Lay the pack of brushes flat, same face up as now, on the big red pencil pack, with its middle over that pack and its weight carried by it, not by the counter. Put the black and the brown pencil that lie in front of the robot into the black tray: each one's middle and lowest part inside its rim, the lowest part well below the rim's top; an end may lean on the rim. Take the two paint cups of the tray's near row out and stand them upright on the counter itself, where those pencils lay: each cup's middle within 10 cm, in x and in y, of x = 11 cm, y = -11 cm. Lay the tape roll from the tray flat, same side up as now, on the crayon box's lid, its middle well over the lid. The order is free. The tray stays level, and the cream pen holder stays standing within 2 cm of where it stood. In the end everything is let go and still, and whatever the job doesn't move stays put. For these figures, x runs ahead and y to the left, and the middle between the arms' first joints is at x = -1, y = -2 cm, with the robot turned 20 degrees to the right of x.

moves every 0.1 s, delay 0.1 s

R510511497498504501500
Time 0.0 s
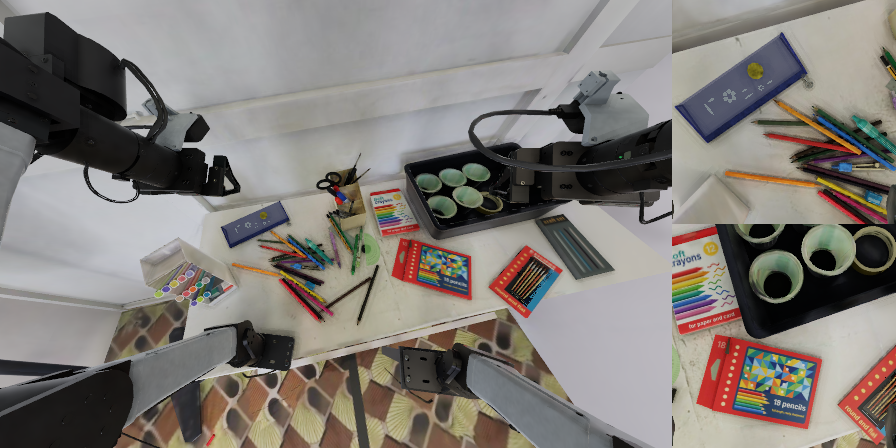C559 R572563302506587549599499489098 L433566315506590543600498491098

R519522494495508502500
R527531491493511503500
R528532491493512503500
R528532491494511504500
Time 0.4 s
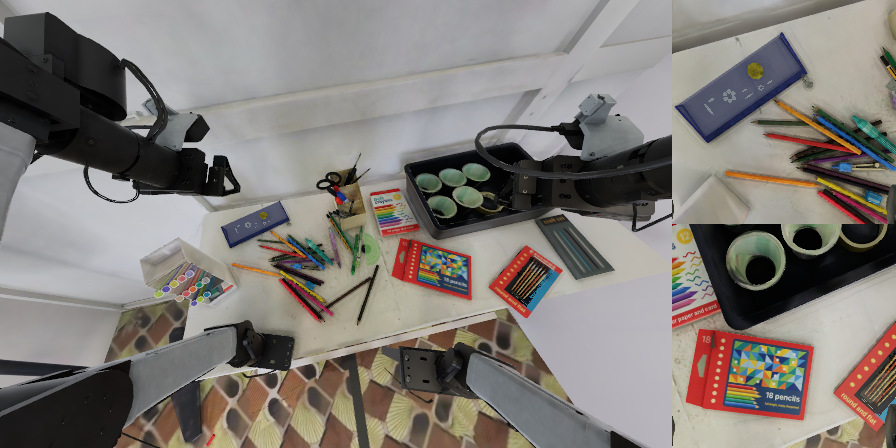C559 R578569300509590543598500479098 L433566315506590543600498491098

R528533491494511504500
R528534491493511505500
R527534492493510505500
R527535492494510506495
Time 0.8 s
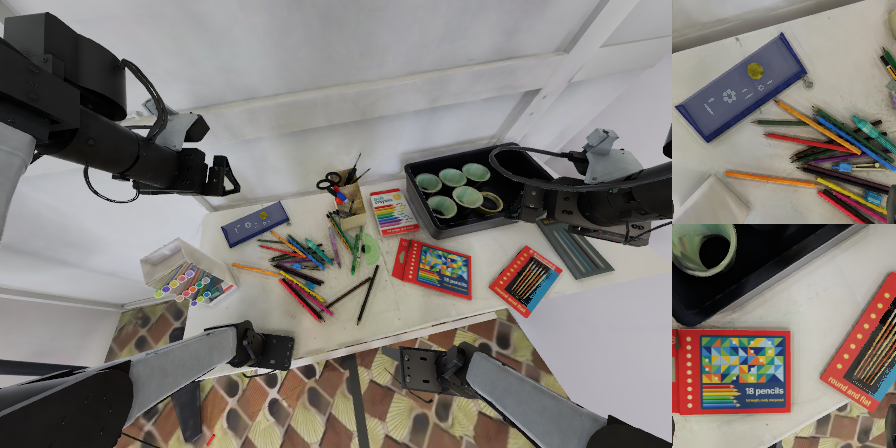C559 R588580296511593534594502465098 L433566315506590543600498491098

R527535492494510506495
R526534491494510506500
R525534492495510506500
R526534491495511507500
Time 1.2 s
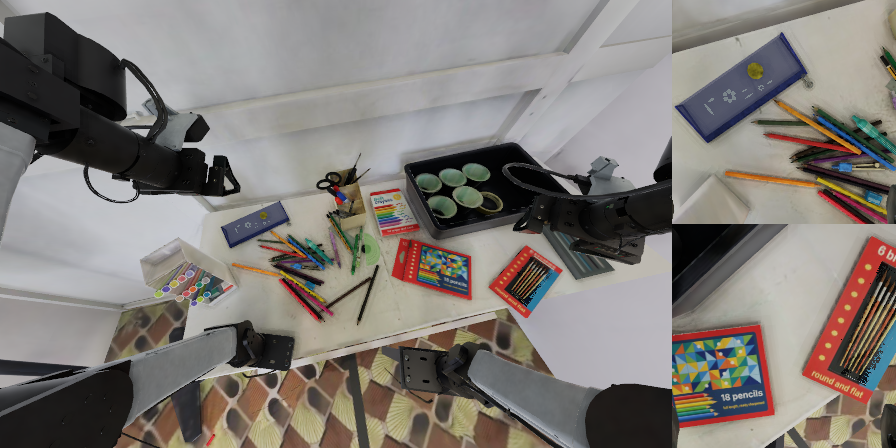C559 R597591293510596526588504453094 L433566315506590543600498491098

R526535490495511507500
R526535491495511508500
R525535491496511508500
R525535491496512508500
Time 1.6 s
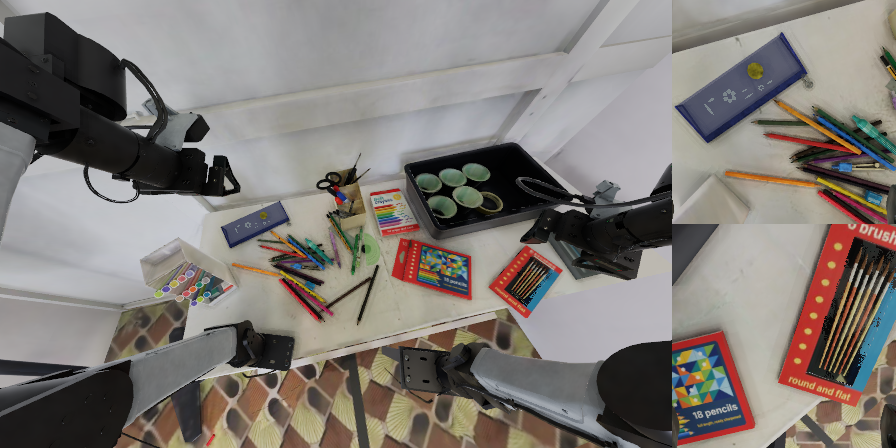C559 R607602290506598519581506442094 L433566315506590543600498491098

R524535491496512508500
R522532492497512508495
R521530493498511508495
R520525495499510506500
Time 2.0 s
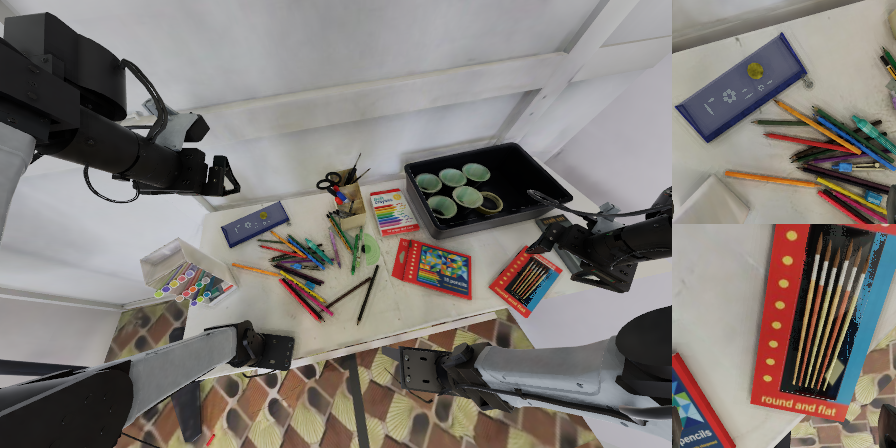C559 R616613287500599512573508432091 L433566315506590543600498491098

R519520498500509505500
R517513500501507503500
R514505503502505501500
R513503504503504501500
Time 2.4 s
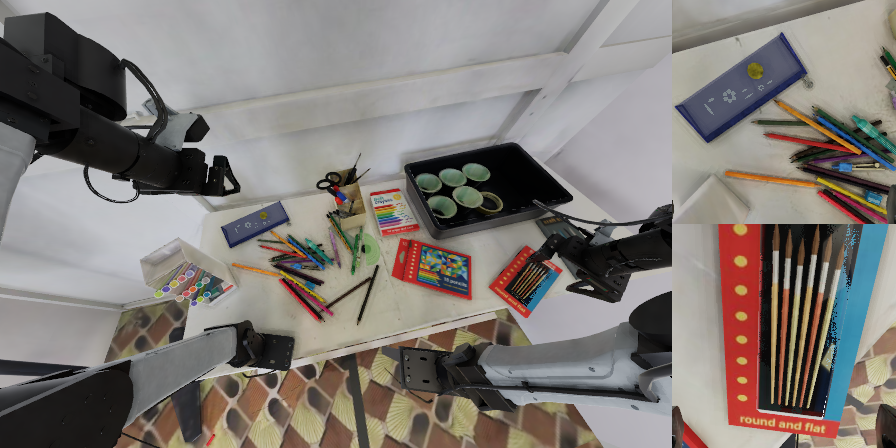C559 R620621284495600508566510426090 L433566315506590543600498491098

R513503504503504501500
R513505503502505501500
R512505503502504501500
R512503504503504500500
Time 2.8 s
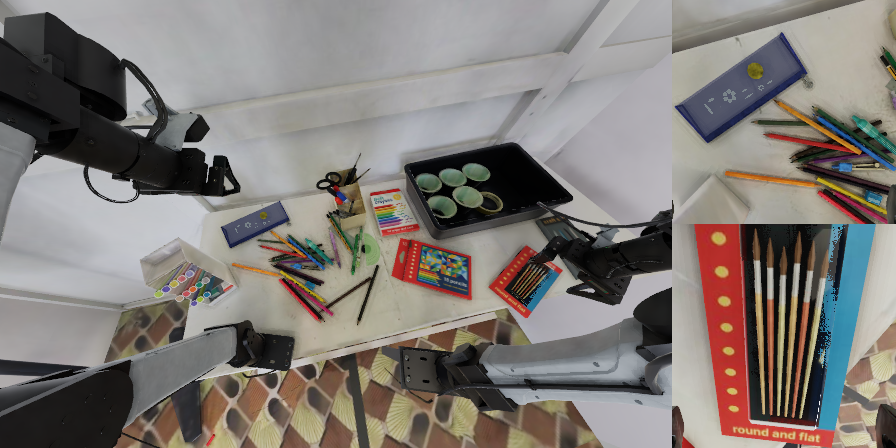C559 R622623283493599507564510424090 L433566315506590543600498491098

R513503504503504500500
R512503504502504500500
R510502504502503500500
R508500504503502500500
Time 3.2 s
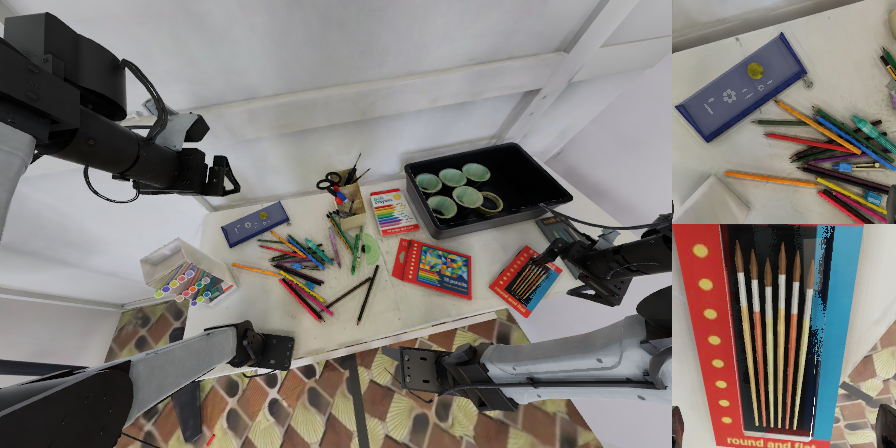C559 R624625283492599507562511422090 L433566315506590543600498491098

R508498504503502499500
R508497505503502499500
R507498505503501499500
R507498505503501499500
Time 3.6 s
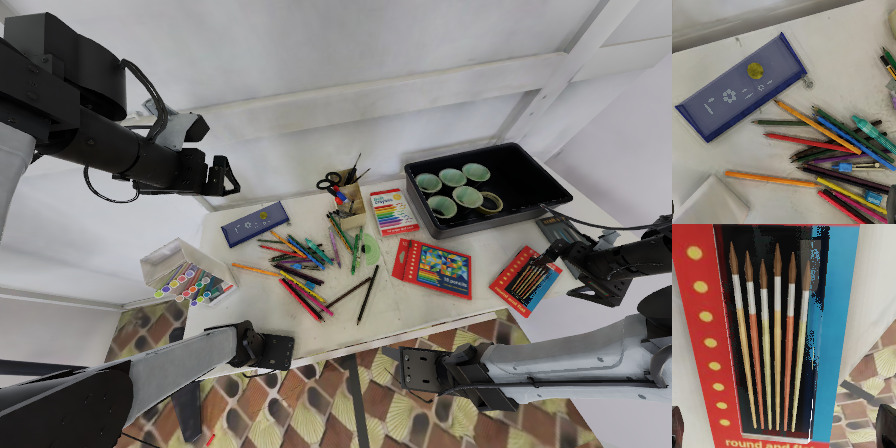C559 R624626283492599507561511422090 L433566315506590543600498491098

R504499504
R503499503
R501499502
hold
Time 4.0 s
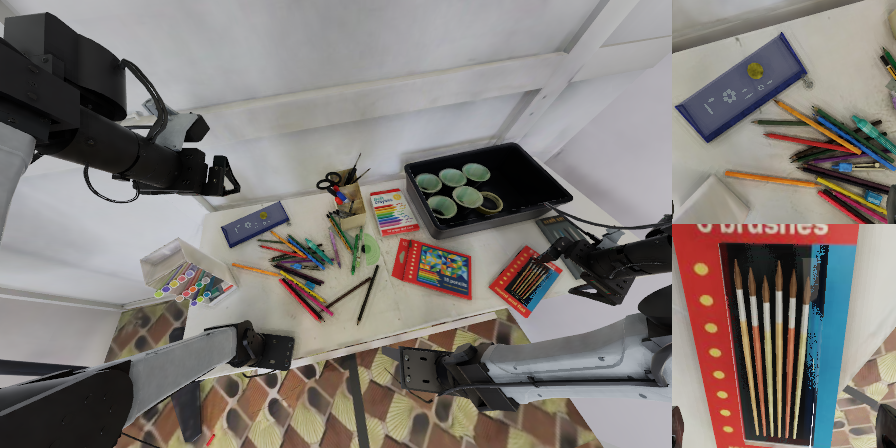C559 R626625284492599509561512421090 L433566315506590543600498491098

hold
hold
R501514501
R502527503
R496536500
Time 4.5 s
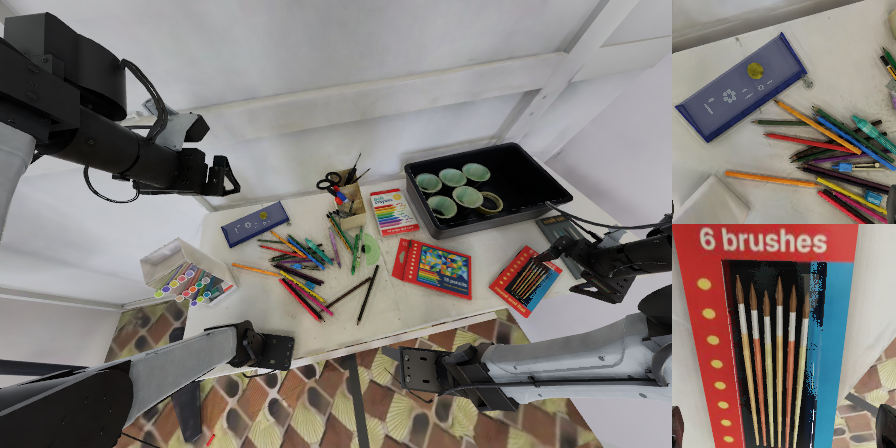C559 R628626286496599512561512422090 L433566315506590543600498491098

R488541495497500505500
R487531494497500505500
R487520494497500504500
R488512495498499503495
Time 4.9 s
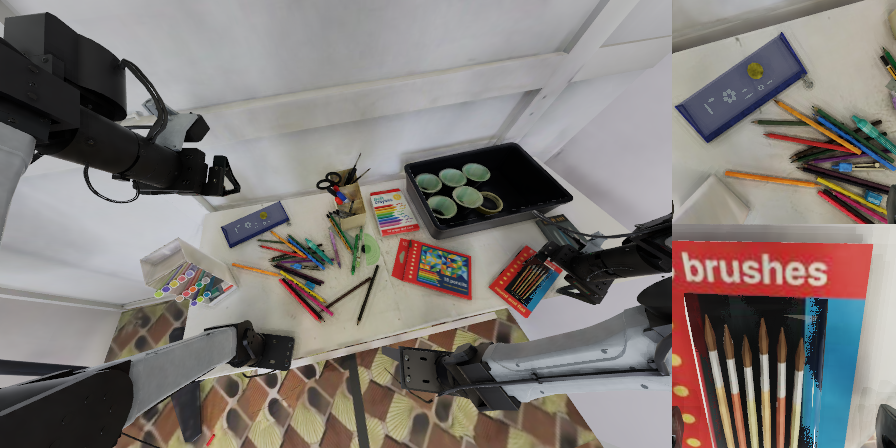C559 R629636286495599512560512421090 L433566315506590543600498491098

R489508495498499503495
R489507495498499503490
R489507496498499503490
R489507495498499503490
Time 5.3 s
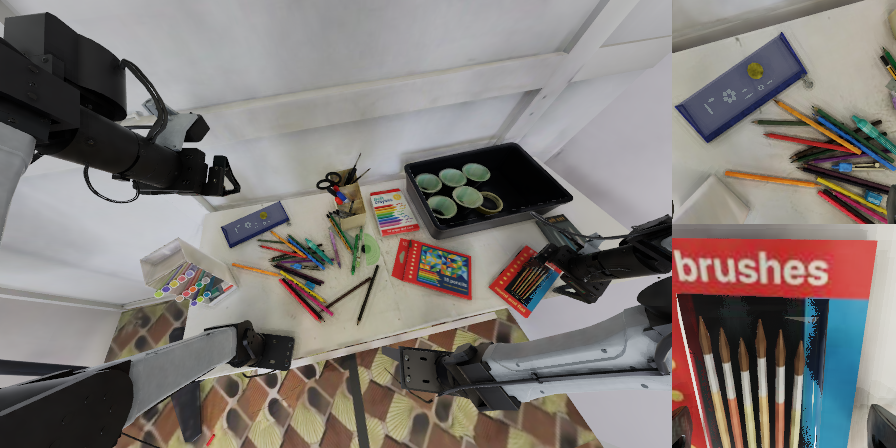C559 R629637286495599512560512421080 L433566315506590543600498491098

R489507495498499503490
R492505497498499502490
R495502498499500501490
R496502498499500501495
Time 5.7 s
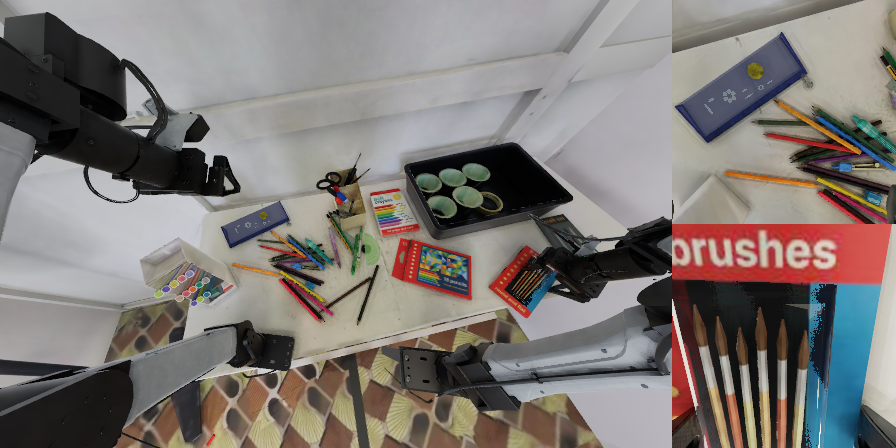C559 R627638285494599511560513421070 L433566315506590543600498491098

R496502497499500501495
R496497497499500501495
R496492497499500501505
R498478498
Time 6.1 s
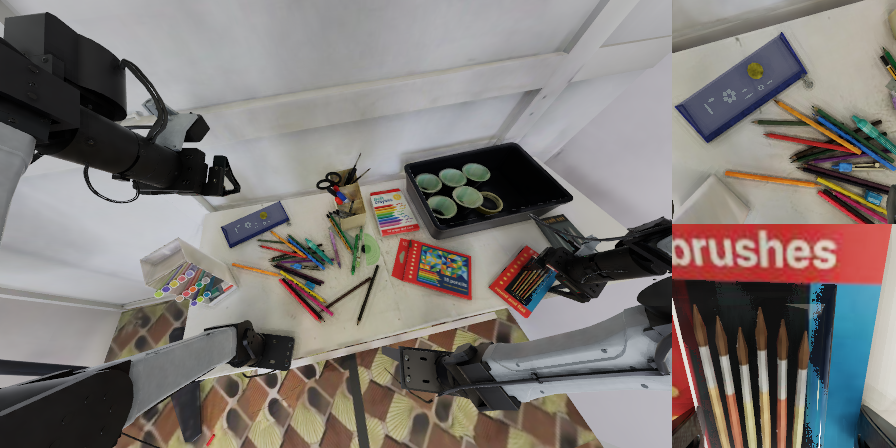C559 R627638285494599511560513421070 L433566315506590543600498491098

R498465498
R505465503501500497500
R515469509504500492500
R516474509505500492500
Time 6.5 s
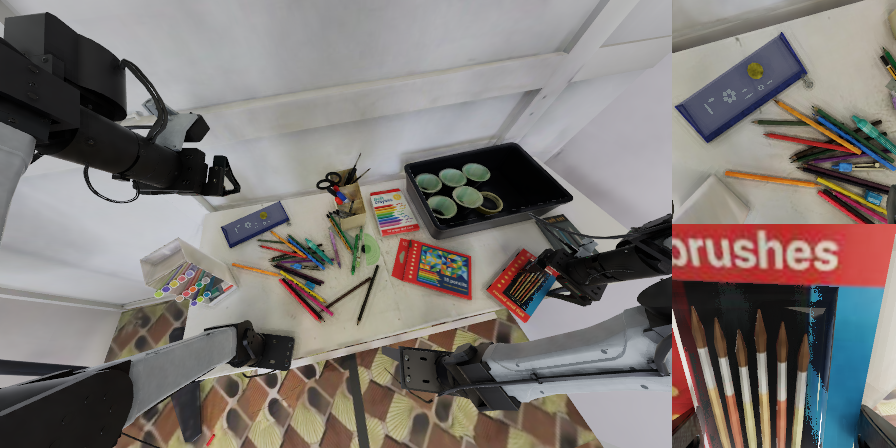C559 R623635283486599507559513420070 L433566315506590543600498491098

R513478507504500493500
R513478507504500493500
R513478508504500493500
R511481507503500494500
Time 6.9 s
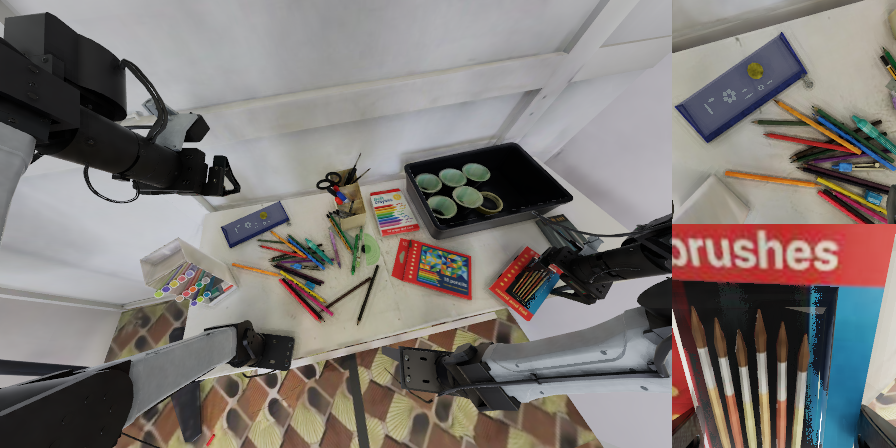C559 R624633284489599508559513421070 L433566315506590543600498491098

R507489503502500496500
R502497500
hold
hold
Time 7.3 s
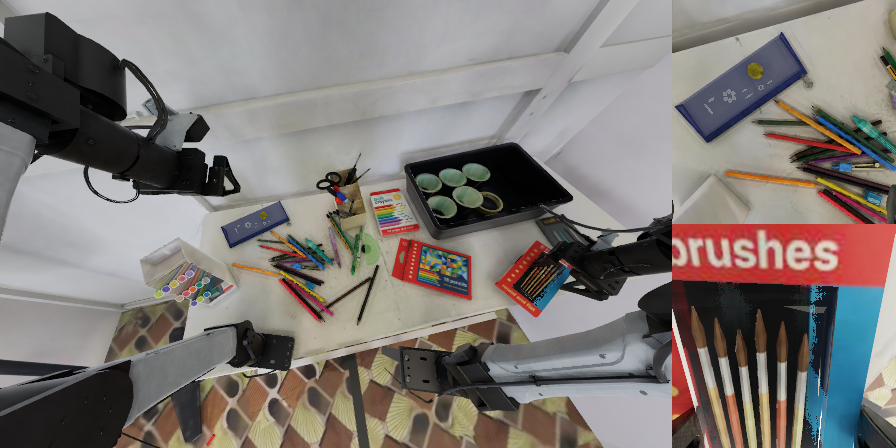C559 R627629285493599511560513421070 L433566315506590543600498491098

hold
R485501501499503500500
R470501503499507500500
R456502504499510501500
R453504506499512502500
R453506504499514502500
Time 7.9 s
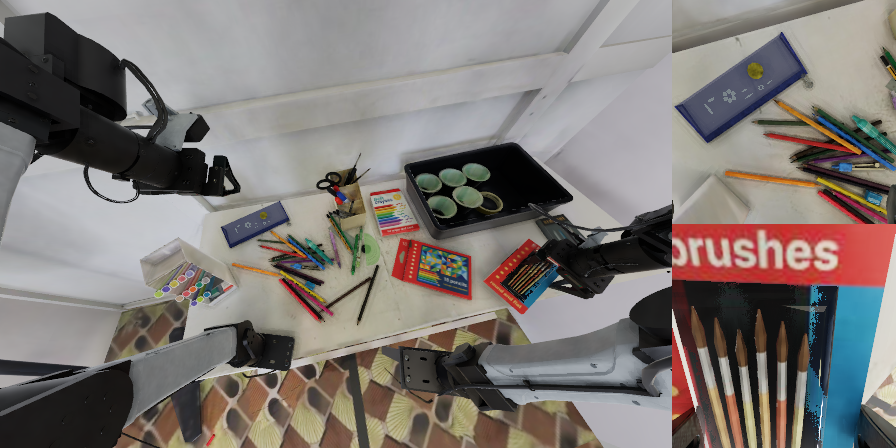C559 R618627286495599512556513418070 L433566315506590543600498491098

R453507504498515502500
R453507503498515502500
R454507503498516502500
R454508502498516502500
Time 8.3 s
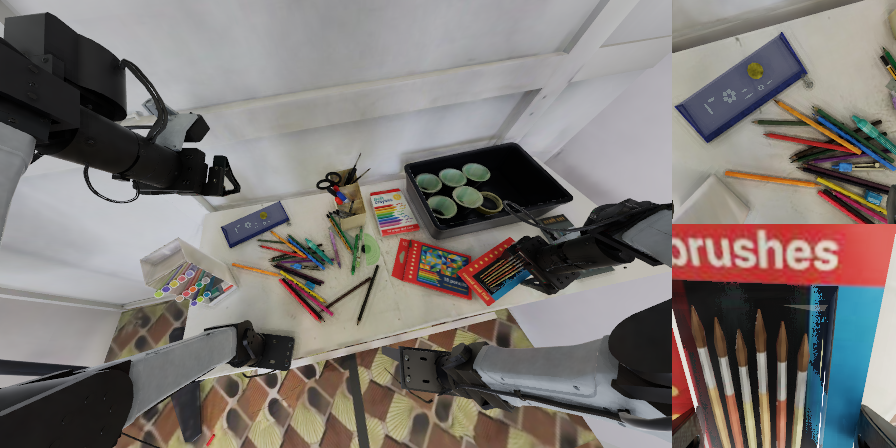C559 R603627289496599513547513413070 L433566315506590543600498491098

R454508501498516502500
R455509501497516502500
R456509500497517502500
R459510500497517501500
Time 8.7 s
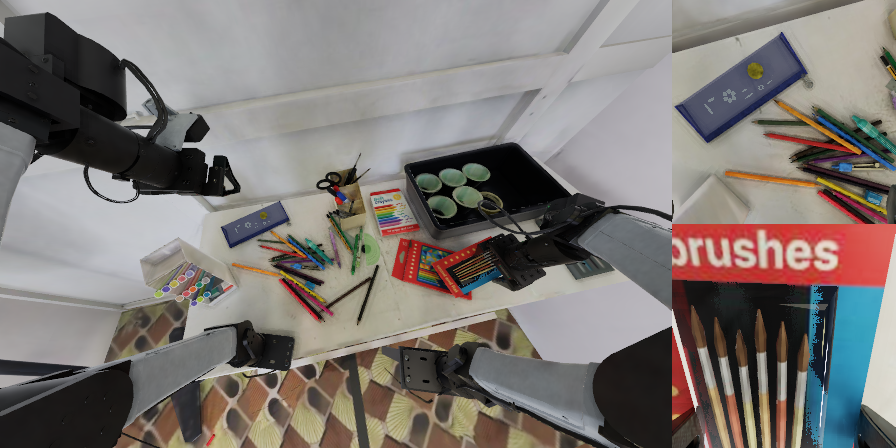C559 R587627291496599514537515408070 L433566315506590543600498491098

R463510499497516501500
R477510497497513500500
R481511496496510500500
R482511496496507500500
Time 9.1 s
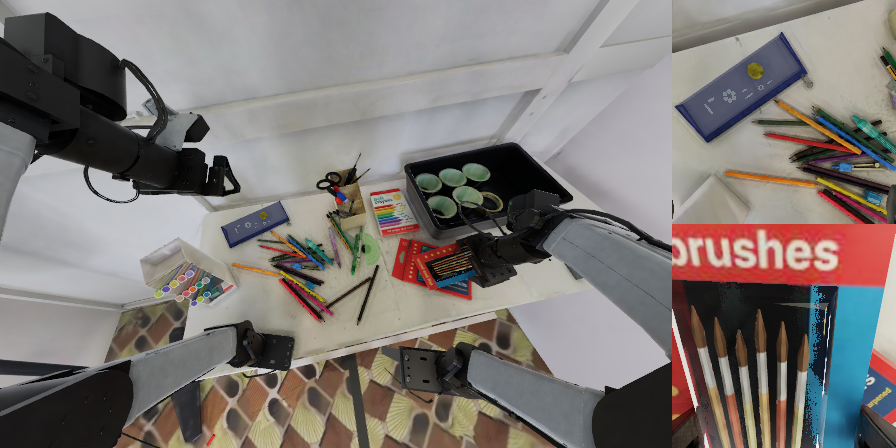C559 R576628293497599515526515405070 L433566315506590543600498491098

R480511496496505500500
R485511496497504499500
R490513495497503499500
R493515494497503499500
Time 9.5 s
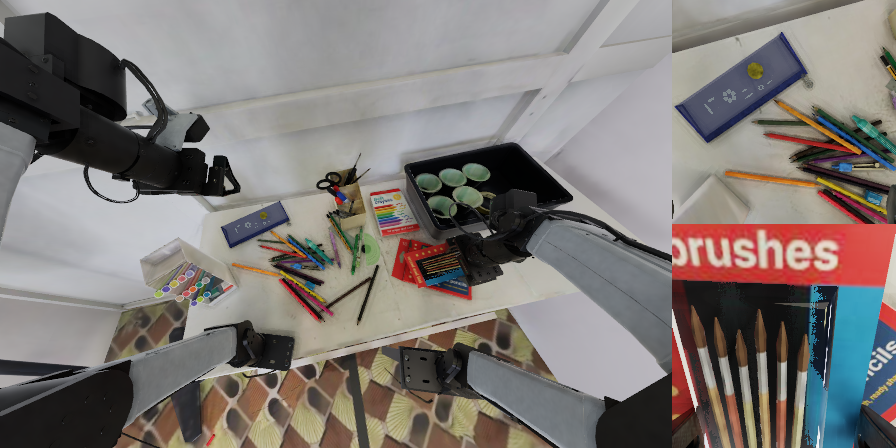C559 R571629294497599514523515404070 L433566315506590543600498491098

R494516494497502499500
R493516493496501499500
R493516493496501499500
R494516493496501499500
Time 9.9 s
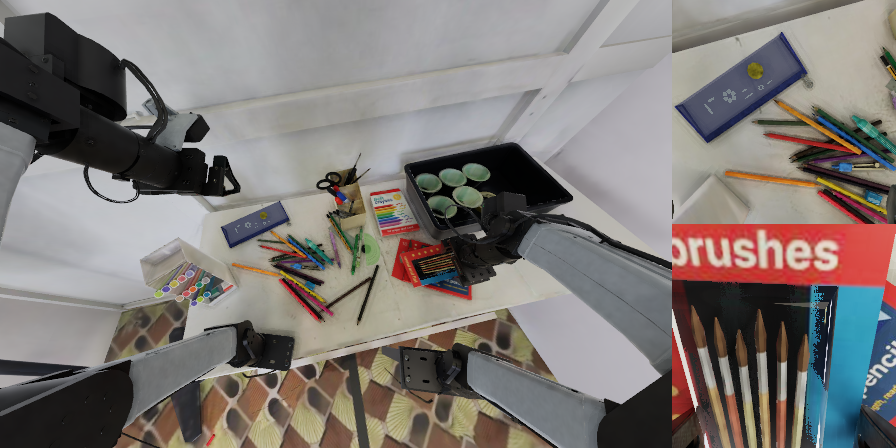C559 R569631294497599515521515404070 L433566315506590543600498491098

R495516493496501499500
R497514492496501499500
R498512492495500499500
R499511492495500499500
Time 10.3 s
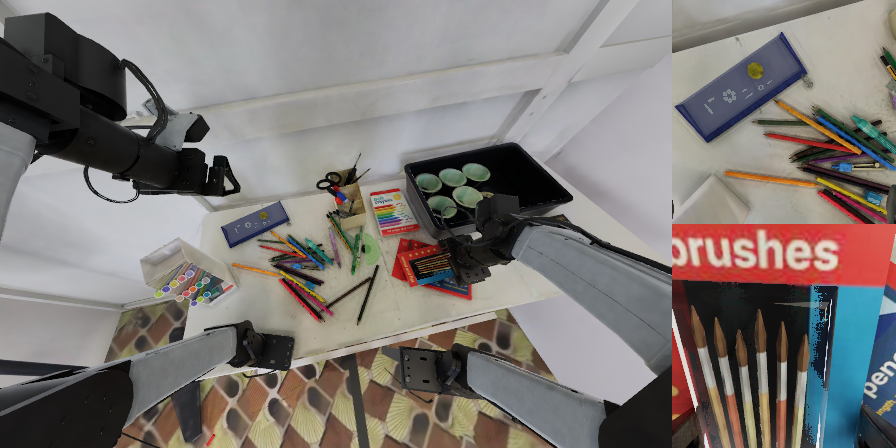C559 R567632294497599516521516403070 L433566315506590543600498491098

R499511492495500499500
R499511493496500499500
R499510493496500500500
R500508495497500500500
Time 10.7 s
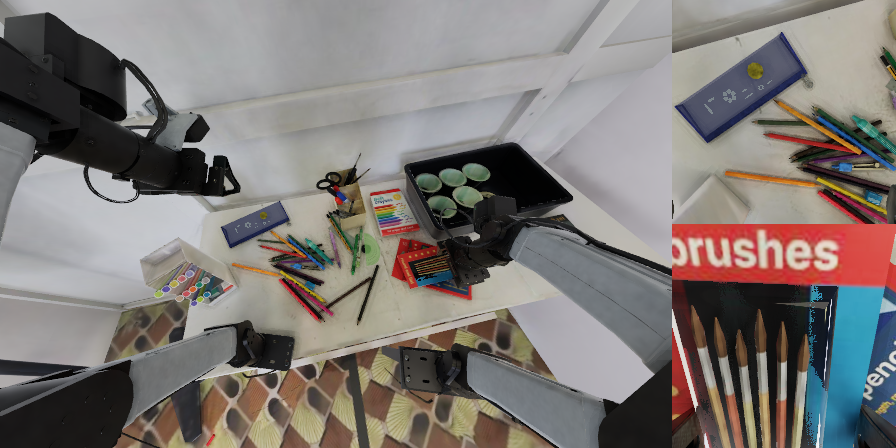C559 R567633293498599514521514403070 L433566315506590543600498491098

R500504498
R500502499
hold
hold
R500501499499500500518
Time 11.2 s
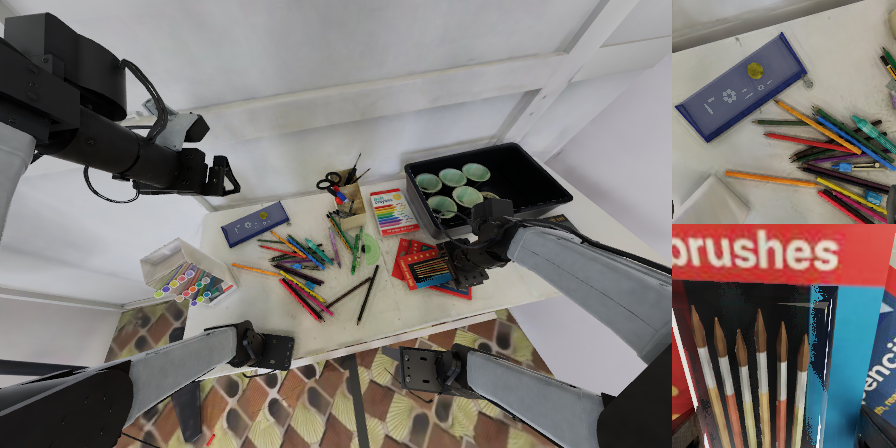C559 R567634293498599512521512403070 L433566315506590543600498491098

R500501499499500500518
R500500500500500500511
hold
hold
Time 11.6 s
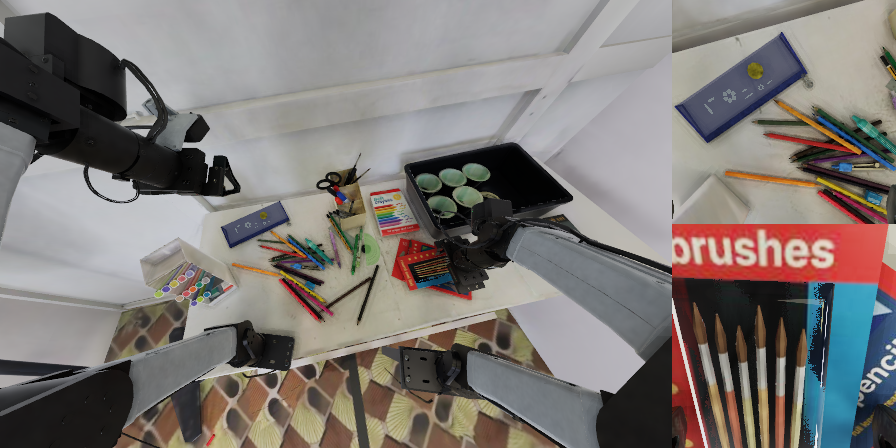C559 R567635292498599512521512403087 L433566315506590543600498491098

hold
R501485501500498500500
R502470502500496499500
R508456511502490498495
R514448523506484495495
R519449526507479494493
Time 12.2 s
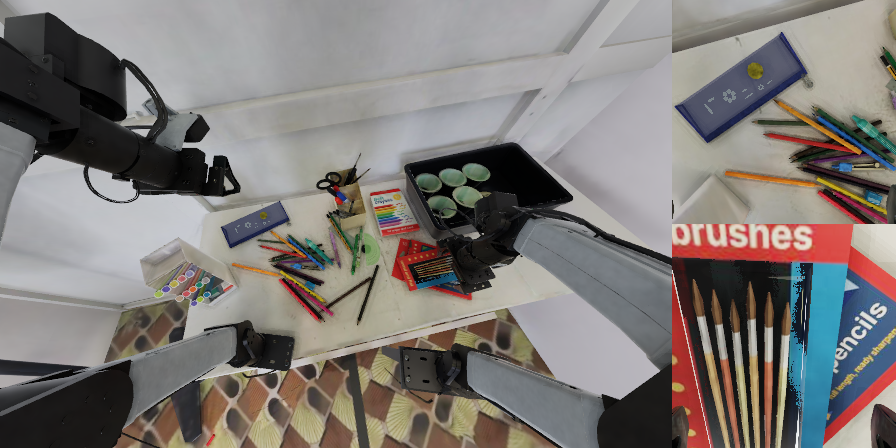C559 R567628291497600506525507403084 L433566315506590543600498491098

R521452524505477494495
R526458526504476494493
R530465528503476494495
R533474530502476495493
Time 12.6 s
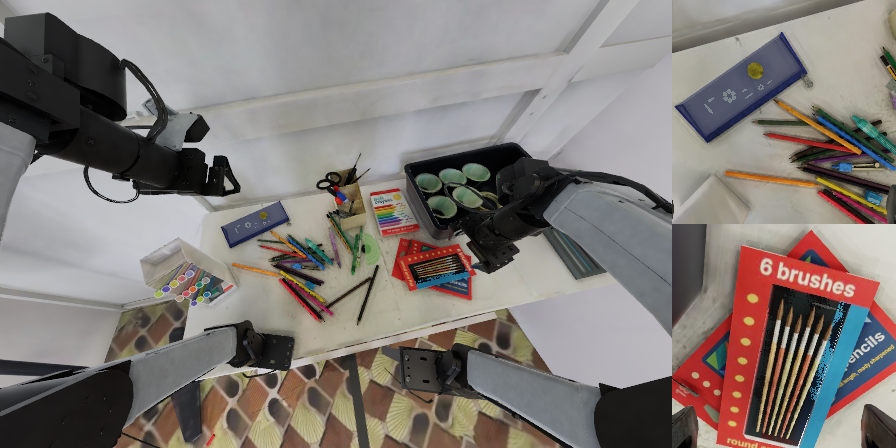C559 R572614298500600509545508411075 L433566315506590543600498491098

R535479531502475495495
R536486532502475495493
R537490531502474494495
R537493531502474494493
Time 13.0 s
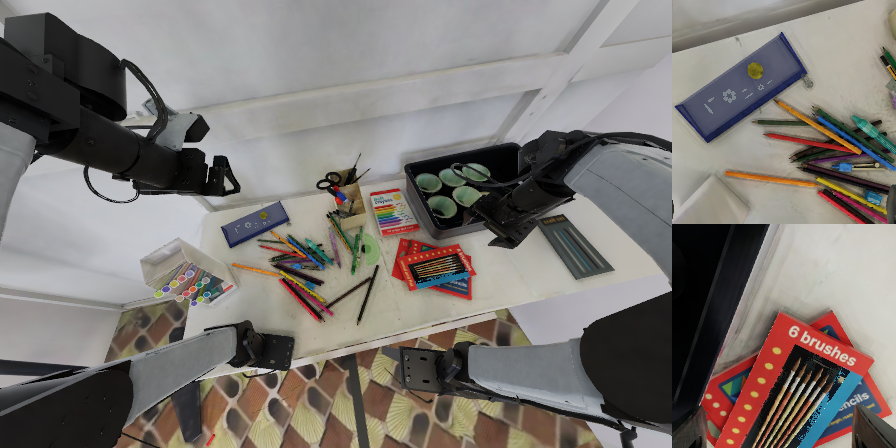C559 R582610308502599510563507423067 L433566315506590543600498491098

R537493530502474495495
R537494530503475495493
R538494531503475495495
R537494531503475495493
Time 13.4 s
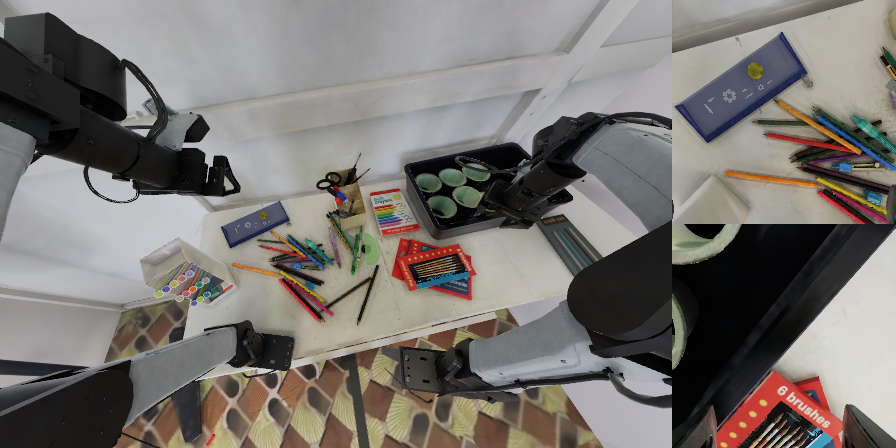C559 R593610318504599512580504440058 L433566315506590543600498491098

R537494532503474495495
R537496531503474496493
R537497531504474496495
R536501530504475497493
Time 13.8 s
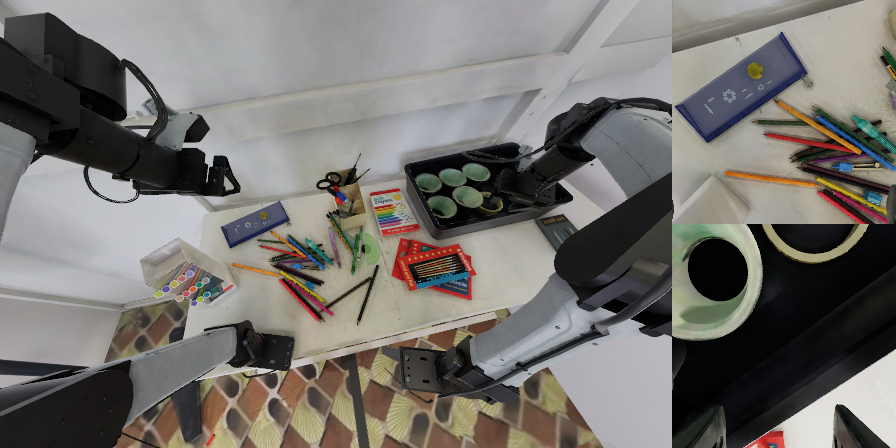C559 R604610329506599514592501460050 L433566315506590543600498491098

R534504530505475497495
R532508530505474498493
R531512529505474499495
R528515527505475500493
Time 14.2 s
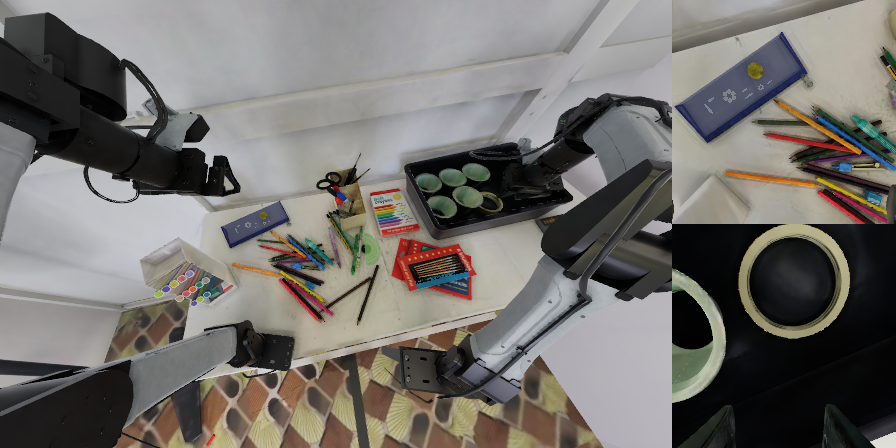C559 R615613338507598518598497482041 L433566315506590543600498491098

R526517525506476500495
R516510516505482501500
R513509514505484501500
R513506514506485501500
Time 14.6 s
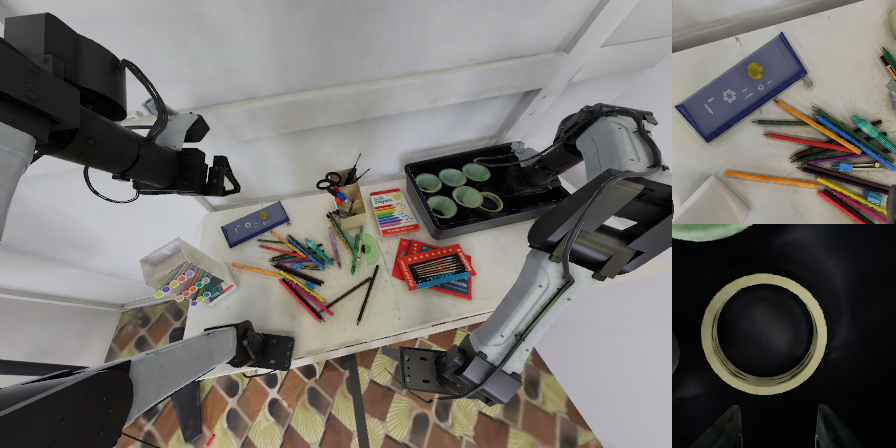C559 R623619345504598521600495501036 L433566315506590543600498491098

R514508515507486501500
R511508509505489502500
R509506508505490501495
R508504508506491501495
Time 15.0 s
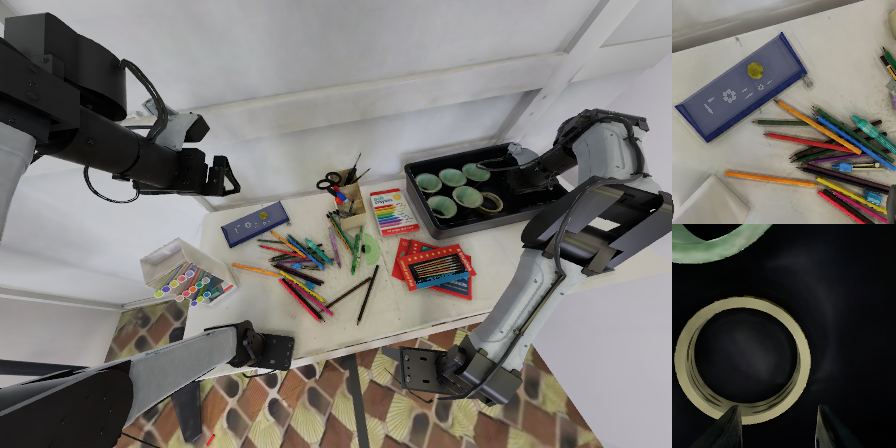C559 R626623349503597524599494513035 L433566315506590543600498491098

R509503509506492501494
R510504508506493501500
R509505507505493501500
R508504507506494501500
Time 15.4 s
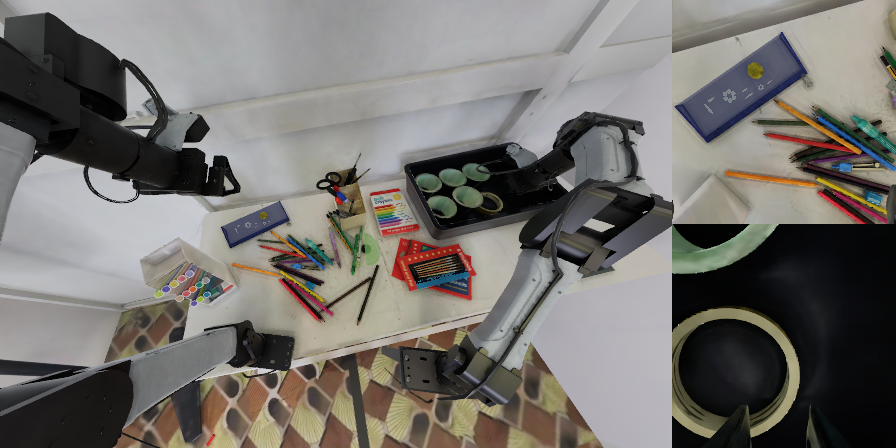C559 R628625350503596526598492519028 L433566315506590543600498491098

R509503508506494501500
R507502506505495502500
R505503503504496502500
R503501501503497503500
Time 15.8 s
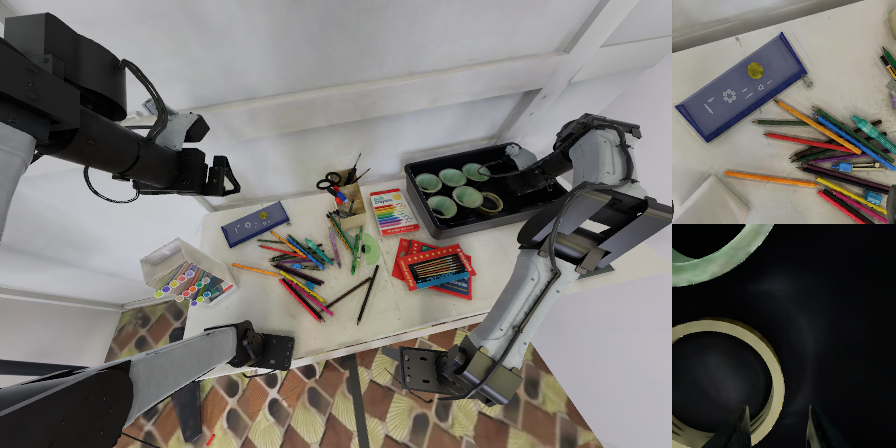C559 R629626353503596529597490523028 L433566315506590543600498491098

R502500500503498503500
R502499500503498503500
R502499500503499503500
R502499500502499502500
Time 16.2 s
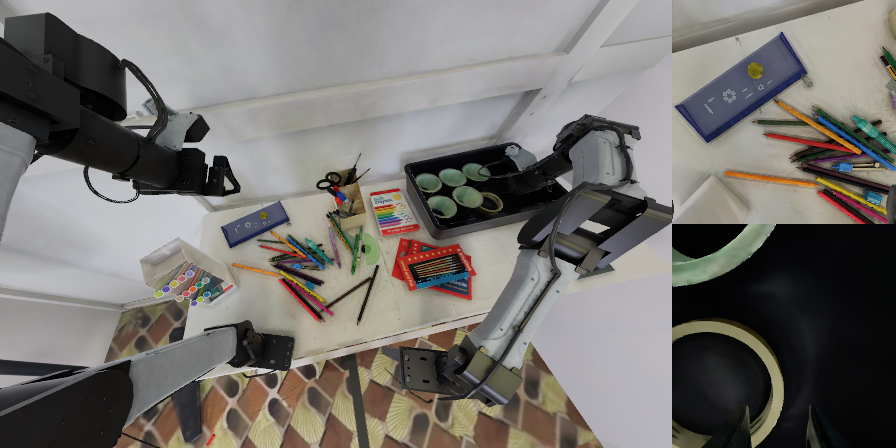C559 R630626353502595530596490524028 L433566315506590543600498491098

hold
hold
hold
hold
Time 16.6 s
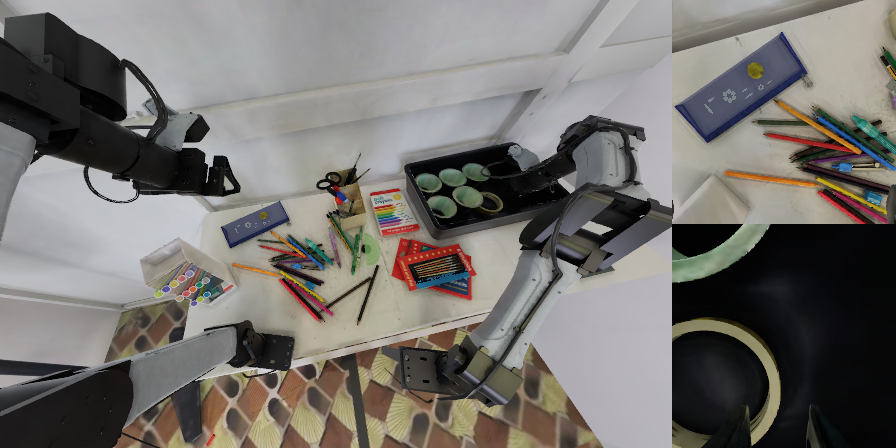C559 R630626353500595532596491525028 L433566315506590543600498491098

hold
hold
hold
R500513500498500501500
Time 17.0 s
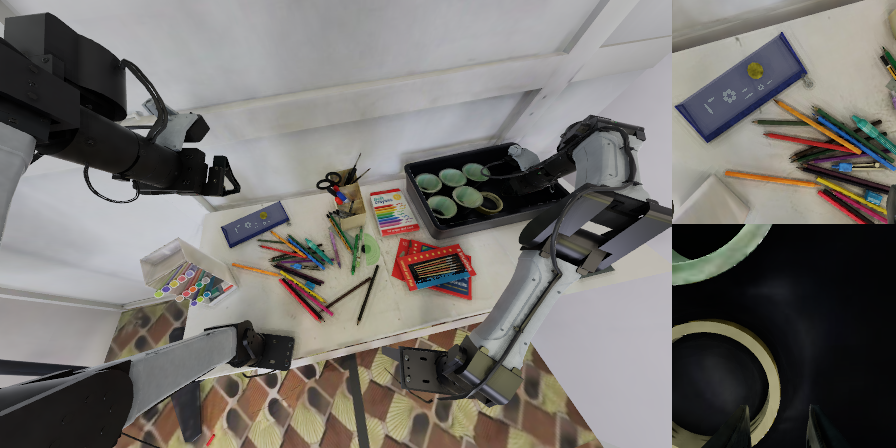C559 R630626353500595532596491525028 L433566315506590543600498491098

R500526501497500502500
R499535500496500503500
R499535500496500502500
R499524500
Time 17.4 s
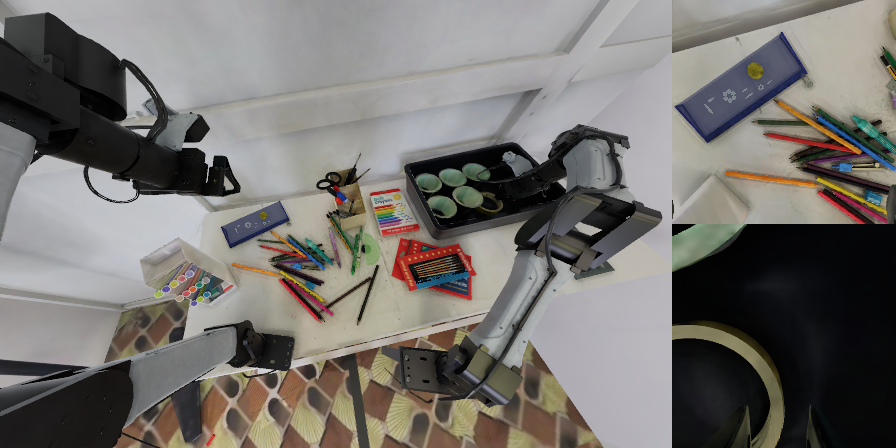C559 R630633353498596529597494525028 L433566315506590543600498491098

R498517499
R497512498498500501495
R497509497498500501495
R497509497498500501490
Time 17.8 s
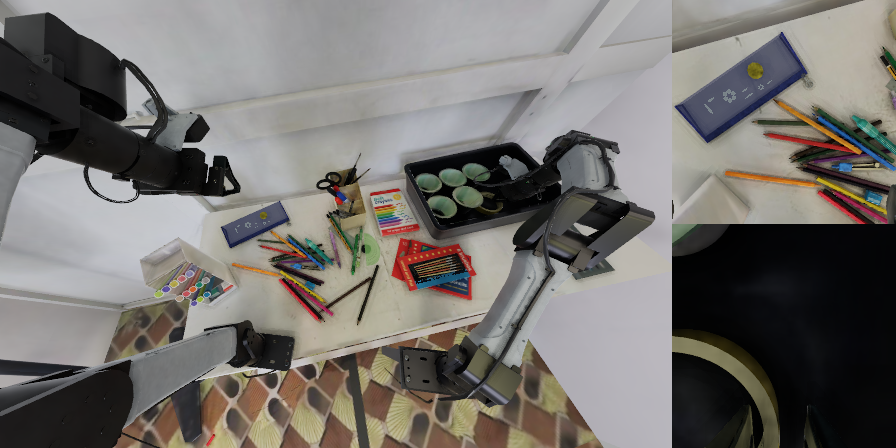C559 R631636354498596529597494525025 L433566315506590543600498491098

R497509497498500501490
R497508498498500501490
R498505498499500501492
R499503499499500500494
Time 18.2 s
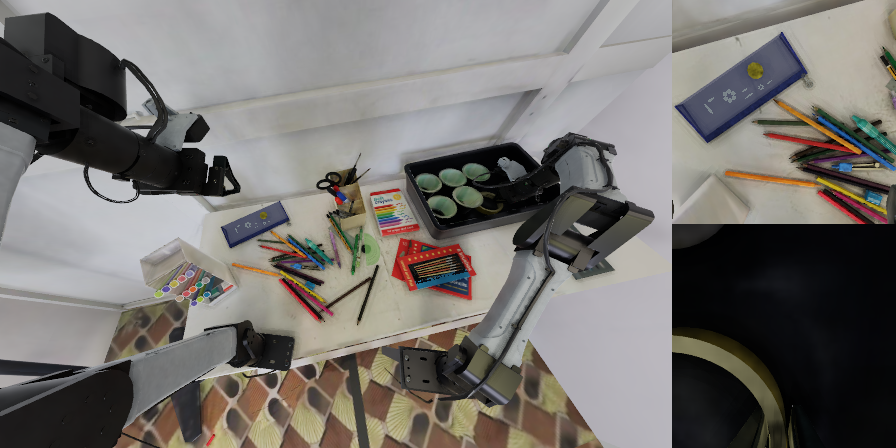C559 R630638353498596528597495525011 L433566315506590543600498491098

R499503499499500500495
R499503499499500500495
R499503499499500500495
R504492496501500499505
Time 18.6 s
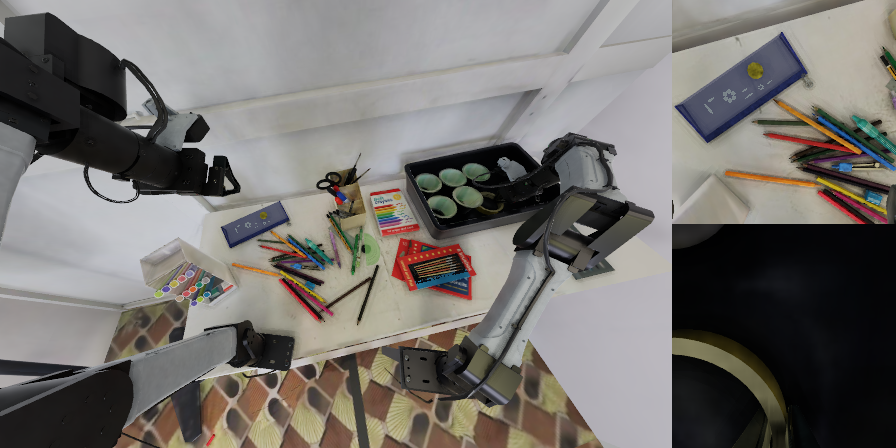C559 R630638353498596528597495525010 L433566315506590543600498491098

R509481493502501498500
R508470494504500498500
R509459494505500497500
R509448496507500496500
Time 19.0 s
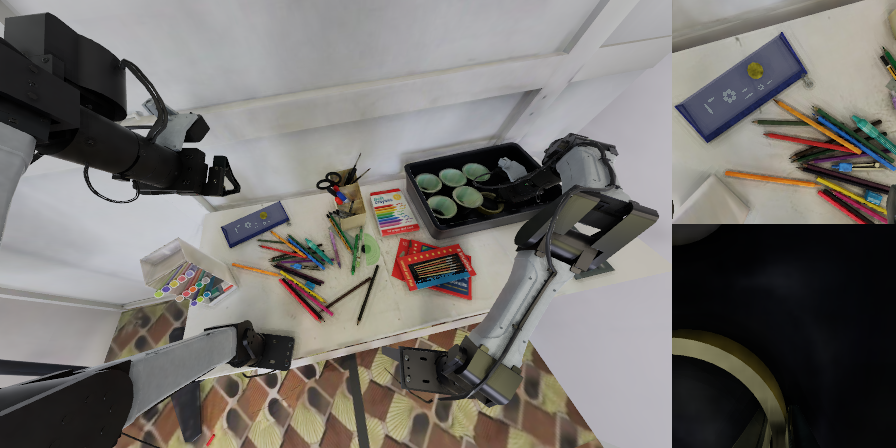C559 R630638352497596528597495525010 L433566315506590543600498491098

R508437500510500495500
R507427505513500494500
R505421506515499494500
R504433506513499494500
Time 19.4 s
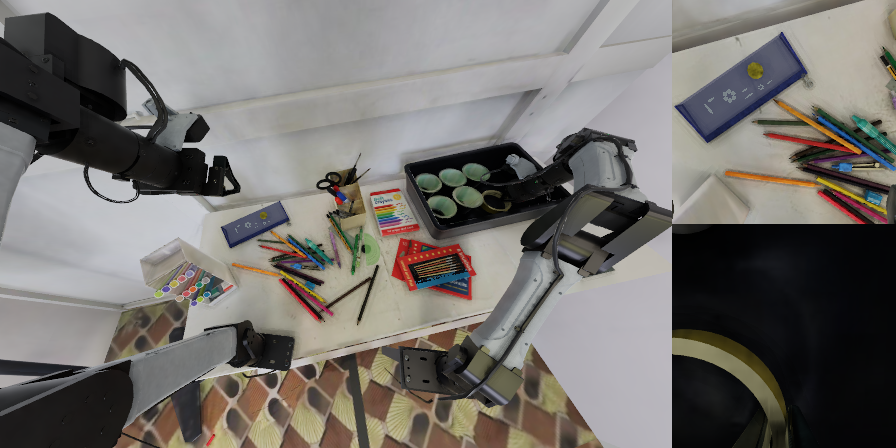C559 R632631351498595530597494525010 L433566315506590543600498491098

R504446505510499495500
R503458503508500496500
R503464504507500496500
R504465504508500496500
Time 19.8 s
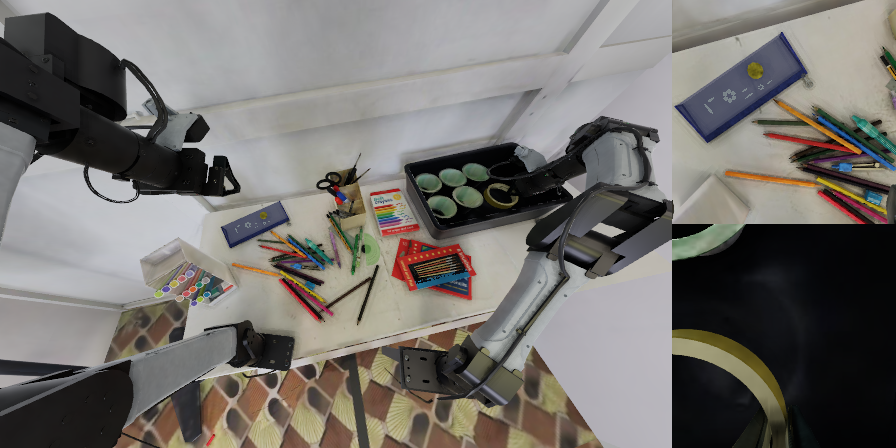C559 R632625351499594534597492525010 L433566315506590543600498491098

R503465504507500497500
R503468503507500497500
R503476502505500498500
R502486502503500498500
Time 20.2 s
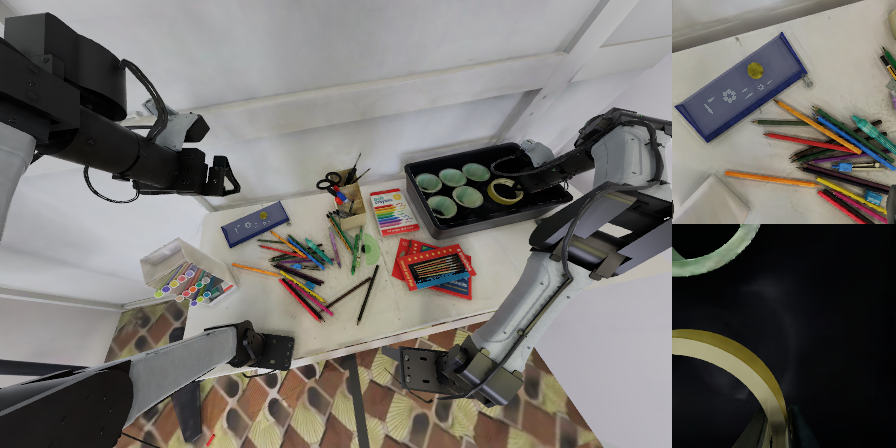C559 R632618352501593538596489524010 L433566315506590543600498491098

R501496501
hold
hold
R486498498499506501500
R472495496499512501500
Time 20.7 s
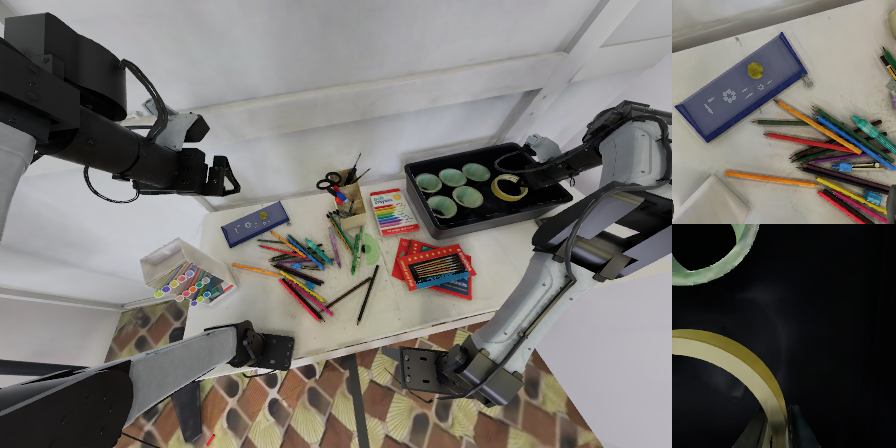C559 R633616352502592540596487524010 L433566315506590543600498491098

R460492491497517502500
R452490492496520502500
R452494492495522503500
R456499489494524503500
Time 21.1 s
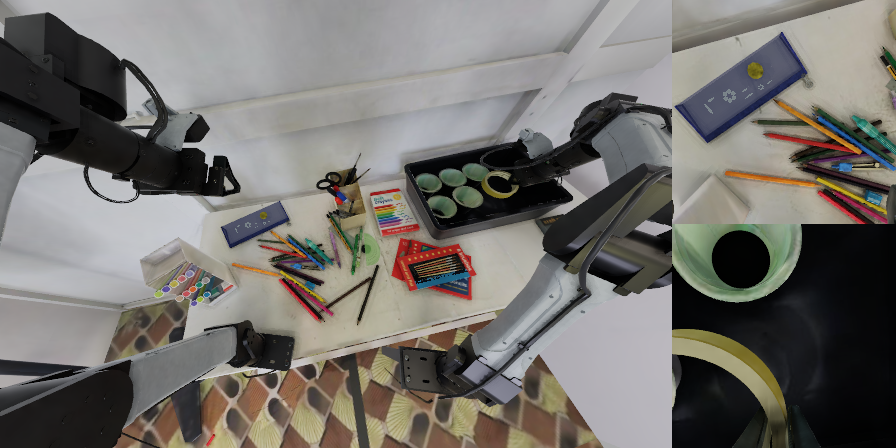C559 R621610351506591541599488512010 L433566315506590543600498491098

R460502487494525503500
R461501488495526502500
R461499488496526501500
R461498489496526501500
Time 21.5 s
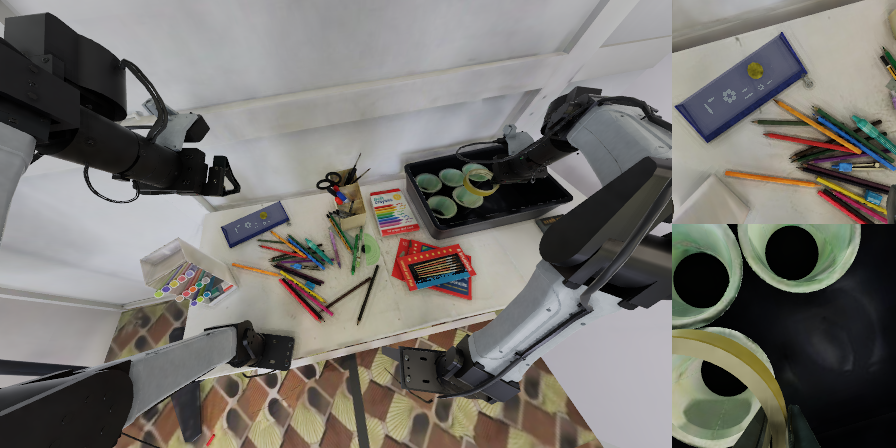C559 R606608348509593536599493493010 L433566315506590543600498491098

R461498488496526501500
R461500487495526501500
R461502485495526501500
R462502486496526501500
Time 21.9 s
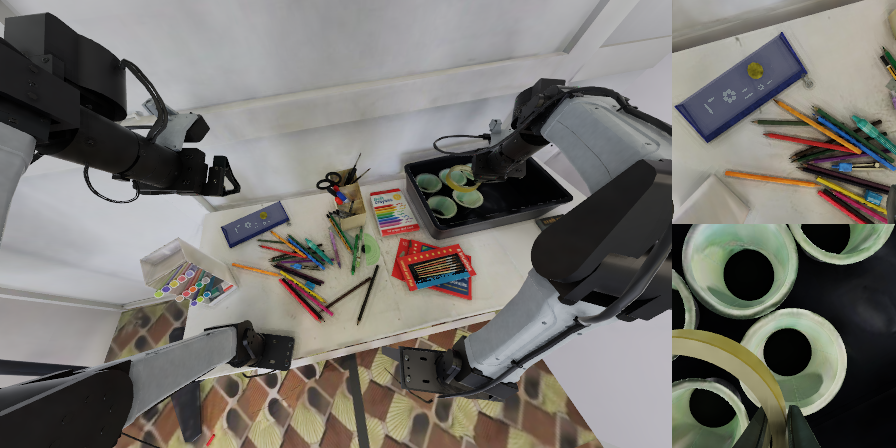C559 R591604346514594532596495473010 L433566315506590543600498491098

R462502486496526501500
R463502486496527500500
R462503486497527500500
R463503487498527499500
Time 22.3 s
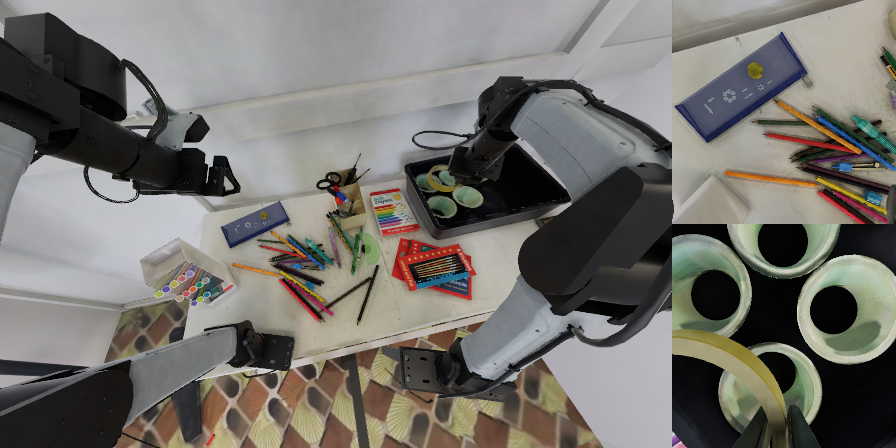C559 R577602343516595526589498455010 L433566315506590543600498491098

R463503487498527499500
R464504488498526499500
R464505490500526499500
R465505493501526498500
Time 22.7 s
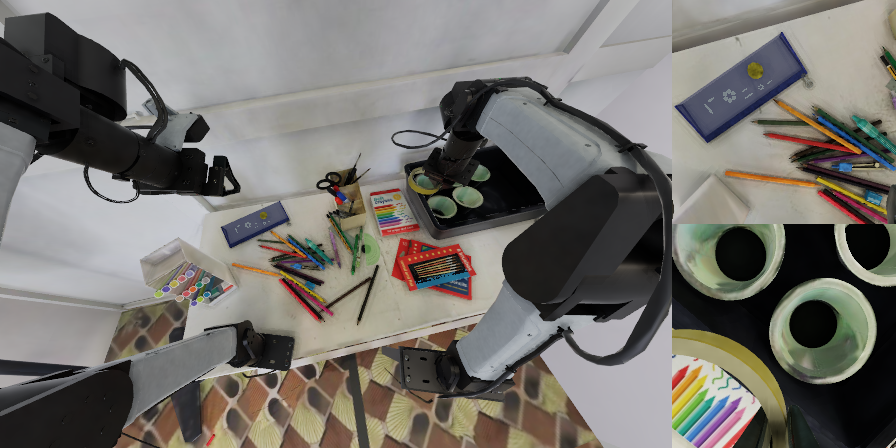C559 R562602340517596520578499437010 L433566315506590543600498491098

R466512493501526498500
R469519494501525497500
R477533496500519496500
R485546495498513495500
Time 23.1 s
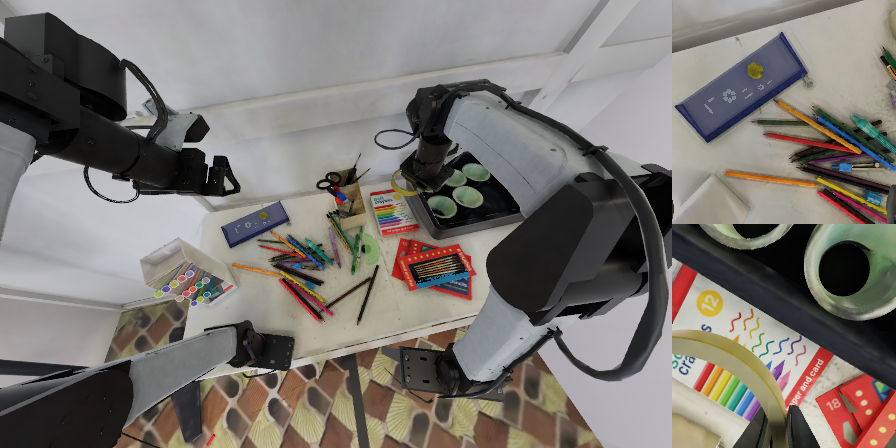C559 R548603338518597519564503423010 L433566315506590543600498491098

R495556493496508495500
R501558492495506494500
R504555491494504494500
R505551491493503493500
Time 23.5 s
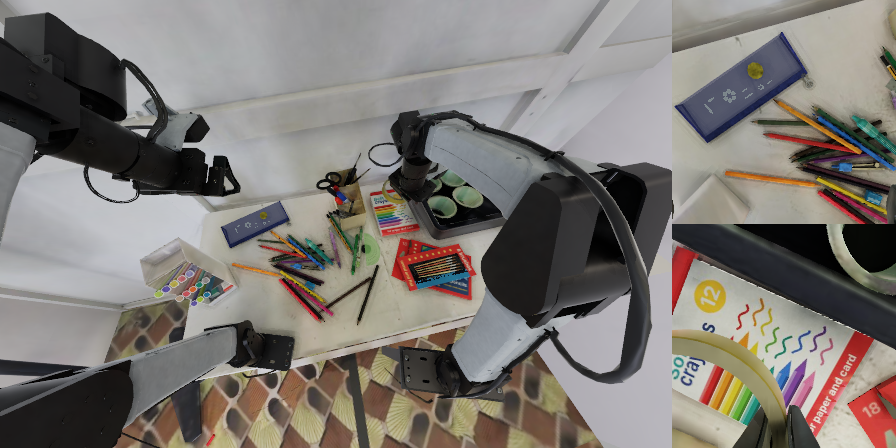C559 R544614339518596521558507419010 L433566315506590543600498491098

R505547491493502493500
R505539491493501493500
R505536490493501493500
R505535491494501493500
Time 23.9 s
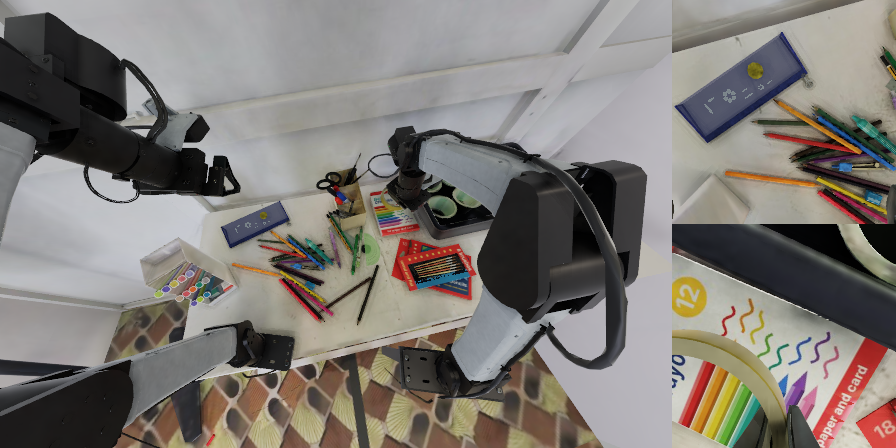C559 R544621339518596520557506418010 L433566315506590543600498491098

R505536491494501493500
R505535490493501493500
R505533490493501493500
R505533490494501493500
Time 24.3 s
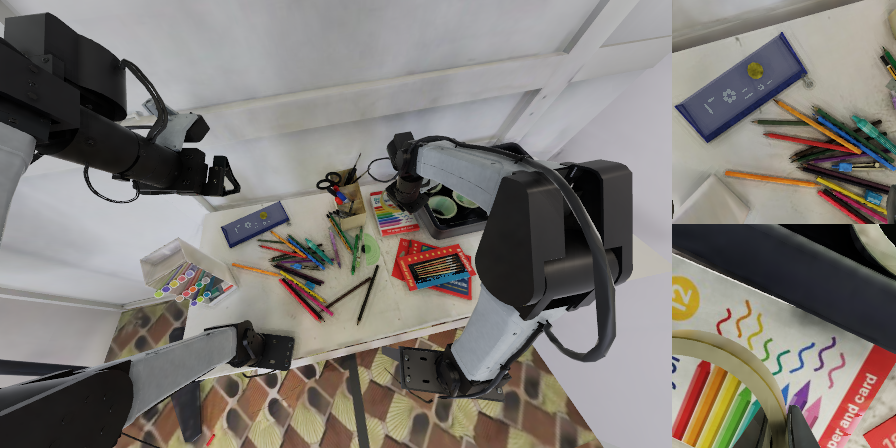C559 R544625339518596520557506418010 L433566315506590543600498491098

R505533489494501493500
R505532489493501493500
R505529489493501493500
R505526490494501493500
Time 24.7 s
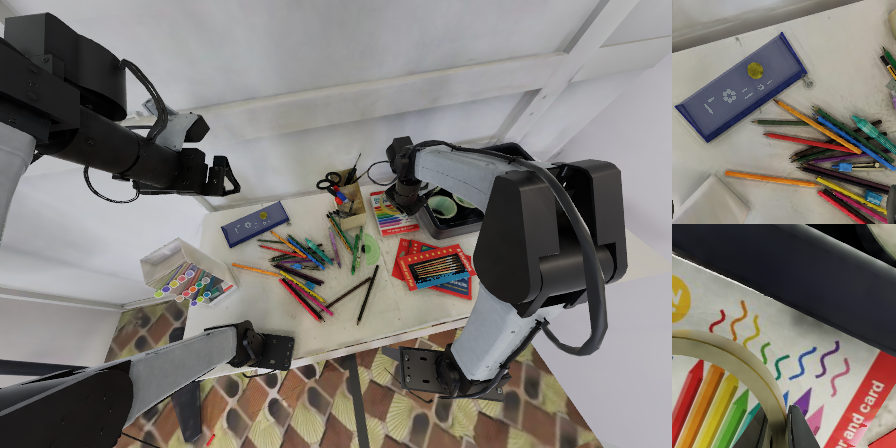C559 R544628339518596520557506418010 L433566315506590543600498491098

R505524490494501493500
R505524490494501493500
R505524489494501493500
R505524489494501493500
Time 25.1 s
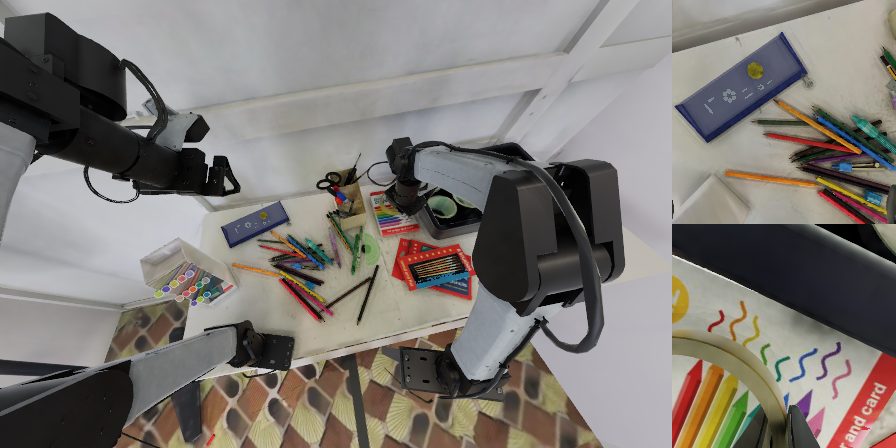C559 R544629339518596519557505418010 L433566315506590543600498491098

R504520491495501494500
R504510496498501496500
R503502499
hold
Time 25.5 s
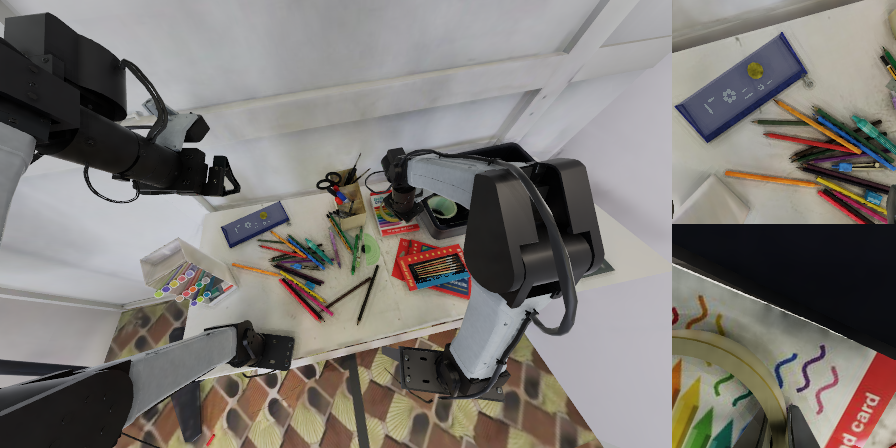C559 R545634336524596515557499418010 L433566315506590543600498491098

hold
hold
hold
hold
R499499500500500501530
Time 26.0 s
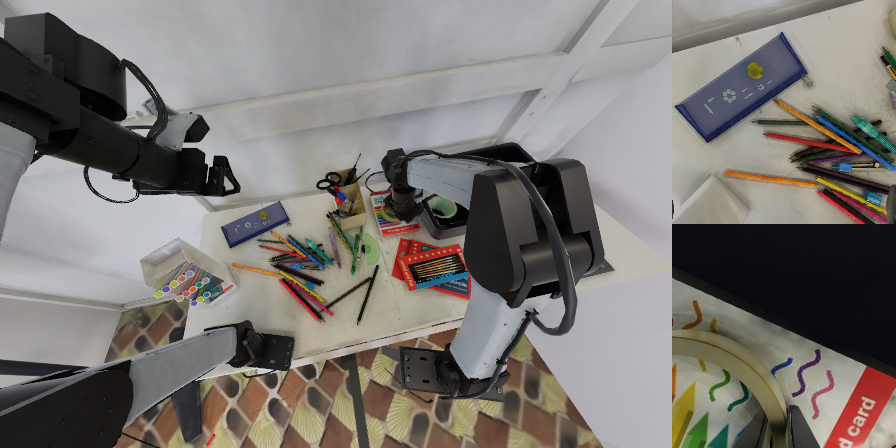C559 R546634336525596514557498418010 L433566315506590543600498491098

R499499501500500501530
R499499501500500501517
hold
hold
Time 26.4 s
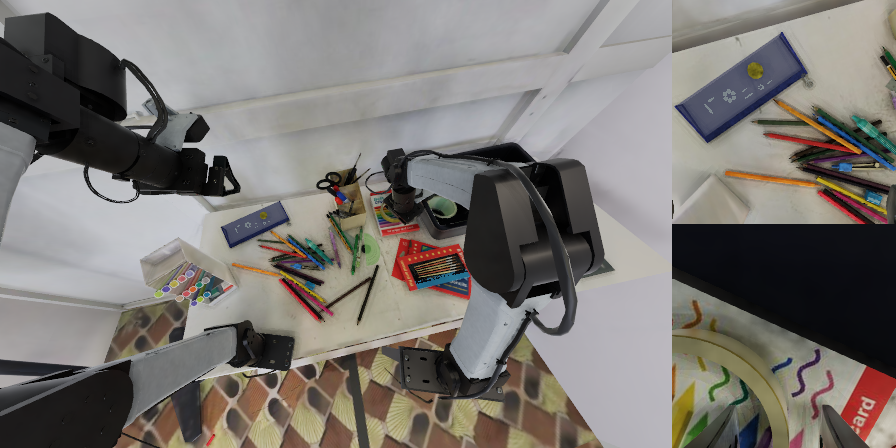C559 R546634336525596514557498418039 L433566315506590543600498491098

hold
R498484500
R498470499
R490467491502495502500
R482467485505492503500
R476475472503489504500
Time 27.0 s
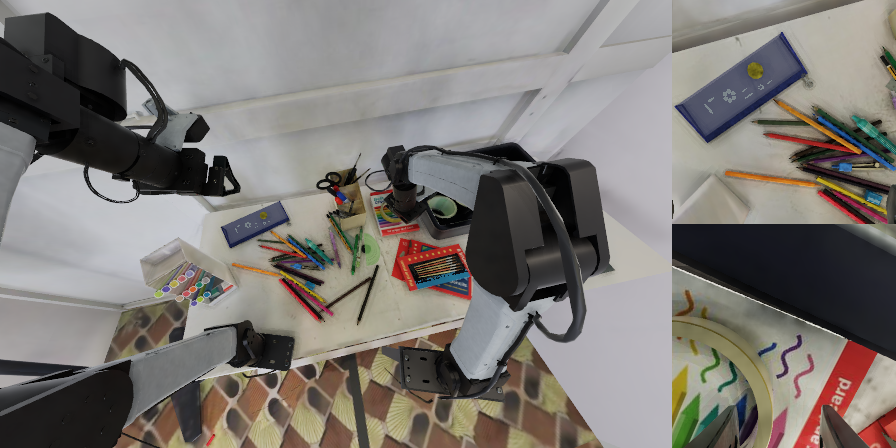C559 R545630333525596513558496418039 L433566315506590543600498491098

R475486463500487503500
R476496459498487503500
R476498460498487503500
R476497462499487504500
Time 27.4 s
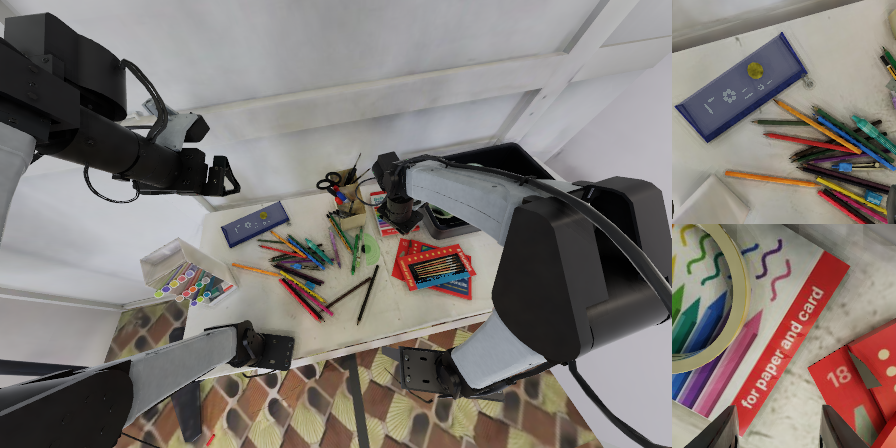C559 R537626321521597515567497426039 L433566315506590543600498491098

R477497463500487504500
R477498462500487503500
R476499462499487503500
R476499462499488503500
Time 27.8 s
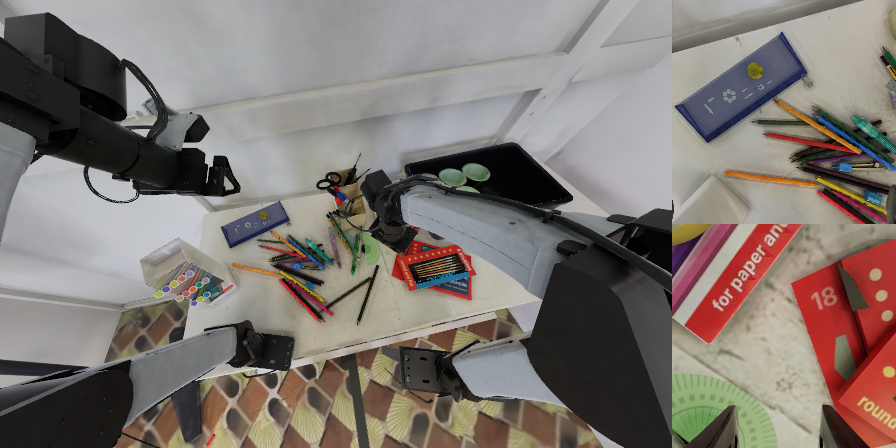C559 R530626309517597516576497436039 L433566315506590543600498491098

R477499462499488504500
R479499465499490504500
R481499468499491504500
R488500480499495503500
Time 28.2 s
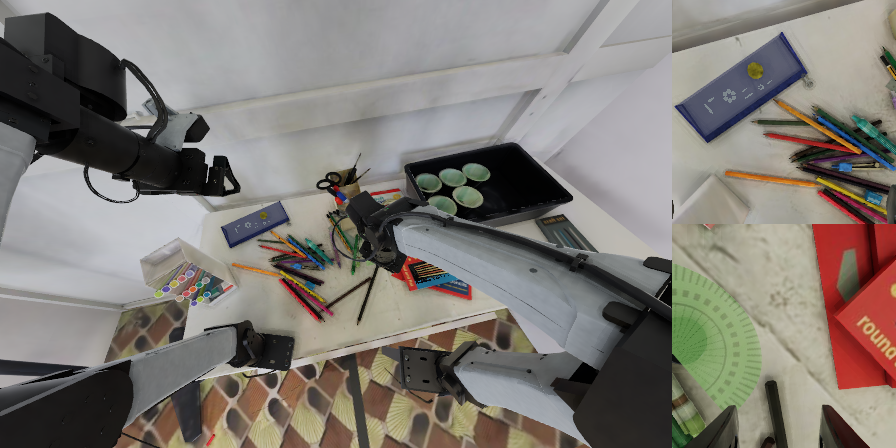C559 R523627297514598517585497447039 L433566315506590543600498491098

R489500481499496502496
R490500481499496502500
R490499479499496502500
R494498485
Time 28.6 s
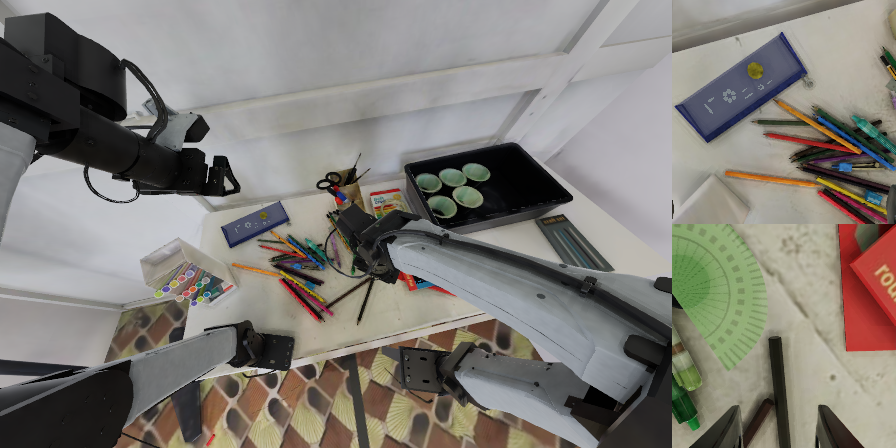C559 R518627291512598517588498453036 L433566315506590543600498491098

R495499487499498502500
R496499487
R496499486499498501500
R496499487
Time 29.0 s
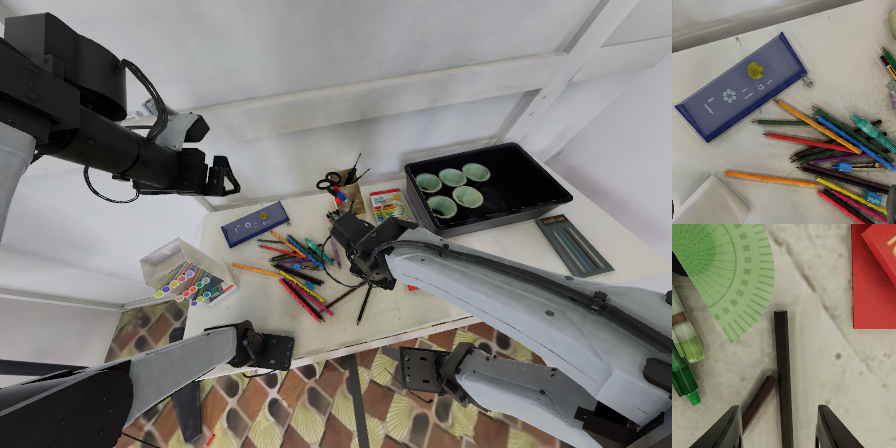C559 R516627288510598517590498456035 L433566315506590543600498491098

R497499488499498501500
R497499488
R498499488499498501500
R499499490
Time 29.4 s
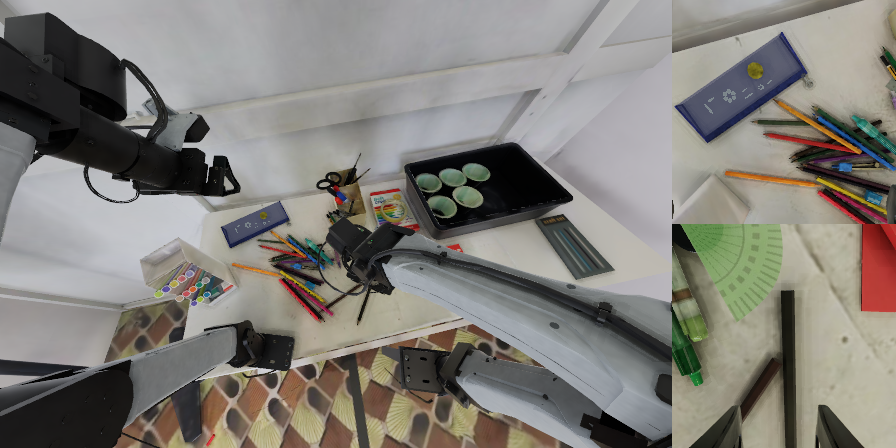C559 R514627285509598517591499458035 L433566315506590543600498491098

R501499493
R501499495
R502499495
R502499495
R502499495
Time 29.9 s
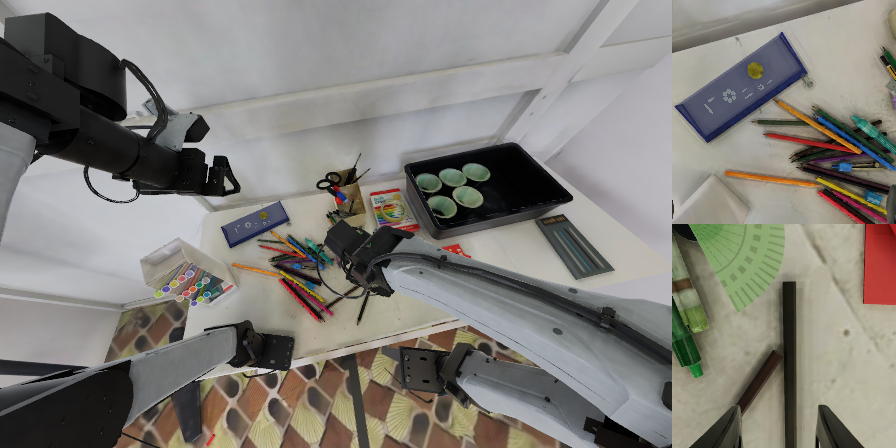C559 R514627285509598517591499458035 L433566315506590543600498491098

R501499496
R500500497
hold
hold
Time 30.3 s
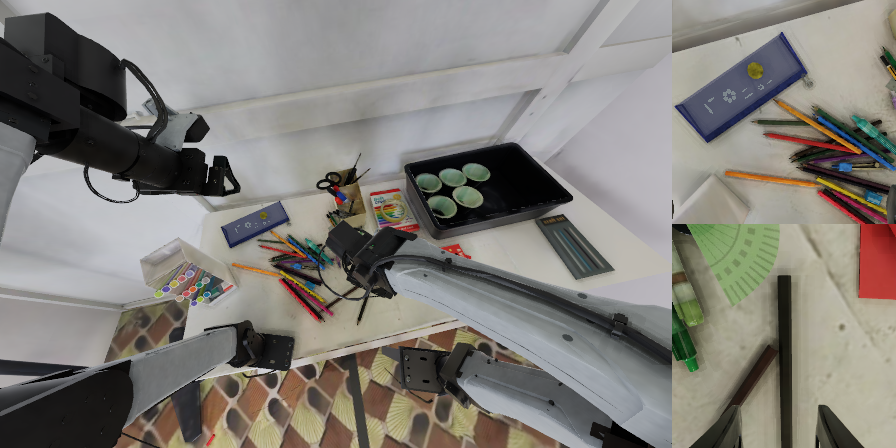C559 R514627284508598517591499458035 L433566315506590543600498491098

hold
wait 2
R498510490
R495520480
R493525477
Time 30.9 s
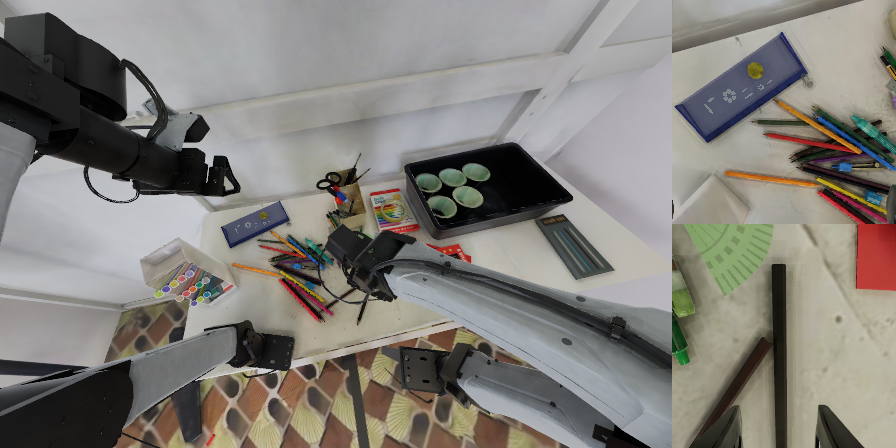C559 R514629281509598516591498460035 L433566315506590543600498491098

R493523482
R494520488
R496519491
R498516495
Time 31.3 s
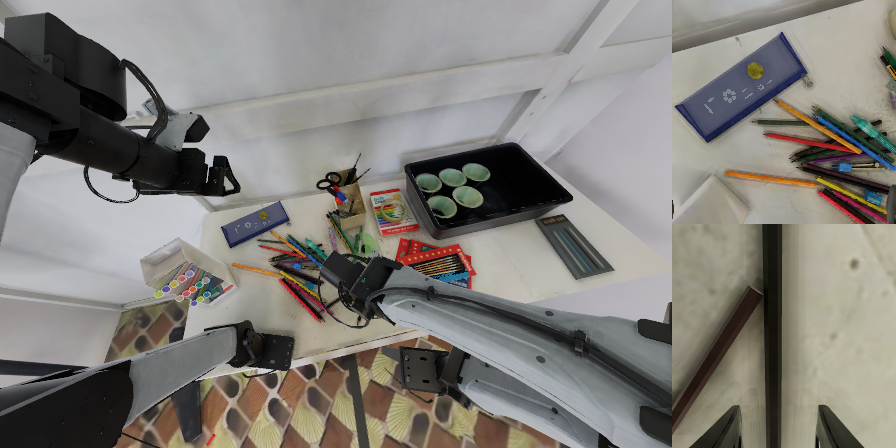C559 R512636274507598517592500460035 L433566315506590543600498491098

R500515498
R501510501499501499495
R501508501499500498495
R501506501499500499490
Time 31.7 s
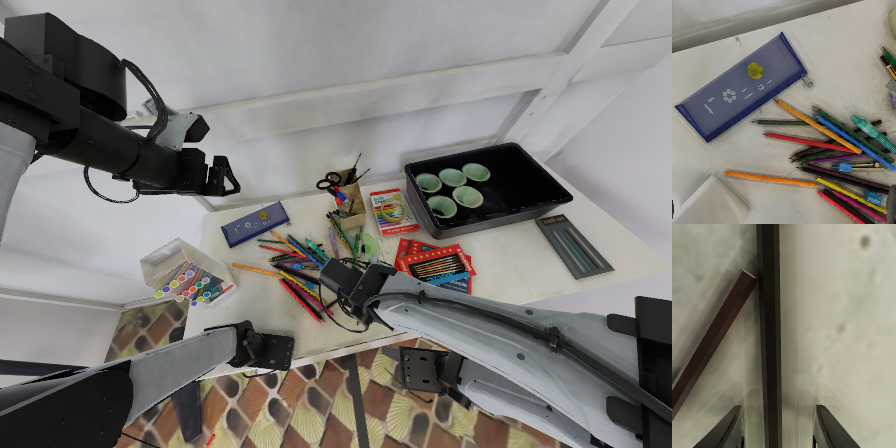C559 R511638273507598516591500459032 L433566315506590543600498491098

R501505502500500499490
R501505502500500499490
R500505502500500499490
R501504501499500498490
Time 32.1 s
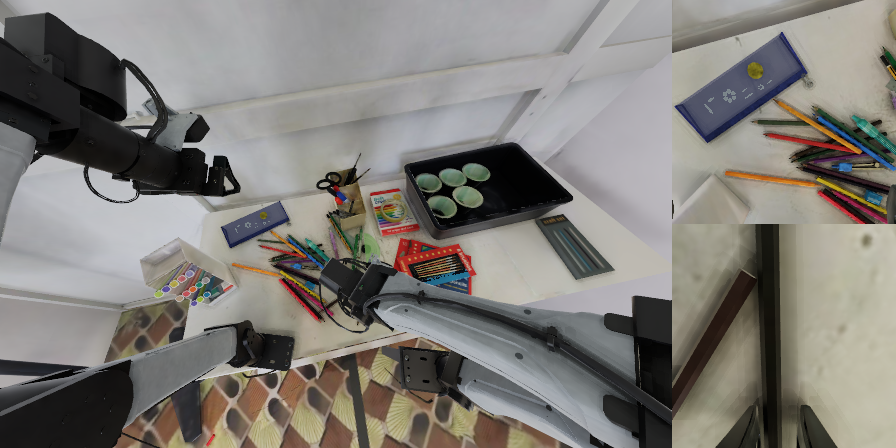C559 R511639273507598516591500459018 L433566315506590543600498491098

R501503501500500499492
R501502501500500499494
R501503501499500499495
R501502501499500499495
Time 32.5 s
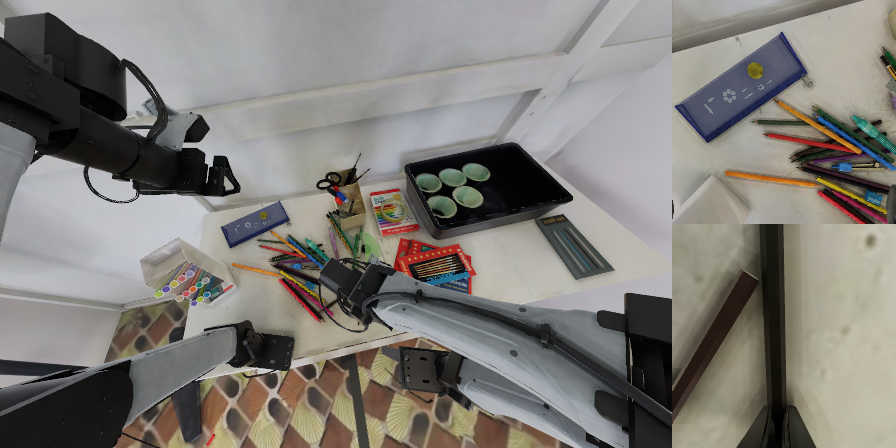C559 R511639273507598516591500459007 L433566315506590543600498491098

R501502500499500499495
R501502500500500499495
R501493500500500499505
R501483500
R499468501
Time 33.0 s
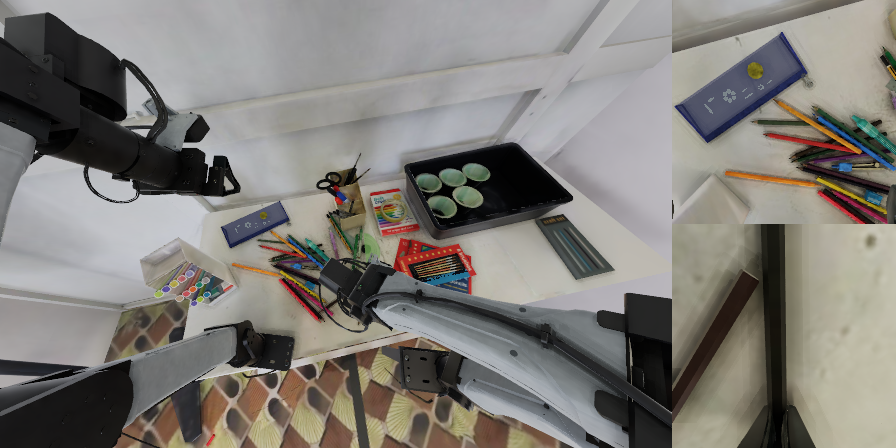C559 R512639272509598515591498459007 L433566315506590543600498491098

R492455506502500503500
R486460511505500506500
R487474510505500507500
R492486506504500505500
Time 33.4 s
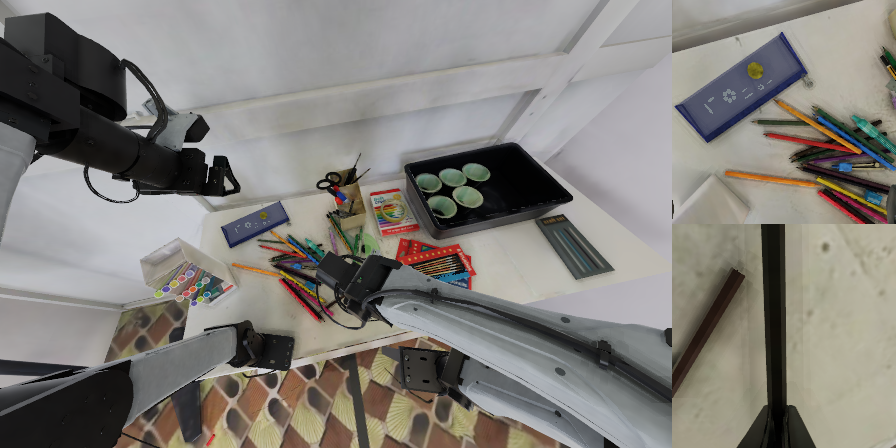C559 R513631272512598514591495459007 L433566315506590543600498491098

R494488505503500504500
R494488505503500504500
R494488505503500504500
R494489505503500503500
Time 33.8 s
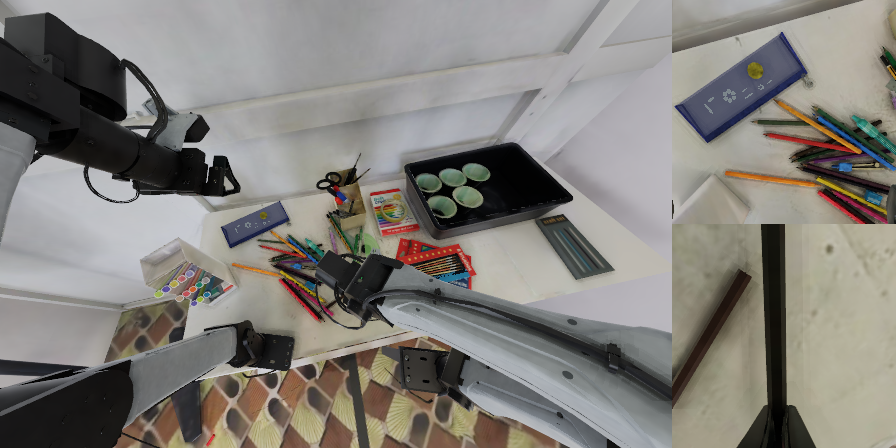C559 R512630272510598514591496459007 L433566315506590543600498491098

R496493503
R498497502
hold
hold
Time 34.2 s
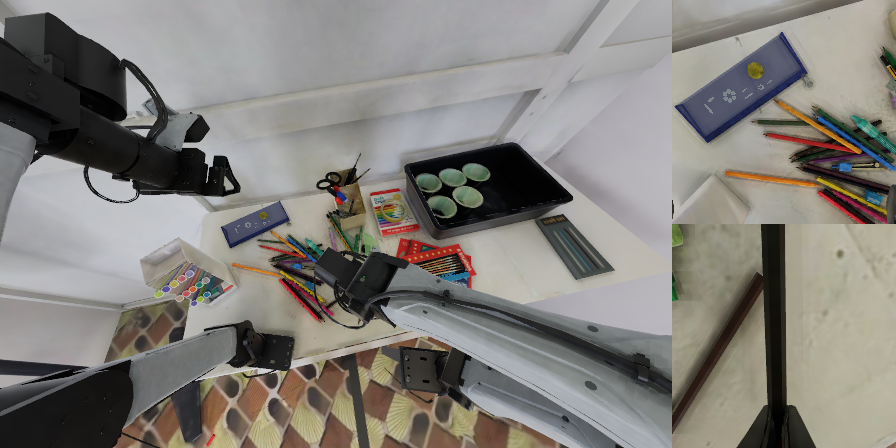C559 R511628273508598516591499459007 L433566315506590543600498491098

hold
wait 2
R512494508
R524489516501499500500
R531484523
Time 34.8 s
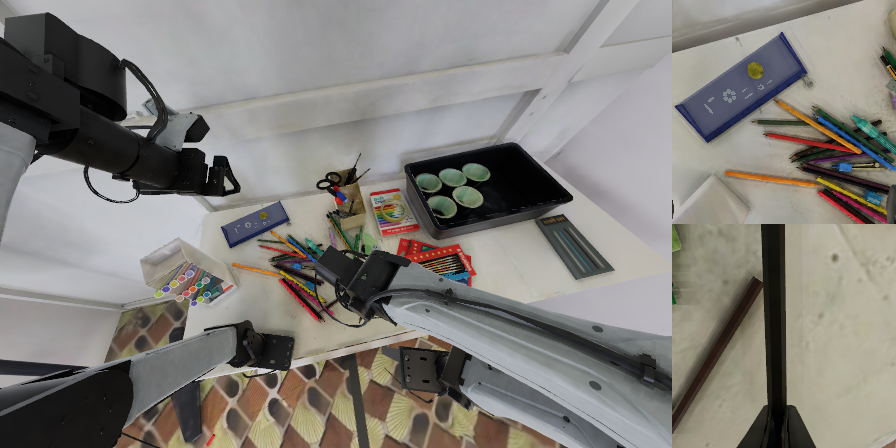C559 R513627274508598516591499458007 L433566315506590543600498491098

R532484523501495500500
R532485523500493499500
R531485523500492499500
R530484523500491500500
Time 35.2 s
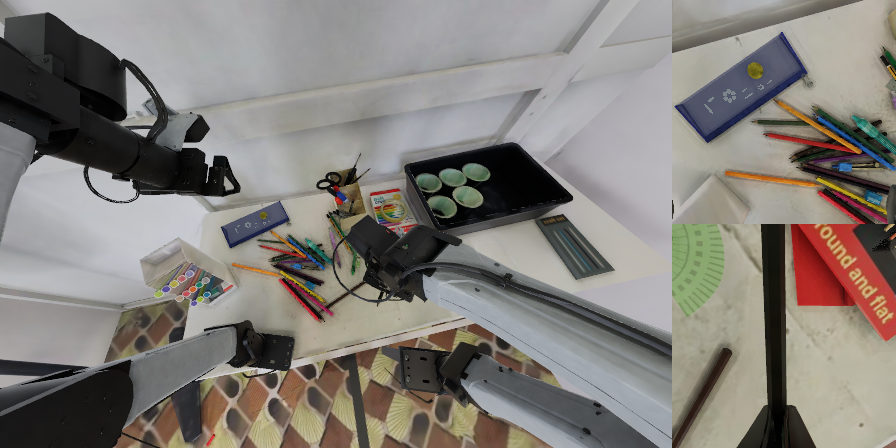C559 R524621283509598517589500455007 L433566315506590543600498491098

R530484522499491500500
R529484521499491500500
R528485521499491501500
R528486521499491501500
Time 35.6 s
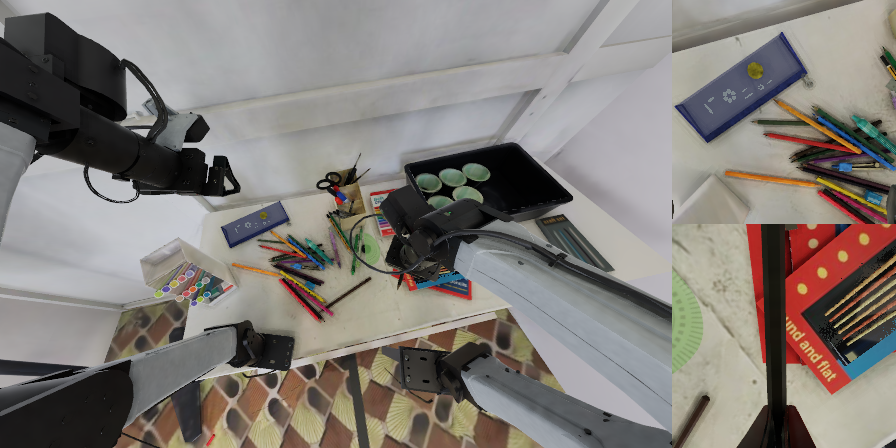C559 R536615291510598519590499456007 L433566315506590543600498491098

R528486521498491501500
R527488522498491501500
R527490522497491501500
R527491522497491502500
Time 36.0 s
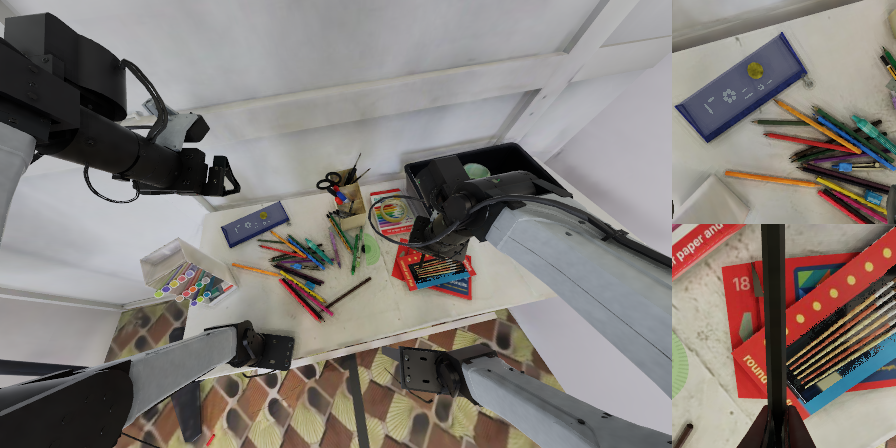C559 R548608298511597520591499458007 L433566315506590543600498491098

R527491523497492502500
R527492523498492502500
R528494524498492502500
R529497524498492503500
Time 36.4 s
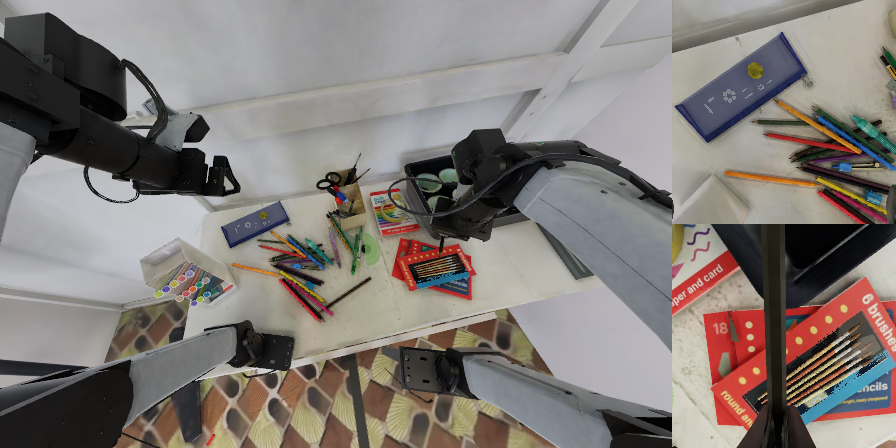C559 R559603306511597520592498460007 L433566315506590543600498491098

R529499525497492503500
R529502525497492503500
R529504526498493503500
R529506526499493503500
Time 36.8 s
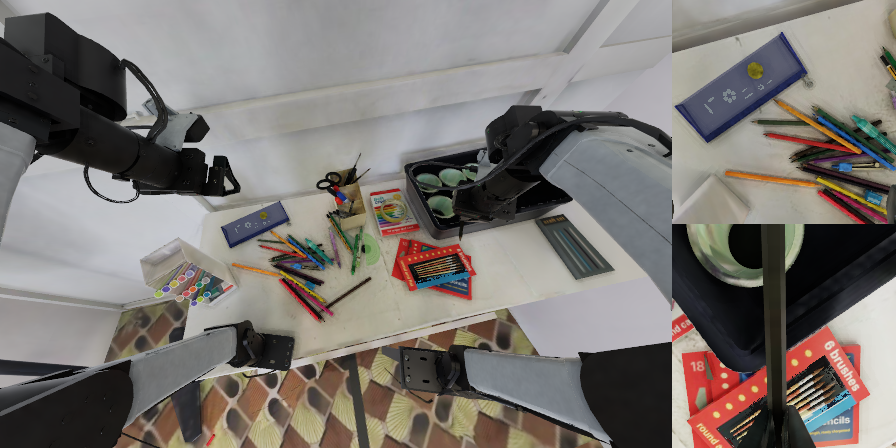C559 R571600314511597520593497462007 L433566315506590543600498491098

R529507526499493503500
R530508526498493503500
R530508526498494504500
R531509526499494504500
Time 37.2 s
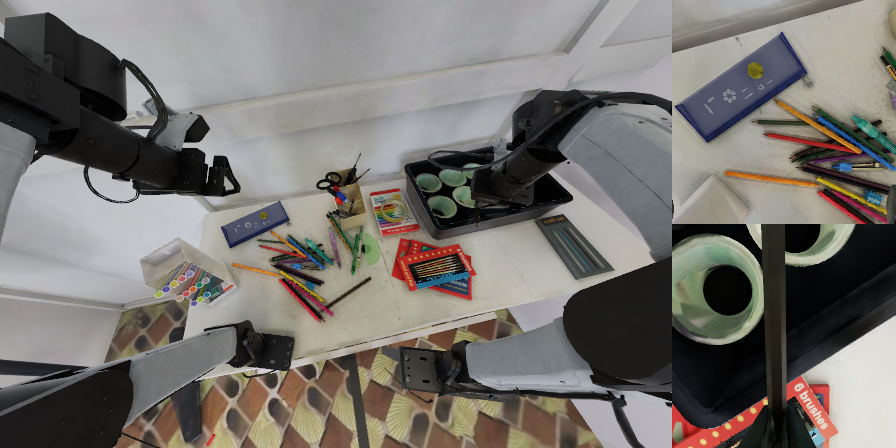C559 R583600323511597520593496464007 L433566315506590543600498491098

R531509527499494504500
R530510527499494504500
R530511528499494504500
R531511527500494504500
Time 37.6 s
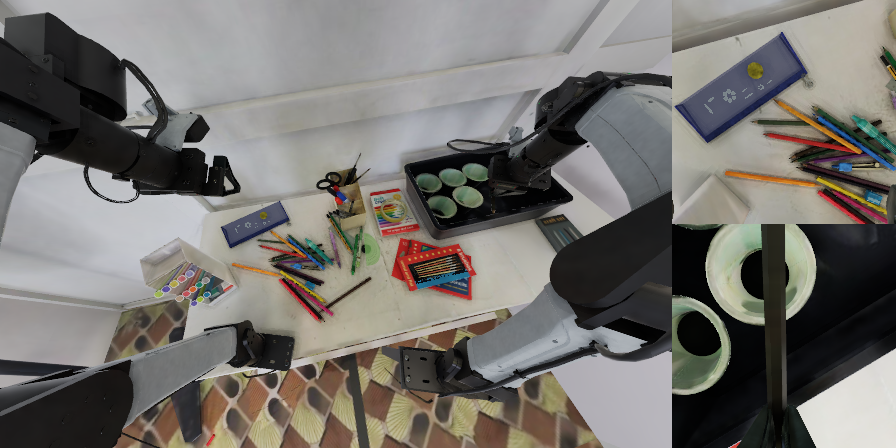C559 R595599331511597520594496466007 L433566315506590543600498491098

R532511527500495504500
R532511527500495504500
R531513528500495504500
R532514529503495502500
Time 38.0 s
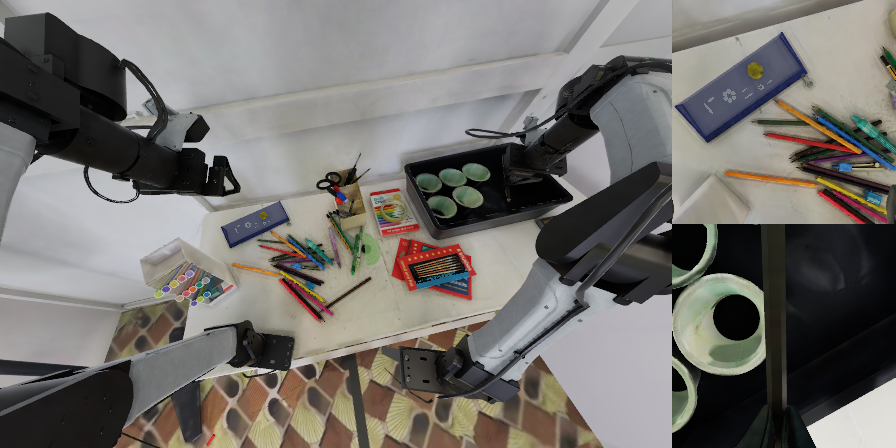C559 R607599339511597520595496468007 L433566315506590543600498491098

R533515530507495500500
R532519528509495498500
R531523527509495498500
R525534523505495500500
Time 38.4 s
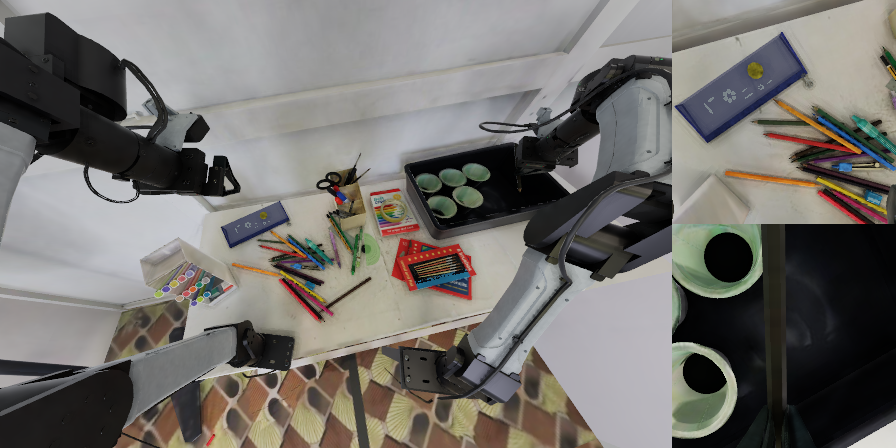C559 R619600348515594529595494469007 L433566315506590543600498491098

R521545519501495502500
R513555514498496505500
R507558510496497506500
R501556505495497507500
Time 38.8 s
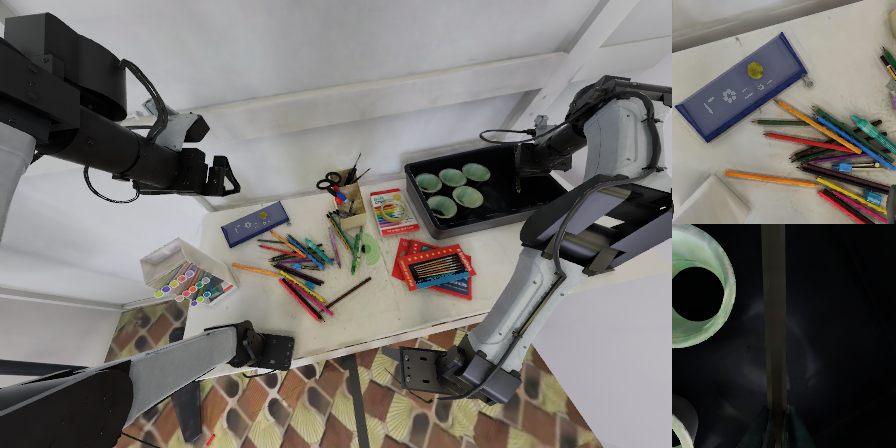C559 R627609354517593532595492471007 L433566315506590543600498491098

R498558501493497508500
R496549498493497508500
R496547498494498508500
R496543499495498507500
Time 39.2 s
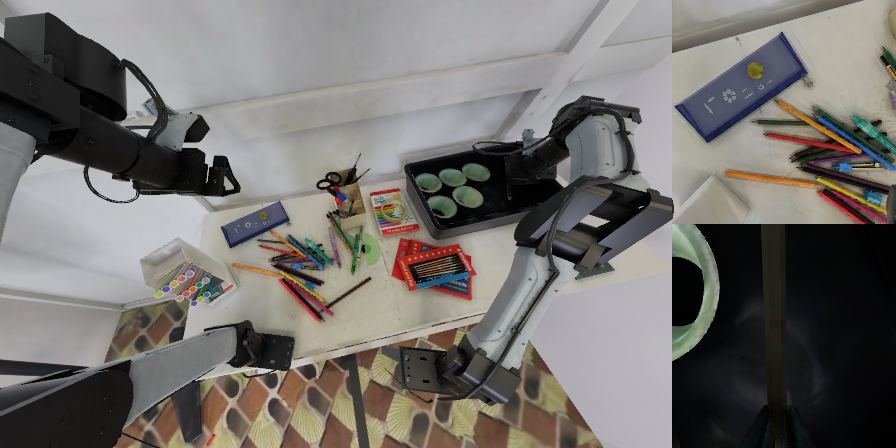C559 R627619355515595528596493472007 L433566315506590543600498491098

R496542499495498507500
R496539499496498507500
R496537499496498507500
R497531499497498506500
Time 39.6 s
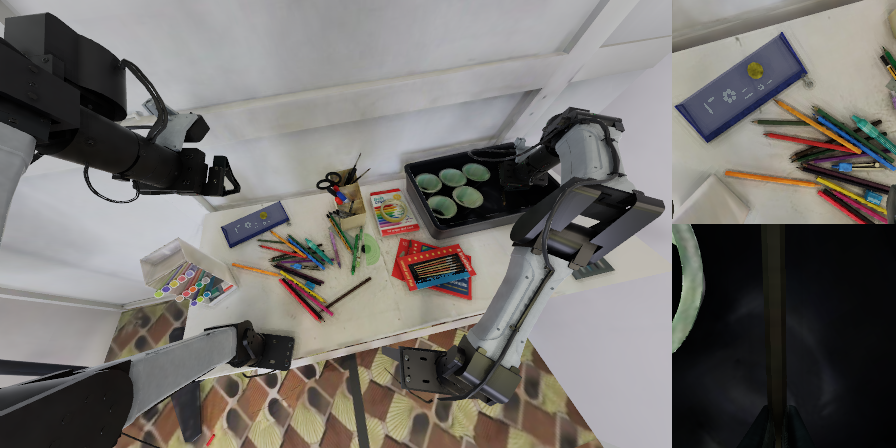C559 R627625355513596525596495472007 L433566315506590543600498491098

R497530500497498506500
R497529500498498506500
R497528500498498506500
R497527500498499505500
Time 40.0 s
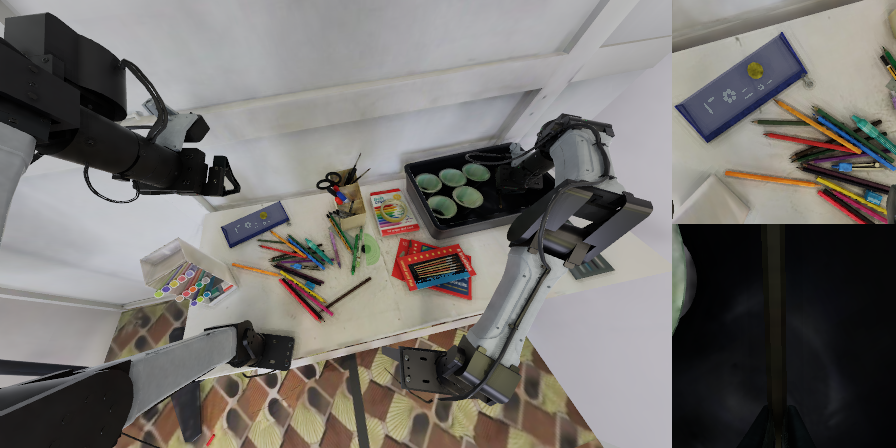C559 R627629355511597523596495472007 L433566315506590543600498491098

R497529500498499505500
R497526500498499505500
R497524499498499505500
R497524499498499505500
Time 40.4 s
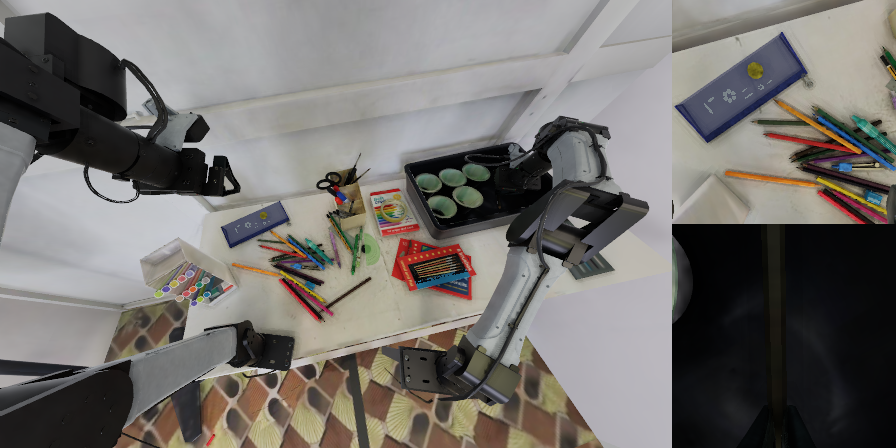C559 R627631355511597523596496472007 L433566315506590543600498491098

R497521499498499505500
R497519499499499505500
R497518499499499505500
R497516499499499504500
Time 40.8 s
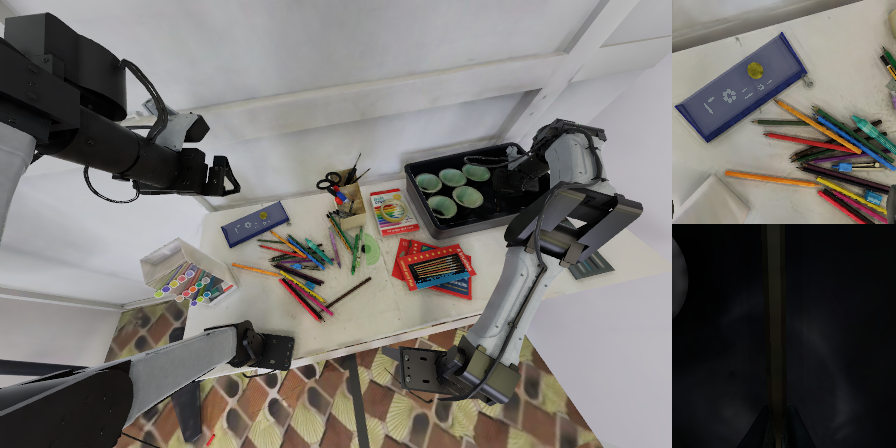C559 R627632355510597522596497473007 L433566315506590543600498491098

R498513499499499503500
R498508499
R499503500
R499501499
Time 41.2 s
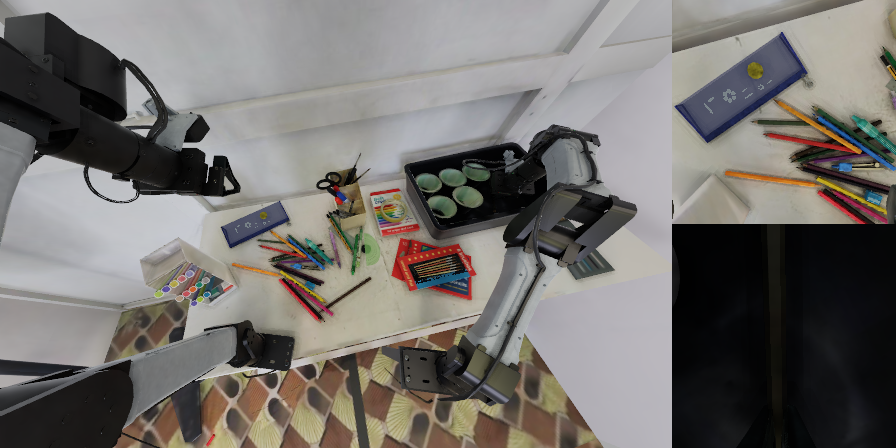C559 R626636355507597521596499473007 L433566315506590543600498491098

hold
hold
R500500499500500500517
R500500499500500500517
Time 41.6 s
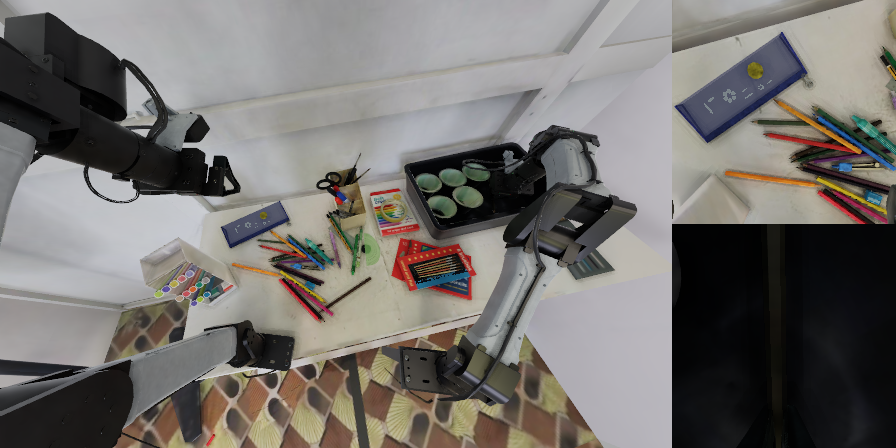C559 R626636355506597521596500473010 L433566315506590543600498491098

R500500499500500500511
R501496501
R500496501
R500496501
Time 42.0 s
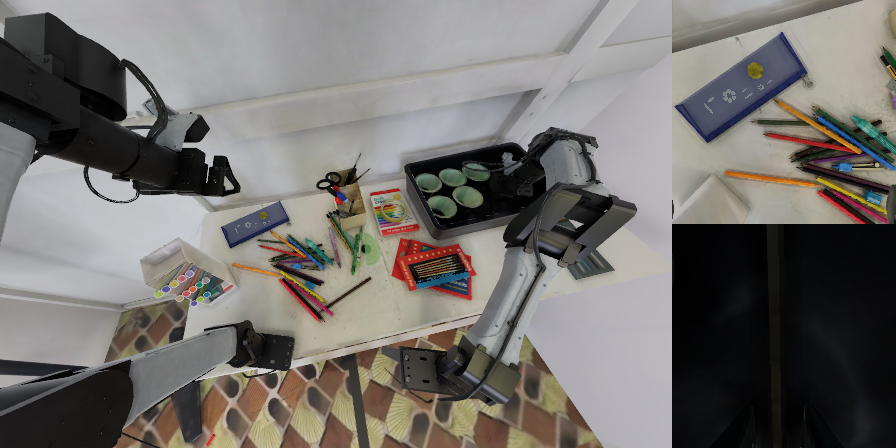C559 R626637354506598520596500473023 L433566315506590543600498491098

R498480500501499499500
R496463500503498499500
R490451500504494499505
R485445502506490499505
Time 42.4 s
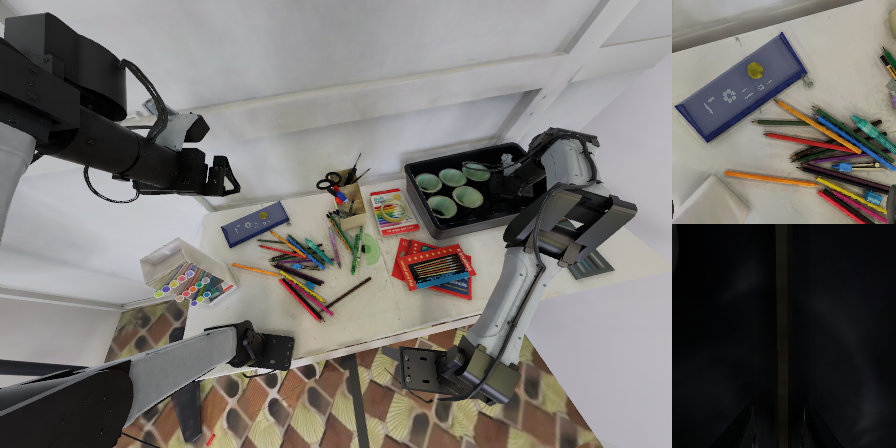C559 R624636352503598517597501474025 L433566315506590543600498491098

R481441502506488498506
R479439504507488498500
R475451503506488498505
R472465504505489499500
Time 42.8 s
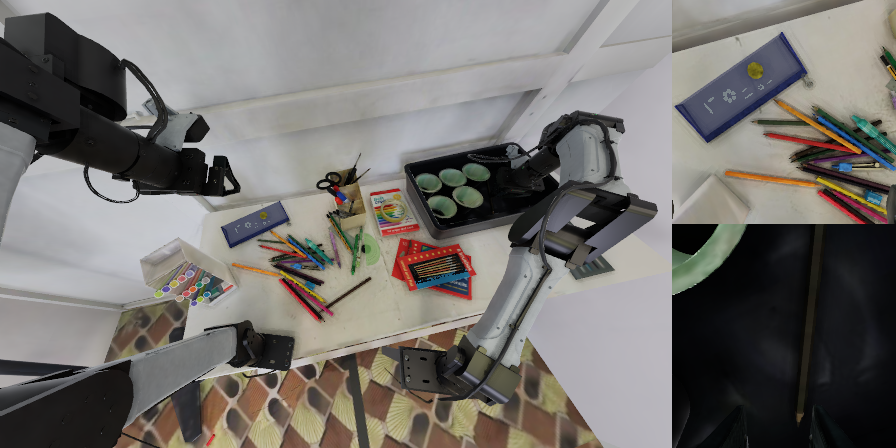C559 R620625349500598517598503483032 L433566315506590543600498491098

R470476501503490500500
R474485500502491501500
R478489499502493500500
R482489500503494500500
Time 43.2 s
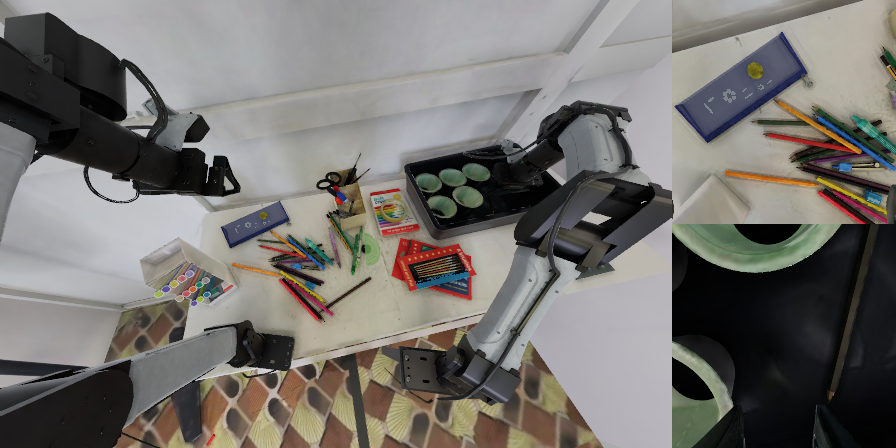C559 R613621348497598518599505491034 L433566315506590543600498491098

R483486501503495499500
R484485502503495499500
R484486503503495499500
R484487502503495500500
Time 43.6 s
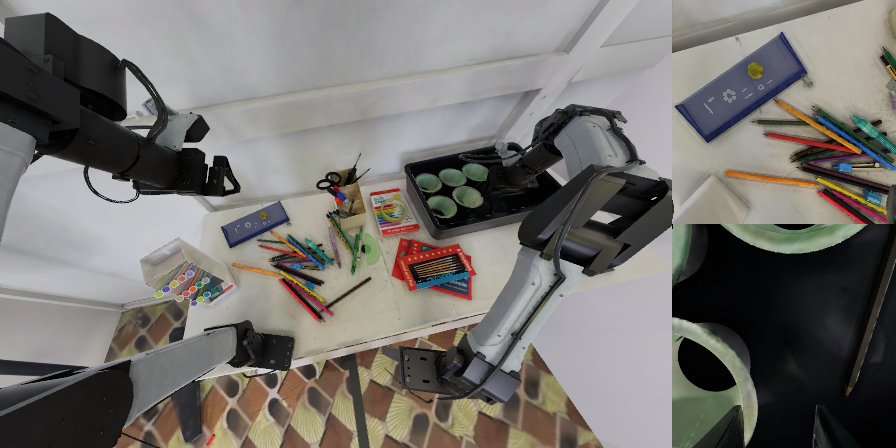C559 R610621346496598518600505495034 L433566315506590543600498491098

R486487503503496499500
R489486504503497499500
R491485505504498499500
R492486504503498499500
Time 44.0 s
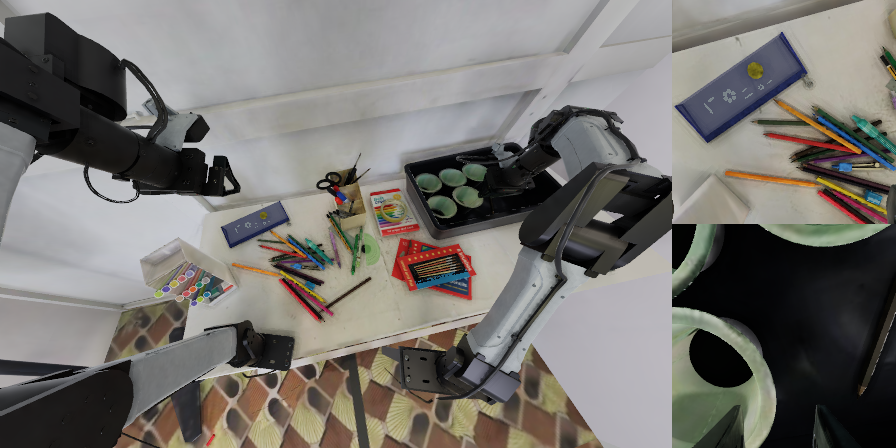C559 R608622346495598517600506497034 L433566315506590543600498491098

R493486504503498499500
R493486504503498499500
R494487504503498499500
R496491503
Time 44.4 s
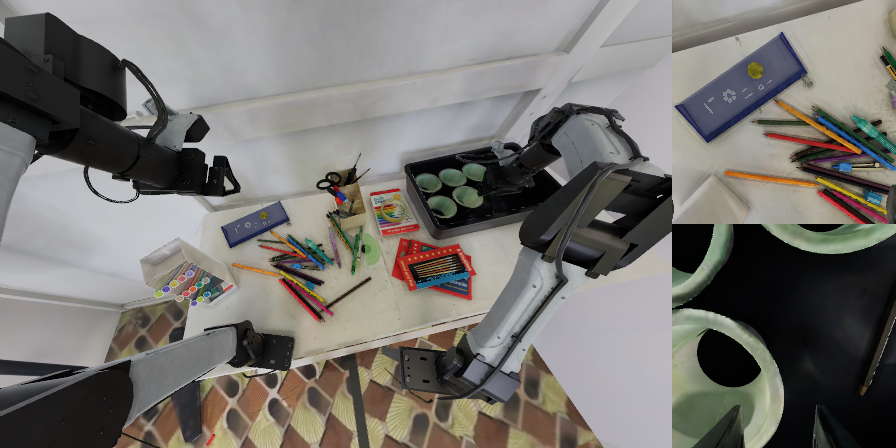C559 R607620347495598519600506498034 L433566315506590543600498491098

R498497501
hold
hold
hold
R500502500
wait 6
R500515500
R500528500
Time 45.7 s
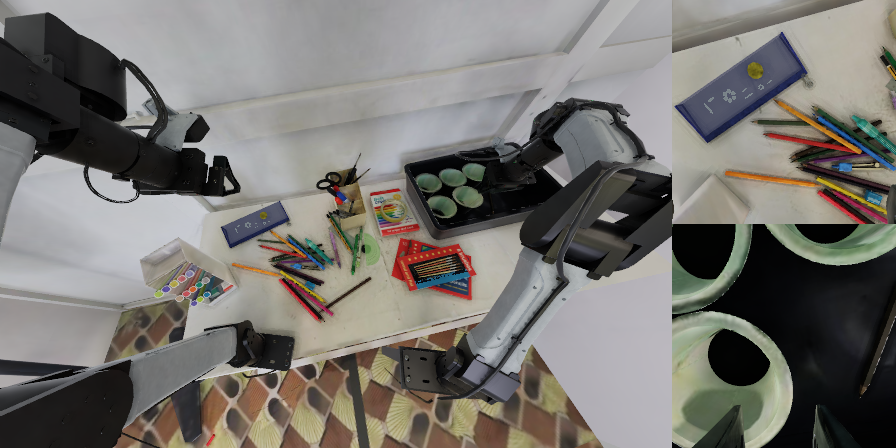C559 R606618348495598521600505499034 L433566315506590543600498491098

R498534497
R498529496
R499517498
R499509499
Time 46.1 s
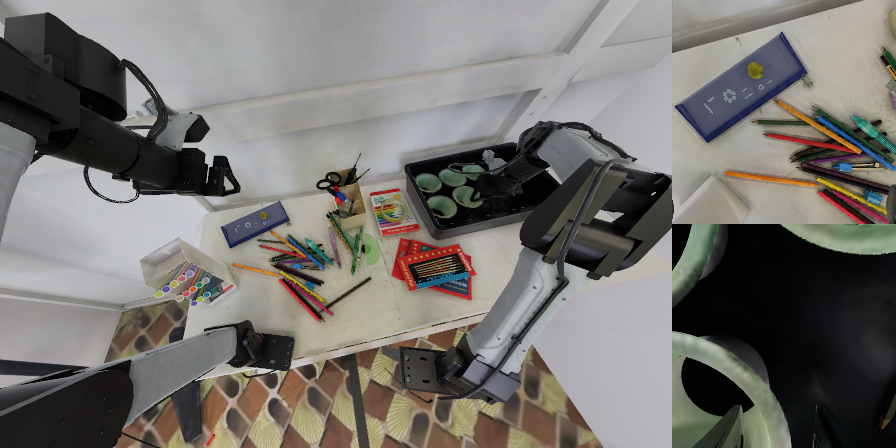C559 R606629347495598520600506499034 L433566315506590543600498491098

R500502500501500499495
R500501500500500500495
R500498500500500500490
R500497500501500499490
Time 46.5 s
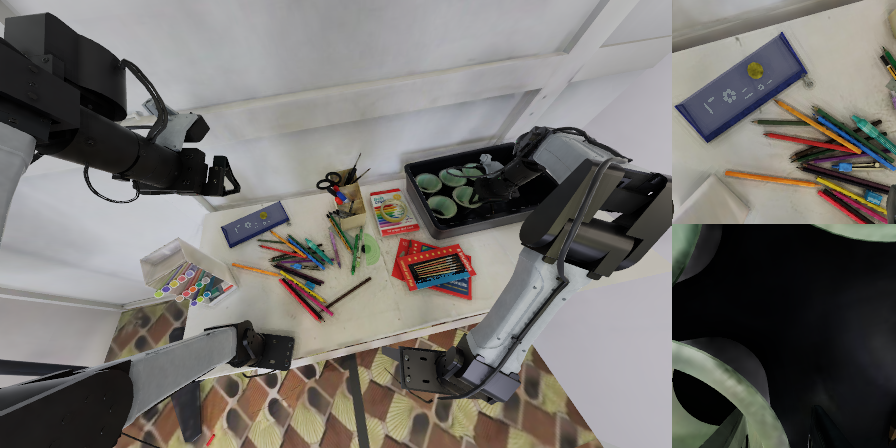C559 R606631347495598520600506499028 L433566315506590543600498491098

R500497501501500499490
R500497500500500499490
R501496500501500499491
R502496500501501499492
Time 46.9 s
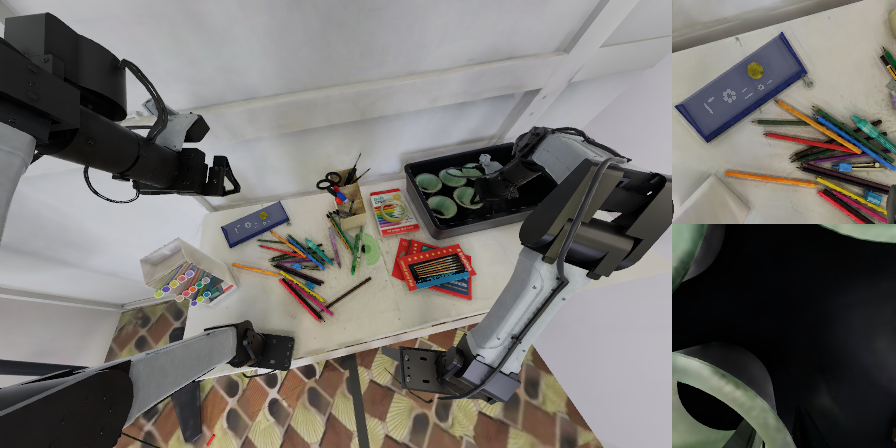C559 R606631347494598520600506499015 L433566315506590543600498491098

R503498499500501499493
R503502499499501499493
R503502499499501499495
R502502499499501500495
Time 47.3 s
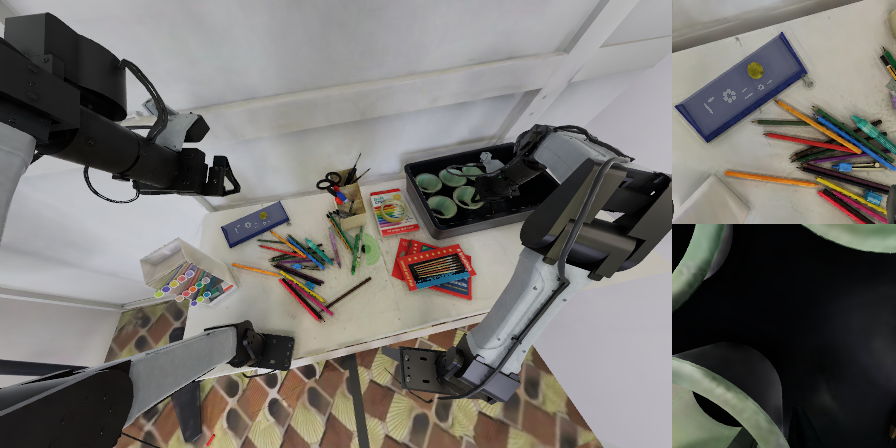C559 R605630347495598521600506500013 L433566315506590543600498491098

R507493493499501500505
R512483488
R512469490
R514455496503500498500
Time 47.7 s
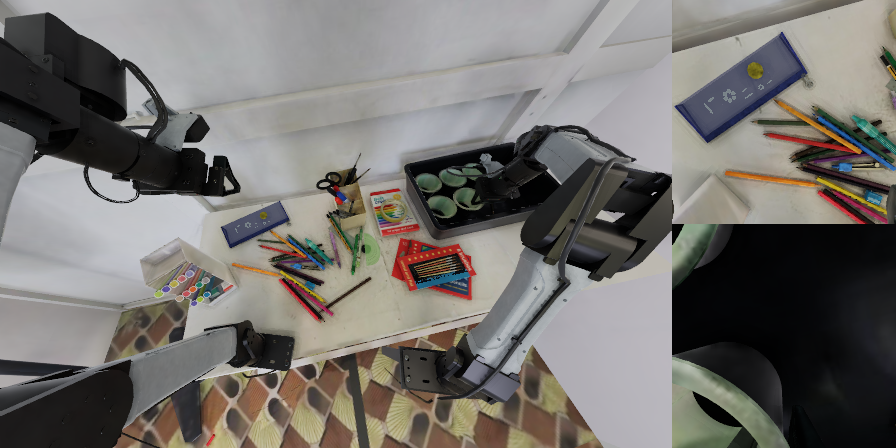C559 R605630344493598517600508499013 L433566315506590543600498491098

R513447505506500497500
R509448506506499497500
R507451505505499497500
R507457504504500498500
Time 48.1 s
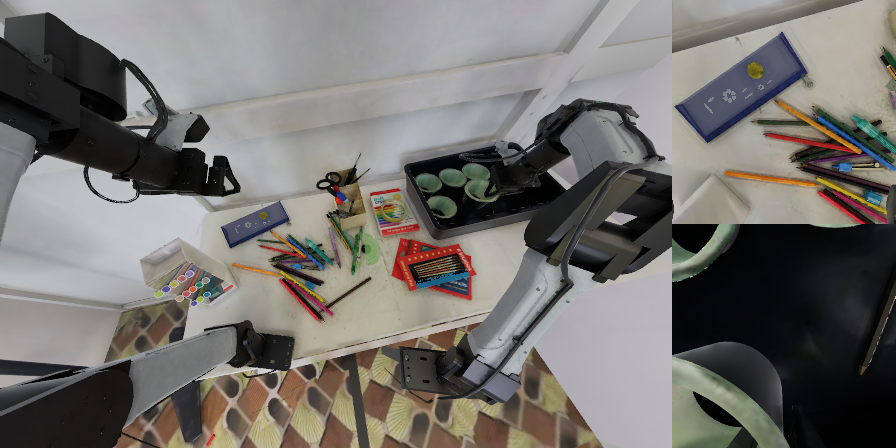C559 R607615343494598518600506499013 L433566315506590543600498491098

R507463505505500497500
R507472505506500497500
R506492502
R505501501
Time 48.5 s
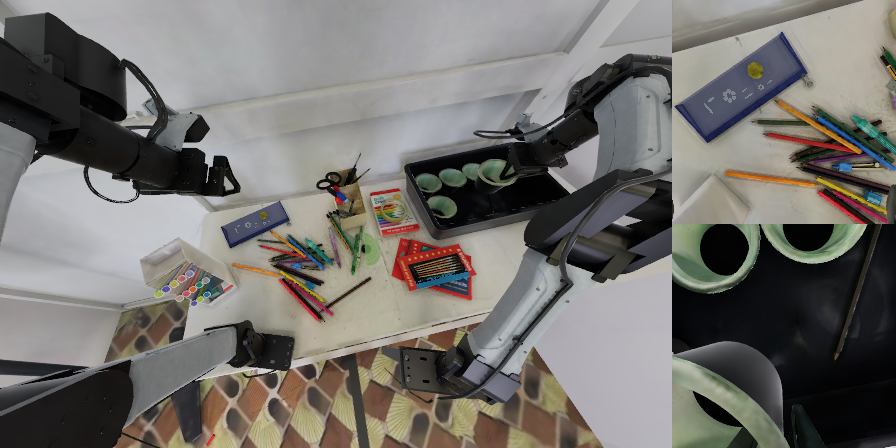C559 R608600344498597525600502499013 L433566315506590543600498491098

R505503501
R505504501
R504507501
R504508500
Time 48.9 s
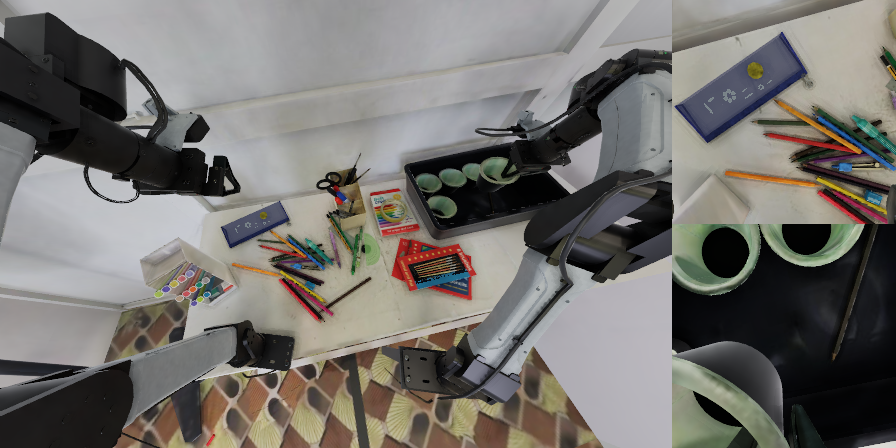C559 R608599345498597526600502499013 L433566315506590543600498491098

R504508500
R503507500
R501505501
hold
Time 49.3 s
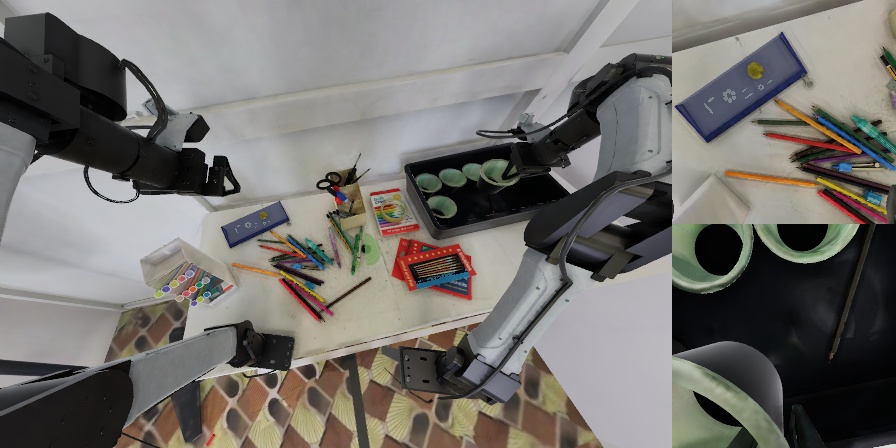C559 R609600344498597525600502499013 L433566315506590543600498491098

hold
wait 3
R488499492500491501500
R477498484500483501500
R468495476500476501500
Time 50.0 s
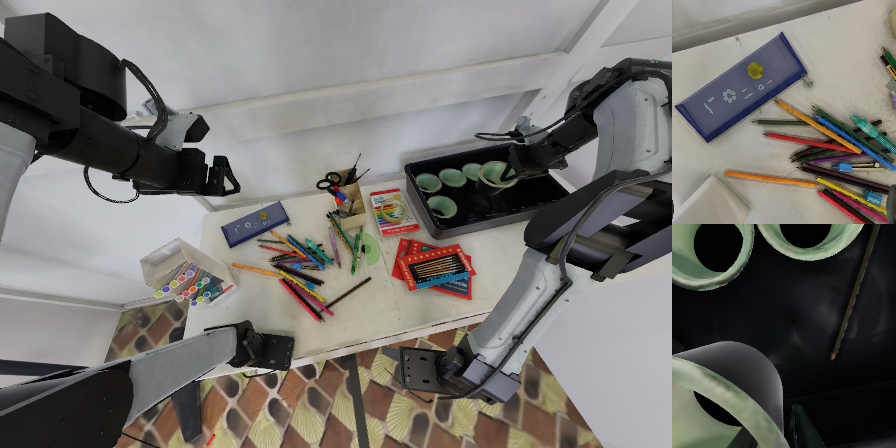C559 R608603343496597522600504503013 L433566315506590543600498491098

R465483474503473500500
R462478475505471499500
R460481477504469500500
R459486477503469500500
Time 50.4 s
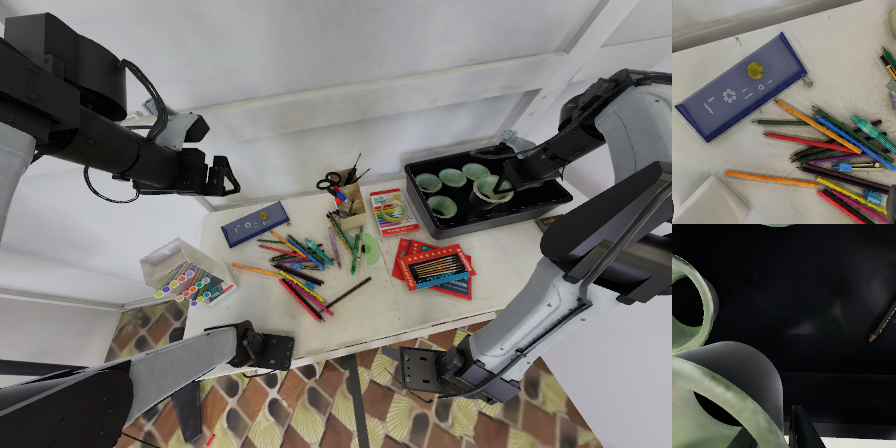C559 R600603334489598518596506526013 L433566315506590543600498491098

R459490475503469501500
R459490473502469501500
R460488474503469500500
R460489473503469500500
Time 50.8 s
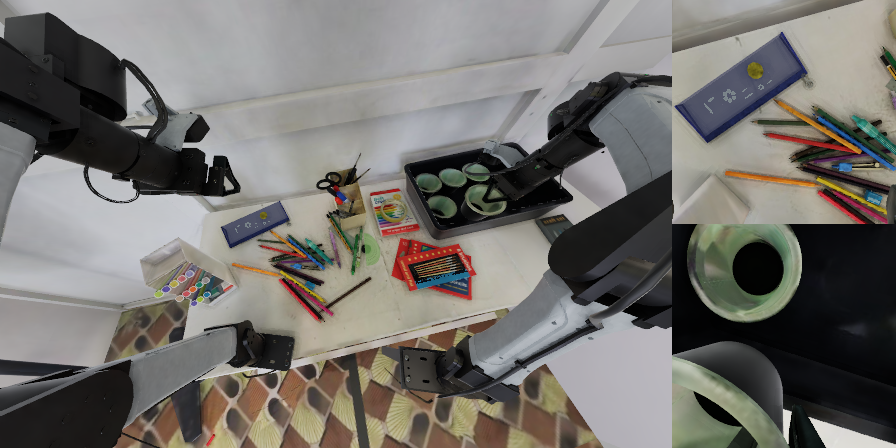C559 R589602327483598514585507553013 L433566315506590543600498491098

R460491472502469500500
R460492471501469501500
R460492471501469501500
R461493470501470501500
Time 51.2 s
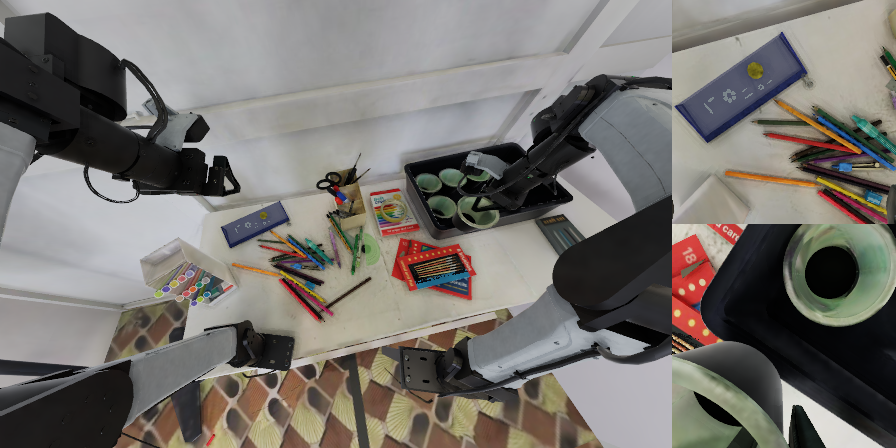C559 R578600319480598508565508576013 L433566315506590543600498491098

R461493470502470500500
R462494469502470500500
R463494469501470500500
R465496468500471500500
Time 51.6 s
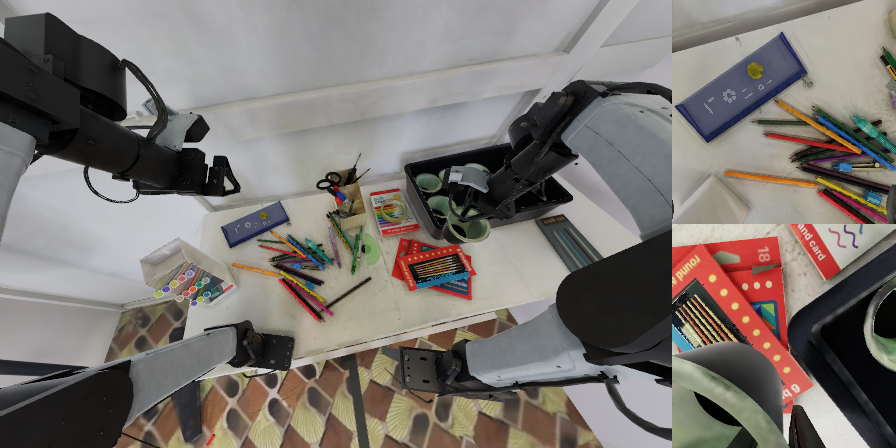C559 R567599311477597501539508592013 L433566315506590543600498491098

R466497468500471499500
R467497467500471498500
R468498467500471498500
R469498467500471498500
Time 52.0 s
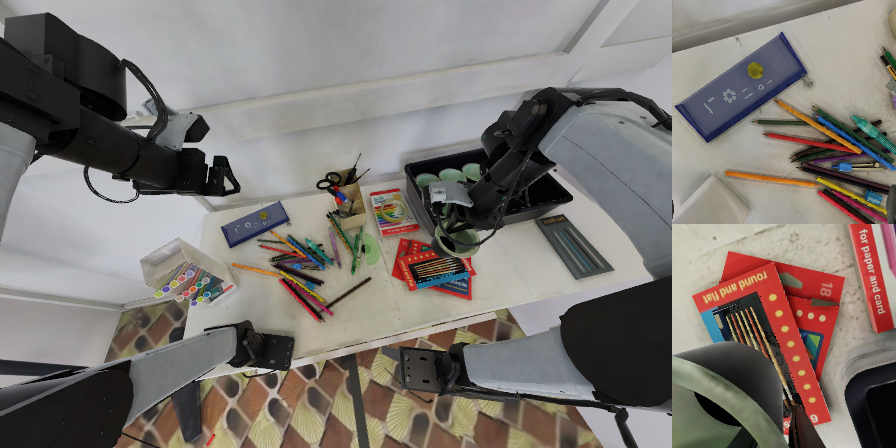C559 R555598303478597494511509599013 L433566315506590543600498491098

R470499466500471497500
R471500466500472497500
R472501466500472497500
R473506467500472497500
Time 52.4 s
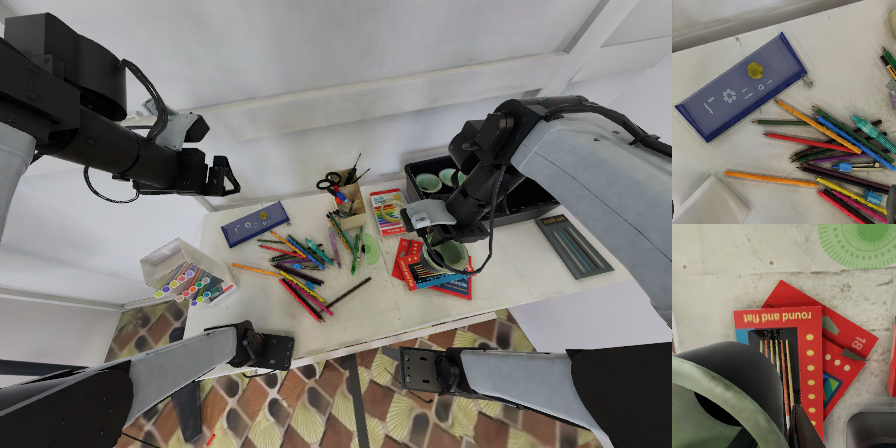C559 R544598295481597487481509598013 L433566315506590543600498491098

R474511467500472497500
R477518469500479497500
R479524472501485497500
R483531476500493497500
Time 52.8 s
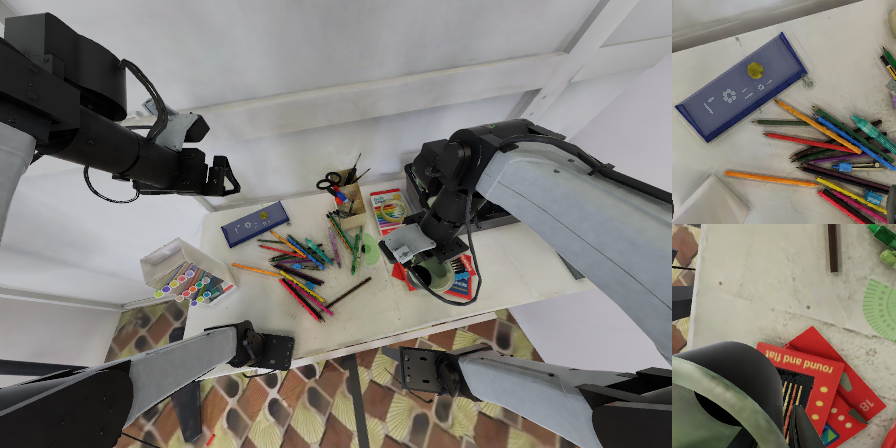C559 R534601286486597482455510589013 L433566315506590543600498491098

R486535477500498497500
R489537480
R491536480
R496523484499502498500
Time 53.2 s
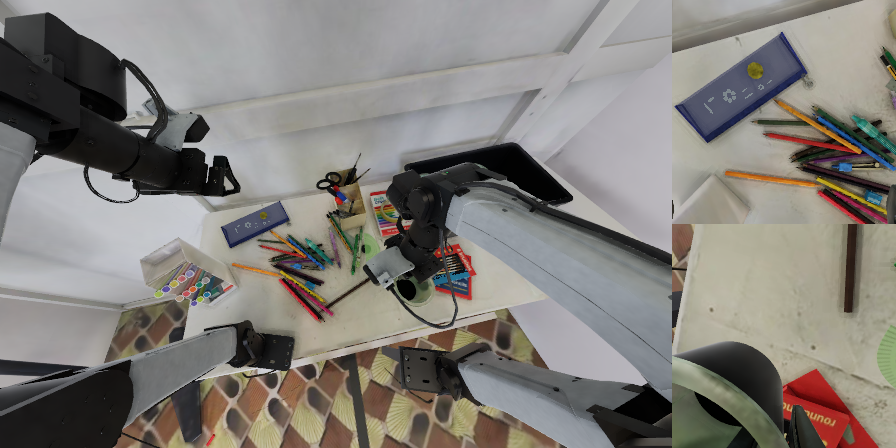C559 R528613281488598482449510586013 L433566315506590543600498491098

R497521485
R496521488
R496523486
R498516487
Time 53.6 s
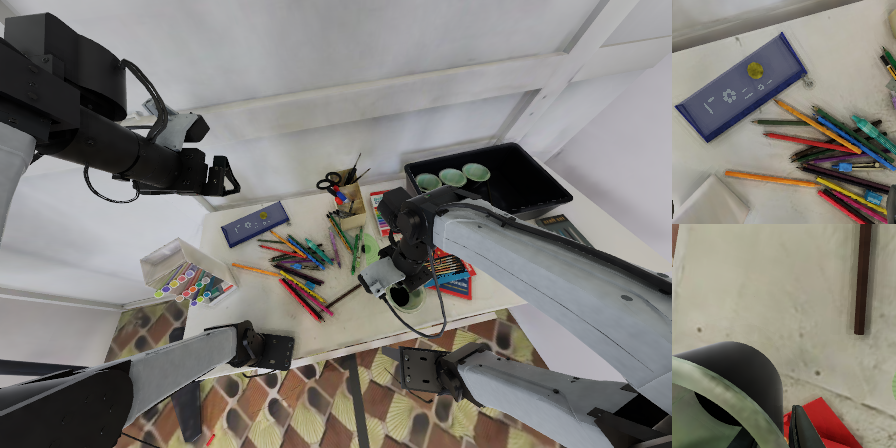C559 R526620279489598482449510586013 L433566315506590543600498491098

R499515489
R500515490
R501516490
R501515489
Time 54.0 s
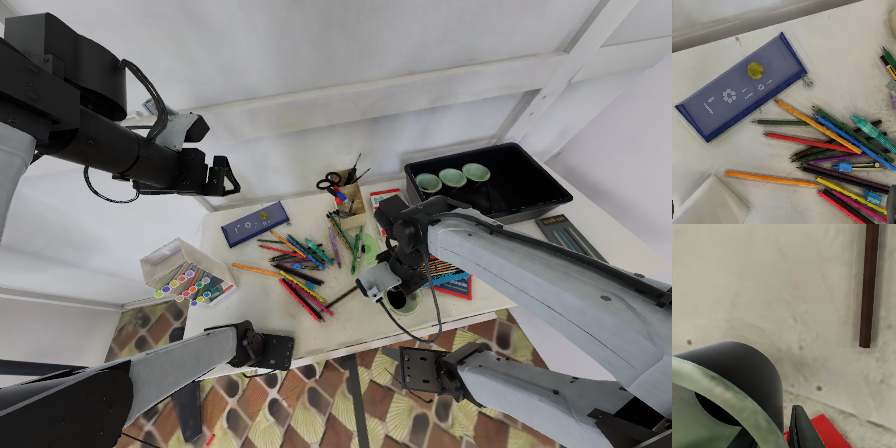C559 R525624279489598483450509586013 L433566315506590543600498491098

R501515490
R501515489
R501515489
R501513489498501499500
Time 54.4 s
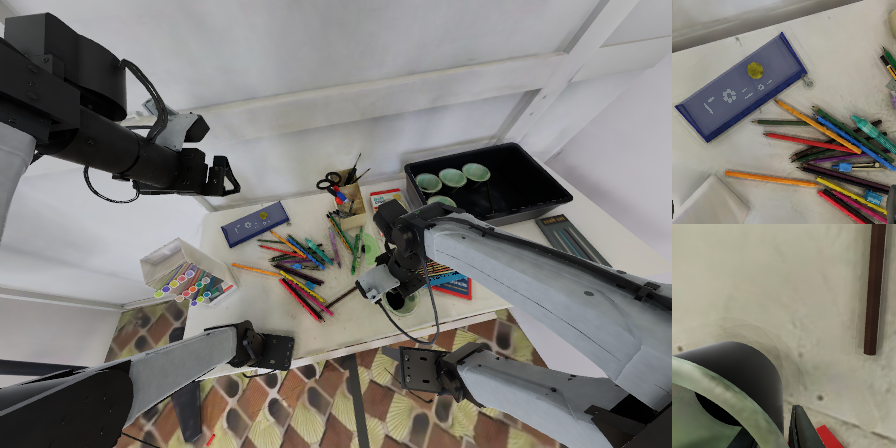C559 R525627278489598484450508586013 L433566315506590543600498491098

R501510490
R501508490497501499500
R501507490497501499500
R501506490
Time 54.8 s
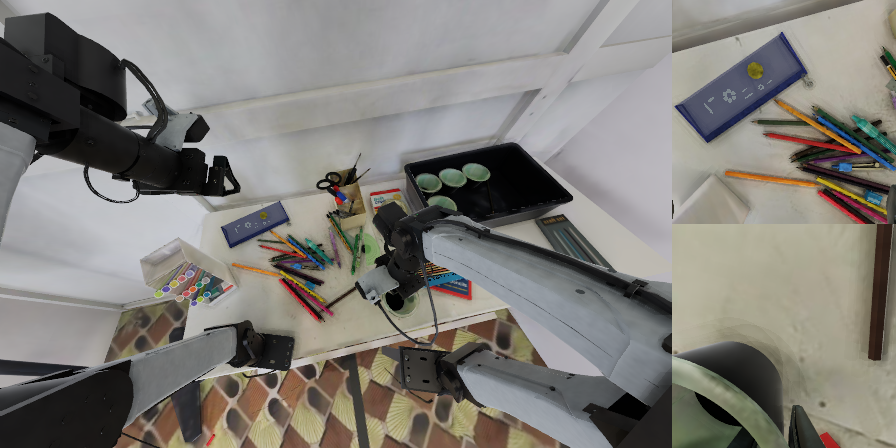C559 R525629278489598484450509586013 L433566315506590543600498491098

R501506491
R501506491
R500504493
R500502495
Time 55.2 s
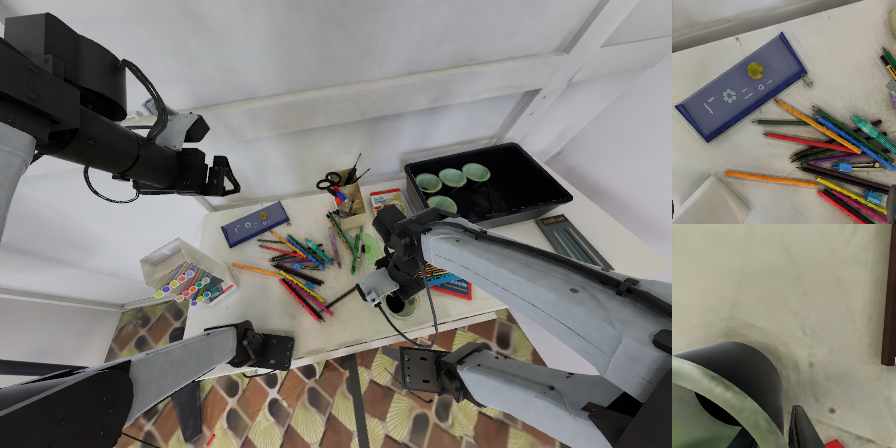C559 R525630277490598482451511586013 L433566315506590543600498491098

R499501498
R500500499
hold
hold
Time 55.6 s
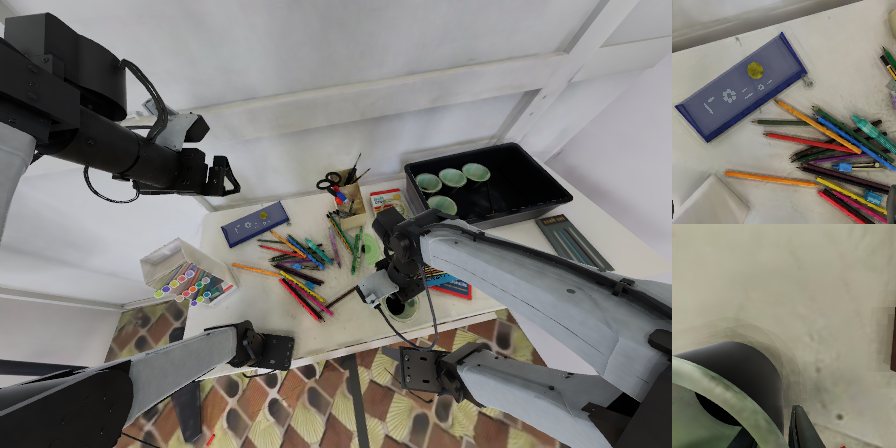C559 R525630276490598481451511587013 L433566315506590543600498491098

hold
R500499500501500500531
R500499500501500500531
R500499500501500500518
hold
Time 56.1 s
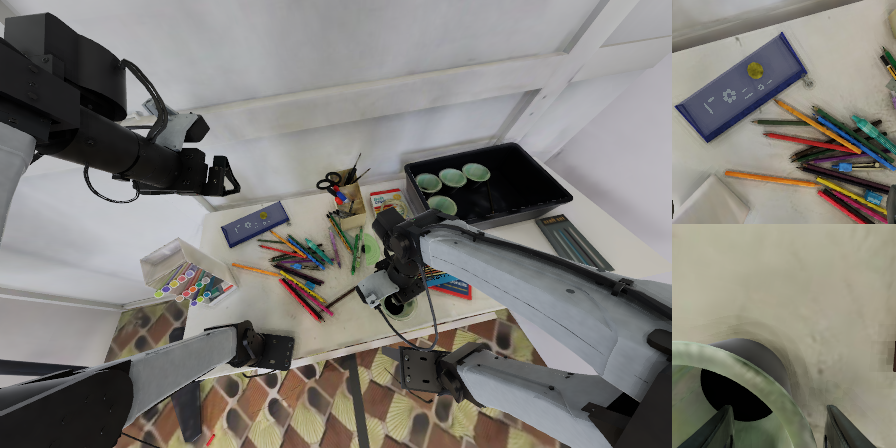C559 R525630276490598481451512587043 L433566315506590543600498491098

hold
hold
R500485501
R500470500
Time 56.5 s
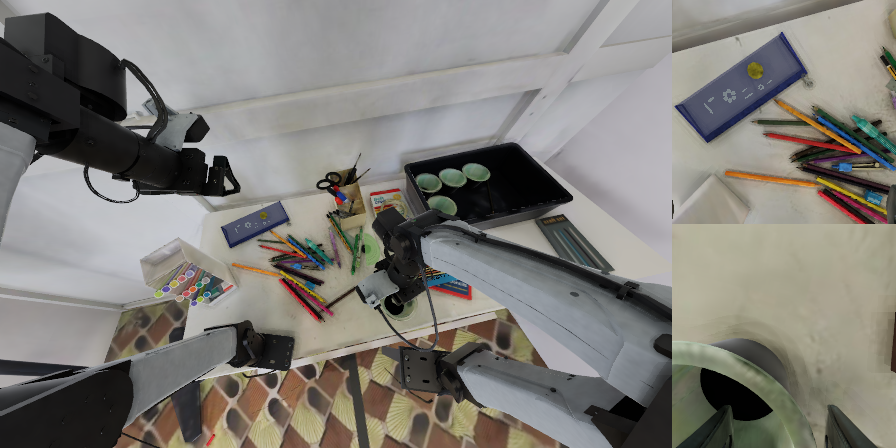C559 R525630275489598481451511587043 L433566315506590543600498491098

R489463504
R477462510506499503500
R467476508505500503500
R461486505505501503500
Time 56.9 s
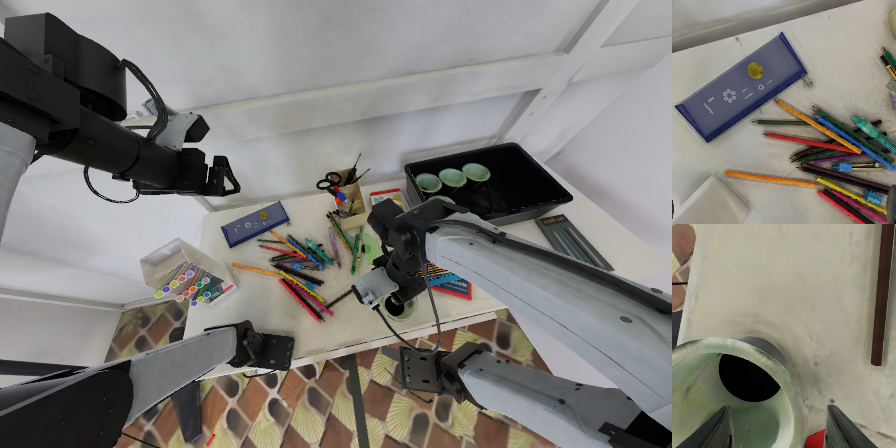C559 R522621275490598482449510585043 L433566315506590543600498491098

R457498503504502503495
R457507503503503502495
R462512503501503501495
R467511503501504500500
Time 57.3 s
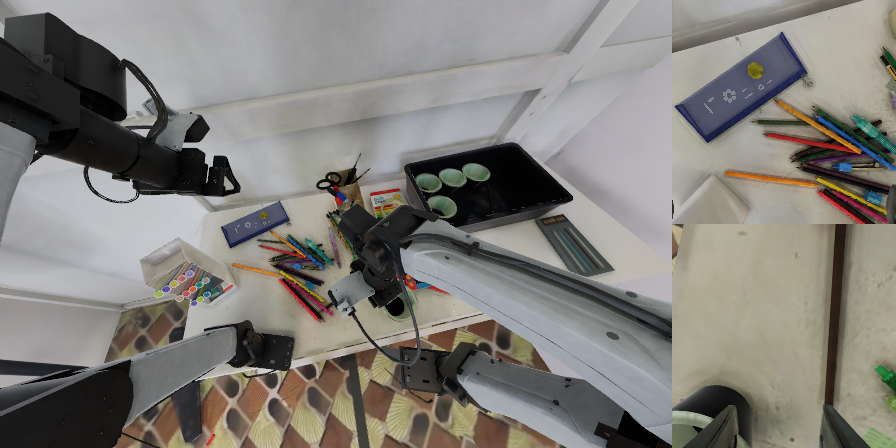C559 R509621274487598487446504584039 L433566315506590543600498491098

R478505504500504500500
R480504505501503501500
R480504506
R479505505
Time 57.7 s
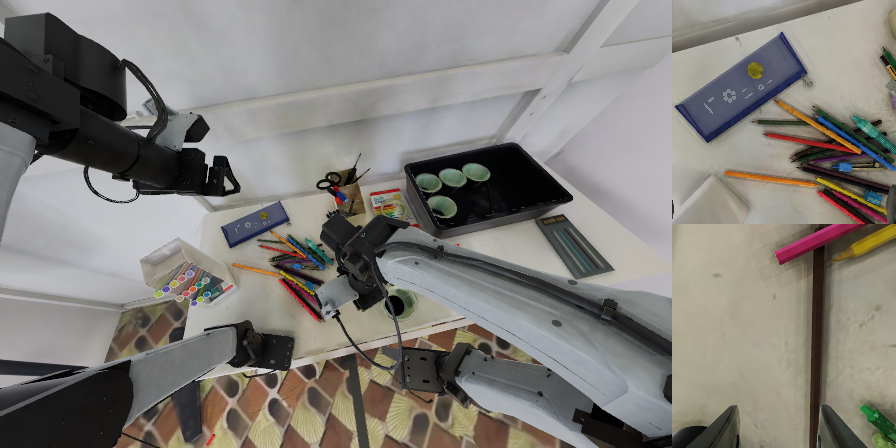C559 R502624273486598488448503585037 L433566315506590543600498491098

R485503505
R486502506501501500500
R486502506
R485502506502501501500
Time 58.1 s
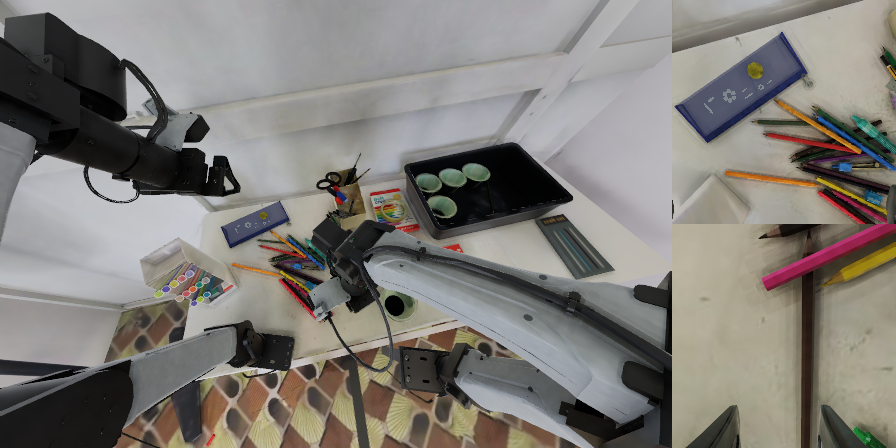C559 R498626273486598488448503585037 L433566315506590543600498491098

R486502507
R486502507
R487503506
R488502506
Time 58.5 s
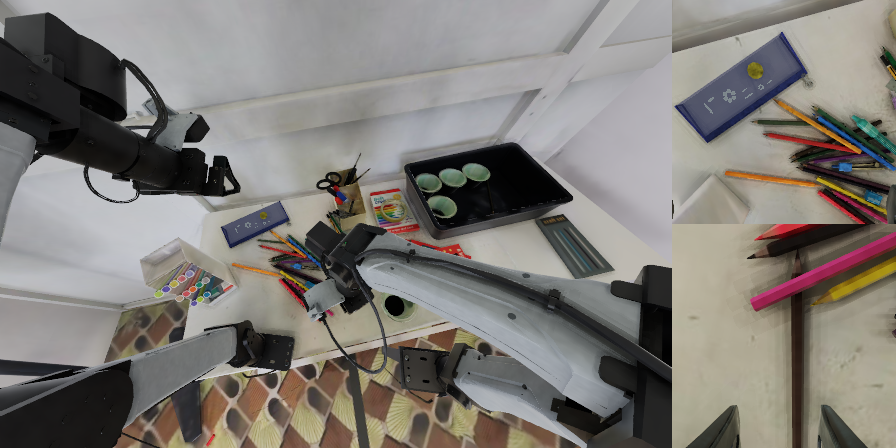C559 R495627273485598489448502585037 L433566315506590543600498491098

R491501507
R493500508
R493499508
R493499508
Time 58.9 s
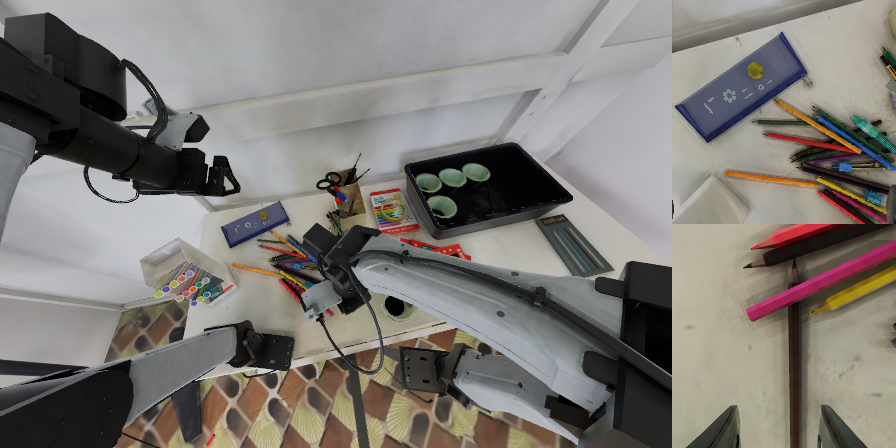C559 R494627272485598489449502586037 L433566315506590543600498491098

R494499508
R496500505
R498500504
R500500503
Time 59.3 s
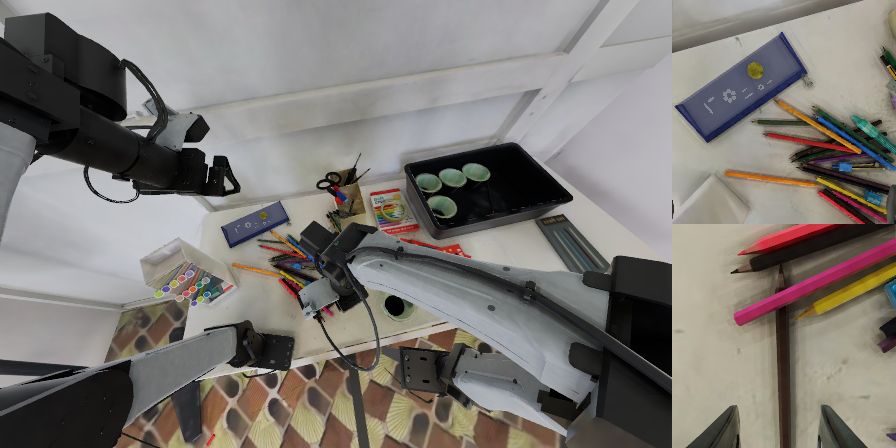C559 R493627274485598489449501586037 L433566315506590543600498491098

hold
hold
hold
hold
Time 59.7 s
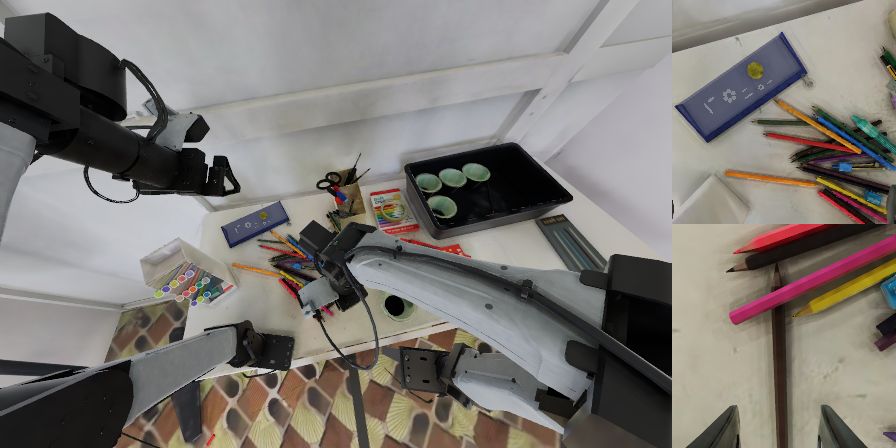C559 R493627274485598490449501586037 L433566315506590543600498491098

R507512504501499500500
R514524507
R522535504
R529540501497498496500
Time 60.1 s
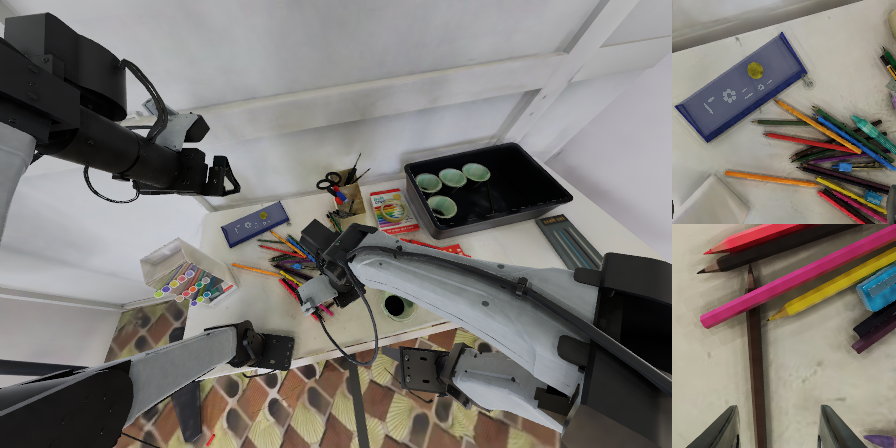C559 R492630277482598493449496586037 L433566315506590543600498491098

R522531498497497496500
R516523495497497497500
R511514493497498498495
R511510493497499498495
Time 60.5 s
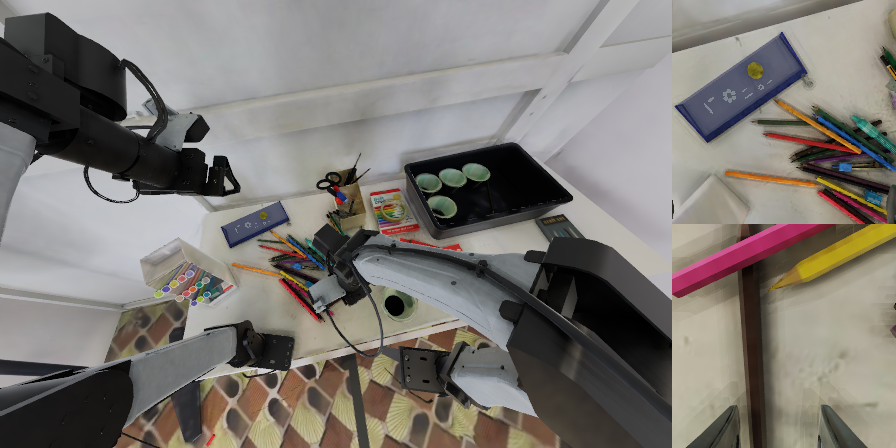C559 R495638279483598493448497585036 L433566315506590543600498491098

R511508493497499498490
R510508493497499498490
R510508493497499498490
R510507493497499498490
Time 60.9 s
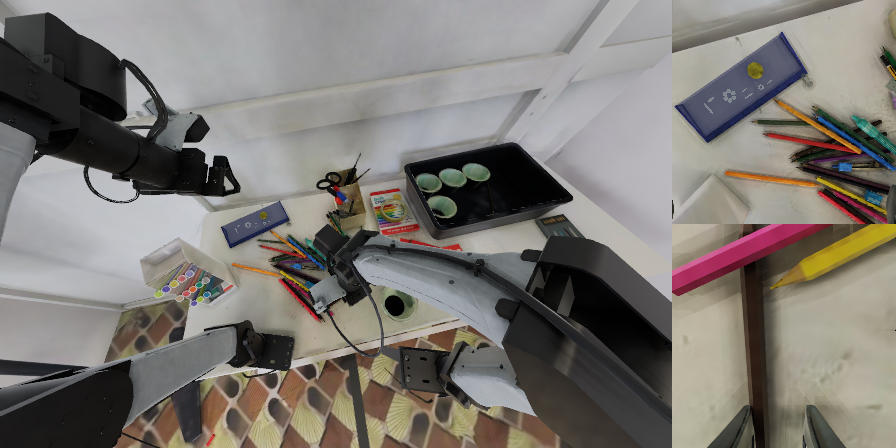C559 R496638279483598493448498585023 L433566315506590543600498491098

R508505494498499498490
R505503496499500499491
R504503498499500499493
R503503499500500499495
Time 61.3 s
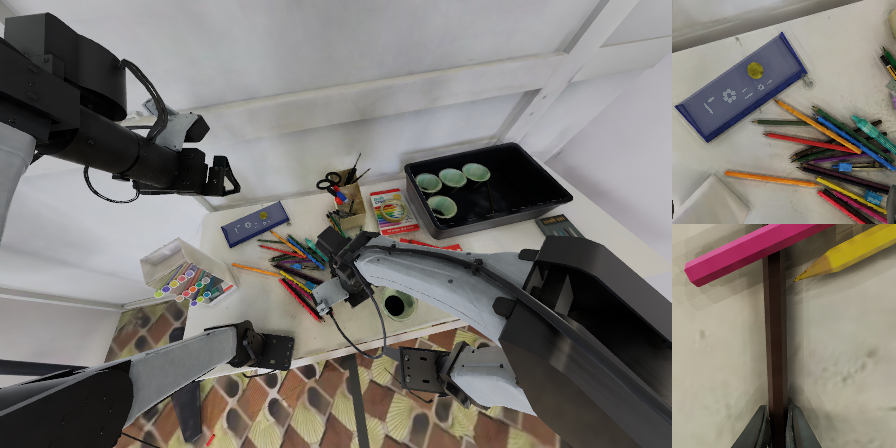C559 R497639277485598490447500585009 L433566315506590543600498491098

R503503499500500499495
R503503499500500499495
R503503499500500499495
R505496500503500494505
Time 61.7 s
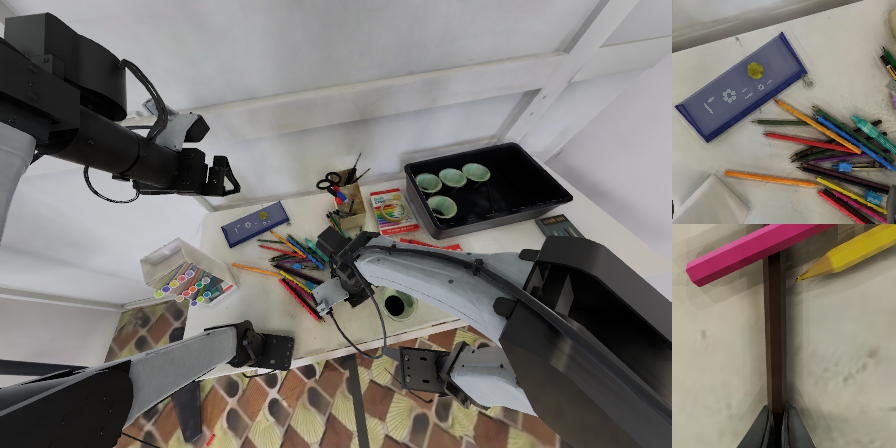C559 R497639277485598490447500585007 L433566315506590543600498491098

R507488501506500489500
R515485509506500490500
R521482519507501494500
R515470520505500501500
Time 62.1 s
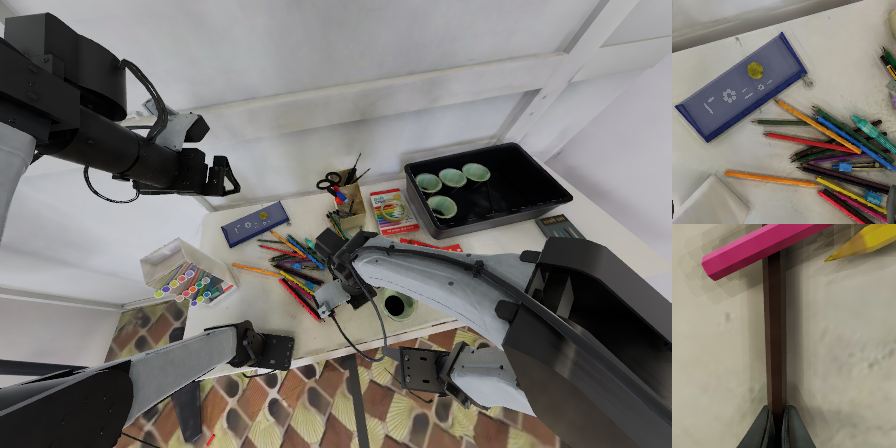C559 R501638276492599490447505585007 L433566315506590543600498491098

R509457518504500505500
R497447514503498510500
R490443513502498514500
R488457509501498512500
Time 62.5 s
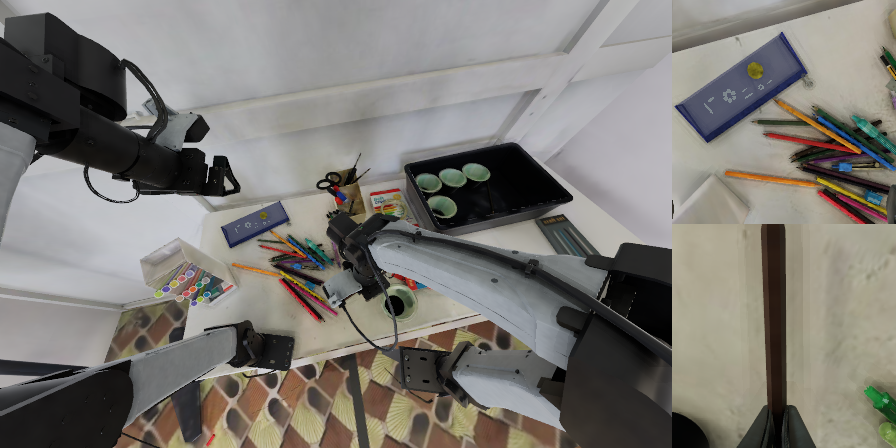C559 R508629280494599490449506586007 L433566315506590543600498491098

R487472506502498510500
R489482503502498507500
R491484502502499506500
R492484502502500506500
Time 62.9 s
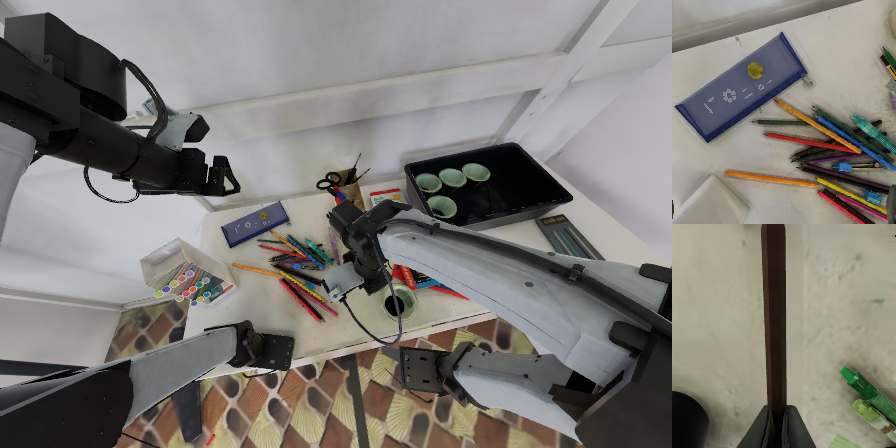C559 R507624281490599489447504585007 L433566315506590543600498491098

R492484502502500506500
R492486503502500505500
R495491502501500503500
R498496501
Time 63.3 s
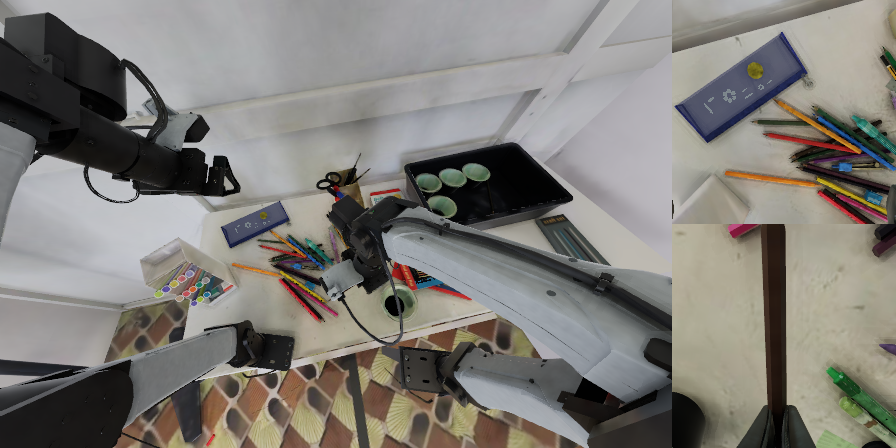C559 R505621282485598491447500585007 L433566315506590543600498491098

hold
hold
hold
hold
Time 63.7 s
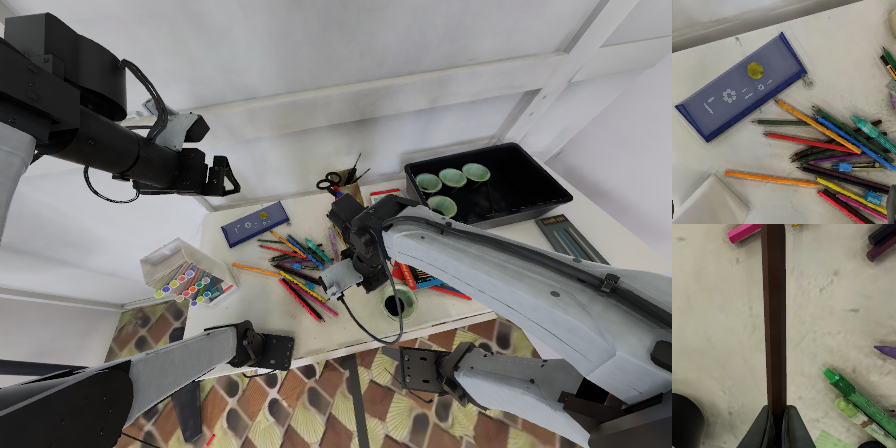C559 R505620282485598490447500585007 L433566315506590543600498491098

R510498506501508500500
R520497513501517500500
R527496517502524500500
R530498515501526500500
R532501512499527499500
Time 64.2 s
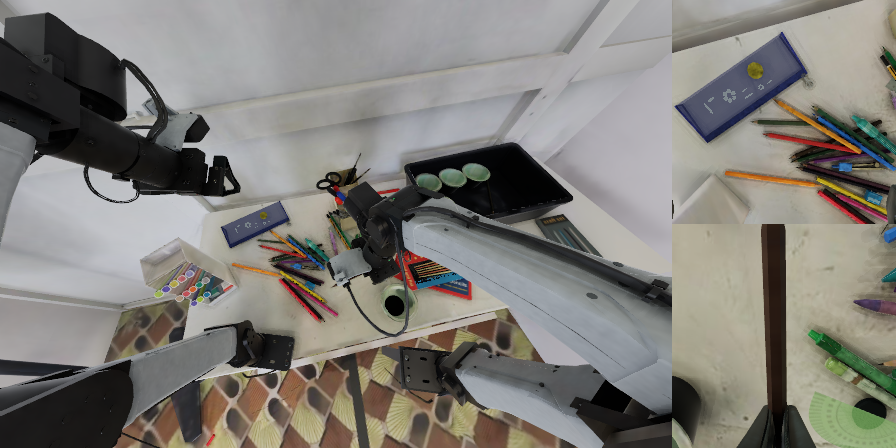C559 R510617287481598496461496592007 L433566315506590543600498491098

R533503511498528498500
R532504511498528498500
R532504511498528497500
R533504512499528497500
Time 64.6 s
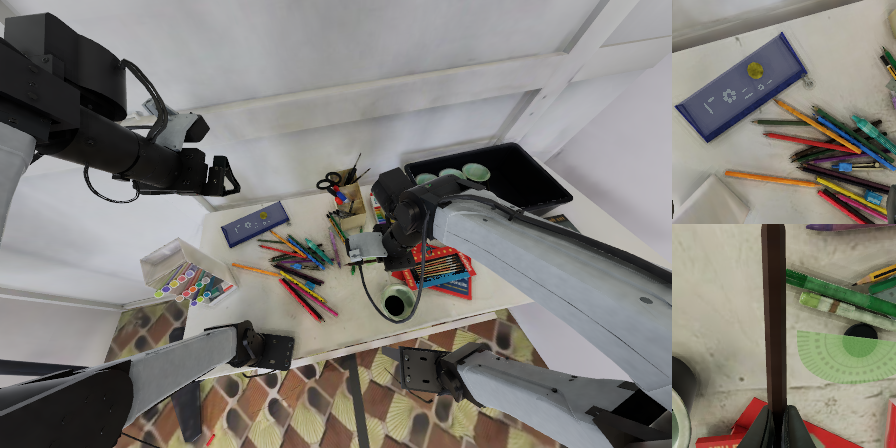C559 R520615293479598503489495599007 L433566315506590543600498491098

R533504513499529497500
R534503514500529497500
R533502515500529497500
R533501517500529496500
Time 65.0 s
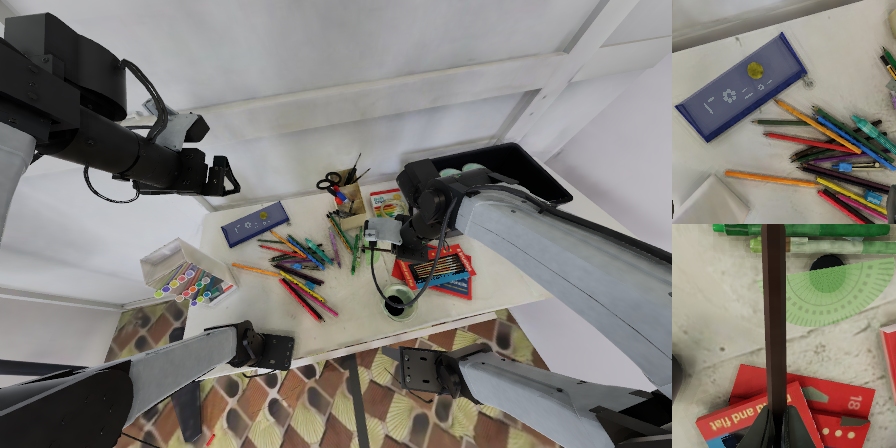C559 R530614298481598508518495598007 L433566315506590543600498491098

R533500519501529496500
R533498522502530496500
R533498522501530496500
R533499522500530496500
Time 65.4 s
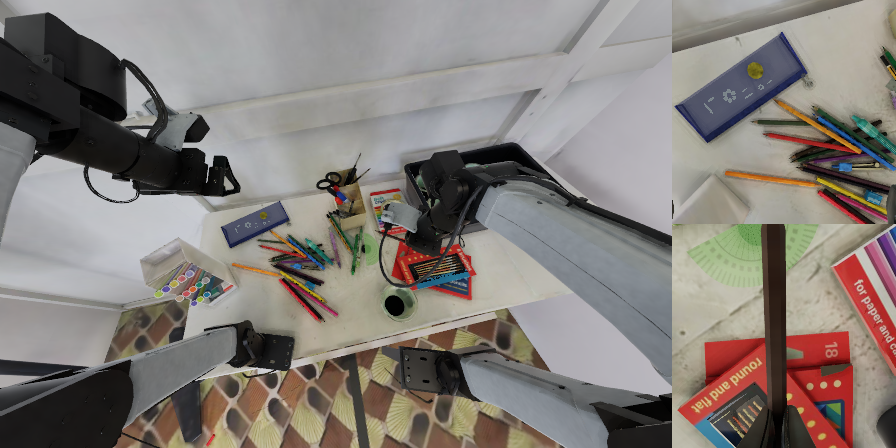C559 R539612304485598515545493589007 L433566315506590543600498491098

R533501522500530496500
R534503521499530496500
R534502521499530496500
R535502521499530496500
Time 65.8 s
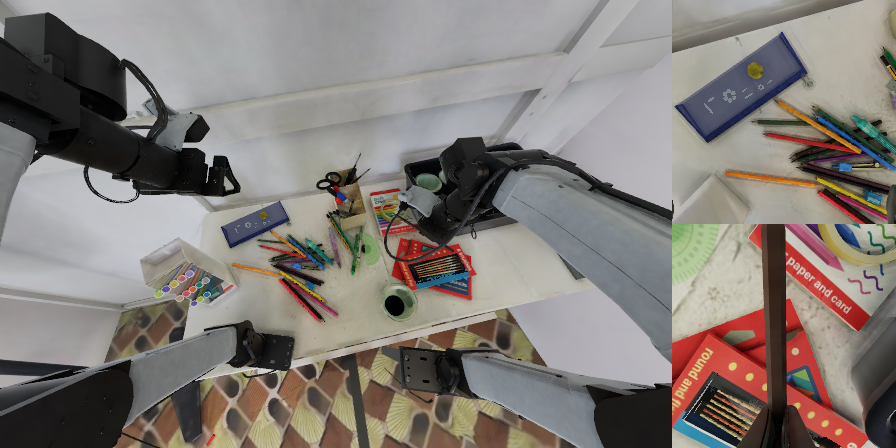C559 R549610310491597520568491573007 L433566315506590543600498491098

R535502521499531496500
R535503520498531495500
R535504520498531495500
R535505519497531496500
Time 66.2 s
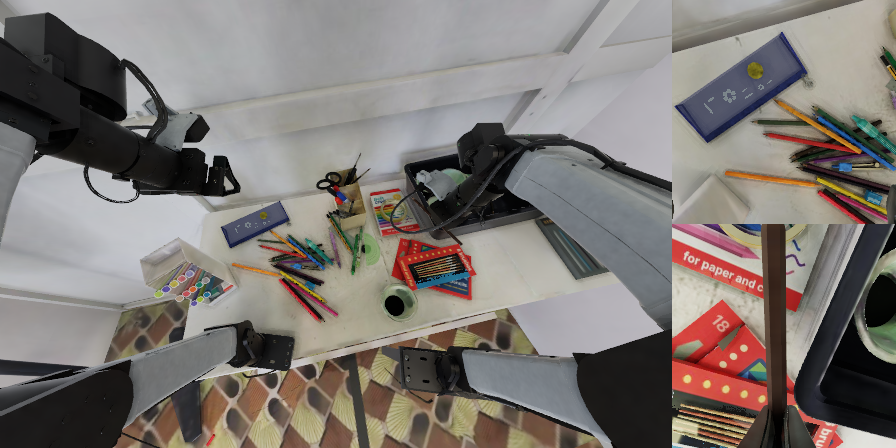C559 R559608317498597523586489550007 L433566315506590543600498491098

R536505518497531496500
R536506518497531496500
R536506517497531495500
R536507517497532495500
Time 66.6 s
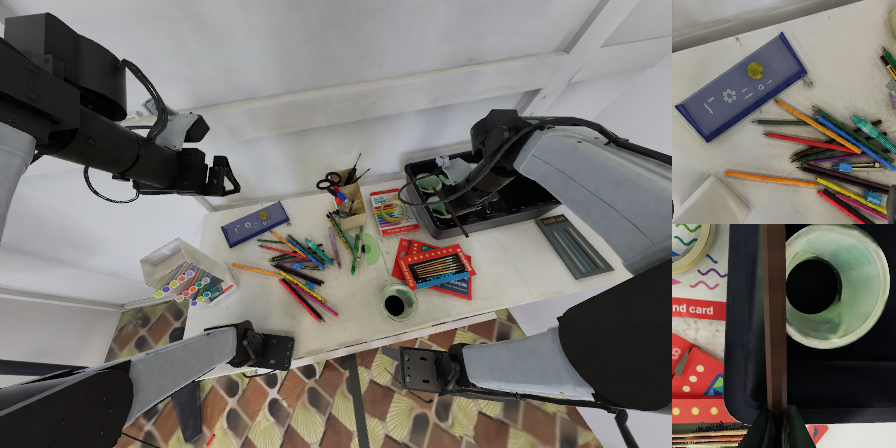C559 R568606324506597522596489524007 L433566315506590543600498491098

R536507517497532495500
R537508518497532495500
R537509518497532495500
R537510518497532495500
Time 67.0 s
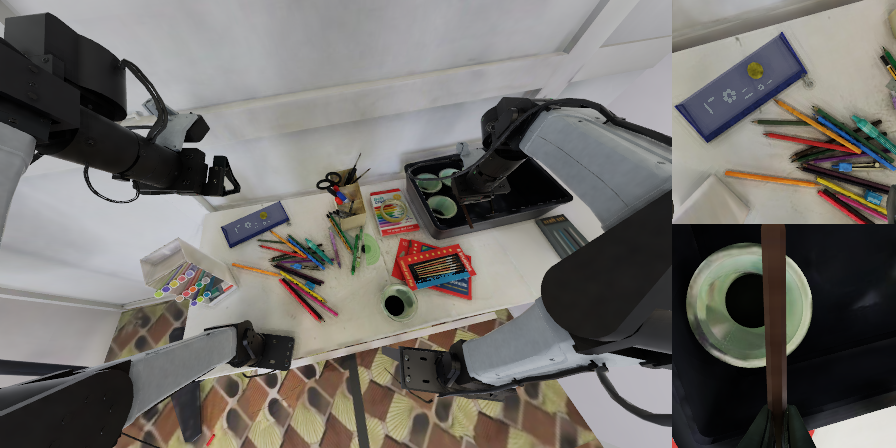C559 R578606330513597518599487495007 L433566315506590543600498491098

R537511517497532495500
R538511517497532495500
R538511517497532494500
R537513517497532494500
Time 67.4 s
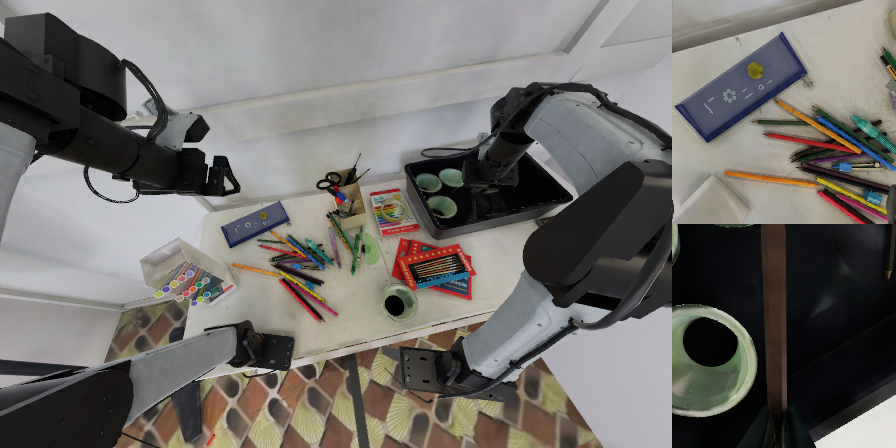C559 R588605336519597512593486467007 L433566315506590543600498491098

R537516517496532494500
R535522516496531494500
R535528516497530494500
R530539513497522495500
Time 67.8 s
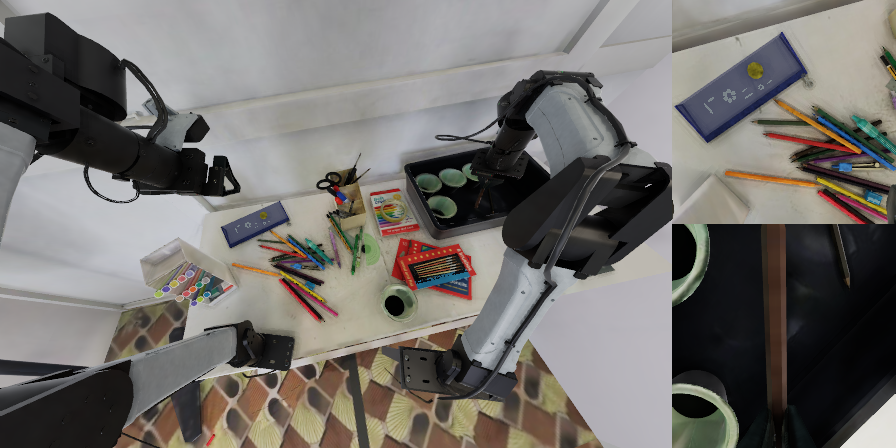C559 R598607342523597504580484442007 L433566315506590543600498491098

R526546510497514495500
R518549504496508496500
R511549500496504496500
R506541493493503497500
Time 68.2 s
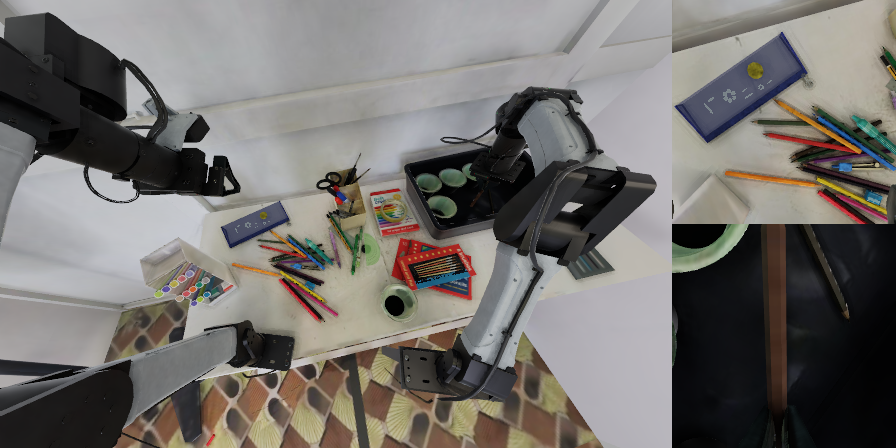C559 R604617348525597504571484431007 L433566315506590543600498491098

R504537490493503498500
R505533493495502497500
R504535491494502497500
R504527491494502497500
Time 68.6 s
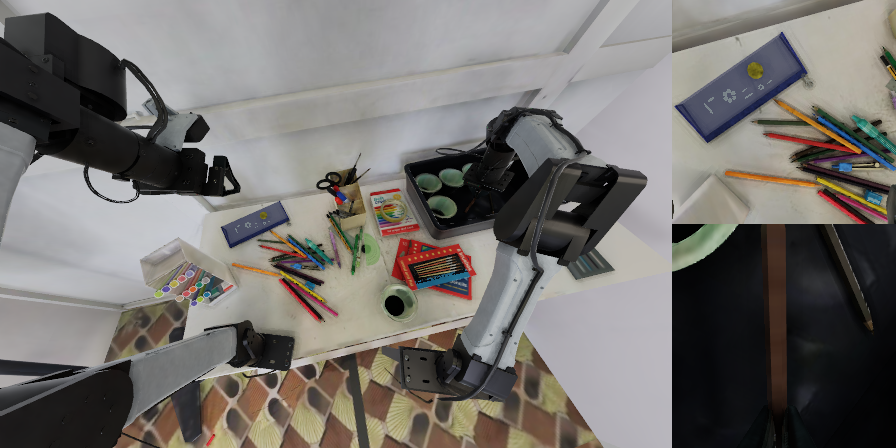C559 R604625347524597502571484432007 L433566315506590543600498491098

R505523492495502497500
R505524493495502496500
R504525491495502497500
R504525491495502497500
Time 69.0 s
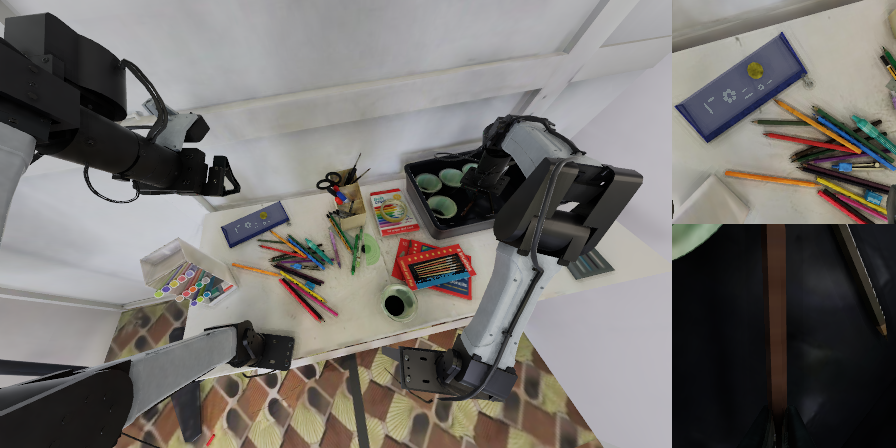C559 R604629348524597502571484432007 L433566315506590543600498491098

R504524491495502497500
R504523492495502497500
R504523491495502497500
R504521491494502497500
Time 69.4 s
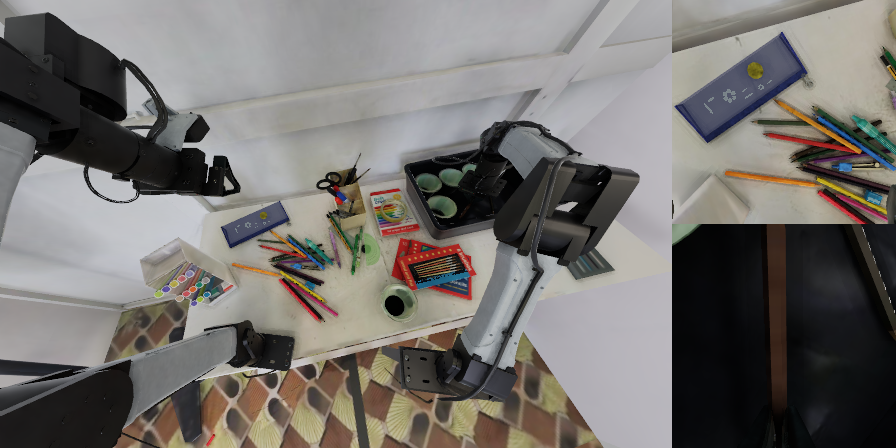C559 R604632348524597502571484432007 L433566315506590543600498491098

R504519490494502497500
R504517491494502497500
R504517491494502497500
R504517491494502497500
R504517491494502497500
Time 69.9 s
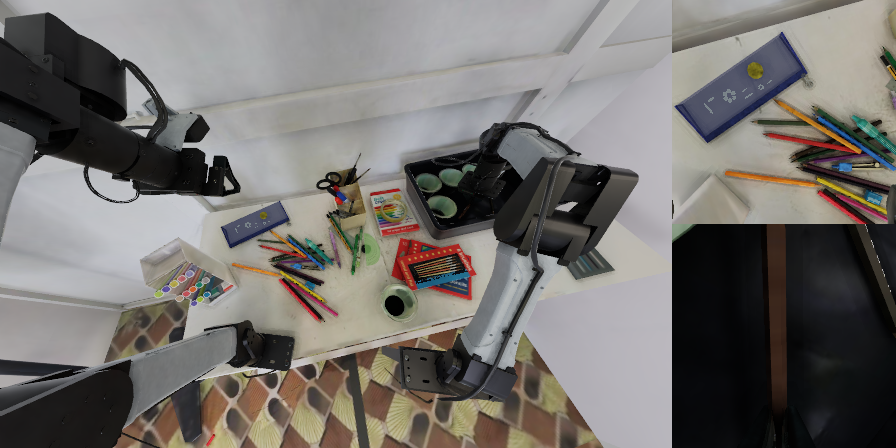C559 R604632347525597502571483431007 L433566315506590543600498491098

R503517492495502498500
R502515493496502499500
R501509496
R501502500
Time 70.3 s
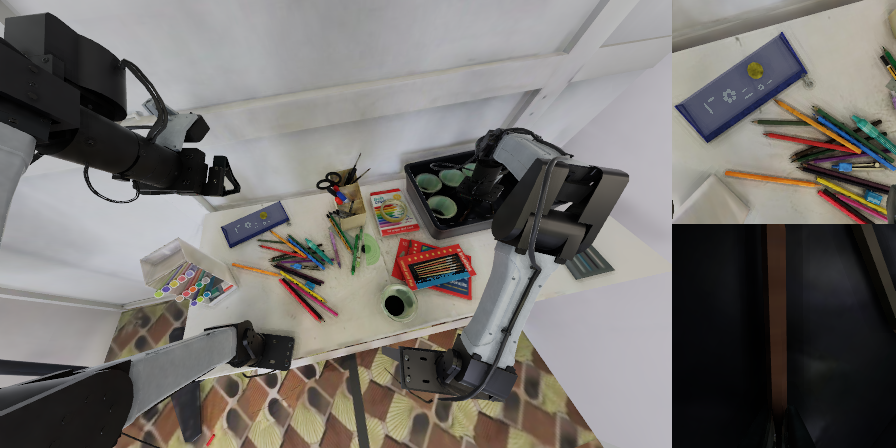C559 R605636345526596497570479431007 L433566315506590543600498491098

hold
hold
hold
hold
R500499501500500500517
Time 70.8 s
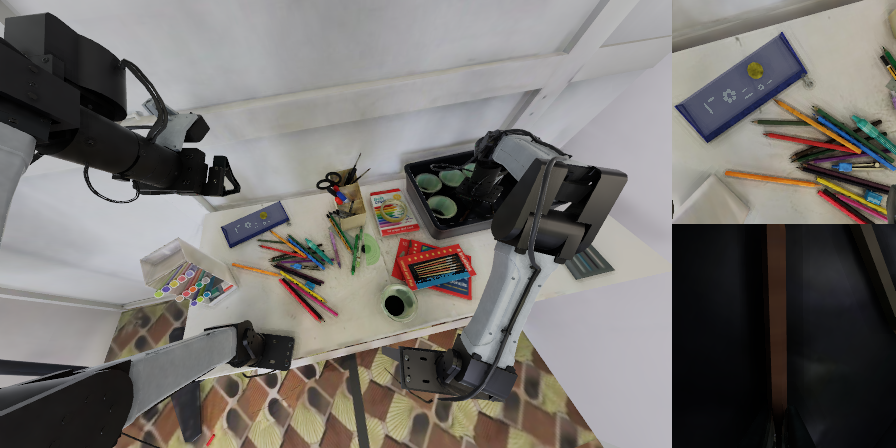C559 R605637345527596497569478431007 L433566315506590543600498491098

R500499501500500500517
R500499501500500500511
hold
hold
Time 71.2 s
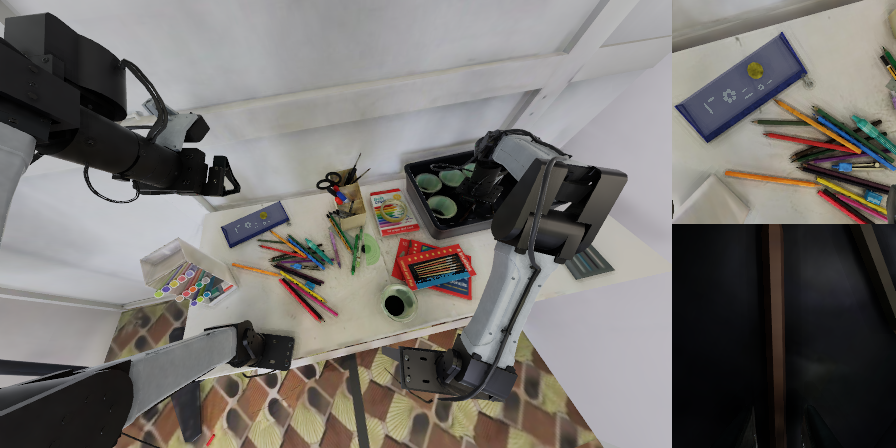C559 R605637345527596497569478431023 L433566315506590543600498491098

hold
R499485501501497500500
R497472501502495500500
R493467502504487501500
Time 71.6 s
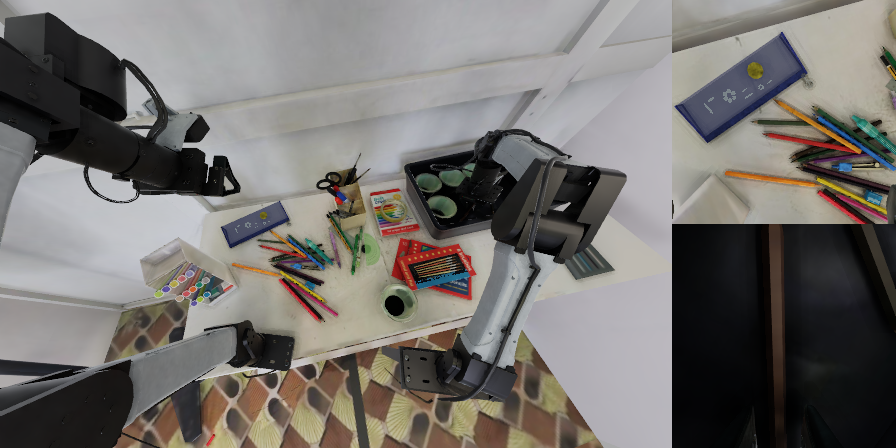C559 R605637345527596496569478431023 L433566315506590543600498491098

R490462504507480503500
R485458502508474504505
R482458502509471506505
R479462500507469507500
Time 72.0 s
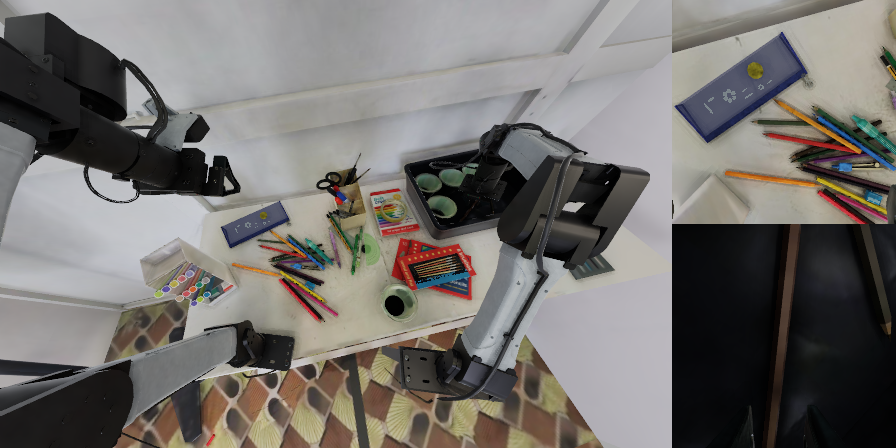C559 R603630344525597502579481442027 L433566315506590543600498491098

R478466499506468508500
R478468499506468508500
R478467498506468509500
R475472497506468509506
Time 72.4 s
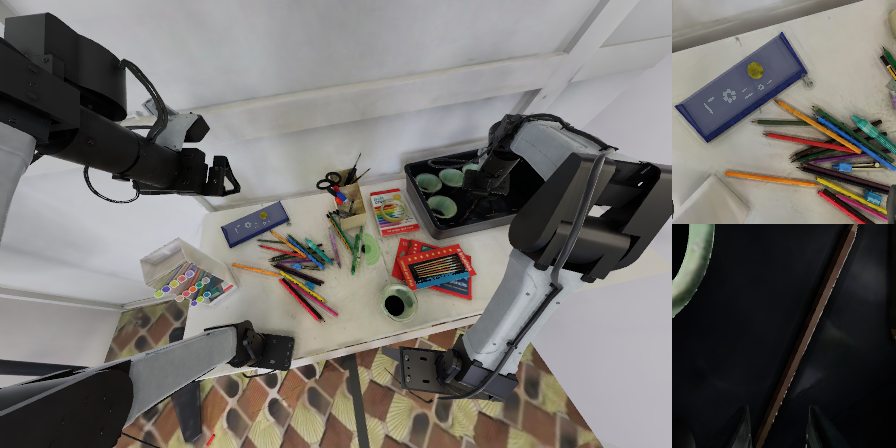C559 R599623344517598511593487466028 L433566315506590543600498491098

R471478496506468509506
R470484495505471509505
R471488496505473508500
R473488498506476508500
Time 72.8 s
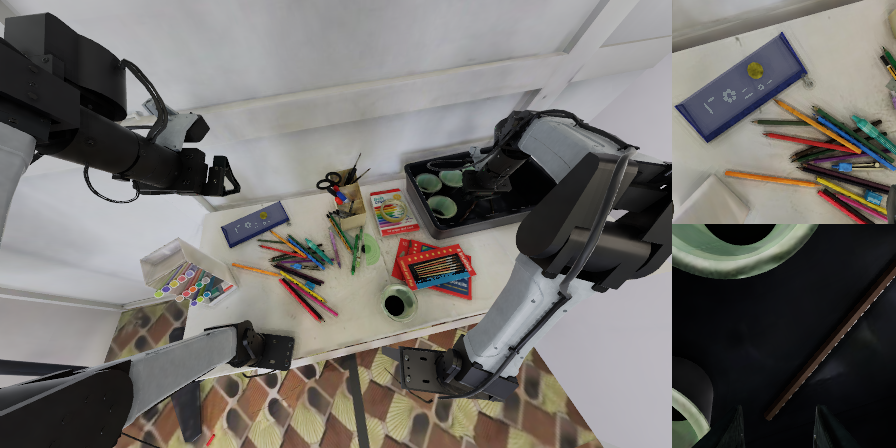C559 R593621343506599514600495491034 L433566315506590543600498491098

R476487499506479507500
R478486500506481506500
R482485500506486505500
R482485499506487504500
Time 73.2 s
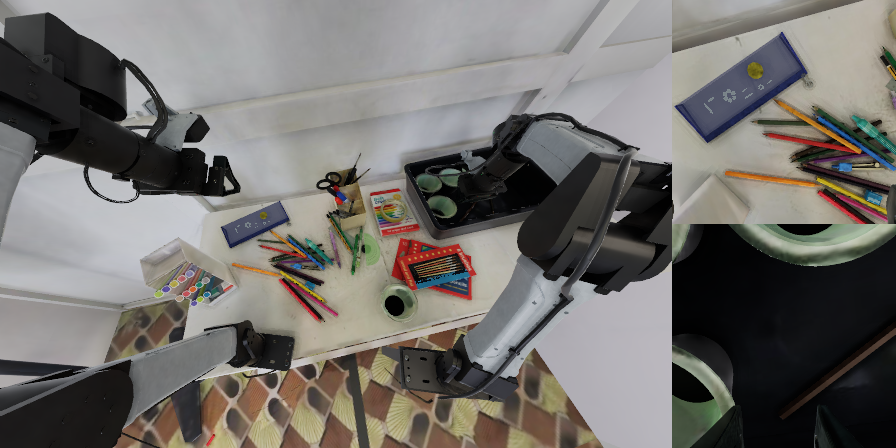C559 R590622342499599515600500508035 L433566315506590543600498491098

R481485499505487505500
R480485499505487505500
R479485499505487505500
R481485499505489504500
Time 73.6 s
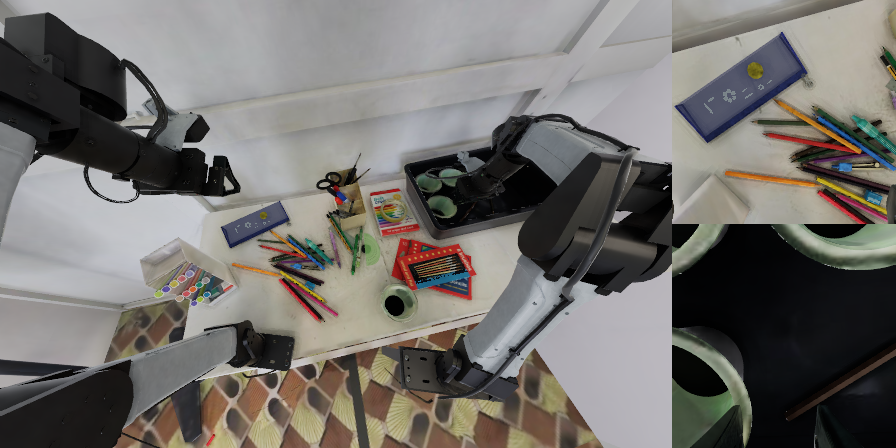C559 R588622342495599515599502516035 L433566315506590543600498491098

R483485498504491504500
R484485499504493504500
R485484499504495503500
R486484500505495503500
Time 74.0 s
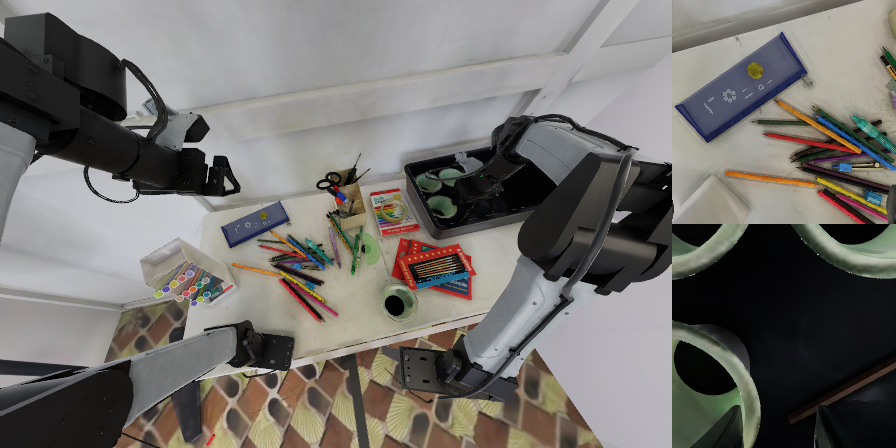C559 R587623342493599515598503521035 L433566315506590543600498491098

R486484500505496503500
R488487499504496503500
R492492500502498502500
R496499499
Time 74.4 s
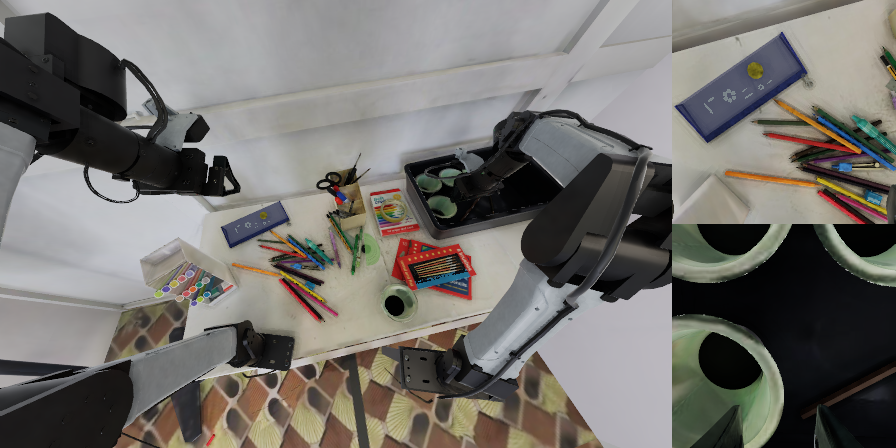C559 R584619342491598519597504524035 L433566315506590543600498491098

R499502499
R500502499
R501502499
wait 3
R500514500
R500527500
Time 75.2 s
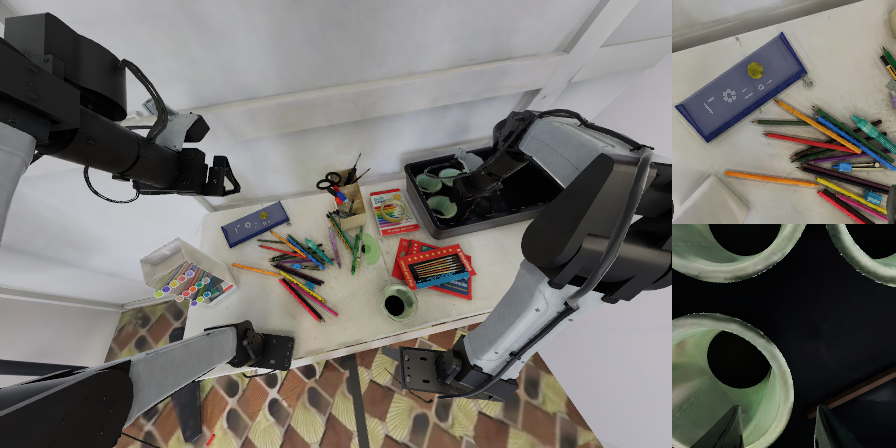C559 R583619341490598519597506525035 L433566315506590543600498491098

R500533499
R500532499
R500524500
R500519500
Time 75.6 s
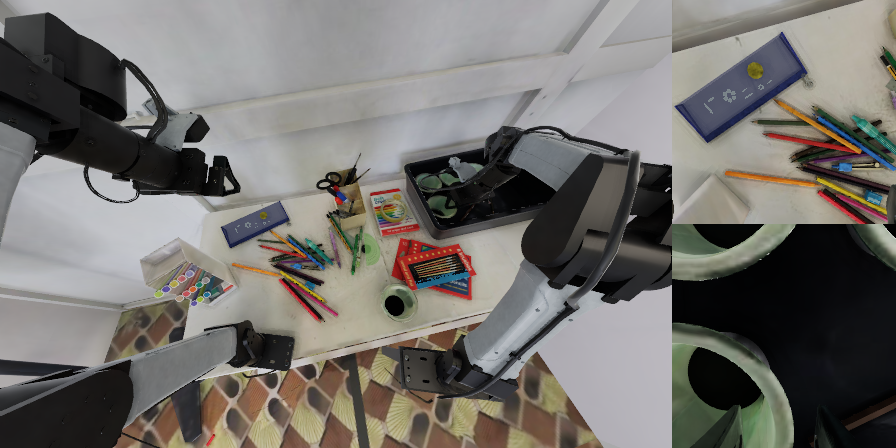C559 R583627341490598520597505525035 L433566315506590543600498491098

R500515500498500500495
R500513500498500500495
R500512500498500500490
R500512501498500500490
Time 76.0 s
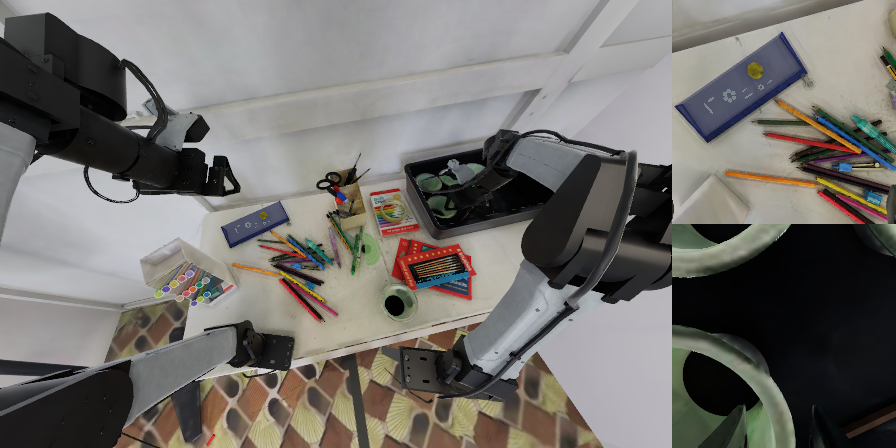C559 R583628341490597520597505525029 L433566315506590543600498491098

R500511501498500500490
R501511501498500500490
R501511500498500500490
R501509500498500500492
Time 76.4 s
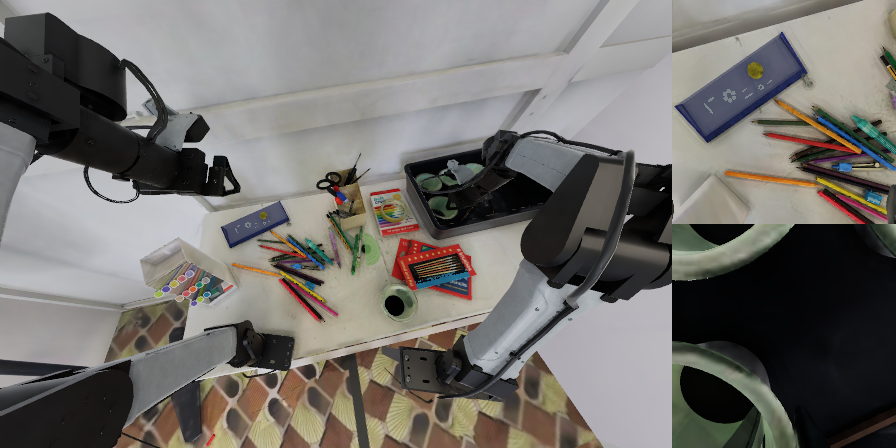C559 R583629341490597520597505525015 L433566315506590543600498491098

R501507500499500500493
R501507500499500500495
R501507500499500500495
R505496497499500500505
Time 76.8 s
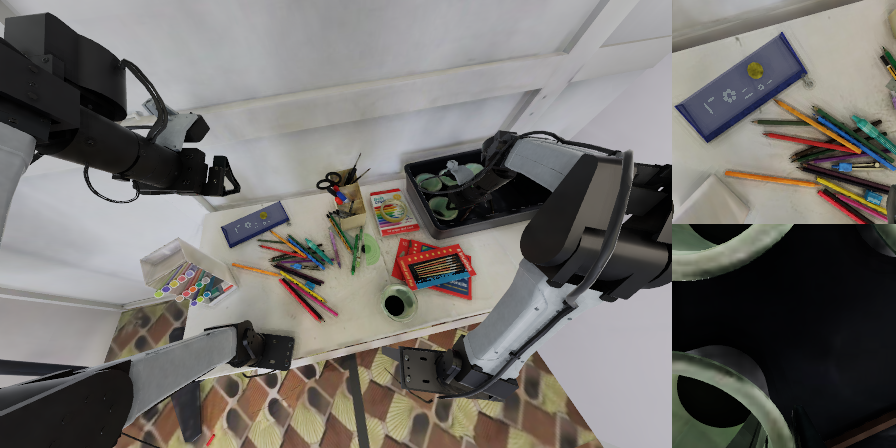C559 R583629341490597520597505525014 L433566315506590543600498491098

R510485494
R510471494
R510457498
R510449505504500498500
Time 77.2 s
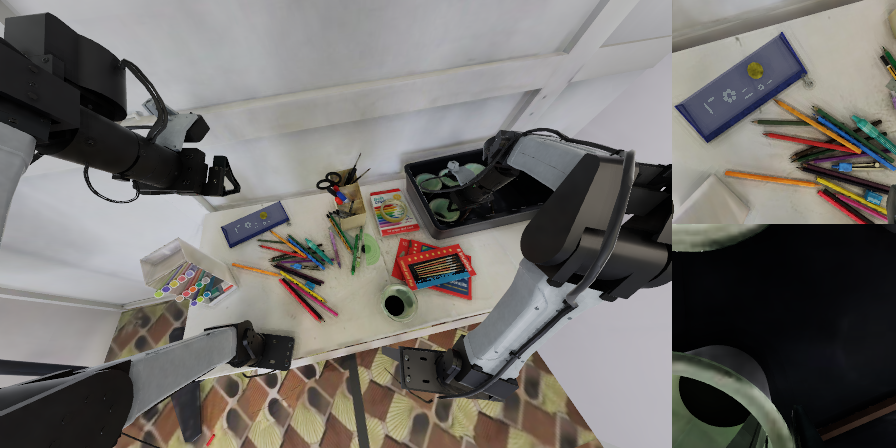C559 R583627338488598515596508526014 L433566315506590543600498491098

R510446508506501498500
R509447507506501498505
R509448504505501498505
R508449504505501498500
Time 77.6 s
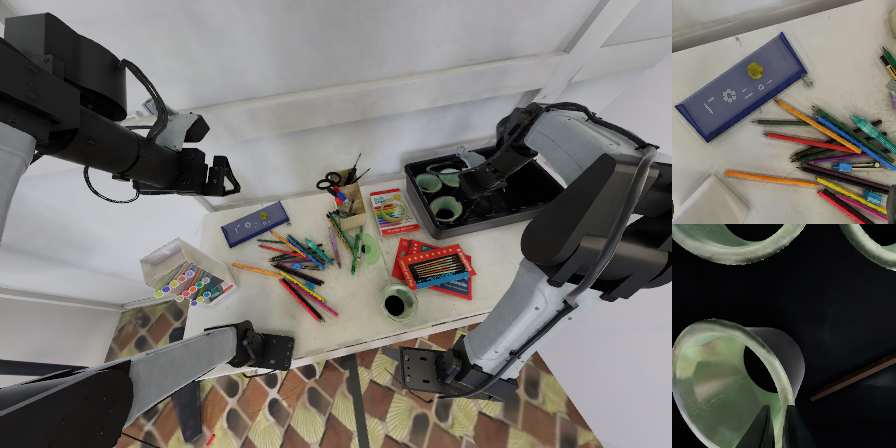C559 R583614339488598515596507526007 L433566315506590543600498491098

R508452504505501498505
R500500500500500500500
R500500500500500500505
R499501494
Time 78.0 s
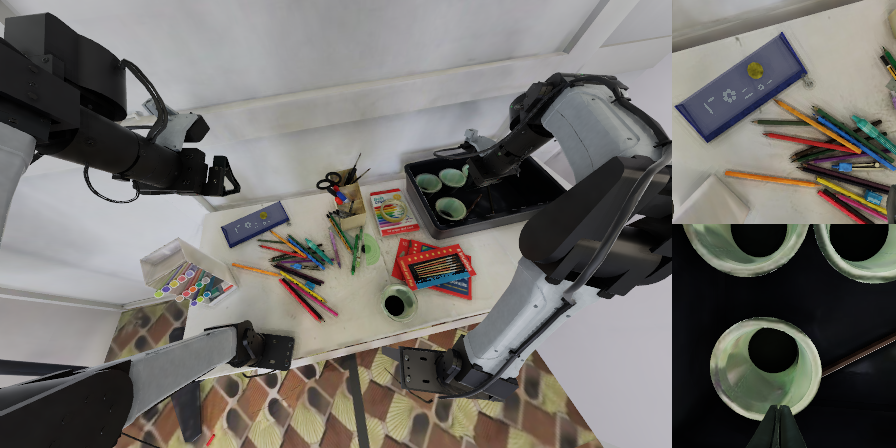C559 R584607341489598516596507526001 L433566315506590543600498491098

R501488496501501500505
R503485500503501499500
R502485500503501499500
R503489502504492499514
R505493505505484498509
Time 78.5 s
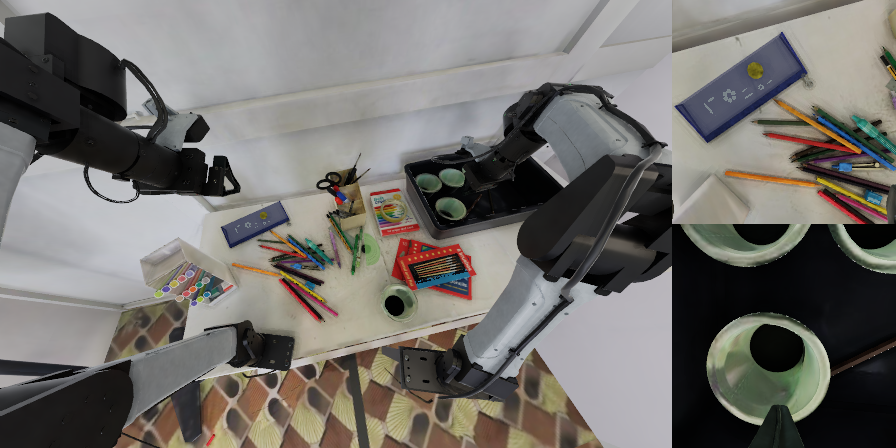C559 R583609340488598513596508527002 L433566315506590543600498491098

R505498507505477498511
R505503507504473499506
R504505507504472500512
R504503507505473500508
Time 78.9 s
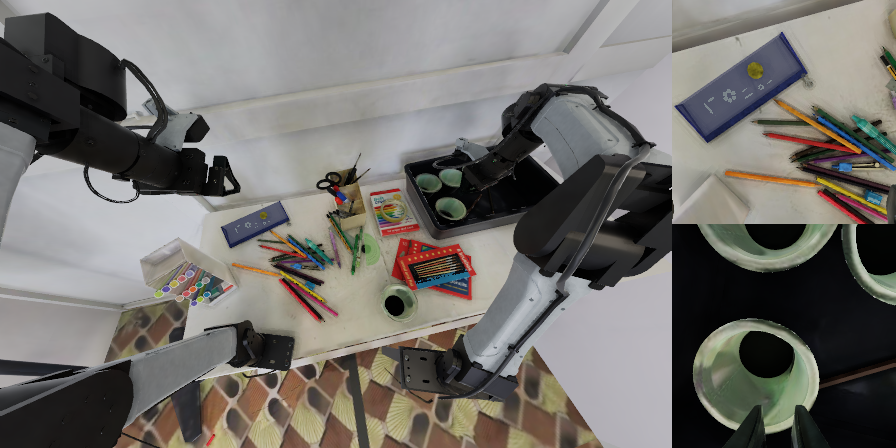C559 R584611342487598513588506547017 L433566315506590543600498491098

R504498505505481501500
R505497504504483501508
R505497504504483501508
R505499505504484501500
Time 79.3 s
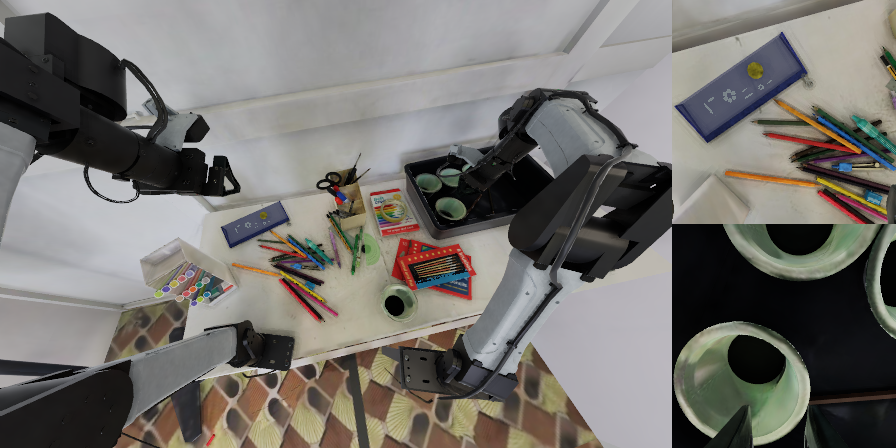C559 R584614343485598511576505564028 L433566315506590543600498491098

R505500504504484501508
R505499505504483501508
R505499504504484502500
R504497503504489502500
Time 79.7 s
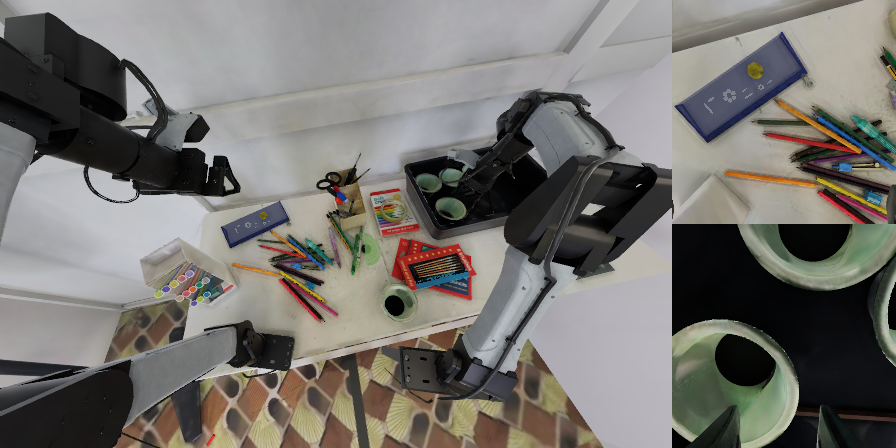C559 R585616344483598509564504576037 L433566315506590543600498491098

R503495502503493502500
R503492501503497501500
R503492501503499501500
R503493501
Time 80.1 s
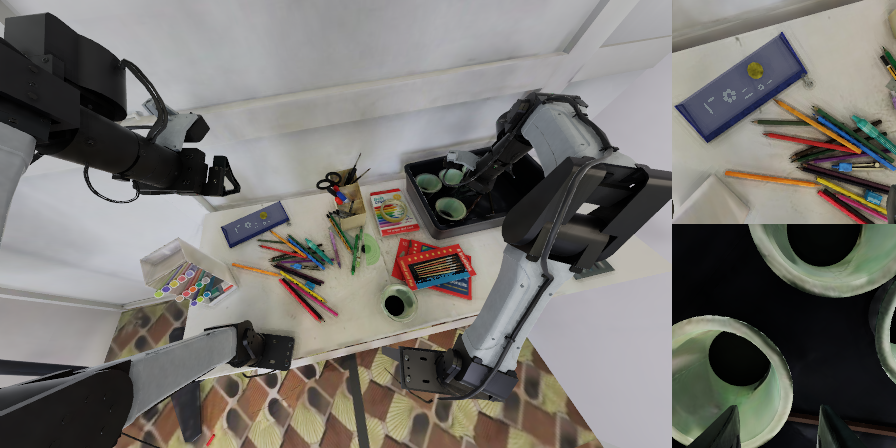C559 R585617345482598509558503581037 L433566315506590543600498491098

R502493500
R502493501
R502494501
R501494501
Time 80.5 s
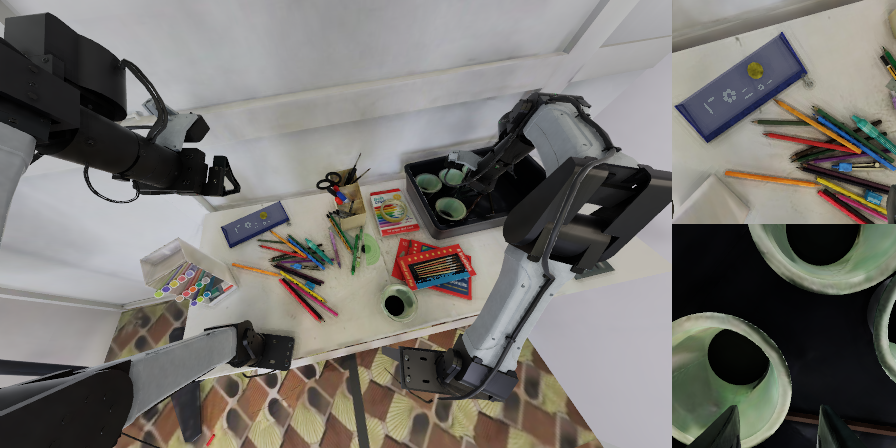C559 R586616345481598509558503581037 L433566315506590543600498491098

R500495501
R500495501
R500496500
R500496500
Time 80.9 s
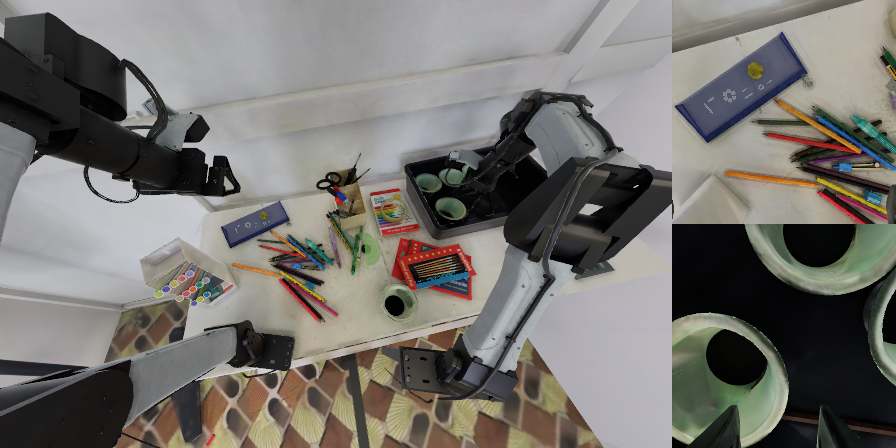C559 R586616345481598510558503581037 L433566315506590543600498491098

R500497499
R500497500
R500497499
R500497499
R500497500
R500497499
R500497500
R500497500
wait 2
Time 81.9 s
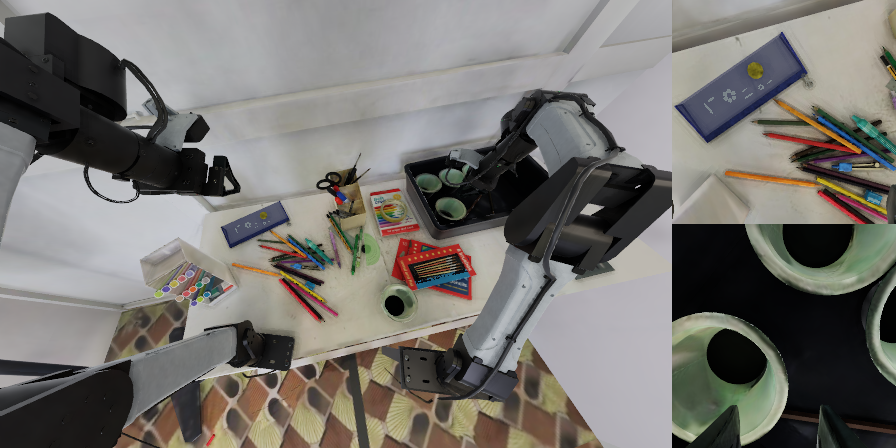C559 R586615345481598511558503581037 L433566315506590543600498491098

hold
R500514499499500500500
R499529498498500501500
R498538495496499502500
R497541493494499502500
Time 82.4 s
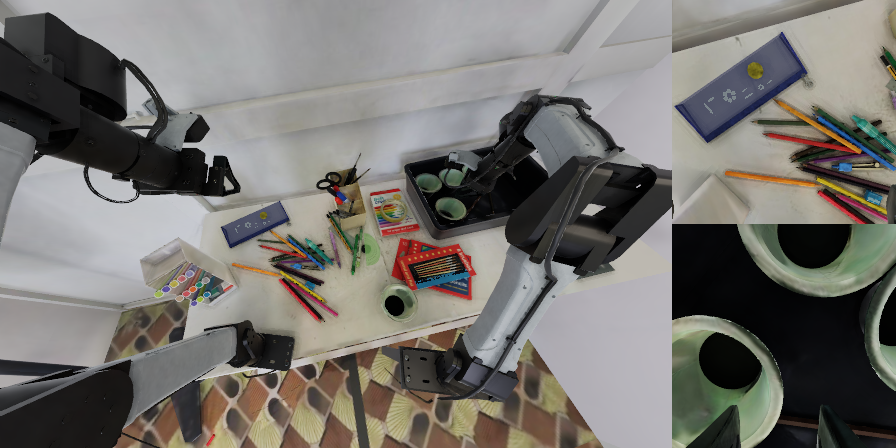C559 R586618346481597512558502581037 L433566315506590543600498491098

R498537495496499502500
R498536495496500502500
R497531493495500502500
R498526493495500502500
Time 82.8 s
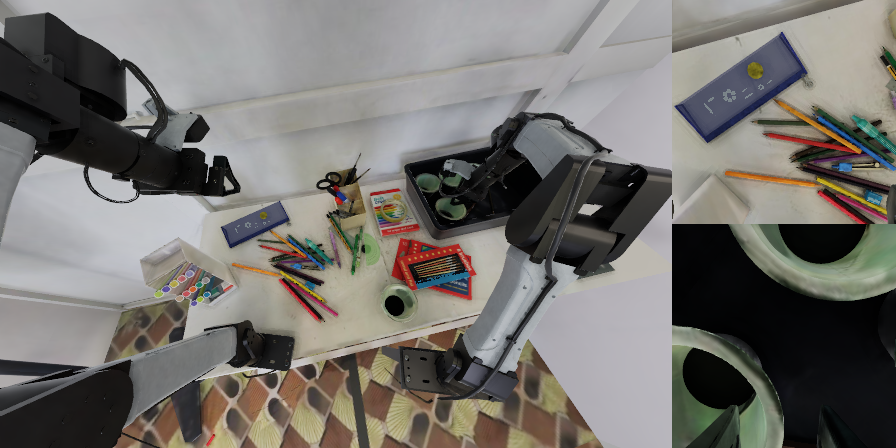C559 R586625345481598511558502581037 L433566315506590543600498491098

R498521495496500502495
R498520495496500501495
R498519495496500502490
R498519494496500502490
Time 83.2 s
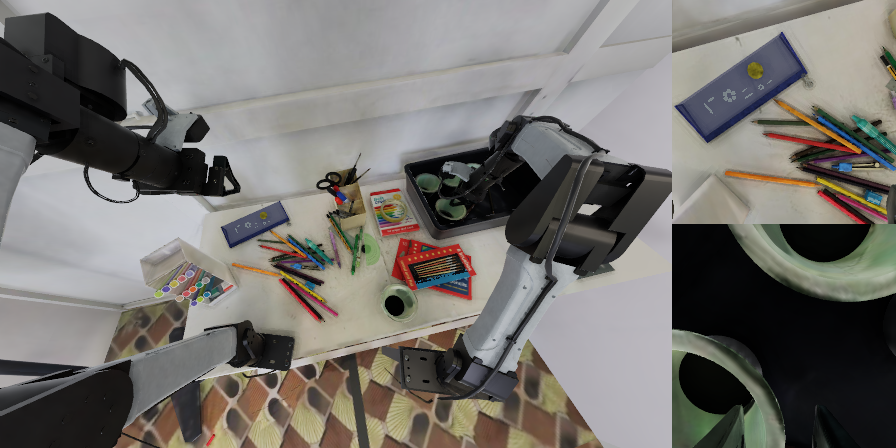C559 R586627345481598511558502581032 L433566315506590543600498491098

R498518495496500502490
R498518494496500502490
R498516495496500501490
R499514496497500501491
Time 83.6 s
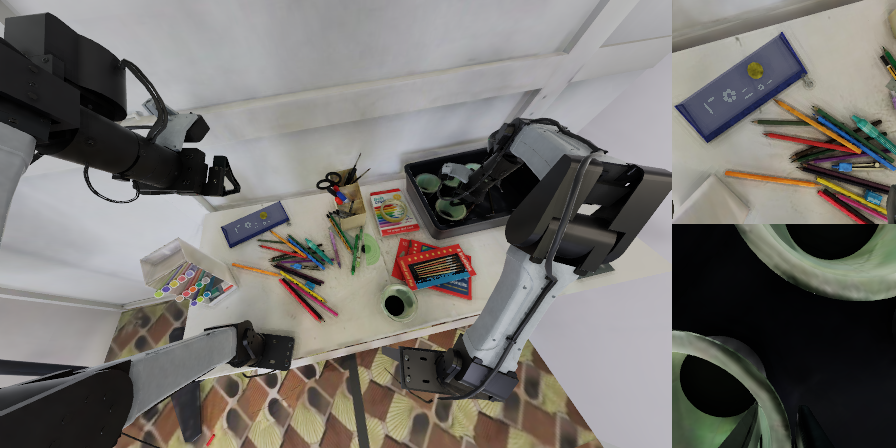C559 R586628345480598510558503581016 L433566315506590543600498491098

R499511498497500501493
R499511498497500501495
R499510498497500501495
R499498501497499500505
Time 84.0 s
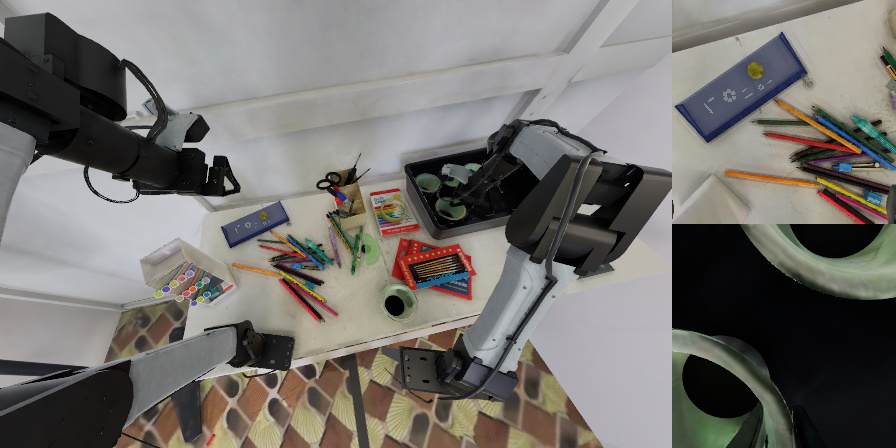C559 R586628344480597510558504581014 L433566315506590543600498491098

R498486504
R499472506
R500458506
R502449509506500497500
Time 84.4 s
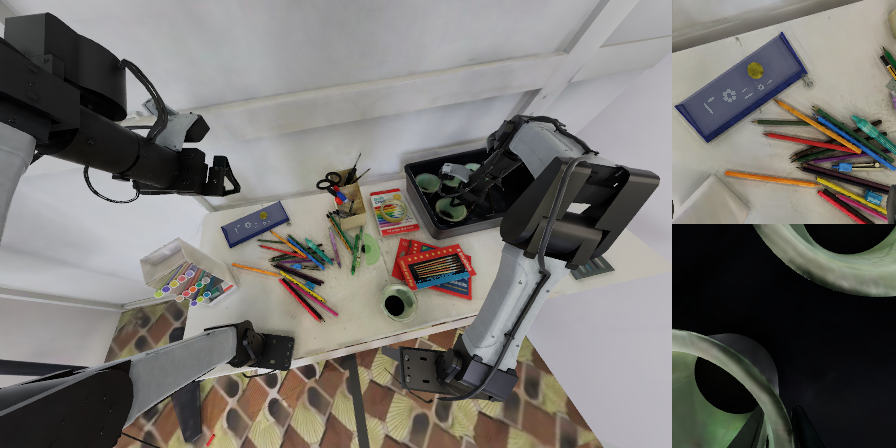C559 R585626343477597503558511581013 L433566315506590543600498491098

R503448510508500496500
R501452507509500496500
R501453507511500496500
R500452504512500496500
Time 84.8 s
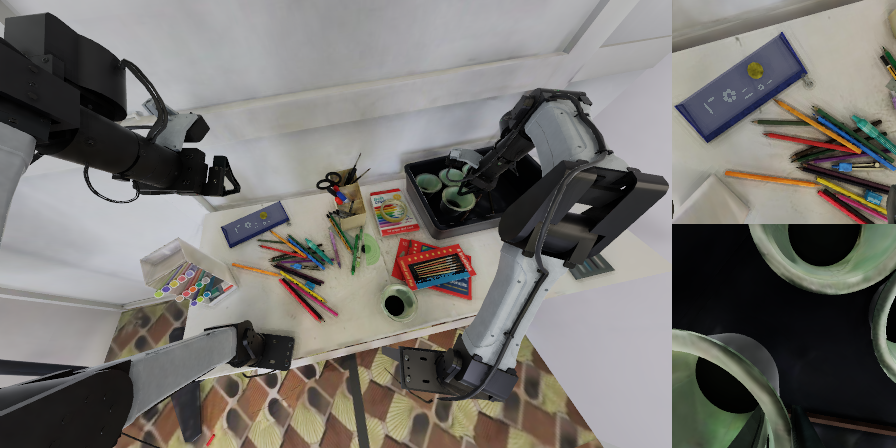C559 R586615345479597507558507581013 L433566315506590543600498491098

R499442504514500495500
R498444504514500495500
R498449504513500496500
R498458502510500497500
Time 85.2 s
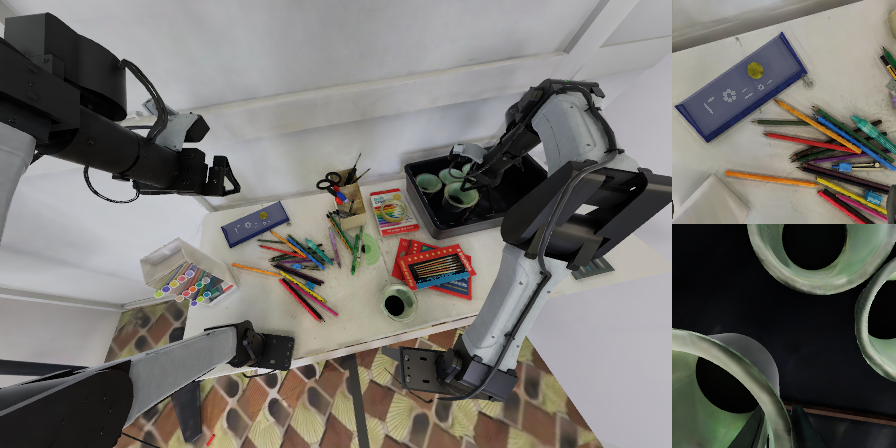C559 R586610346480597511558502581013 L433566315506590543600498491098

R497465502508499497500
R497466502508499497500
R497468502508500497500
R498472501507500498500
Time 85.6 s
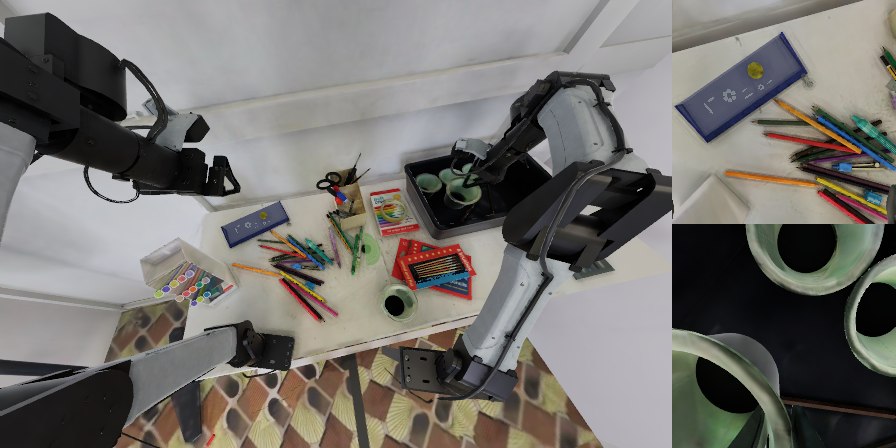C559 R586607346481597514558500581013 L433566315506590543600498491098

R499478501506500498500
R499488501503500499500
hold
R499503500
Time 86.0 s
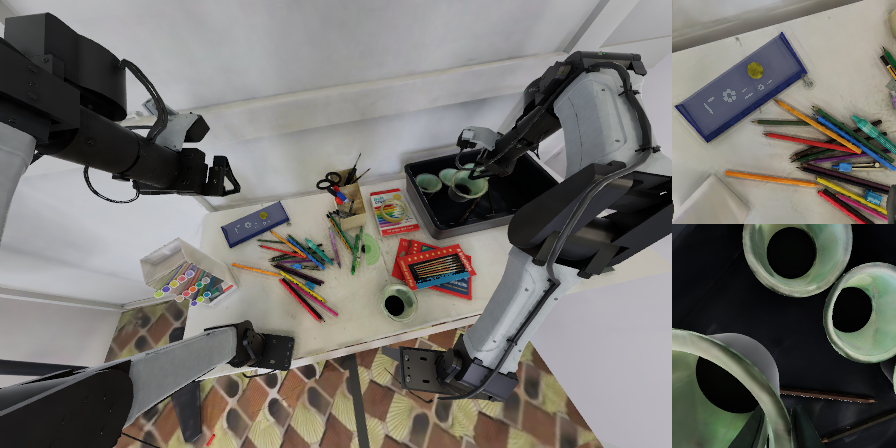C559 R586600346484597520558493581013 L433566315506590543600498491098

R499504500
R499504500
R499504499
R499504500
R499504500
R499504500
R499504500
R499504499
R488504490498500501500
R476504480497500501500
R467497475498500500500
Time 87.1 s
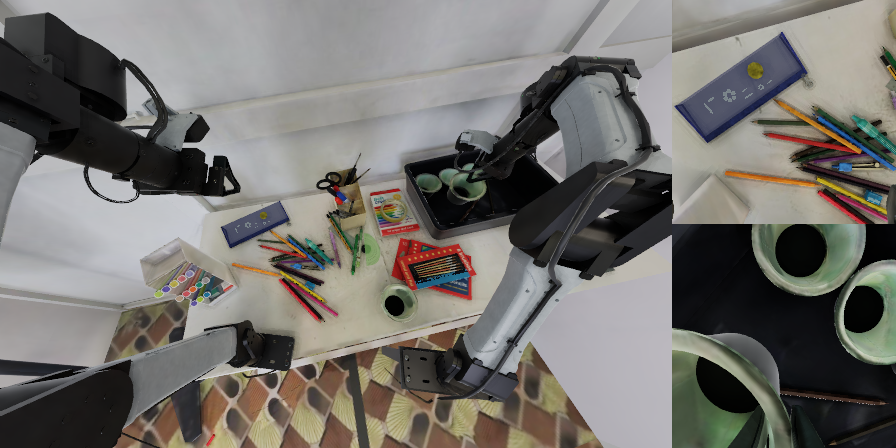C559 R584603344482597517558497581013 L433566315506590543600498491098

R464487474500500499500
R466487474
R469492474500502499500
R470497473498503499500
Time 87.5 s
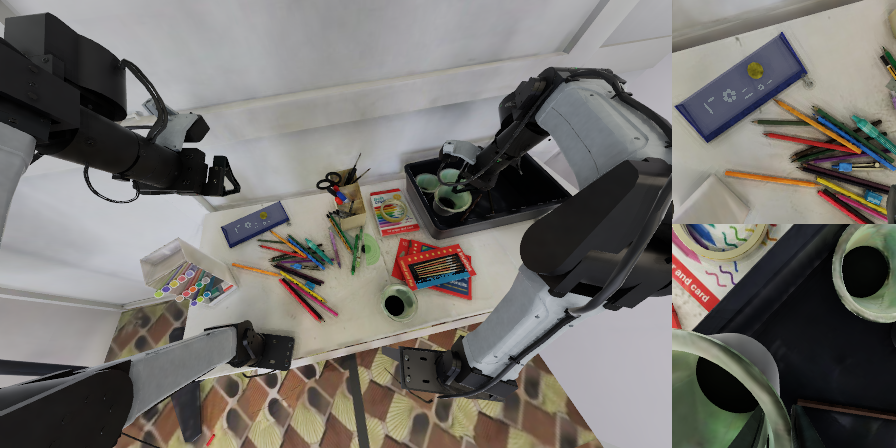C559 R572602335481597514556499583013 L433566315506590543600498491098

R470499473498503499500
R470500473499503498500
R470500474499502498500
R471501474499503498500
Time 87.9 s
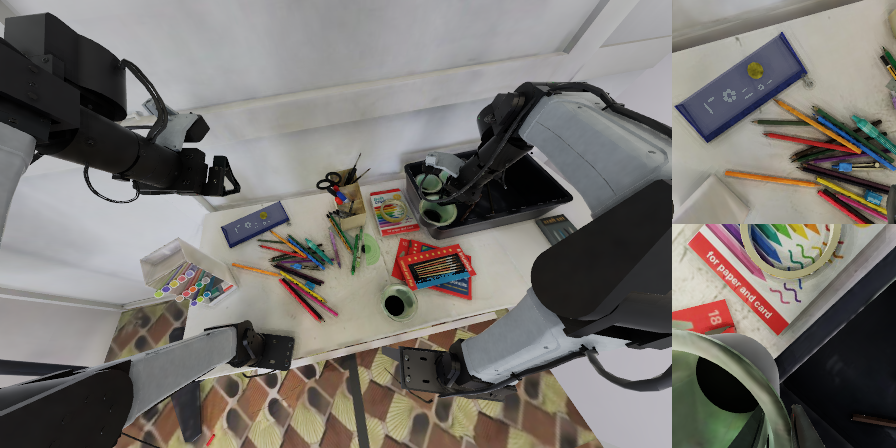C559 R560602326479597511556503583013 L433566315506590543600498491098

R472502474499503498500
R472503473499503497500
R472503474499503497500
R472504474499503497500
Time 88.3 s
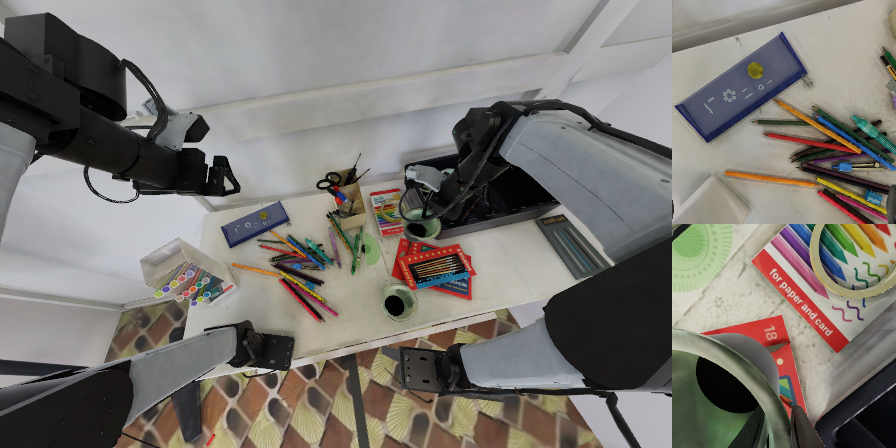C559 R548604316478597508555505583013 L433566315506590543600498491098

R473504475499504498500
R473505475498504498500
R473505475499504498500
R472505475499504498500
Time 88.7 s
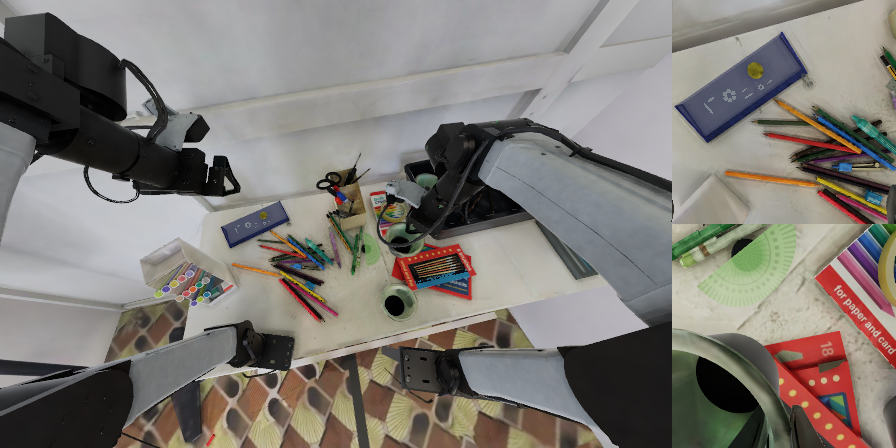C559 R536605307478597505555508583013 L433566315506590543600498491098

R473505475499504498500
R473507476499505498500
R473509477499505497500
R474513477499505497500
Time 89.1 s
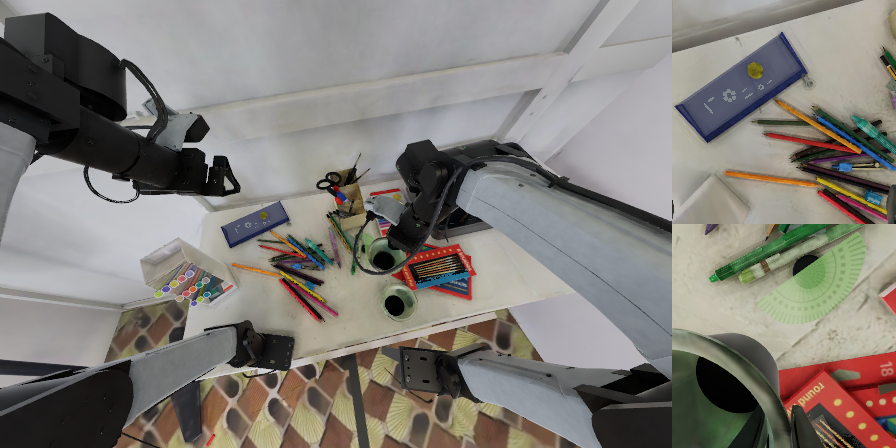C559 R525607298478597502554511583013 L433566315506590543600498491098

R475517478499505498500
R479522480499505498500
R481525482500505497500
R490517489501505497500
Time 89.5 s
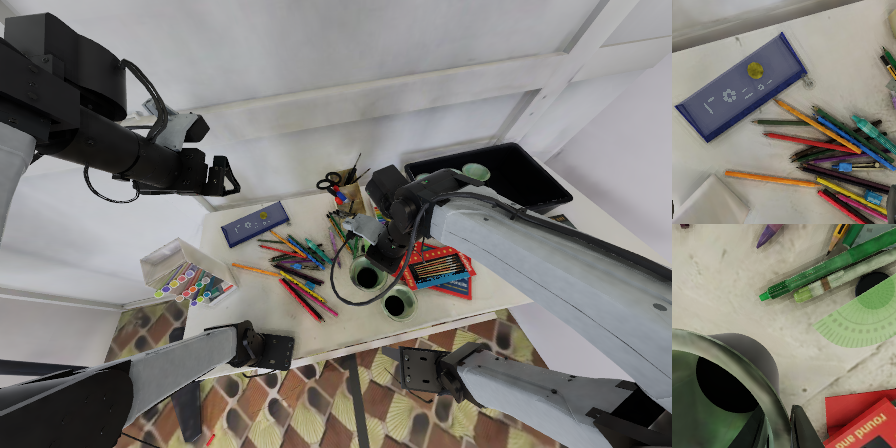C559 R514613290478597500554513583013 L433566315506590543600498491098

R493517492501505497500
R494518495503504498500
R494520493502503498500
R498514495502503497500
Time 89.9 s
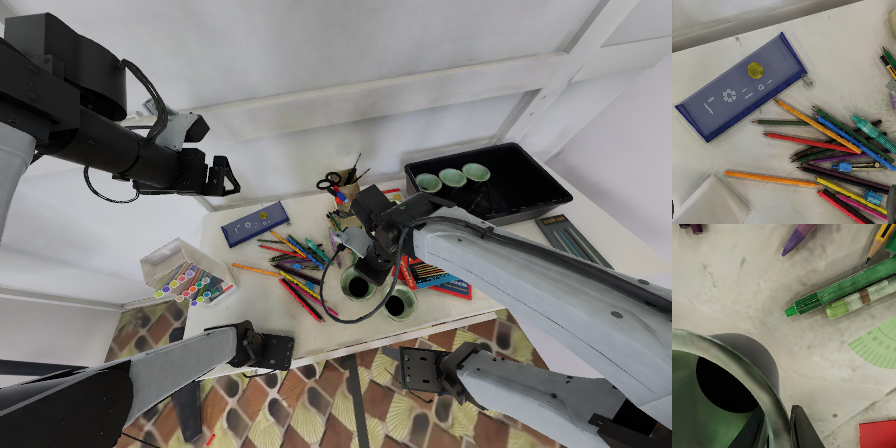C559 R510620286478597500556513582013 L433566315506590543600498491098

R501513499502503497500
R502513502503502497500
R503515501502501497500
R503514501502501497500
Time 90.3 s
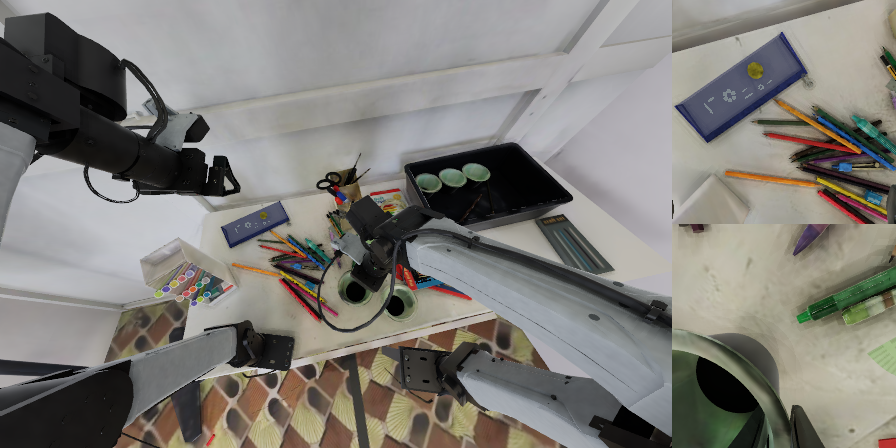C559 R508623284478597501557513581013 L433566315506590543600498491098

R503514501501501497500
R504514501501501497500
R504515501501501496500
R504515500500501496500
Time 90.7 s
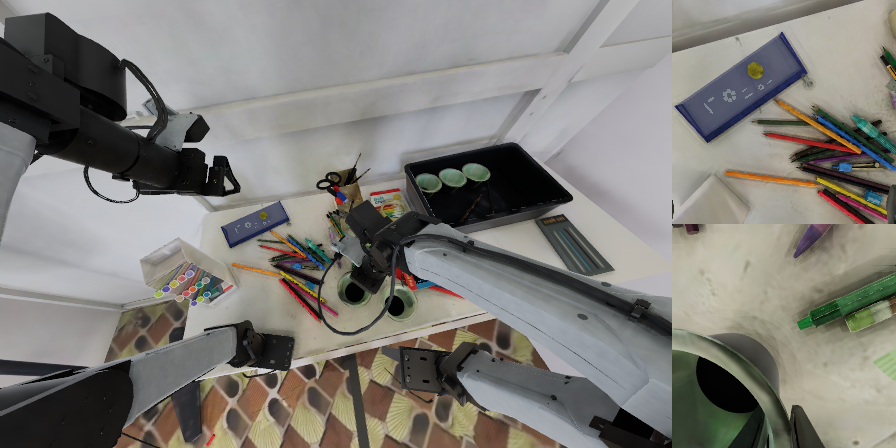C559 R508626284477597502557512581013 L433566315506590543600498491098

R504513501500501496500
R504510502500501496500
R504508502501501497500
R504507502501500497500
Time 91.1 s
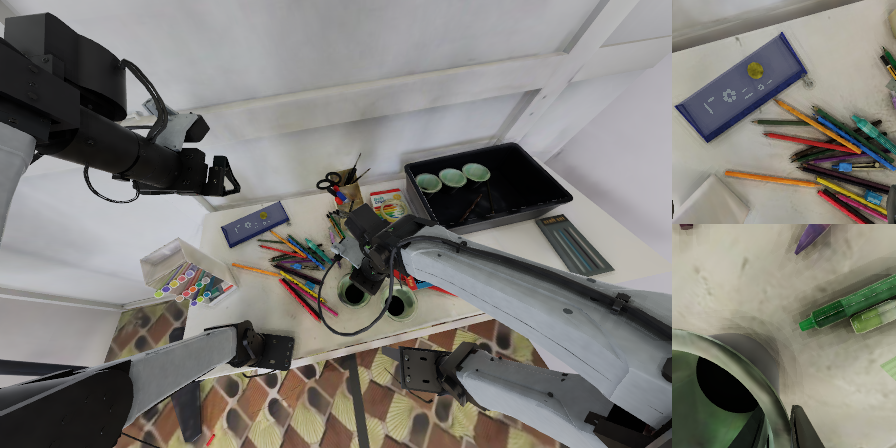C559 R508628284477597501557512581013 L433566315506590543600498491098

R504507502501500497500
R504506502501500497500
R504505501501500497500
R503504501
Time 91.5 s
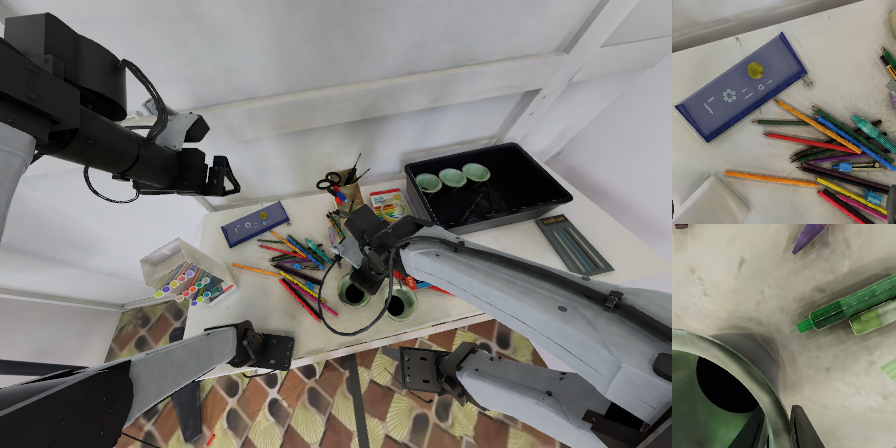C559 R508628284478597501558512581012 L433566315506590543600498491098

R502503501
R502503501
R502503501
R502503500
R502502500
R502502500
R502502500
R502502500
R502502500
R502502500
R502502500500501499532
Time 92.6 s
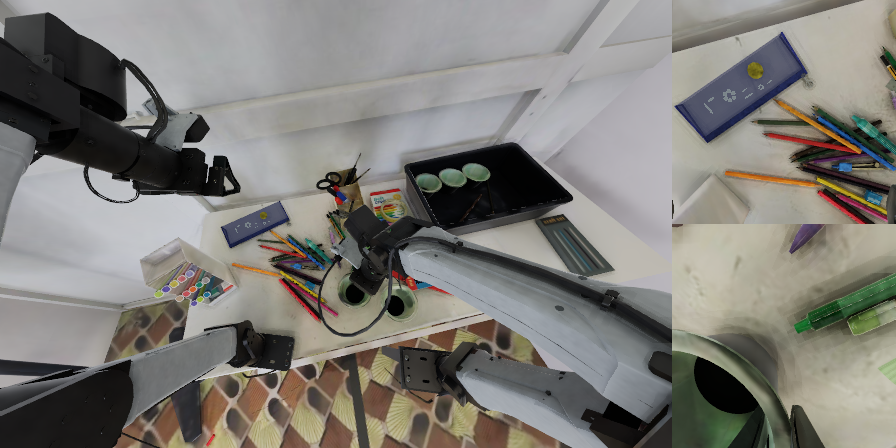C559 R508629284479598502557511581012 L433566315506590543600498491098

R502502500499501499532
R499497499499500501517
R495493500500500503500
R495493500500500503500
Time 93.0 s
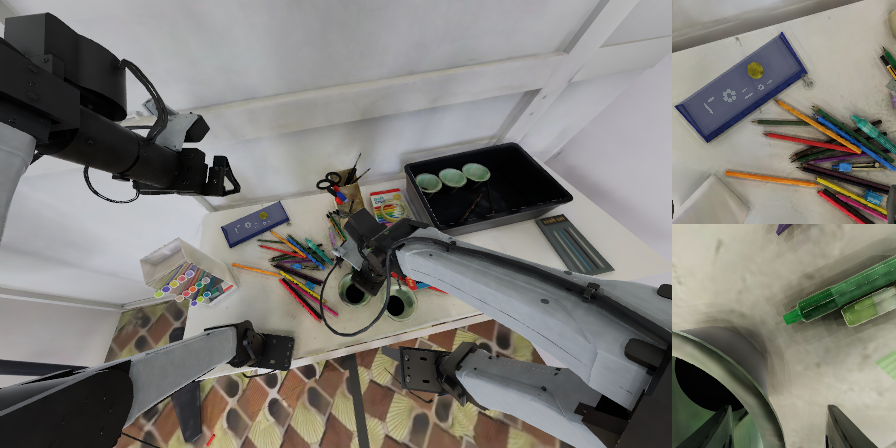C559 R510631284483598502558509581043 L433566315506590543600498491098

R495493500500500503500
R495478501500500503500
R495463502501500503500
R493456506503500505500
R492457507504500506500
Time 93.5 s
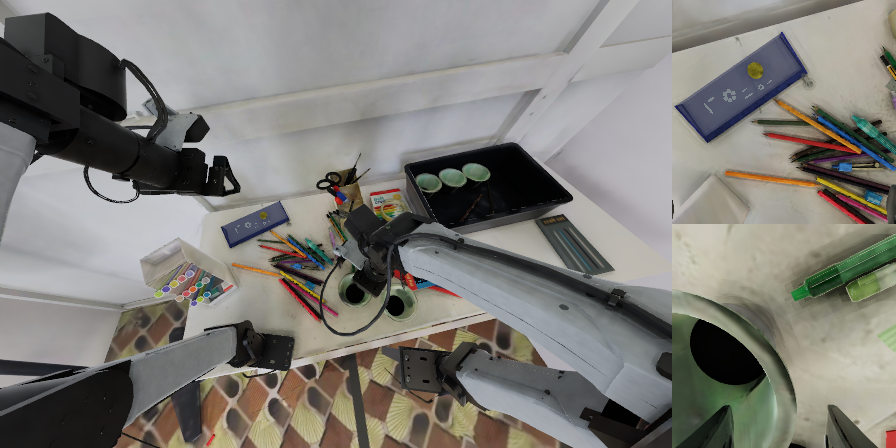C559 R511626283485599499559510580043 L433566315506590543600498491098

R496463503503500505500
R499465501502500504500
R501465500503500504500
R501464501503500505500
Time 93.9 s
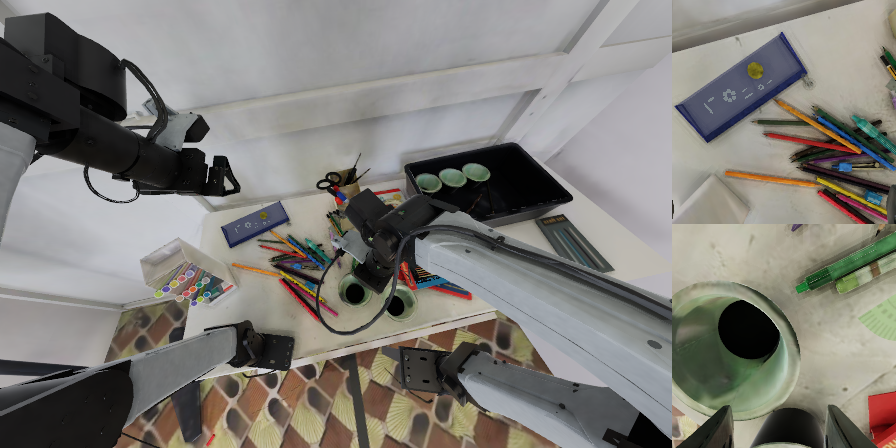C559 R511615282484599500558510581043 L433566315506590543600498491098

R500474502503499504500
R498484504503499504500
R498491504502499504500
R498493504501499503500
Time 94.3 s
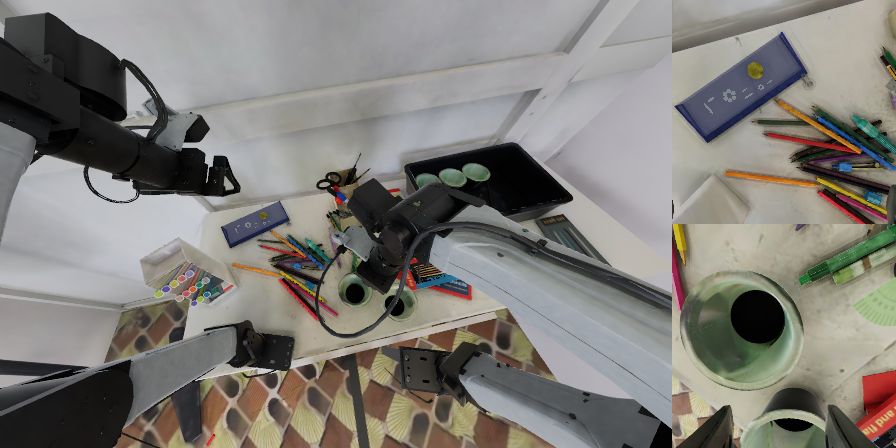C559 R512609281483599501558509581043 L433566315506590543600498491098

R498493504501499503500
R498493504502500503500
R498494503501500503500
R498496502
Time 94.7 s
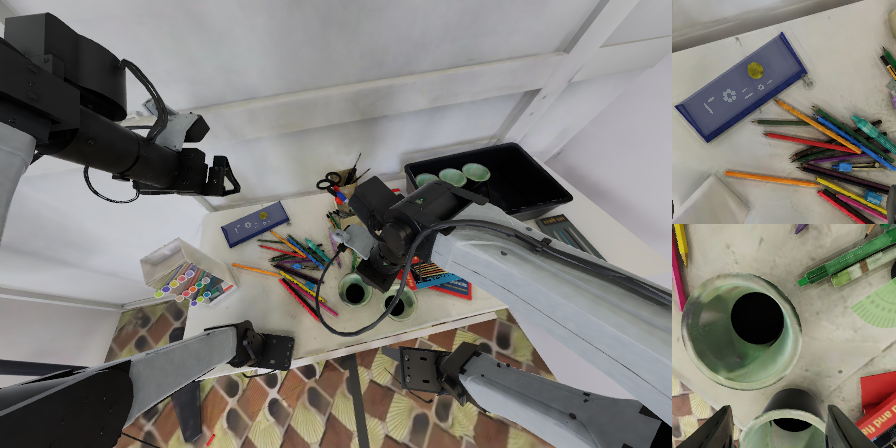C559 R512608282482598501558510581043 L433566315506590543600498491098

R499497501
hold
hold
hold
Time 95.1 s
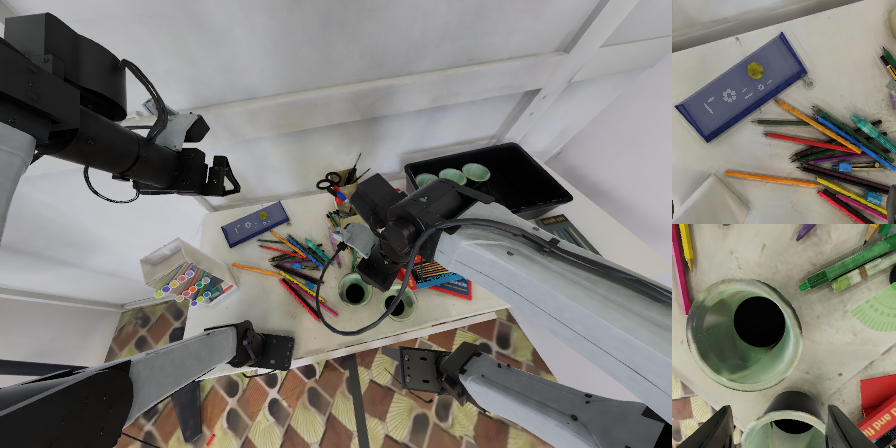C559 R511607282480598502558511581043 L433566315506590543600498491098

hold
hold
hold
hold
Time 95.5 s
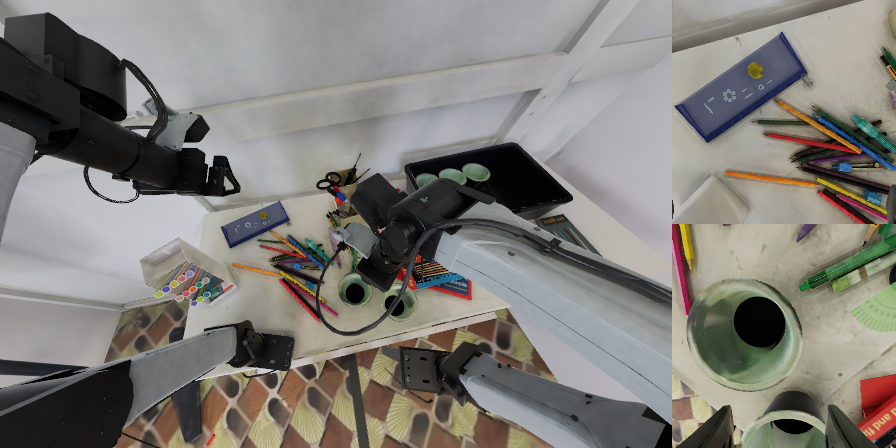C559 R511607282480598502558511581043 L433566315506590543600498491098

hold
hold
hold
hold
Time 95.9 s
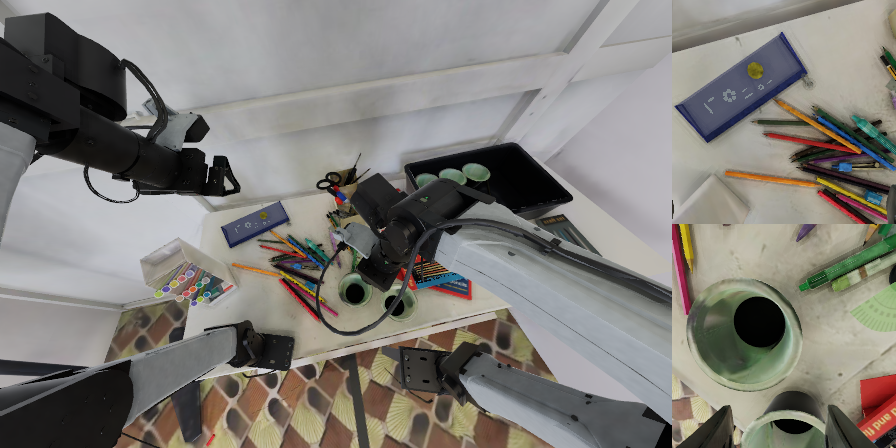C559 R511607282480598502558511581043 L433566315506590543600498491098

hold
hold
hold
hold
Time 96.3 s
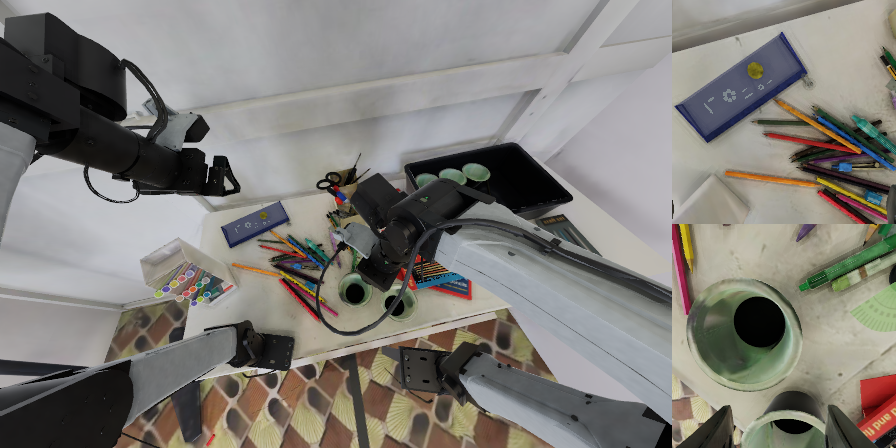C559 R511607282480598502558511581043 L433566315506590543600498491098

done
